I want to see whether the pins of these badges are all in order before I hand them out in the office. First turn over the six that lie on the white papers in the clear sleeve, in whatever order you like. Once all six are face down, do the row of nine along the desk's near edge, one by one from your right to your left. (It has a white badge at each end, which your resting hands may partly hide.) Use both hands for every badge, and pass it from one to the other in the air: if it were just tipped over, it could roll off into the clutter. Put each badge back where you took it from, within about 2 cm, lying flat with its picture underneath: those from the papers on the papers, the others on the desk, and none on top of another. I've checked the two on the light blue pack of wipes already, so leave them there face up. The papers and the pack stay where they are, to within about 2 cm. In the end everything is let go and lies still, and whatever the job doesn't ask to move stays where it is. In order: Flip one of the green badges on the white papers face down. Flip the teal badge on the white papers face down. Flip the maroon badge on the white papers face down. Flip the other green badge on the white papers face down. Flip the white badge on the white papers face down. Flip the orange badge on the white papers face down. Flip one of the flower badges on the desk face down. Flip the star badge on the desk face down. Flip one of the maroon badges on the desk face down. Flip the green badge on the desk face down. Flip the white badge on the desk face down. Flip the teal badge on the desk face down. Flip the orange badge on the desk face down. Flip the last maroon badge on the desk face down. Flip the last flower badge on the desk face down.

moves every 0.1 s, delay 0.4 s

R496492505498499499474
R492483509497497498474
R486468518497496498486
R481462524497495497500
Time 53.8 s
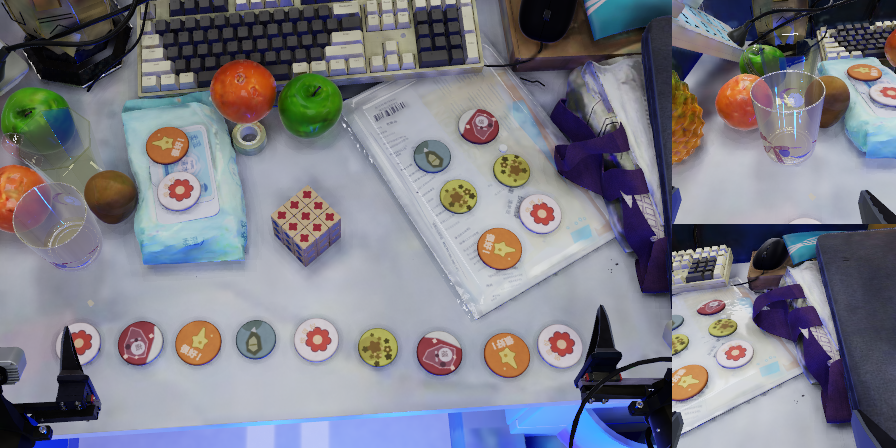C566 R577684308497525597600508502088 L424683303493522597600506506088

R479466528497495497500
R480473527497496497500
R486483519497497498500
R484489521497497498500
R480493526496496497500
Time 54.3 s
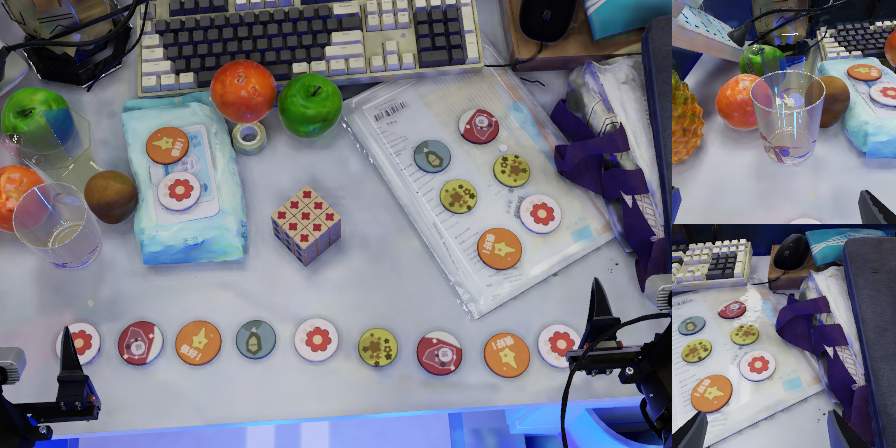C566 R570675314490534594600505508063 L424683303493522597600506506088

R484494519498497498500
R485497519498497498500
R482503523496496497500
R479508526495494497500
R480510524496494497500
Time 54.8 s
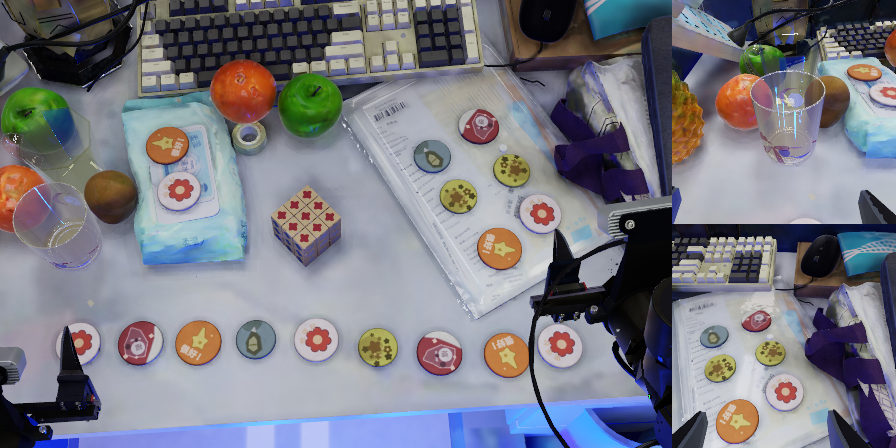C566 R561671325486542590599502515063 L424683303493522597600506506088

R482513521496494497500
R482514519495493497500
R484514517495493498500
R485515515495493498500
R488515513495493497500
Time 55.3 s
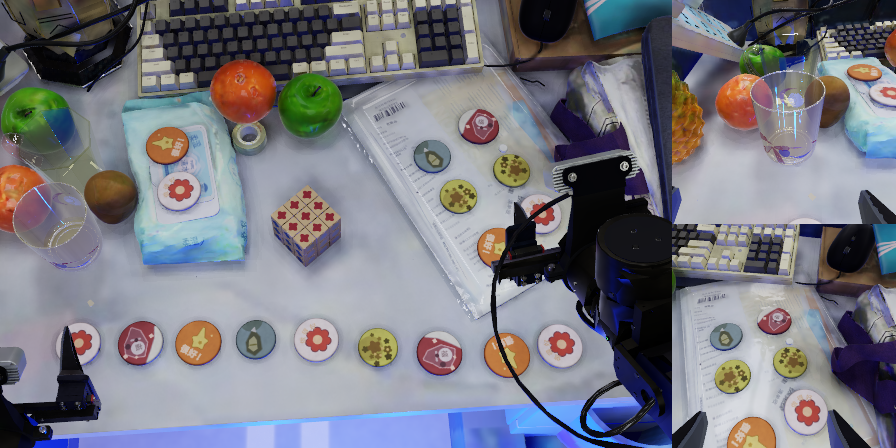C566 R553675334483550585598498521063 L424683303493522597600506506088

R489514512495493497500
R490513510494493497500
R491515508494493497500
R493514506493493497500
R493513506493493497500
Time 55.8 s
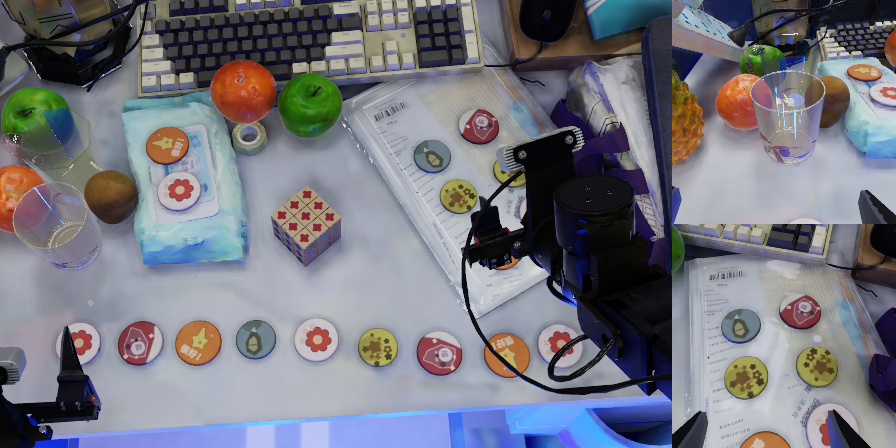C566 R546684341477560576595496531063 L424683303493522597600506506088

R494510505493493497500
R495511503493493497500
R496509502493493497500
R496508501493493497500
R497506501493493497500
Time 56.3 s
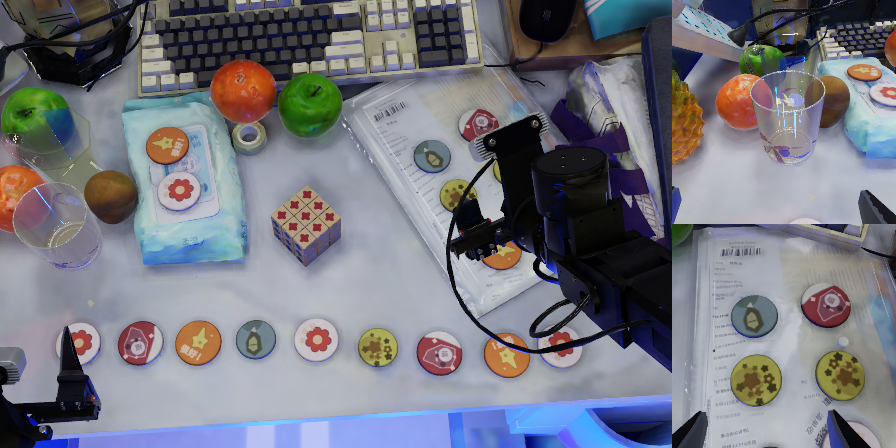C566 R542691345473569567591495541063 L424683303493522597600506506088

R497506501493493497500
R497507500492493497500
R497507499492492497500
R497507499493493497500
R497506500494494497500
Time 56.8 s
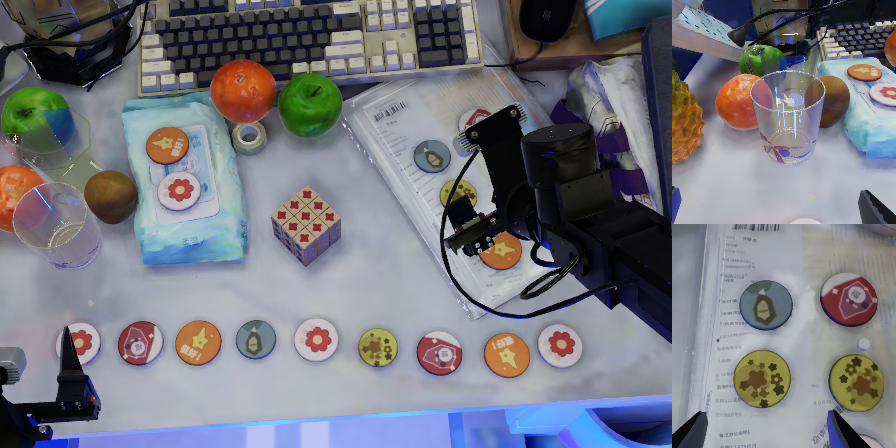C566 R541694346472576558587495549063 L424683303493522597600506506088

R498504499496496499500
R499501498
hold
hold
hold
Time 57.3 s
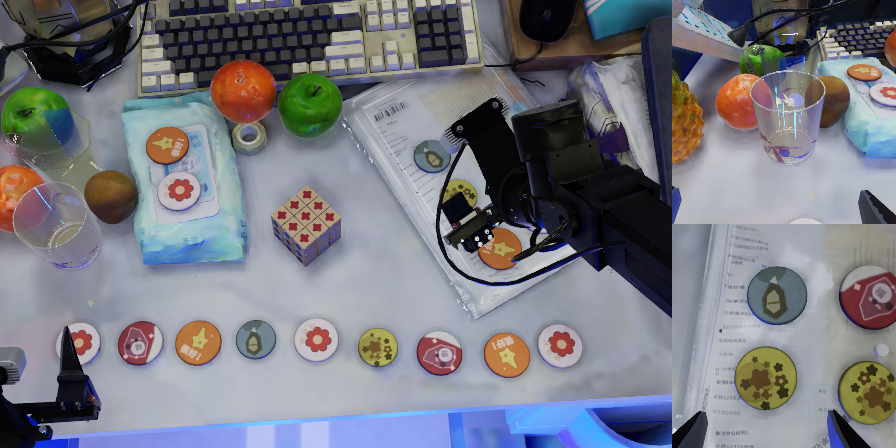C566 R540698347471584547582496558063 L424683303493522597600506506088

hold
hold
hold
hold
R497506505 L510498504497501496482
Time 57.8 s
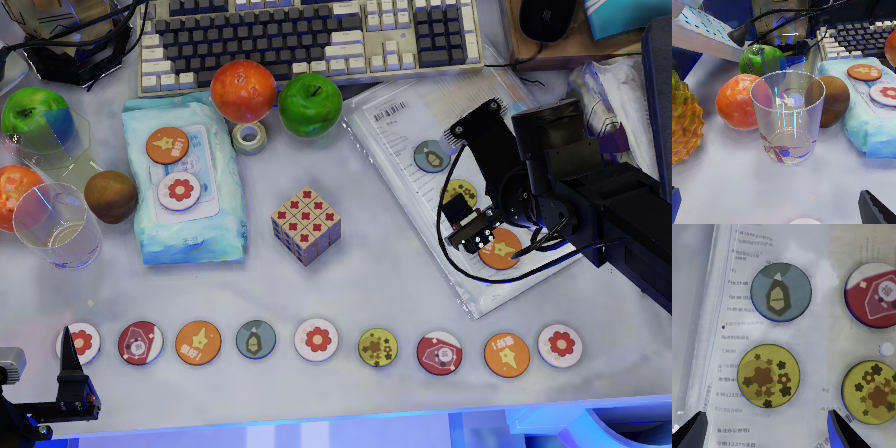C566 R540698347471584545581497559063 L424683303493522597600506506088

R494512509 L520495507494503492482
R494517509 L526488511494502489490
R495516508 L529485514494500488500
R496513506 L527486513494500488500
R497512504 L527486513494499488500
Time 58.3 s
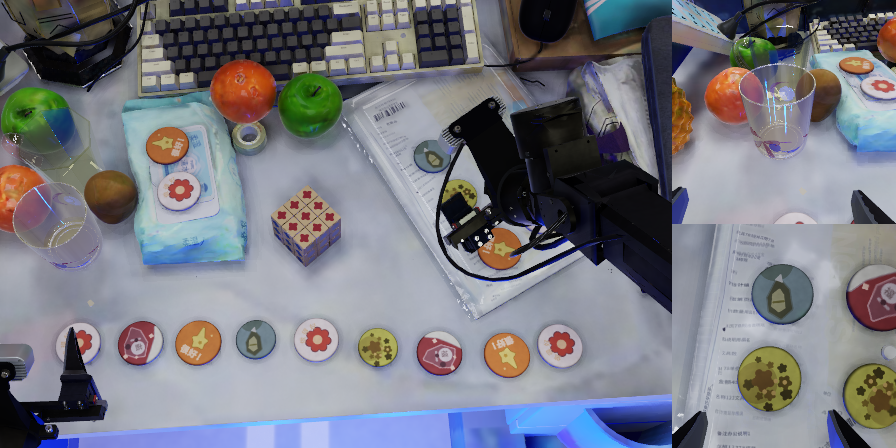C566 R540698347470584545581497559063 L426684303496525597600505503081

R498511503 L530487514494500487500
R499511502 L529488513494500488500
R499509501 L529488513494501488500
R500507501 L531488513492501487500
R500507499 L527491511493501488500
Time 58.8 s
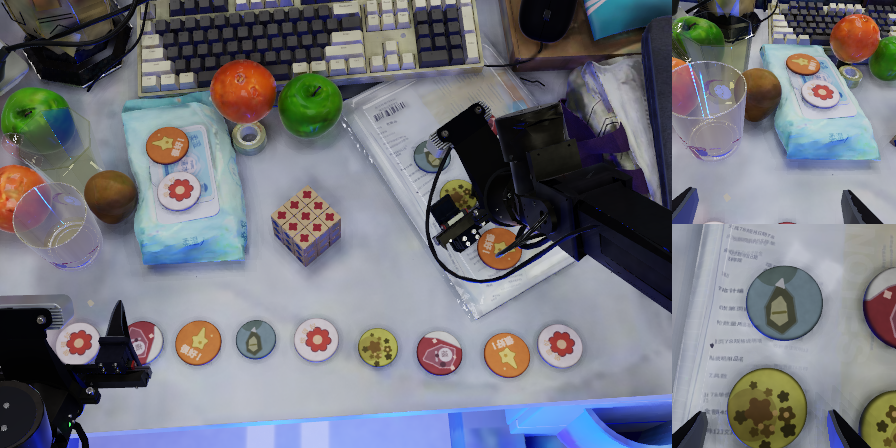C566 R538705350470584545580497560063 L440680309506538592599489498071

R501507498499501499471 L529492510492502488500
R501507497499501499471 L532492511490503487500
R501507495498501499483 L526492509492503489500
R501507495498501499490 L527493508492503488500
R501507495497501499490 L531493509490503486500
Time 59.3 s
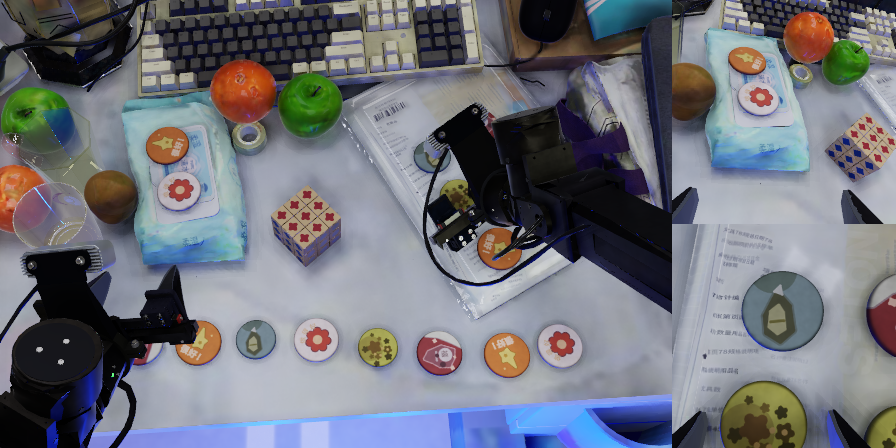C566 R537707352469583546580496560057 L455675316518547587595469497071

R501507495497501499490 L524494507492503489500
R500501495 L524494507491503488500
R500495495 L529493509489504487500
R499486494500500504490 L534491510488505484500
R498477495503501509490 L533491509488504483500
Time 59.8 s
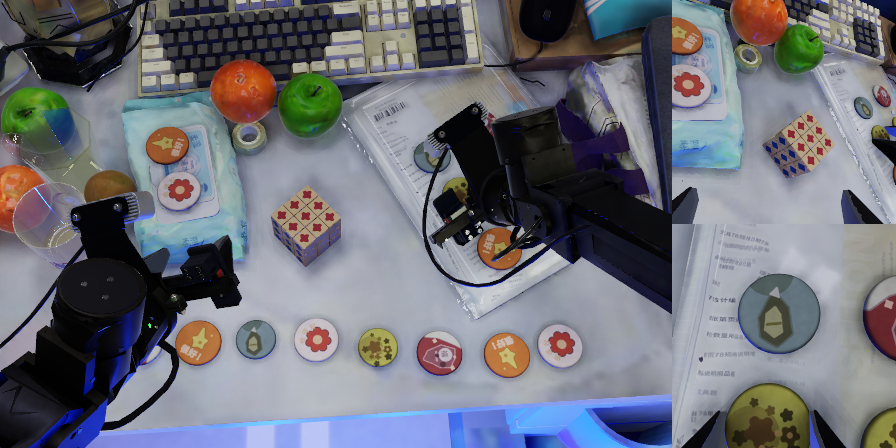C566 R537707352470583547580496559044 L469672321531553579587451498071

R493464497507501516490 L531492508487504483500
R489456499511501520490 L529492508487504483500
R485454496512501521490 L527492507487505483500
R483454494512501521490 L526492507487505483500
R488467499508500514490 L517493504492503489500
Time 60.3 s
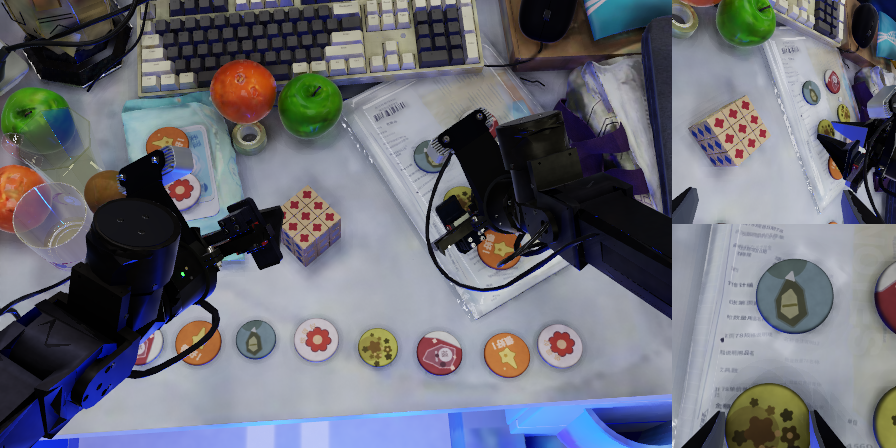C566 R537704348466582545581501559044 L483669326549556567574433502071

R487468498508500514490 L516493504492503489500
R485466493509501517490 L518491506491504486500
R481459492512501521490 L521492506488505483500
R481458494513501522490 L520491505488505482500
R483460495512501522490 L519490504488505482500
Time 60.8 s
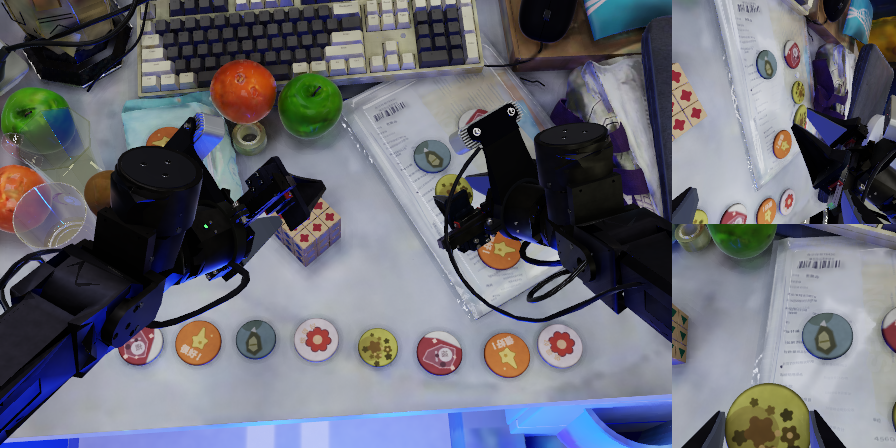C566 R532691345448567553580516558044 L493667330564555554559420511071

R484461496512501522490 L517490504488505482500
R486463497513501521490 L515490503488505482500
R487464497513501521490 L513491503488505482500
R492471500510500515490 L508492502493504488500
R493472500510500515490 L507492501493504488500
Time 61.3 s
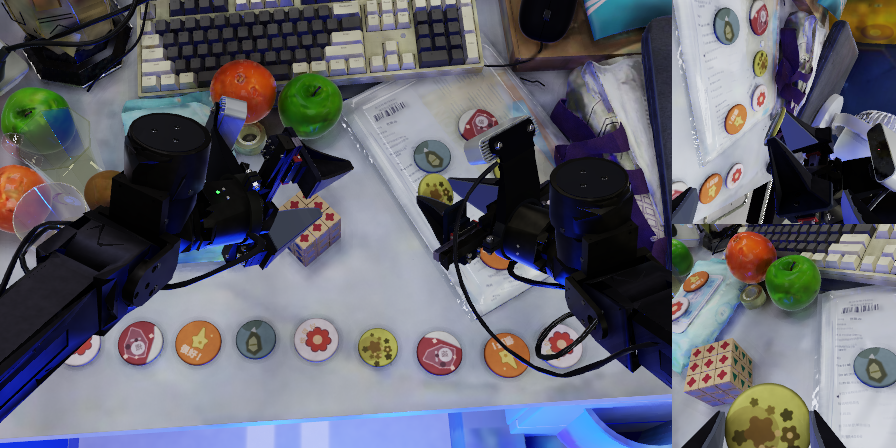C566 R526680339434546560575532558044 L501665332579546541540411523071

R494475499510501516490 L507492501492504487500
R495478499509501513490 L506493500493504489500
R497476501510502514490 L505495500493504489500
R497478501510502514490 L505495500492504489500
R498479501509501514490 L504496500492503489500
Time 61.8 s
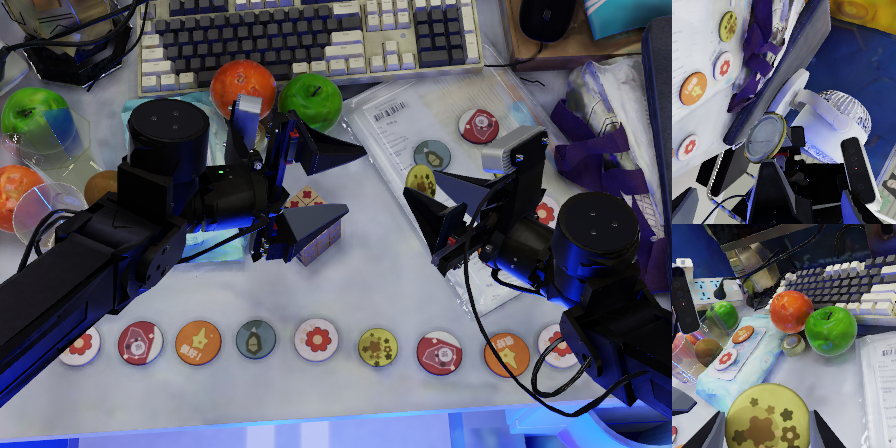C566 R521672337427521565566544560044 L505664334590533530521409535071

R499478501509501514490 L504494499491504487500
R499479501509502514490 L506494500490505485500
R500482500508502510490 L506494500490505485500
R501484501507501506490 L506493500491504487500
R502487501505501503490 L503493499495503491500
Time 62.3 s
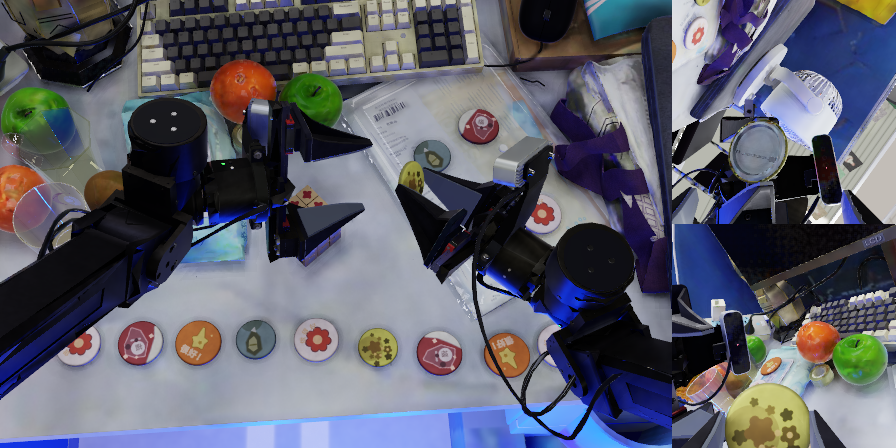C566 R518667336425500566556553564044 L508663335596518522506412547071

R501490501504501502490 L501495498498502496500
R502489501504501502490 L500496498
R502489501504501502490 L500498499
R501492501503501501490 L500498499
R501494501 L500498499
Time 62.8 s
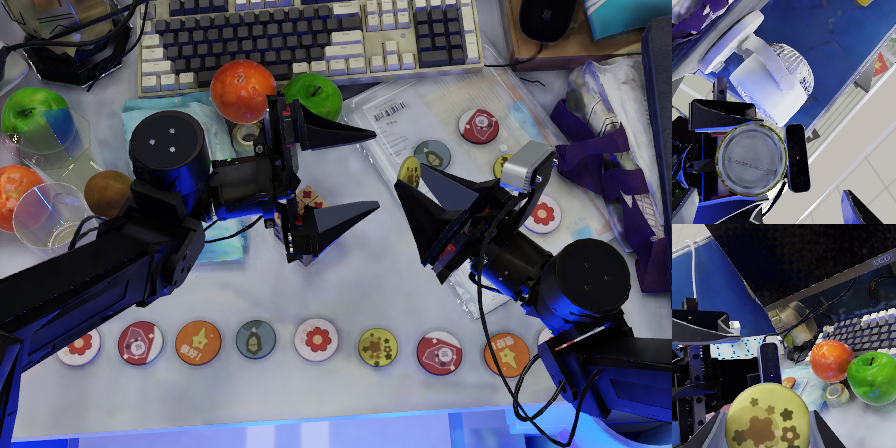C566 R517665336426490567552555565044 L510662336599503516493418557071

R501496501 L500498499
R500498500
hold
hold
hold
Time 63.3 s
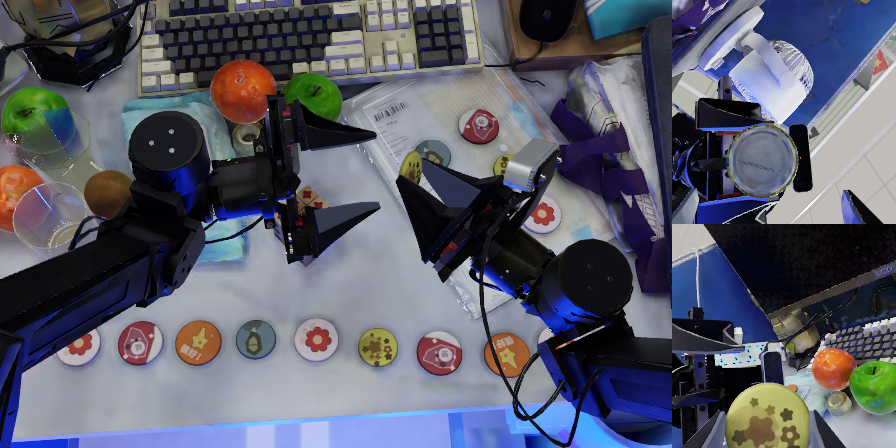C566 R518663336427488567551555566044 L510661336599502516493419558071

L505500501
L509502502
L511504502
L511506503
L509504503
L508503503
L507503502
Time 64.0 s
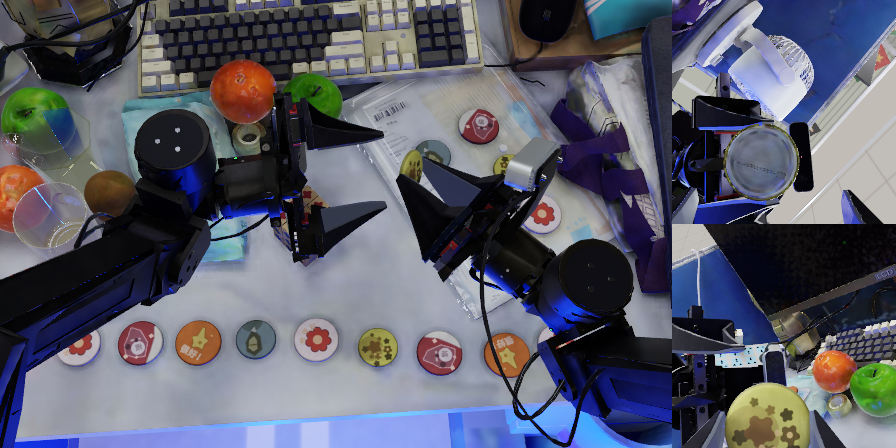C566 R518663336427487567551554566044 L512661335599502514493418557071

L507502502
L506502501
L506502501
L506502501
L506502500
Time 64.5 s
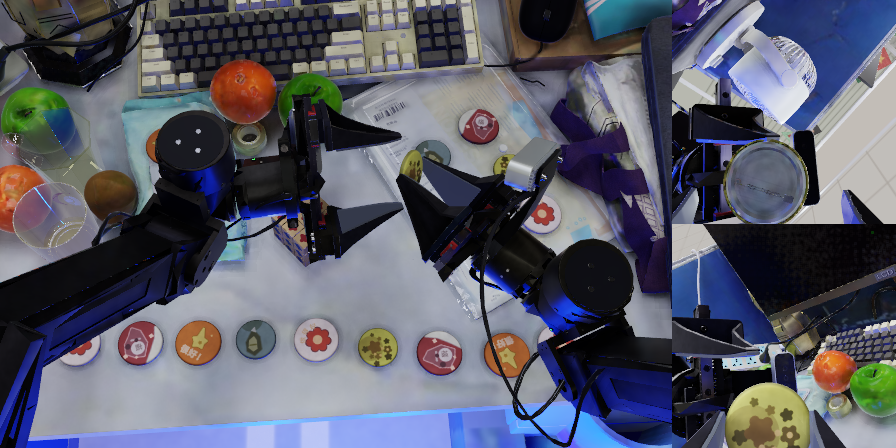C566 R518663336427487567551554566044 L516661335599502514493418557071

L504503501
L502504502
L501504503
L500504503
L500504503
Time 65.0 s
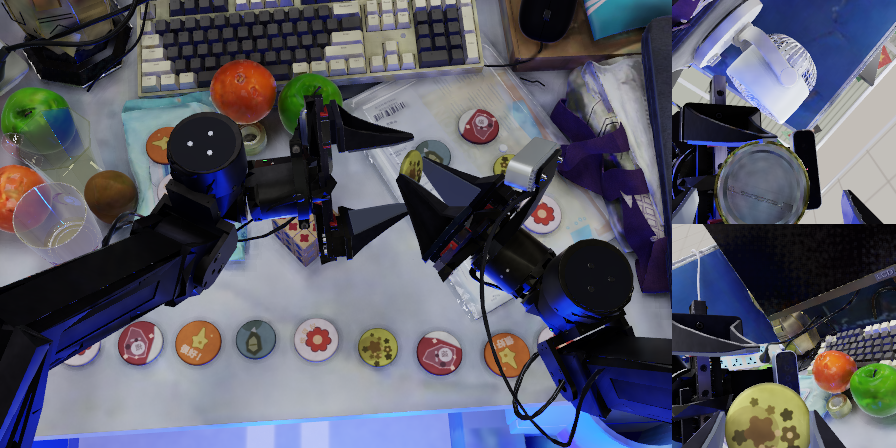C566 R518663336427487567551554566044 L519660335599501514493418557071

L500504503
L500503502
L500502501
hold
hold
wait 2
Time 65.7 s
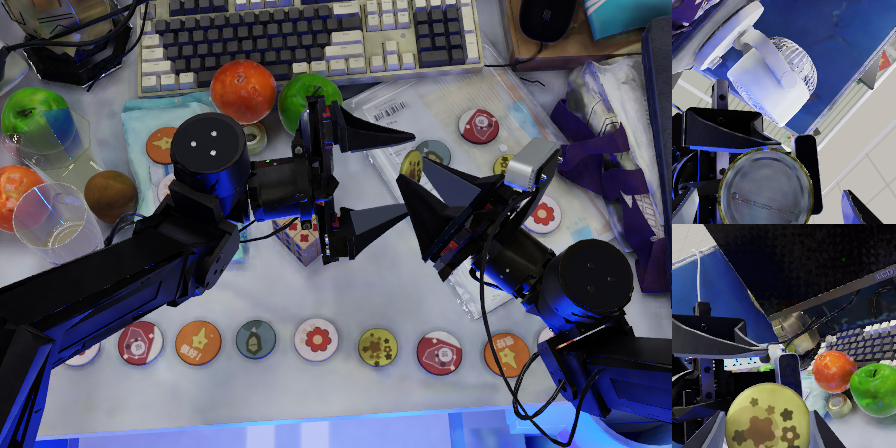C566 R518663336427487567551554566044 L519661335599502515493418557071

L500502500500500500492
L501503501500500500492
L501502501500500500467
L500499500501500499470
L500497500501500499483
L500498499501500499491
L500498499501500500491
L500498499501500500491
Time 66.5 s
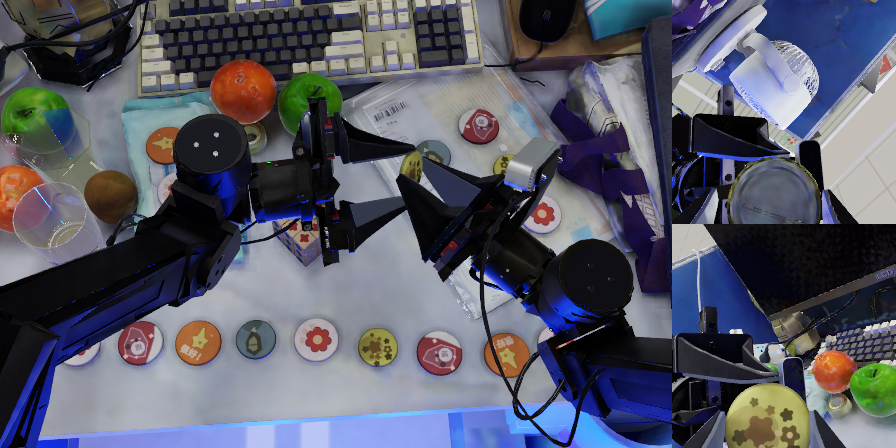C566 R518663336427487567551554566044 L519663336599503515493419558052

R501499500500500500519
R501499500500500500519
R508498495500500500514
R516496490
R521495485 L499505505504501504490
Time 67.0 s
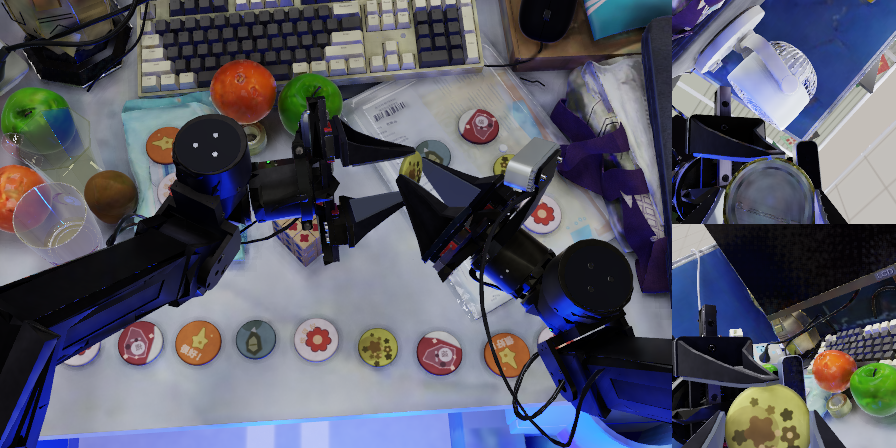C566 R518663336427487567551554566046 L519662336599502516493419558043

R521496483498498499500 L497510511507502508490
R519499482497498499500 L503518516511503513490
R518501481497498499500 L509526517512504517490
R515503481497498499500 L515530513513505518490
R513504482497499500500 L516530510513504519490
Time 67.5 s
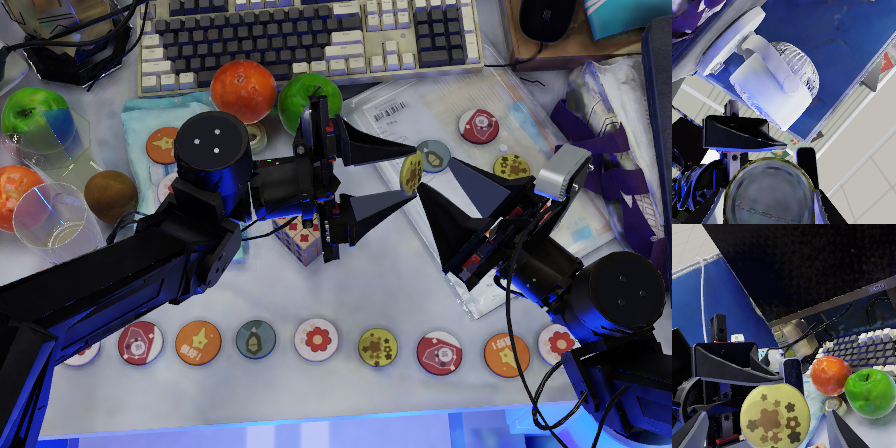C566 R524659333428485568552553567062 L519662337599504515495416555043

R511505483497499500500 L516529508514504519490
R510505484497499499500 L515528507514504519490
R508505486498498499500 L513527507514504518490
R507506487497498499500 L512527506514504518490
R506506488497499500500 L511526505514504519490
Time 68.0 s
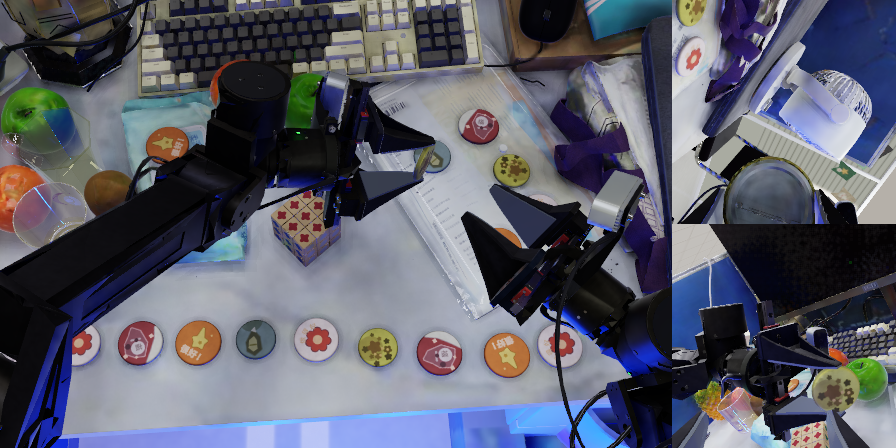C566 R532657325427486567552553567062 L524670343596523513517409539043

R506505489 L510524504514504519490
R505506491497499499500 L507524503514504519490
R504505493497499499500 L506523503514504518490
R503506494497499499500 L504522503514504518490
R503506494497499500500 L504521503514504519490
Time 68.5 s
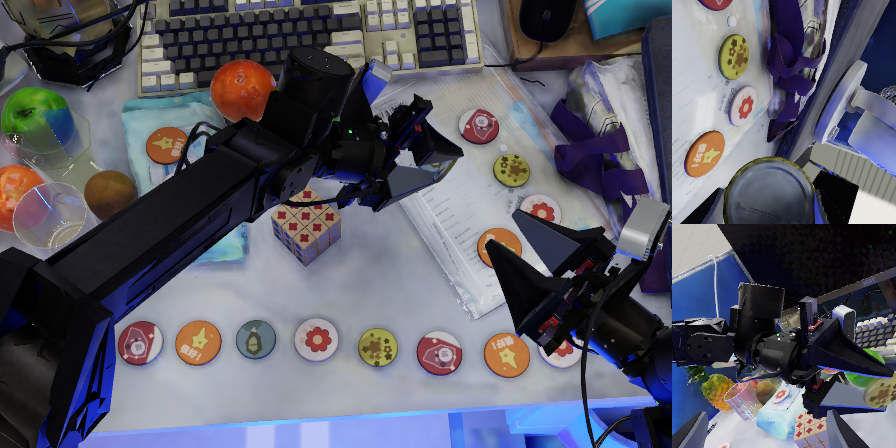C566 R537658318427487567551554567062 L532681347586549515547413514043

R504505494 L502519503514504519490
R504504495 L501519502514504519490
R504504495497499499500 L500517502514504518490
R503505495497499499500 L499516502514504518490
R502506496497499499500 L498514502515504519490
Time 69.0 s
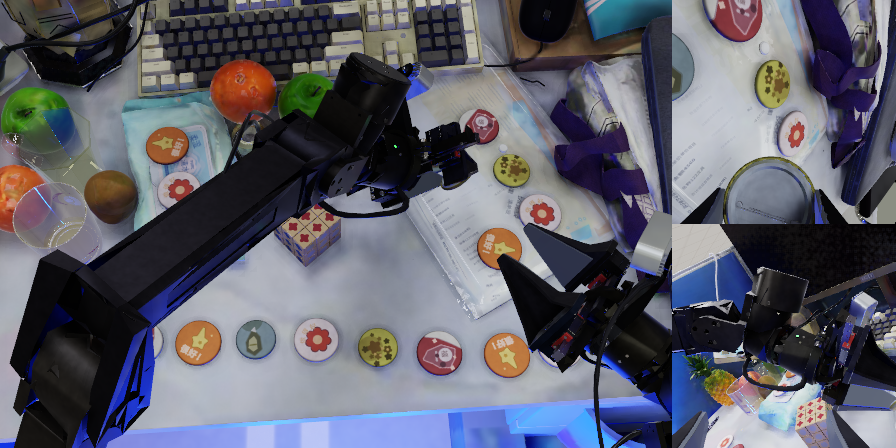C566 R539658315426488567552554567062 L535688348572566522568427494043

R500506498 L498513502515504519490
R500505500 L498511502514503519490
R500505500 L497510502514503519490
R499504500 L495510503514503519490
R499503500 L495510503515503519490
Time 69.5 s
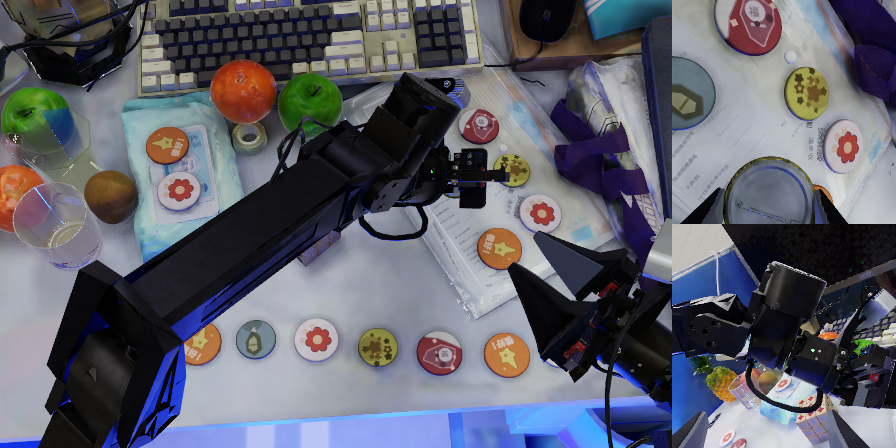C566 R541658313426489566551554566062 L536694348554577533584452475043

R500503500 L496510503513503517490
R500502500 L497509502511503514490
L497508502507501509490
L497508503503499504490
L497507503
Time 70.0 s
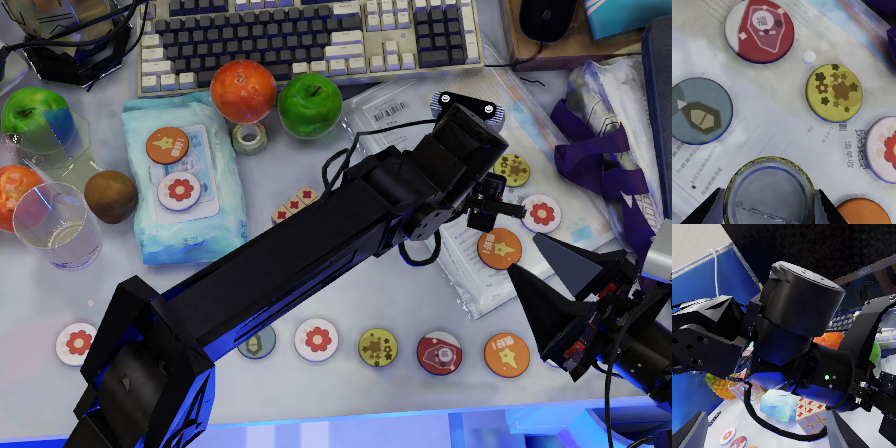C566 R541658313426490566551555566062 L536698348532581550591487461043

L497505502
L497504502
L497504502
L497503502
L498503502
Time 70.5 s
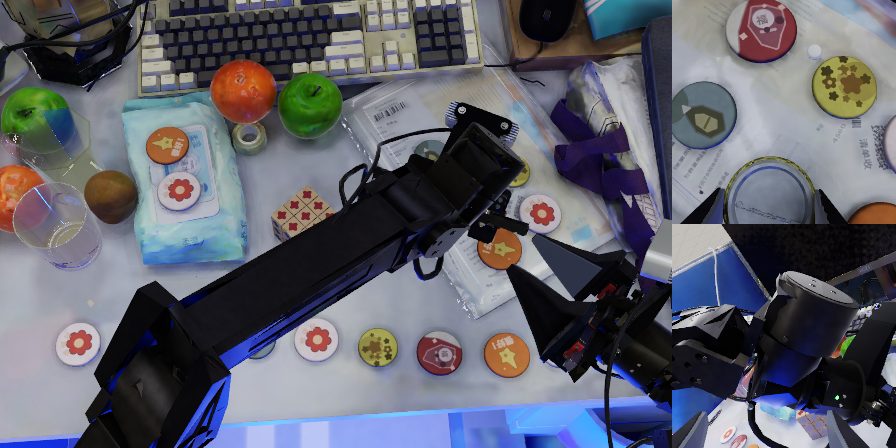C566 R541659313426490566551555566062 L536700348526580555591499458043

L498503502
L499502501
hold
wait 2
L503506503
L506511506
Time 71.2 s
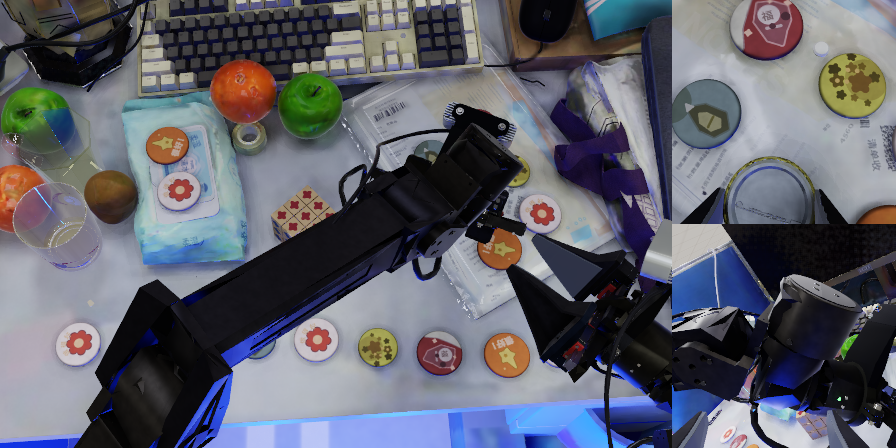C566 R541659313426490566551555566062 L536701349525580555591500459043

L505515505
L504514504
L503510502
L502508501
L501507499
L500508498
L499508497500501501515
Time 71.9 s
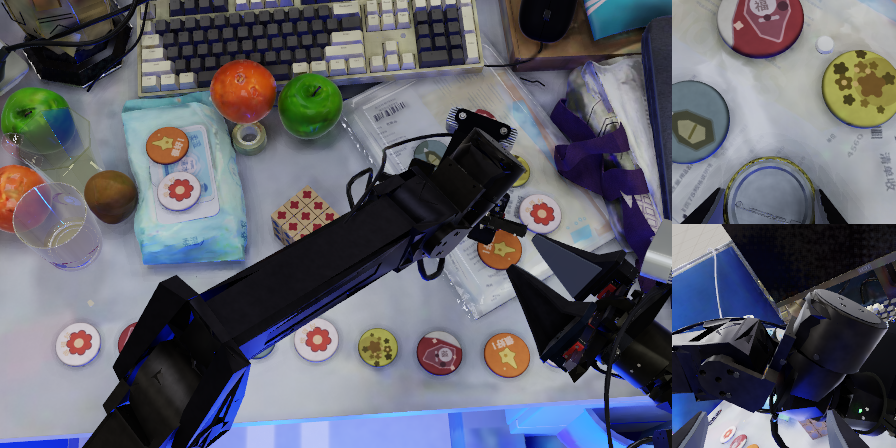C566 R541659313426490566551555566062 L537707351525580555591500459043

L497507495499501502515
L499496497498501502511
L502485499497502502500
L497482506499494500507
L490485511501486498507
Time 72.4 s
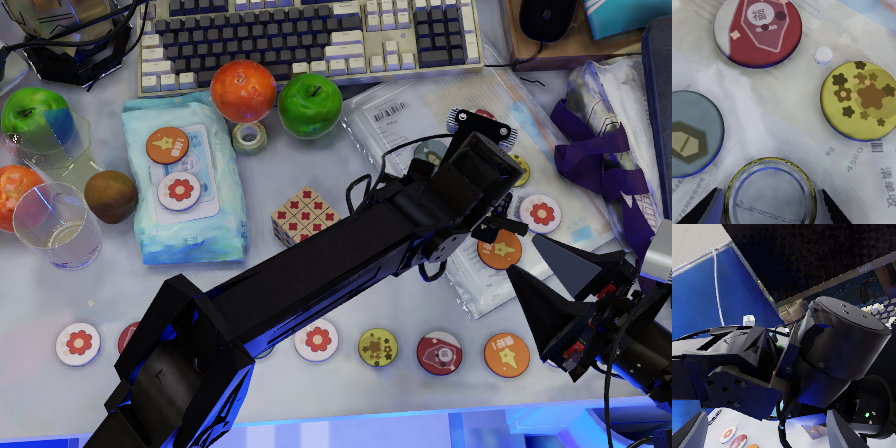C566 R541659313426490566551555566062 L538707352526578558592499460051

L487493511502480497500
L490495508503479497500
L496497503502486498500
L499499499500494499500
L499501498
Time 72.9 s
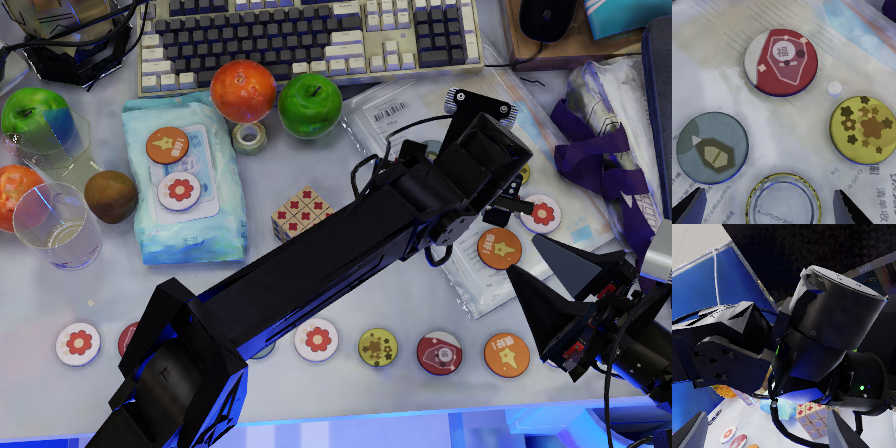C566 R541659313426490566551555566062 L537701355521577561595499469063

hold
hold
hold
L495505506
L491508514
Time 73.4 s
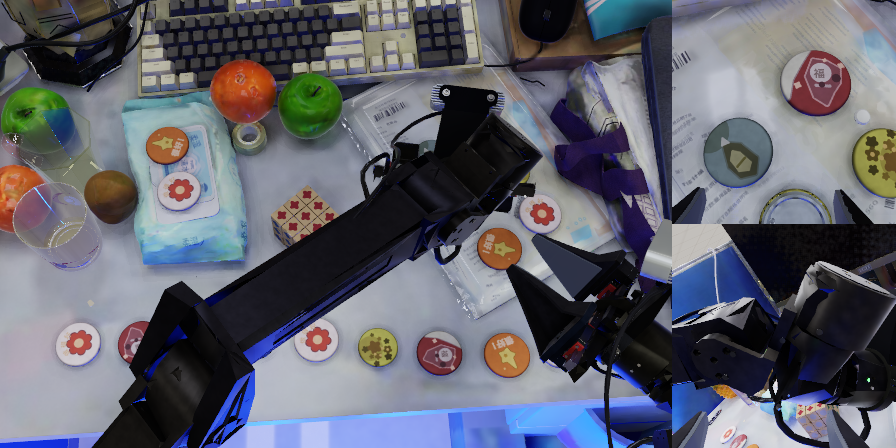C566 R541659313426490566551555566062 L535699357513575565599497484063

L489515517
L490520517
L496520511
L502518506
L504513503
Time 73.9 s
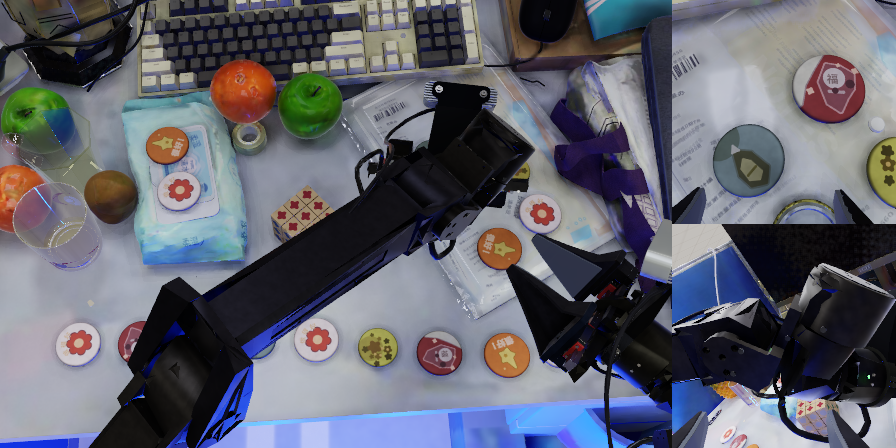C566 R541659313426490566551555566062 L532701360512575565599497485063

L503511502
L501511500499502501471
L500510498498502501471
L499510497498502501483
L499511496497502502491
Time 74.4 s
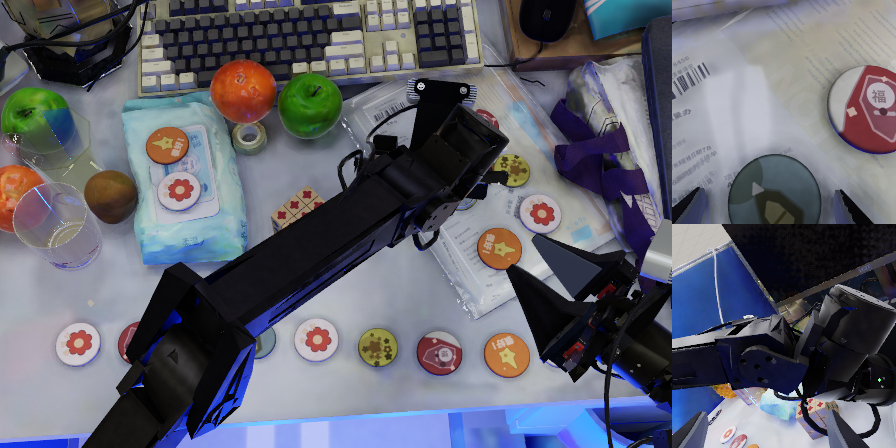C566 R541659313426490566551555566062 L530707365512574566599497485063

L499505495497502502491
L498500495497502502491
L497491493494501497490
L497483491491500492490
L496473487489499485490
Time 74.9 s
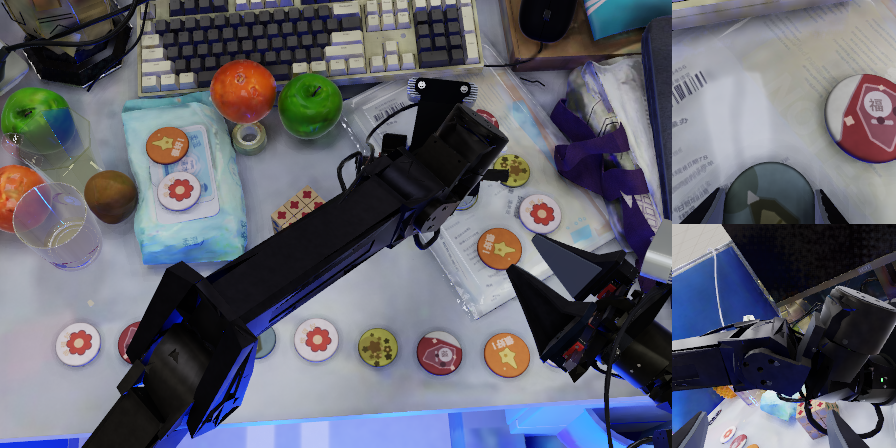C566 R541659313426490566551555566062 L530707366513573567599496485044

L495464487490497481490
L495461486490497478490
L494465485489497478490
L496470484489498478490
L497472485489497478490
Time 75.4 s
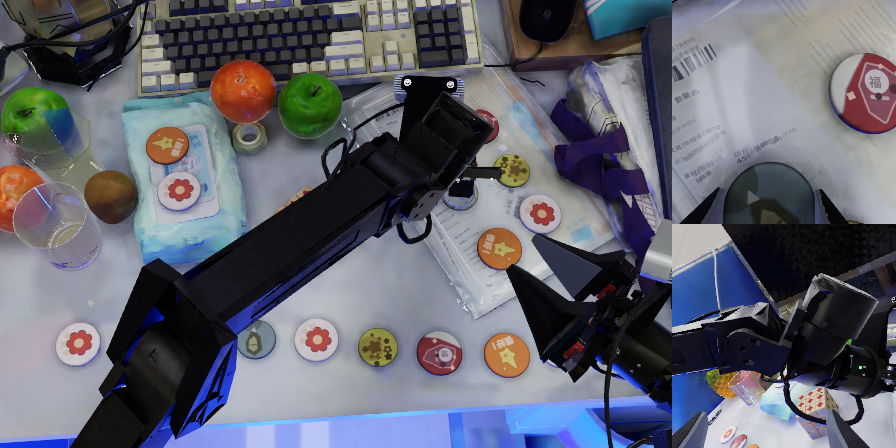C566 R541659313426490566551555566062 L529705362518579559598488486044

R493503506500499500508 L498474487489497478490
R487505513500499500508 L498475488489497478490
R482504518502499500500 L498476489490498478490
R481501521504500501500 L499476489490498477490
R481502520504500501500 L500476489490498477490
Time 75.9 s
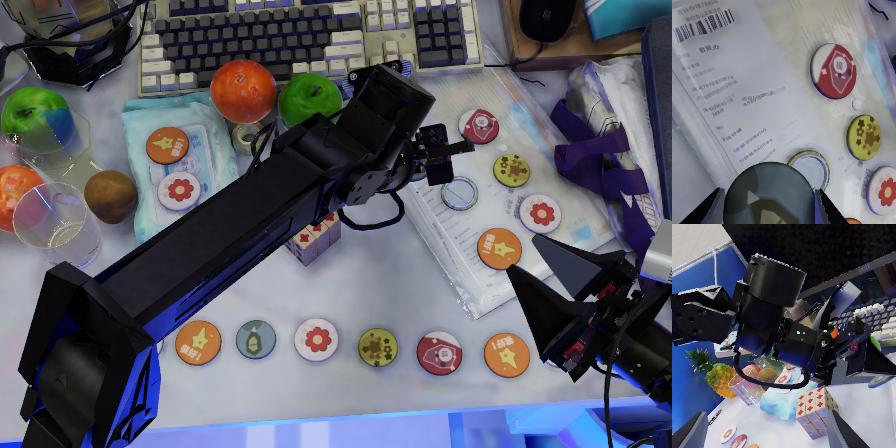C566 R541659313425491566551556566064 L524692354541579545589455498044

R482500519504500500500 L500476490490498477490
R483500518503500500500 L499475489490498478490
R484500517503499500500 L498473487490498478490
R486500516 L497470486490498477490
R486499515503499500500 L496468486490498477490
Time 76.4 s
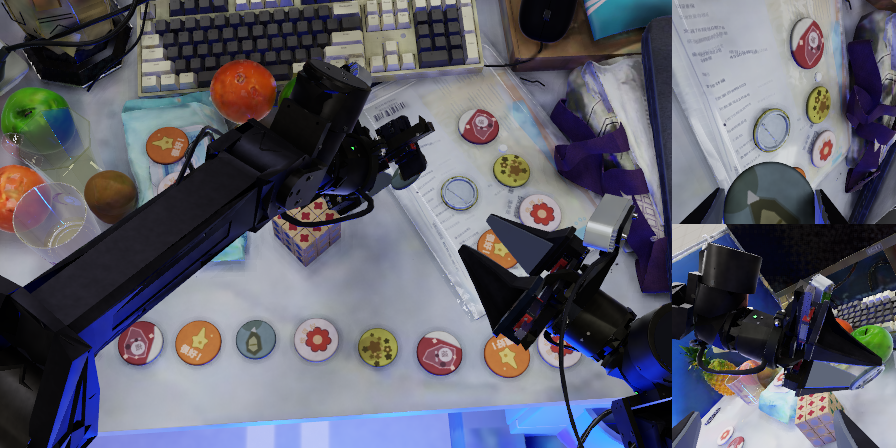C566 R531664321423492563549557566069 L520685348563570534570430514044

R487498514 L497469487490498477490
R488498513502499501500 L497470488490498478490
R489497511 L499472489489499478490
R490497510501499500500 L499472491490499477490
R491496509 L499475492490498477490
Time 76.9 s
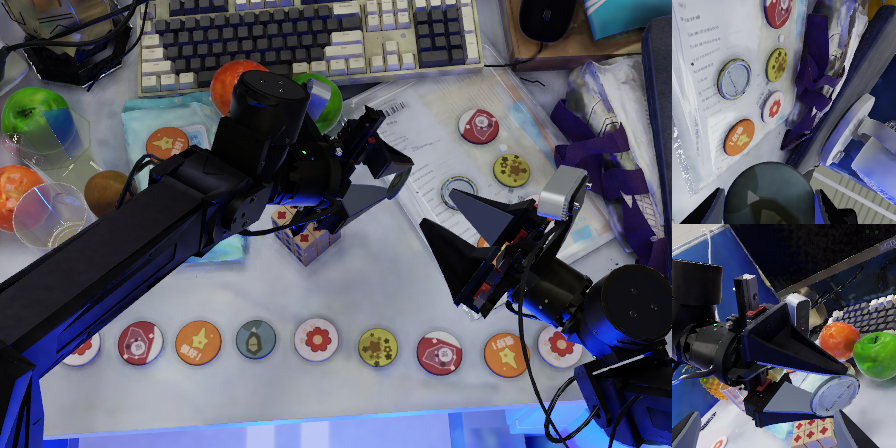C566 R523666328421492561547556568069 L517677342580553527544416532044

R492498509500499500500 L499476493490498478490
R493499507 L500477495492499480490
R495498506501499500500 L500478496493499482490
R495498505 L501483497497500488490
R495498505 L501488498500501494490
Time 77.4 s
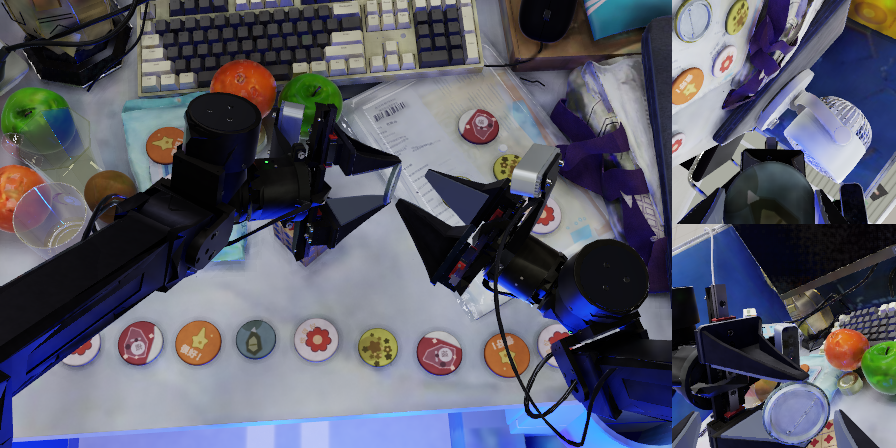C566 R518665333420491559545556570069 L515671338591533525518414548044

R495498504 L501492498502502497490
R495498505 L501494498
R496498505 L501494498
R496498506 L501495499
R497498504 L501496499
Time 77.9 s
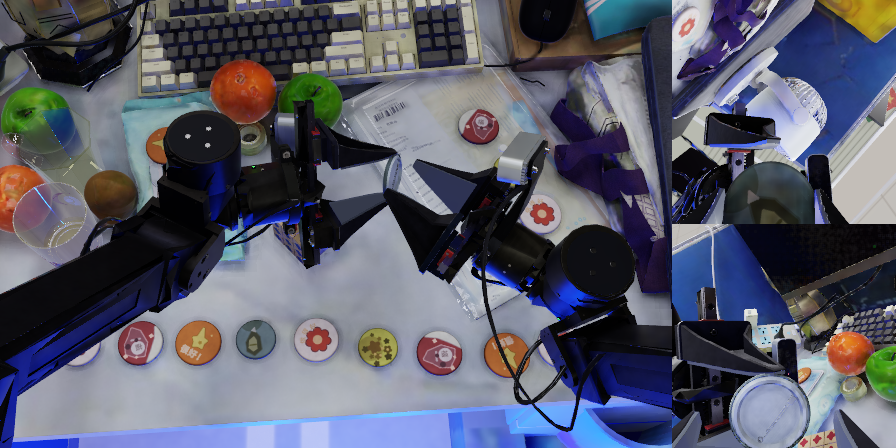C566 R515665335419491558544556570069 L515665337595516526498418558044

R499499502 L500497500
hold
hold
hold
hold
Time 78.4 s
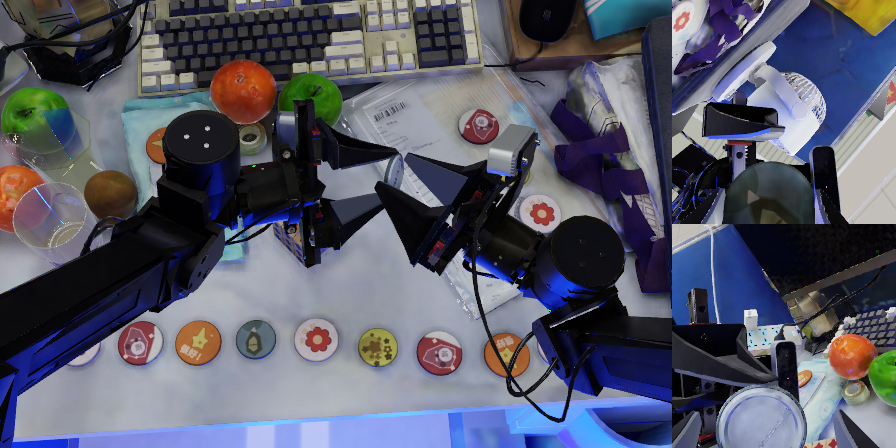C566 R514665337419491558544556570069 L515664337596514524498417556044

hold
hold
R499499499500500500493
R498499497500500500493
R498499497500500500467
R500499498500500500471
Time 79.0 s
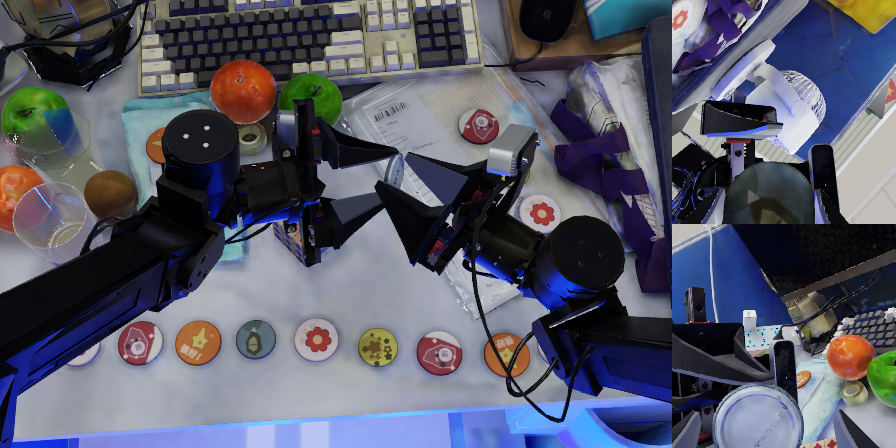C566 R514665337419491558544555570069 L515664337596514524498417556044

R500500499500500500483
R501501500500500500490
R501501500500500500490
R501500500500500500490
L500500500500500500521
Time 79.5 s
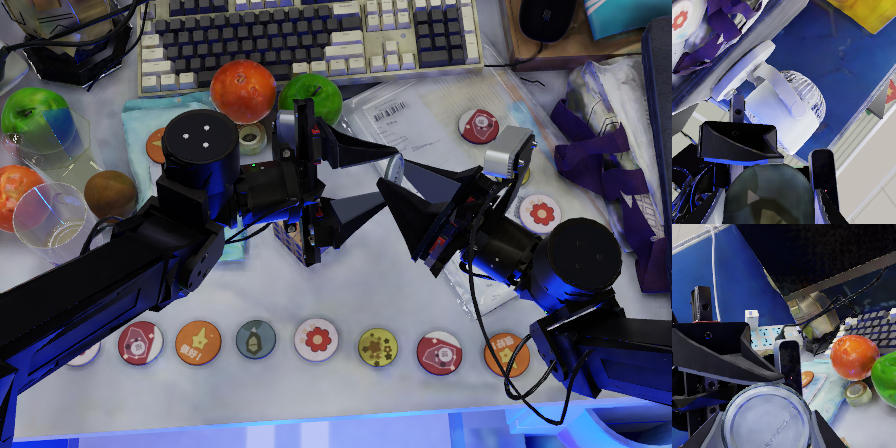C566 R513664336419490558544555571045 L515664337596514524498417556044

L500500499500500500520
L496501501503499501514
L491501503506499502500
R506500501498499495490 L489500504510499502500
R512500502496499490490 L490497502513500503500
R517507509494498484490 L492493499514500503500
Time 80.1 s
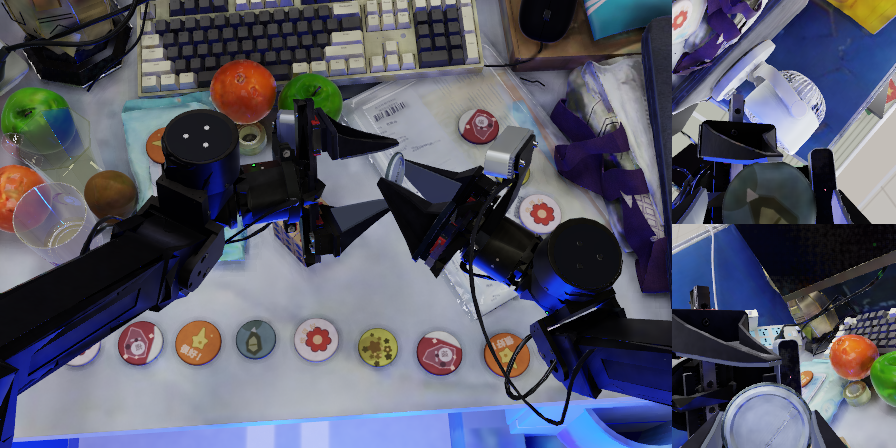C566 R513664336419491558544555571045 L515664337596514524498417556062

R518516515492498480490 L494489497515500503500
R517525520492498479490 L495490497512500503500
R514529522492497480490 L495492498510499503500
R509524516494497486490 L496496499506499502500
R508525515494497486490 L498499500503499501500
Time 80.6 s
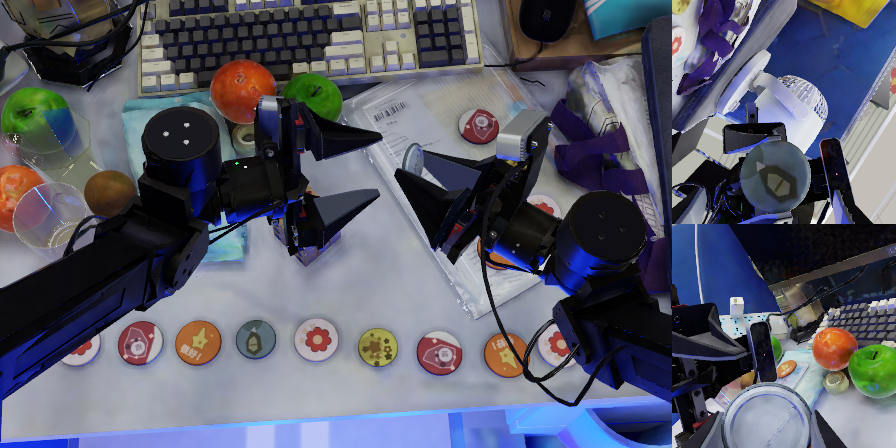C566 R518665339419503558551551569045 L511662338595513527501409541063

R507527519494497484490 L499502501
R506523515495498487490 L499502501
R506527514494498485490
R506529518493498482490
R506522513495499486490
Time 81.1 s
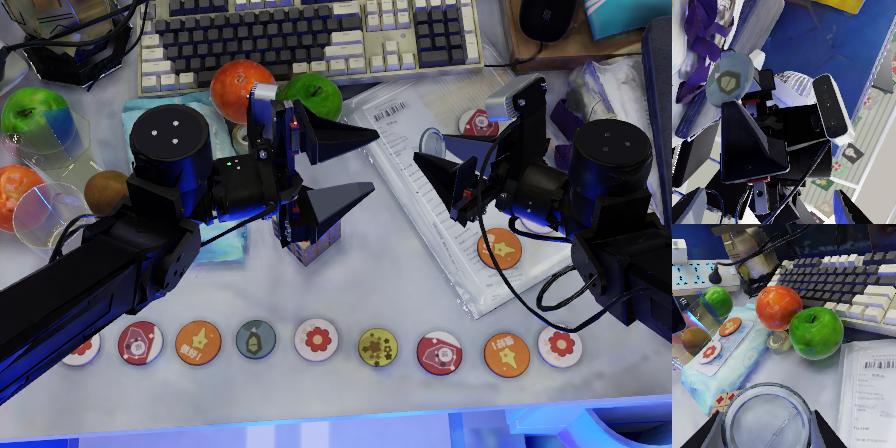C566 R524675349422530555562542566045 L510659337595512528503405531063

R506524510494499486490
R505525513494498483490
R505530514493498479490
R504531509492497478490
R503529505491497479490
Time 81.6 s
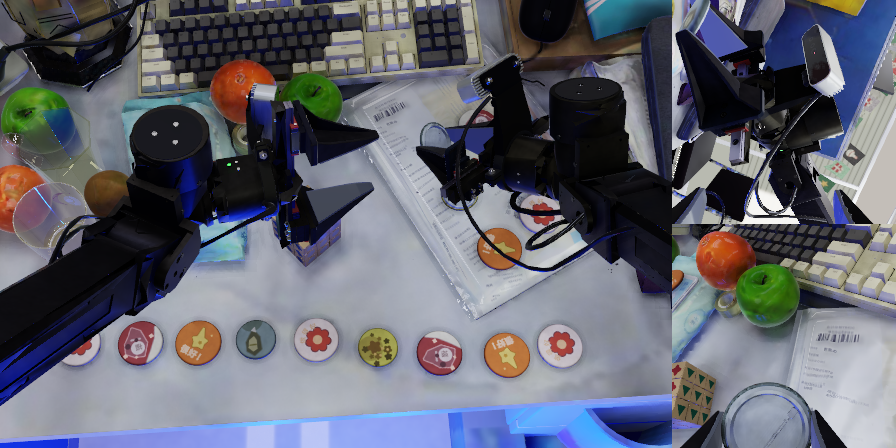C566 R527686357430551550569531565045 L510659337595512529503405531063

R504526504491498479490
R503523501491498478490
R503521499491498478490
R503518497492498481490
R503515497493499484490
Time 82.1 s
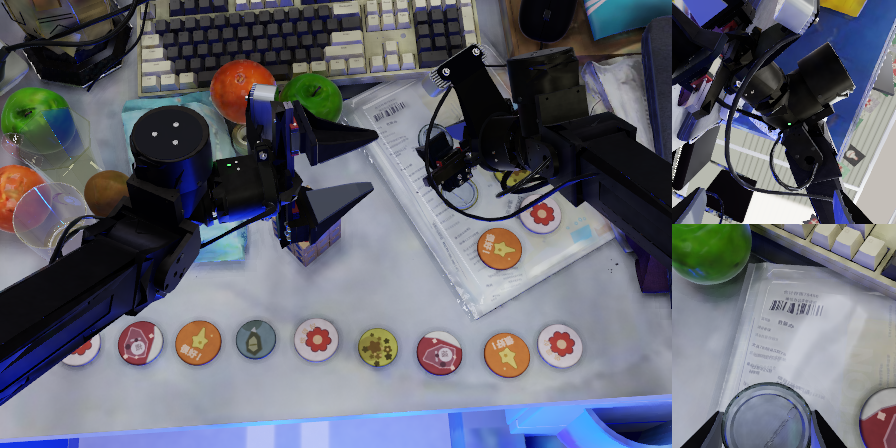C566 R529697363447572544574516565045 L510659337595512529503405531063

R503512496495499490490
R502510496497499496490
R502507497
R501506497
R501504498500500500514
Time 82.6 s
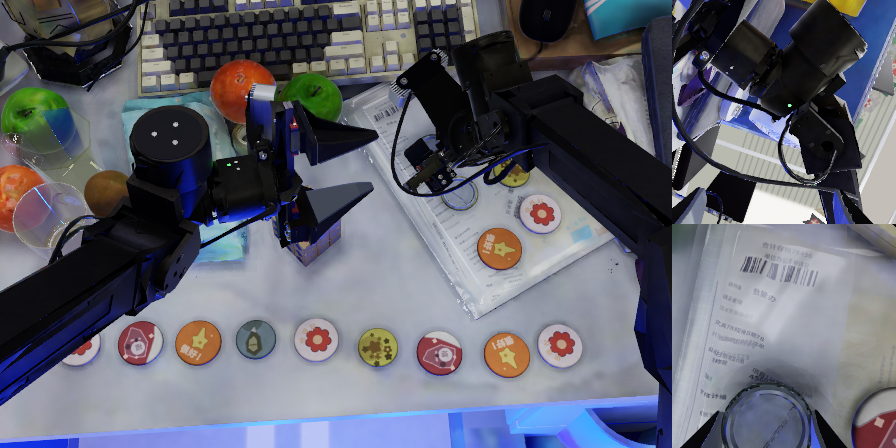C566 R530705365472590534575498566045 L510659337595512529503405531063

R501504496499500499514
R501493495498501499510
R502483495497501499500
R502484495
R507485501497498498512
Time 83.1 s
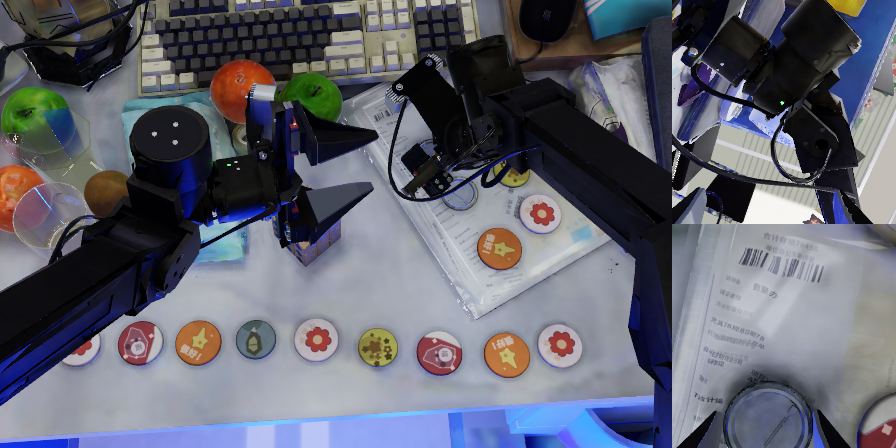C566 R529707365473590534574496567047 L510659337595512529503405531063

R512490503495496497512
R514493503494495497506
R509498498494495498500
R506498497493494497500
R504496497493492497500
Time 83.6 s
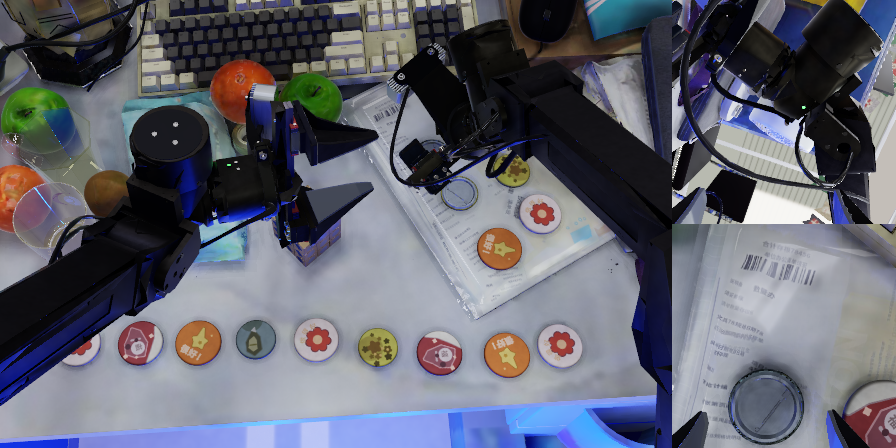C566 R530702365474591533574496568062 L509659337595512529503405531063

R505496496492492496500
R506496495492493496500
R505496494492492496500
R505496495491492496500
R504498494492494496500
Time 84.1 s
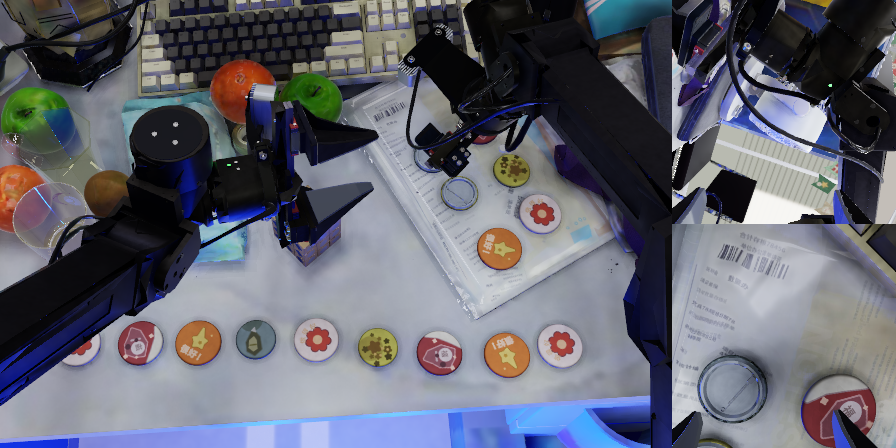C566 R535699368477594525567497574068 L509659337595512529503405531063

R503500492494497498500
R502501493496499499500
R500500496
R500500496
R500500496
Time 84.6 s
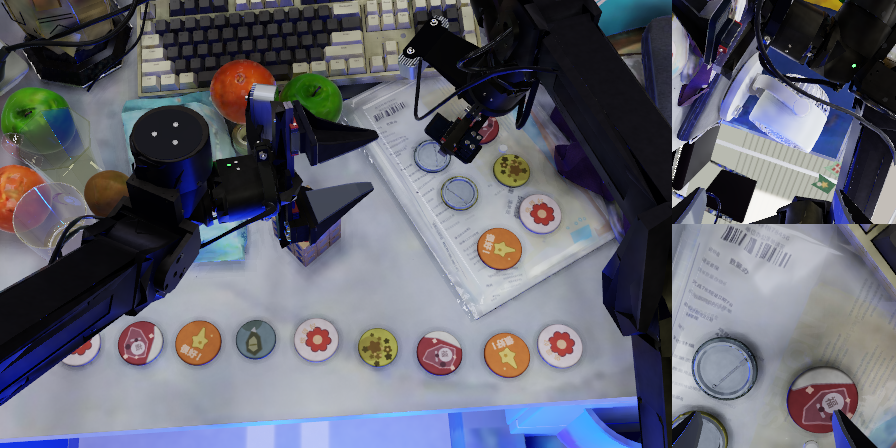C566 R537697369481597515559499580068 L509659337595512529503405531063

R500500497
hold
hold
hold
hold
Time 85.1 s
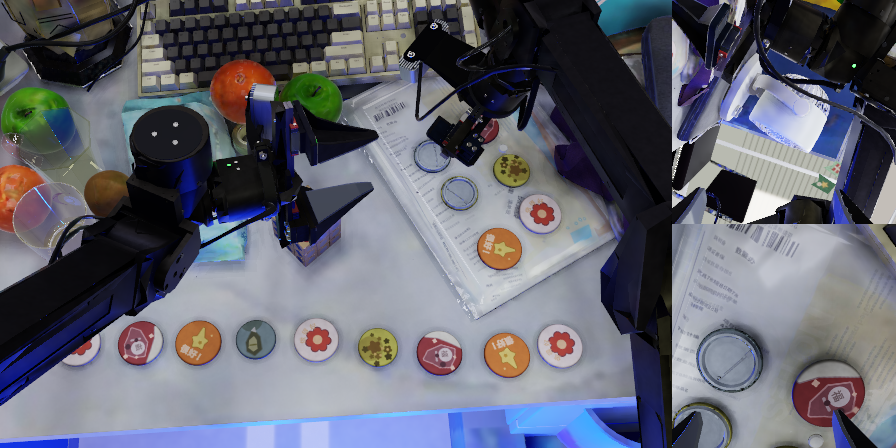C566 R538697368482598512559501581068 L509659337595512529503405531063

R505503505
R510506510
R516511514
R518514516
R514517512
R510518508
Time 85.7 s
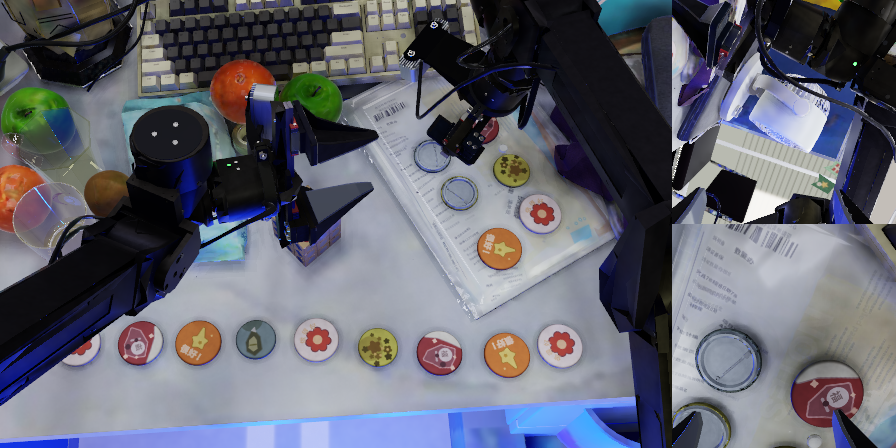C566 R538697368482598512559501581068 L509659337595512529503405531063

R505516506
R502515504
R501511502
R500508502
R501507502501499500471
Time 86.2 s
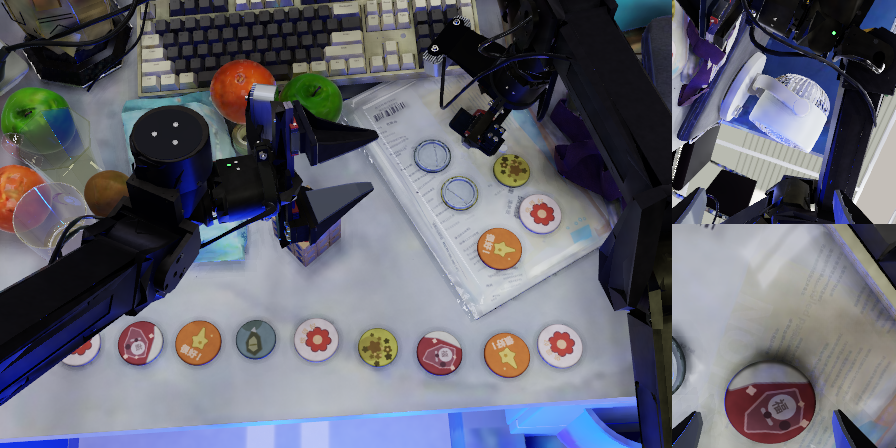C566 R545705374482598511559502581068 L509659337595512529503405531063

R501507501501499499471
R502507500500500498483
R503507499499500497490
R503497497499500498490
R502487495499500498491
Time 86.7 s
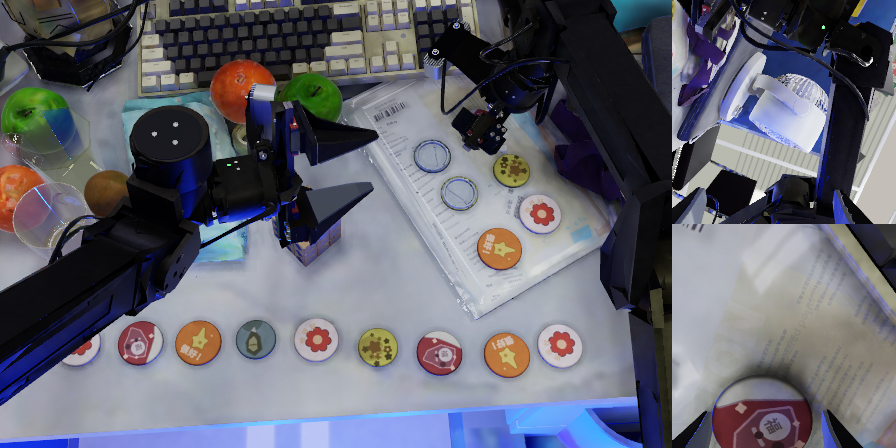C566 R545707375480597512559502581057 L509659337595512529503405531063

R497476487501501502490
R491467482505502506490
R489468488507502507490
R486470489509502512490
R485474481510503515490
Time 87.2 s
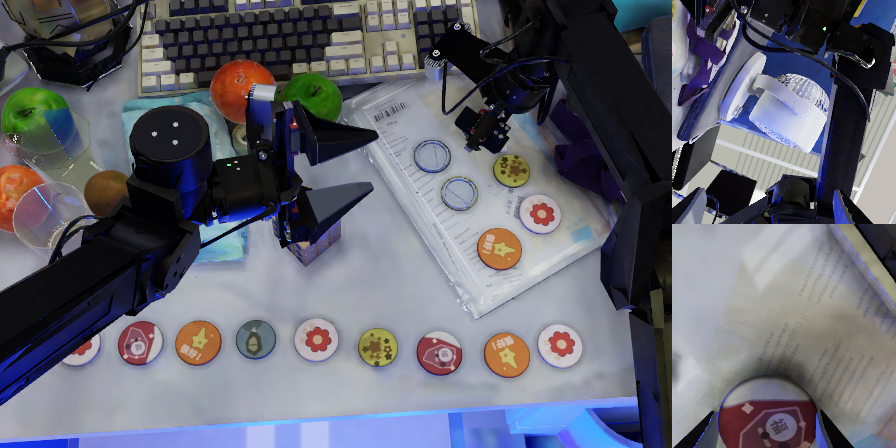C566 R546706374481598511558502581050 L509659337595512529503405531063

R482471478512504518490
R481469482514504519490
R481473483514504519490
R482475482513504518490
R482474484513504518490
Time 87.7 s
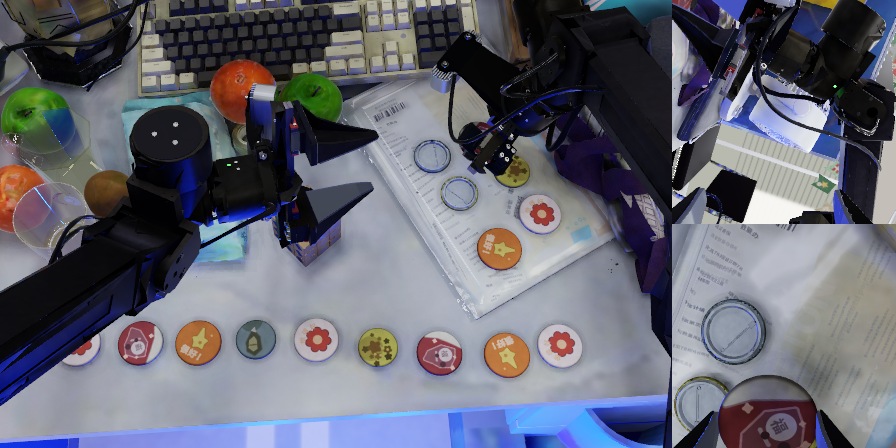C566 R542697364470594517560504580050 L509659337595512529503405531063

R481474484513504519490
R482476486513504519490
R483476487513503519490
R485476489513503519490
R485476489513503519490
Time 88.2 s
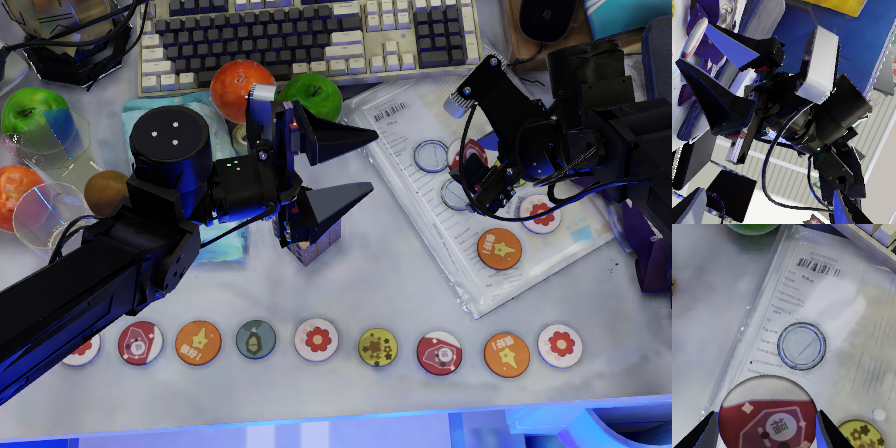C566 R536688353450579535564507577050 L509659337595512529503405531063

R486476491514503519490 L504506500500500500506
R486476492514503519490 L508513500500500500506
R488476494514503519490 L512517500
R489476494513503519490 L514516500
R491476495514503519490 L515510500
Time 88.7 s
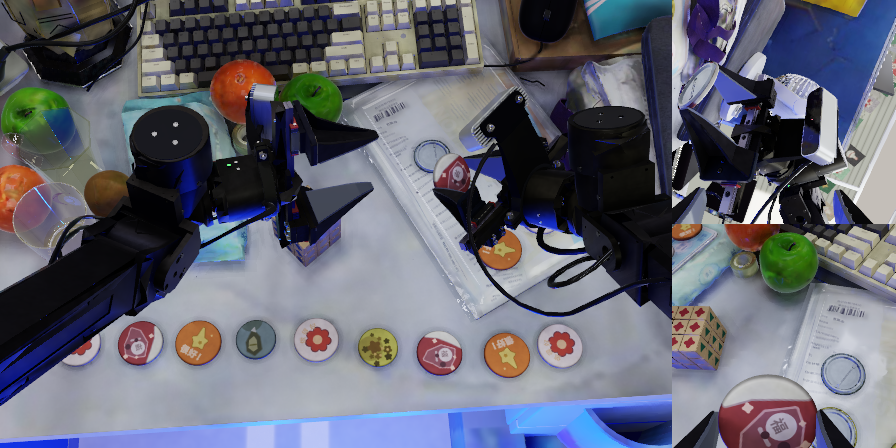C566 R530681343433554551566513574050 L510659337595512529503405531064

R492476496514503519490 L515507500
R492476496514504519490 L514503501
R492476495513504518490 L513501501
R495479497510503513490 L508500501
R496480497509503511490 L507501500
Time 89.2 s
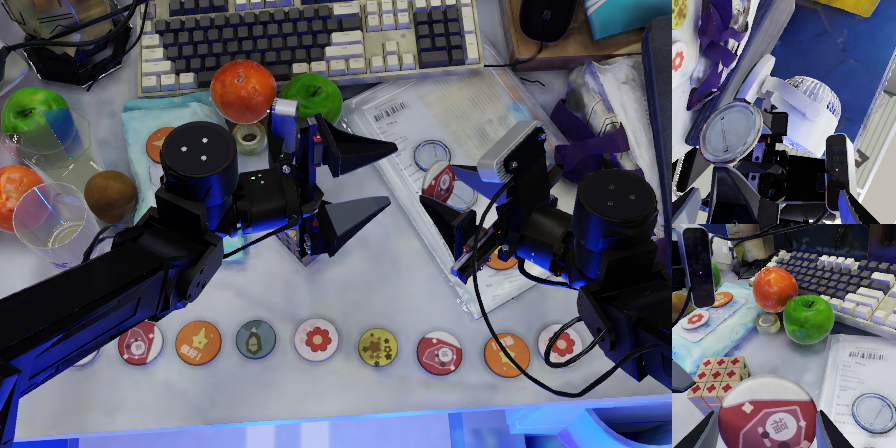C566 R526676339425526561566519573050 L515666337595513529504405531068

R496483497508503510490 L507501501
R497486497506502508490 L507500500
R500489499504501505490 L506500500
R501492500503501503490 L507500501
R501495500 L508500501
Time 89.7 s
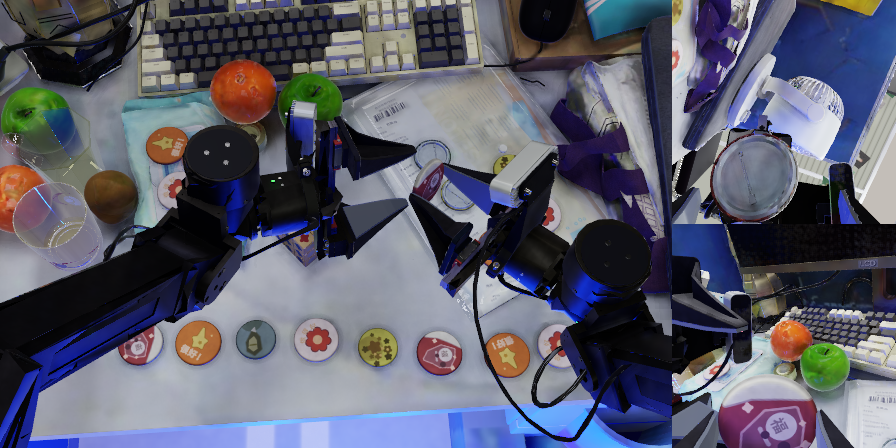C566 R522670337425502566564524573050 L519667337595513529504405531068

R501495500 L509500500
R500495500 L508500500
R500496500 L508501500
R500498500 L505501501
L503500501
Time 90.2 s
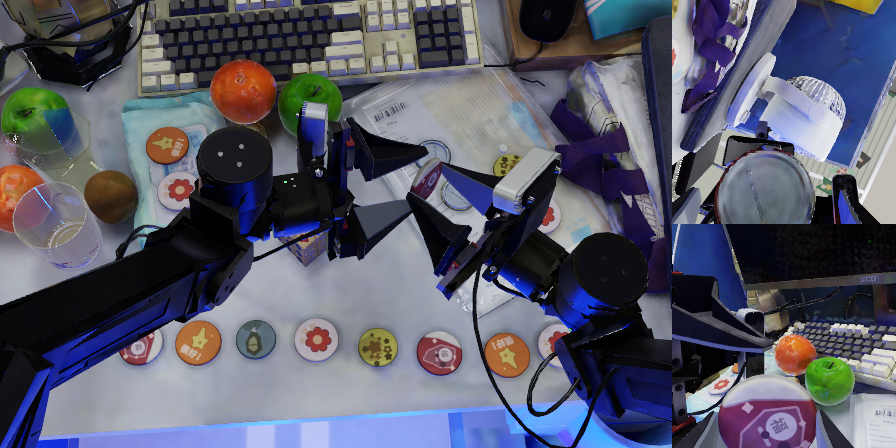C566 R522668336426496567564524573050 L522667336595513529504405530068

L502500501
L502500501
L502500501
L502500501
hold
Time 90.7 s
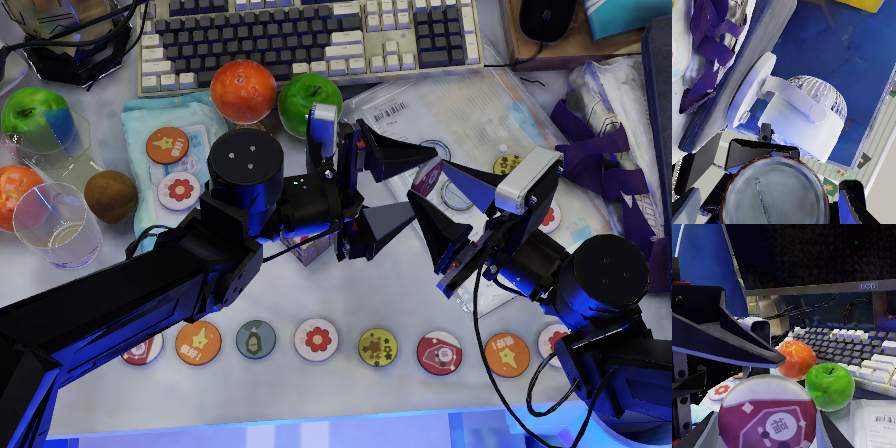C566 R522667336426495567564524573050 L524667336595513529504405531068

hold
hold
hold
L501499499
L502497499
L502498499500500500472
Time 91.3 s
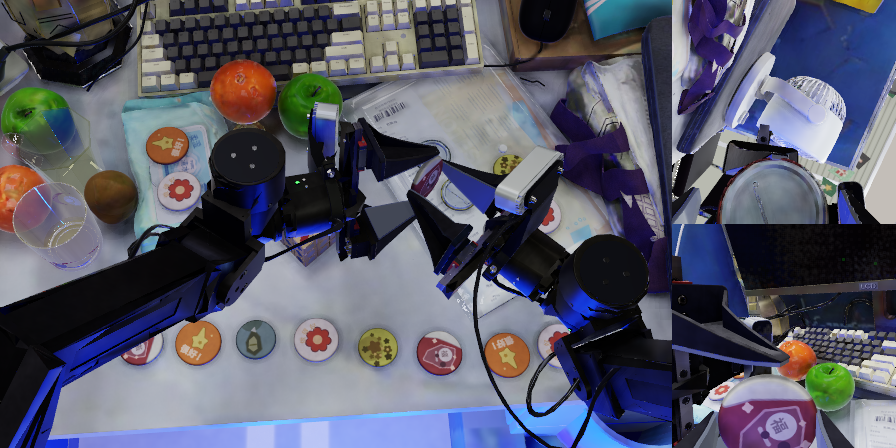C566 R522667336426495567564524573050 L524667337595513529503405531068

L501499500499500500472
L500500500499500501483
L500500500499500501491
L500500500500499500491
L499500499500500500491
R500500500500500500519
R500500500500500500519
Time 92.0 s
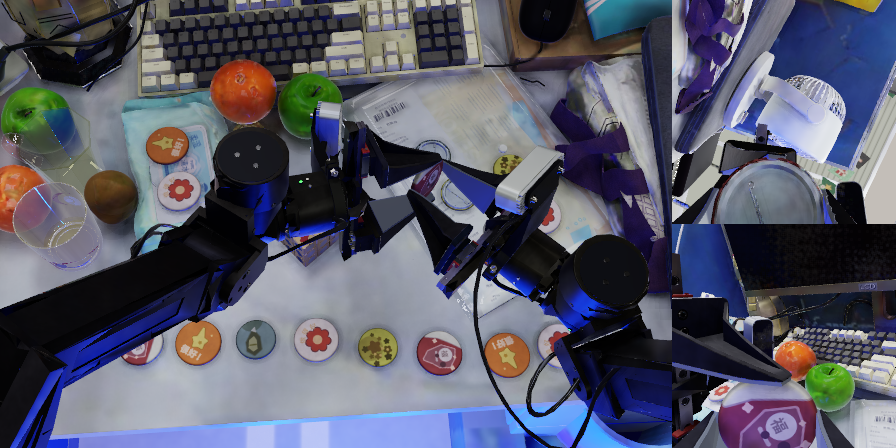C566 R522667336426495567564524573050 L525666336595513529504405531050

R506497495500502501514
R511495490500505502500
R514491488500509504500 L499500505505501503490
R515489488501511505500 L498502510509502506490
R513488489501511505500 L499505516514504510490
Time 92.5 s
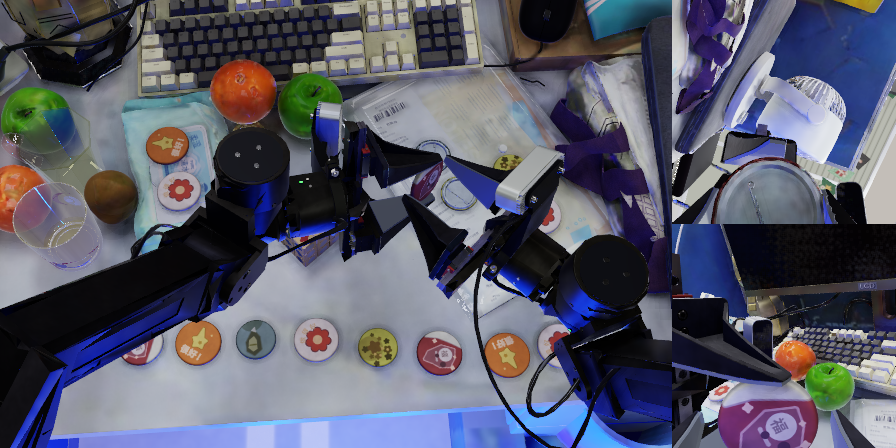C566 R522667336426495567564525572067 L525667336595513529504405531050

R512487491501511505500 L502511519517505512490
R511486490500512505500 L507517522518506513490
R511486489499512505500 L511519525518507513490
R510486490499512504500 L514521526518507513490
R509488491499512504500 L515522526518507514490
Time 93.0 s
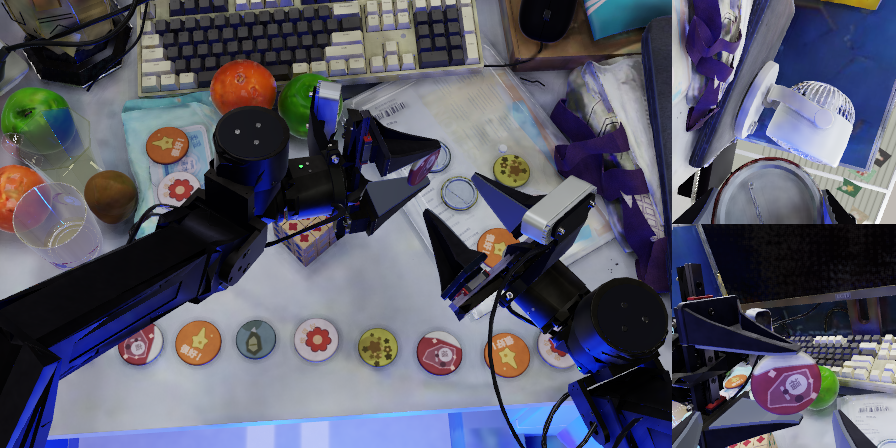C566 R527664331435491575571527565068 L524666340594516529510403521050

R508493494498512504500 L517524525519506514490
R507496496499512504500 L517525525519506514490
R507498498499511504500 L518526523519506513490
R507496498500510504500 L518526522518506513490
R505496499500506503500 L518526520518506513490
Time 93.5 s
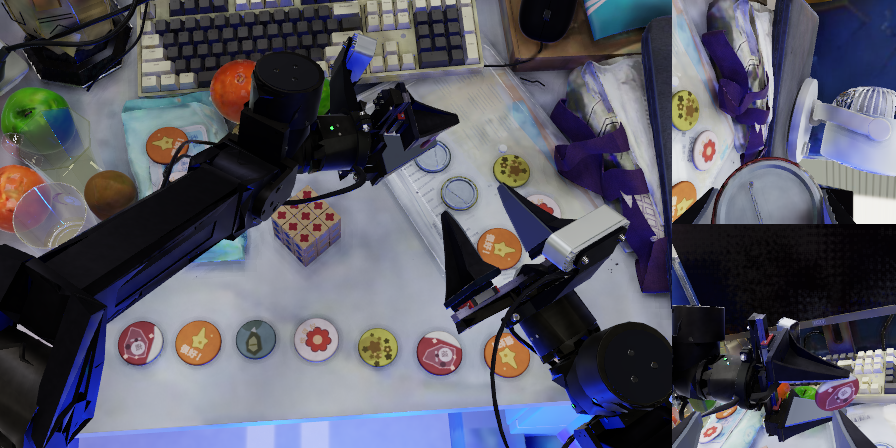C566 R531656325449485585579532553068 L529672353592527527530405493050

R503497499500503501500 L517526518518506514490
L514526515519506514490
L513526514519506514490
L511525512519506513490
L510525510518506513490
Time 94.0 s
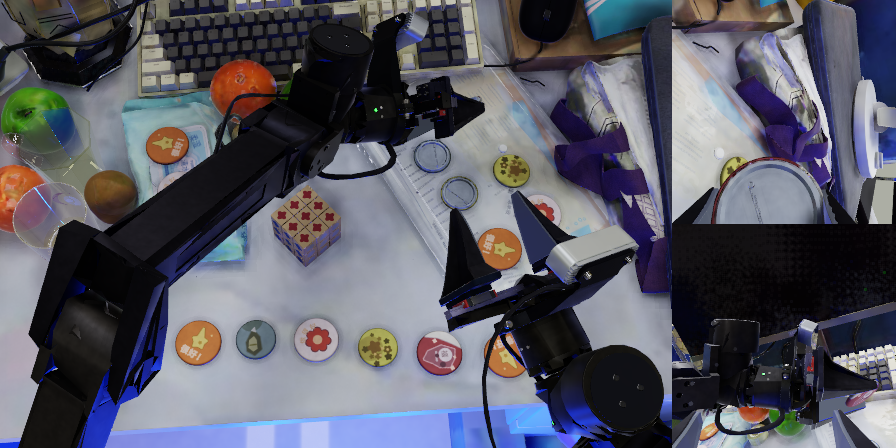C566 R533655324463484592584536540068 L538682365588538529546419464050

L509523508519506513490
L507522507519506514490
L506520506519506513490
L504520505519506513490
L503518504519505513490
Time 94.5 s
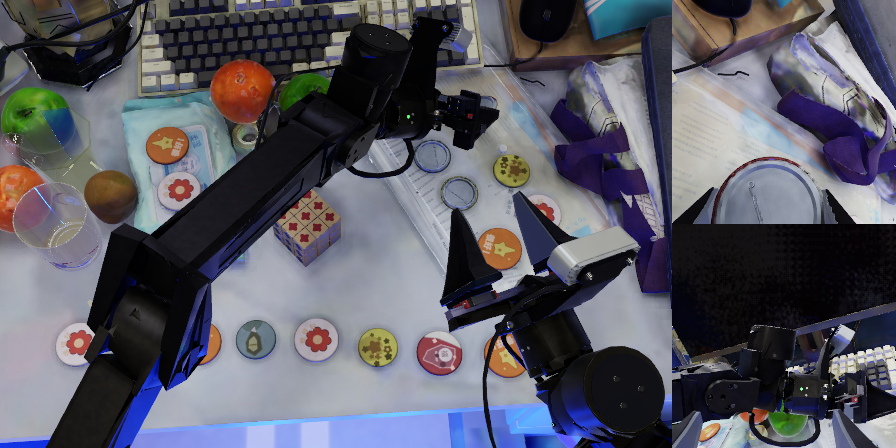C566 R534655323464484592584537539068 L544694372581547534557447437050

L502515503519505513490
L502511502517505511490
L502511501515505510490
L501510501509503506490
L501510501504502502490
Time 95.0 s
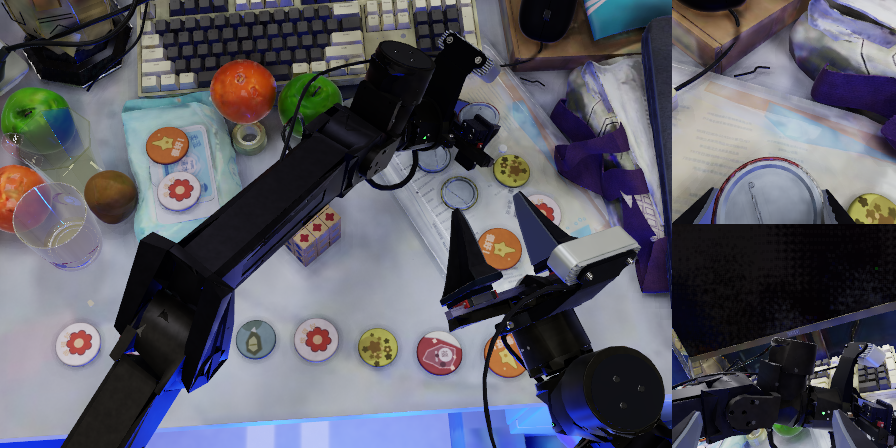C566 R534655323464485592584537539068 L546703374574553541559479422050

L500511500
L500511500
L500508500500500500515
L499508499499500501515
L498496498499500501510
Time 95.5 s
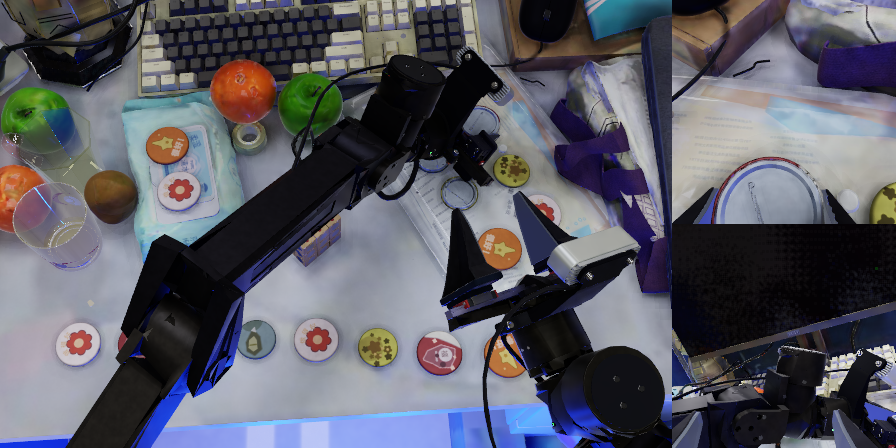C566 R534655323464485592584537539068 L546706374570554546556498417050

L497484498
L500483489499502502500
L505482481500503501500
L507487478501505501500
L507492480501506501500
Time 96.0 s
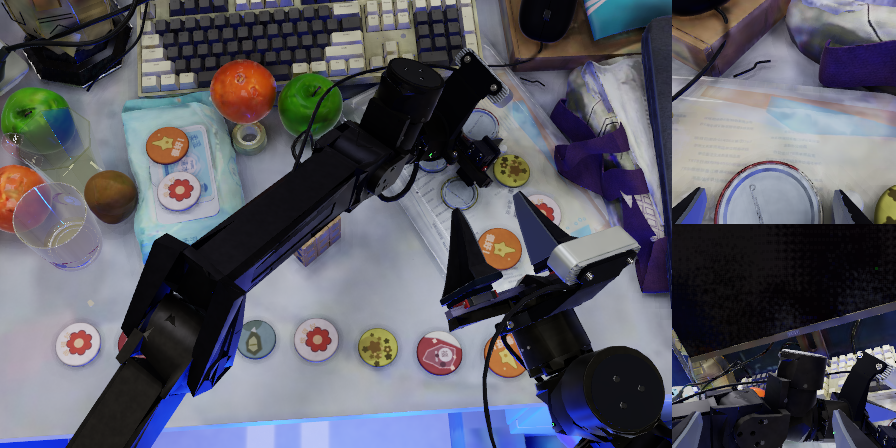C566 R534655323464484592584537539068 L546707374570554546556498417063

L504494485501506501500
L503493487501507500500
L504494487501507500500
L505495486500508501500
L504495488500507501500
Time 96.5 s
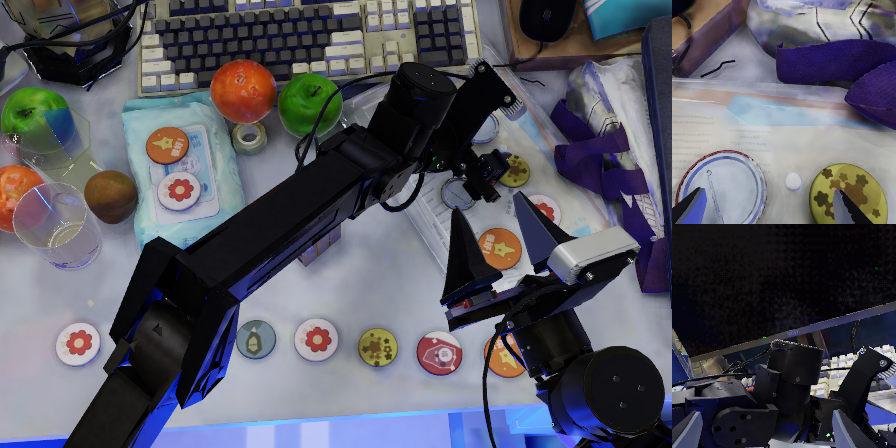C566 R534655323464484592584537539068 L548702367571557542552499414063

L503495489500507501500
L503495491500507501500
L503496490500508501500
L503497490500508501500
L502499490500508501500
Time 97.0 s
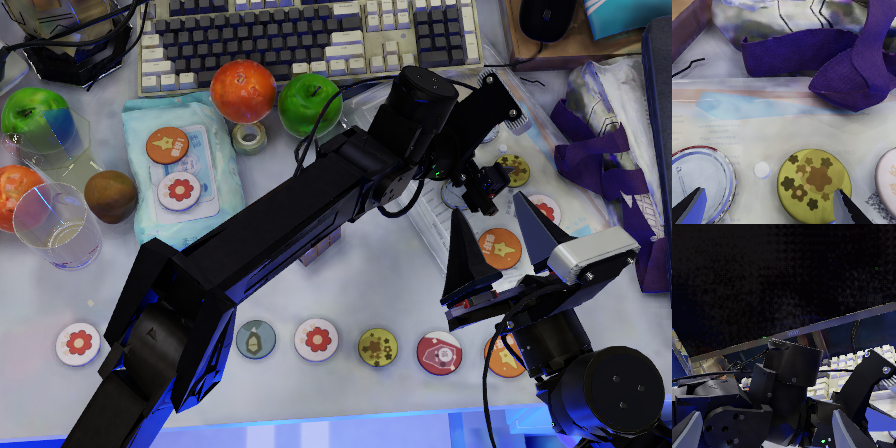C566 R534655323464484592584537539068 L549702362573558536544500410063

L502498491500507501500
L502498491499506501500
L502498493499504500500
L502499495
L502499496
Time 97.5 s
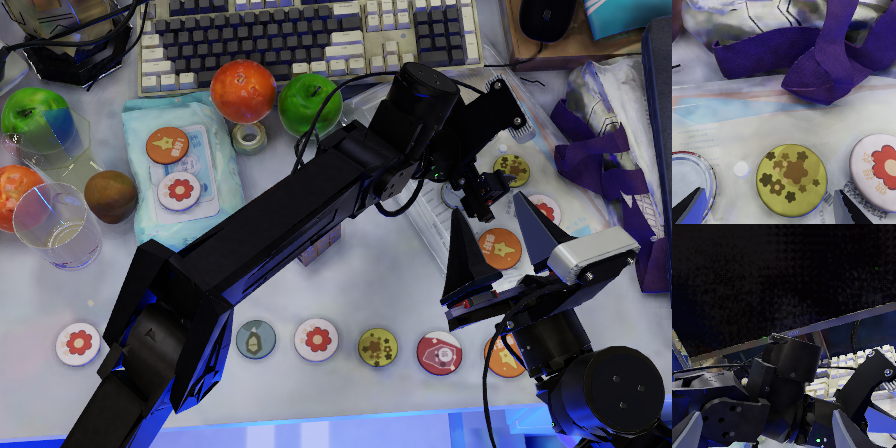C566 R534655323464484592584537539068 L549701359575559529535501406063

L502499497
L502499497
L502499497
L501499498
hold
hold
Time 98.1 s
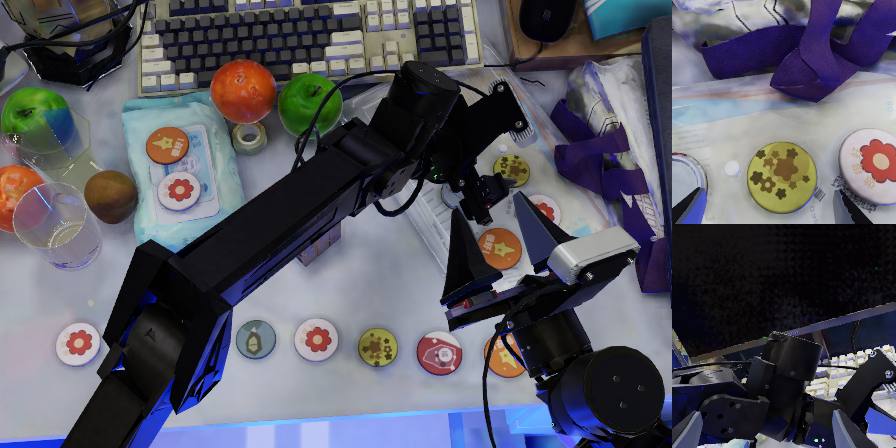C566 R534655323464484592584537539068 L549700357575560527533501405063

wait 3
L505506501
L510510502
L511518501
L508524501
L505521502
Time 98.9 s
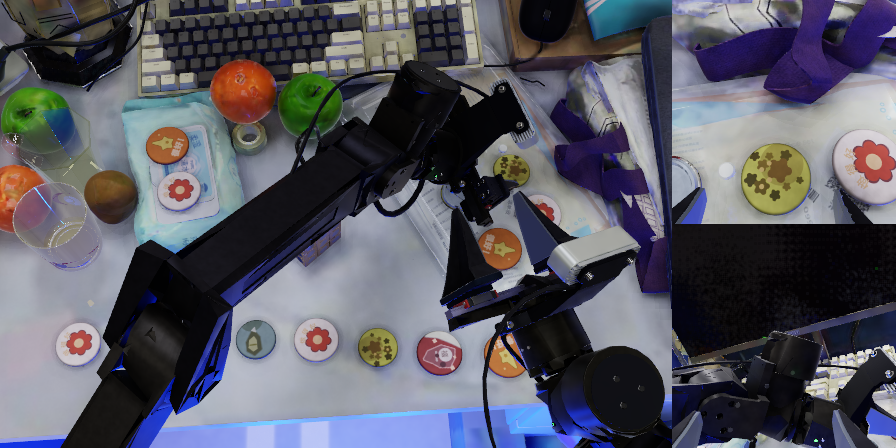C566 R534655323464484592584537539068 L550700357576560525531501405063

L503517504
L502511504
L501511503
L499512501499498502471
L498512501499498502471
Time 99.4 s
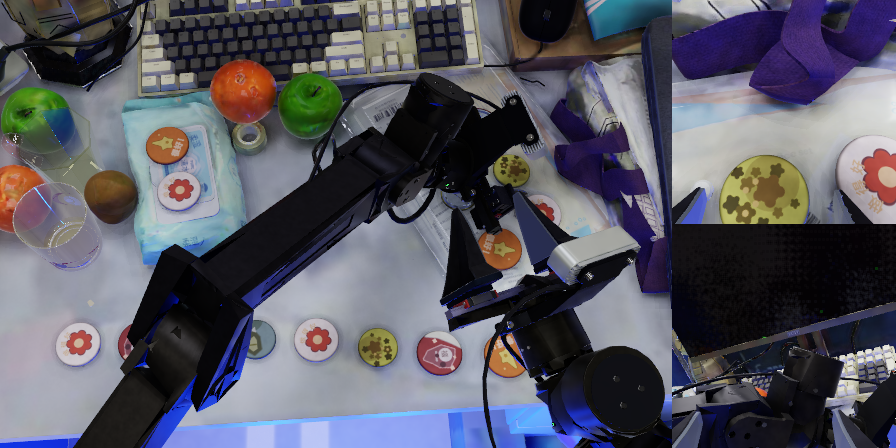C566 R534655323464484592584537539068 L554706357576560524530500405063

L498511500499498502483
L498509500499498502491
L497505500498498502491
L497500500498498502491
L495492498493498501490
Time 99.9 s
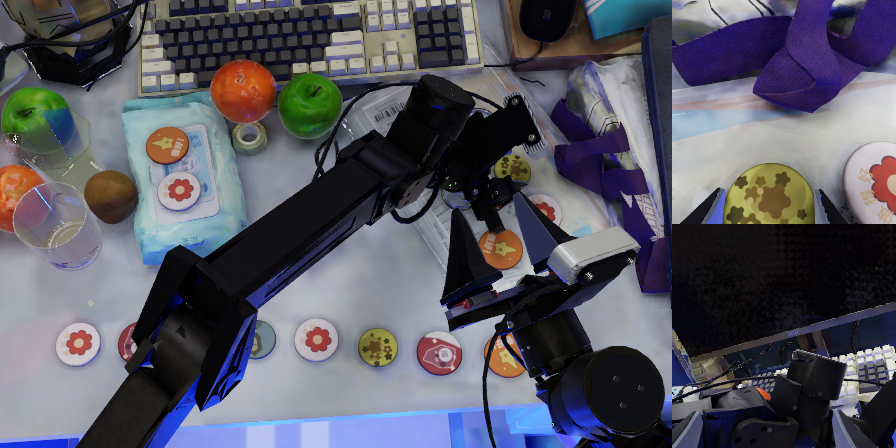C566 R534655323464484592584537539068 L555707358577558525530502405044

L494485497488497499490
L492476495483496495490
L489471493480496493490
L486467491479495492490
L485465489479495492490
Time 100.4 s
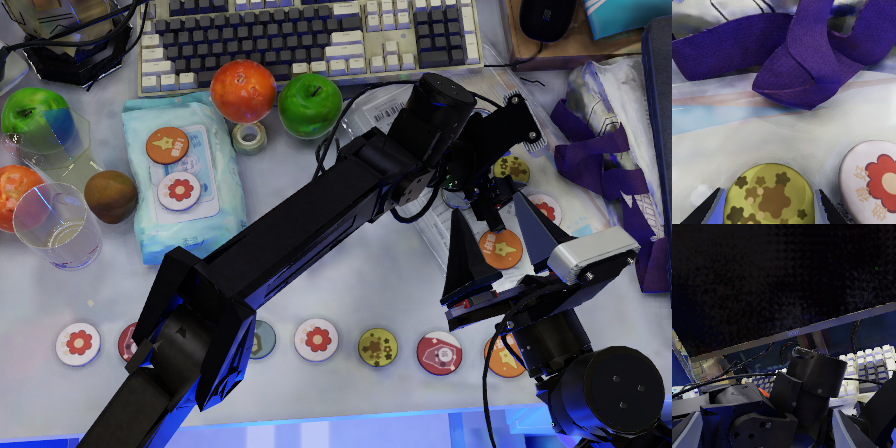C566 R534655323464484592584537539068 L555706357576560524531498405044

L486469488478496492490
L486473486478496493490
L486478487477496493490
L487478488478496493490
L488479490478496492490
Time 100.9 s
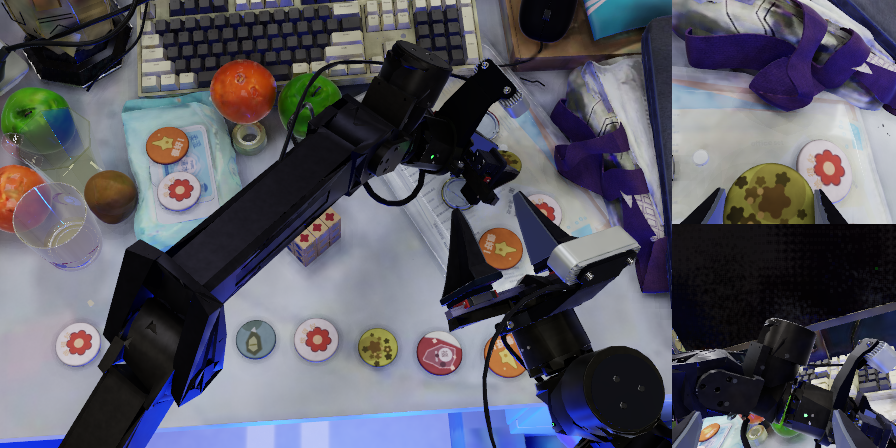C566 R534655323464484592584537539068 L549694354581558512537466413044

L489480490478496492490
L490480491479496492490
L491480492479496492490
L491479493479496491490
L491480493479496491490
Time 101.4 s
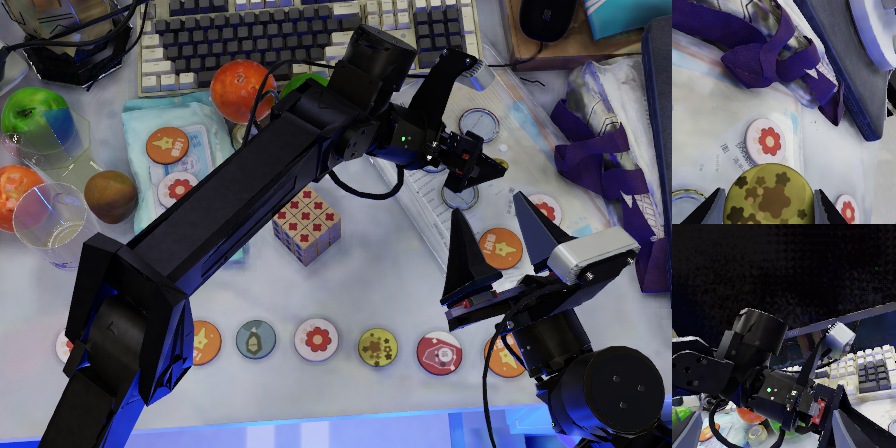C566 R534655323464484592584537539068 L543686349586551499538435434044

L491480493479496492490
L491479492479496492490
R497506504500500500494 L489477491479496492490
R495512507500500500494 L487475491479496491490
R493512509 L487474491480496491490
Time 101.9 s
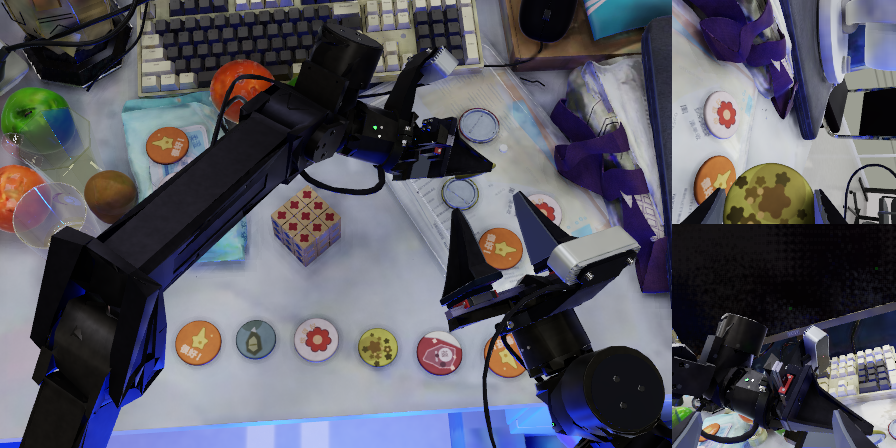C566 R534655323464484592584537539068 L538680345592539491533413463044

R493509509 L488474491480496491490
R494505510 L489475492480496492490
R494503511 L490476493479496492490
R494501511 L491478495479496492490
R495501510 L492479496479496492490
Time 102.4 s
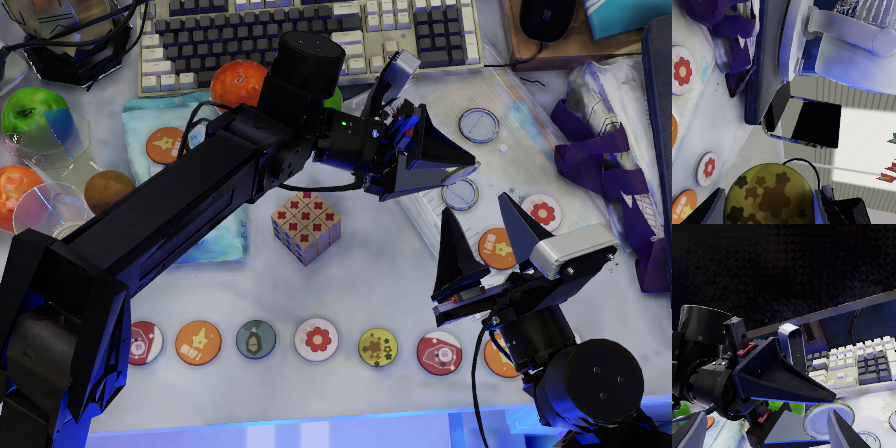C566 R531660326464486592585536539063 L533673341596524488524403497044

R496499509 L493481497479496492490
R496499508 L494482497480496492490
R496499507 L495484498482496493490
R497500506 L496486499485496494490
R498500506 L497489501491497496490
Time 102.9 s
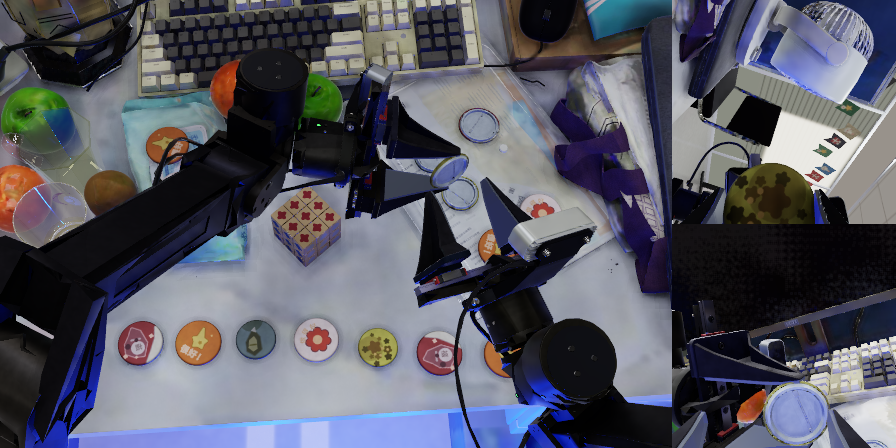C566 R528662331464485592585536539063 L529666338599510490513405527044

R498500505 L499492502497498497490
R497500505 L499495501
R497501505 L499496501
R497501506 L499497501
R498501506 L500497502
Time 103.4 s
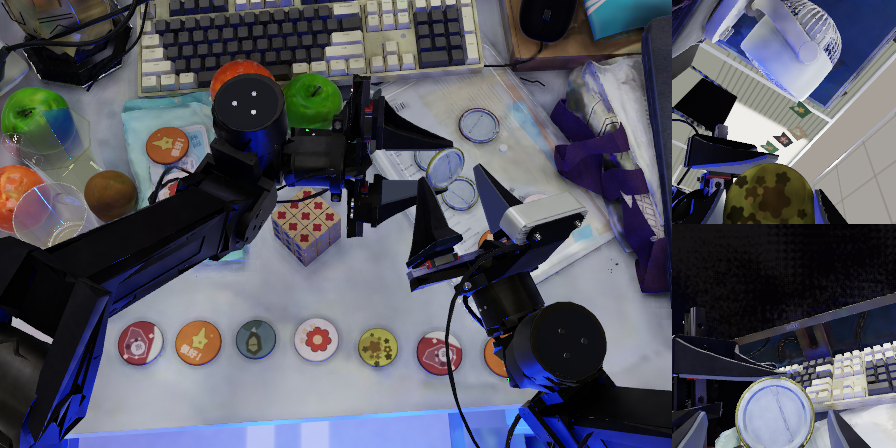C566 R527661335464484592585536539063 L528662337600499493502415552044

R498502503 L500497501
R499503501 L499498501
R499502500
hold
hold
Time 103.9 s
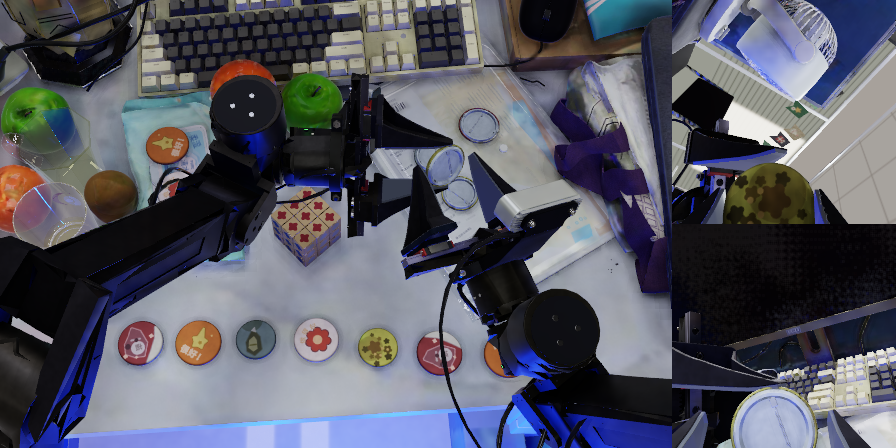C566 R526660337464484592585536539063 L527661337600498494501415552044

hold
R500503500
R501504501
R501503501500500500470
R501500500501500501470
R500499499501500501483
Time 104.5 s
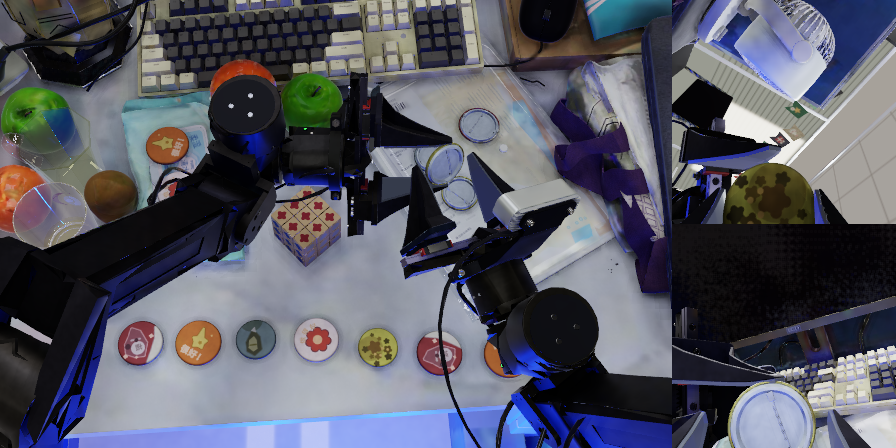C566 R526661337464484592584536539063 L527661337600497495501414552044

R501499499501500501490
R502499500500500500490
R502499500500500500490
L500500499500500500520
L500500499500501500520
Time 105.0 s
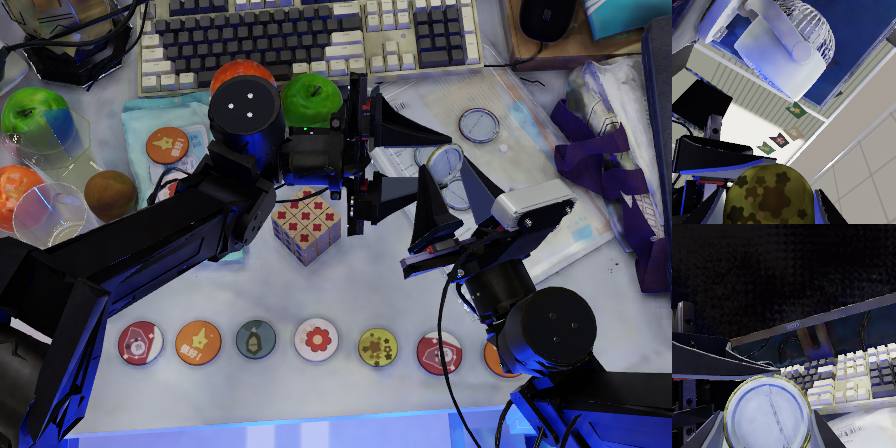C566 R525662338464485592584536540044 L527661338600497495501415552044

R508499499496502498490 L496502503498500502514
R515499498491504497490 L491505506496500503500
R523511505485506494490 L488507504494499505500
R528525513480507492490 L488506501494499506500
R519522511485504494490 L493504498496500504500
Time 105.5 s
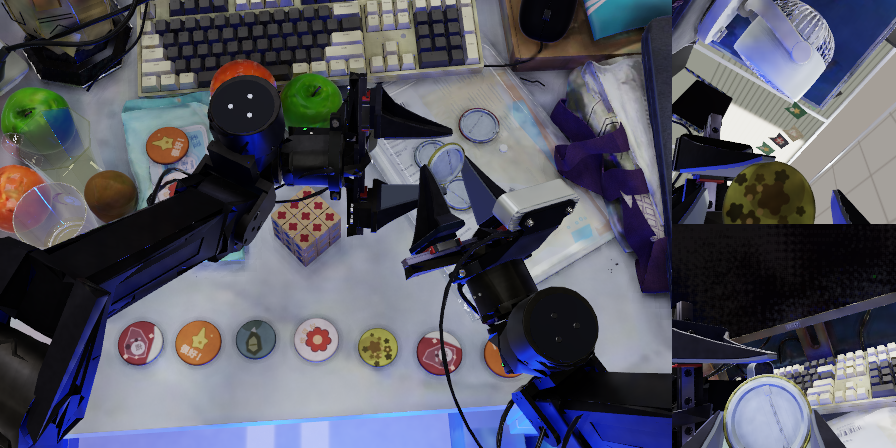C566 R526662337464485592584536539044 L527661338600498495501415552061

R514522512487503495490 L495504496496500504500
R515524515486503495490 L495505495495500505500
R517524516486504495490 L495503496495500505500
R515528516486504495490 L495504497495499505500
R515531518485504495490 L496505496494499505500
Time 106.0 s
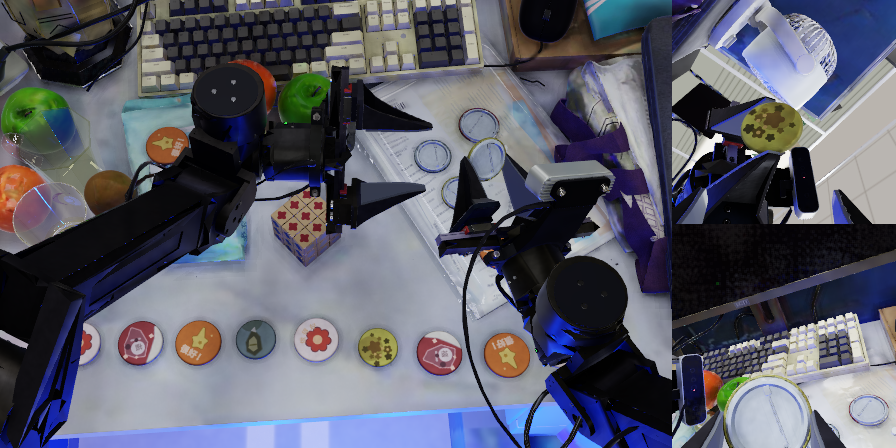C566 R536666341472506596590535524044 L522662339600503497504419558062

R514528516487503495490 L497504497495499504500
R513528515486504495490 L497504497495499505500
R513531515484505494490 L496505497494499506500
R510525511487504495490 L496504497495499505500
R510527510485504494490 L496503497494499505500
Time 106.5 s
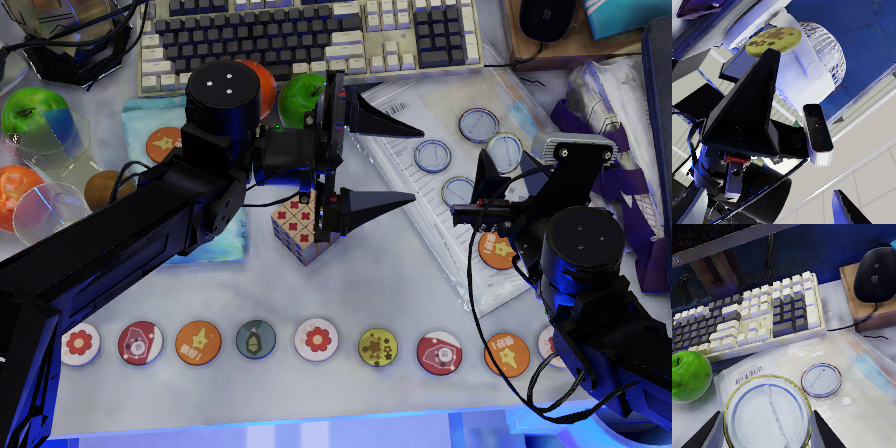C566 R544678349480528594594532510044 L520662337600509497508424564062

R511530512483506493490 L496503497494498506500
R512533511480507492490 L495503497494498506500
R511533507479508491490 L494503498494499505500
R509529504479508491490 L496503499496500503500
R509527501479508491490 L498502499
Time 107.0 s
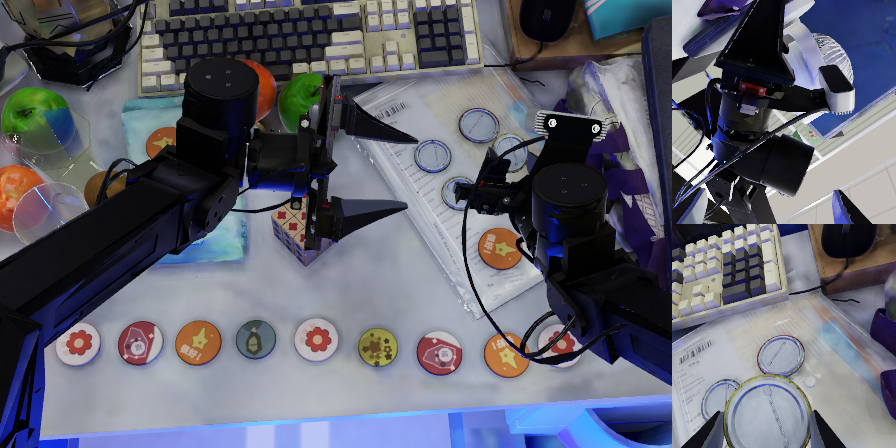C566 R548688354487547587597525500044 L519663336599515498512430570062

R506523498481507493490
R505520496483506493490
R503516495489504495490
R503513495495502497490
R502509496
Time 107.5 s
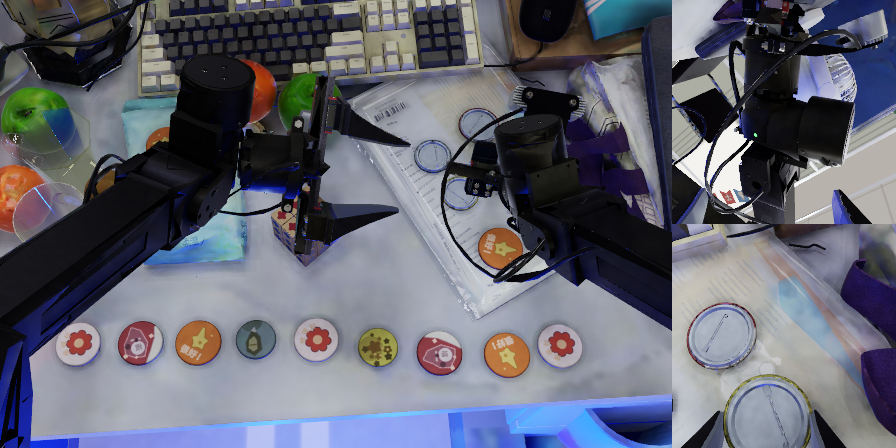C566 R552702359506573568598508483044 L517664335598520499514436575062

R501506497
R501506497499500499514
R502505496498500499514
R501495495497500499510
R500484493497500499500
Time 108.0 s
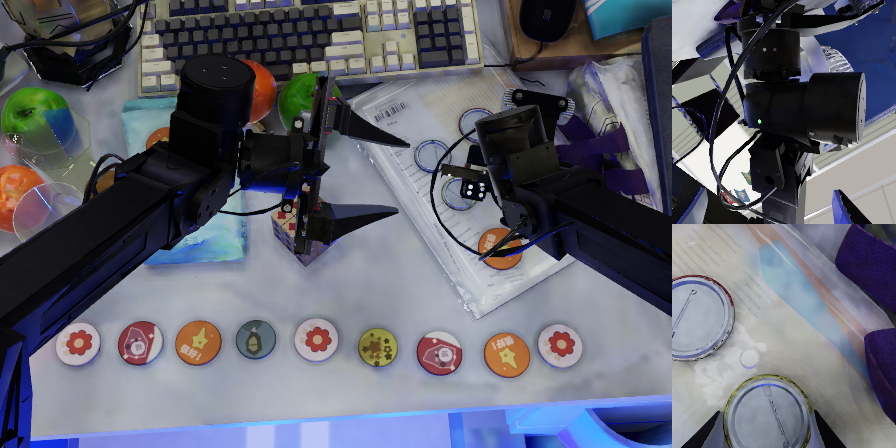C566 R553707359511579560598502478044 L517664335598521498515436575062

R505482485497499499512
R508485480499498500512
R509493477498497500507
R508497479497497499500
R506497483498497499500
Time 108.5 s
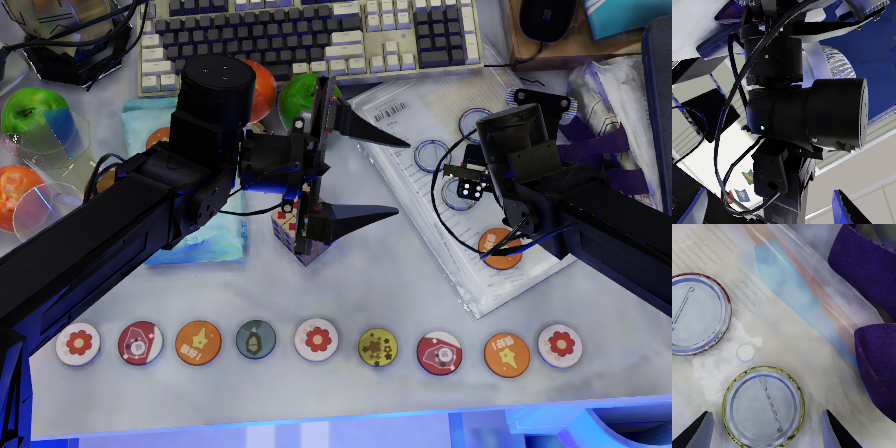C566 R553704357512580559598502478059 L517664335598521498515436575062

R506498484497496500500
R506499486497496500500
R504500487497496500500
R503501488498496499500
R503500489498496499500
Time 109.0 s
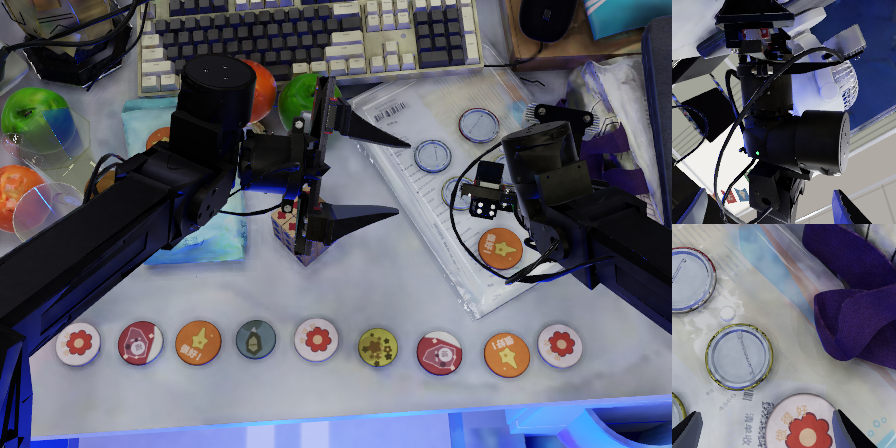C566 R557701349509581558598502481068 L517664335598521498515436575062

R503500491498496500500
R503500493498496500500
R502501492497496500500
R502500491497496500500
R502501491497497500500
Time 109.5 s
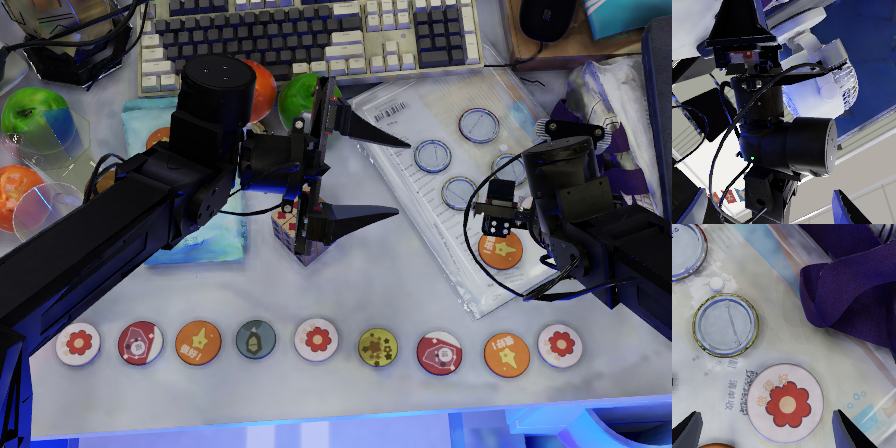C566 R559700344506582557599503486068 L517664335598521498515436575062

R503501491498497499500
R502501494
R501500496
R500500498
R500501498
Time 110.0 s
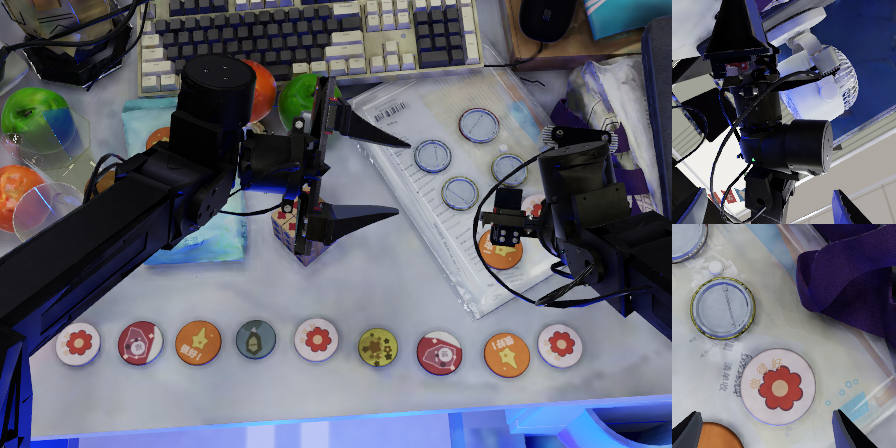C566 R559700341503583555599504489068 L517664335598521498515436575062

R500501498
R500501498
hold
hold
hold
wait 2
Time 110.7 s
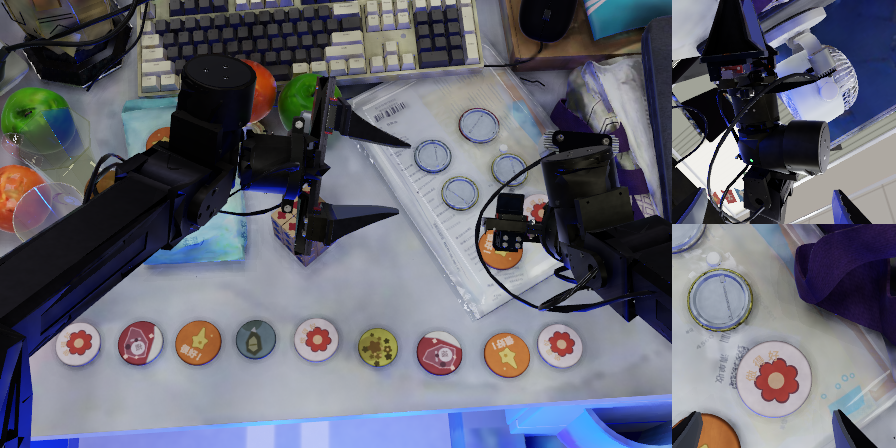C566 R560700340503584555600503491068 L517664335598521498515436575062

R501504505
R502509510
R502514512
R501514512
R500513510
R500512507
R500510504
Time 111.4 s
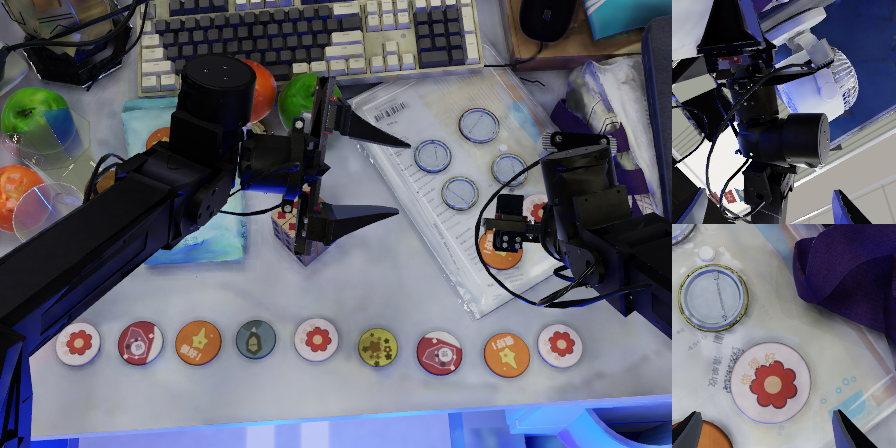C566 R561703341503585553600502491068 L517664335598521498515436575062

R500508503
R500506502500500500471
R501505500499500500471
R503505497498501499483
R503505497498501499490
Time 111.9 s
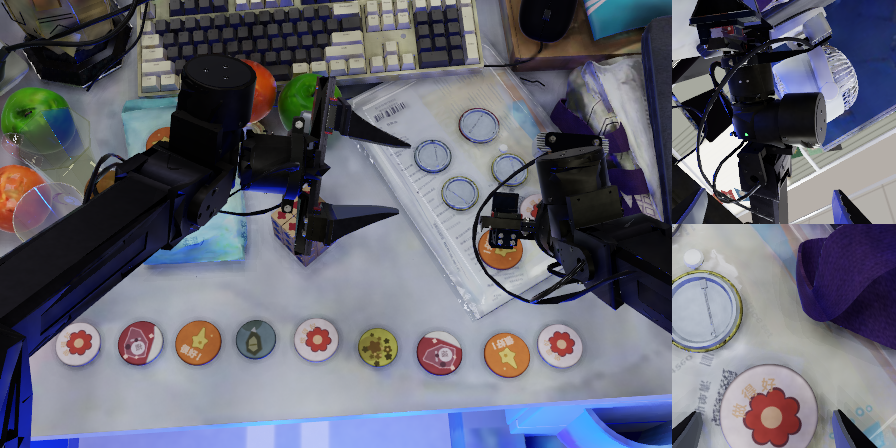C566 R560708344502584555600503492068 L517664335598521498515436575062

R502497497498501499490
R501489496498501499490
R496476495501500503490
R489464498507500507490
R489471500507499507490
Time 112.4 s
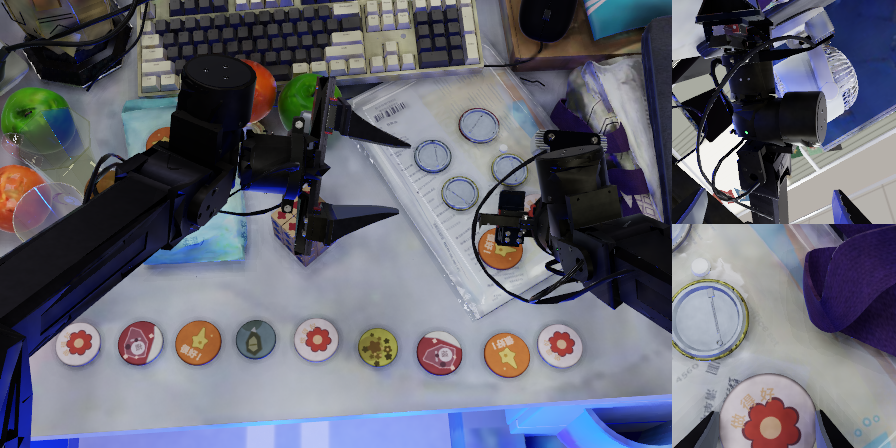C566 R560708345501583556600504492050 L517664335598521498515436575062

R484475497508499510490
R479474493510498513490
R480475497510499511490
R480476499511499512490
R479476496513498515490
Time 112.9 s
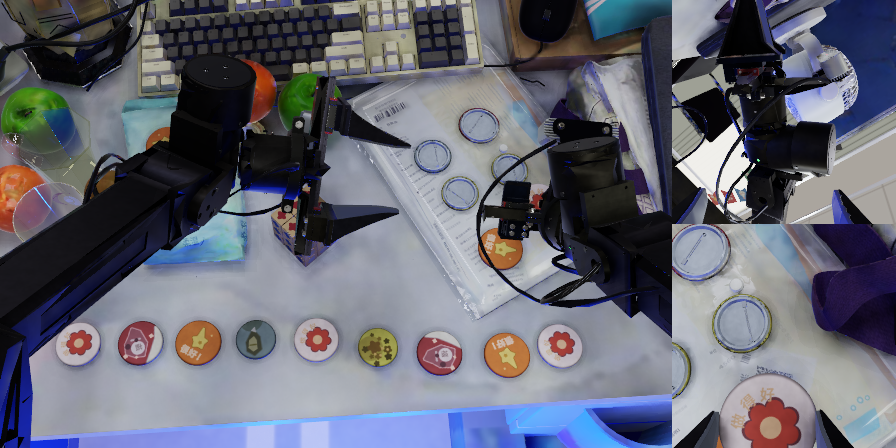C566 R558698343496581559599510493050 L517664335598521498515436575062

R477474496515497518490
R477474499516497518490
R478475499516498518490
R478474499517498519490
R476470498517497519490 L507501501500500500507
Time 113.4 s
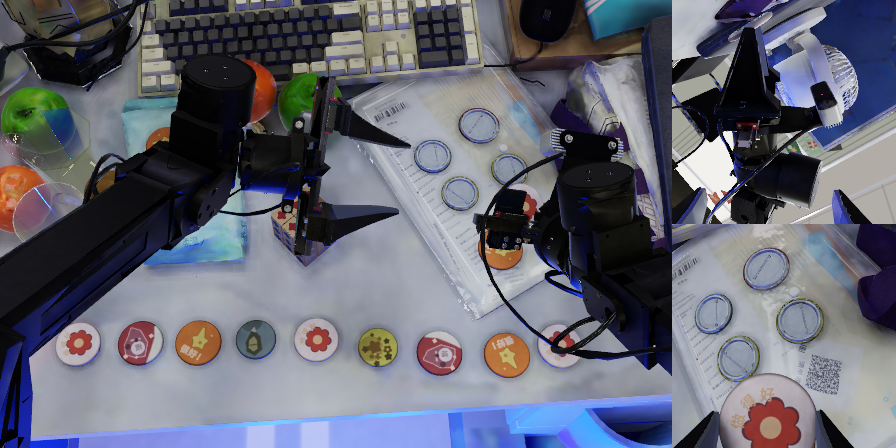C566 R550689339480569569596529498050 L517664335598521498515436575062

R474466497517497519490 L514500501500500500507
R474464497517497519490 L517502501
R478467497516497518490 L516504501
R487476499511499513490 L509503503
R489478500512498513490 L508503503
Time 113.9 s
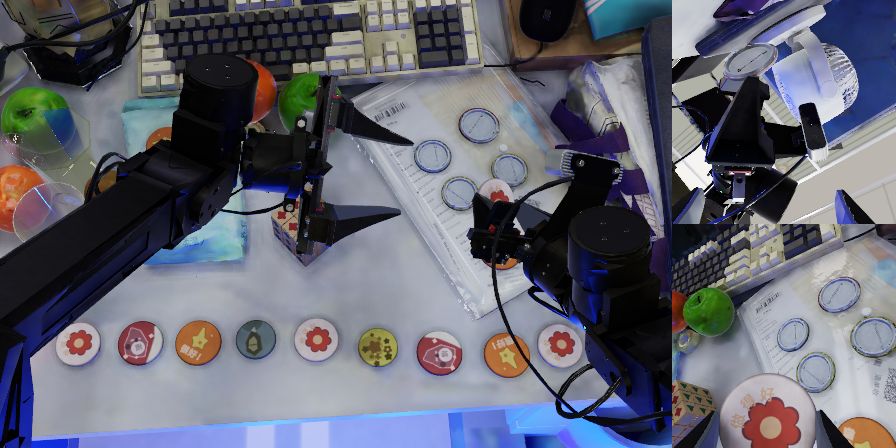C566 R540680336462546580585552510050 L518664335598520497515435575066

R489478499513498515490 L509503503
R491481499511498512490 L508503502
R492481500511498511490 L507502502
R493483499511498511490 L507502503
R494487499508498508490 L508503502
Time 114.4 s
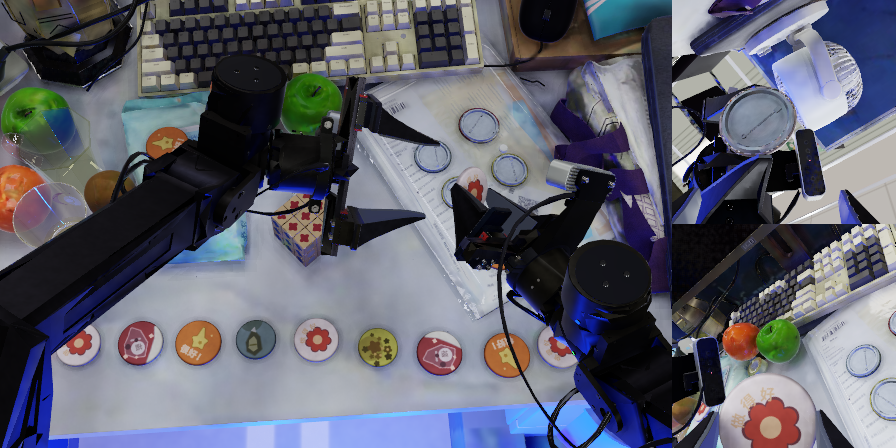C566 R533672335452522585571567523050 L524664334598520497516435575068

R497488499505499505490 L508504502
R498492499503499503490 L507503503
R498494499 L507503502
R498494500 L507502502
R498495500 L507503502
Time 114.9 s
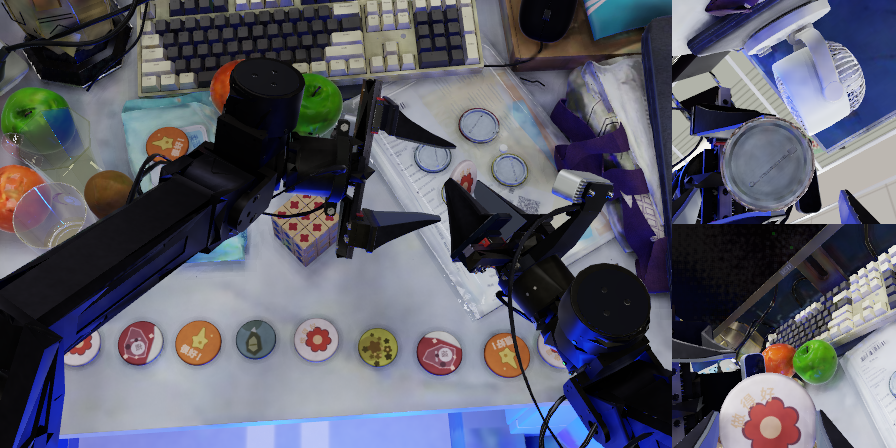C566 R530667335449505586561573532050 L527664334598520497516436575068

R498496500 L507503503
R499497500 L506503503
L504502503
L502502503
L501502503
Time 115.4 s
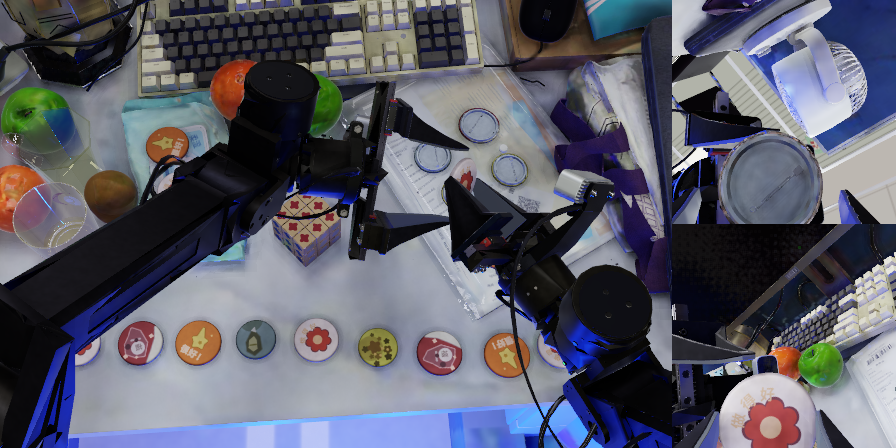C566 R530666334449503586560573533050 L530664333598520497516436575068

L501503503
L501503503
L501502502
hold
hold
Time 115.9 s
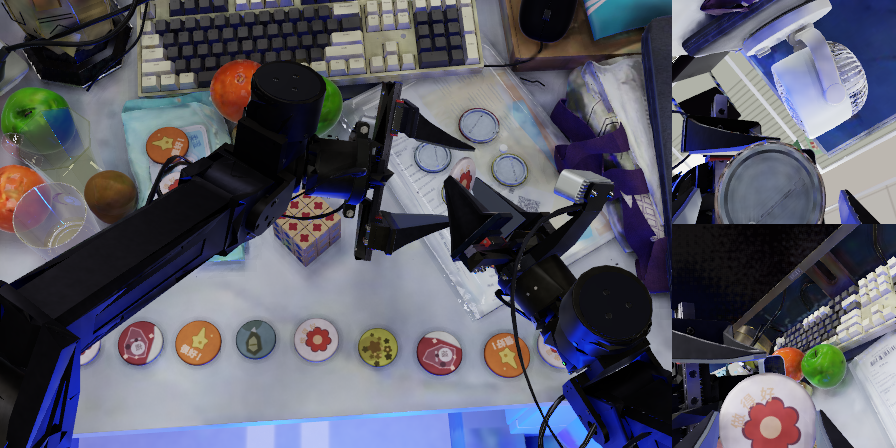C566 R530666334448502585559573534050 L532664334598520497516436575068

hold
L499501501500499500472
L499501501500500500472
L499501501500500500483
L499500501500500500491
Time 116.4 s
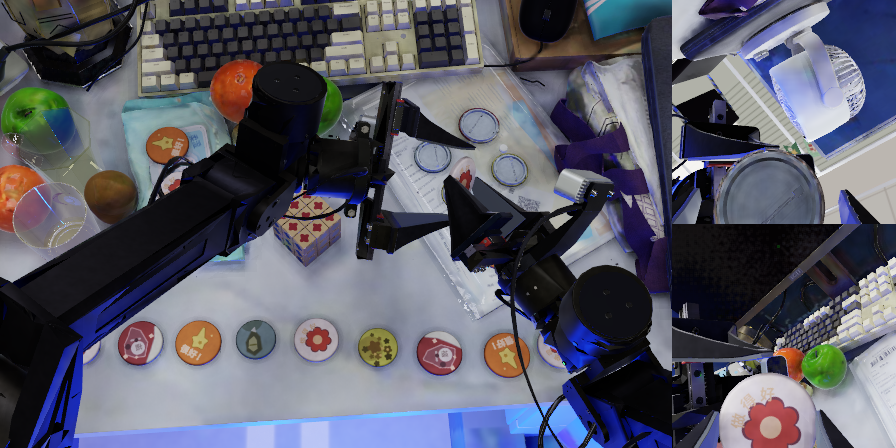C566 R530666334448502585559573534050 L532665334598521498515436575068

L499500501500500500491
L499500501500500500491
R500500500500500500520
R500500499500500500520
R507495494503497497514 L496502500505502503490
R514490489506495494500 L492504499509503506490
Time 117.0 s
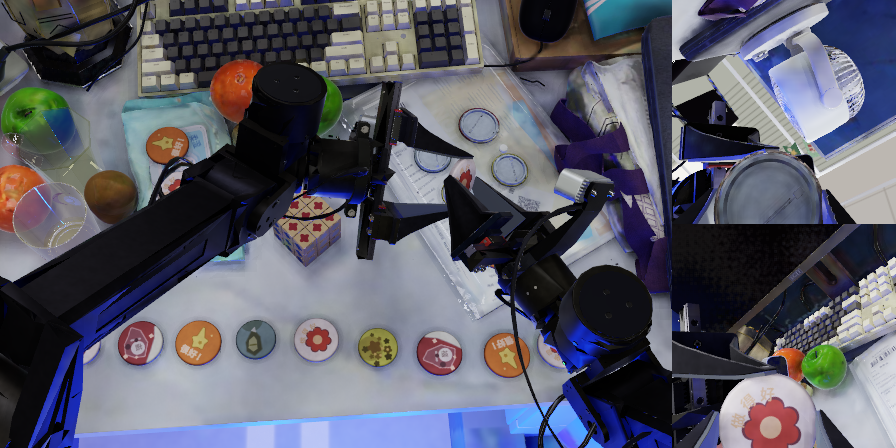C566 R530666334448502586559573534050 L532665334598521498515436575050

R519487485509492491500 L492509499514505509490
R519487483511490488500 L493513499518506511490
R518485483512489487500 L502515501520506512490
R516485484512488487500 L509522502520507513490
R516481484511489488500 L516524501518507512490
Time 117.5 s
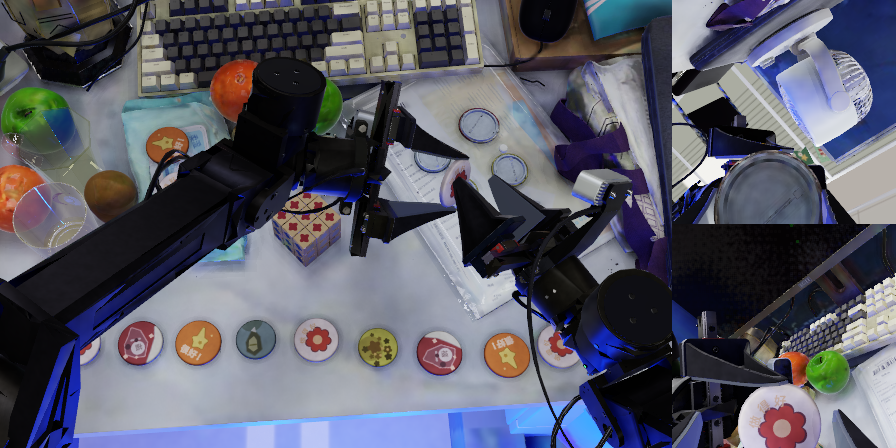C566 R534662332445498583559569541068 L530667335597526497520432570050

R516476484510489489500 L517522502517506511490
R512481488507492492500 L513515502513504508490
R511482489507492491500 L515515503514505509490
R513479489509491490500 L519518504517506511490
R513476489512489489500 L522522503519506513490
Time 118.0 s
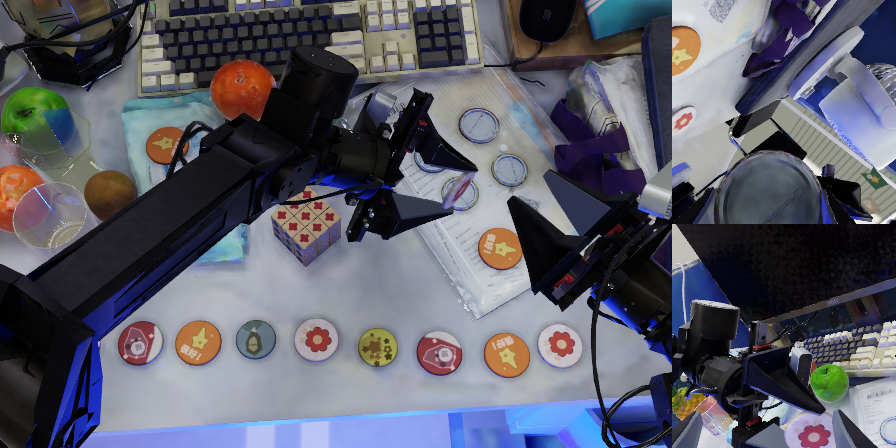C566 R544651326432492573561549563068 L534673336590543498539420546050

R511481489512488489500 L522523502519506513490
R509487491511490490500 L520521504519506513490
R507490492510492491500 L518520505519507513490
R503495496506495495500 L516520505519507513490
R501498498502498498500 L515520504520506513490
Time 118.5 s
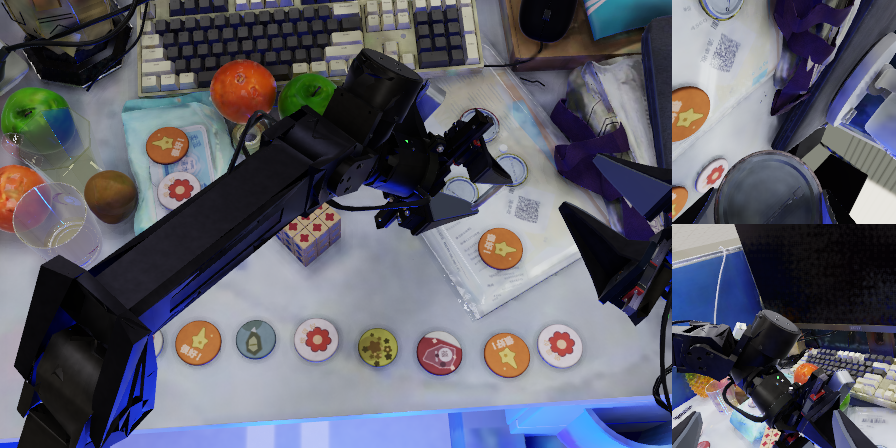C566 R550640321421491560556528578068 L543681338582557503555420522050

L514519504520506513490
L514517504520507513490
R501501502 L511517504519507513490
R501501502 L509517504519506513490
L508516504520506513490
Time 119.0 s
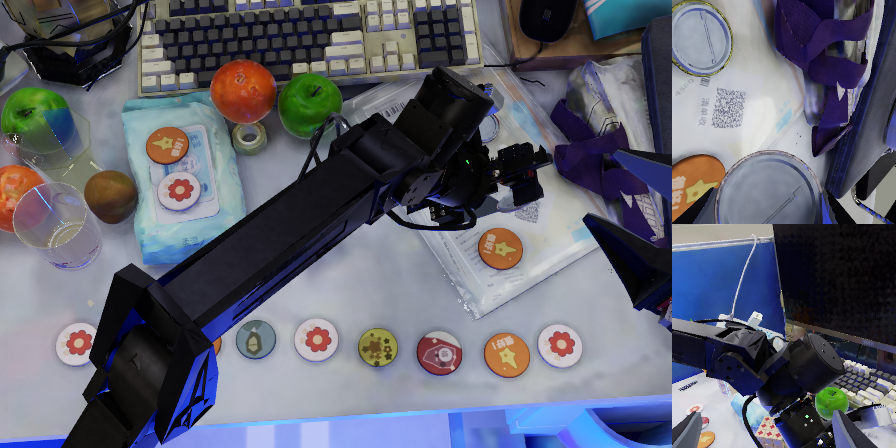C566 R553636319414491551549514586068 L551690341571569513570429496050

L508514504520506513490
L506513504520506513490
L505513504520506513490
L504510505521506512490
L504508505521506512490
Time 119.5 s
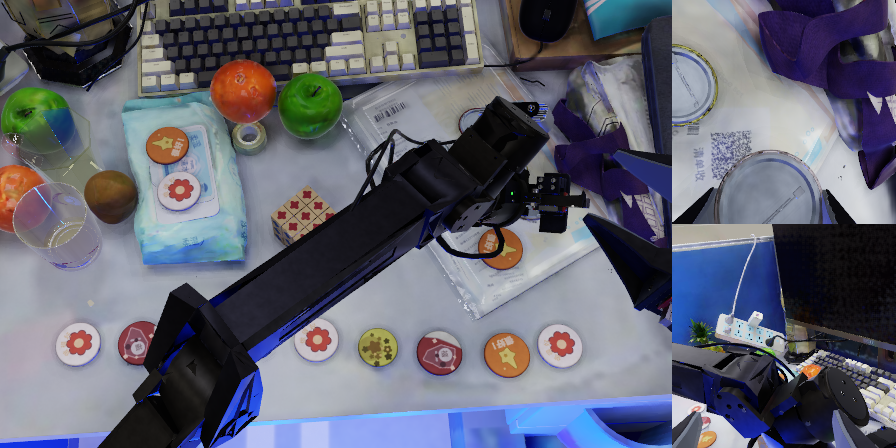C566 R553636319414492551549515586068 L558698342559576527580449469050

L503506505521506512490
L503505505521506512490
L501506504518506511490
L501504504516505509490
L500503504510502506490
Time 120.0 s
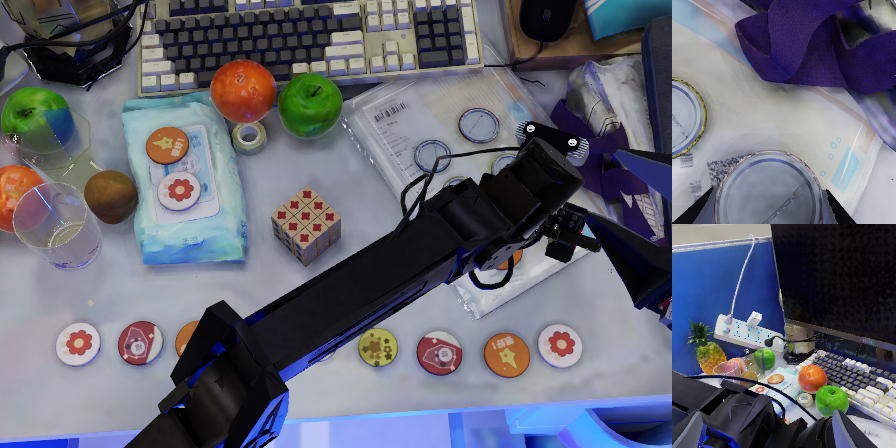C566 R553636319415492551550515585068 L561705343547576546583480448050

L500502503505500503490
L499504502
L498506500
L498506500501500501515
L497505498500500501515
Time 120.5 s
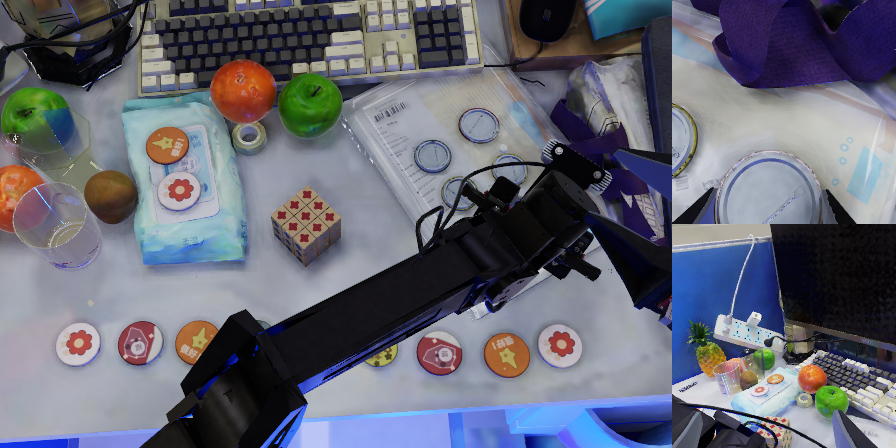C566 R553636319415492551550515585068 L562708344541571557580503440050

L495494496499500502511
L493482496499500503500
L486481491498500503506
L482480488499500501506
L483484487
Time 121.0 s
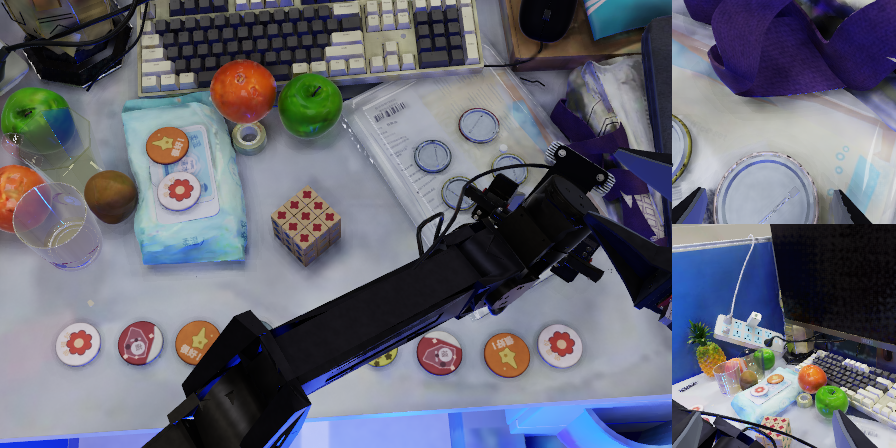C566 R553636319415492551550515585068 L563708345542569559579504439063

L486488488499501500500
L489490488
L489491488499502500500
L490491489499502500500
L492492491499502500500
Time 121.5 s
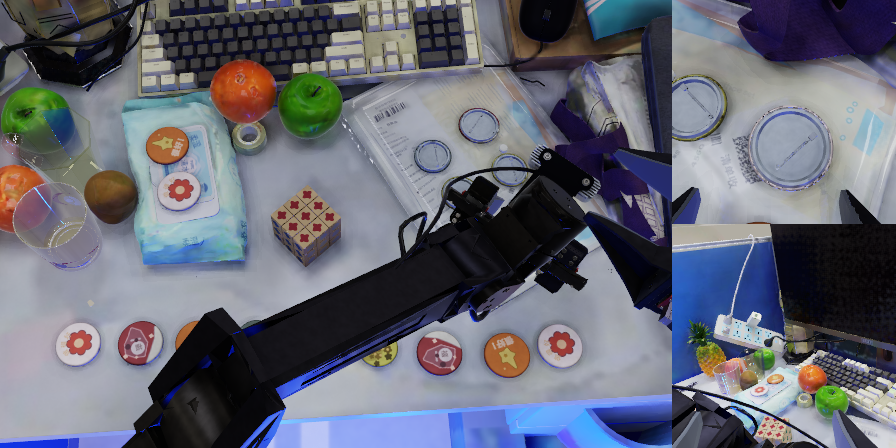C566 R553636319415492551550515585068 L556704340539572557579506439069

L493493492499502500500
L493494493499502501500
L494494494
L494495495499502501500
L494496495498502502500
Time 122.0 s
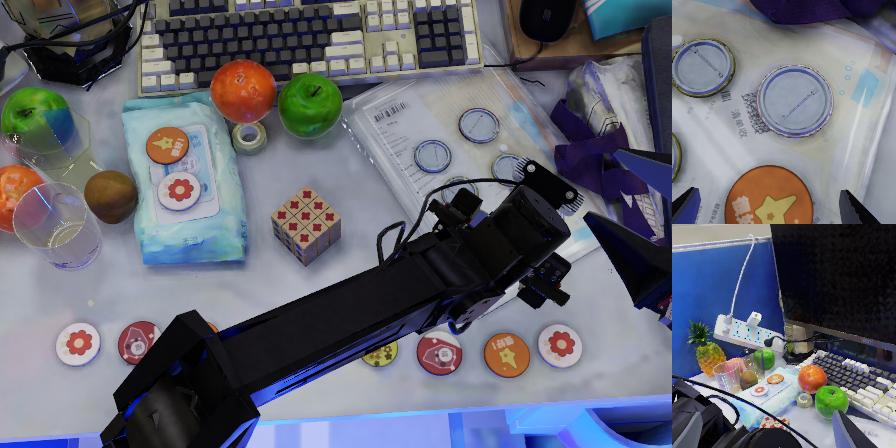C566 R553636319415492551550515585068 L551702335539575554578505437069

L494496495498502502500
L493496495498501502500
L494495495498501501500
L493496495498502502500
L493497495
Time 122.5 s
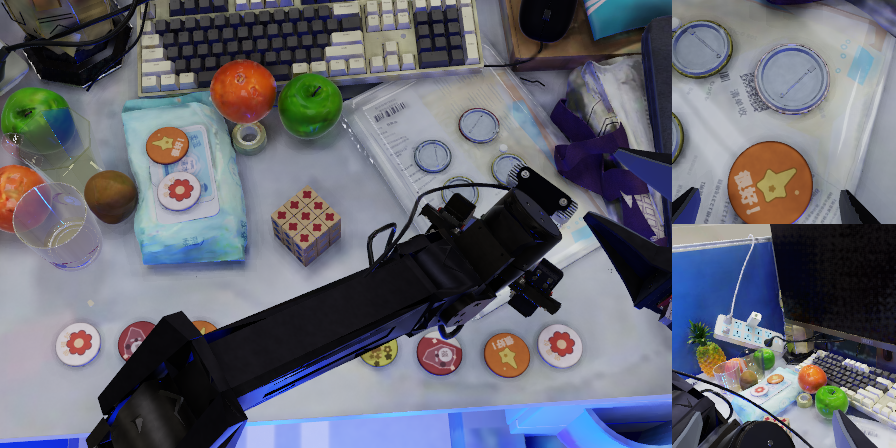C566 R553636319415492551550515585068 L548702332539577550576504435069

L495497496
L497496497
L499496499
L499496499
L499495499
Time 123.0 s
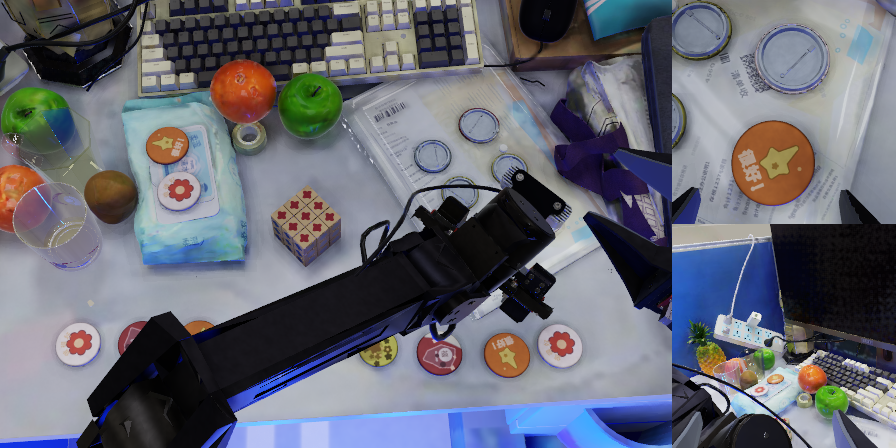C566 R553636319415492551550515585068 L546702330538580547574504433069

L499495499
L500497499
hold
hold
hold
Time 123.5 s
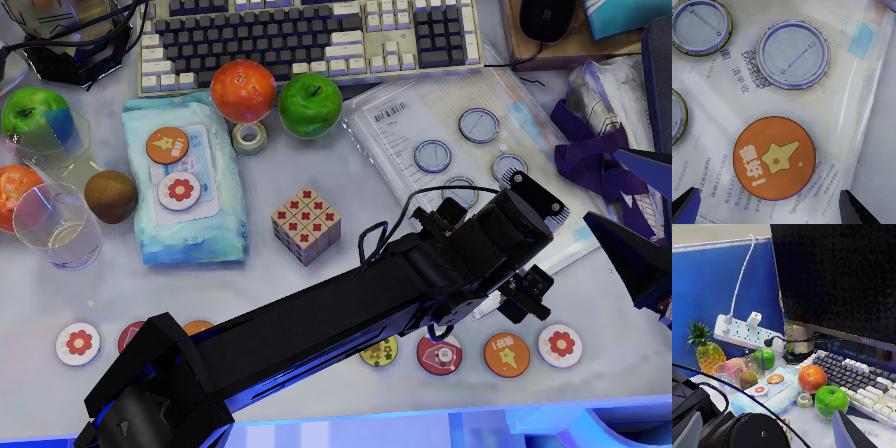C566 R553636319415492551550515585068 L546702330538580547574504433069

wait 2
L503504504
L507510508
L508517510
L506523509
L505520507
L505516505
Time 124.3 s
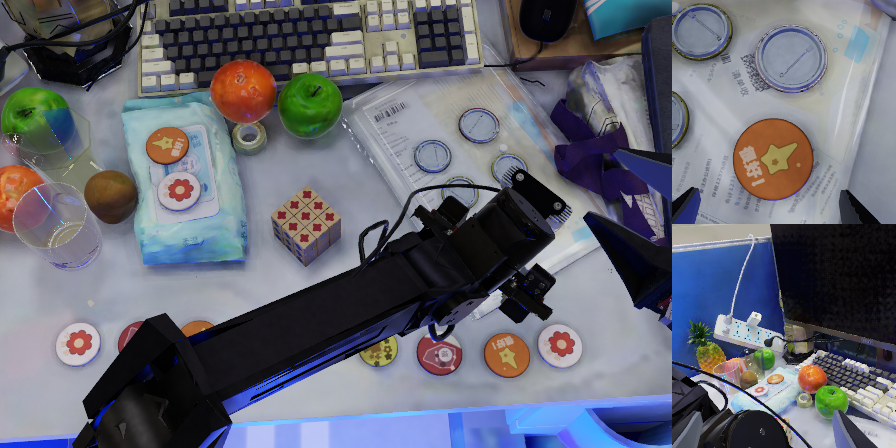C566 R553636319415492551550515585068 L546701330539579547574504433069

L504511504
L503510503
L501508502500500499472
L500508501499500500472
L498509502499499502483
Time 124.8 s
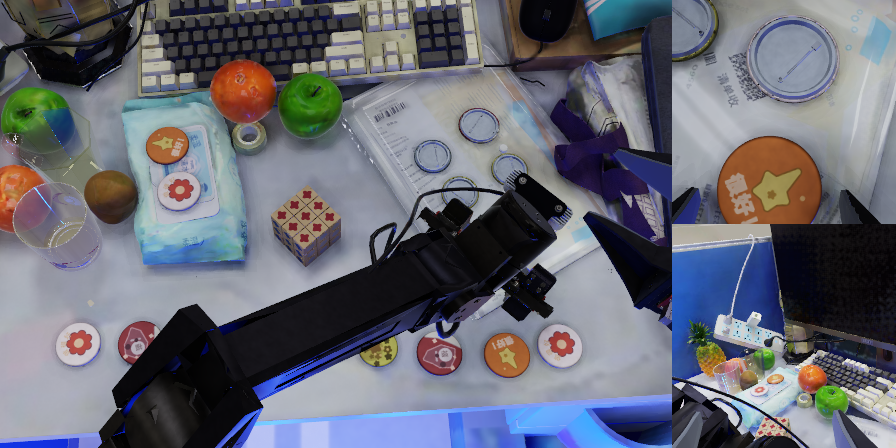C566 R553636319415492551550515585068 L548708333538580547574505433069

L496509502499499502491
L495505502499499502491
L495501502499499502491
L495495501496498498490
L494490501492498494490
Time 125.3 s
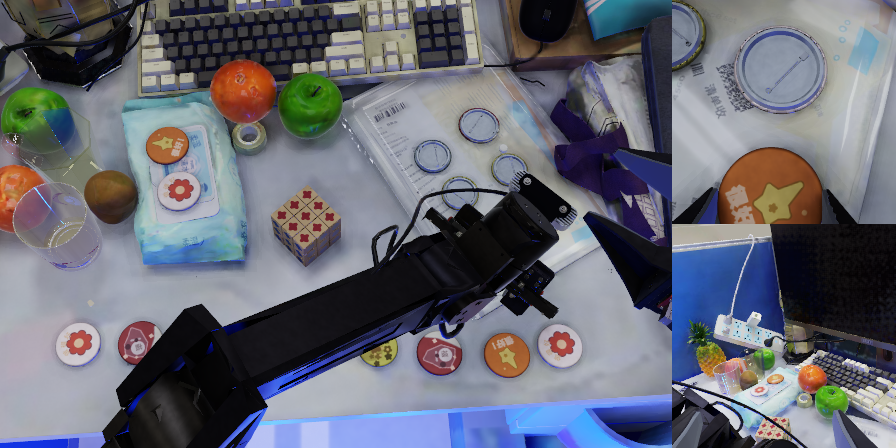C566 R553636319415492551550515585068 L550708333540579547573503432051

L494483500488497488490
L496476499487497484490
L496470499486496482490
L495468498486497482490
L492468497486497481490
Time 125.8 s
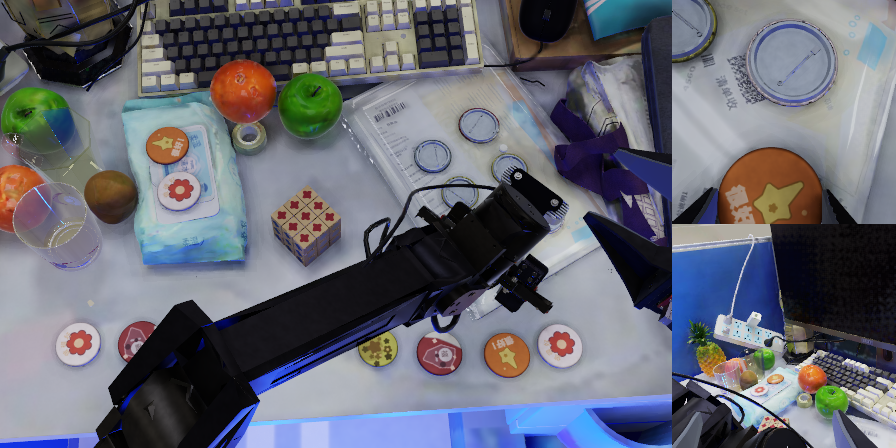C566 R553636319415492551550515585068 L548708333541580544574499433051

L489469497486497481490
R494508502 L489470497486497481490
R488516503 L488470498486497481490
R483525505 L489471497486497481490
R482528506 L489471497485497481490
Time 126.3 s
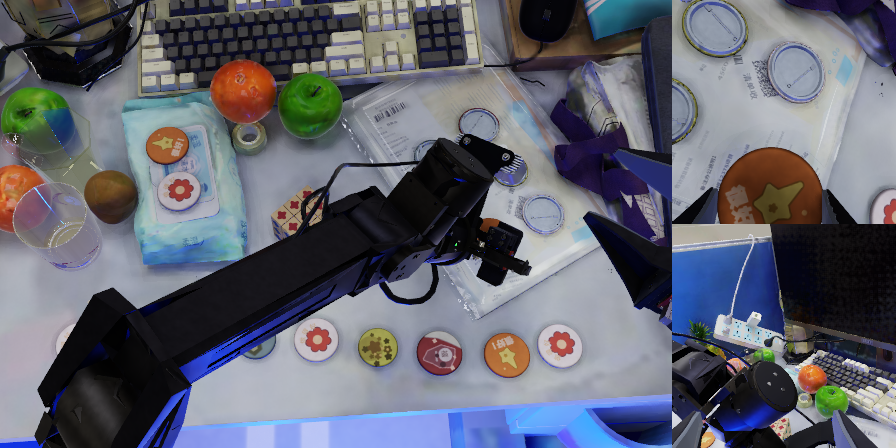C566 R553636319415492551550515585068 L542696332559575530574465442051

R482527506 L489472496485498481490
R482524505 L489473496486498481490
R483522504 L491473497486498481490
R483521504 L492473497486498481490
R484518504 L493474497486498481490
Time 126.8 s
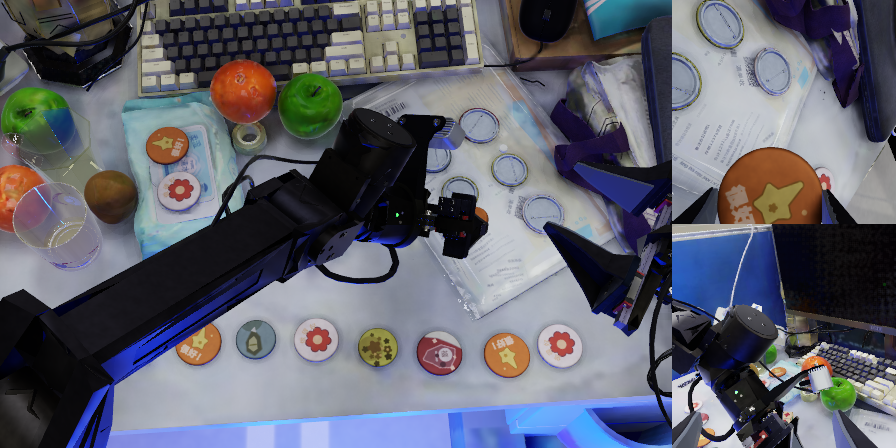C566 R547644321414492551549517585068 L535686331574564521565438457051

R484517504 L493475497486498481490
R485514504 L495476497486498481490
R485513504 L495476497487498481490
R486510505 L496476497487498481490
R487508504 L497477498487498481490
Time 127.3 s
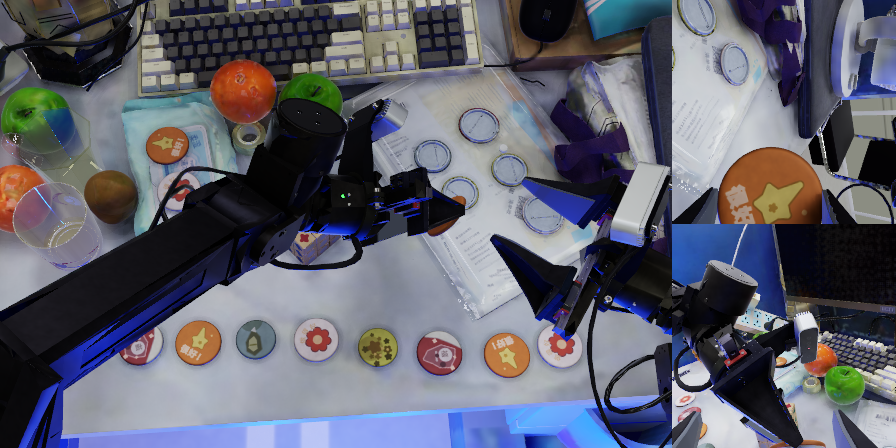C566 R539656323415493551550517585068 L529677330588546514548415477051

R488505504 L497478498487498481490
R488503505 L497479498487499482490
R489501505 L498481499486499482490
R490500504 L499485499486498482490
R492499503 L499489499487498484490
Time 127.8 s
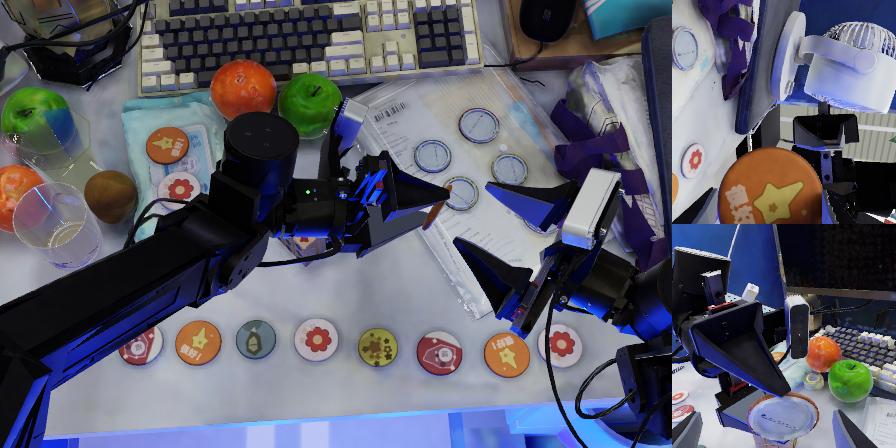C566 R532663325415493552550516585068 L526670330596523513523403499051

R493499502 L499489499490498486490
R494498502 L500491500495499491490
R494498502 L500495500498500495490
R494497502 L501497500
R494498502
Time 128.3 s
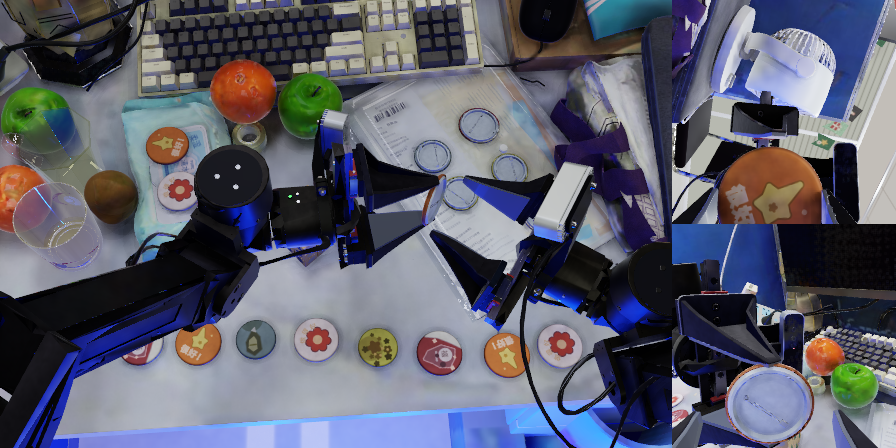C566 R527664328415493552550516585068 L524664329599500515497402521050

R494498503
R494499502
R496499501
hold
hold
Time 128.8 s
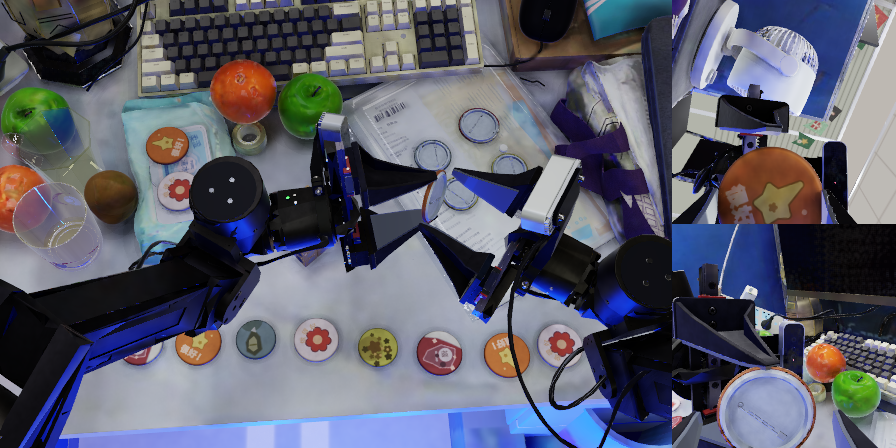C566 R524663329415492552551515585068 L524662329598493516489404525050

hold
hold
hold
R500500499500500500472
R501500499500500500472
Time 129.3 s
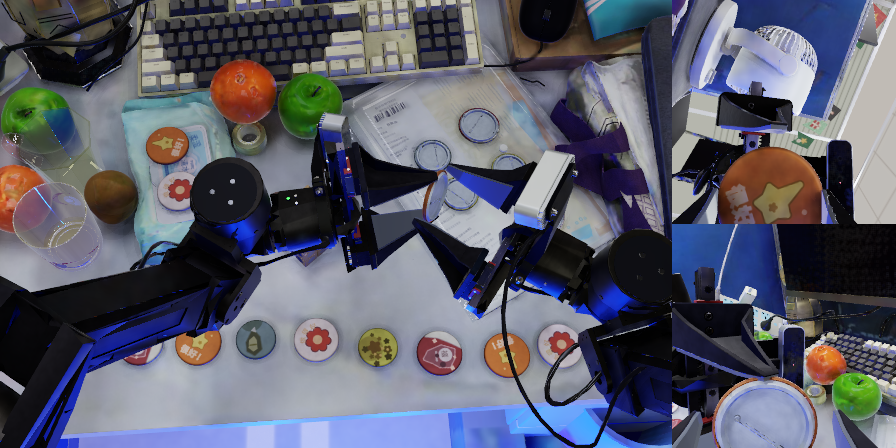C566 R523663330415492552551515585068 L524662329598493516489404525050

R501500499500500500484
R501500499500500500490
R500500499500500500490
R500500499500500500490
L499500500500500500520
L499500501500500500520
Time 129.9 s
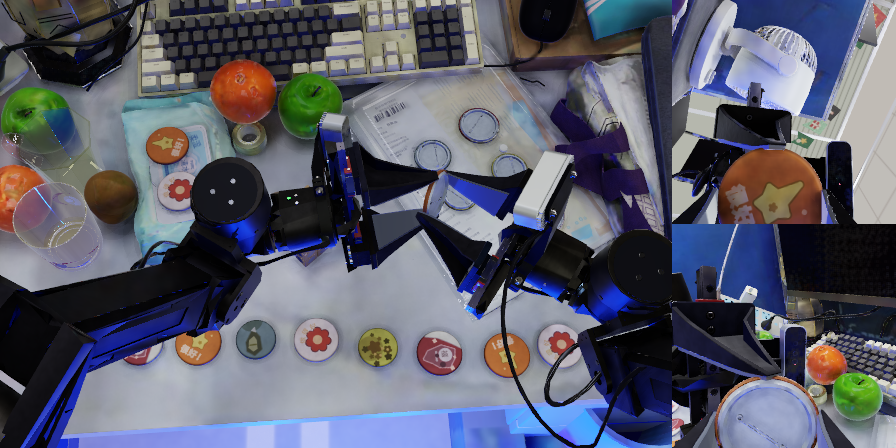C566 R523663330415492552551515585051 L524662329598493516489404525050

R505500498499498495490 L493501501501500500515
R510500497498497490490 L487502501501501499500
R516506497496495485490 L487502495501502498500
R520514497495494481490 L490501490502502497500
R523524498494493480490 L494500487502503497500
R524530499493492479490 L496498487502503497500
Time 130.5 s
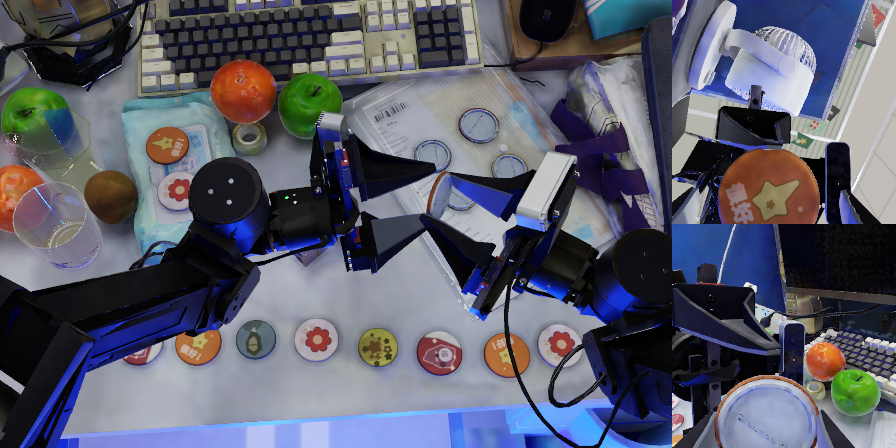C566 R524663330414495552551513585051 L523662330598492516488404524069

R523535500493492479490 L497498489502502497500
R521537500494492480490 L498499490502502497500
R512526498496494488490 L499499493
R509524499496494488490 L499500494501502499500
R511527503496493484490 L499502493501502498500
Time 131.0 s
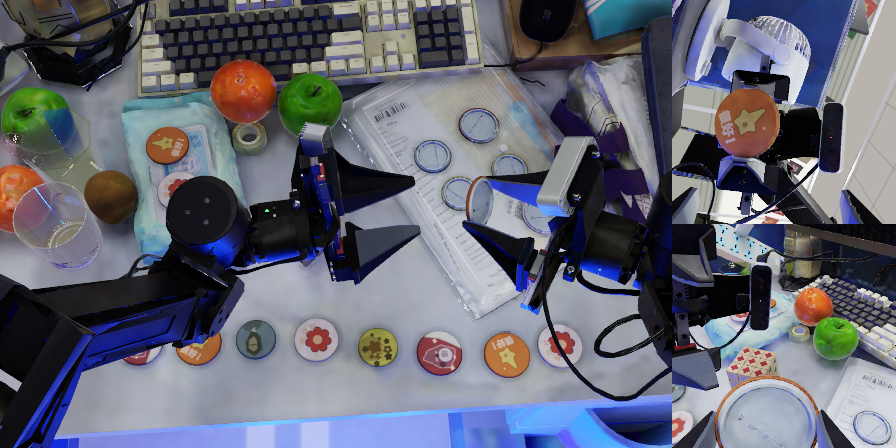C566 R535669331414524544546504588051 L519662326598488514485404522070

R513534503495493480490 L498502491501502498500
R513535501494493480490 L498502491501502498500
R510532501494493480490 L498501491501502498500
R509530500494493480490 L498501492501502498500
R506527499494493480490 L499502494
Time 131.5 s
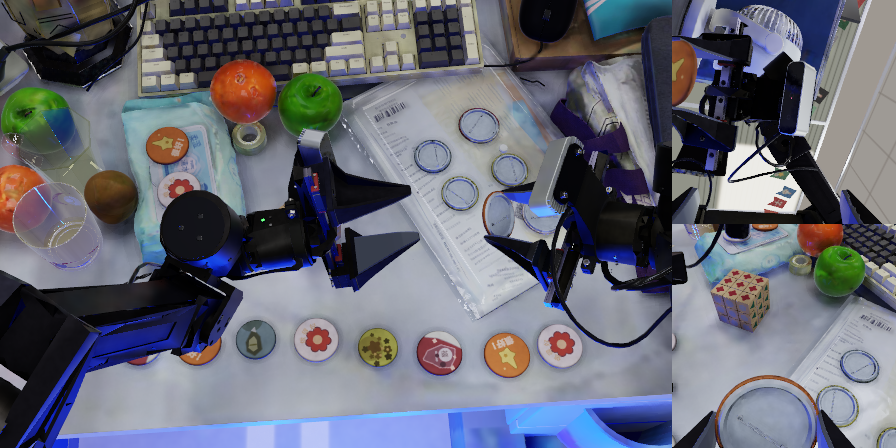C566 R542683333419548534538498592051 L518662324598483512481404519070

R506526499494493480490 L500502496
R505523499494493480490 L500503497
R505521498494493480490 L500503498
R503518497494494480490 L500503498
R503517496493494480490 L500502499
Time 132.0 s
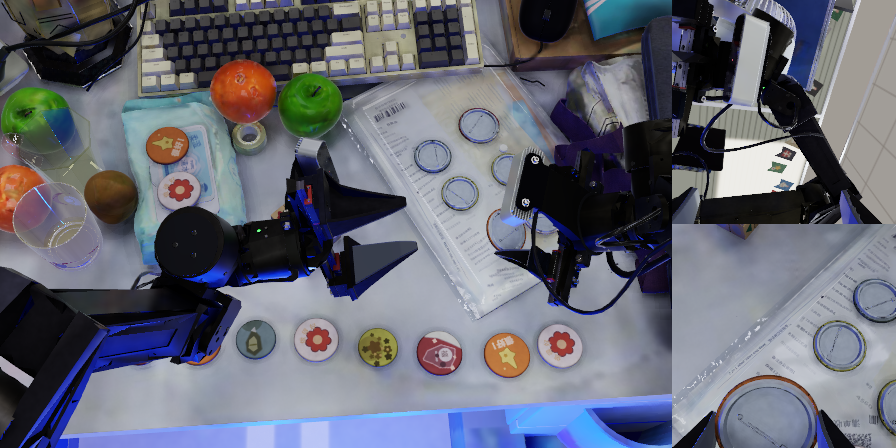C566 R546695334434571524529494596051 L517661321597480510479404518070

R503514496494495482490
R503512496494496485490
R502510496496498491490
R502508496497499496490
R502506497
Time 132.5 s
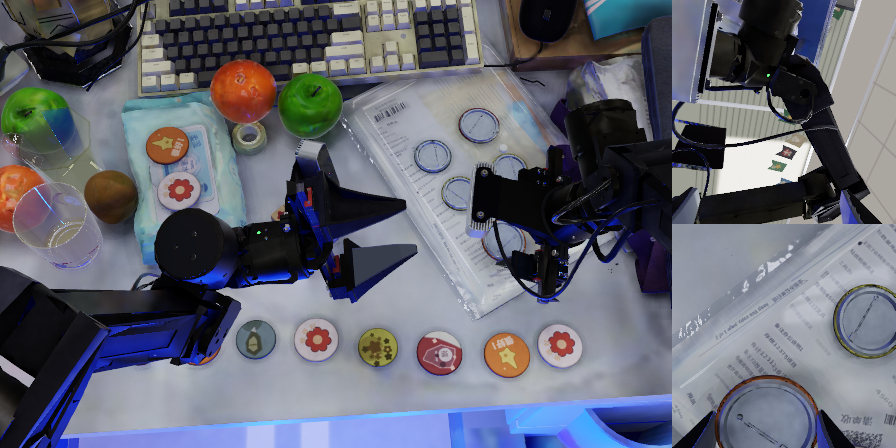C566 R548705335461591513515493599051 L517661321598480510479404518070

R501505497
R500504497499500500514
R500502497499500500514
R502493496498500500510
R504484493497500500500
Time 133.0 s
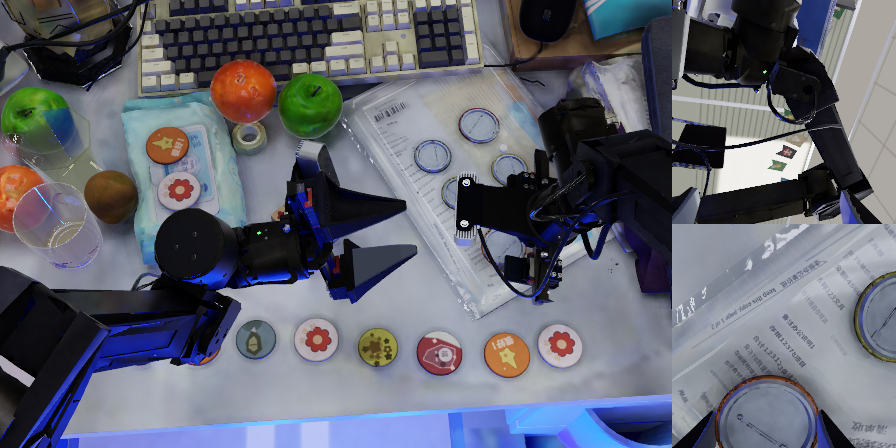C566 R548708335471595509511494599051 L517662321598480510479404518070

R510483482498500500505
R516488471498500500505
R512496474497500500500
R510498478
R511498478498501501500
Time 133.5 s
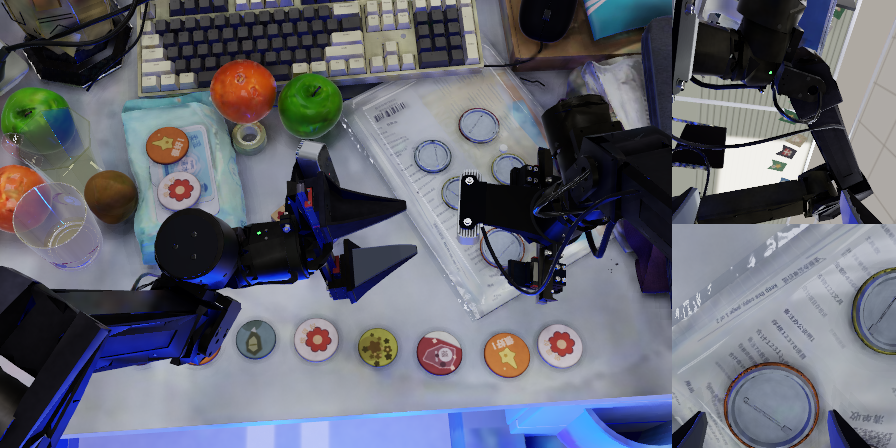C566 R549705334471595510511493599064 L517662321598480510479404518070

R513497477498501502500
R511498477497501502500
R510500478497501502500
R509500478497501501500
R508500480497500502500
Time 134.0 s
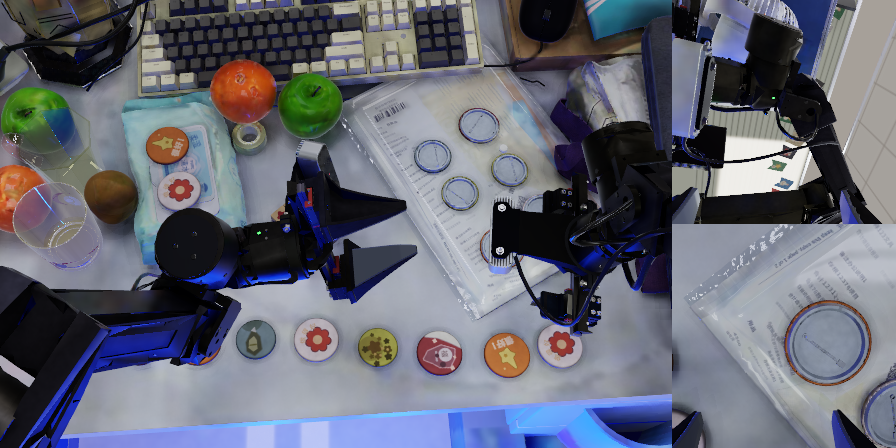C566 R557703324472596509513494599068 L517662321598481510479404518070

R507501482497500502500
R506501483497501502500
R505501484497501502500
R504501486497501502500
R504501487497501502500
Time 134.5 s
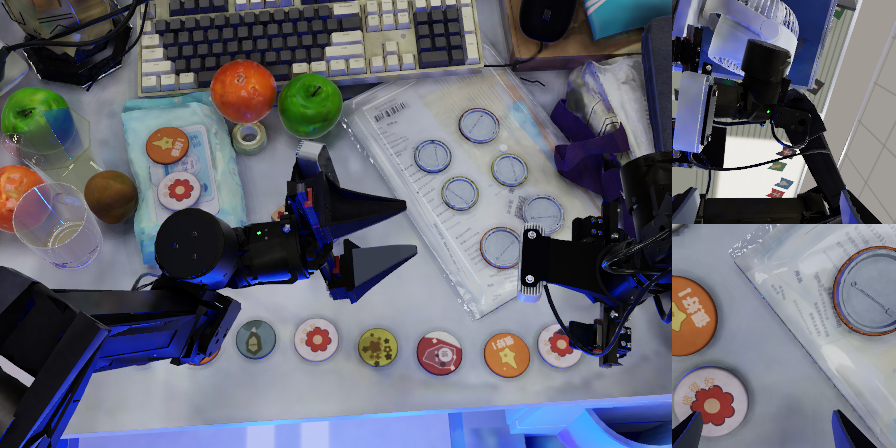C566 R563703316472596508515496599068 L517662321598481510479404518070

R502501488
R501501489498501502500
R501501490497501502500
R501501491497501502500
R501501491497501502500
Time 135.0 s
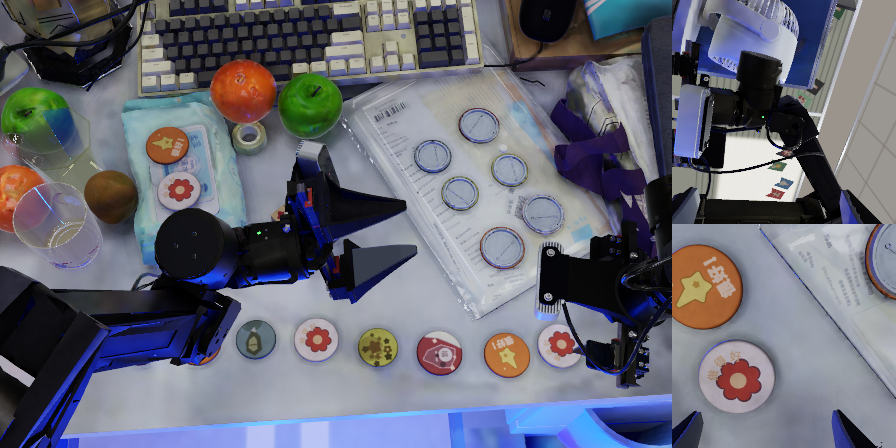C566 R566703311472596507517497599068 L517662321598481510479404518070

R501501491497501502500
R501501491497501502500
R500501490497501502500
R499500492
R498499494
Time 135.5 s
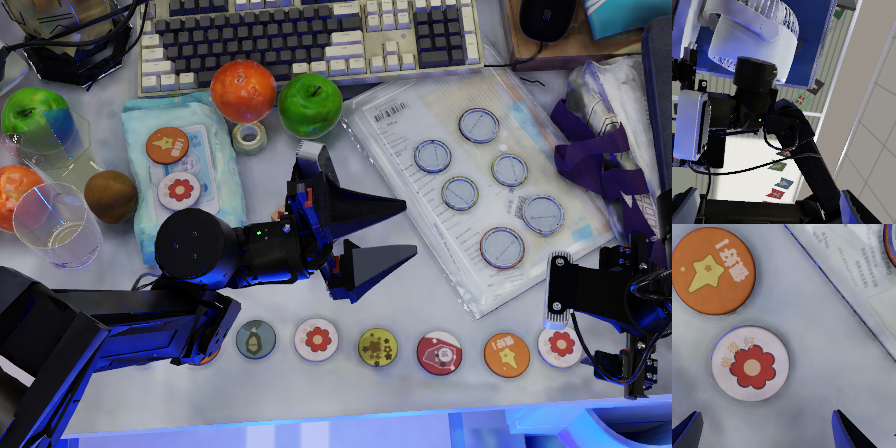C566 R568704309471596507519499598068 L517662321598481510479404518070

R497499496
R497500496
R497500496
R497500496
R498500497
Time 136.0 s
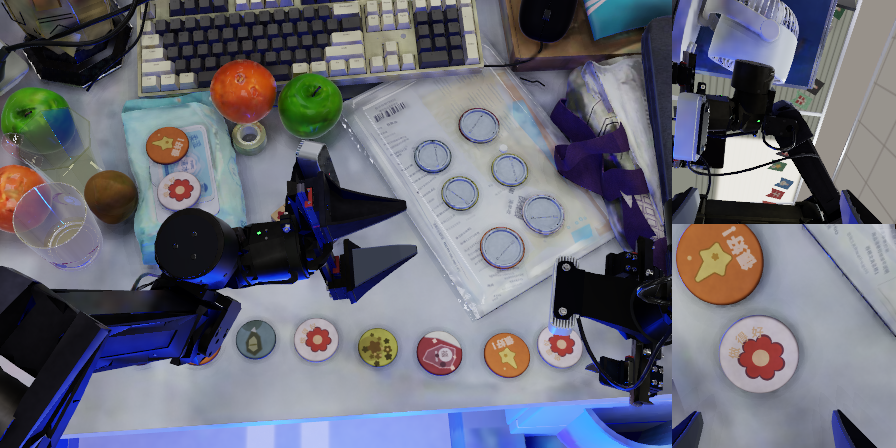C566 R569704307472596506520500598068 L517662321598481510479404518070

R499500498
hold
hold
hold
hold
R494504501
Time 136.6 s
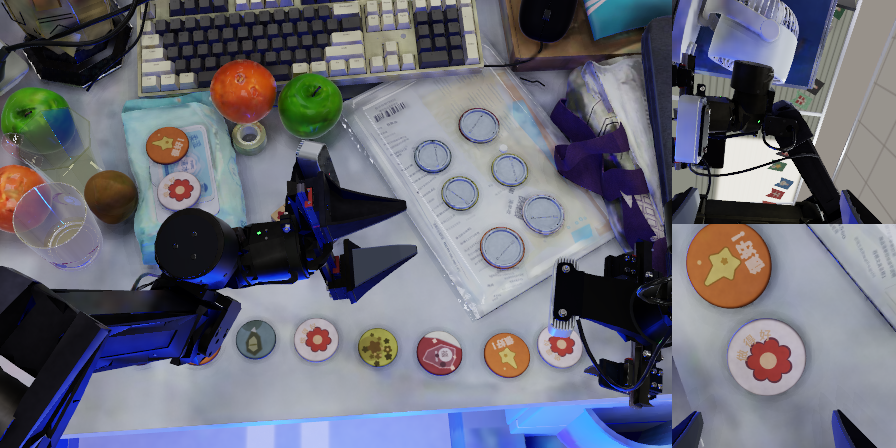C566 R569704306470595505520501598068 L517662321598481510479404518070

R488507502
R486512503
R488515503
R492515503
R495513504
R497510503
R499508502
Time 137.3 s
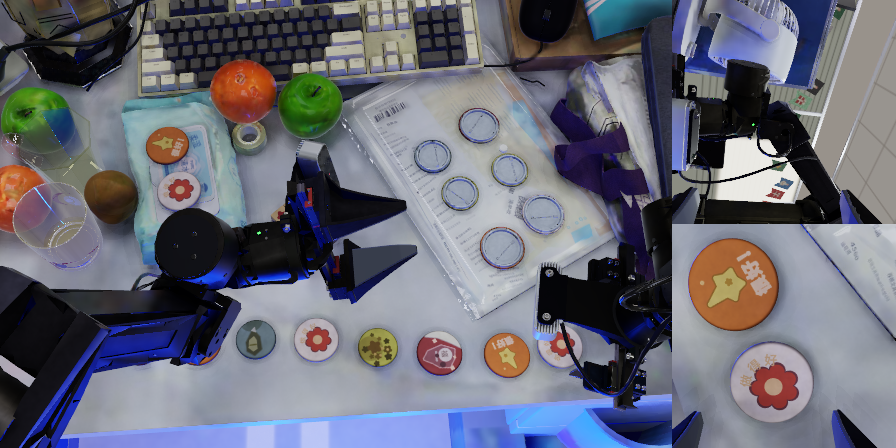C566 R565707306470595504519502598068 L517662321598481510479404518070

R500504502501500499472
R500503501501500499472
R501503498499500499483
R501503497499501499490
R500496497499501499490
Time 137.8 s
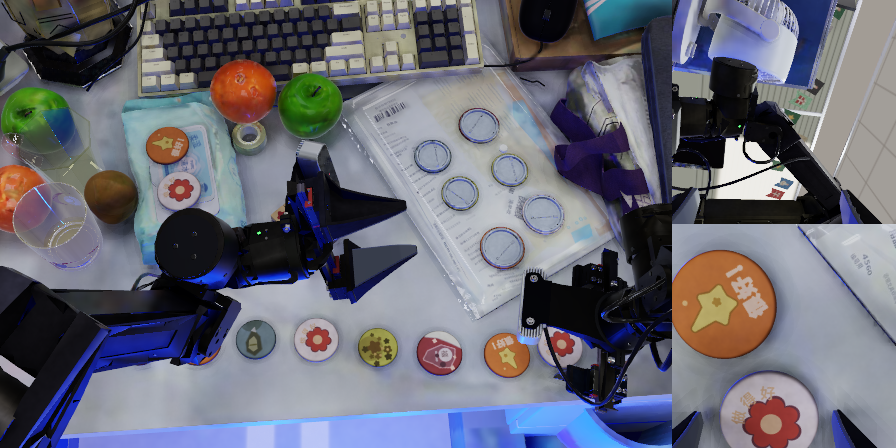C566 R563712307469595505519501598062 L517662321598481510479404518070

R500490498499500499490
R497479501501502504490
R494472506505503509490
R487466508506504515490
R482464510507504517490
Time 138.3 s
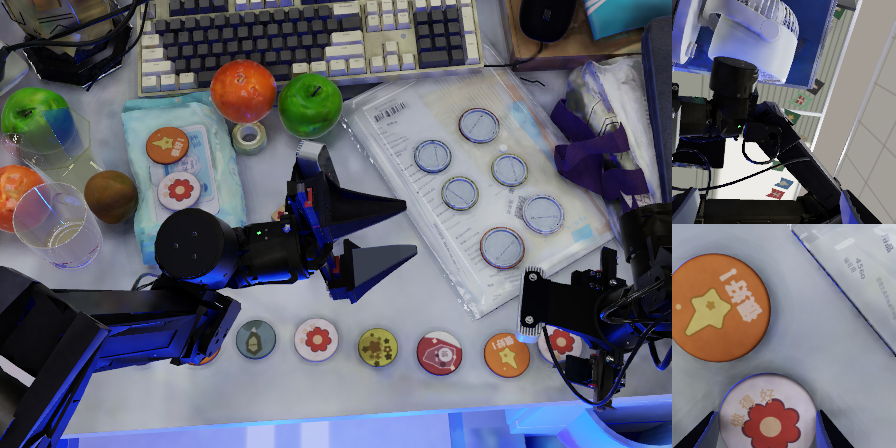C566 R562711307469595505519501598050 L517662321598481510479404518070

R486473508505503513490
R484474509506504514490
R480471511506505516490
R482474511506504514490
R482474513506504514490
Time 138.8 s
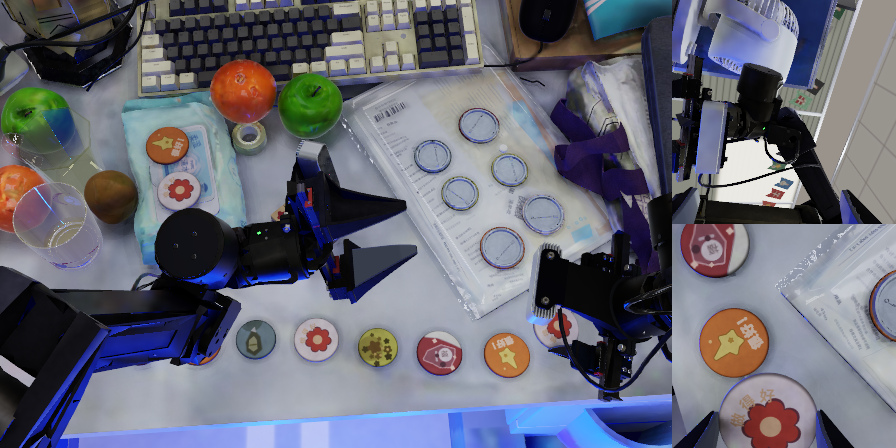C566 R558699309454588512523499597050 L517662321598481510479404518070

R478471514508504516490
R481474513507503514490
R480474513507504515490
R478471513507505517490
R476466515510505521490 L507501500
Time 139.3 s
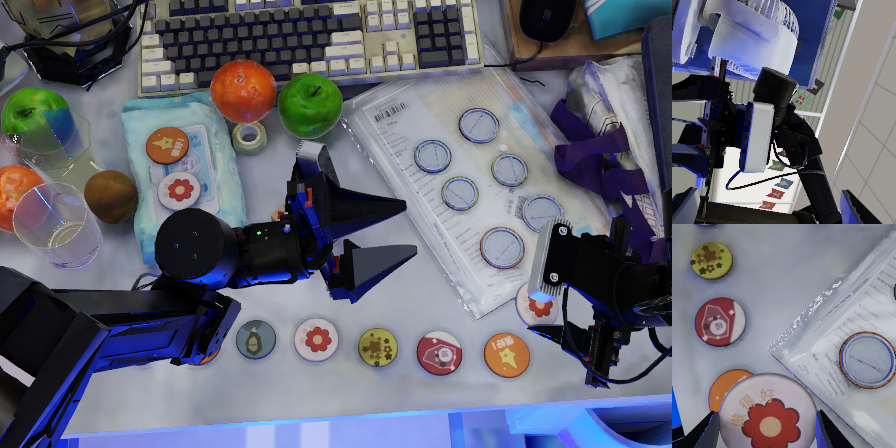C566 R552690312440578519529499596050 L517662321598481510479404518070

R477467515510505522490 L513501500
R480469514510505522490 L517500500
R482469513510505522490 L516498502
R485470512510506522490 L514498503
R486470511511506522490 L513498503
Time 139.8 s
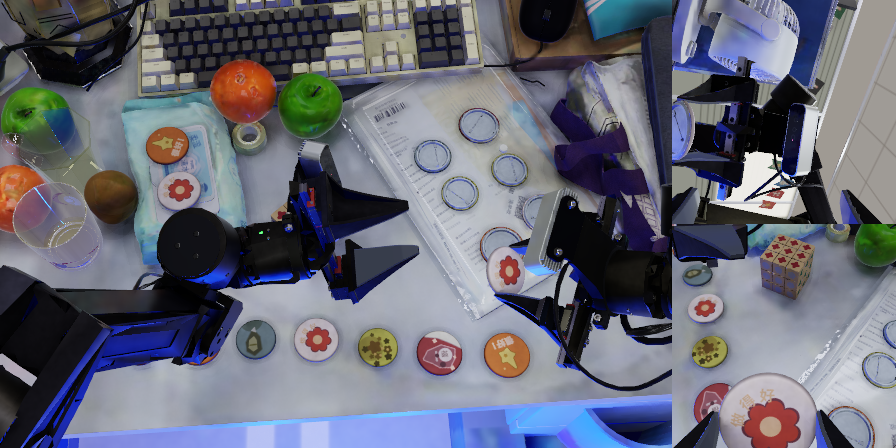C566 R541678317423555532537498593050 L519662320598481509479404519070

R492477508508504514490 L508498502
R494478507509503514490 L507498502
R494481506509504517490 L507498502
R495483505508503513490 L506498502
R498480506508504512490 L506498501
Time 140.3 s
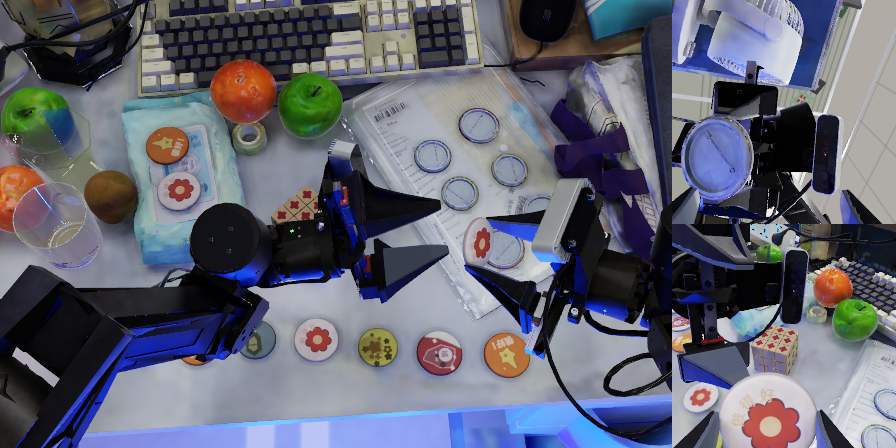C566 R534670320414527543545501589050 L525662321598481509480404519070

R499483505508505512490 L506498502
R499486504506504509490 L507498502
R500486504506503505490 L507498502
R501491503504502502490 L507498502
R502493503503502501490 L507498501
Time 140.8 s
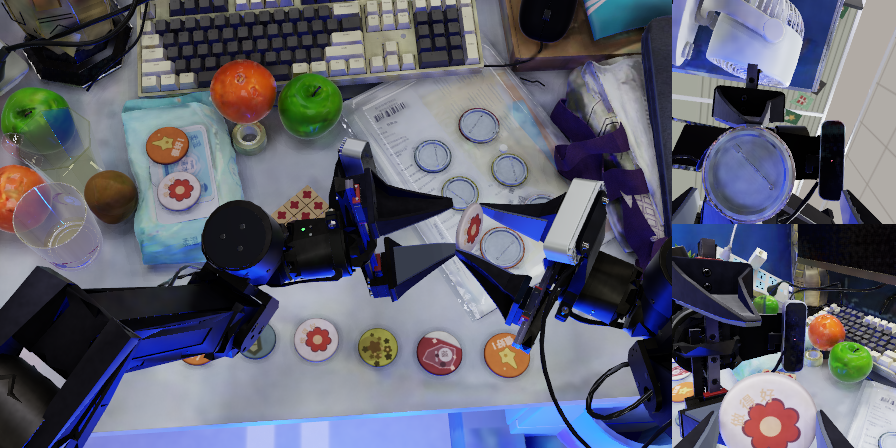C566 R531665322412505548548505588050 L528661321598481509480404519070

R502494502 L506498502
R502494502 L507498502
R501495502 L505498502
R501497501 L502499501
R500498501
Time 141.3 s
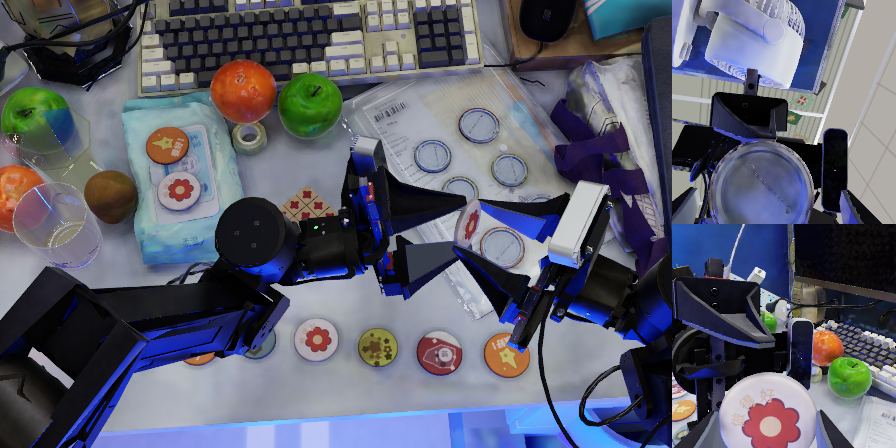C566 R530663322413499549549504587050 L531661321598481509480404519070

L501498501
L501498501
L500498501
hold
hold
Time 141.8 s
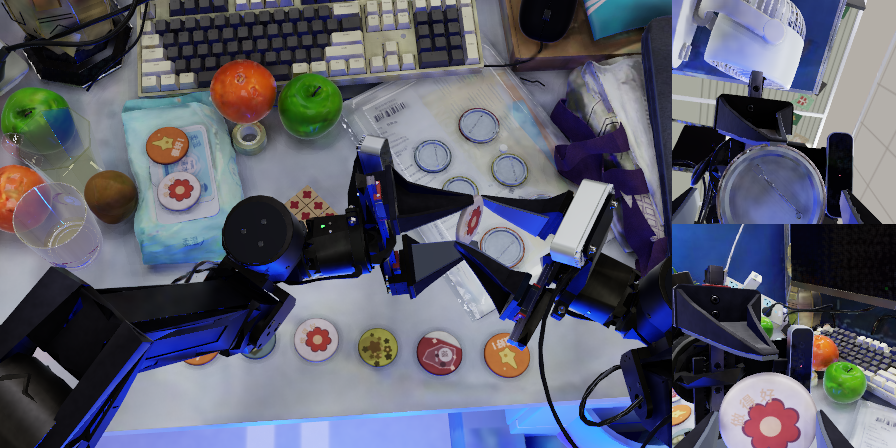C566 R531662323414497550550503586050 L532661321598481509480404519070

L500498501501500500470
L499498502501500500470
L499498501500500500482
L499499500500501500491
L499499500500501500491
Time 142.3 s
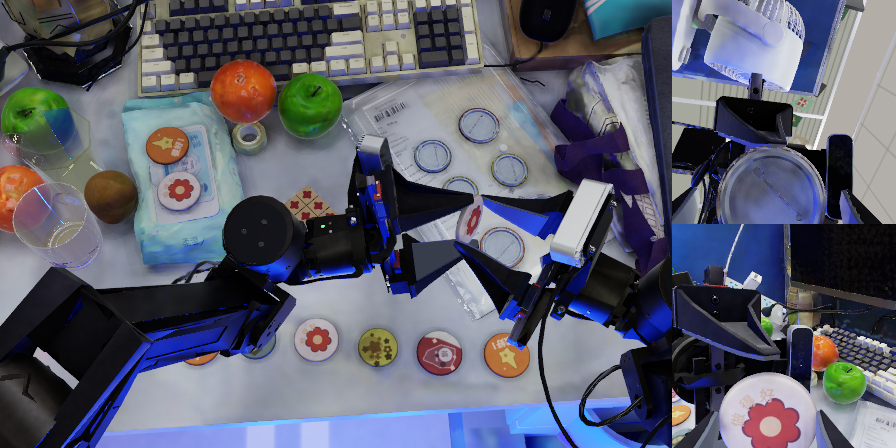C566 R531662323414497550550503586050 L532661322598481510480404519064

L500499500500501500491
R500500499499500500519
R501500499499500500519
R508497496498499501513 L500504500504501503490
R515494493498499502500 L500508500508502507490
R520488491497499504500 L505513497513503511490
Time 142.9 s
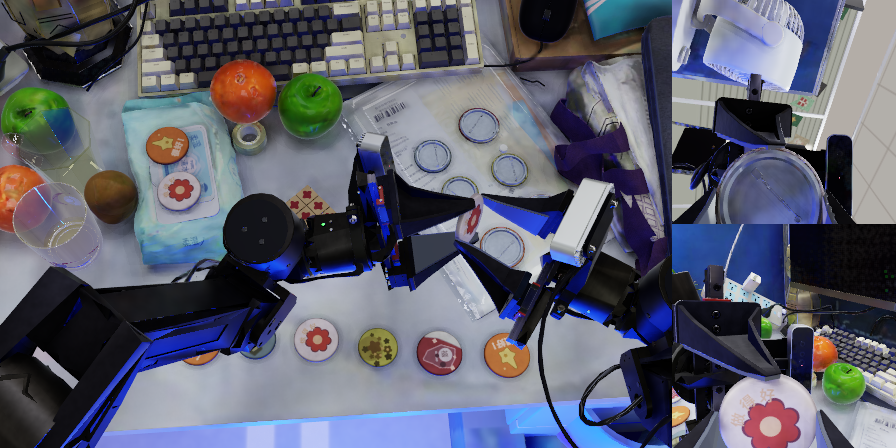C566 R531662323414497551551503586052 L532660322598481509480404518050

R522486492496498504500 L510515494516504513490
R522479497496498504500 L515519491516505514490
R521473501495498504500 L517521489516505514490
R514479502496498503500 L512516491512504510490
R511480506495498504500 L514516491512503510490
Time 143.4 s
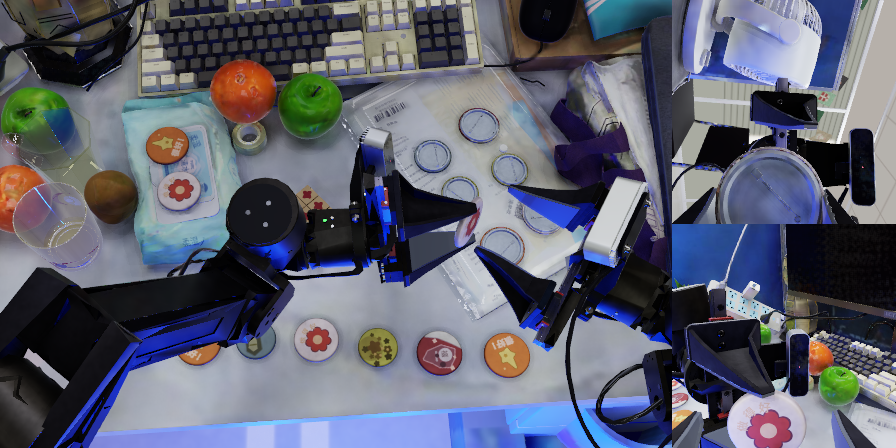C566 R536658322414495551551505586067 L533663322599488506487401511050

R511475511495499504500 L517518490514504511490
R509479510497500503500 L514515491511503509490
R508482510496499504500 L515520491512503511490
R508481511495498504500 L518525491514503513490
R509477511496499505500 L522529488516504515490
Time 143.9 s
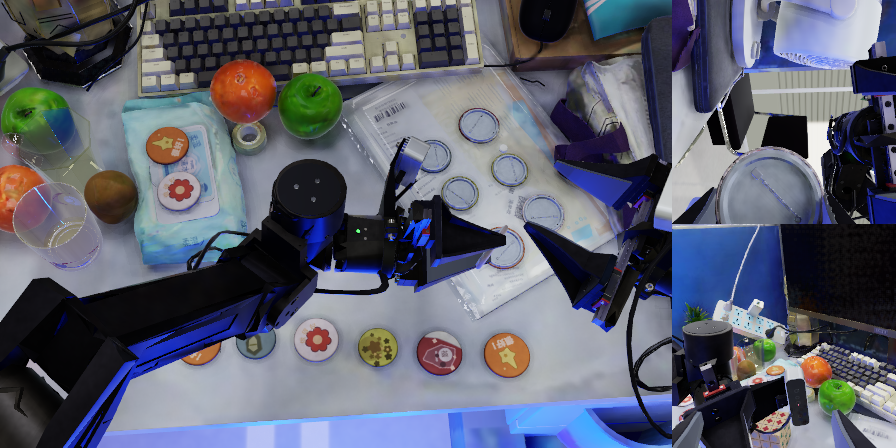C566 R544646323413492549548511587067 L540671318600509498509401490050

R509480508496499505500 L521531487517505516490
R508486506496499504500 L519531489517504516490
R507489503497499504500 L518530490517504516490
R504494501498500502500 L516529490517505516490
R502497501 L514528491517505516490
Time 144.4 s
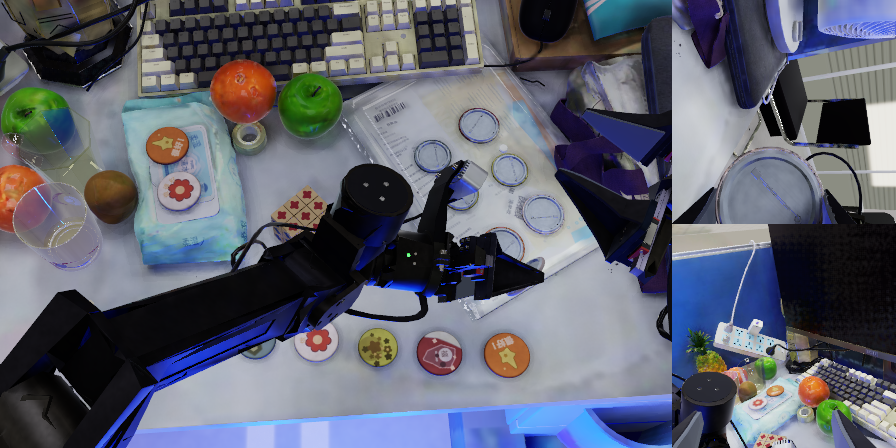C566 R548635329413489548546518587067 L549680313596528496526408469050

L512528492517505516490
L511527493517504516490
L508526494517505516490
L507524495517505516490
L505523496517505516490
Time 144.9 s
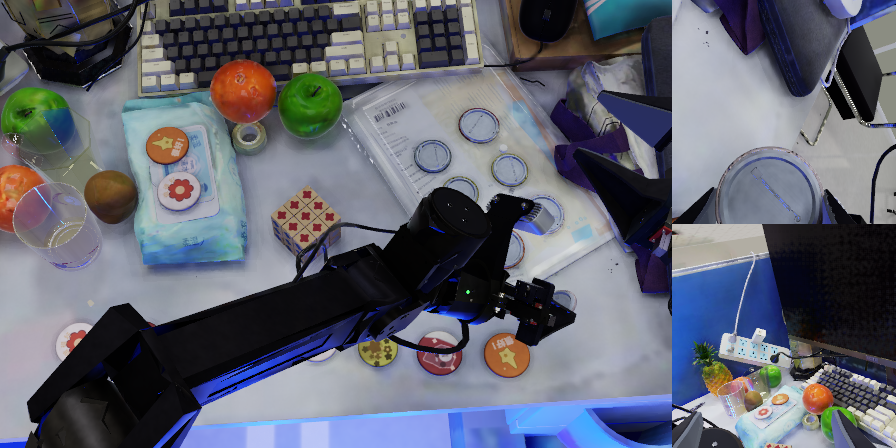C566 R550632330413487548545522587067 L558692309586551499543428446050

L504522497517505516490
L502520498516505516490
L501519498516504516490
L499517499517504516490
L498516499517505516490
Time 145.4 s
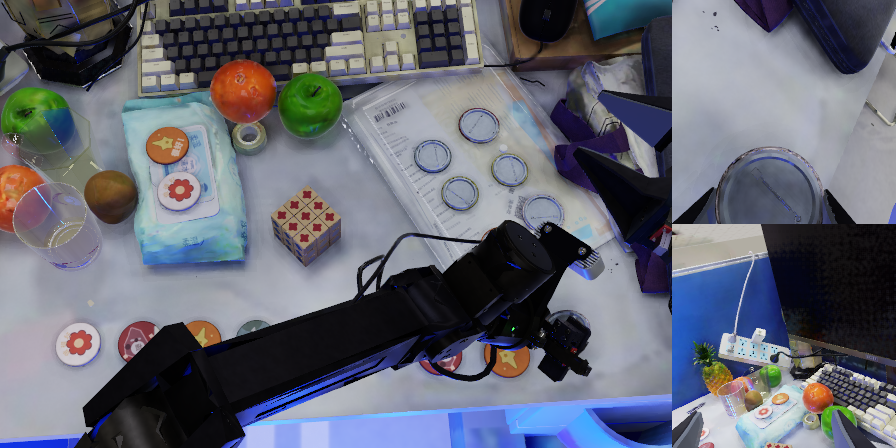C566 R550632330413488548545523586067 L563702306571570508552456427050

L497513500515504515490
L497512501513504513490
L497510501508502508490
L497510500503501504490
L496509500
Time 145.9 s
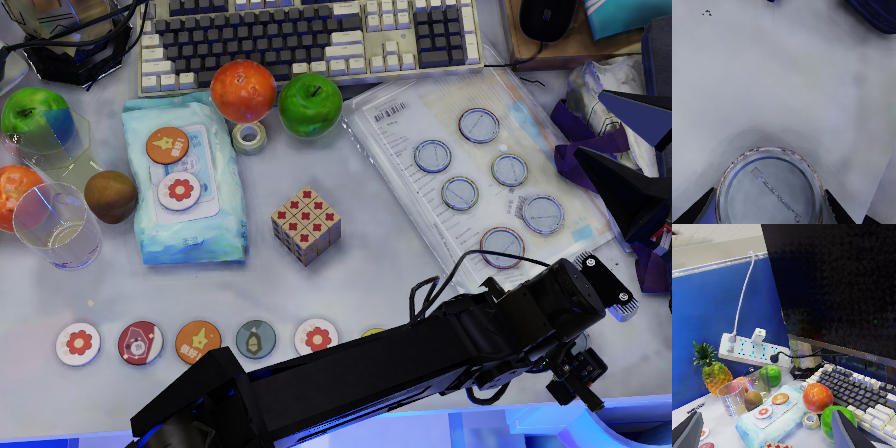C566 R550632330413488548545523586067 L564709305554581522553487416050

L496510500
L497507500501500501515
L496506499500500502515
L494495498500499503511
L493484499499499503500
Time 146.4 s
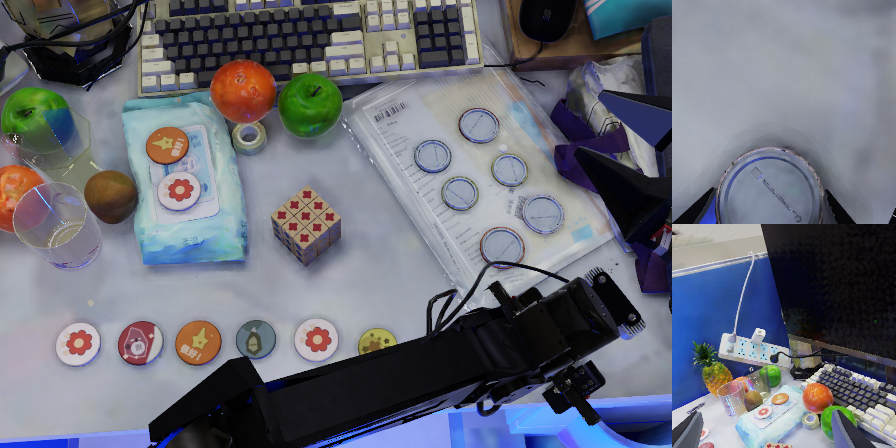C566 R550632330413488548545523586067 L564712305549583527551499414050

L483477497500499503507
L479474497500499500507
L482482498
L486488498
L487489497500499501500
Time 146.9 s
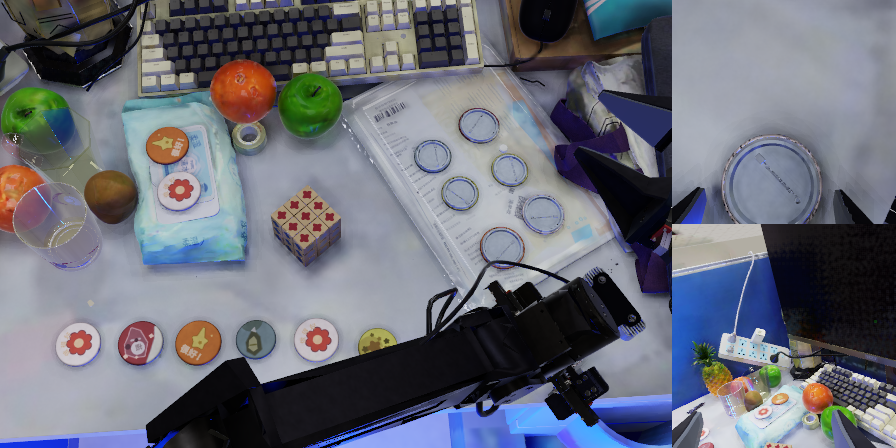C566 R550632330413488548545523586067 L563711305547584527551499414063

L488486497
L492491498
L492494499
L492495499
L492493499500498500500
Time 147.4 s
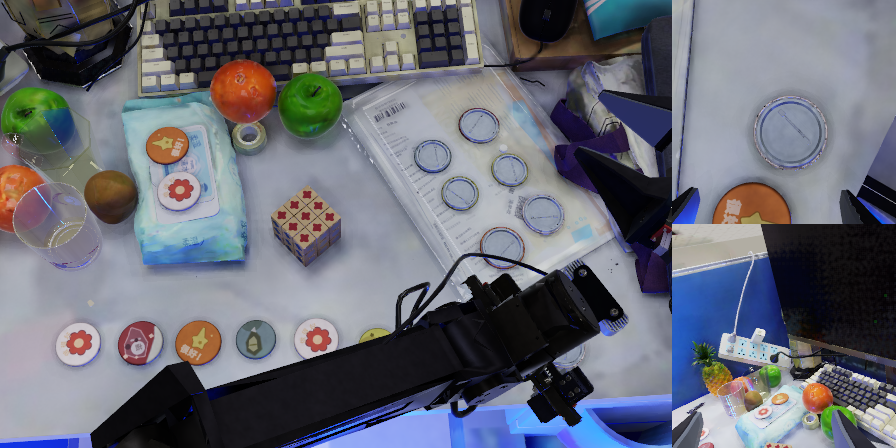C566 R550632330413488548545523586067 L555702303547584528552499415070

L493493499
L494496499
L495495500
L494494500
L494494500
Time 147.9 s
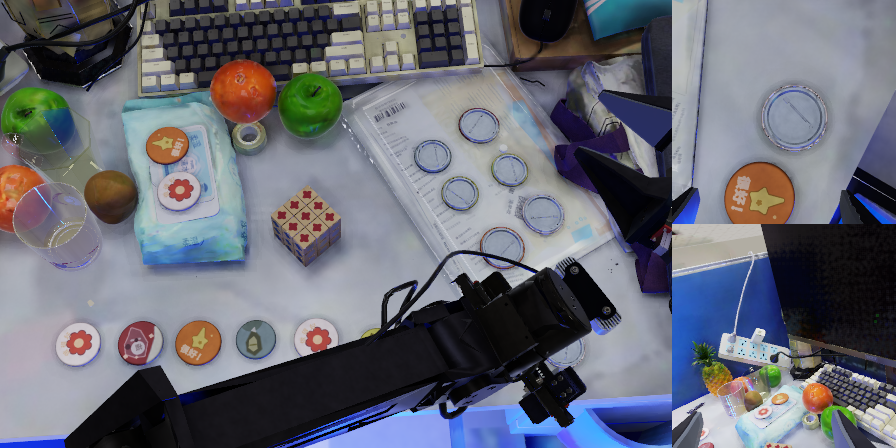C566 R550632330413488548545523586067 L552698302547584528552499415070

L496496500
L497499500
L497500500
L498499500
L498499500
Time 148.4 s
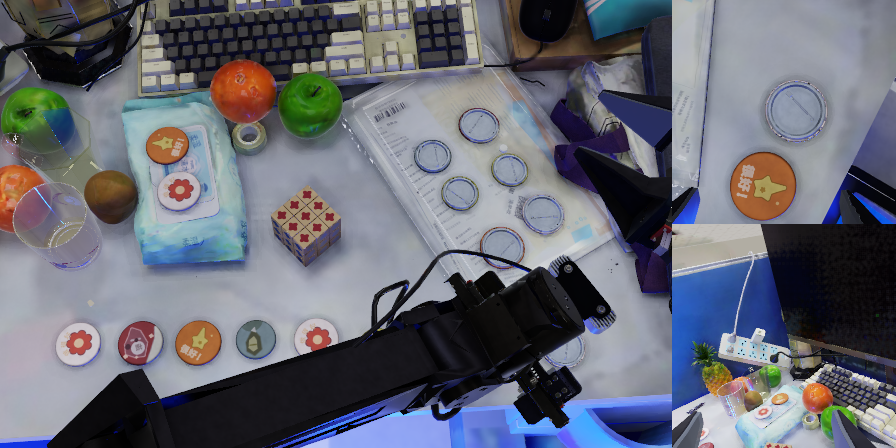C566 R550632330413488548545523586067 L551696302548583528553499415070

L498499500
hold
hold
hold
hold
L498509501
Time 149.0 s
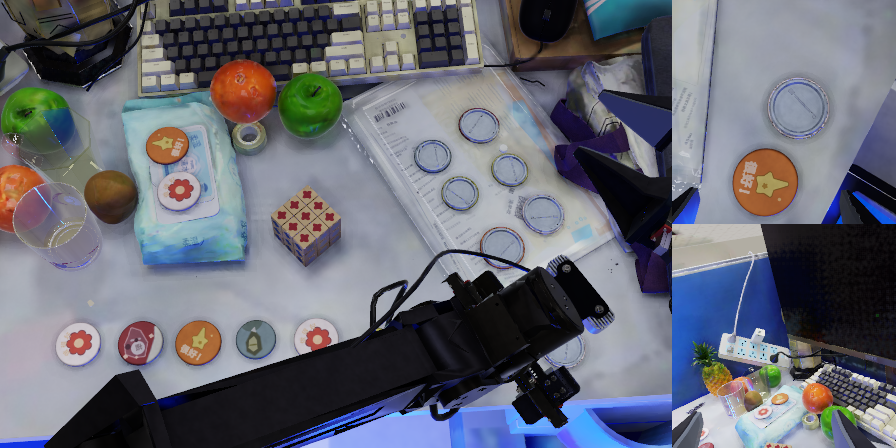C566 R550632330413488548545523586067 L550696302547584529553499415070

L496517502
L496525503
L498528504
L500529503
L502528501
L503523500
L503519501
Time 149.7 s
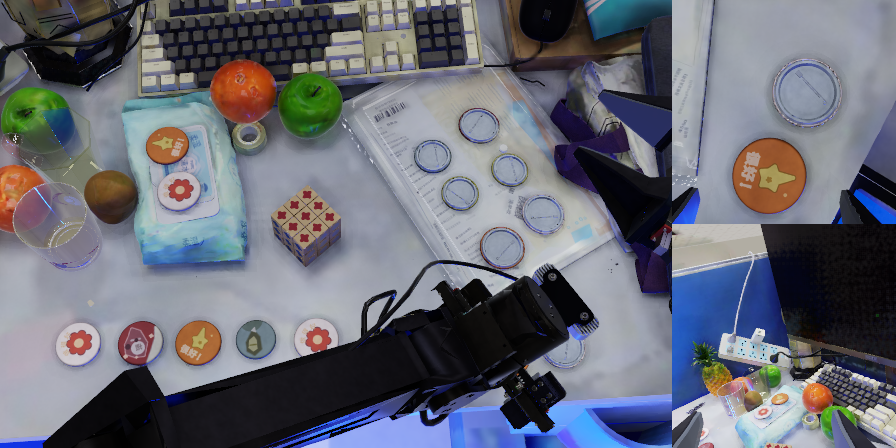C566 R550632330413488548545523586067 L548702302546584529554499416070

L502514501
L502512500
L500511499500501501471
L499511498499501502471
L497511497498501502483
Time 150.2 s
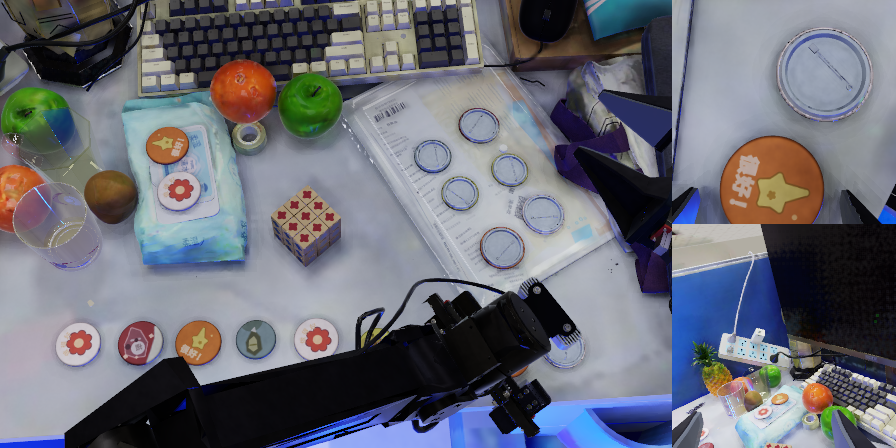C566 R550632330413488548545523586067 L547712302546583530554500416070

L497511498498501502492
L497507497498501503492
L496503497499501503492
L495497498495499499490
L495491499491498495490
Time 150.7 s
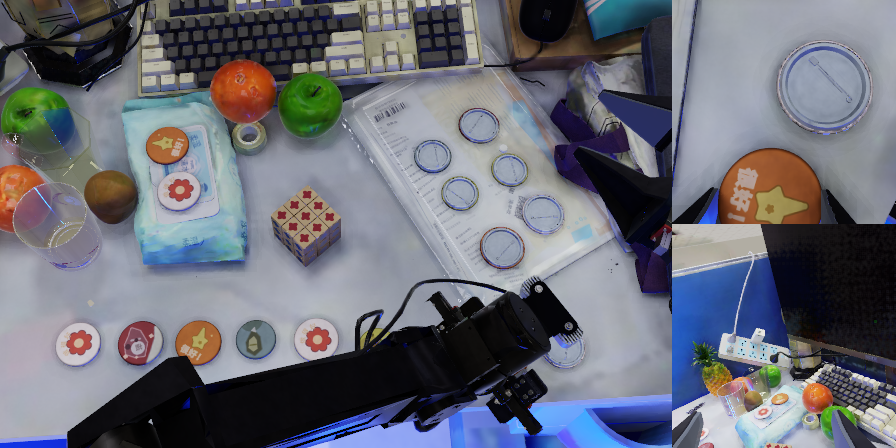C566 R550632330413488548545523586067 L548712303548582531555500416050

L495483500486497490490
L496475503485495486490
L497469505484494484490
L497467507484494483490
L495467507484495483490
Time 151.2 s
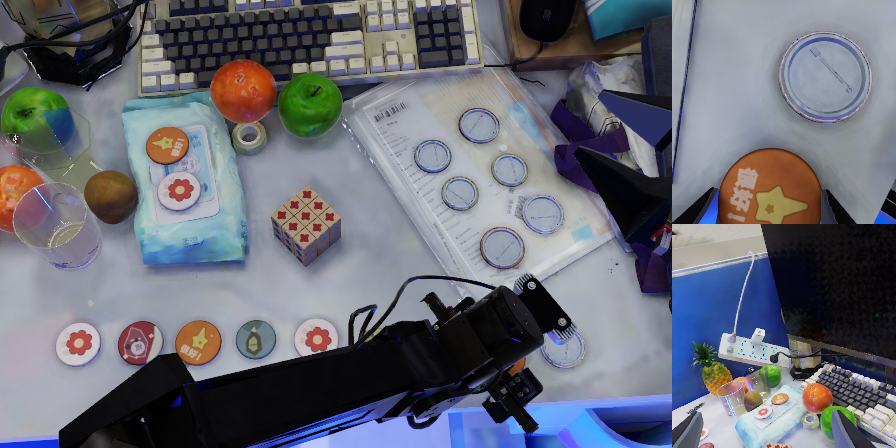C566 R550632330413488548545523586067 L547711303550583526556493417050

L493468508484495483490
L492468509484495483490
L491468509484495482490
R495508497 L491468510484495482490
R489516494 L491468510485496482490
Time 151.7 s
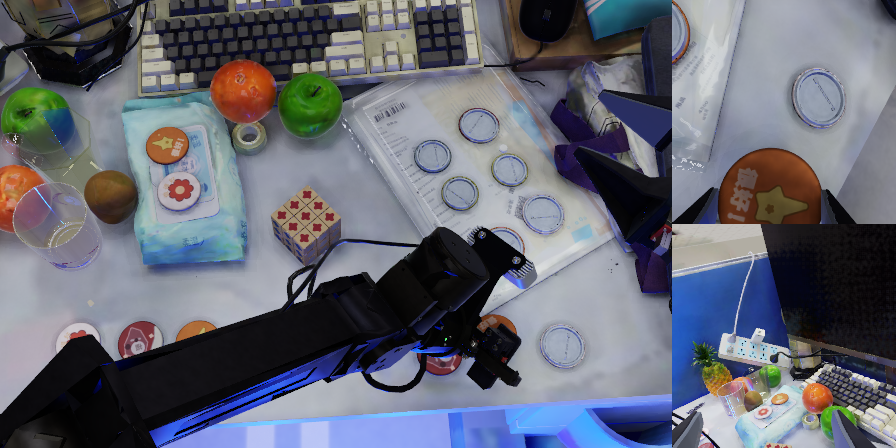C566 R550632330413488548545523586067 L543700306564576514559464428050

R484524491 L491468510485496483490
R483526490 L491468510485496483490
R484526490 L491469509484496483490
R484524491 L491470509484496482490
R485522491 L492471508485496482490
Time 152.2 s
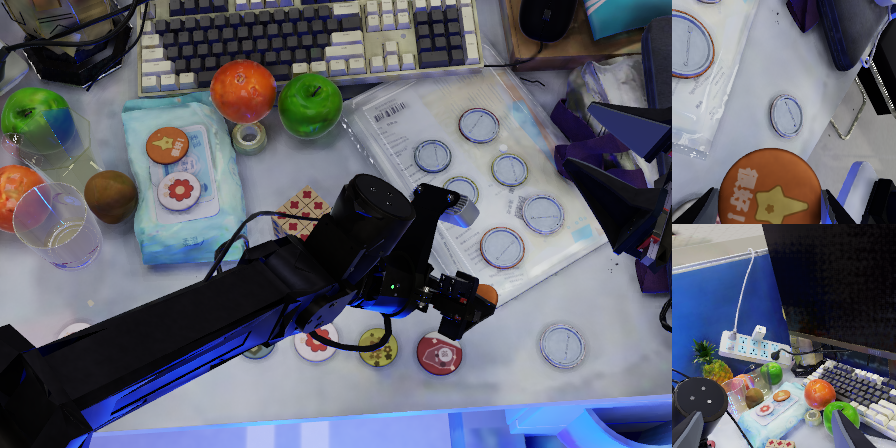C566 R549634329414488549545524586067 L537688311580560505553434447050

R485522492 L492471508485495482490
R485520493 L493471507485495483490
R486519494 L494471507486496483490
R486516495 L495473506486496482490
R486515496 L494474505486496482490
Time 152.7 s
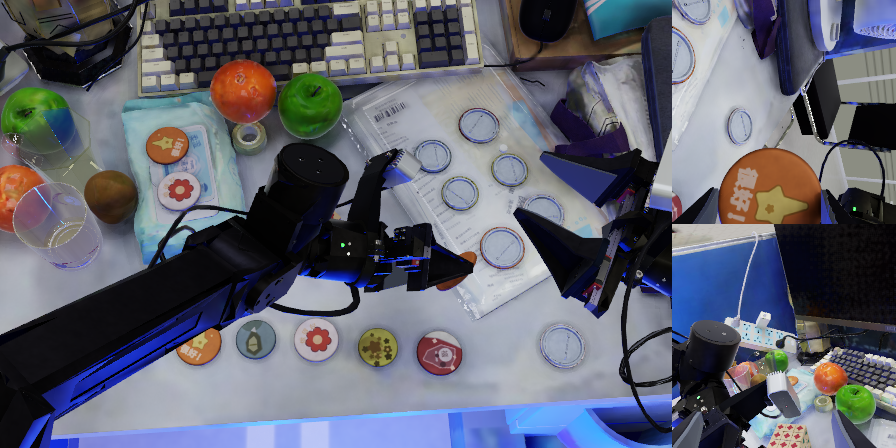C566 R541646324413488549545524586067 L531678316592540501539413471050

R486513497 L495476505486496483490
R487512497 L495478505485496483490
R487509498 L496481504485495483490
R488507499 L496482504485495483490
R489505500 L497483505486494483490
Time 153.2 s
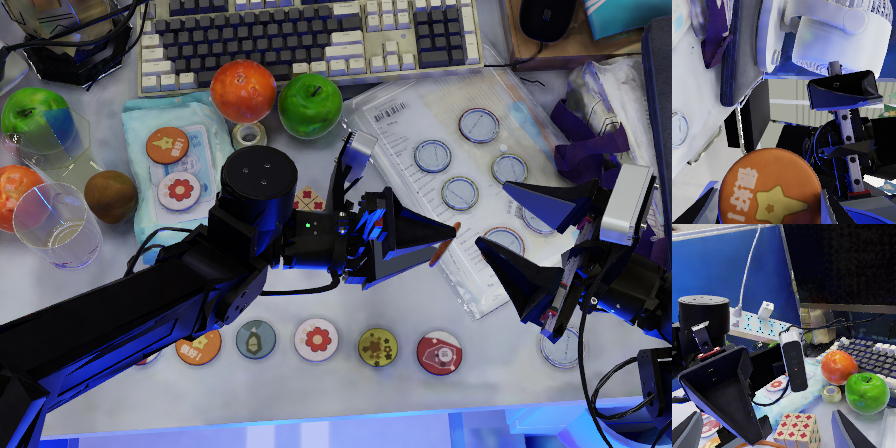C566 R534656322413488549545524586067 L526668320599515505515401499050

R490504501 L497484504486494484490
R491503501 L498486503487495485490
R492501501 L498487502489496487490
R493500501 L499491501494498492490
R494500502 L499494501498499496490
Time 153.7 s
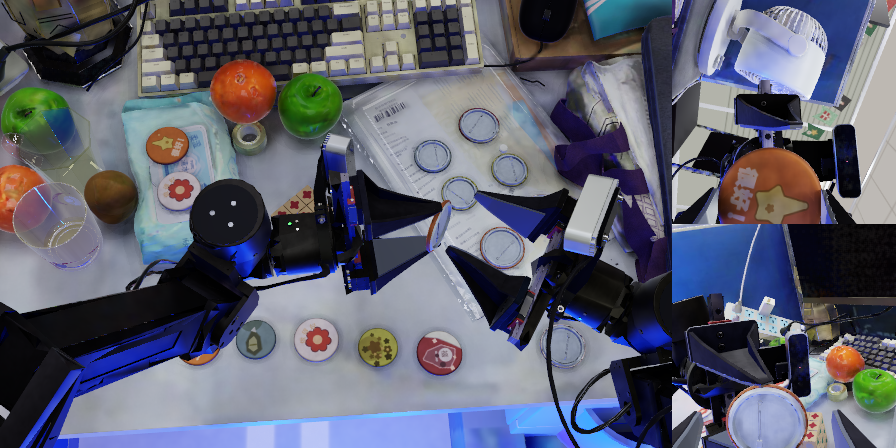C566 R528660321414488549545523586067 L524662322599493514490403523050

R494500502 L499496501
R493500501 L500497501
R493499501 L500497500
R494500502 L500497500
R496500501 L500498500
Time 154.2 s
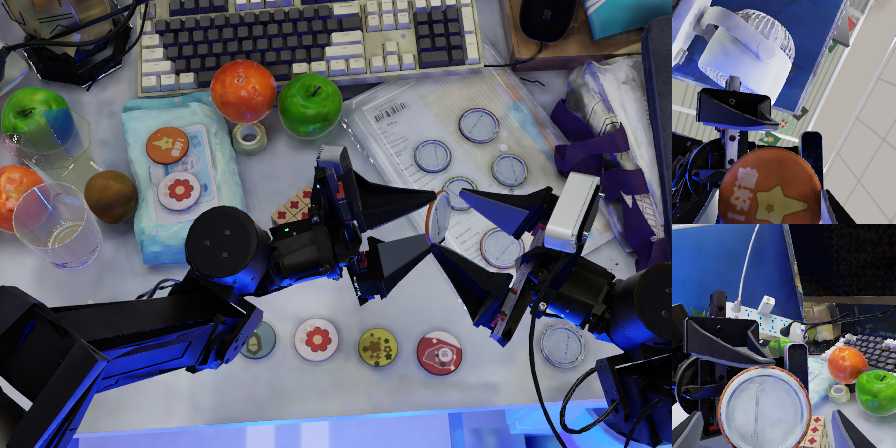C566 R525660322414488549546523586067 L524659323596483520477409534050

R498502500
R499501499
R499501499
R499501499
R499501499
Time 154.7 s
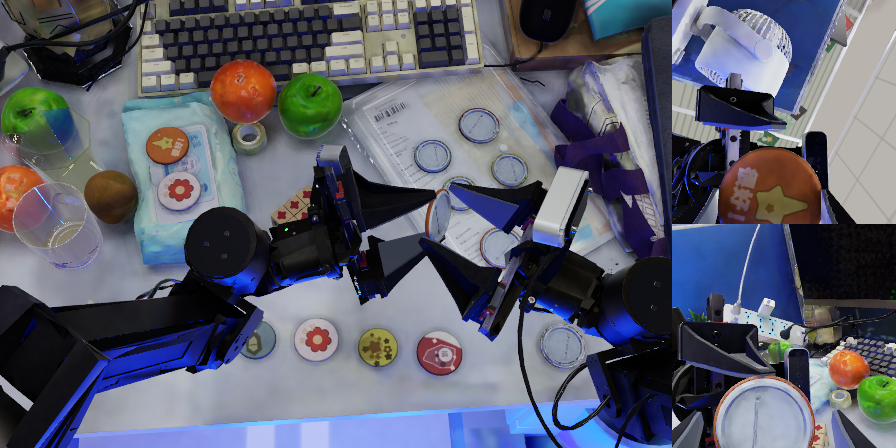C566 R523660324414488549546523586067 L524659323596482520476409534050

R499501499
R499500498
R499500498
hold
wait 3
R500500499500500500473
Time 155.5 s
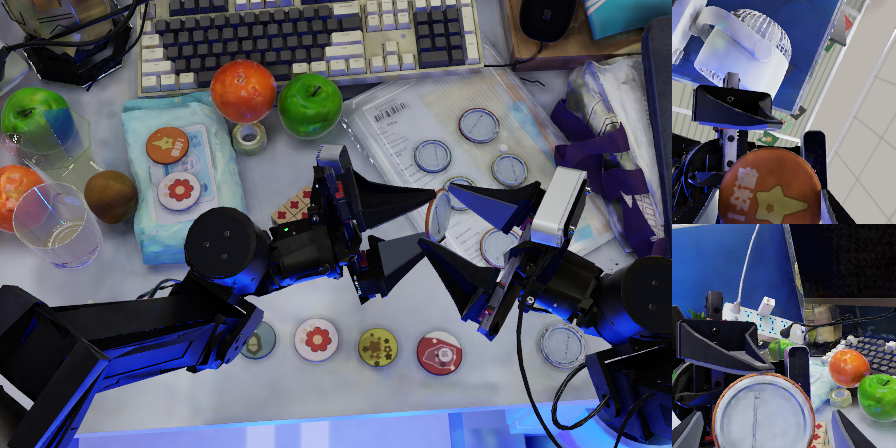C566 R523660324414488549546523586067 L524659323596481520475409533050

R500500499500500500473
R500499499500500500484
R500499499500500500491
R500500500500500500491
R500500500500500500491
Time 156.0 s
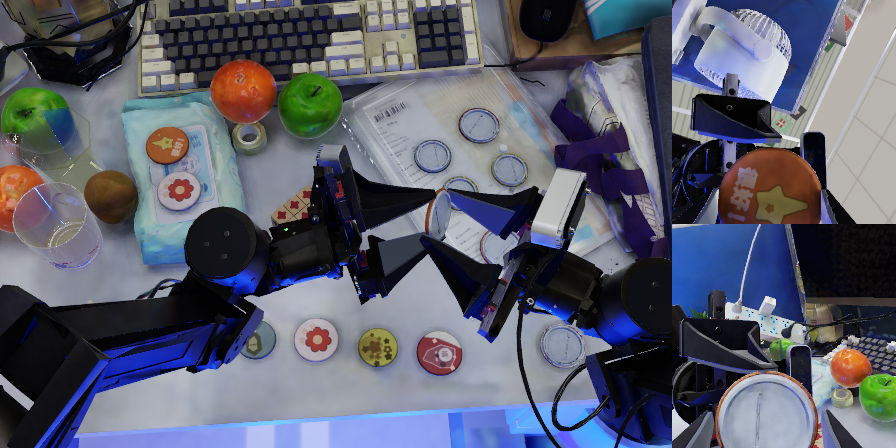C566 R523660323413488549545523586053 L524659323596481520475409533050

L499501500500500500521
L499501500500500500521
L491502503500500500514
L483504505
R507500496498499495490 L478503504499500500500
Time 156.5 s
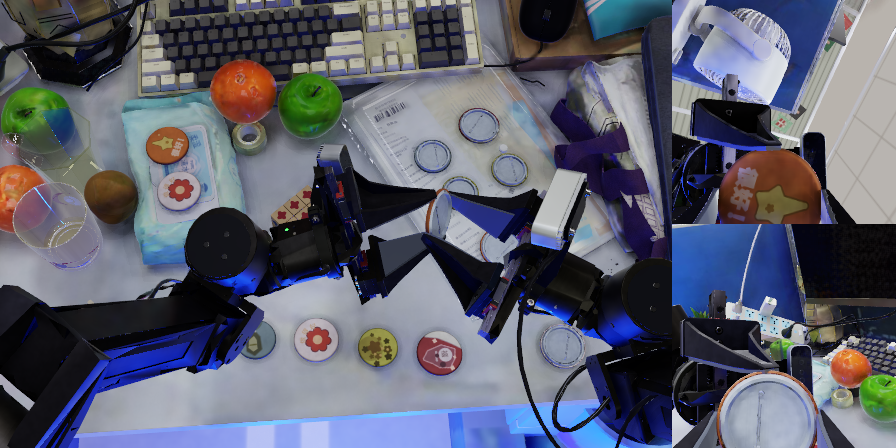C566 R523660323413488549545522586050 L524658323596481520475409533053

R514501491496499490490 L477501500
R521512486493498485490 L479496496499501500500
R523525483491497481490 L481493495
R516523487493497486490 L488494496
R513526486493497487490 L491495495499501500500
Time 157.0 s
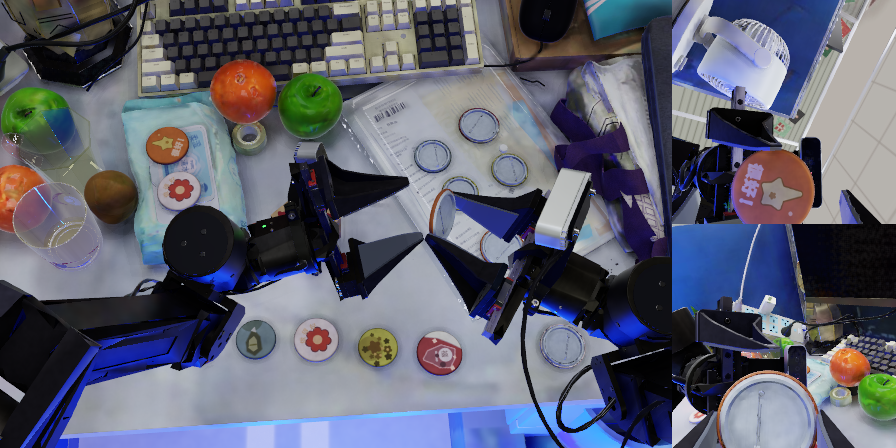C566 R524659322413491549546521586050 L517661325596482522475409534069

R515529485494498486490 L491494493
R515529485494498486490 L490494494
R514533485494497486490 L491496495498501500500
R513534485494496485490 L492496495
R511532486495496487490 L493496495
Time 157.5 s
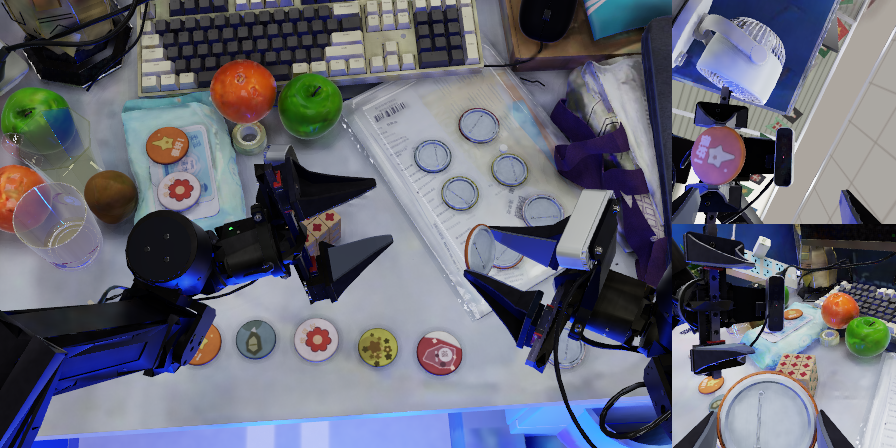C566 R534667316413515546548518586050 L511658324596482522475410535069

R510533487495497486490 L493497495
R511536488494497484490 L493497495498501501500
R509530490495498486490 L495497496
R509530491494497484490 L495498496
R509534491493497482490 L495499496498501501500
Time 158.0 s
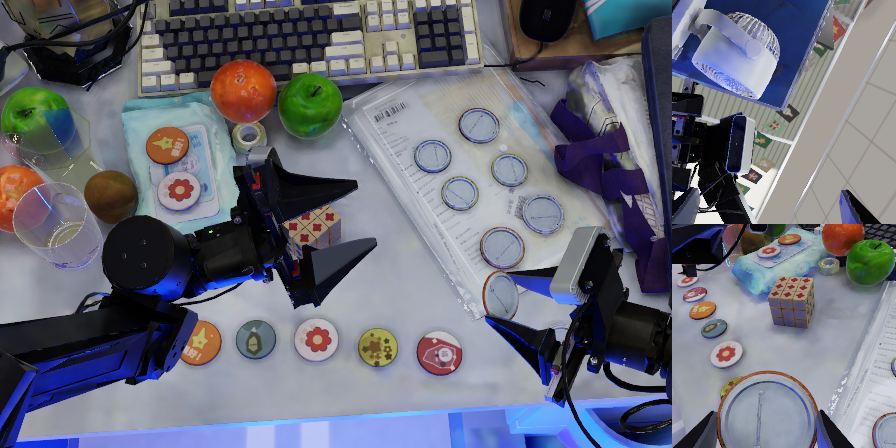C566 R540681310417538541549514586050 L507656322596481522474410536069

R508537490492497480490 L494498496497501500500
R507534491492497479490 L494498496
R506529494492497479490 L494498496498500501500
R505526496492497479490 L494497496498500501500
R504522496492498482490 L494498497
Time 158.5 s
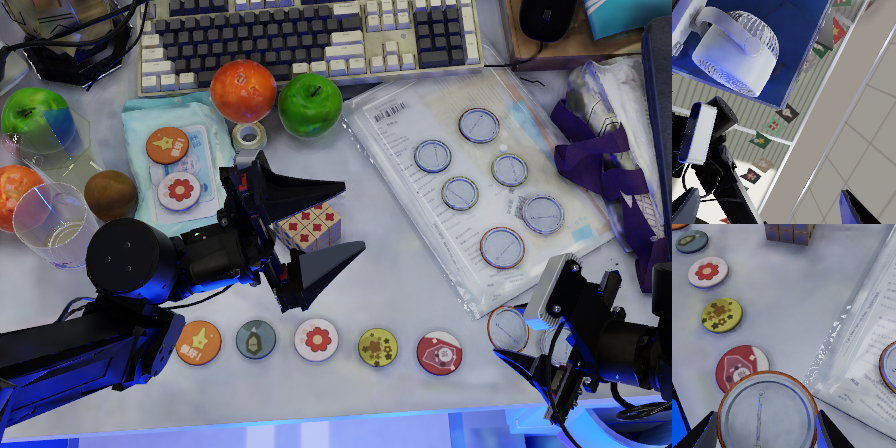C566 R544695306427559535549509587050 L504655321596482523475411538069

R504519497493499484490 L494500498
R504514497495500491490 L497500498
R503511497497501496490 L499501498
R502508497 L500501498
R502506498 L500501498
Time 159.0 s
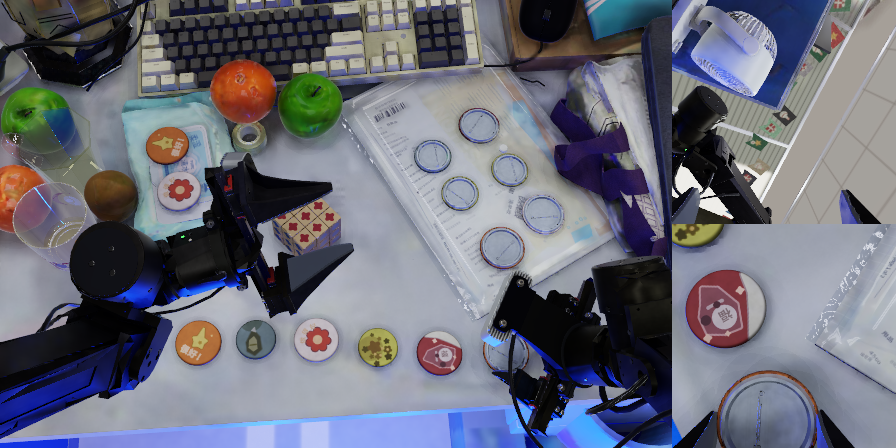C566 R547709304451584524546501589050 L501653320596483524474412540069

R502504498499500500515 L500501498
R502504496498500500515 L500501498
R499494497498500499510
R496486497497500499500
R496486499
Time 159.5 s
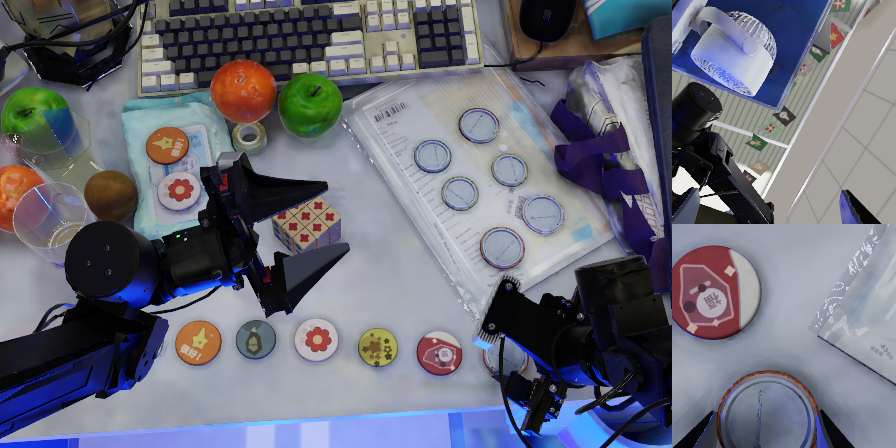C566 R547712304456587523546500589052 L501653320596483524474412540069

R493492498498503501505
R490495496498505501505
R491496497499505501500
R495497499499507502500
R497497499500510502500
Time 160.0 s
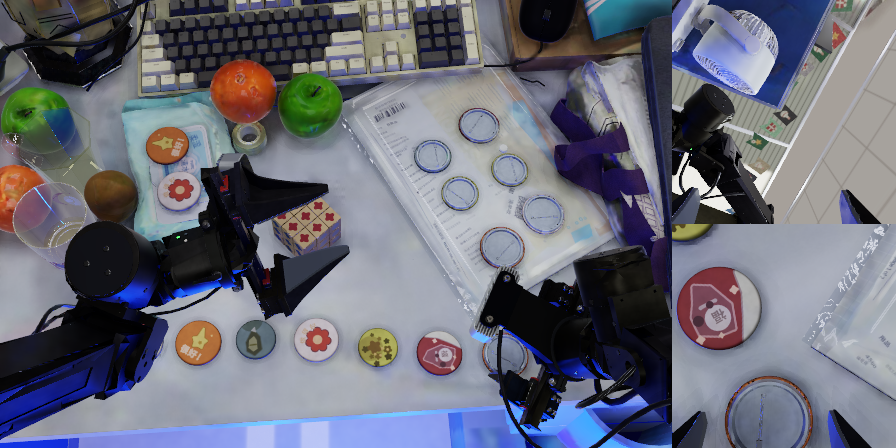C566 R546708305456587523545499589064 L501654319596484524475412541069

R496496500500511503500
R496496500501512503500
R496496501500510502500
R495495501500508502500
R495495501500506502500
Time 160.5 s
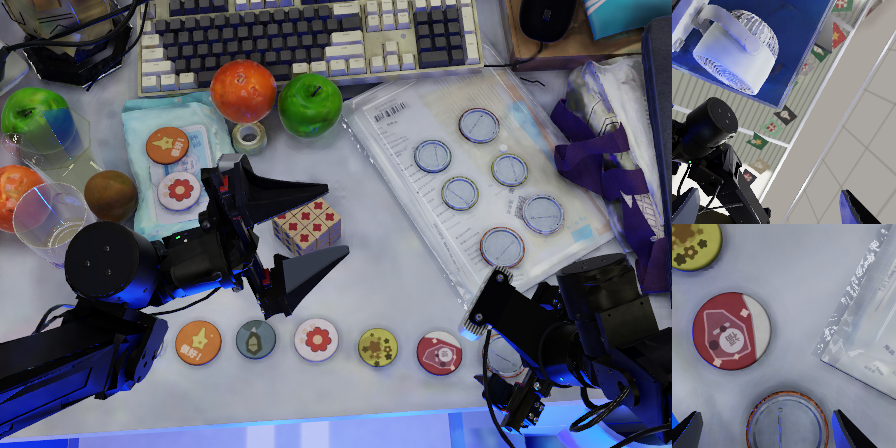C566 R542705304456585528554500584068 L501654319596484523475412541069

R497496501500504501500
hold
hold
hold
hold
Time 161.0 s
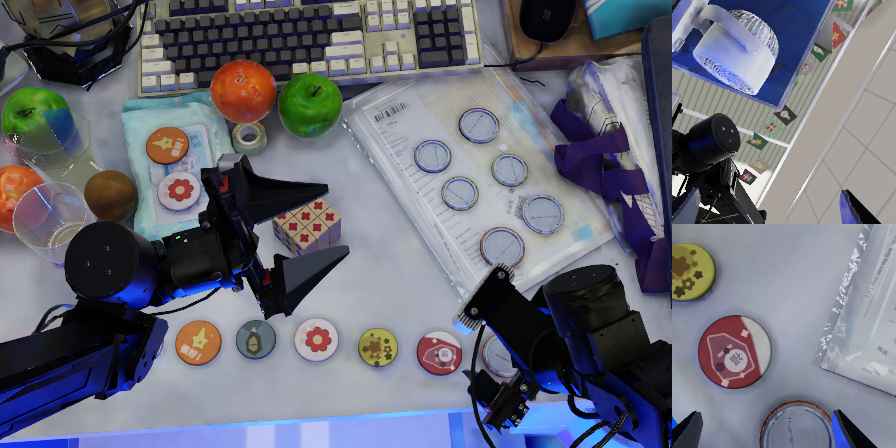C566 R540703304457584534563500578068 L501654319596484523475412541069

R491503500
R481507501
R476511502
R476513504
R483515505
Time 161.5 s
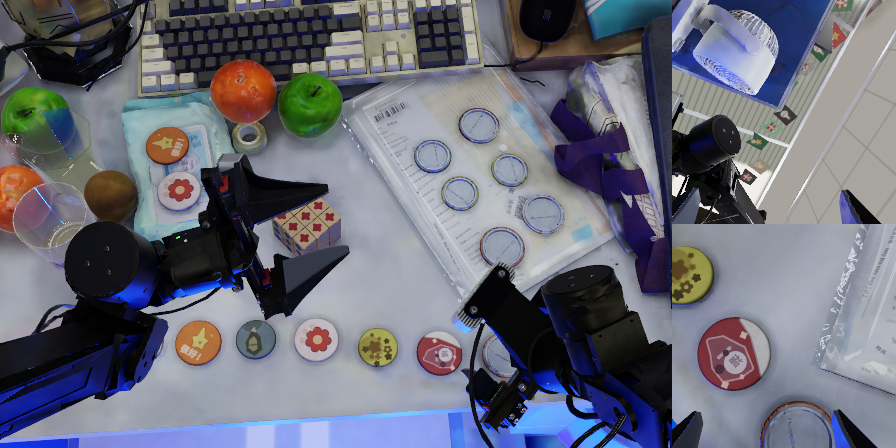C566 R540703304458584535564500577068 L501654319596484523475412541069

R488516505
R494513503
R496509503
R498505502501501500472
R500504499500500500472
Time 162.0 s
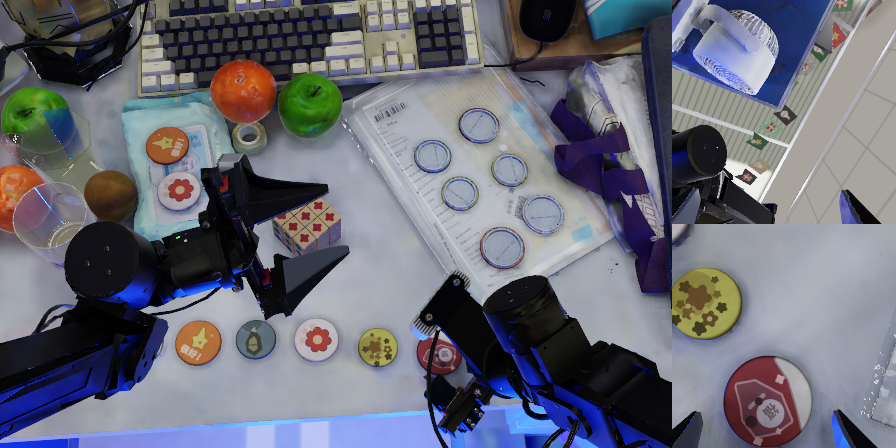C566 R531709304458584534563501577068 L501654319596484523475412541069

R503504498499500499483
R503504498499500499490
R503498498498500499490
R503491498498500499490
R500479500501500504490
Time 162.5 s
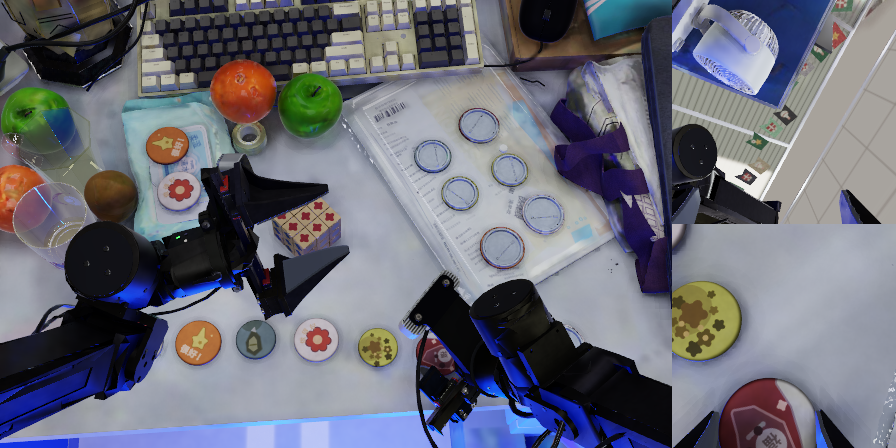C566 R528712305457583536564500577050 L501654319596484523475412541069

R496470504504500510490
R493465507506500515490
R491462509506499517490
R492471507504499514490
R490470509505499514490
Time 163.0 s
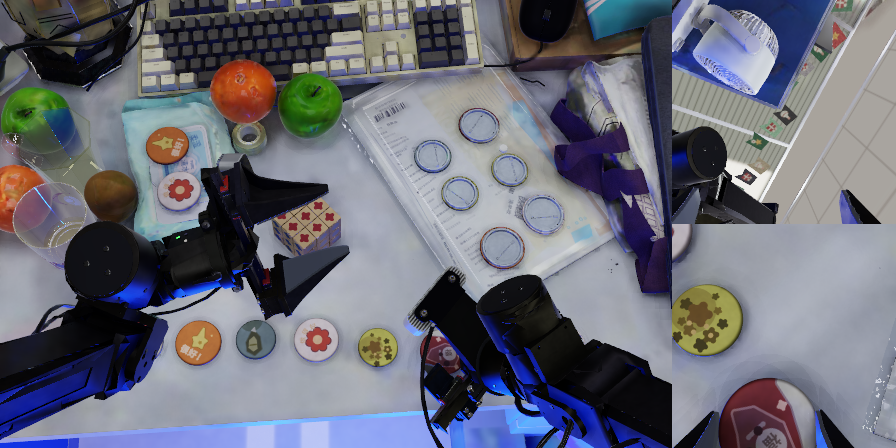C566 R529707305455582536565501576050 L501654319596484523475412541069

R489465513506500516490
R489468513506500515490
R488467513507499516490
R487465514508499518490
R490471511507499514490
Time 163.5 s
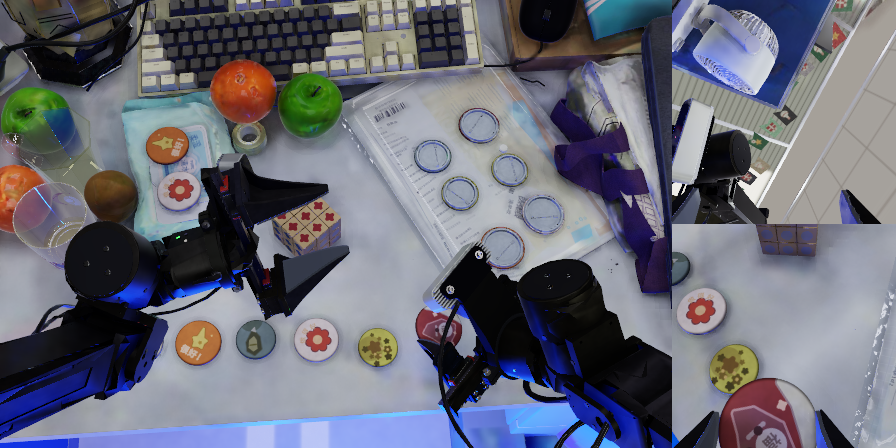C566 R526694309439568541564510576050 L501654319596484523475412541069

R490471511507499515490 L503507500
R489469512507499518490 L507514499
R488466513509500521490 L511516500
R489467512509500522490 L513513502
R491469511509500522490 L513507503
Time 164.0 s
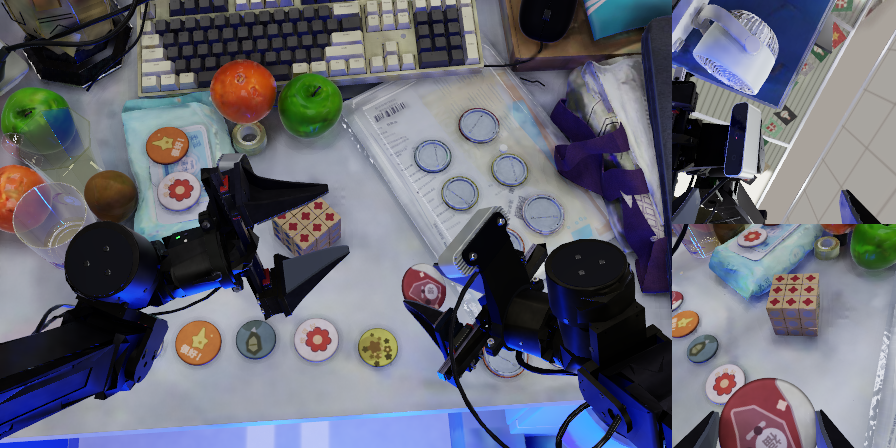C566 R521681314426549547561518577050 L501654319596484523475412541069

R492470509510499522490 L514504504
R493472507510499522490 L513501505
R495474505511500522490 L511500505
R497480503508500515490 L506500504
R499482502507500513490 L505501504
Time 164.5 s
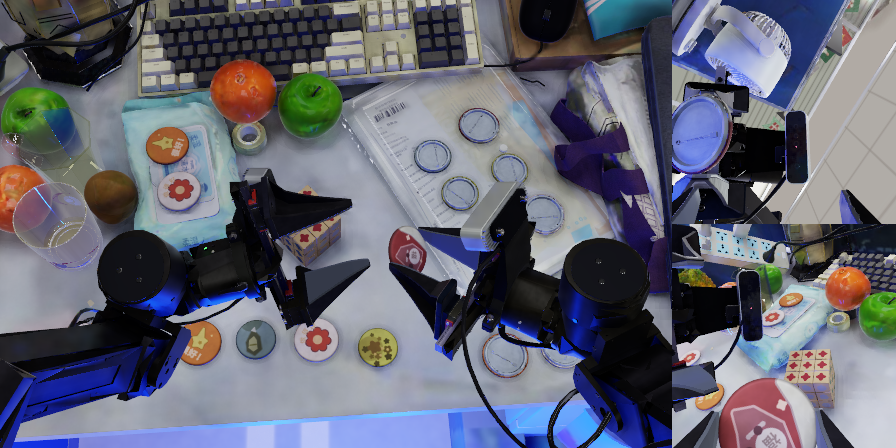C566 R517671319417523551556528578050 L506660319596485522476413543069

R499485502507500513490 L507501504
R499489500505500509490 L508501504
R500489499504501505490 L507501503
R501494500502501502490 L507501504
R501496500 L507500504
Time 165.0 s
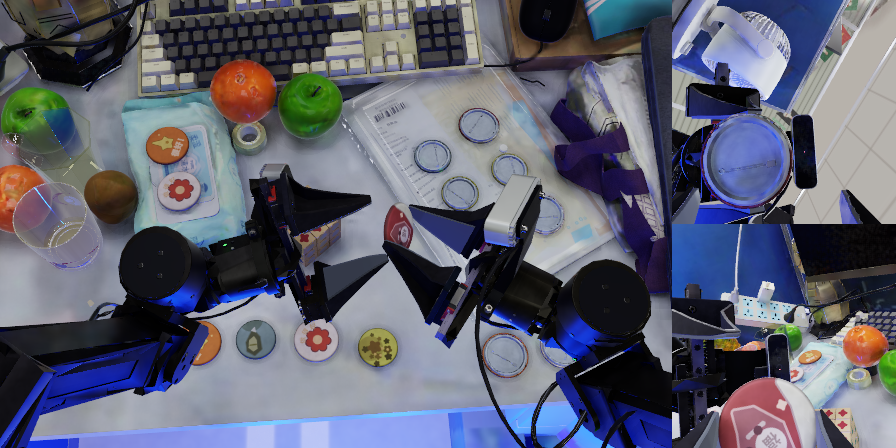C566 R514664322415494551546534582050 L510660320596484522475412541069

R501496500 L507501504
R501496500 L507501504
R501497500 L504501503
L502501503
L500501503
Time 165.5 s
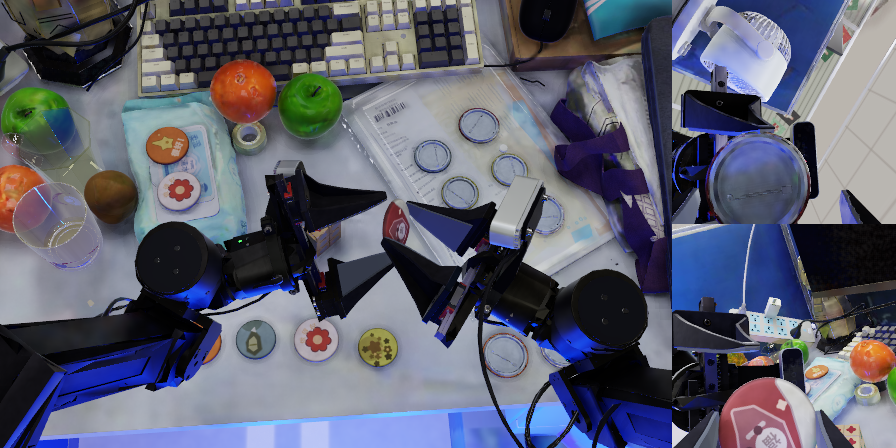C566 R514662322415487551545535582050 L514660321596484522475412541069

L500501503
L500501502
L500501502
L500500502
hold
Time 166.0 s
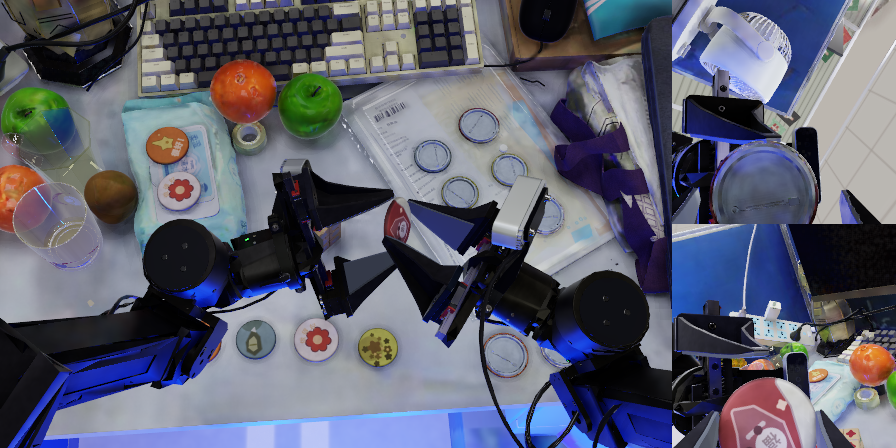C566 R514661322415486552545534583050 L515660321596484523475412541069

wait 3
L501502501
L501503501
L501502500500500500471
L500499499500500499471
L500498499500500499483
L500498499500500499491
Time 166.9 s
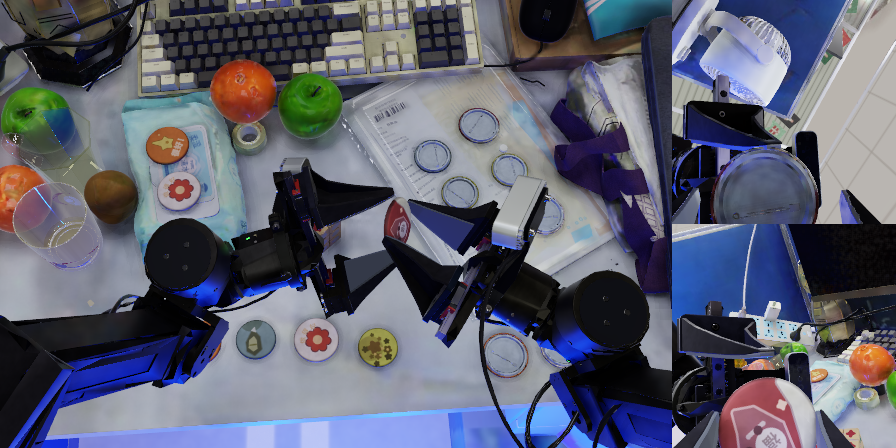C566 R514661322415486552545534583050 L515660322596484524475412541069

L500498499501501499491
L500498499501500499491
R500500500500500500519
R500500500500500500519
R507496497500500500514 L498503499504502504490
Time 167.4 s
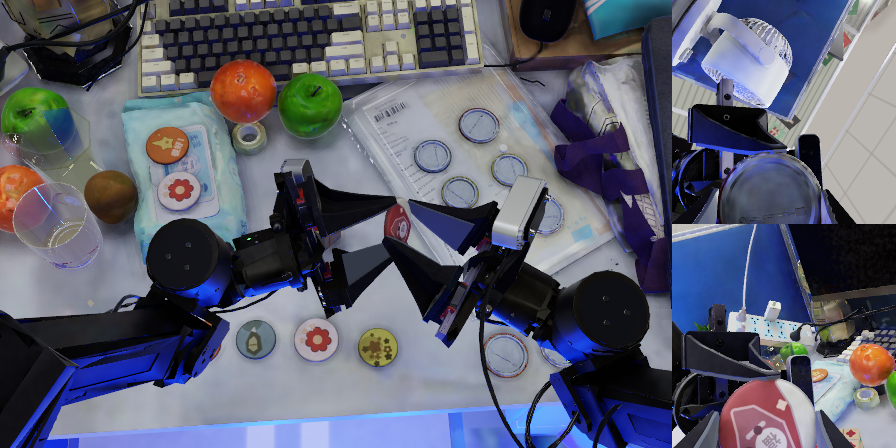C566 R514661322415486552545534583050 L515661322596484524475412541050

R514493495 L495507500507503508490
R518491494 L496512497512505512490
R518493493497499500500 L499515494515507514490
R516493493497499500500 L503520490516508516490
R515493494497499500500 L505523488516507516490
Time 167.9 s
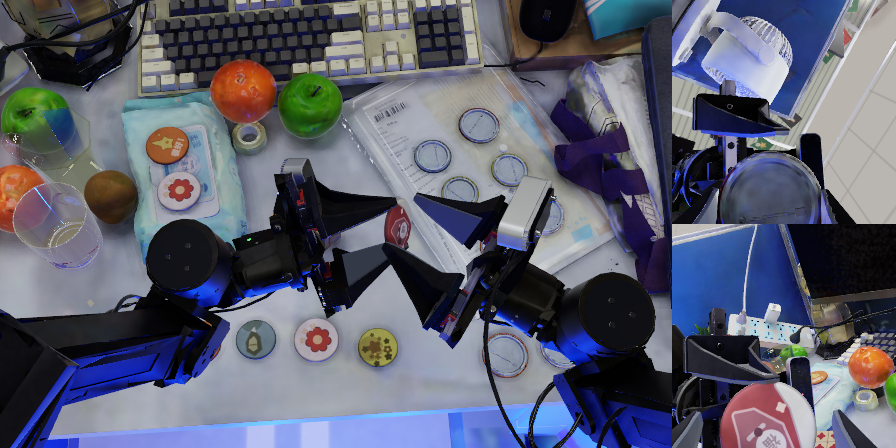C566 R516659322416485552545534582068 L515661322596485522477411539050

R513494496497500500500 L508526486517507516490
R512494497497500500500 L510527484517508516490
R512493498497499499500 L511528484517508516490
R513491498497499499500 L511528485517507516490
R510491499 L510528486517506516490
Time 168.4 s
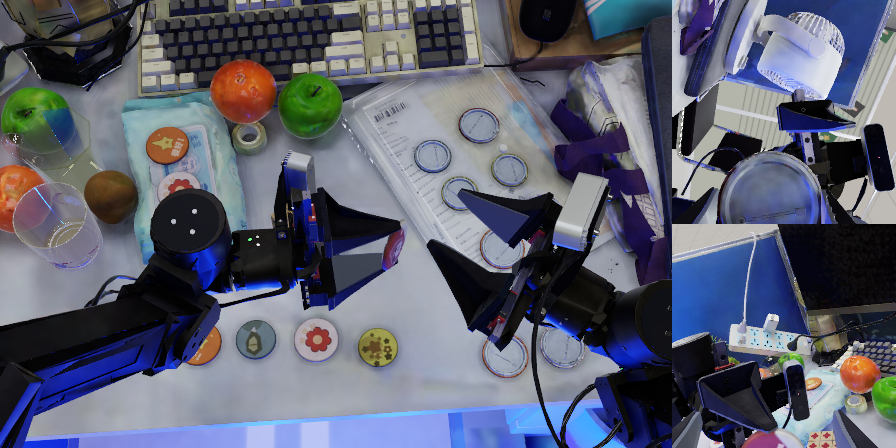C566 R524654320417484553546535582068 L515667320599501514498402522050

R508493499497500500500 L510527487517507516490
R506496500497500500500 L509526488517507516490
R504497500 L509526489517507516490
R503498500498499501500 L508528490516507516490
R503498499498500501500 L507527490516507516490
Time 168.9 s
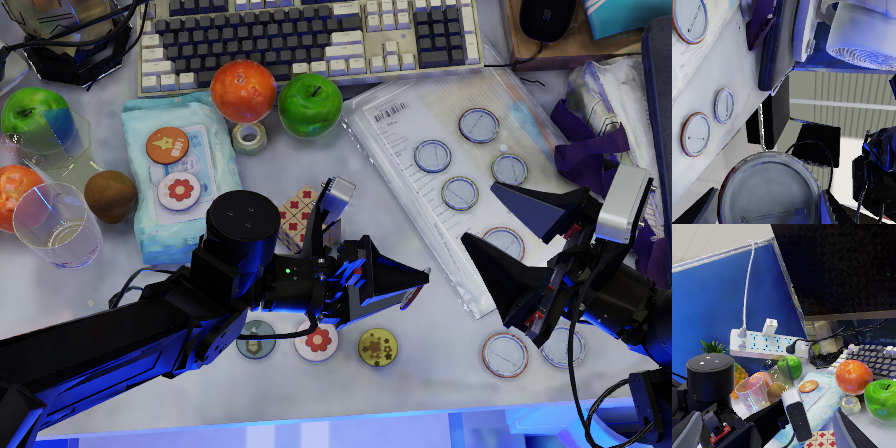C566 R531648319417485554546536581068 L522681312596526506527404494050

R504497499 L505525491516507516490
R505497499 L505524492516507516490
R503500500 L503523494516507516490
L502523494516507517490
L502521495516507517490
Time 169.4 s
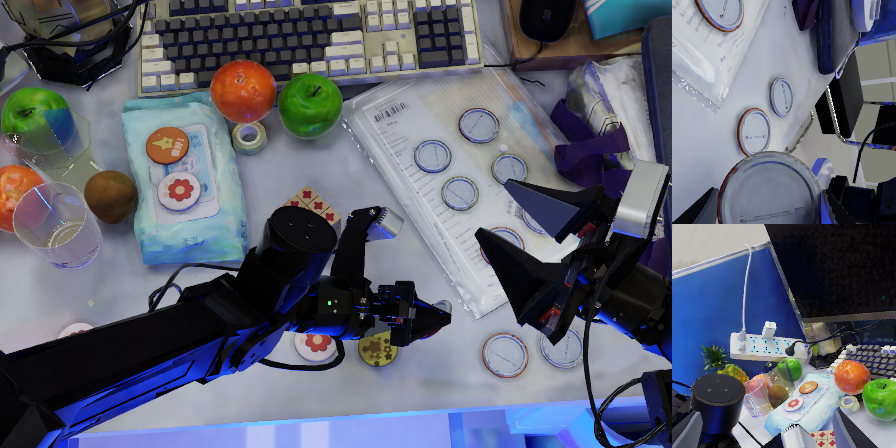C566 R533646319418485555547538580068 L527692307588548505547418467050

L501520495516507516490
L499519496515506516490
L499518498515506517490
L498516498515507517490
L497515498516507517490
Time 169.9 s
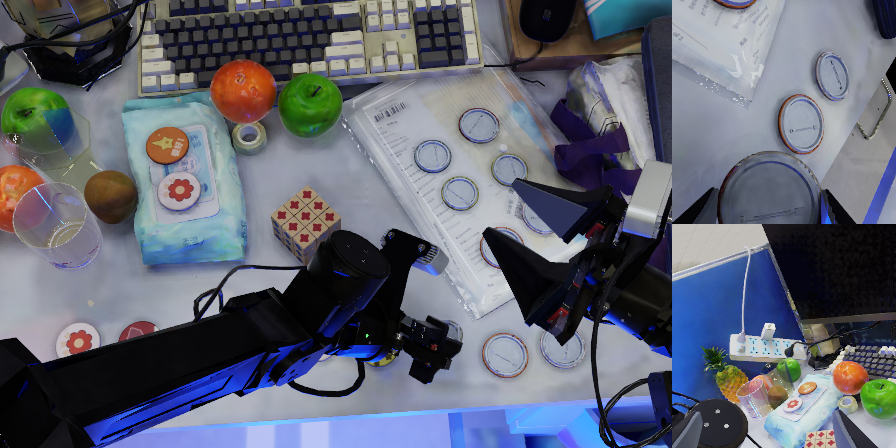C566 R534646318418485556547539579068 L529701304574566512560443444050

L496514499516507517490
L497512500516506517490
L496510500513506515490
L496509500511505513490
L495508500506503508490
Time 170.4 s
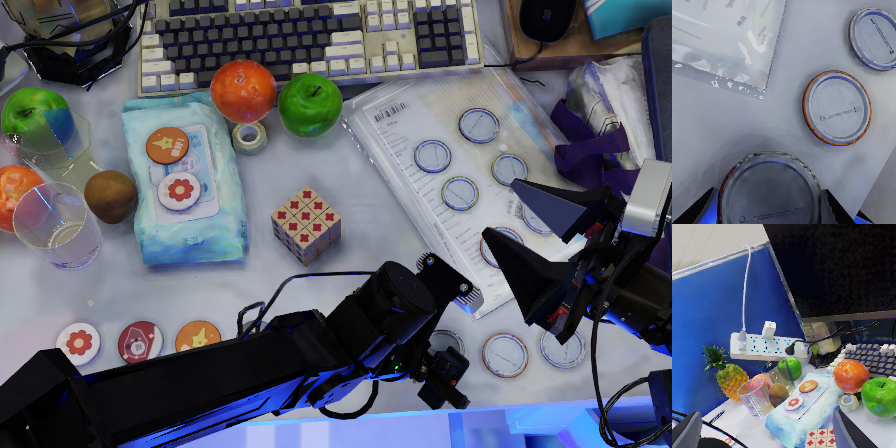C566 R534646318418486555547539579068 L530708303558578523564474427050

L495508500503501505490
L495508499
L495509498
L496507497499501502515
L495506497498501502515
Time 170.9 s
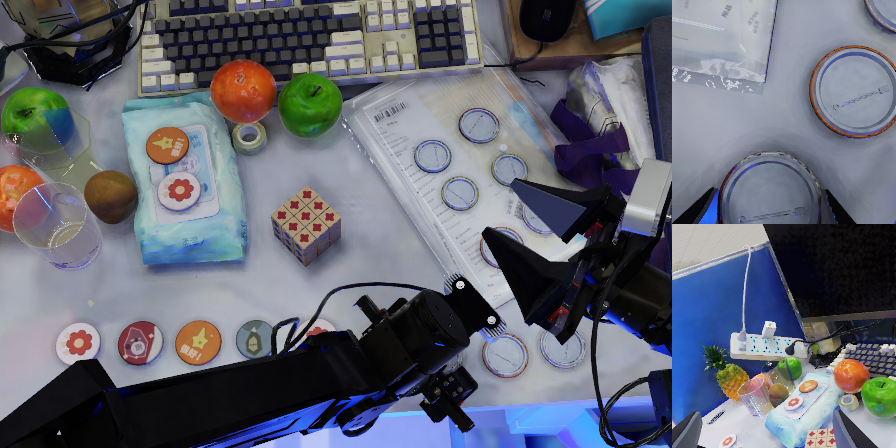C566 R534646318418486555547539579068 L530711303546583533560498420050

L494495496498501502510
L493484495498500503500
L485478497
L480479499
L477486499
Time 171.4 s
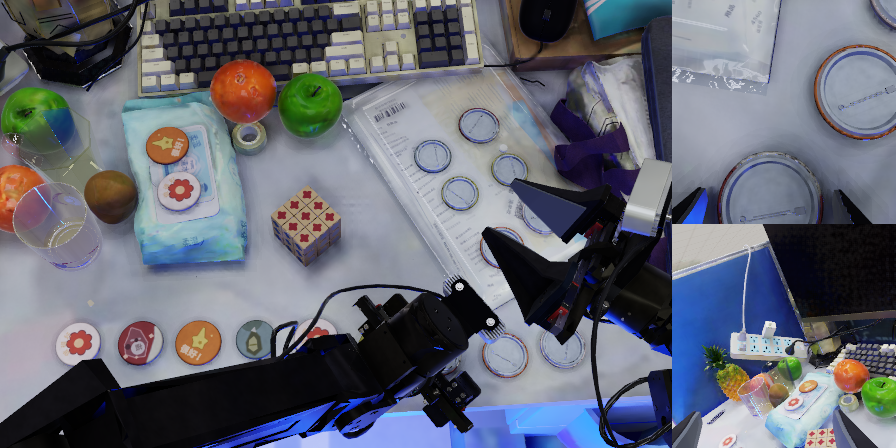C566 R534646318418486555547539579068 L530712304546582535561500420062

L482493498
L486493497
L488493497
L489493497
L490495497
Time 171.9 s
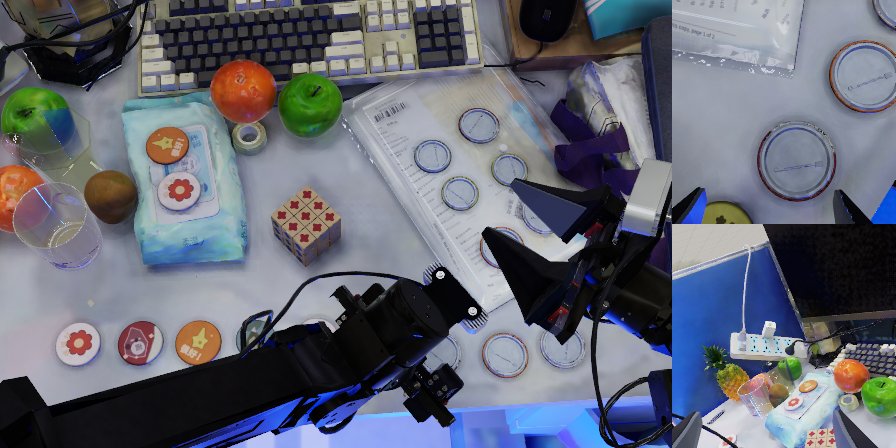C566 R534646318418486555547539579068 L523703304544583535561500421063

L492497497
L492497497
L492496497
L491495497
L493497497
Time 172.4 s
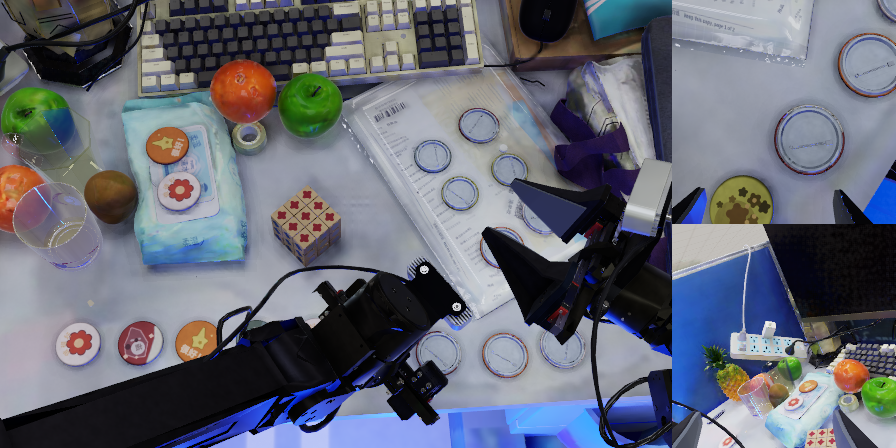C566 R534646318418486555547539579068 L520700303544583535561500421063

L495500497
L496502497
L497501497
L497501497
L497501498
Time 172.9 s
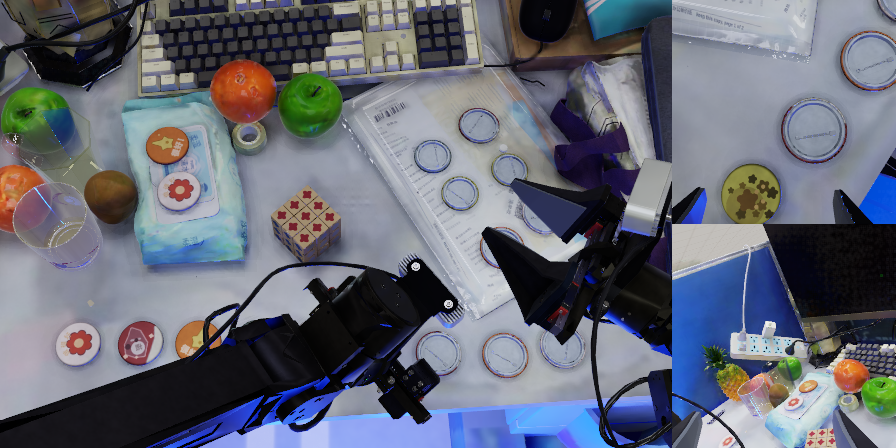C566 R534646318418486555547539579068 L518698303544583535561500421063

L498500498
hold
hold
hold
hold
L496506503
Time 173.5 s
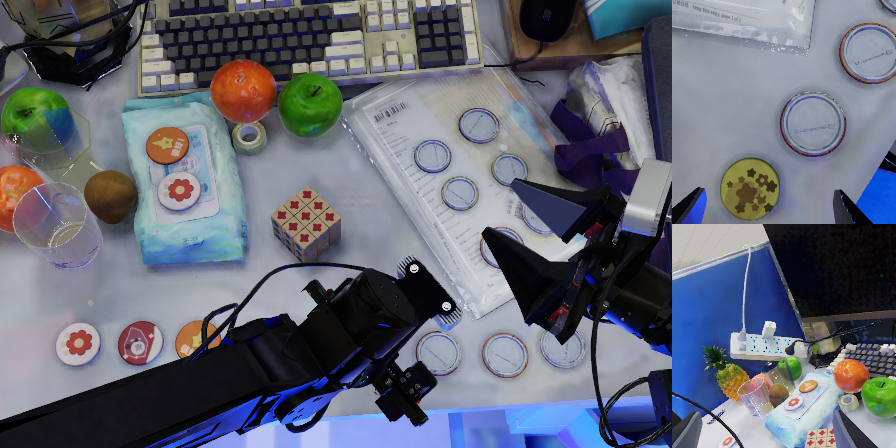C566 R534646318418486555547539579068 L517698303544583533561500420063

L491513505
L491520507
L493524507
L497524505
L499522503
L501518503
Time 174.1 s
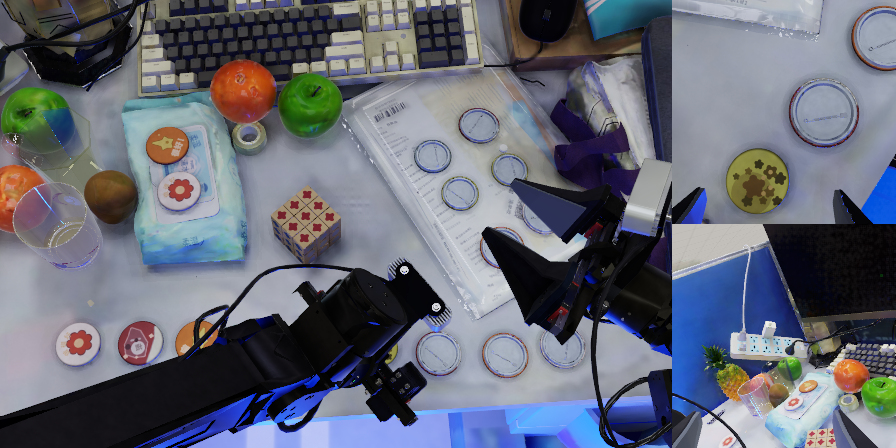C566 R534646318418486555547539579068 L514701303543584533561500421063

L501516502
L502511501
L502508501
L499508500500499500471
L498508499499499501471
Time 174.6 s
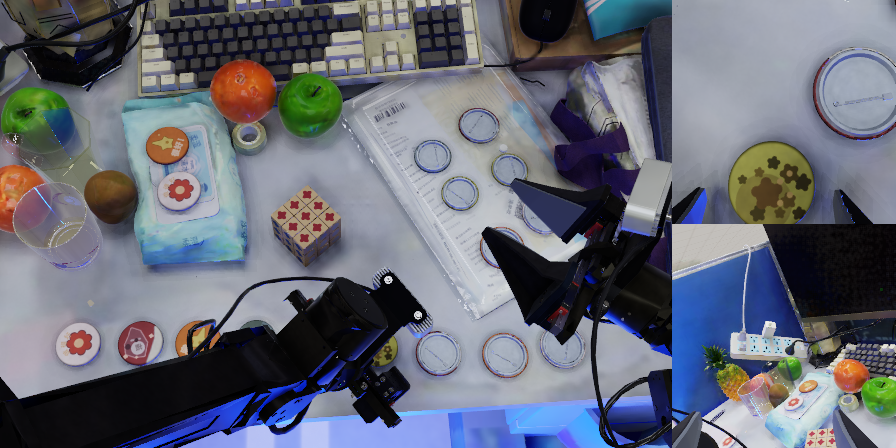C566 R534646318418486555547539579068 L511711304543584533561500420063

L497508498498499502483
L496508497498499502491
L496505497498500502491
L496502498498500502491
L496496498494498499490
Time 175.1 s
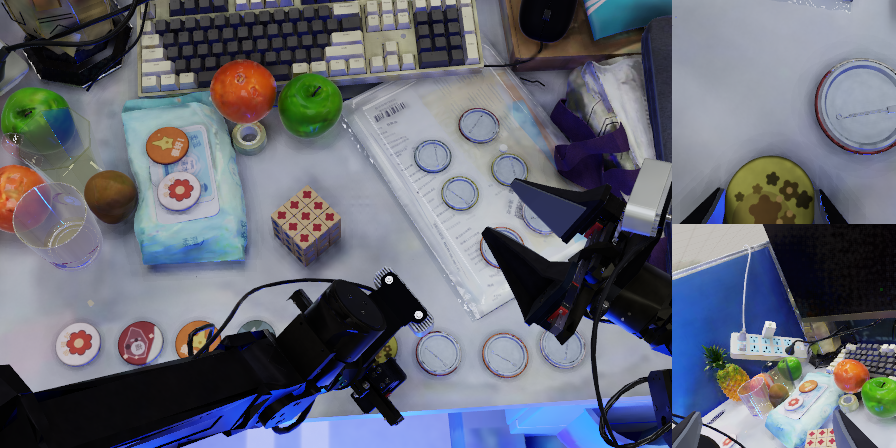C566 R534646318418486555547539579068 L513712306546582535561500420044

L496491497490497495490
L498484499487495490490
L502478501485494486490
L503473504484493484490
L502471504484494484490
L502469505484494484490
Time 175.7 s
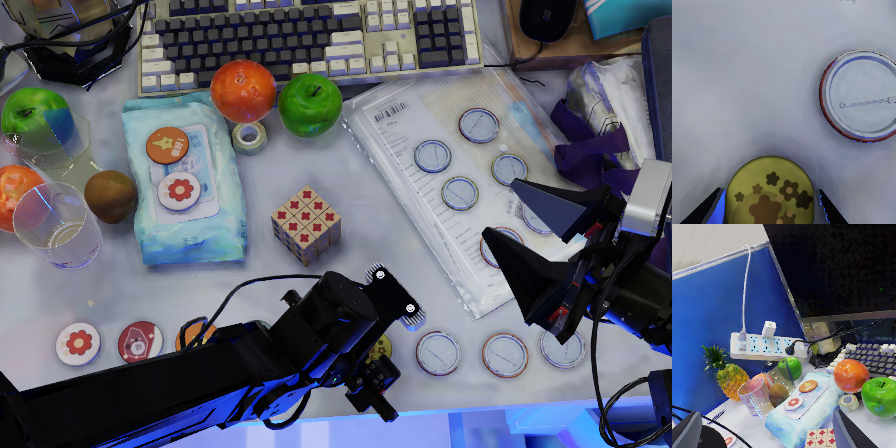C566 R534646318418486555547539579068 L511711305547583529562491422044

L502469506483494484490
L501469507483494484490
L500469507483494484490
L500469507484494484490
L500469507484495484490
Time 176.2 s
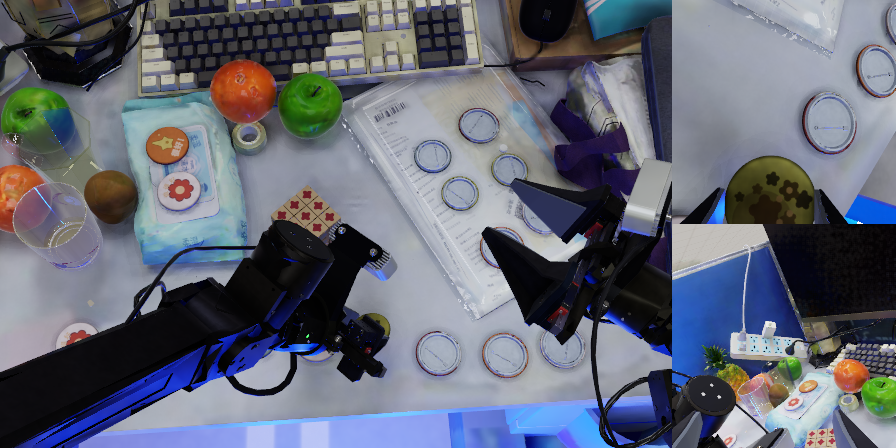C566 R534646318418486555547539579068 L510701307562577517565463434044

R492506500499500500494 L500469508484495484490
R485511500500500500494 L500470508483495484490
R481516500 L500471508483494483490
R481518499 L501472508484494483490
R481516499 L501473507485495483490
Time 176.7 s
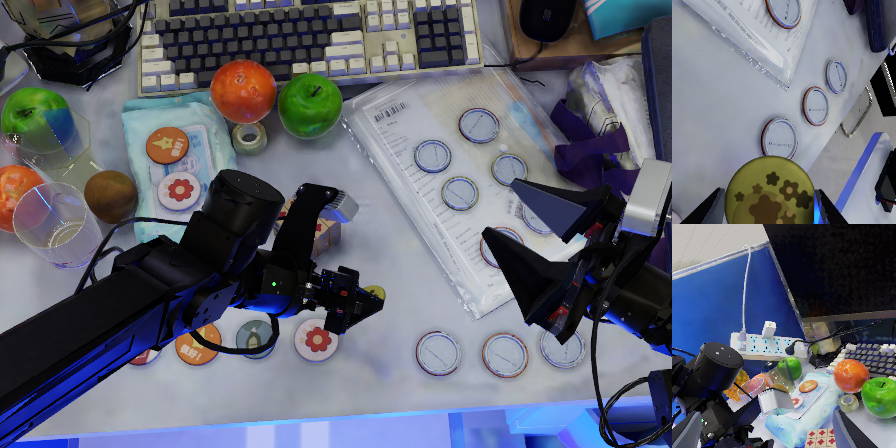C566 R534646318418486555547539579068 L509689312577563508559433455044

R481515500 L501474506484495483490
R483512500 L501475506484495483490
R484511500 L500475506485494483490
R484509502 L500476506485494483490
R485508503 L500476506485495483490
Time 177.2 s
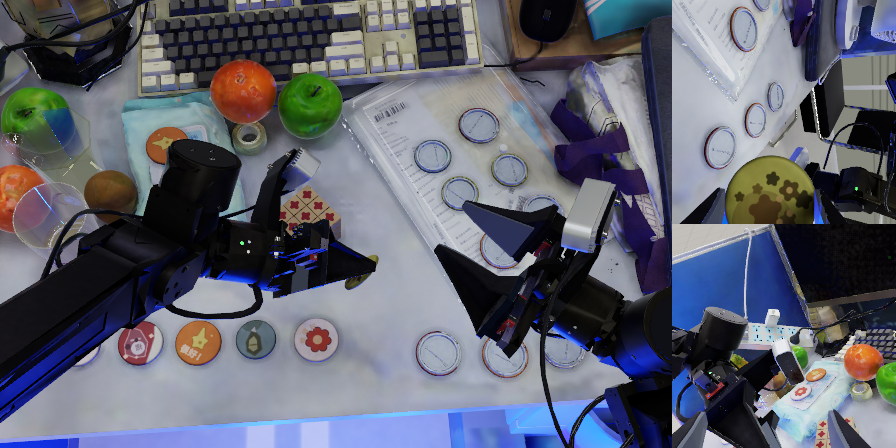C566 R524655318417487554546541579063 L507677316591542503542411484044

R486505503 L501477505485495483490
R487503504 L500480504485495484490
R488502504 L500482504484494484490
R489500505 L500481504485494483490
R491499504 L500483505485494483490
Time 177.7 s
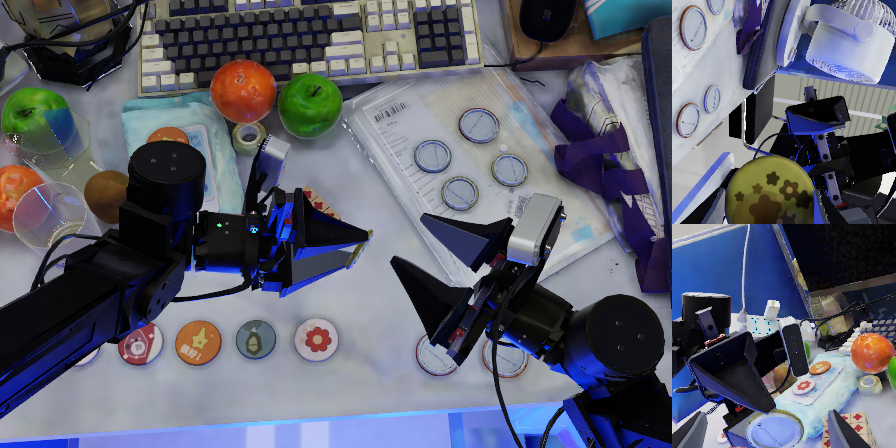C566 R516661318417488555546541579063 L507670319597522506521403508044

R492499504 L499484505485493484490
R493499504 L500485503487494486490
R494499504 L500487503489495487490
R495499503 L500491503494497491490
R495498503 L499493502498498495490
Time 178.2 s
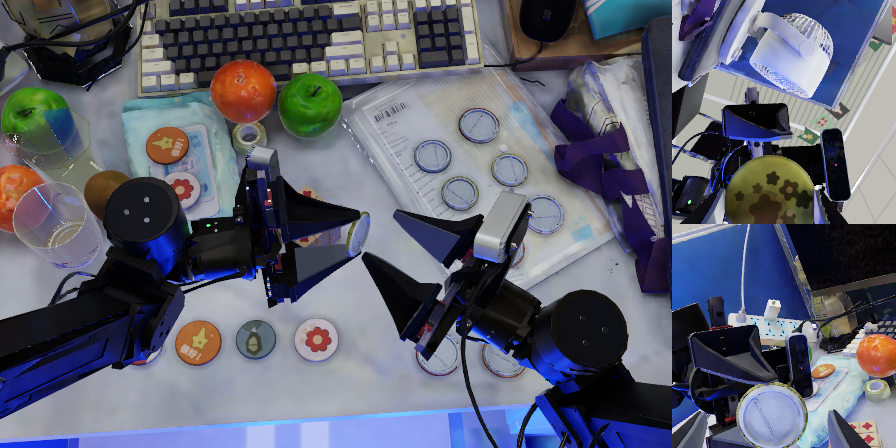C566 R510662320417487555546540579063 L506664321599498514493407536044

R496497503 L500494501
R496498503 L500496501
R495499503 L500496501
R495500504 L500496500
R498500503 L500497500
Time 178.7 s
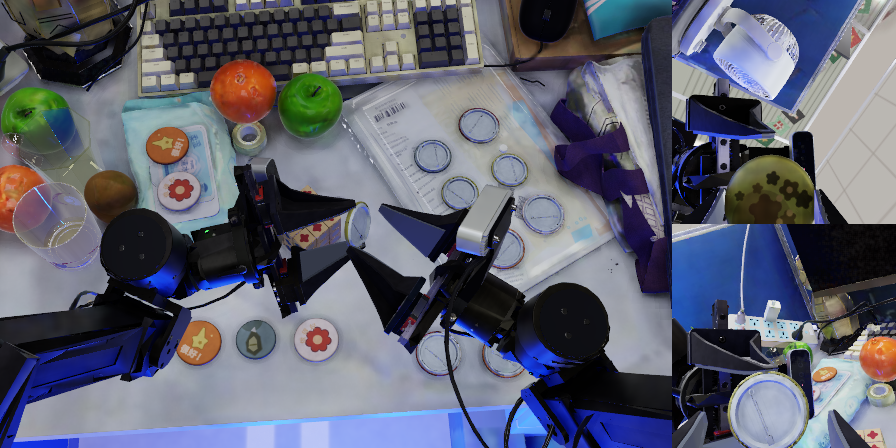C566 R507663321417487555546540579063 L506662322597488520480414547044

hold
hold
hold
hold
R500501500500500500470
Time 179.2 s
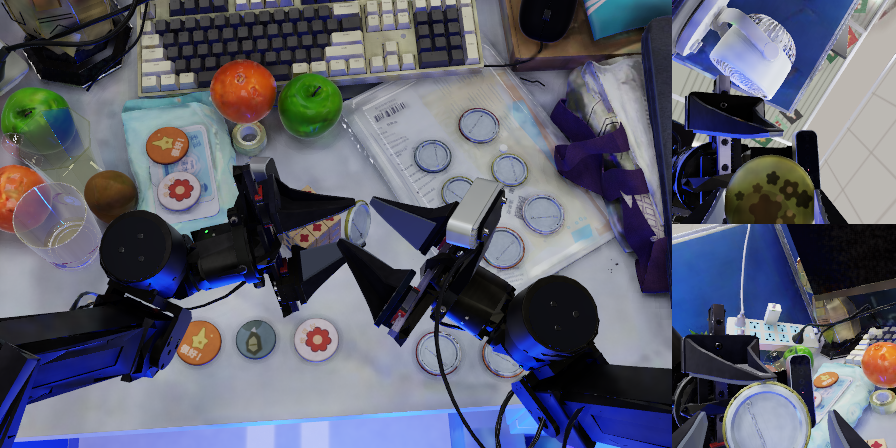C566 R505662323418486555546539579063 L506661322597487520479414546044

R500502499500500500470
R500501499500500500483
R501501500500501500490
R500501500500501500490
R501501500500501500490
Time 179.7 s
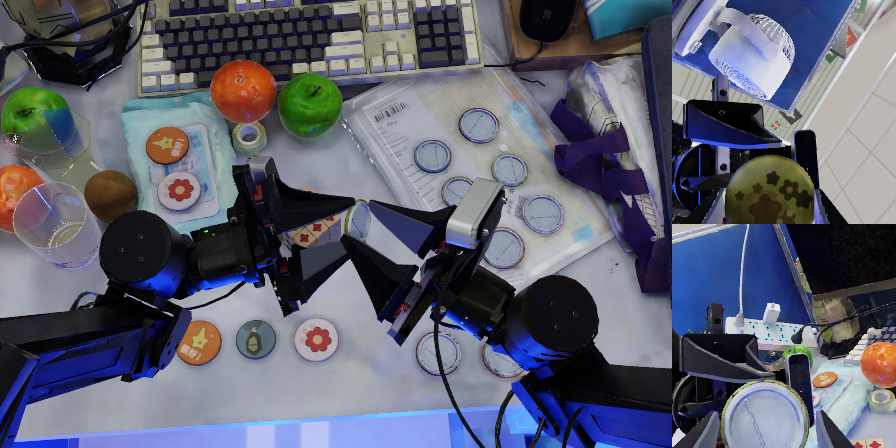C566 R505662323418486555546539579047 L506661322597486521478414546044

L500499500500500500520
L500499500500500500520
L492501503500499500514
L484504506
R505500495498499495490 L478504506500498501500
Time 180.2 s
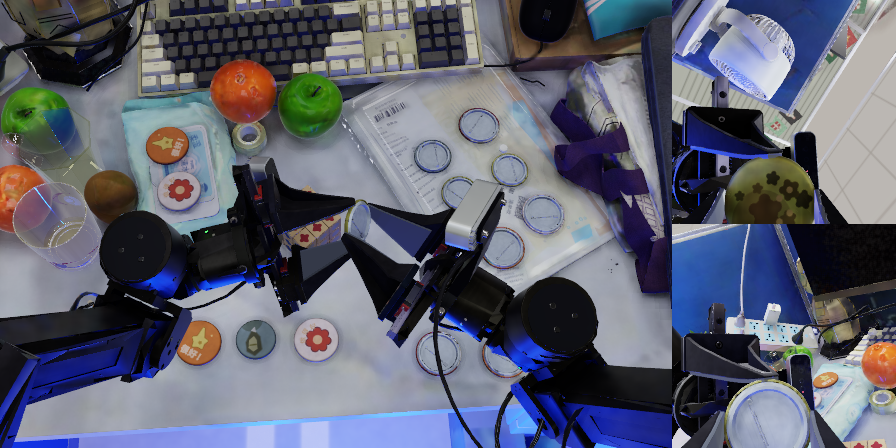C566 R505662322418486555547539579044 L506661322597486520478414546046

R510501491496498490490 L477503505500498501500
R512513485494497484490 L478500503500498500500
R510528481492497480490 L480497501500498500500
R507539480492497479490 L484495499
R504541482493497480490 L486494499500498501500
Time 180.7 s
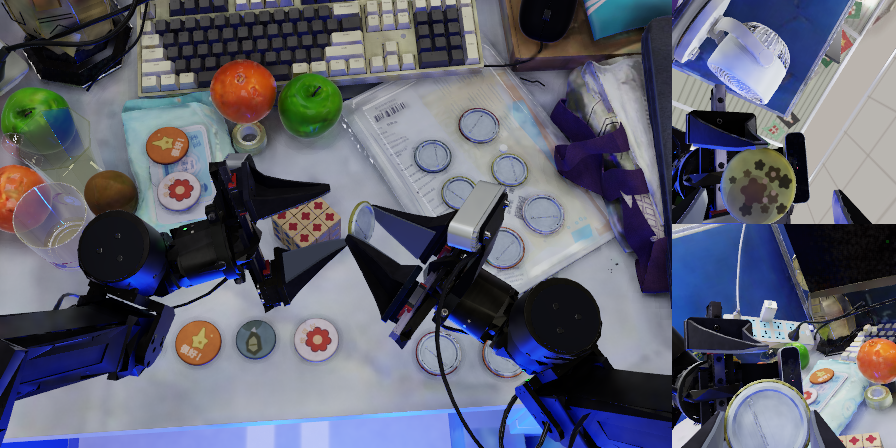C566 R506662322418488556548539578044 L501661324596486523477414545062

R502533486494497485490 L490497499
R500532488495497486490 L491498500499498501500
R500535489495498484490 L491499500
R500530491495498487490 L493499499499499501500
R500532491495498485490 L493499499498498501500
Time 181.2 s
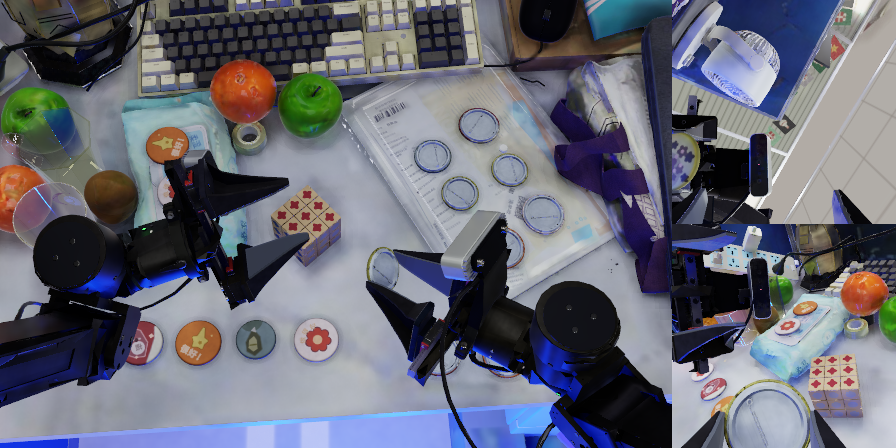C566 R511674314417518553556531577044 L491659325595486527475413543062

R499535491494498482490 L493499500498498500500
R499525494496498487490 L495500501
R499523495495498487490 L495500501499498500500
R498526495495498484490 L494498500499497501500
R499530494493497480490 L493498501499496501500
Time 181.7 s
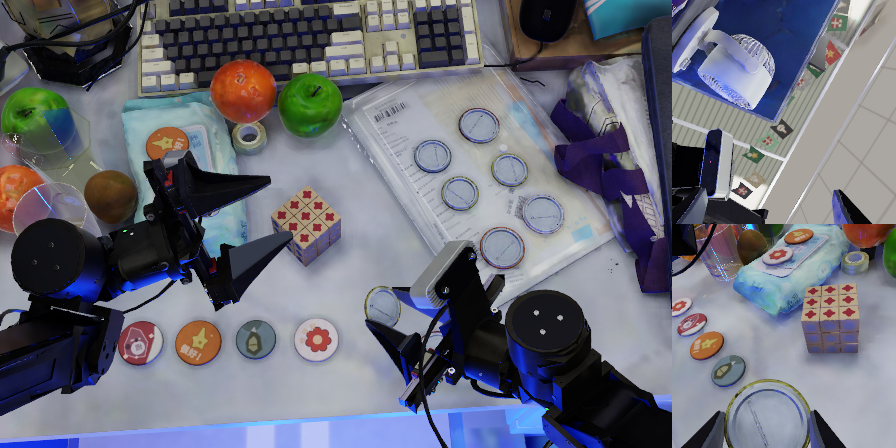C566 R511689309422541548560522577044 L487657324594486530474413542062

R501530495492498479490 L494500503499496501500
R501526496492498479490 L494501503499496501500
R502524496492497479490 L493501503499496500500
R503520496493497481490 L493501503499496500500
R503517496494498484490 L493500502499497500500
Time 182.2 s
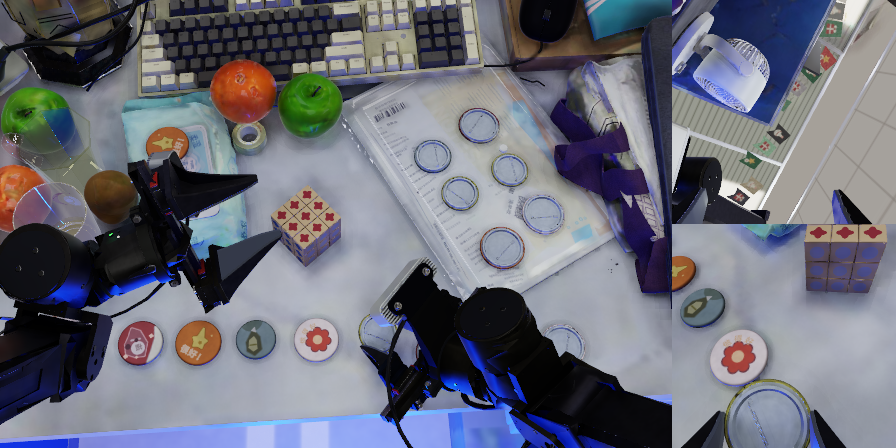C566 R511701307435563542562512578044 L485655324593486533473413542062

R503513496496499490490 L495500502
R503510497498500496490 L498502502
R502507498 L500503501
R501505498 L500503501
R502504497499500500514 L499503502
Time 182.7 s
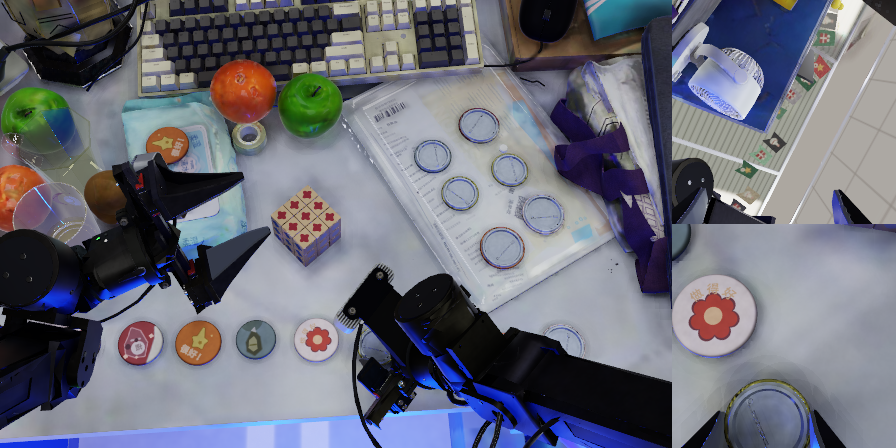C566 R511710306455583534561501579044 L482654324592486537471413540062

R503504497499500499514 L499503502
R500495498498500499511 L500503501
R497487500 L500502501
R496485500
R492488499499499500511
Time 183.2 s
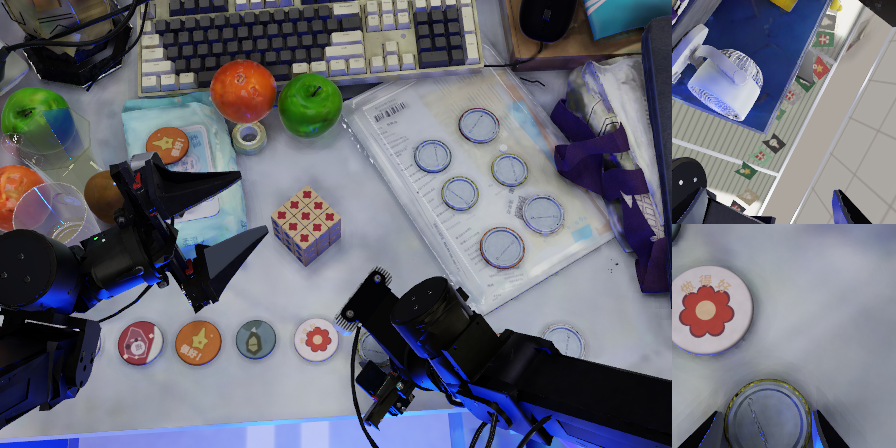C566 R512712306456583534561500579051 L482654324592486537471413540062

R491493496499499499511
R491494497499500500506
R494496498
R495496499
R494495499
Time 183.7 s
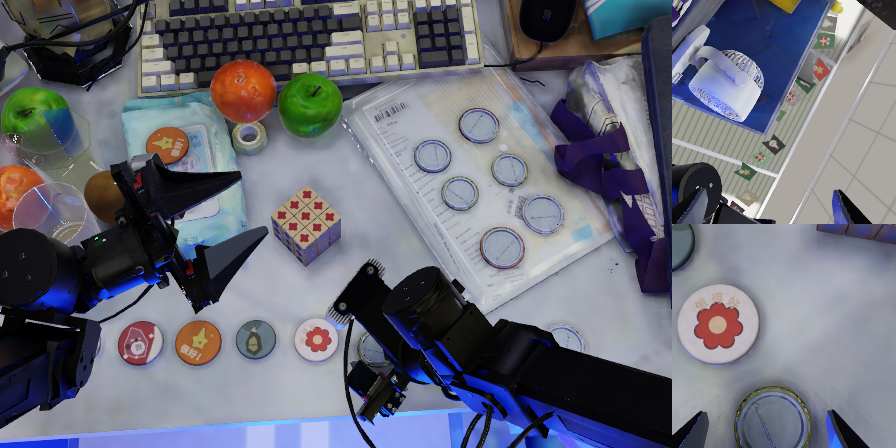C566 R510707307456584533560500580064 L482655324592487538471414541062

R494494499
R495494499
R497496499
R498498499
hold
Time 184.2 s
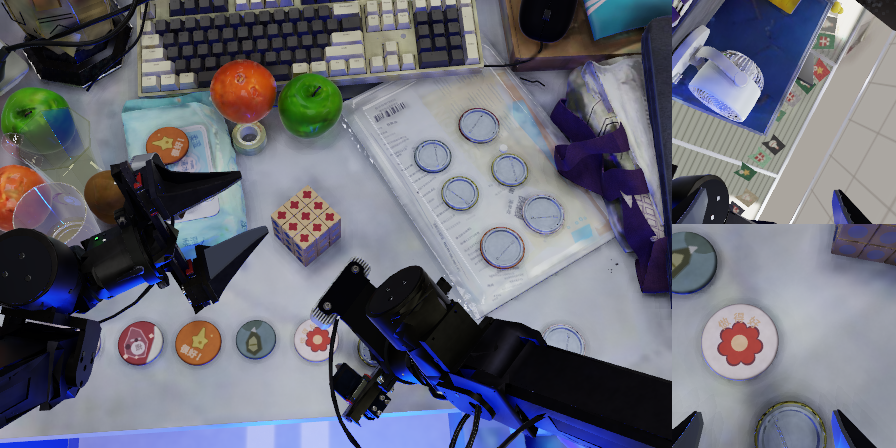C566 R506705306456584533560500580067 L482655324592487538471414541062

hold
hold
hold
hold
hold
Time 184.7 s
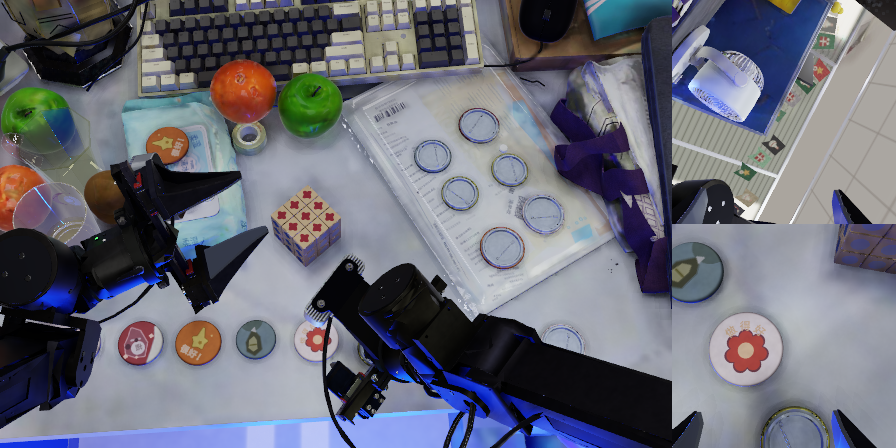C566 R505704306456584533560500580067 L482655324592487538471414541062

hold
R491503502
R483506504
R478511505
R477513506
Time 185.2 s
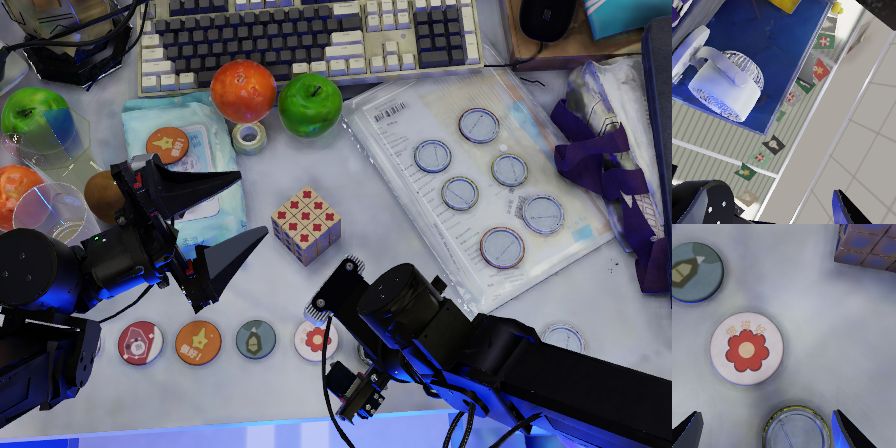C566 R505704306456584532560501580067 L482655324592487538471414541062

R482514506
R487513506
R493510505
R495507504
R498505502500500500472
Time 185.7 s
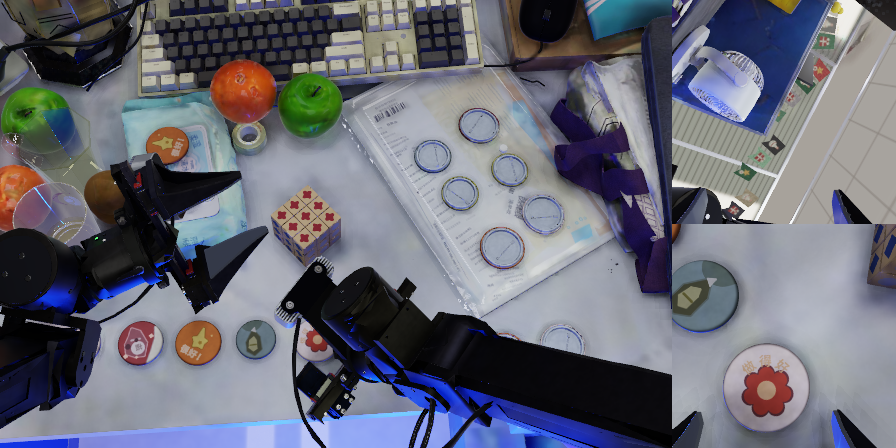C566 R497709307457585531560501580067 L482655324592487538471414541062

R501505499500500499472
R503505498499500499483
R503505497499499499490
R503499497499499499490
R504492498499500498490
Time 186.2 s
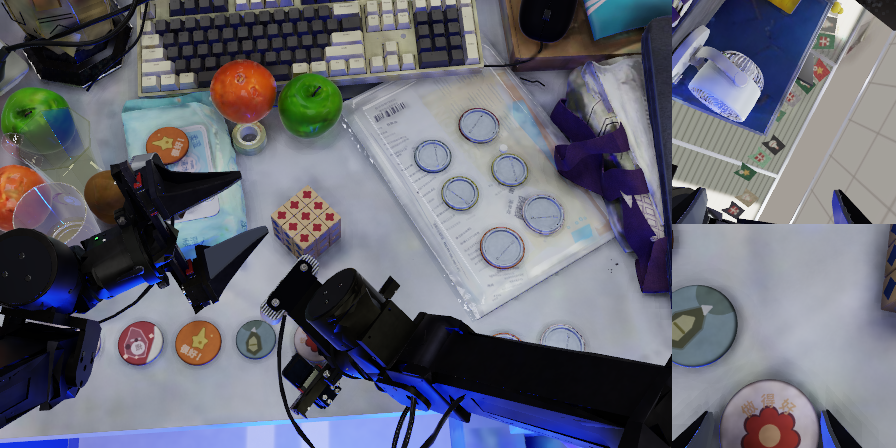C566 R494712309456583533560500580056 L482655324592487538471414541062

R505481499500500504490
R503471502503500510490
R501462506505500517490
R501458507506500520490
R499468506505500515490
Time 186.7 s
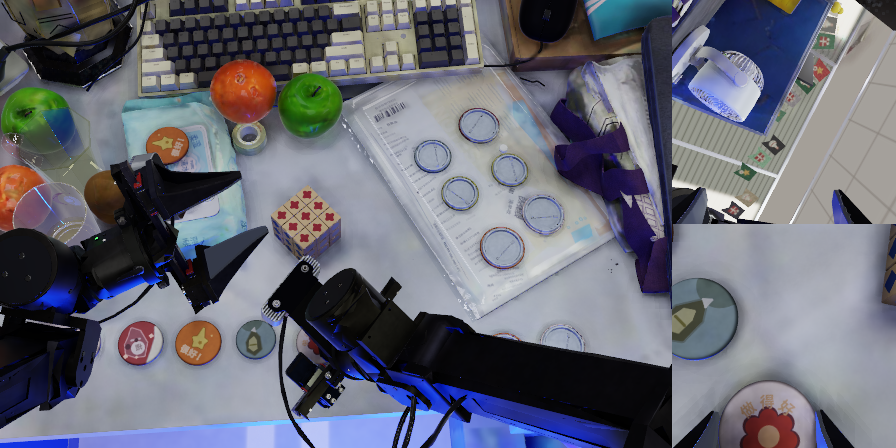C566 R494712309457584532560500580050 L482655324592487538471414541062

R500468507505500515490
R502465508505500518490
R502469508505501515490
R500467509506500517490
R502464509506500519490
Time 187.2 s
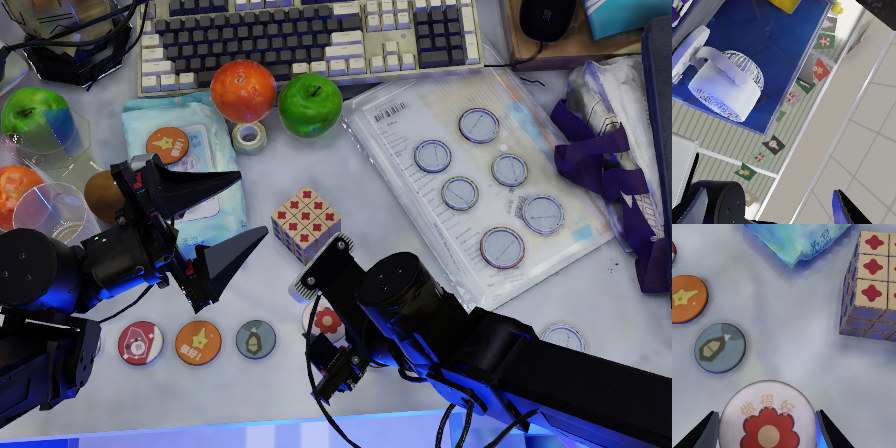C566 R496697311442572537561508579050 L482655324592487538471414541062

R502458512507500523490 L504505495500501500507
R500458511508500524490 L508510491500501500507
R498462509508500524490 L511512488501502500500
R498463509508500524490 L511511489502502500500
R497465509508500524490 L512508491502503500500
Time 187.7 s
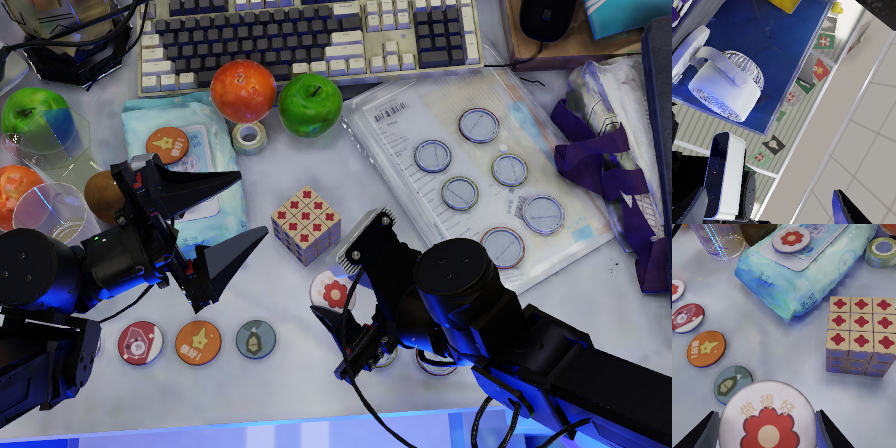C566 R499684315426552542559520579050 L482655324592487538471414541063

R497469508508500524490 L513506493502503500500
R497472505508500524490 L514503496502503500500
R498473504509501524490 L513501498502502500500
R499476503508501521490 L512499500502502500500
R500478503508501519490 L511500500501503500500
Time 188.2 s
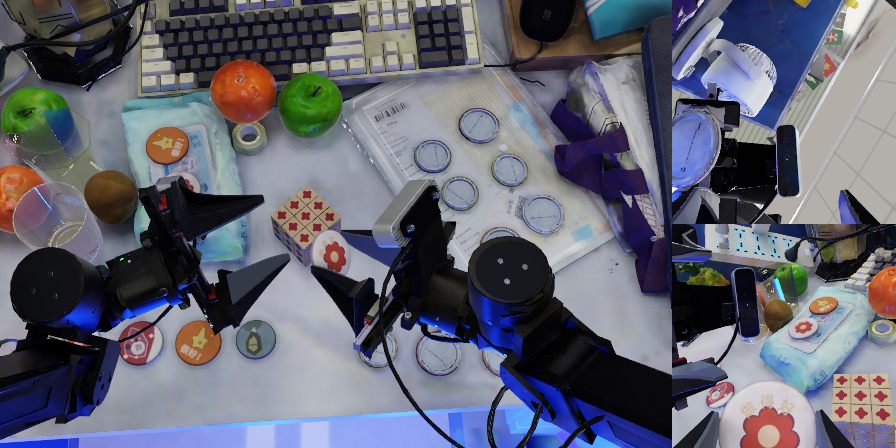C566 R498671319414520547551533579050 L487661320593488534473414543068

R500483501506501512490 L509500500
R501488499504500506490 L508500500500503500500
R501492499502500503490 L507499500
R501495500 L507500500
R501495500 L507500500
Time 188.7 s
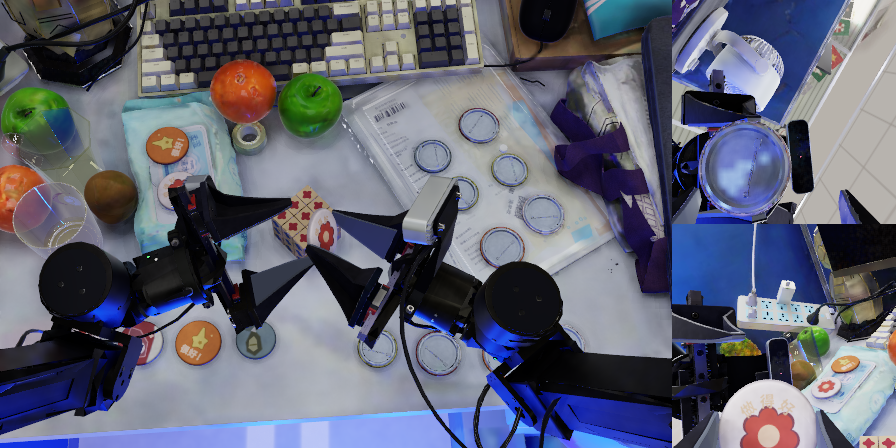C566 R496665321413491548541540582050 L493662320594487530474414543068

R501495499 L506500501
R501496500 L506499501
R501498500 L507499501
L504499501
hold
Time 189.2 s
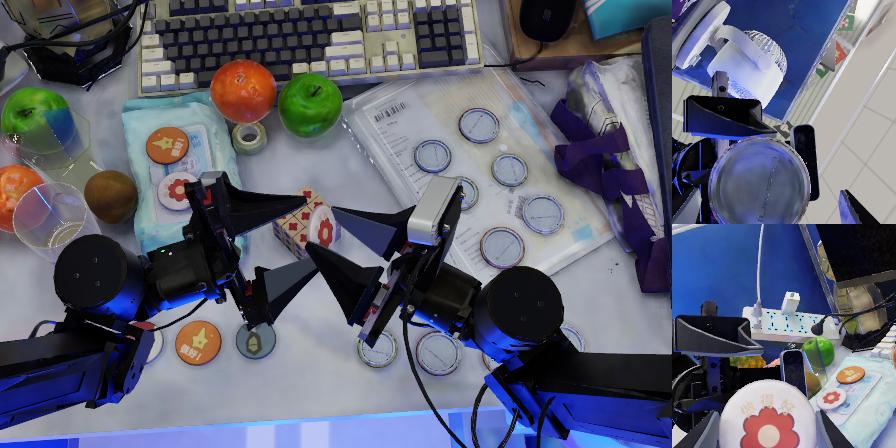C566 R496663321413487548540541582050 L496661321595487528475414544068

hold
hold
L500501499
L500502498
L500502498501500500472
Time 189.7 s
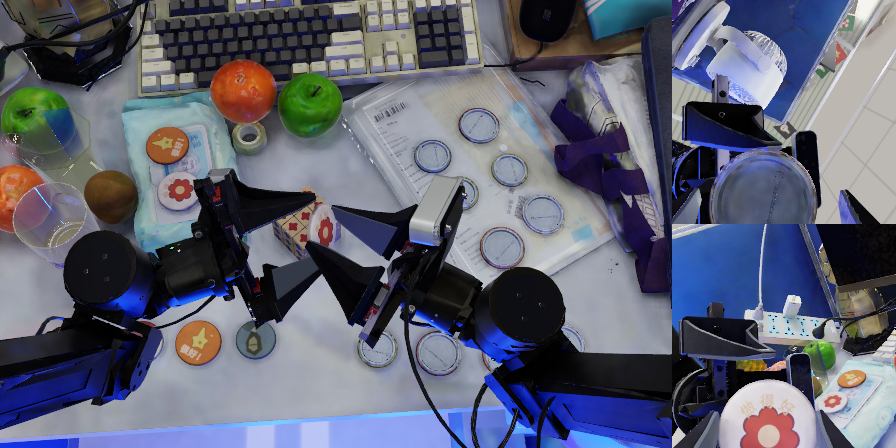C566 R496662321413486548540540582050 L498661321595487528475414544068

L500500498501500500472
L500499499501500499483
L500499499501500499491
L500499499501499499491
L500499499501499500491
R500500500500500500519
R501499501500501500519
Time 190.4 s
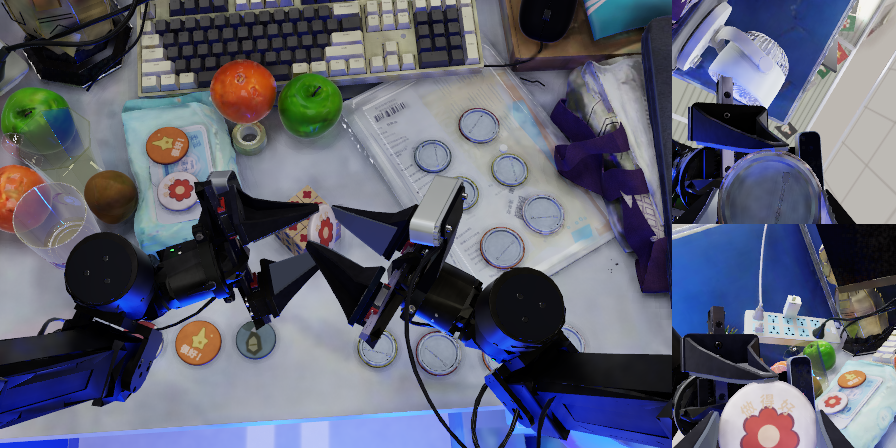C566 R496662321413486548540540583050 L498662321595488528476414544050

R506497500500500500513 L497501500504502504490
R510494500 L494504500507504508490
R510494501499497500500 L492509498510505513490
R508495501499496499500 L492514496512506515490
R504497503499496499500 L493519493514508517490
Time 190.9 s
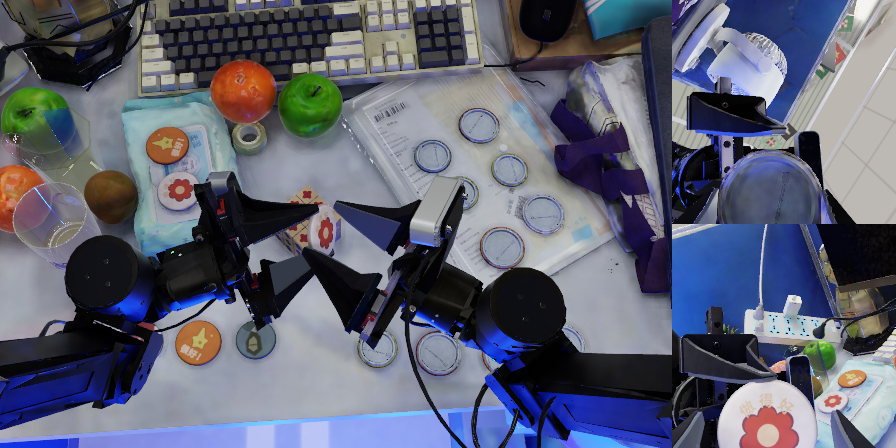C566 R497662321414486548540540583067 L498662321595488529476413542050

R501496504499496500500 L494524492514508517490
R500497504499496500500 L496527489514508517490
R500499505498496499500 L497530487514508517490
R500499505498496499500 L499530486514508517490
R499499505498496499500 L500530486514508516490
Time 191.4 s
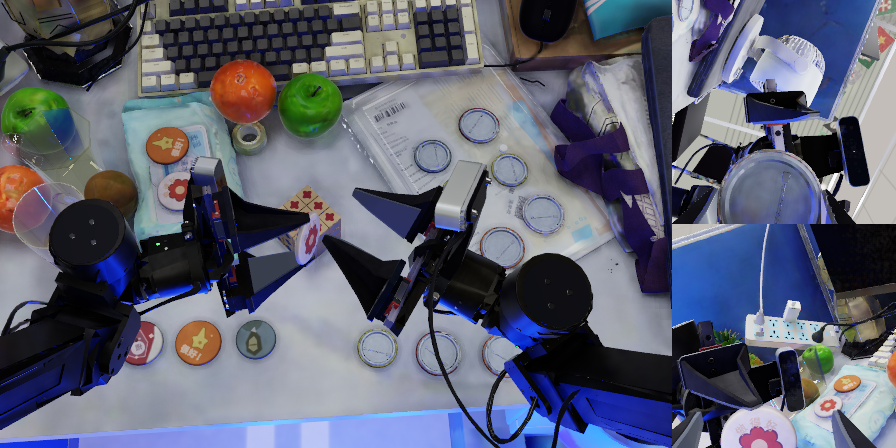C566 R501659323413486547538541583068 L494666320598503521497404527050

R500499504499496500500 L501529488515508516490
R501500504499497500500 L501528489515507516490
L501527490515507517490
L501527490514507517490
L501525491514507516490
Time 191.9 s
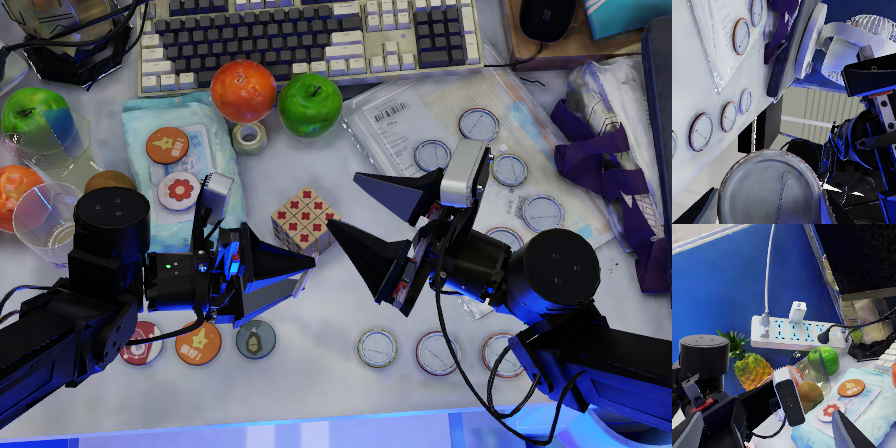C566 R502657326411486543534542584068 L494679315596526514525403505050

L501524492514507516490
L501522493514507516490
L500522494514507517490
L500521495514507517490
L499520495513507516490
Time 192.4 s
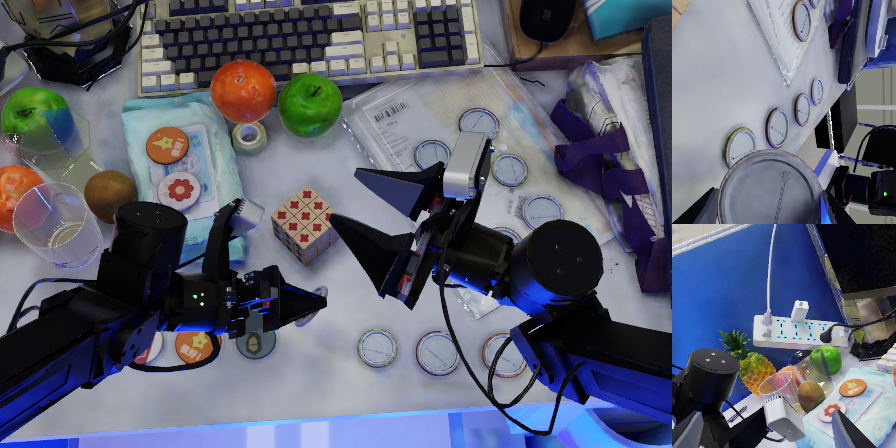C566 R502656327410486541532543584068 L495690311588546513547414483050

L499519496513507516490
L499518497513507517490
L499517497513507517490
L498516498513506517490
L498514498513506517490
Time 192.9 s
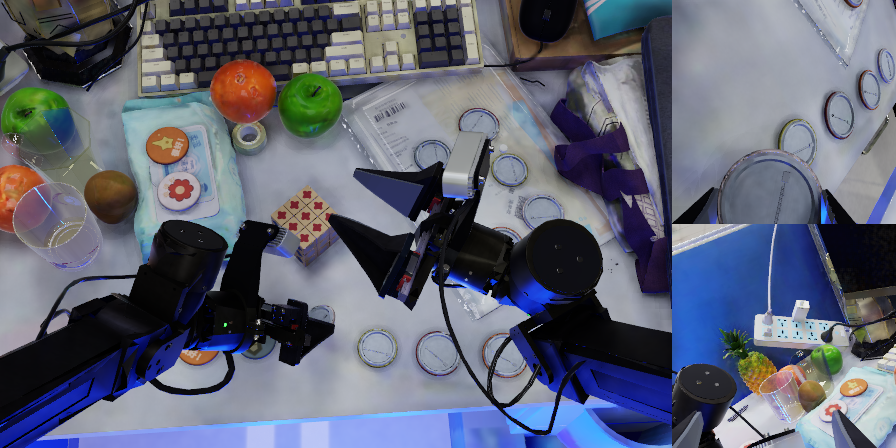C566 R502657326410486541532543585068 L496699309575564518565436459050

L498513498514506517490
L497512499514506516490
L497511500513506516490
L497509500511505515490
L498507500510505513490
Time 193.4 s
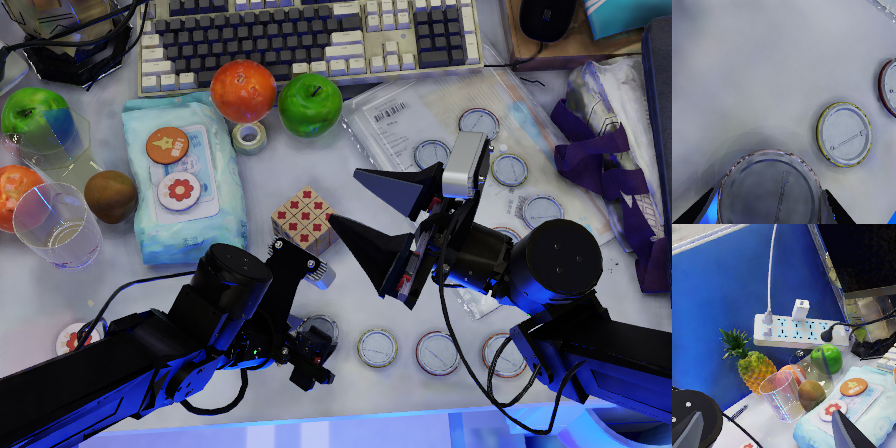C566 R502657327410486541532543585068 L496707308558577526573466441050

L497507500506503508490
L497507499502501504490
L497507498
L498507497
L498506497499500501515
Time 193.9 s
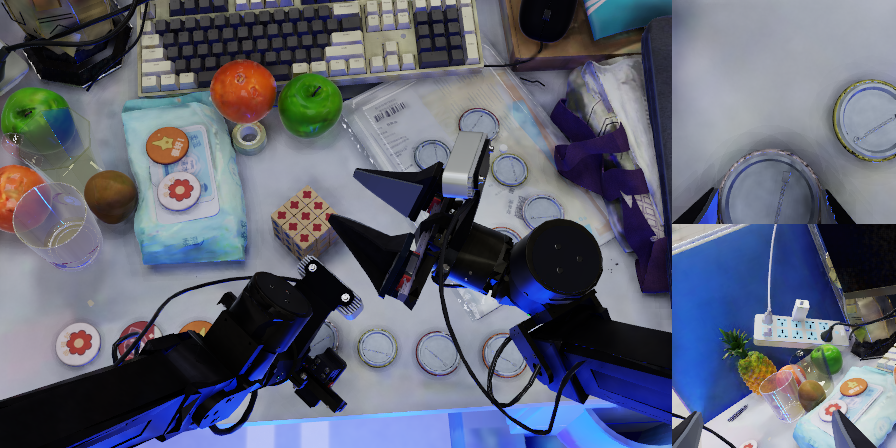C566 R502657327410486541532543585068 L496711307541583539571498430050

L497506496498500501515
L496495495497500501511
L495484494497501502500
L487479495497501501500
L481482497
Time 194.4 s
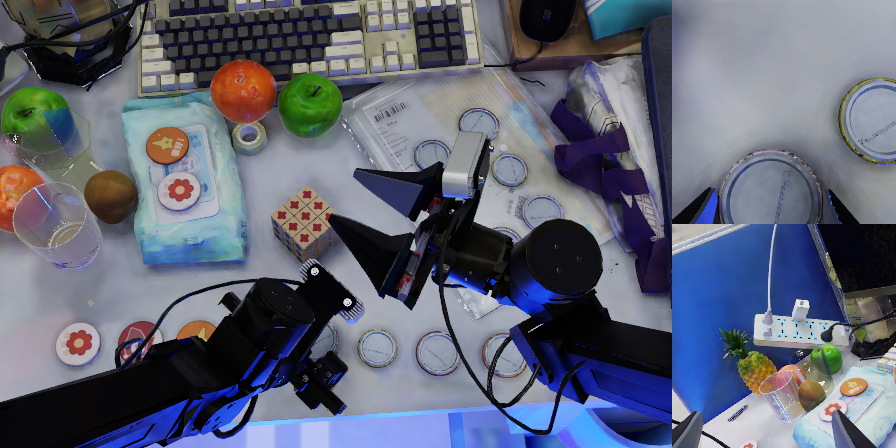C566 R502657327410486541532543585068 L496712308540582541571500430057

L478489496497501501500
L484494494497502501500
L488495494498502501500
L490495494498502501500
L491495495
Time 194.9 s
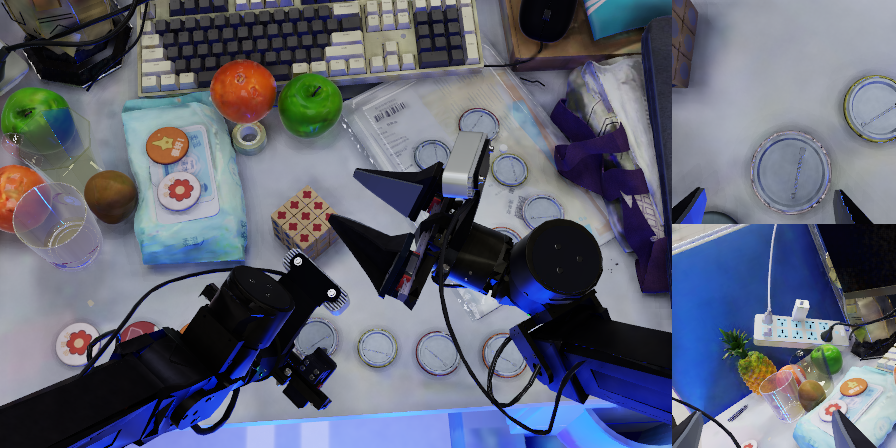C566 R502657327410486541532543585068 L491704308540582541571501430063

L493496495497501500500
L495497495497501500500
L495497495
L495496496
L495495496498502500500
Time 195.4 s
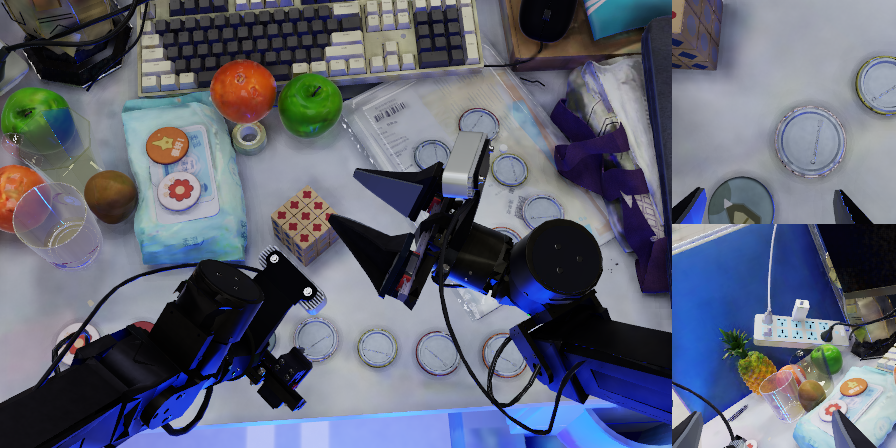C566 R502657327410486541532543585068 L486700307540583540570501429063

L496497497
L499498497
L500500497
L500500497
L500500497
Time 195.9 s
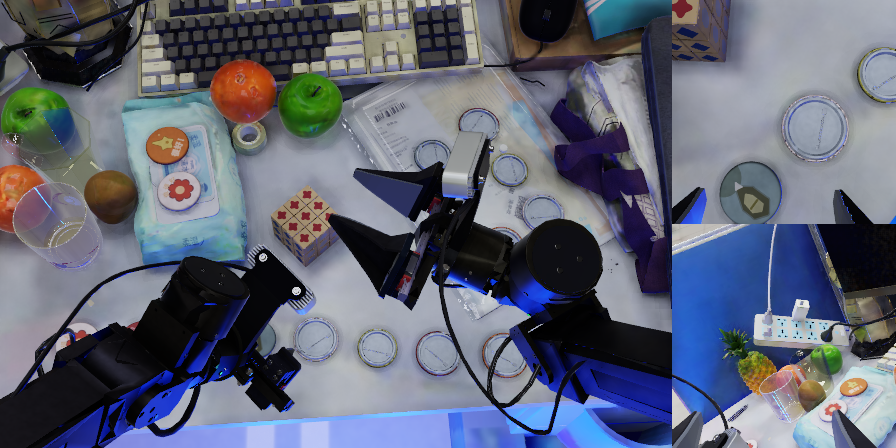C566 R502657327410486541532543585068 L483699306540583539570501428063

L500500497
L501500498
hold
hold
hold
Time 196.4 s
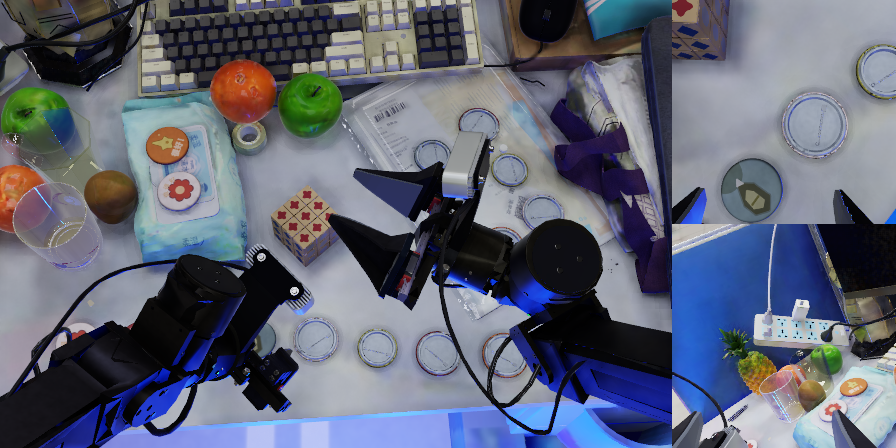C566 R502657327410486541532543585068 L483698306540583539569501427063

hold
L495506502
L490512504
L488521505
L490525505
L494524504
L497521503
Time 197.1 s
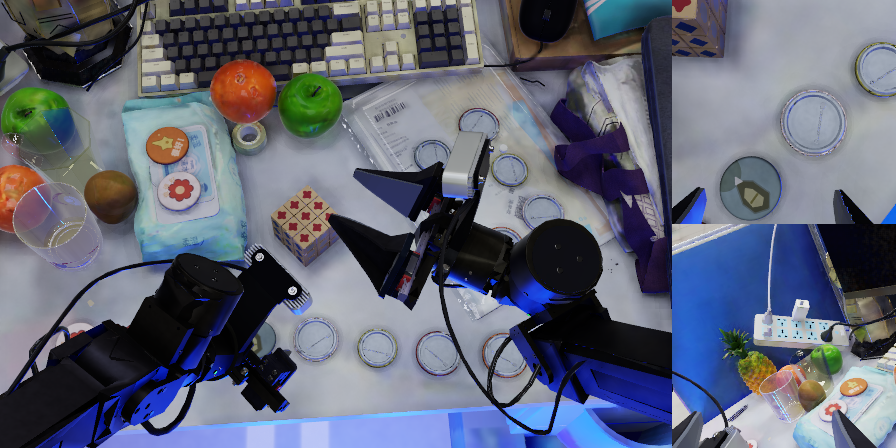C566 R502657327410486541532543585068 L483698306541583537569499427063

L499517502
L500515501
L501511502
L500508501
L498508498500500500472
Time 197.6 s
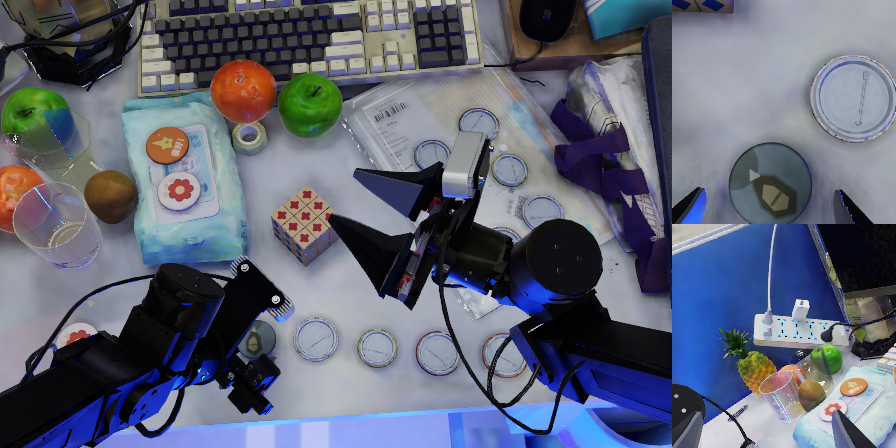C566 R502657327410486541532543585068 L478710307540584537569499428063

L497508496498500501471
L496508495498500502483
L496508495497500503491
L496504495497500503491
L495501495497500503491
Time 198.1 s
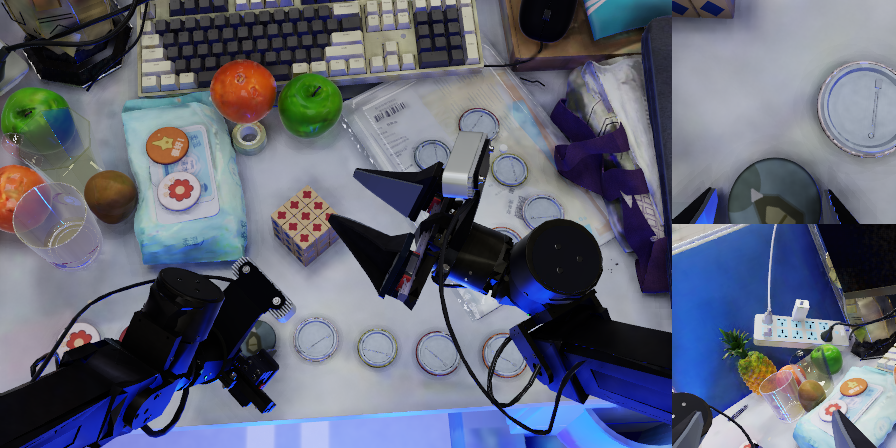C566 R502657327410486541532543585068 L479712309542581540569500427048

L496496495494498498490
L497491496492496493490
L501484499489494488490
L505478502487494484490
L507475503486493482490
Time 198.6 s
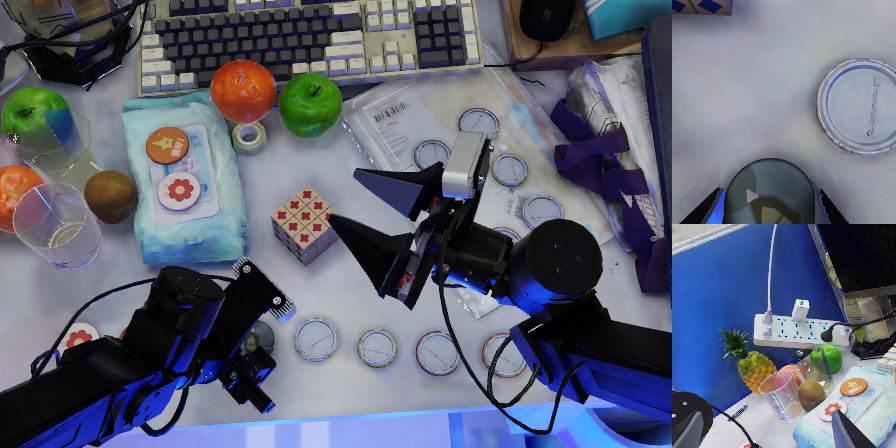C566 R502657327410486541532543585068 L478712308542583538569498427044

L507473502486493482490
L509472502486493482490
L509471504486494482490
L510471505485494482490
L510471505485493482490
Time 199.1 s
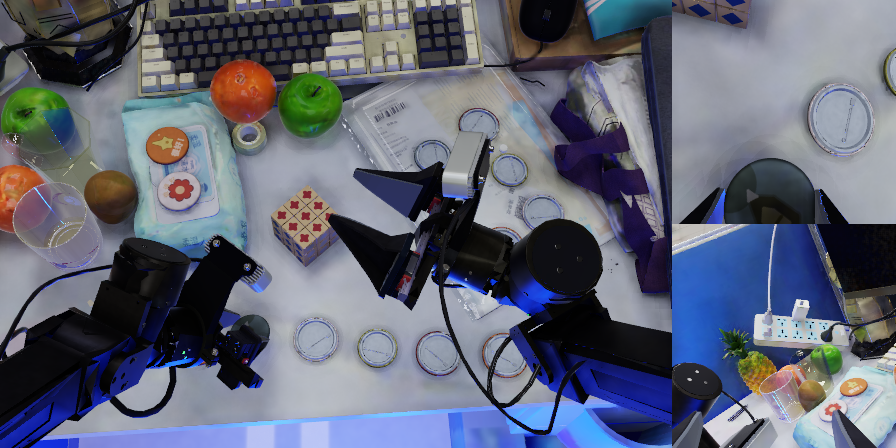C566 R502657327410486541532543585068 L478704308555579528573472437044

L510472505485493482490
L510472506485493482490
L510473506485494482490
L510474506485494482490
L510474506486493482490
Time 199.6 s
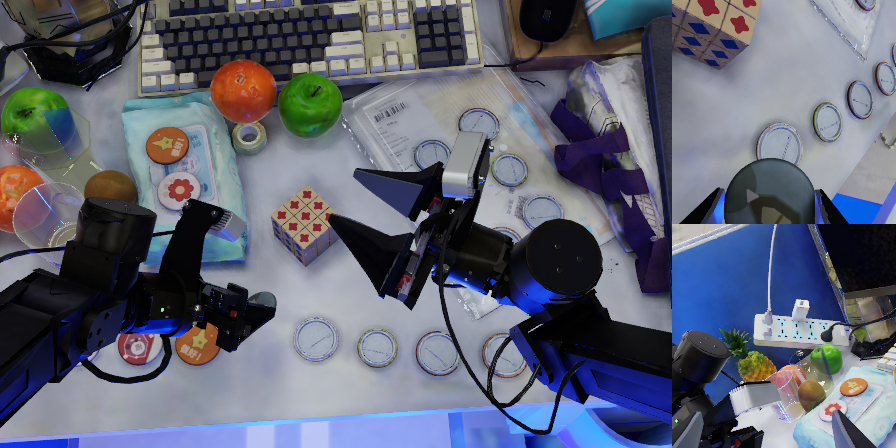C566 R502657327410486541532543585068 L481693311570568521568444453044

L509474507487493481490
L509475507487493481490
L508476507486494481490
R496504494500500500495 L507477506486494482490
R493509489500500500495 L506478505486494482490
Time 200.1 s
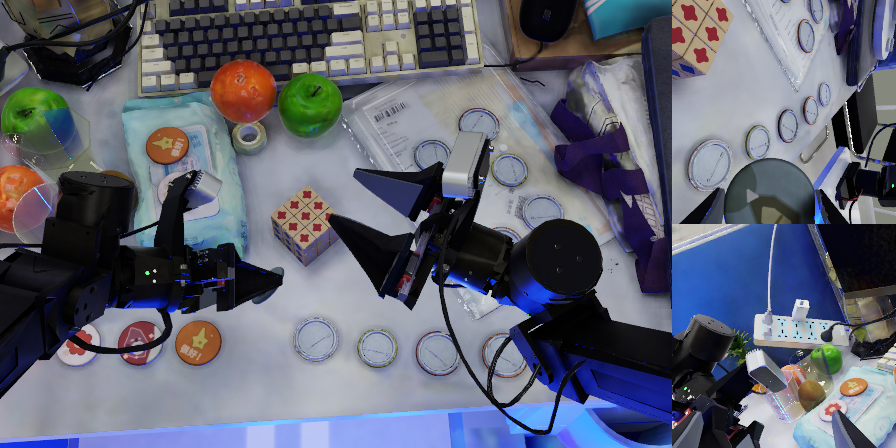C566 R502657327410486541532543585068 L485681315585549517552417479044

R492512486 L506479505487493482490
R493511487 L505479505487493481490
R492508489 L505479505487493481490
R490507492 L504479504487494481490
R489504496 L503481504488494482490
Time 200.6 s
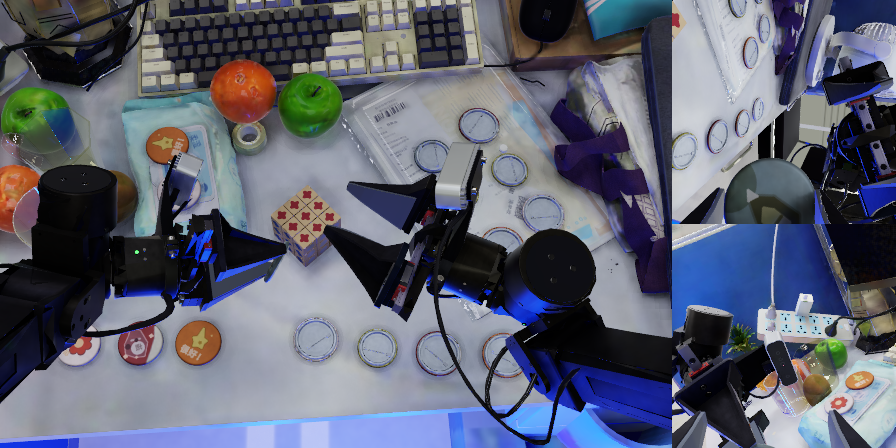C566 R500659324409487540531544584063 L487673318594529519528404505044

R488503499 L503482503488493482490
R489500501 L502484504487492482490
R491498502 L501484504487492482490
R493498503 L501485504489493484490
R493499503 L501486503491494485490
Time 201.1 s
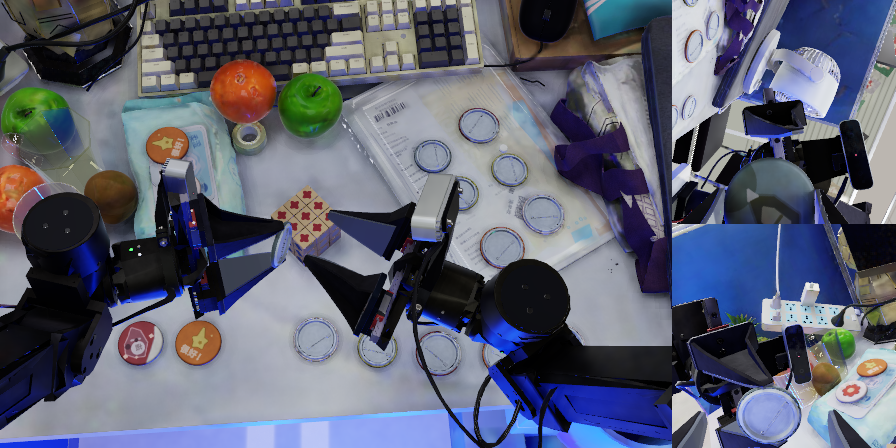C566 R495663319409487540531544584063 L488667320596507526500404528044

R494500503 L500490502496496491490
R494500503 L499492501500497495490
R495500503 L499494501501498498490
R495500503 L499495501
R495500503 L500496501
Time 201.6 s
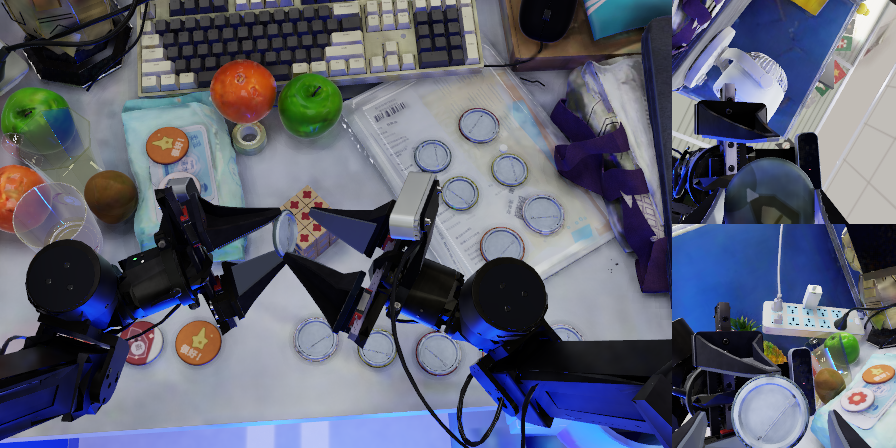C566 R491663320409486540531543585063 L489663321593491536475414544044

R494500503 L500496501
R496500502 L500496500
L499497500
hold
hold
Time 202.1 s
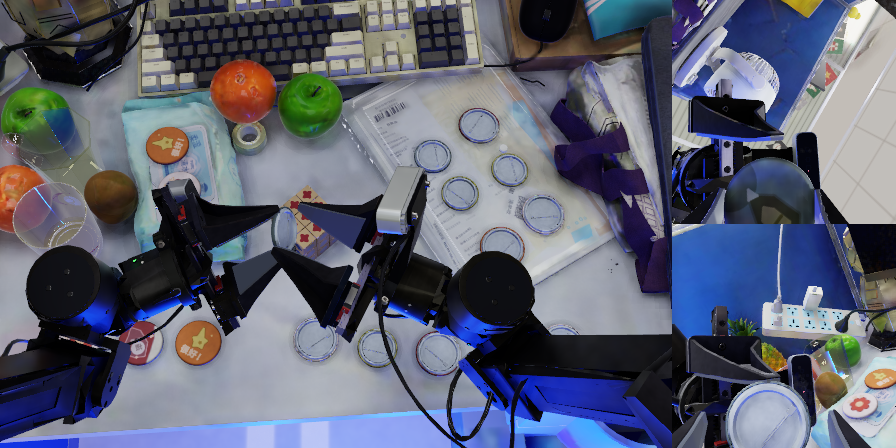C566 R488663321409486540531543585063 L489663322592490538472415544044

hold
hold
R500501499500500499471
R500501499500500500471
R500500499500500500483
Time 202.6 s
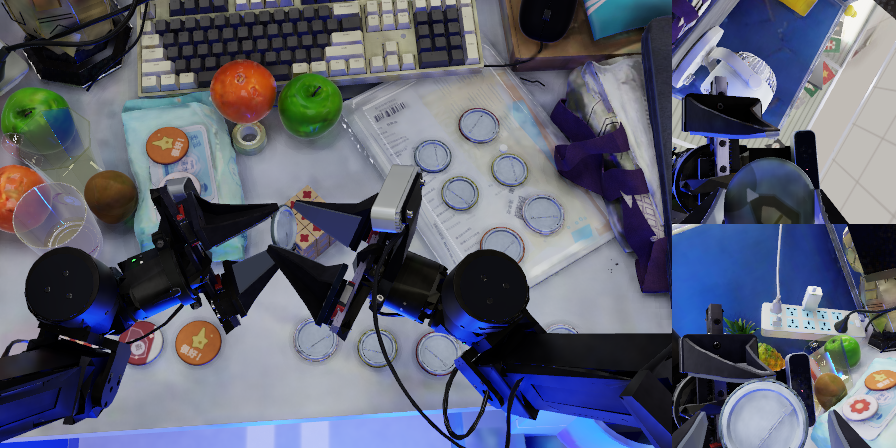C566 R488663322410486541531543585063 L489662322592489538472414543044

R501501501500500500490
R501501501500500500490
R501501500500500500490
L501499499501501500520
L500499499501501500520
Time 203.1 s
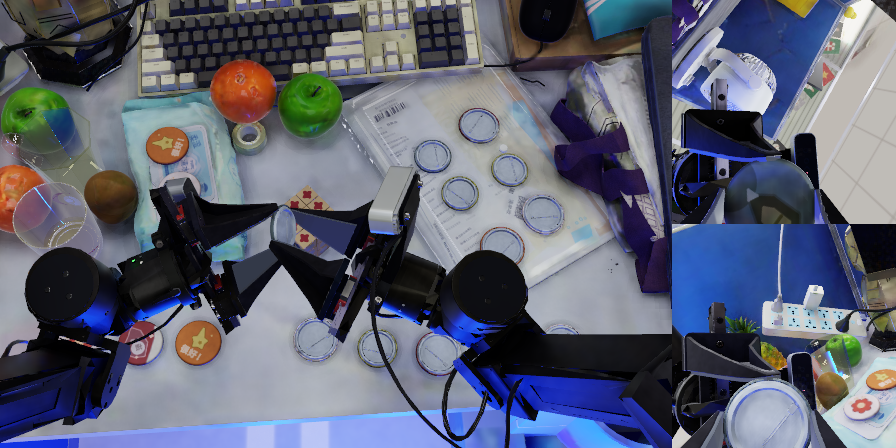C566 R487663321409487540531543585044 L488662322592489538471415543044

L490502501500500500514
L481505503
R502501495499499495490 L473503504500498500500
R506504490498499489490 L470501502
R500515487497499483490 L470496500500499501500
R493528485496498479490 L472492499
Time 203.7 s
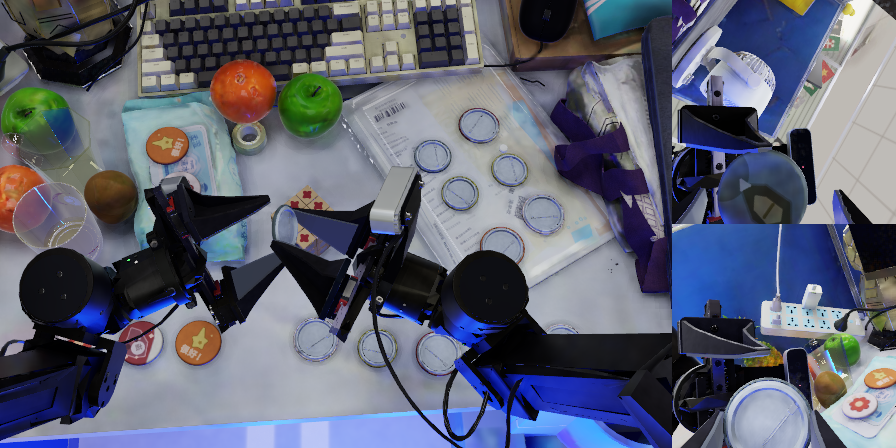C566 R488663321409487540532543585044 L486662322592488538471414542062

R487539486496498478490 L478491498499499500500
R486538488497499480490 L481492498
R489528492499500485490 L487493498
R489529493498499485490 L488493499498499500500
R487532493498499483490 L487492499
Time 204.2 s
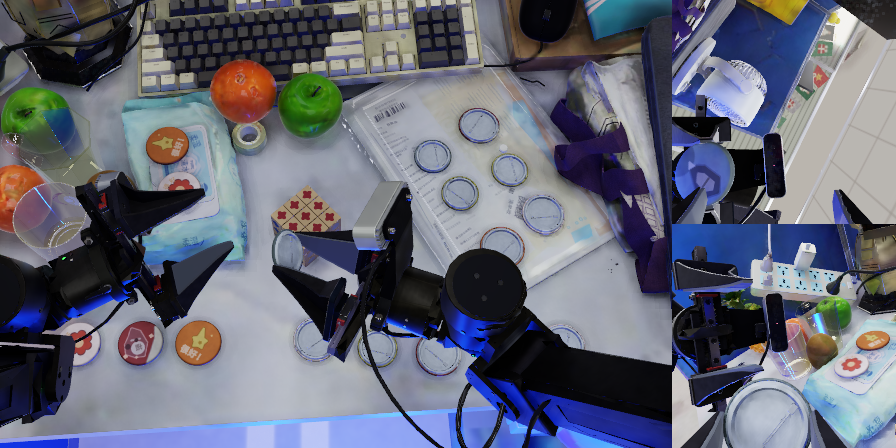C566 R488668317408504539538539584044 L473660323591487541470413540062

R489527494498499486490 L489493500
R491528494498499484490 L489491499498499501500
R490531495497499482490 L486488498
R489535493496498479490 L485488499499498500500
R492536493496498477490 L488492500
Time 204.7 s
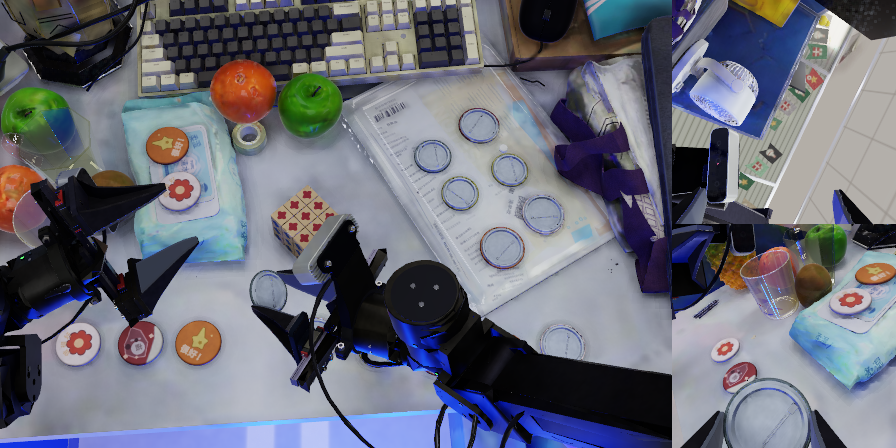C566 R483683313412530538546530583044 L466655322590487543469413539062

R495531495496498477490 L491493500498498500500
R497530495496499477490 L492493499
R499526496496499477490 L492495500499498500500
R500524495496498477490 L493498501
R502519496496498480490 L494497501499498500500
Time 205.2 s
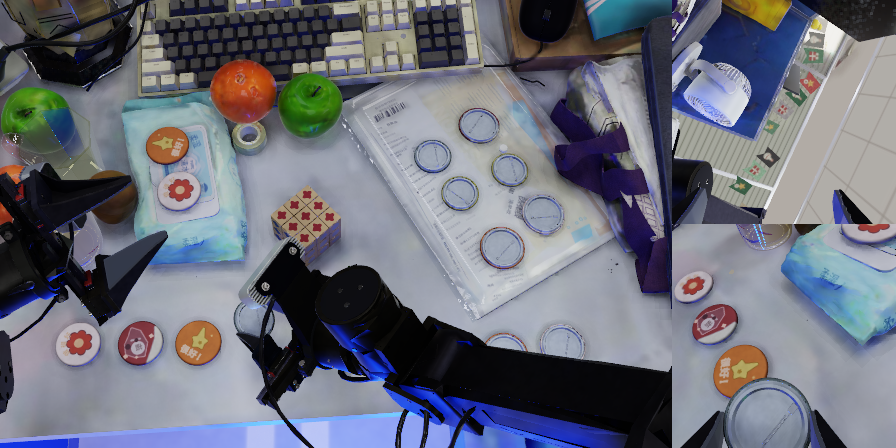C566 R478697310424555534552519583044 L460650321589488545469413538062

R504517496497499482490 L495497500499498500500
R504514497498499489490 L494497501499497500500
R503511497499499495490 L494498502
R503508498 L494499502499498500500
R502505498 L494499501500498500500
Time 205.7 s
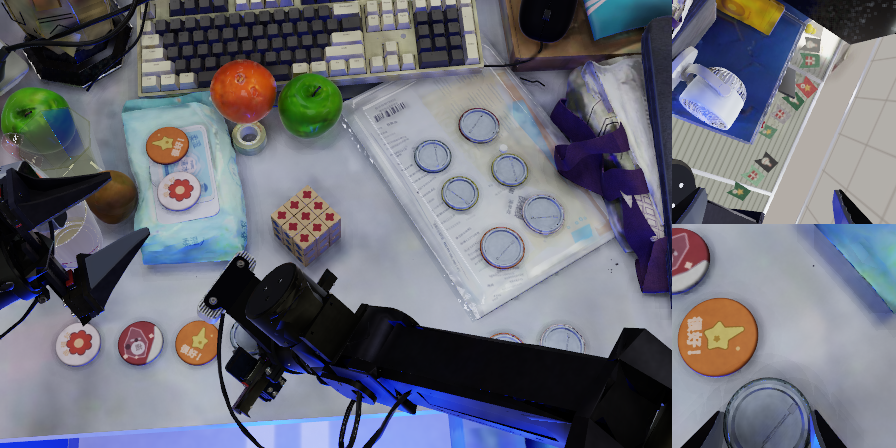C566 R477708309448580529554504584044 L456647320587488547468413536062

R502504498500500499514 L496499501
R503504497499500499514 L498500501
R500494499499500499511
R498487501
R497484502
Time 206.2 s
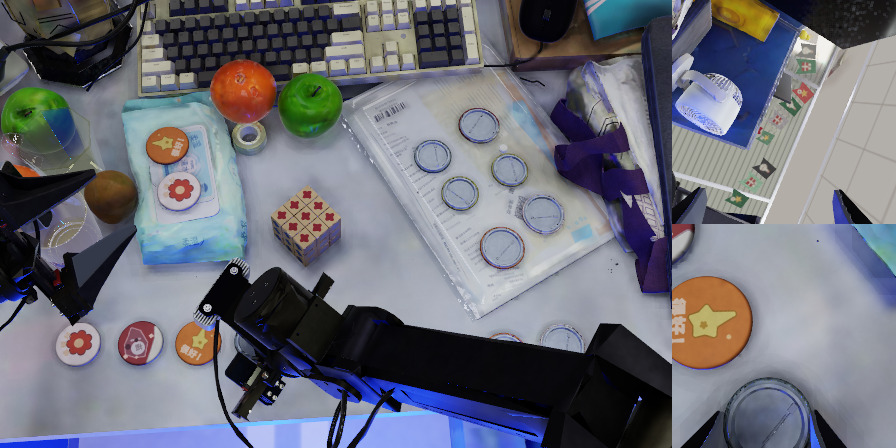C566 R477712308453583529553501585046 L454645320586488550467412535062

R493485500499501499512
R491489497499501499512
R492493496499501500506
R495497496
R496496499
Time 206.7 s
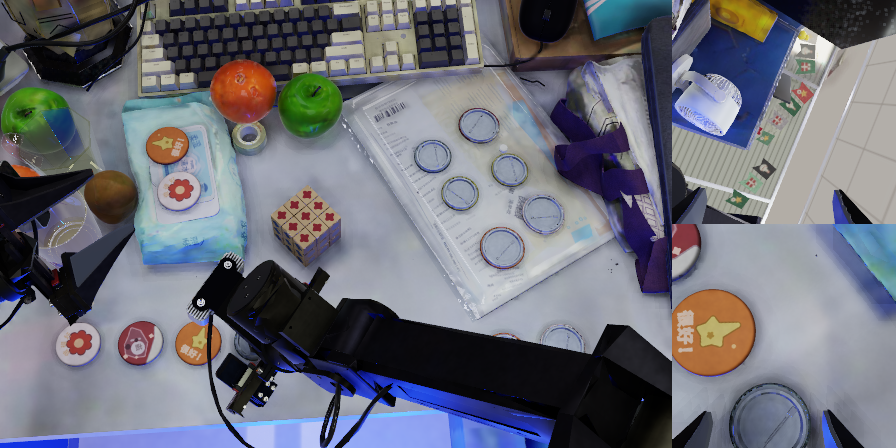C566 R476708309454584529553501585060 L453645320585487550467412535062

R496496499
R496496498
R496495498
R495494499
R497496499
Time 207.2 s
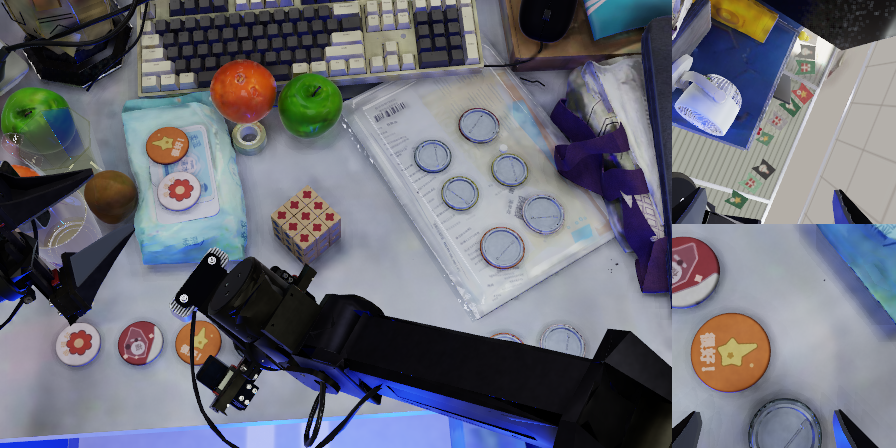C566 R473705309454584529554501584069 L453645320585488550467412535062

R499499498
hold
hold
hold
hold
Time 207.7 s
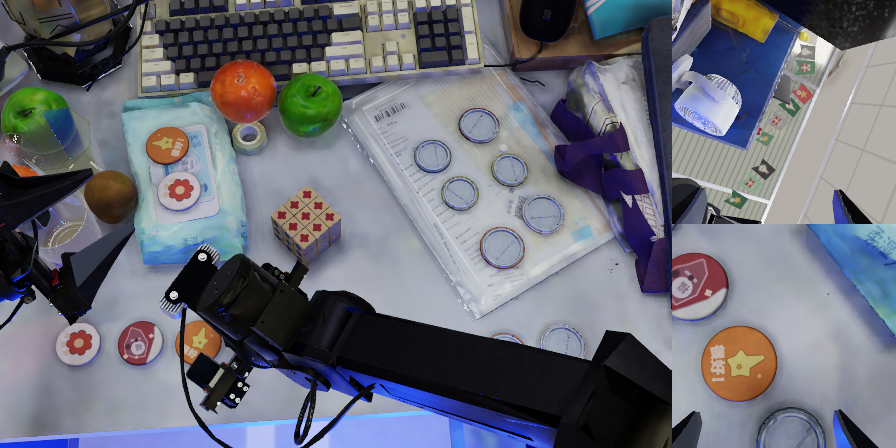C566 R471703309454584529554501584069 L453645320585488550467413535062

hold
hold
hold
hold
R492504500
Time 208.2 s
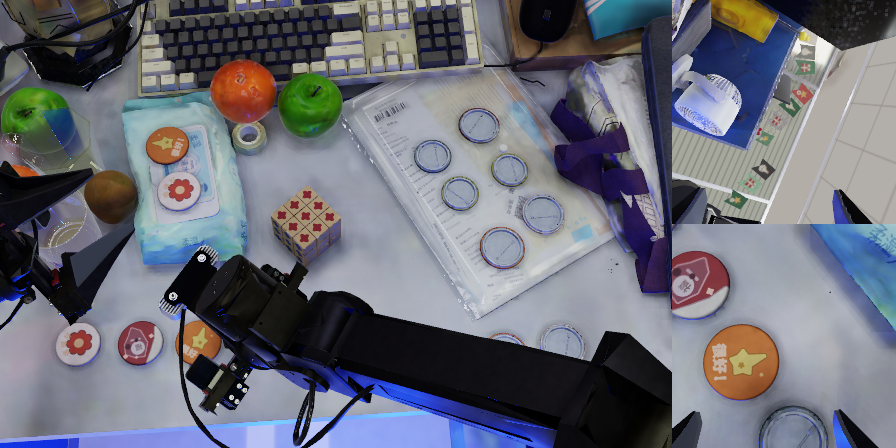C566 R471703308454584528554501584069 L453645320585488550467413535062

R483507499
R480513497
R481516498
R486517500
R490515502
R493510503
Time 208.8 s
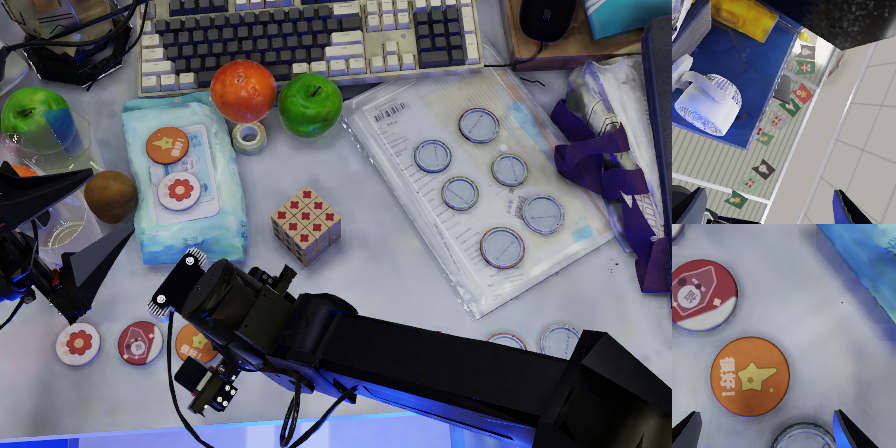C566 R467705308454584528554501584069 L453645320585488550467413535062

R495507503
R499507500500500500471
R501506499499500499471
R503506498499500498483
R503506497499500498490
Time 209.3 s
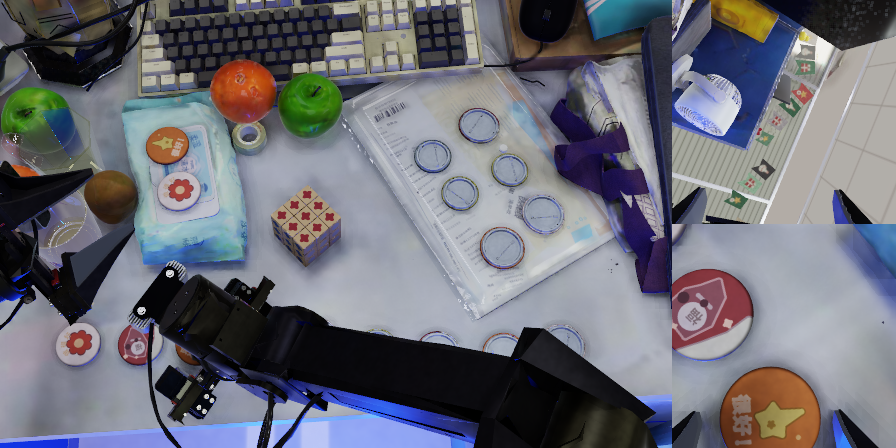C566 R462711308454584529554501584069 L453645320585488550467413535062

R504500497499500498490
R504493498499500498490
R507481499500500504490
R509470501501500510490
R509459506503500518490
R510457509504500521490
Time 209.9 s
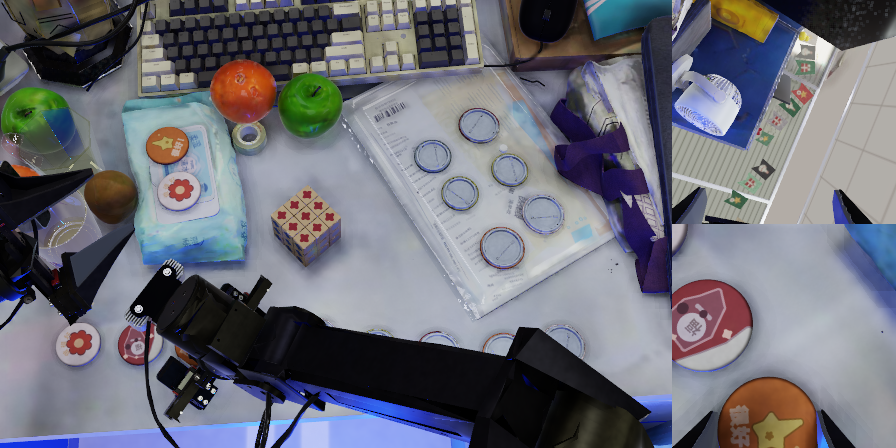C566 R461711308454584530555500584051 L453645320585488550467413535062

R507466507503500517490
R507466507504499517490 L506505498500500500507
R512464506504499519490 L512511496500501500507
R510467507504499517490 L512511497
R510465509504499518490 L513513498
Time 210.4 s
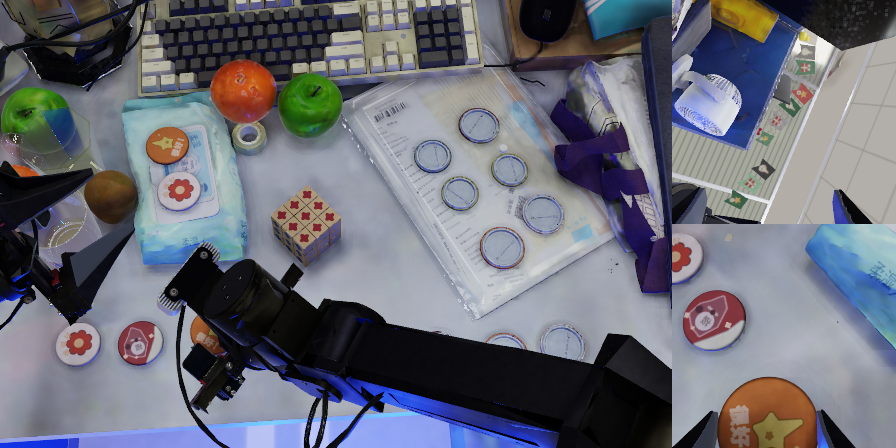C566 R467701309443576531555507583051 L453645320585488550467413535062

R513464508504499520490 L516516497501500500500
R510470507504499516490 L512512498
R508468508505499518490 L512510498
R510467507504499521490 L515513497503500500500
R512462510505499524490 L517515497
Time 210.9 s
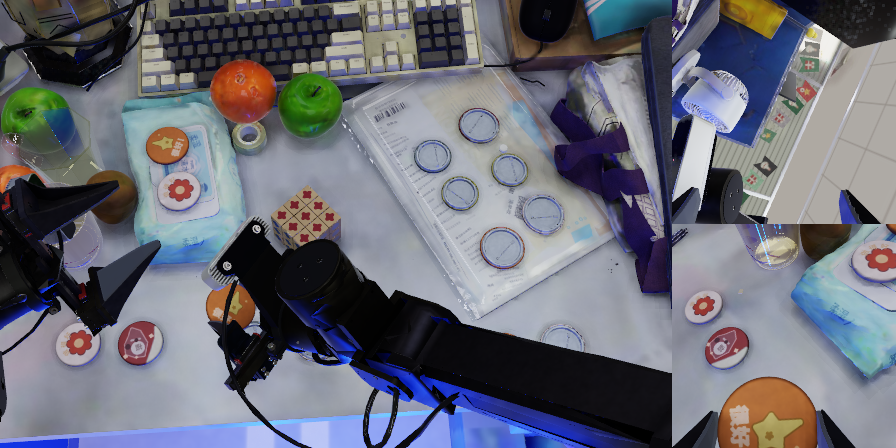C566 R474688312426558533552519584051 L459651319587488549467413538069

R509460510506499525490 L517512498502501501500
R506463508506499525490 L517509499
R504466506506499526490 L516509500502501500500
R502470505506499525490 L515508501
R501473504506499525490 L514504501502501500500
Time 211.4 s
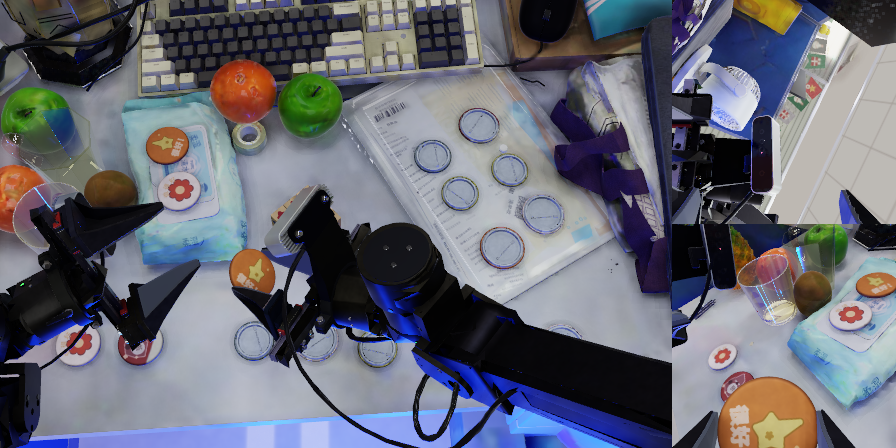C566 R479678316414537536547529584051 L466657318588489547468414539069

R500476503506499522490 L512502502
R501479502505499520490 L511501503502501500500
R502484501504500512490 L509500503
R502489499503500506490 L508499503503501500500
R502492499502500503490 L507499502
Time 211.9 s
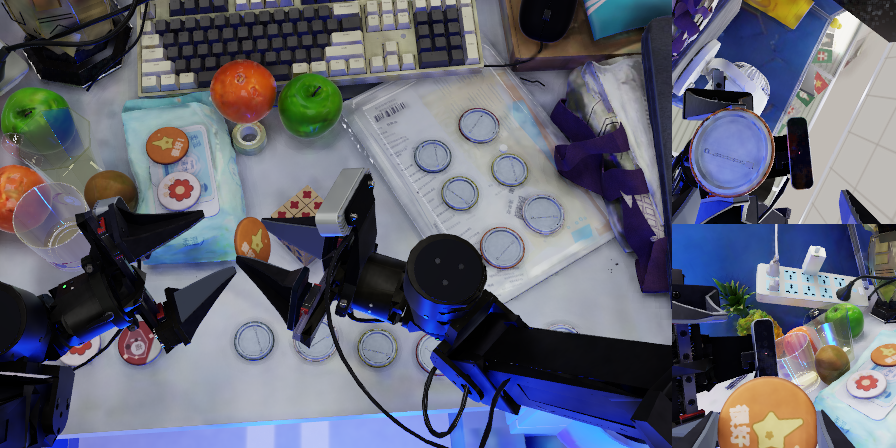C566 R480667320407499537533540585051 L474662318589489543470413540069

R502494499 L506499502
R502495500 L506498502
R502496500 L506498503
R501496499 L506499503
R500498500 L506500504
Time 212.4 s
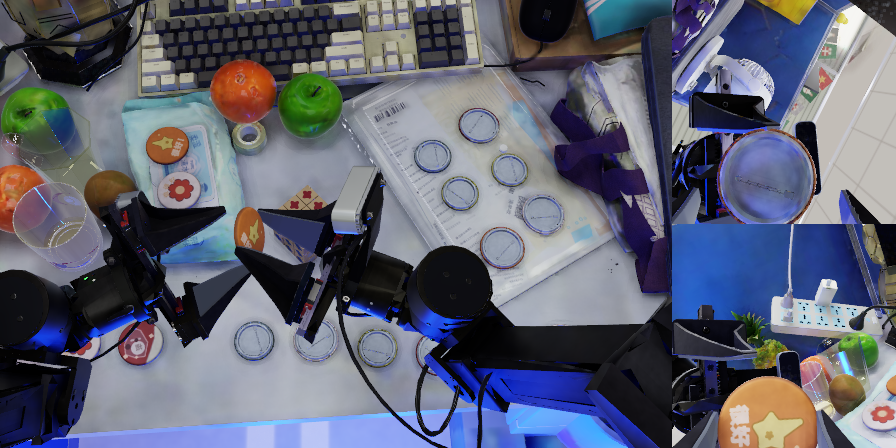C566 R480663321408487536528542586051 L478662319590489541471413541069

L503499503
hold
hold
hold
hold
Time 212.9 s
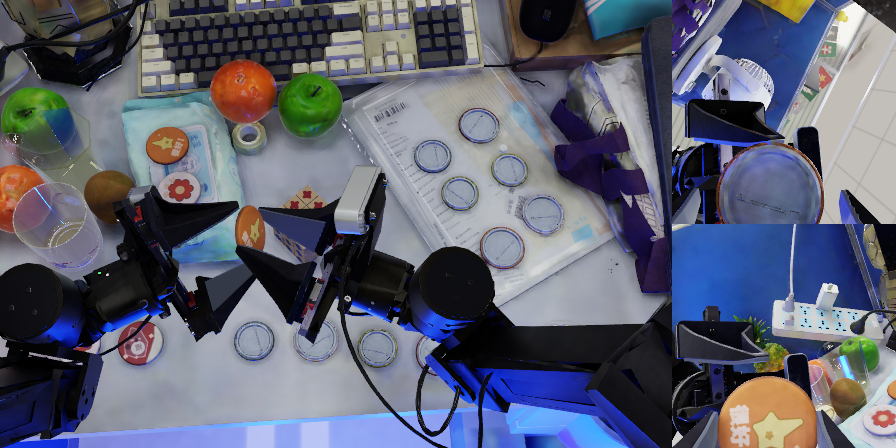C566 R480663321408485536527542587051 L481662320591488541471413540069

hold
hold
hold
hold
hold
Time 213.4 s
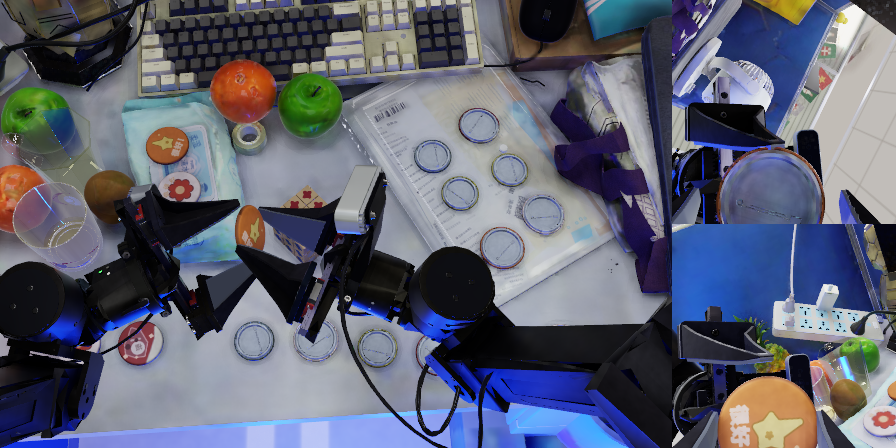C566 R480662321408485536527542587051 L481662320590489541471413539069

L500500500500500500472
L500500500500500500472
L500499500500500500483
L500499500500500500491
L500500500500500500491
L500500500500500500491
R501501499500500500519
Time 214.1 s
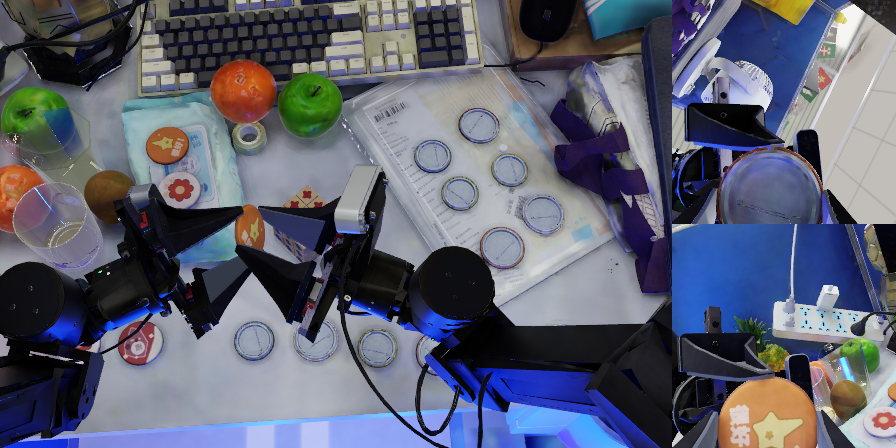C566 R480662321408485536527542587051 L481662320590488542471413539051

R501501499500500500519
R504500499500499500513 L497502500503501504490
R507498498499498500500 L494503499506503507490
R507498496498497501500 L491507498510506512490
R504498495498497501500 L490510496512508515490
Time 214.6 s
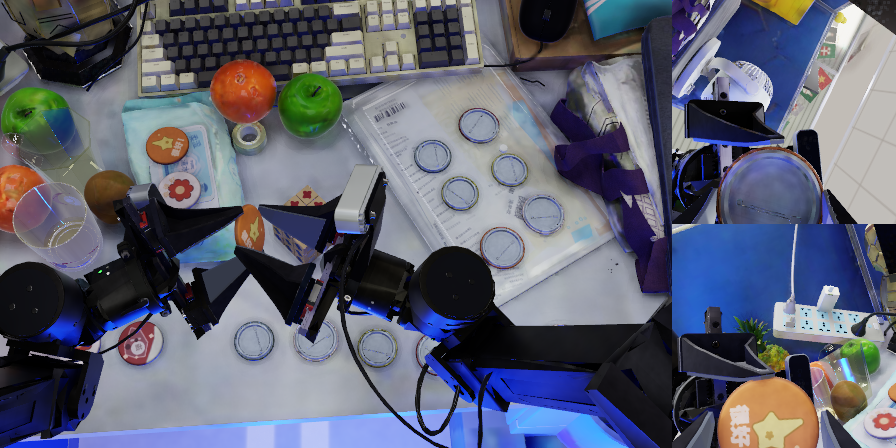C566 R480662321408484536527542587062 L481662320590488542471412539051

R500501495498496501500 L488514494513509516490
R497501496498496502500 L486518493513509516490
R495502497498496502500 L486522491513509516490
R494503498498497501500 L486524489513510516490
R494503497498497501500 L487527487513510515490
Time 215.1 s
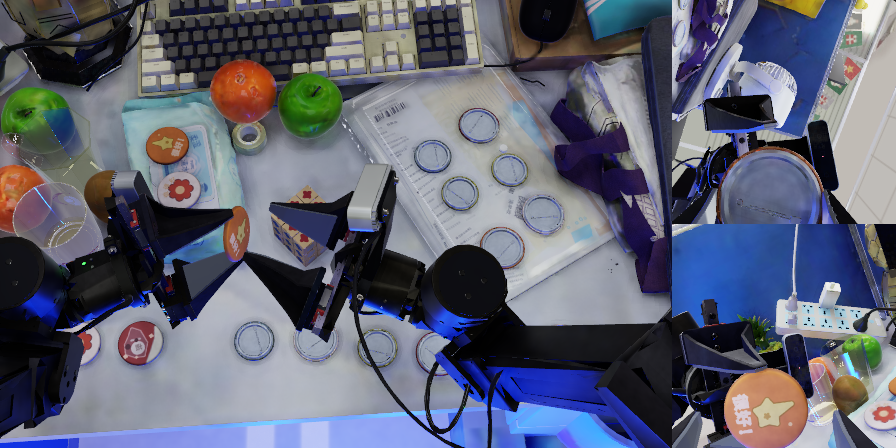C566 R482662320407485535525544586068 L478663320593496537484406530051

R494503496498497501500 L487528485513510515490
R496502497 L489527485514510515490
R498500498 L490527485514510515490
L490528487514510515490
L491527488514509515490
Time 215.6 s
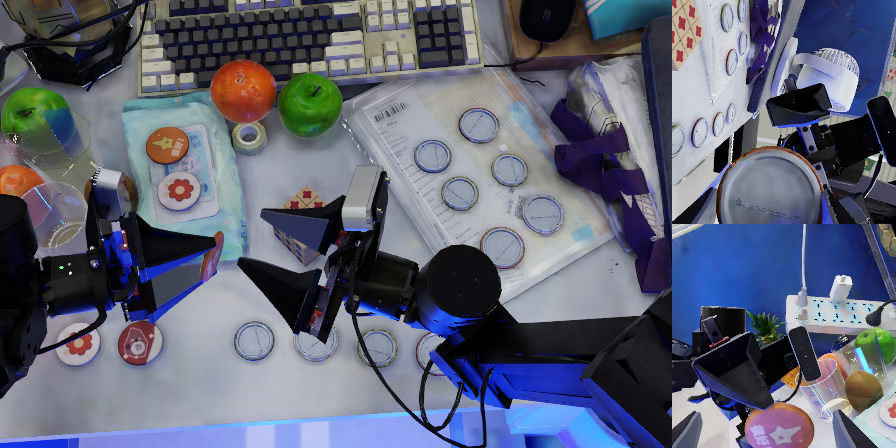C566 R480663319406484530520547586068 L471673317595517526515401509051

L492526489513509514490
L493524490513509514490
L494523492513509514490
L495522492513508514490
L496521492513508514490
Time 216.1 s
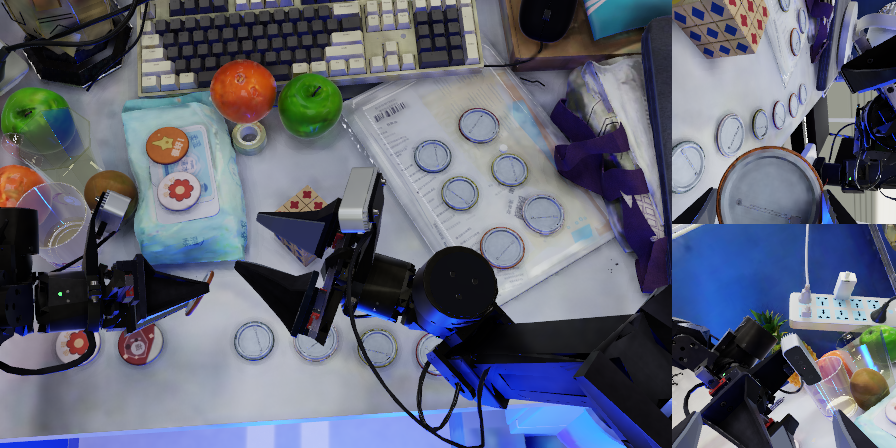C566 R480664319406484529519548586068 L467685312591536518539409485051

L497520493513508514490
L497517496514508514490
L497517496513508515490
L498516497513508515490
L498516497513508514490
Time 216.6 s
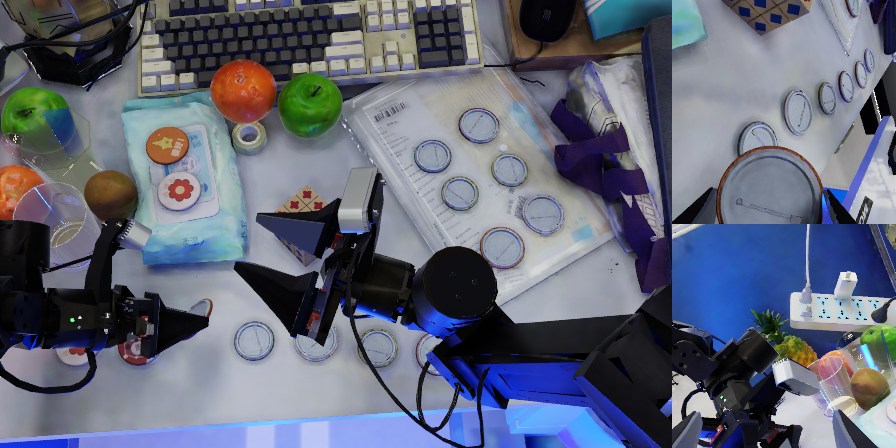C566 R480664318406484529518548586068 L464696309582555517557427462051

L498514498513508514490
L498513498513508514490
L499511499513508514490
L498511499513508515490
L499509500513508515490
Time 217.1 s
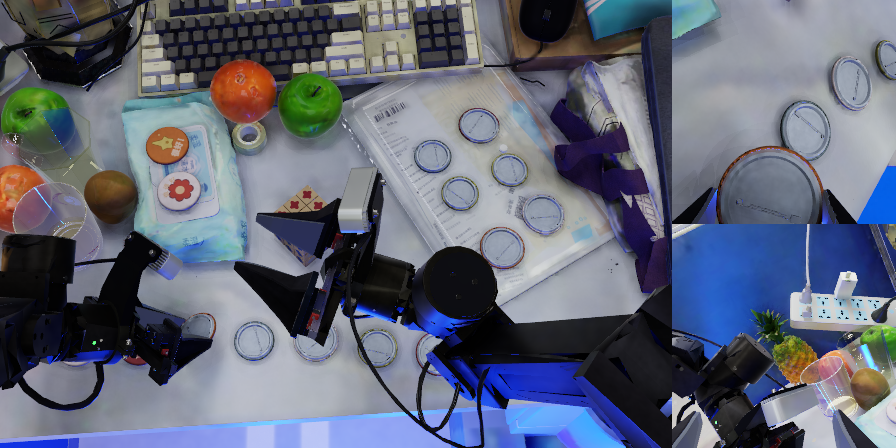C566 R480664318406484529518548586068 L463704307568570520566453442051

L498509500513508515490
L499507500512507513490
L499506500510505511490
L499505500505503506490
L498505499
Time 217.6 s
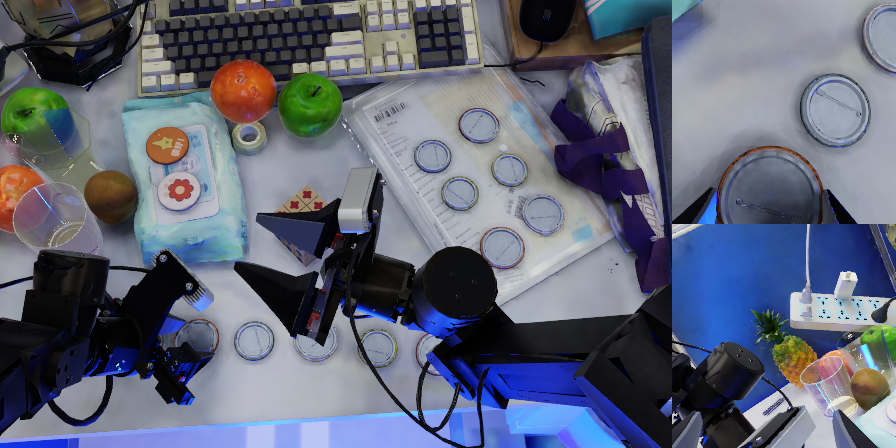C566 R480664318406484529518548586068 L463710306552580528565483426051

L499506498
L498506497
L498505496499500500515
L498505495498500500515
L497495495498500501511
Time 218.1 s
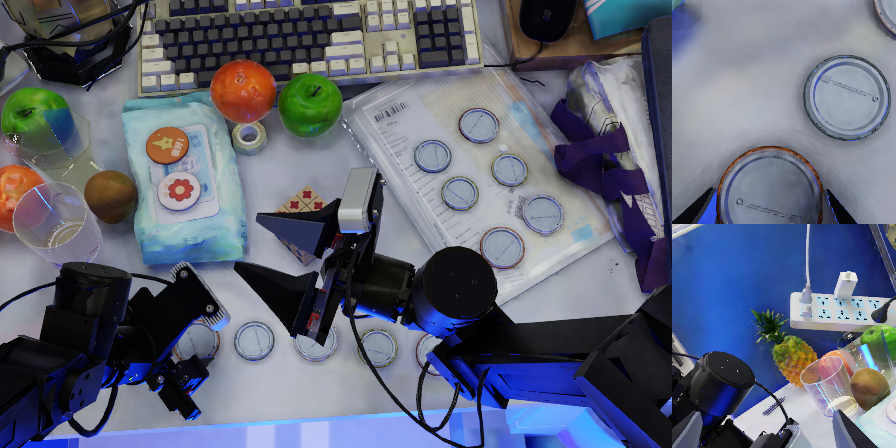C566 R480664318406484529518548586068 L462712307544583534562500421051

L497485493497500501500
L487479494498499500505
L479481495498498500505
L483489494497499499500
L489490493497499499500
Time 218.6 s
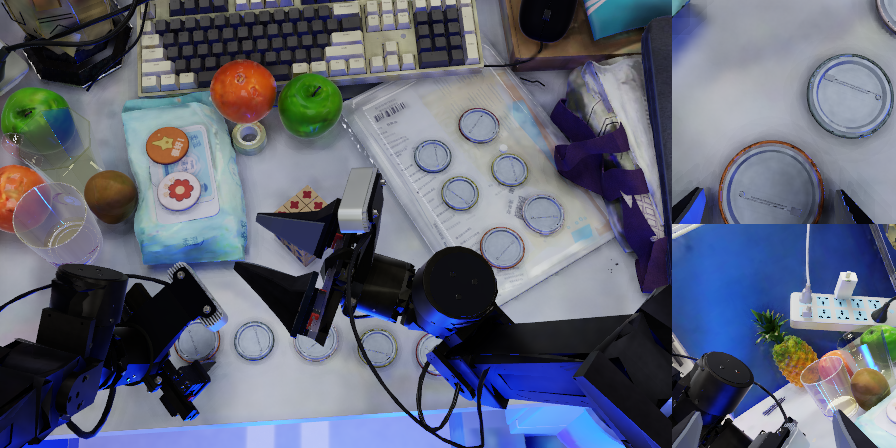C566 R480664318406484529518548586068 L461710307544583535562501422064

L490489494497498498500
L491488495498497498500
L496494495498499498500
L497495495498499498500
L497495496498499498500
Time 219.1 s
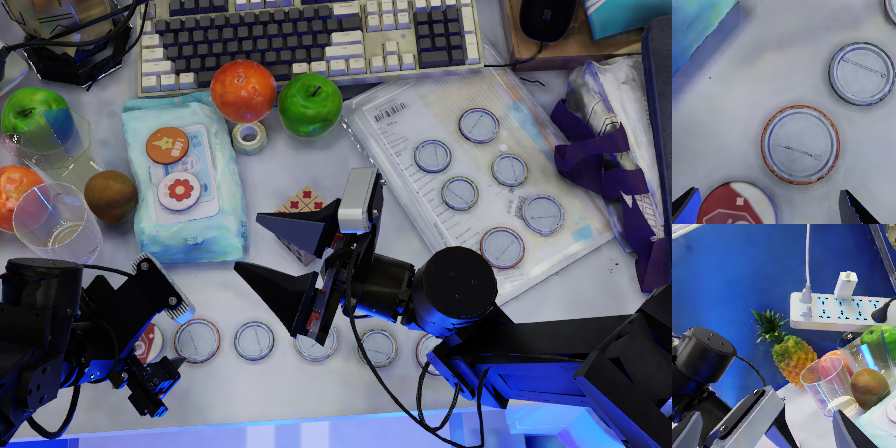C566 R480664318406484529518548586068 L455703306542583537565501424069

L497493496498498498500
L497494496498498498500
L498496496
L498496497
L498495497498498498500
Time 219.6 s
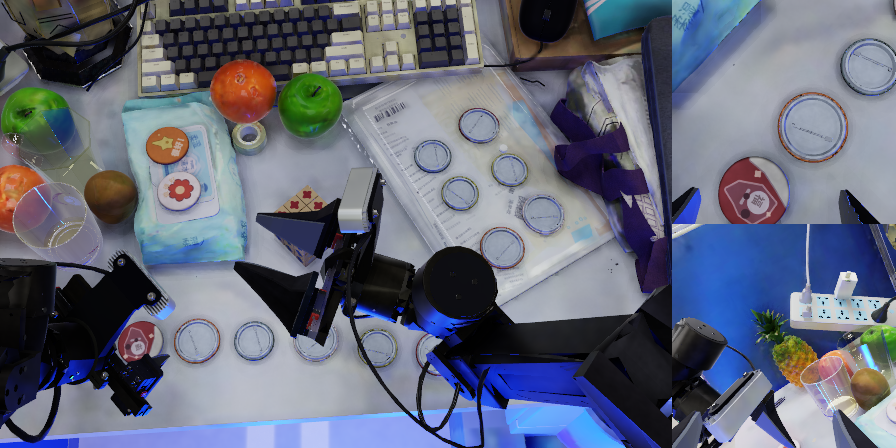C566 R480664318406484529518548586068 L451699305540583539568501427069

L499495497498498498500
L501498497
L501500497
L501500497
L501500497
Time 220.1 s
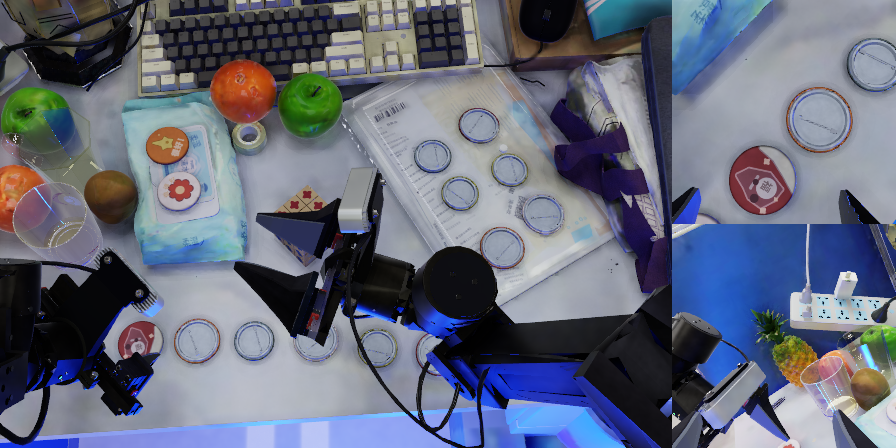C566 R480664318406484529518548586068 L448697305539583540570501429069

L502500497
L502500498
hold
hold
hold
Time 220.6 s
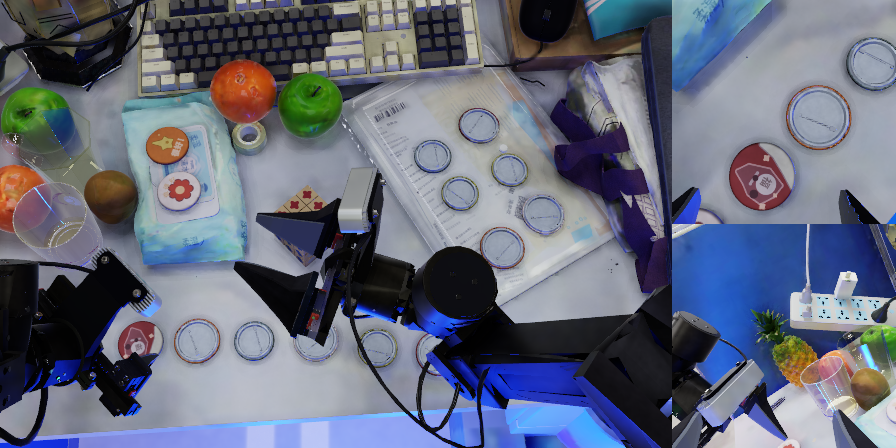C566 R480664318406484529518548586068 L448697305539583540571500430069

hold
L497507503
L494514505
L494522506
L495526506
L497526505
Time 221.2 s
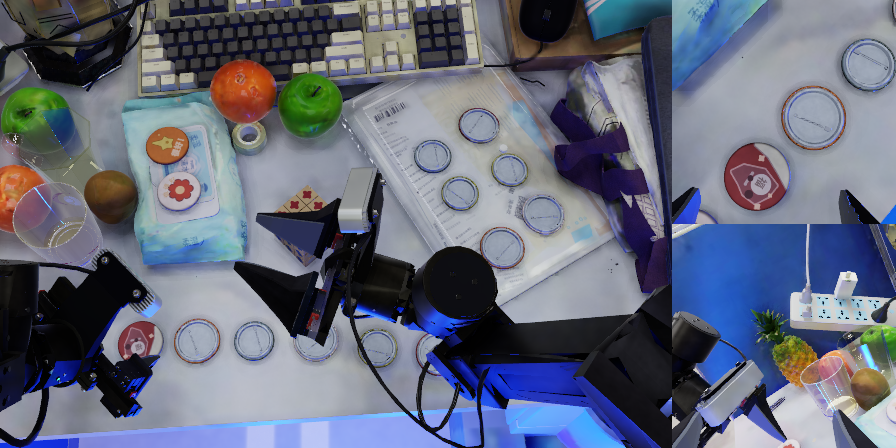C566 R480664318406484529518548586068 L448697304540583539571498430069

L498523504
L499518503
L500515503
L500511502
L500508501
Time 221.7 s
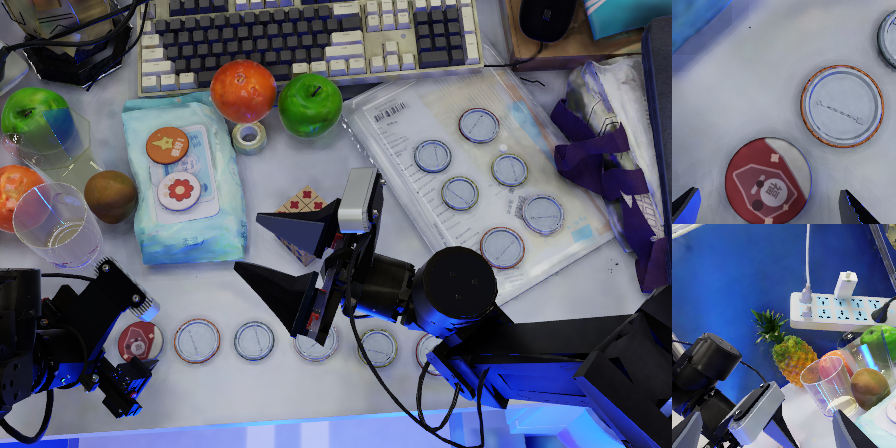C566 R480664318406484529518548586068 L446708306540584538572497431069

L499507498500501501472
L499507496499500502472
L499507494498500502483
L498507494497500502491
L498503494497500502491
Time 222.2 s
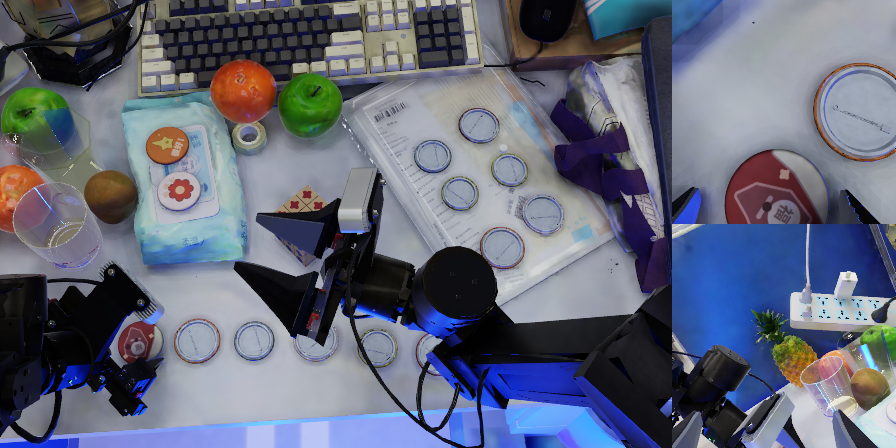C566 R480664318406484529518548586068 L446712308541582541571499430063

L498500494497500502491
L498495494494498498490
L500490497493496493490
L504485499491494487490
L507482498489493484490
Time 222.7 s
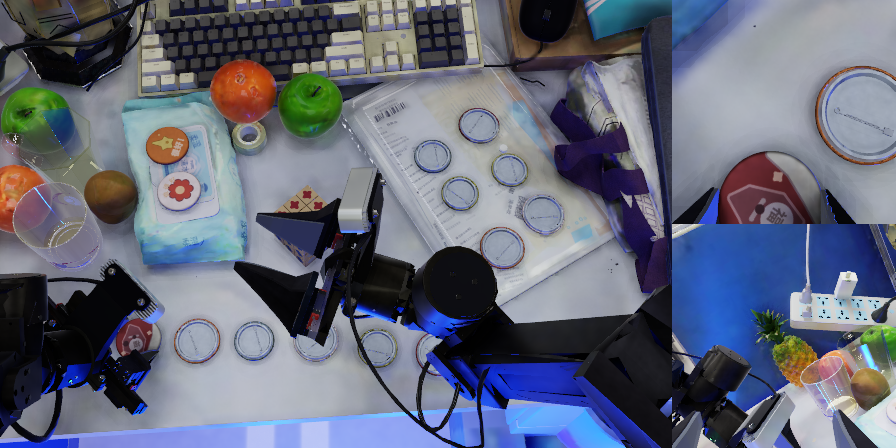C566 R480664318406484529518548586068 L446712308541582540571499430050

L509479499487493483490
L511478499486493483490
L514477500486493482490
L515477501486492482490
L516477502487492482490
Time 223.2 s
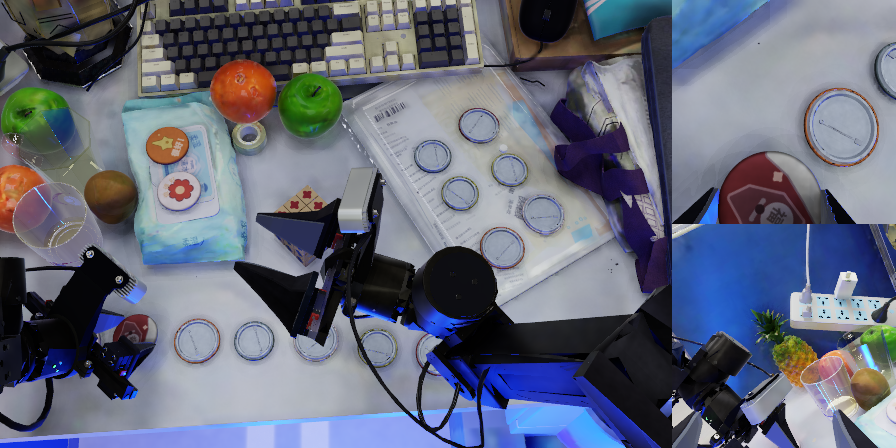C566 R480664318406484529518548586068 L447706308549580536575483436050

L517477502487492482490
L517478503487492482490
L518478504486493482490
L518478504486493482490
L518478504487493482490
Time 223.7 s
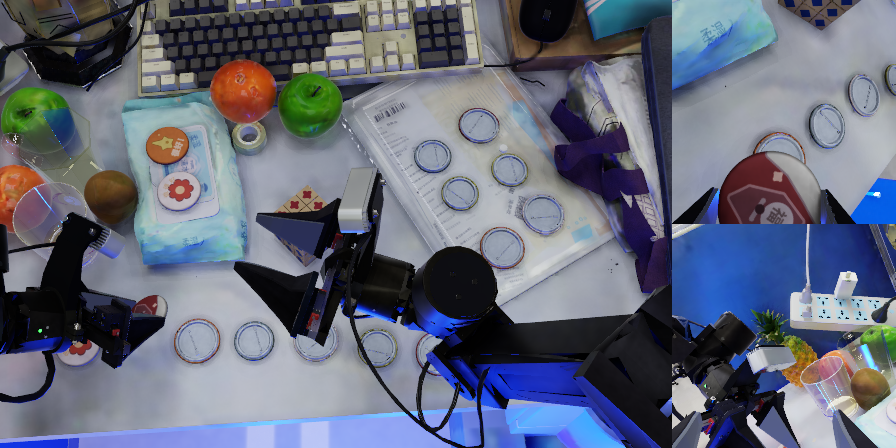C566 R480664318406484529518548586068 L453693310567568528572449453050

L518478504487492482490
L517478506488492482490
L516479506488492481490
L515480505488492481490
L514481505488493482490
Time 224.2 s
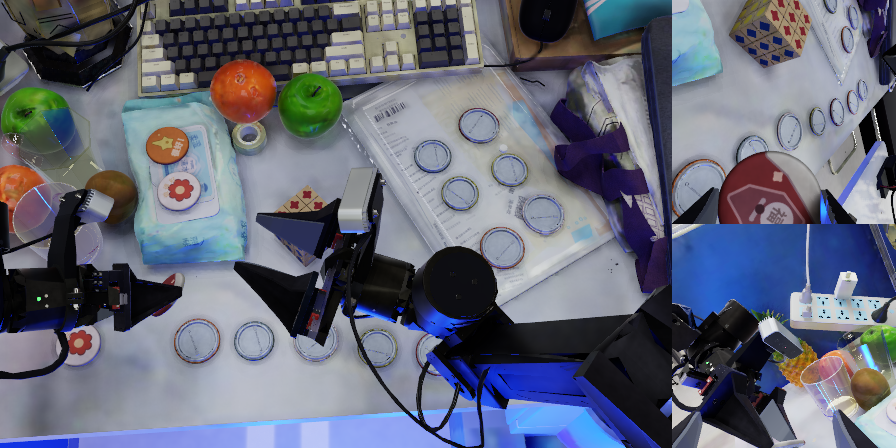C566 R480664318406484529518548586068 L460683313581553526559423474050

L513480505489493482490
L511481505488492482490
L511481505489492482490
L509482505489492482490
L509482505489493482490
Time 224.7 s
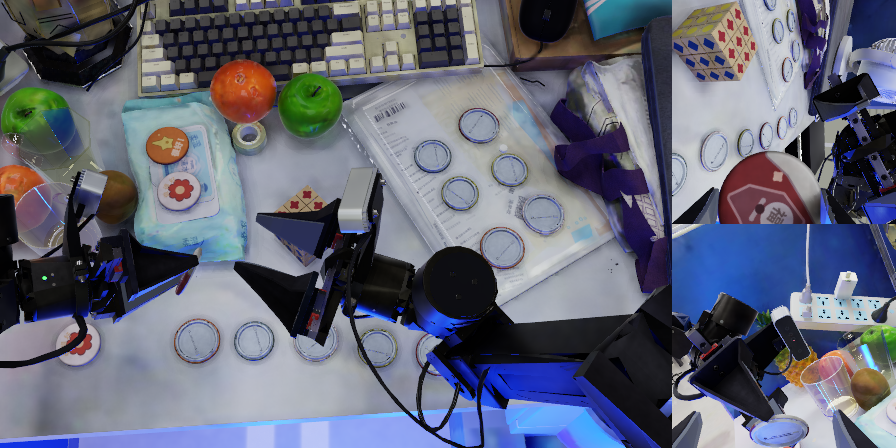C566 R480664318406484529518548586068 L465676316589536529539408494050

L507482505489492482490
L507483505489492482490
R498499501 L505486506489491483490
R497499502 L503486506489490483490
R493500503 L502487505489490482490
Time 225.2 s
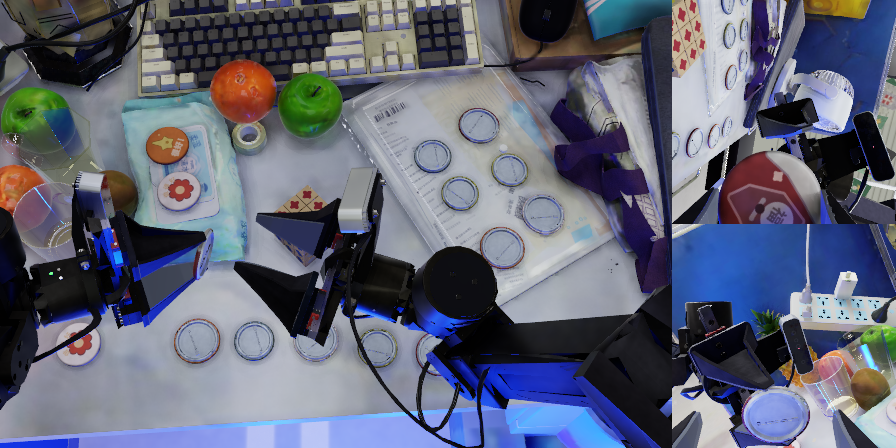C566 R480664318406484529518548586068 L470669318592514536508402518050

R490501503 L502488505490490482490
R490501503 L501489504491491484490
R492501504 L500489504493492486490
R493502504 L499493503496494491490
R493502503 L498495503499496496490
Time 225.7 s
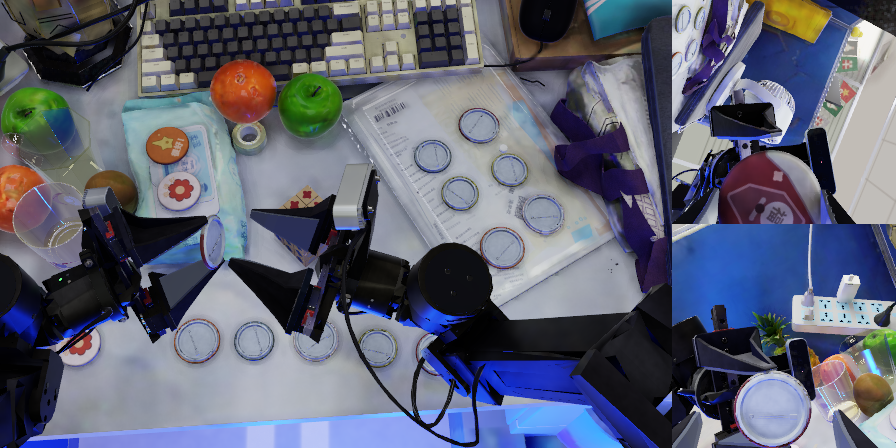C566 R478663319406483529518547586068 L472665320589499545482408534050

R494501503 L498497502501497499490
R494501503 L498498502
R494501504 L498498502
R493502503 L498498502
R496502503 L499498501
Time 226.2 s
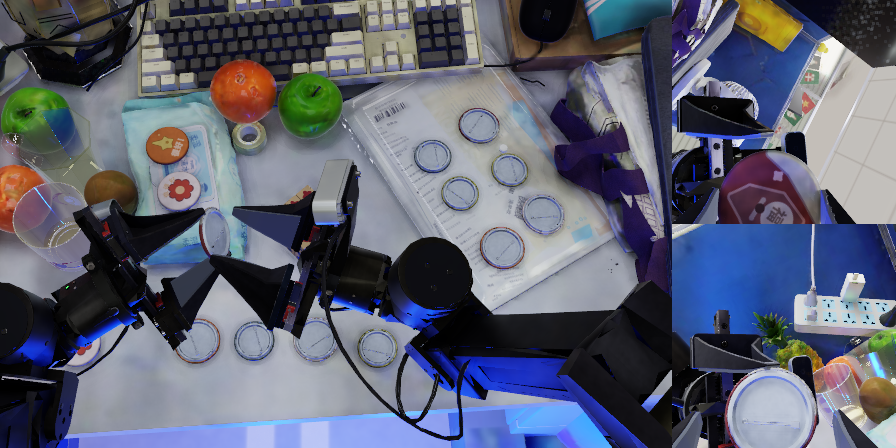C566 R474662320405483528517548586068 L473662321585490552464416541050

R498502502
R500501502
R500501502
R500501501
R500501501
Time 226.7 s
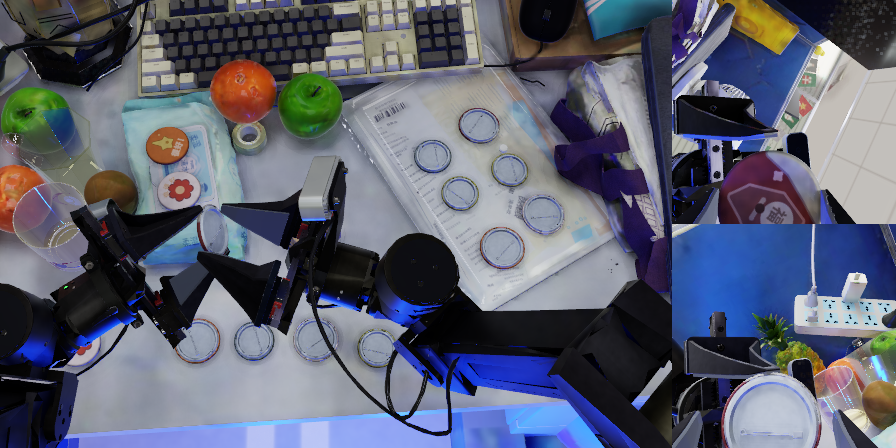C566 R471662320405484528517548586068 L472662321584489554463416540050

hold
hold
hold
R501501501500500500471
R501501501500500500471
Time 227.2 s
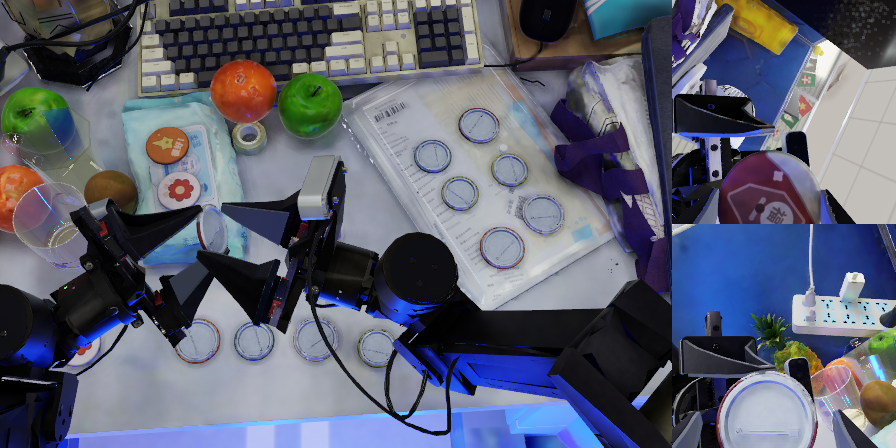C566 R471663321405484528518548586068 L472662321583489554463416540050

R501501501500500500483
R501501501500500500490
R500501501500500500490
R500501501500500500490
L500500500500501500521
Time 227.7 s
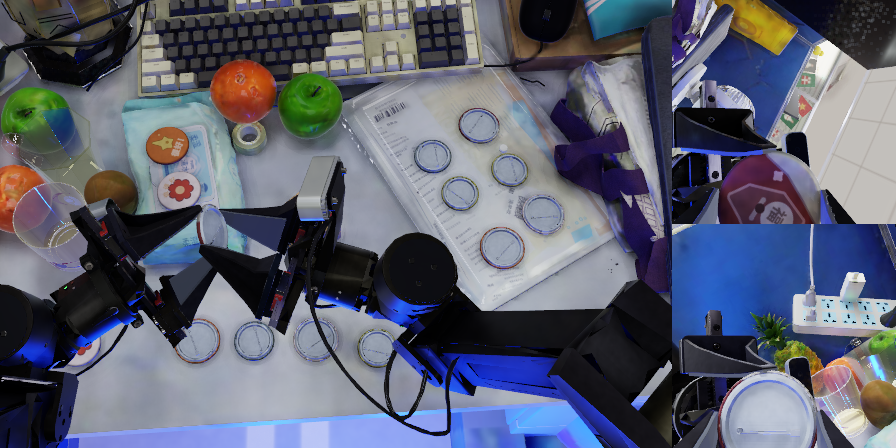C566 R471663320405484528518548586050 L472662321583489554463416539050

L500500499500501500521
L490501499499500500514
L479503500
R498503496500500495490 L469499499499498500500
R496506492500500490490 L466495497499498500500
R497504493500500492490 L478496497
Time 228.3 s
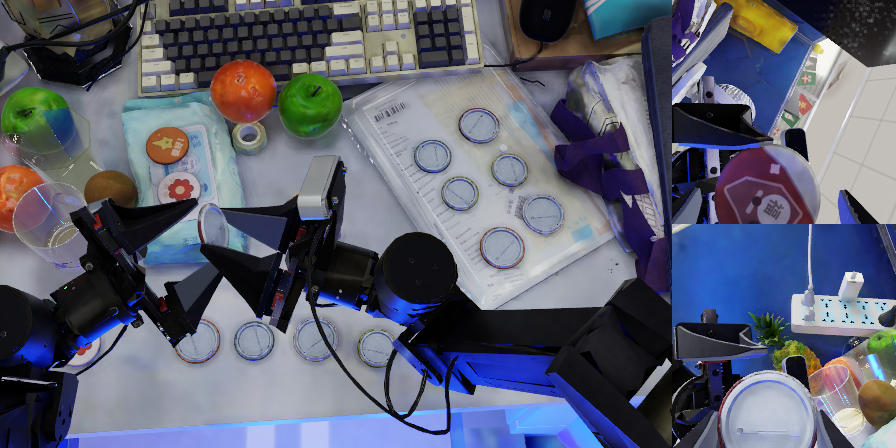C566 R471663321405484528518548586050 L472662321583489554463416539068

R488513491500500488490 L480492497498500500500
R480523490500501483490 L475488496497499500500
R484516491501500487490 L481491498497499500500
R485517493501500488490 L486493498496499500500
R481520494501501486490 L484490499496499500500
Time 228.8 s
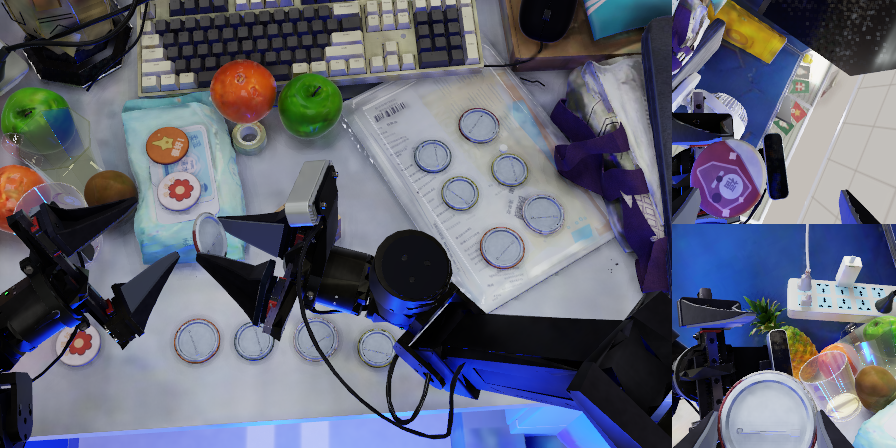C566 R470665319404494528522546586050 L459660320581489557462416538069

R479522492500500486490 L484488499497498500500
R480529491500500485490 L482486498497499500500
R479531493500501484490 L478481498497499500500
R481526493500501485490 L480481498497499499500
R482527492500500484490 L481481498496499499500
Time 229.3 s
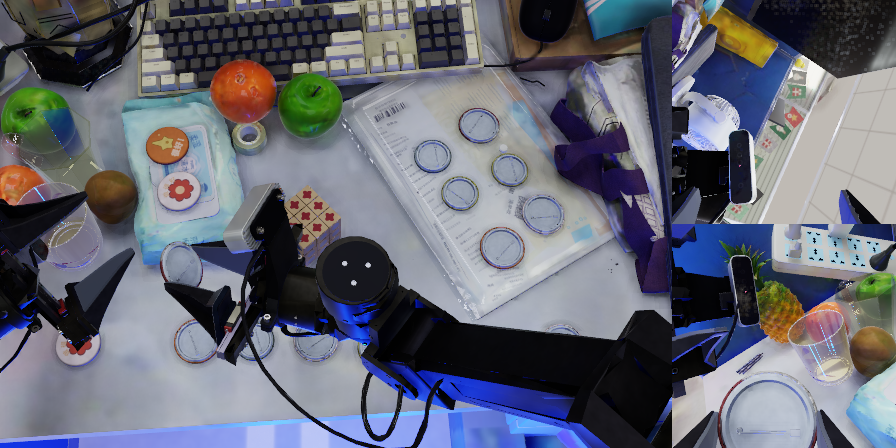C566 R463673316405512529532540586050 L450654319580490560462415537069

R482530494500500482490 L478478498496498499500
R487525495500500486490 L483483498496498499500
R489525494500500485490 L486487498496499499500
R487527496500500482490 L485487499496498499500
R487530494500500478490 L485487499497497500500
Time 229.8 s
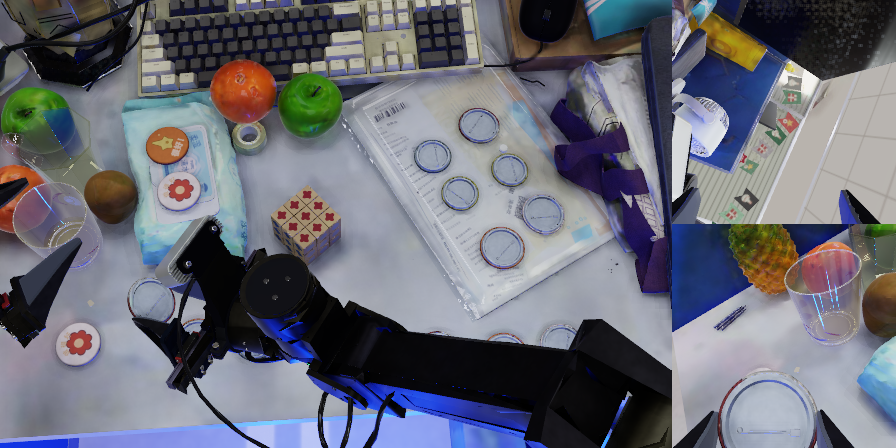C566 R453687311412537529541530586050 L440644318577491563461416537069

R491531493499500477490 L489490499497497500500
R495528495499500477490 L492495500496498499500
R498526497499500477490 L493496501497497499500
R501522497500500480490 L493497501497497500500
R503519497500500482490 L493497501498496500500
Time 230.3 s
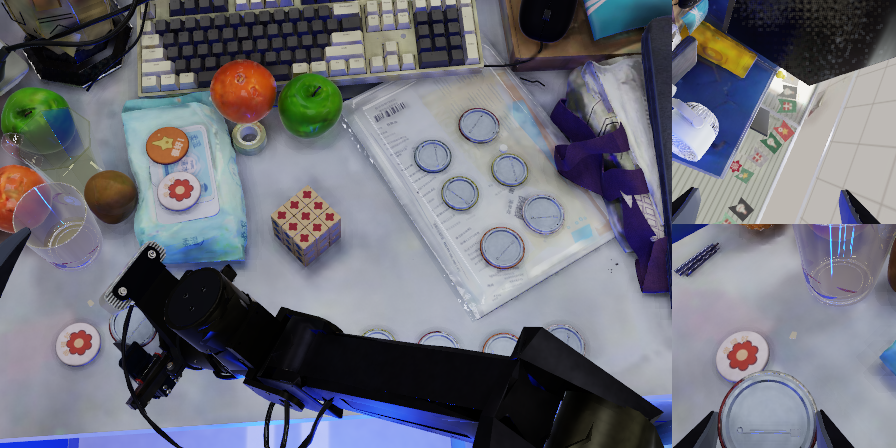C566 R446698309423557529547519586050 L433637317575493566460416536069

R503515497500500489490 L493498501497496500500
R503511498500500495490 L493497501498496500500
R502508499 L492497502498497500500
R502506498 L492498502498497500500
R501504498500500500514 L495499501
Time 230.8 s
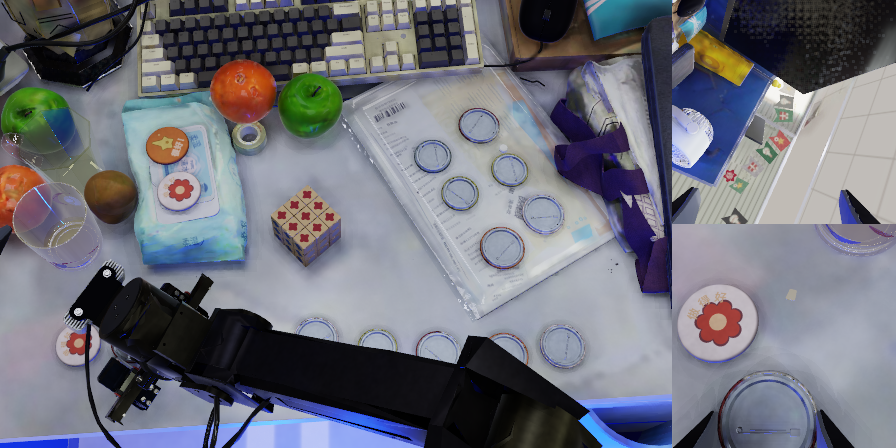C566 R445710308446579529550502587050 L430634316572495569459417537069

R502504497499500499514 L498500501
R500495499499499498510
R499487501
R497484502
R493487499499499500506
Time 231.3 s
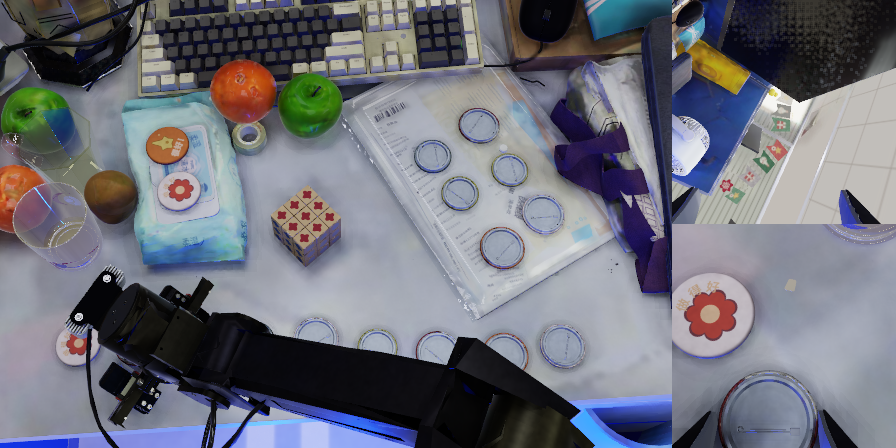C566 R445711308447579530550500586053 L428633316569497572458417537069

R491491496499498500506
R492496494
R493498493
R494496495499497500500
R494494497
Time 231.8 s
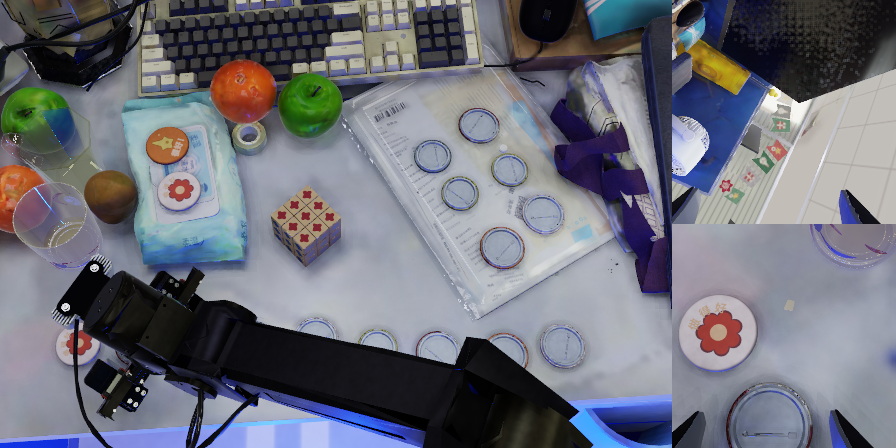C566 R443706309448580530550500587066 L428633316569497572458418538069

R494493498
R494494498
R496496497
R498499496
R499500497
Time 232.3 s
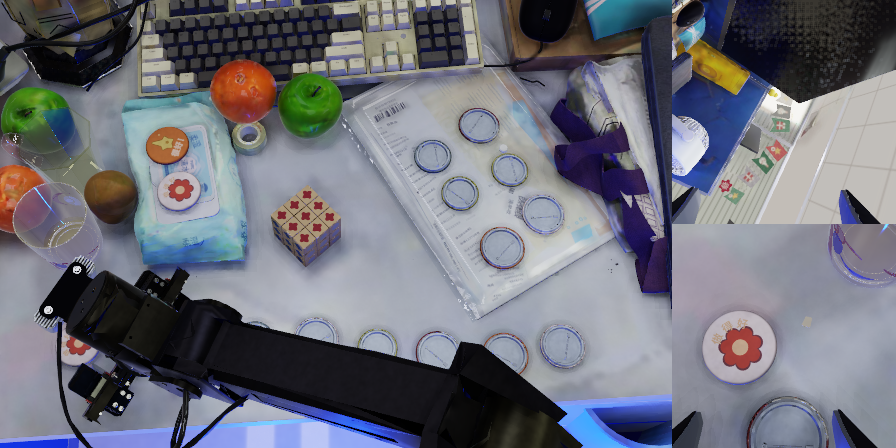C566 R440704307447580528548500588068 L428633316569497572458418538069

R499500498
R499499498
R499499498
R499499498
R500499498
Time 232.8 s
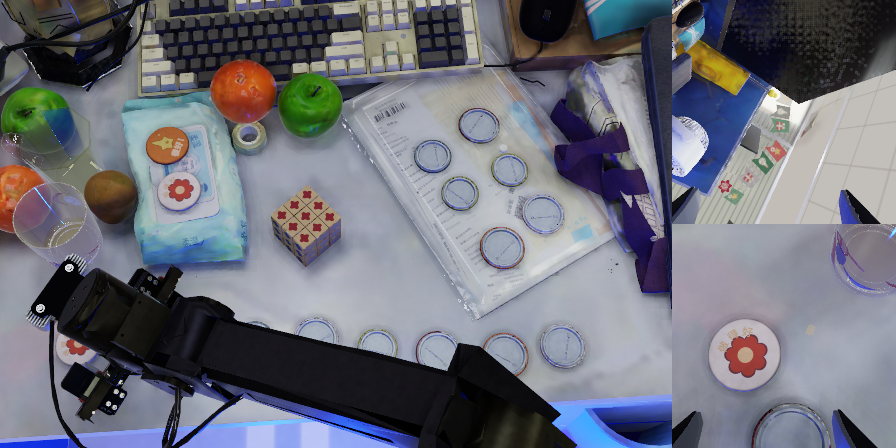C566 R439704307447580528547500588068 L428633316569497572457418538069

hold
hold
hold
R491503500
R482506501
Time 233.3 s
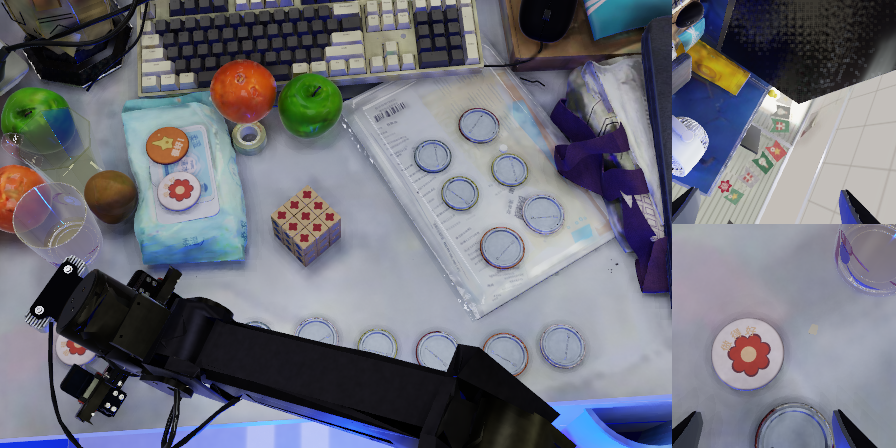C566 R438703307447580528547501588068 L428633316569497572457418538069

R478514501
R480521501
R486521502
R491519502
R495513503
R497510503
R499508502500500499471
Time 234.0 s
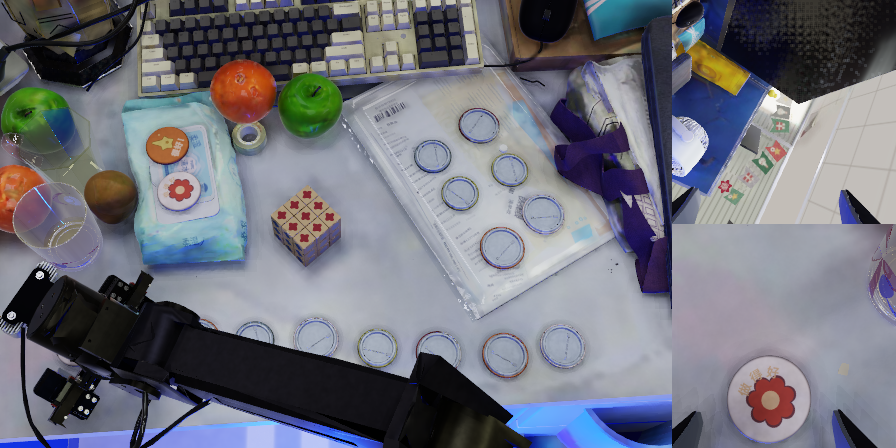C566 R430708307446580527546501589068 L428633316569497572457418538069

R500507501500500499471
R502508500499500498483
R503508499499500498491
R505498500499500498491
R507488500499500498491
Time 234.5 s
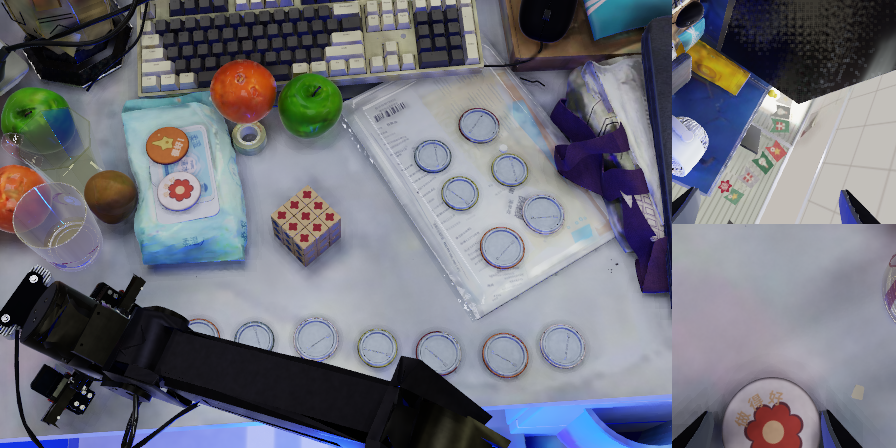C566 R427711308446579528546500589053 L428633316569497572457418538069

R515476502499500502490
R519465505499500507490
R513461509501500511490
R514462511501500516490
R519466509499499518490
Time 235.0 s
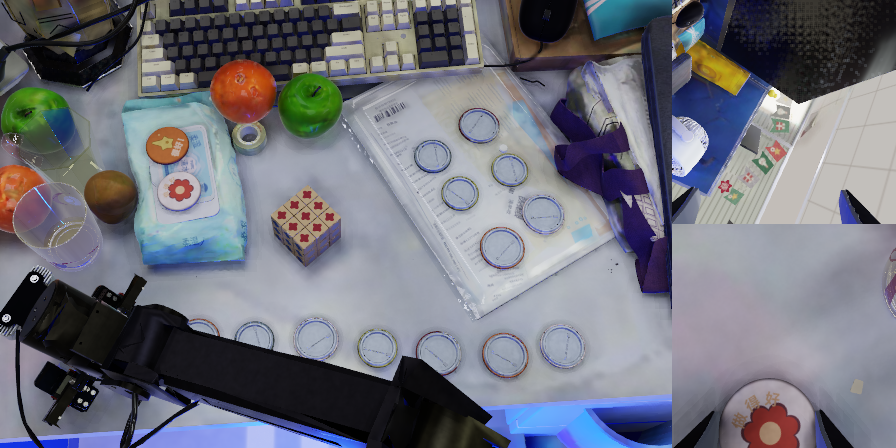C566 R429711307448581526546501589050 L428633316569497572457418538069

R512471507500499515490
R510468509501500518490
R516470507500499520490
R519467507498499523490 L507508499
R519464511499500524490 L515516498
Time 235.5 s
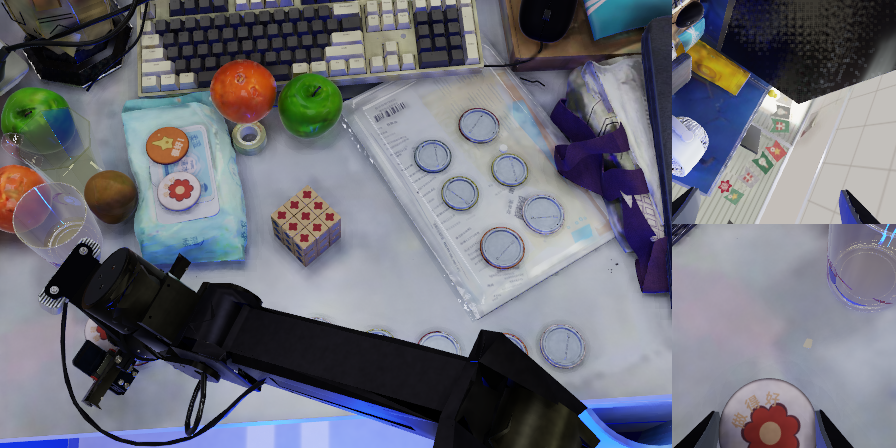C566 R439699310436573524545511589050 L428633316569497572457418538069

R517465509499499524490 L522524497500501500500
R515468507499498524490 L524527497500501500500
R515469507499499524490 L524527496500501500500
R515469507499499524490 L523525496501501501500
R514469506499499524490 L522523497502501501500
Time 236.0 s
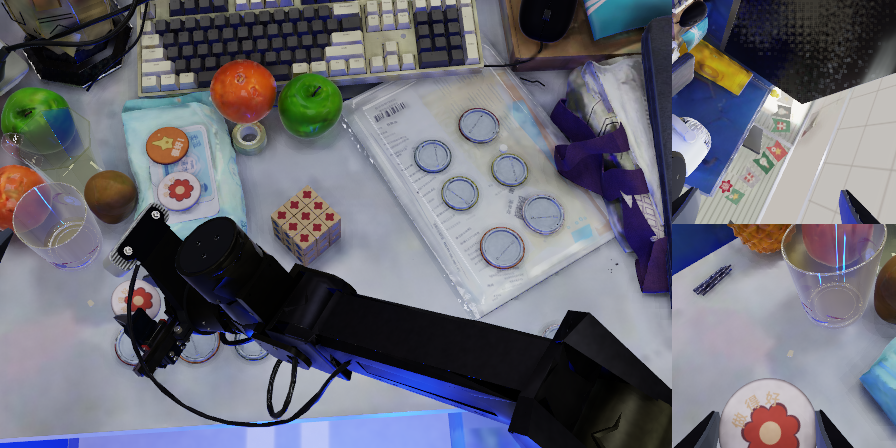C566 R449689313418553521540527588050 L431636316569497572457418538069

R514469505499499524490 L521521498502501501500
R516466506499499524490 L520519498502501501500
R519463507500499524490 L520518499502502501500
R516464506499499524490 L519516500
R513467505499499523490 L518514500502501500500
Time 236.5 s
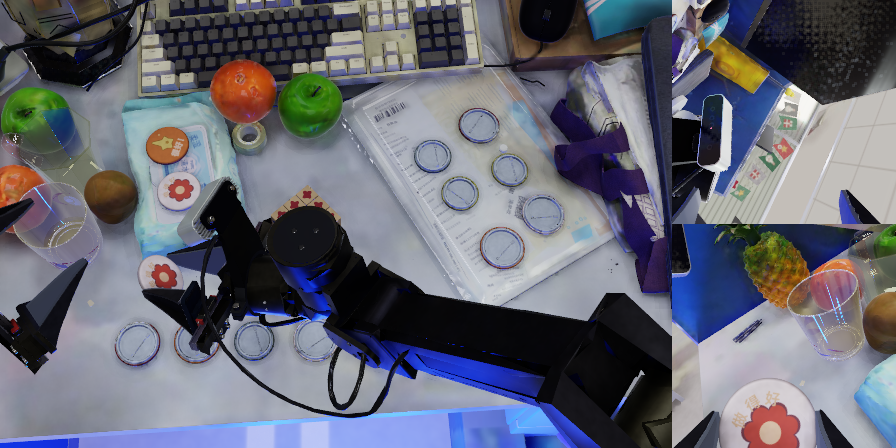C566 R456680317405525518528543586050 L443649315571498570458419540069

R507474502499499520490 L516511501
R504478502499499517490 L516510502501501500500
R503486501499500511490 L514508503502502500500
R502490501500500506490 L514507503
R502494501 L512504502502502501500
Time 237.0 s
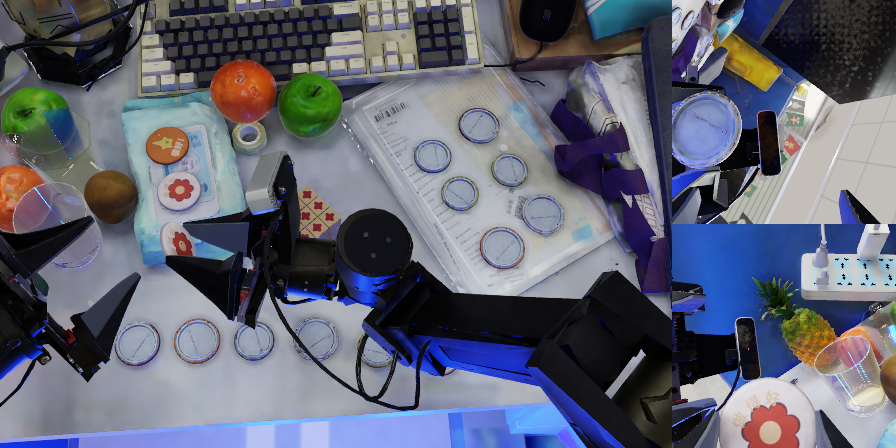C566 R462667320402493517511553584050 L452658315573498568460418541069

R501496501 L511503503
R501497501 L509502503
R501496501 L508501503502501500500
R501497501 L507499503
L506499502
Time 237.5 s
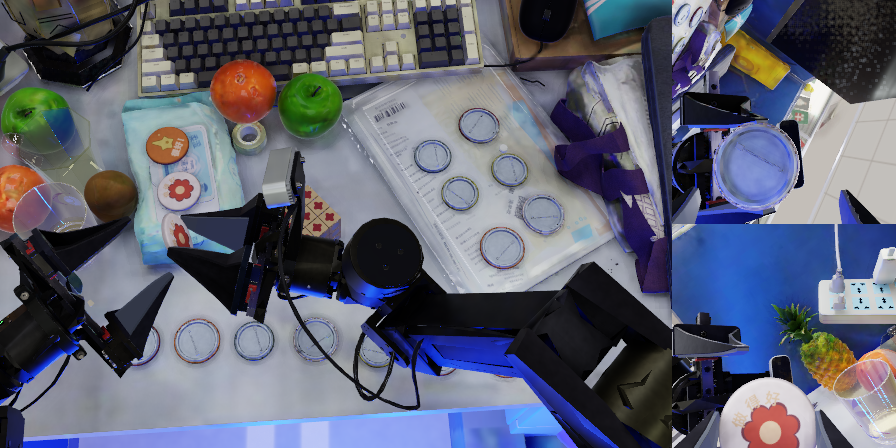C566 R463664320403482516504556583050 L458662317575499566461418542069

L506498502
L506499503
L506498503
L506498503
L504498502
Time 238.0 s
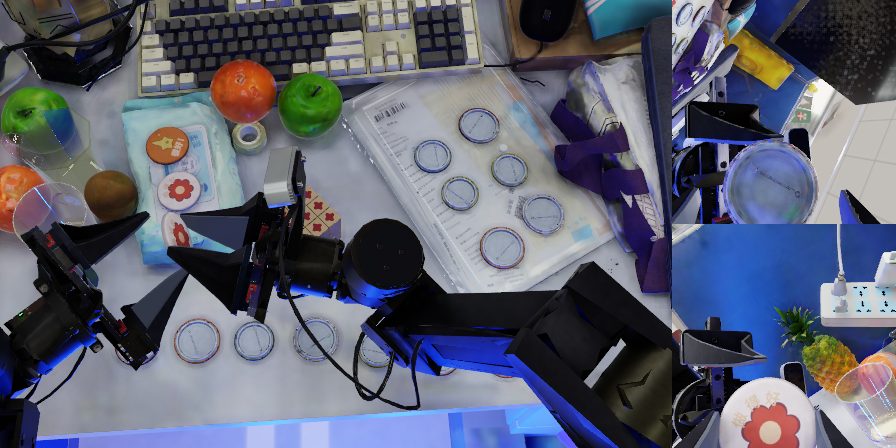C566 R463663320403481516503555583050 L462663319575499566462418542069

L502498500
L501497499
L501497499
L501498499
L501498498
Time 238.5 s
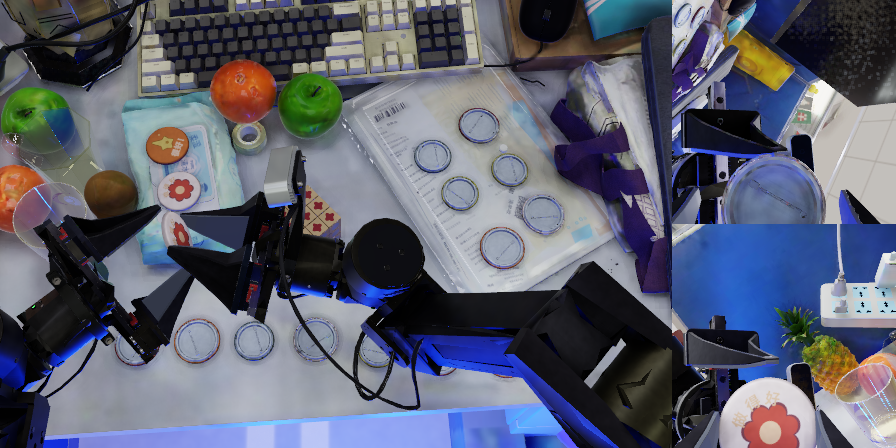C566 R463663320403481516503555583050 L464664320575499566462418542069

L501498499
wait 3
L501499498
L501499498
L501500499499500500471
L501502500498500500471
L500502500498500500483
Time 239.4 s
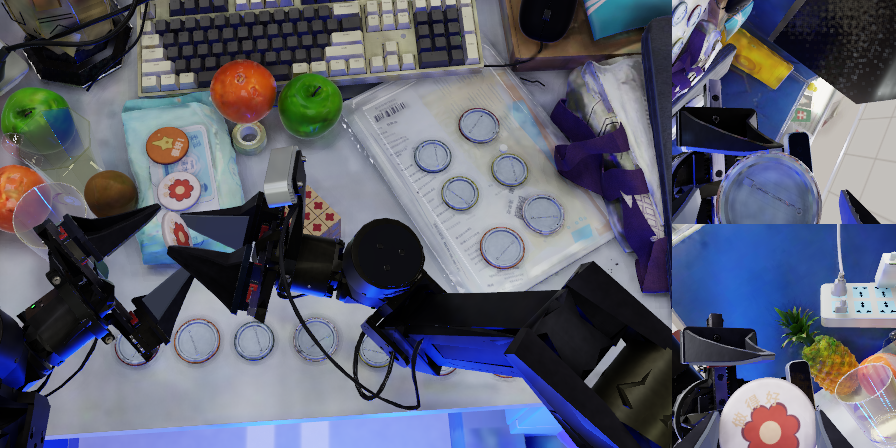C566 R463663320403481516503555583050 L464663320575498566462417541069

L499501501499500500491
L499501501499500500491
L500501500499500500491
R500501500500500499520
R500501500500500500520
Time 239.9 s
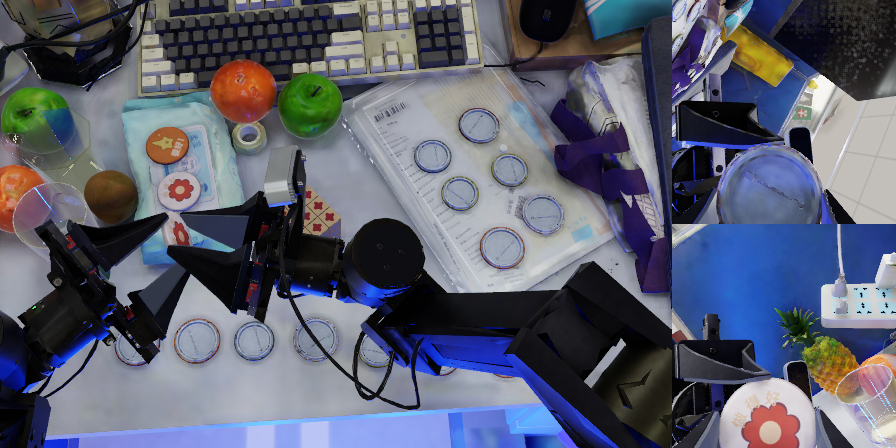C566 R463663320403480516503555583050 L464662320576498565462417541050

R511499500500503498513 L496502499502502505490
R522496500500505497500 L492503498505504509490
R532493501501508496500 L491504496506506513490
R537493500501508496500 L491506495506507514490
R537495499501508496500 L491507495506507514490
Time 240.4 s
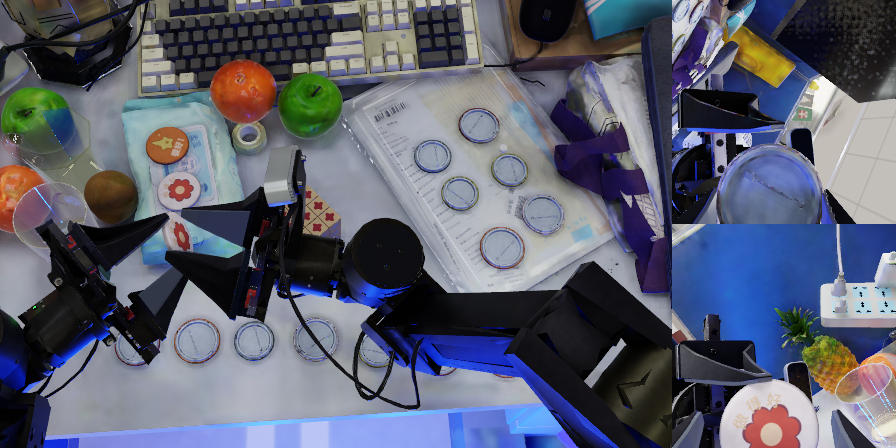C566 R463663320403481516503555583067 L464663320576498565462418542050

R537496498501508496500 L489510494506507514490
R537498497500508496500 L487511493506507514490
R538499496500507495500 L487511493506507513490
R538499496500507495500 L486513492506508514490
R538500495500507495500 L485515491507508514490
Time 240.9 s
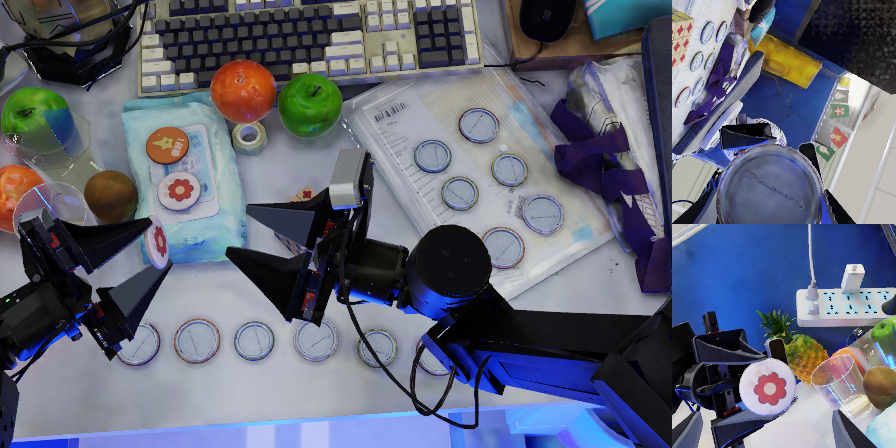C566 R480661320405487527516555582068 L459664319580509560482409537050

R535502495500507496500 L486516491506508513490
R534502494500507495500 L487517490506508513490
R535503493500507495500 L486517490507508514490
R531502493500506495500 L488515490507508512490
R531504493499506495500 L487517491507508513490
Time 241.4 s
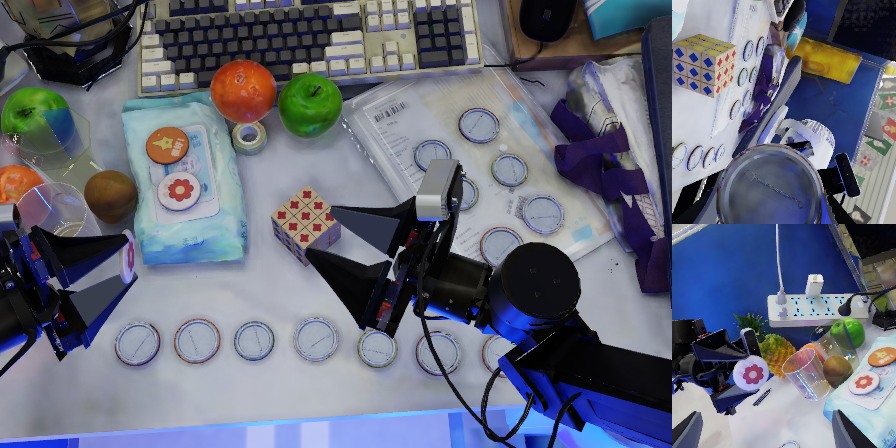C566 R496659319408492538528553580068 L452669317581521555503405531050

R534504493499507494500 L486519491507508515490
R528505494499506495500 L488517492506507513490
R528506494499506495500 L488517492507508513490
R532507492499507494500 L486520493507508515490
R525505494499506495500 L490516494505506512490
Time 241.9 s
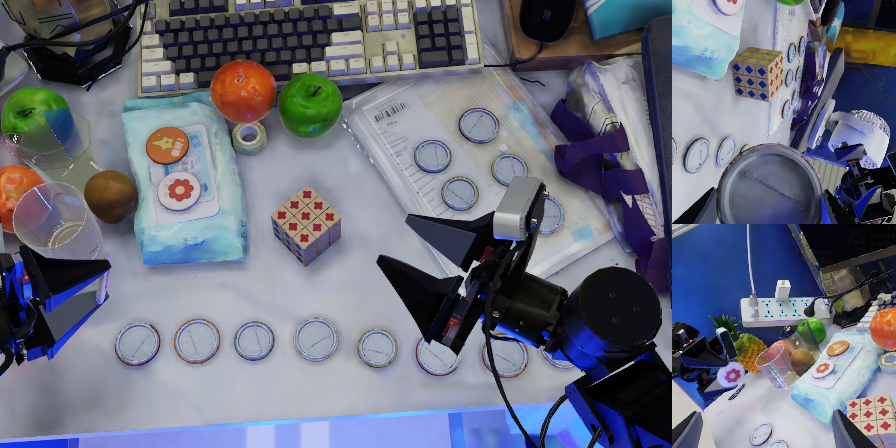C566 R513659317413497549541551576068 L445676314580534549526406522050

R525506494499506495500 L490517494506507513490
R531507493498507494500 L488520494508508516490
R521505494499505495500 L492515495505506512490
R520507494498505495500 L493515495505506512490
R526507493498507494500 L491519495506507514490
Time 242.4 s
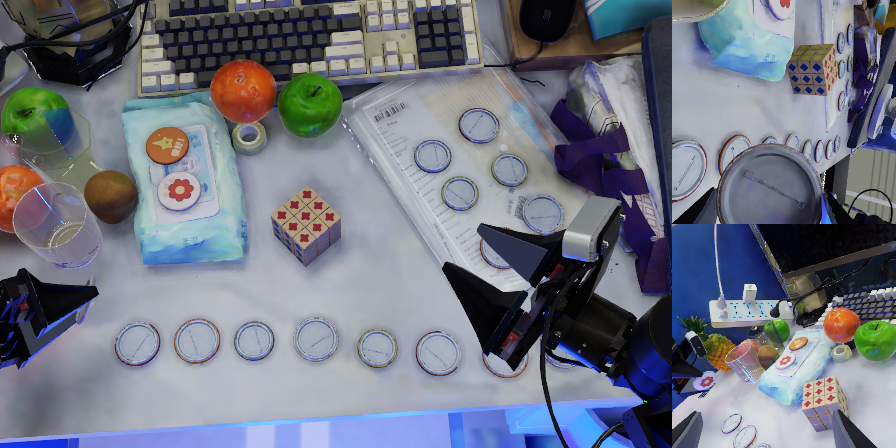C566 R528659315420502560554547570068 L439685311575548545549413511050

R532506493498509494500 L490523495508508518490
R530507493497509493500 L490523495509509519490
R527507493498509493500 L492521497509509520490
R525505493498509493500 L493519498509509520490
R524503494499509494500 L494518498509509520490
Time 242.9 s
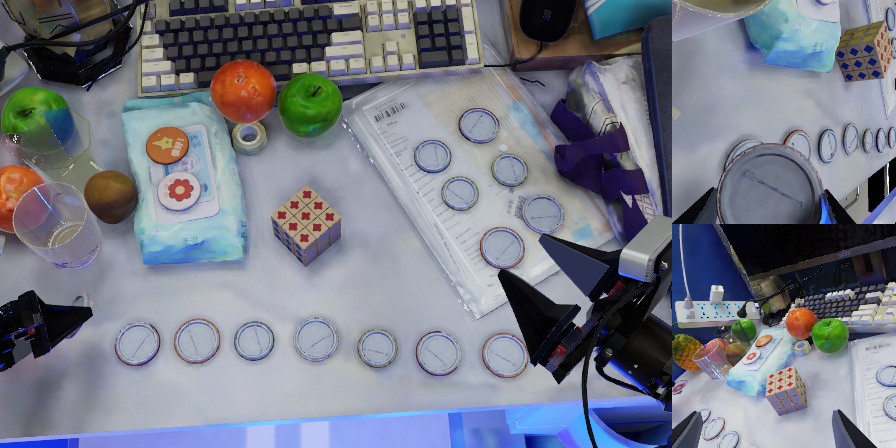C566 R541660313429507570565542563068 L434693309568560543567426497050

R523503495499509494500 L495517498509509520490
R520502495499509494500 L496515499509509520490
R519502495499509494500 L496513500509509520490
R518502496499510493500 L496512501509508520490
R517502497499511493500 L497511501509508520490
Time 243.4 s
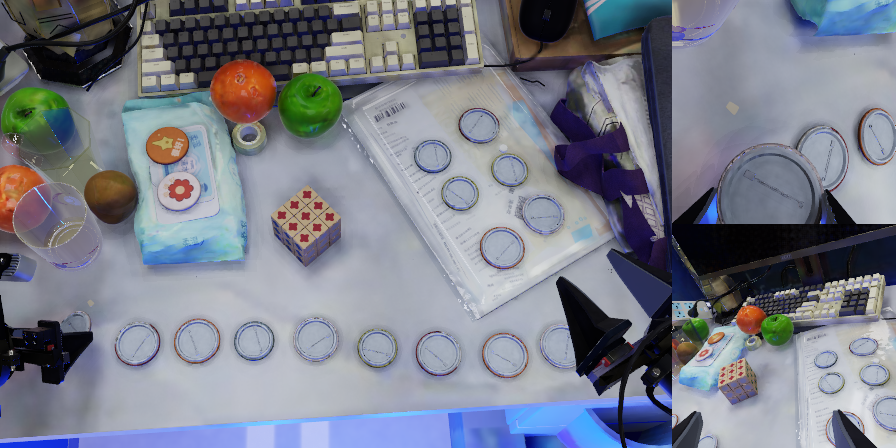C566 R557661311445515582580535548068 L430704307550575543587455478050

R515501498499511493500 L498509501508507517490
R514501499499511494500 L498507502507506515490
R512501499499511494500 L498506501504504509490
R511501499499511494500 L498505500502502504490
R510500499499511493500 L499505498
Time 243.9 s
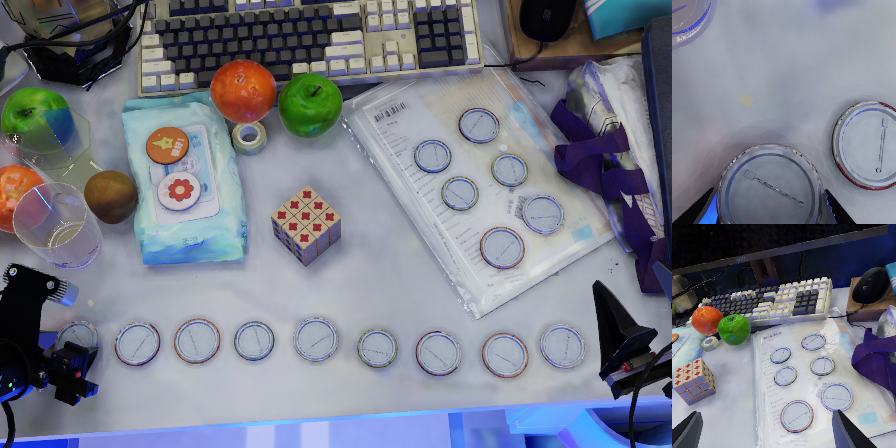C566 R565662309460519590590527534068 L429710306531582547592488462050

R510500499499512493500 L499506496
R510500499499512493500 L499506496499500500515
R511500499499512494500 L499505495498500500515
R511500499500511494500 L500494495497500500511
R510500499500510495500 L502484495497500500500
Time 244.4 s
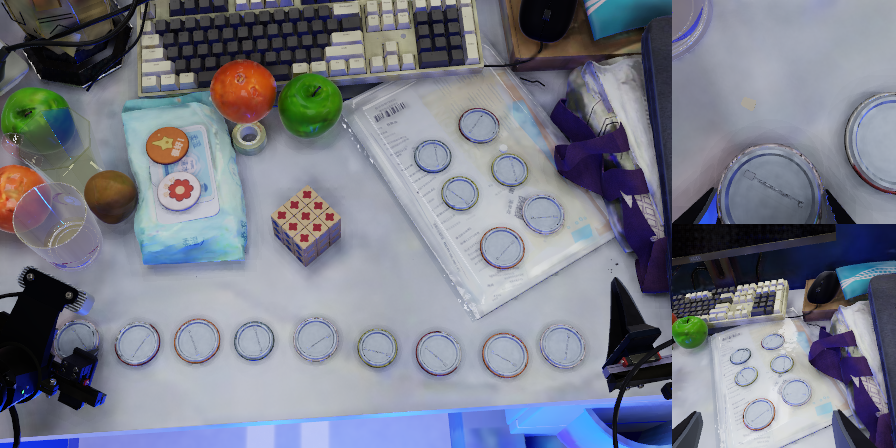C566 R570662309476523594596519520068 L429712307524583551590500457050

R507500499500506497500 L502472492
R504500499499503499500 L502467488
L502477487497500499500
L502478484497500499500
L502476481
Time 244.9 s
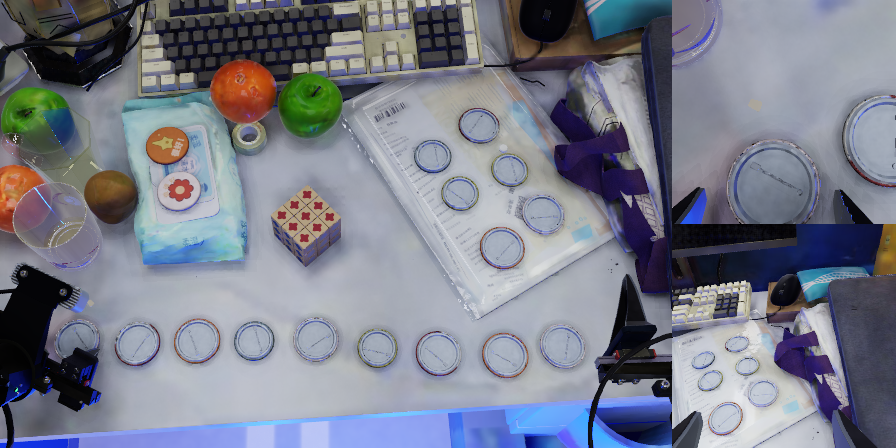C566 R574662308494524597600509504068 L428707307524582552591500457063

L502479485
L502485485
L502485486
L503484488
L504491492
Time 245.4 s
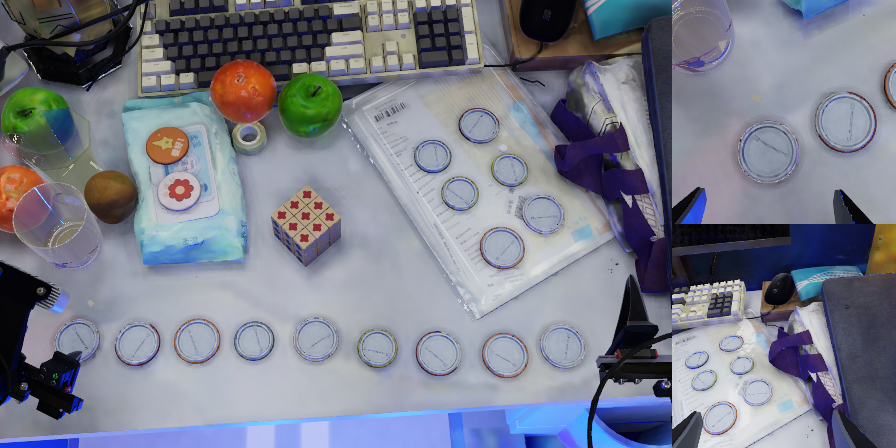C566 R574662308496525597600508502068 L428694302523582552591501458063

L503493493
L503492494
L503491494
L503493494
L503495495
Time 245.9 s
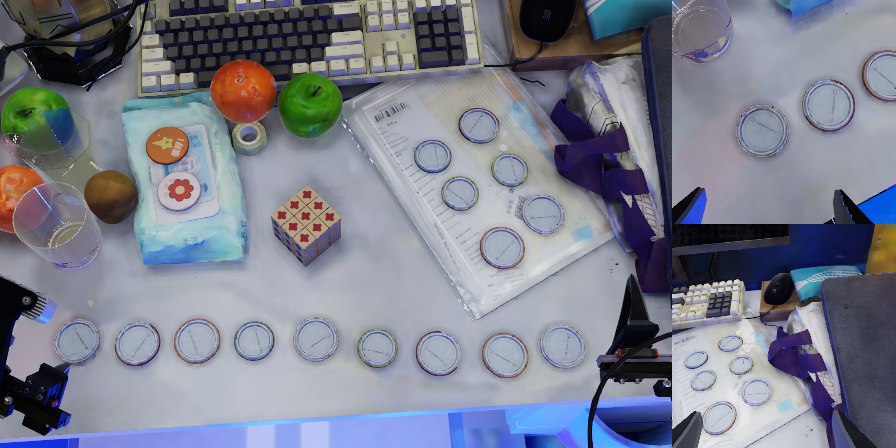C566 R574662308496525597600508502068 L428688298523583551591501458063

L503495496
L503494496
L503493496
L503496497
L503498498
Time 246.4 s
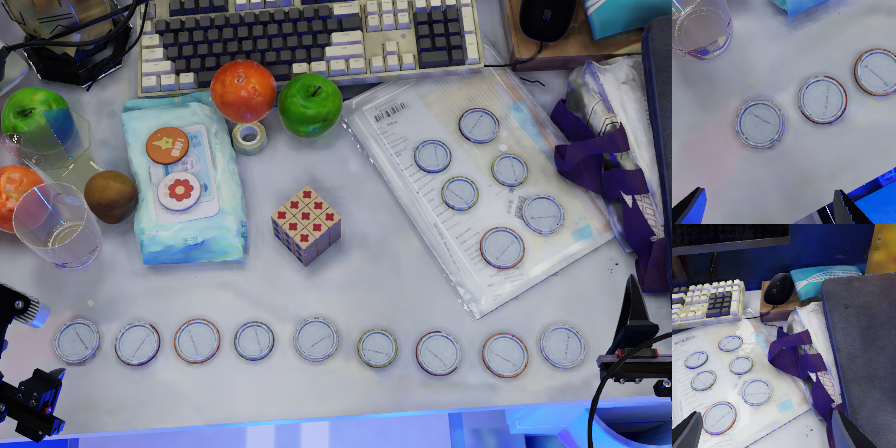C566 R574662308496525597600508502068 L428684295523583551591500458063

L503499499
L503499499
L503500499
L503500499
L502500499
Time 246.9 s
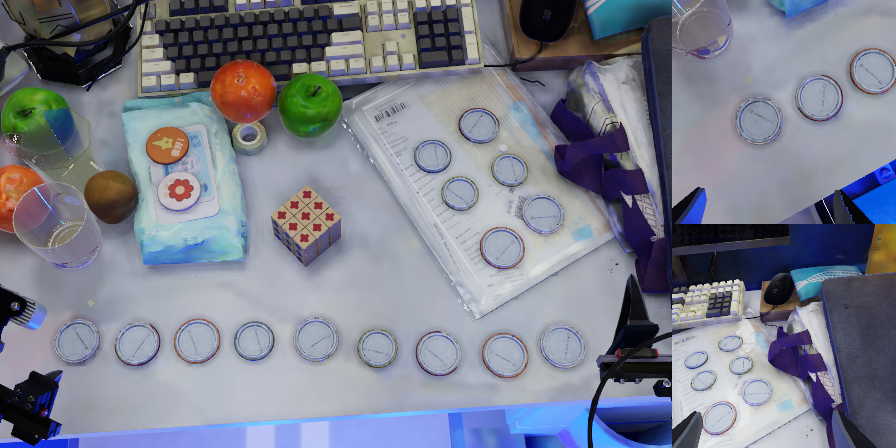C566 R574662308496525597600508502068 L428683295523583550591500458063

hold
hold
hold
hold
hold
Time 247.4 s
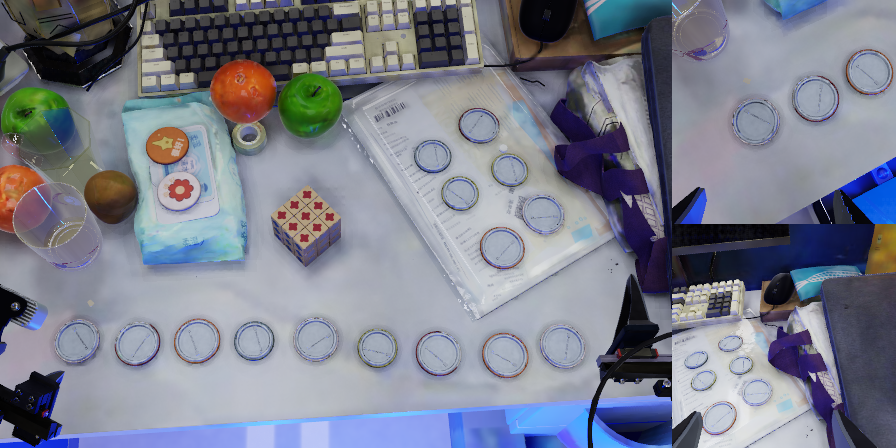C566 R574662308496525597600508502068 L429682294524583550591499458063

hold
hold
hold
hold
hold
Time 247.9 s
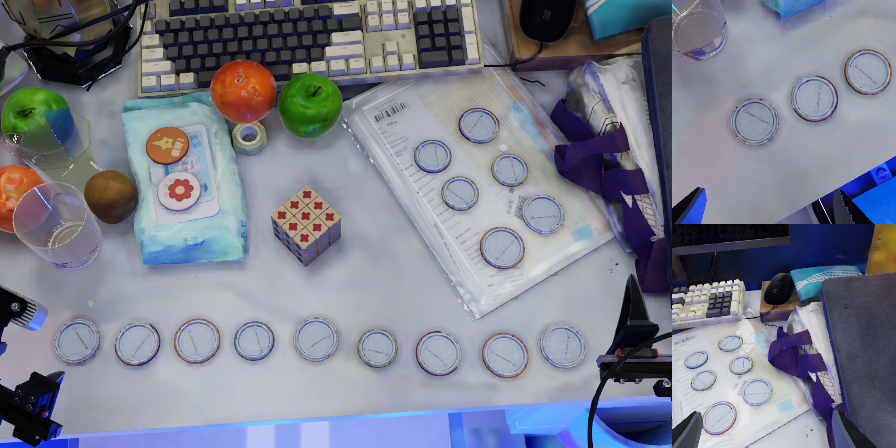C566 R574662308496525597600508502068 L429682294524583550591499458063

hold
hold
hold
hold
hold
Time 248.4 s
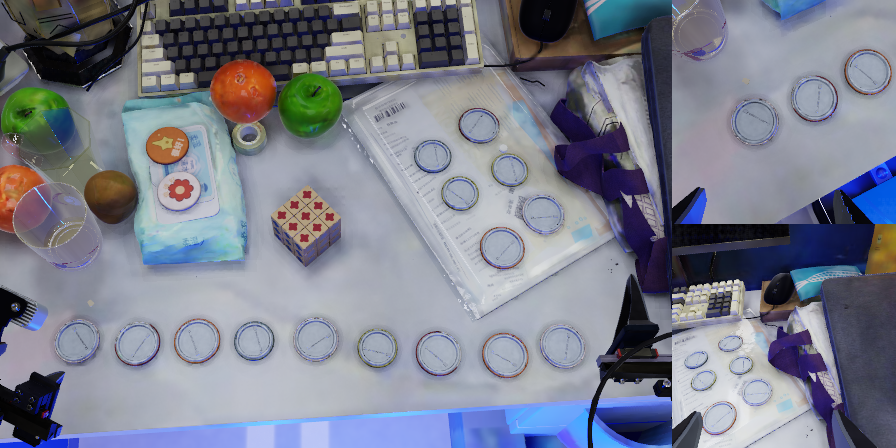C566 R574662308496525597600508502068 L429682294524583550591499458063

done
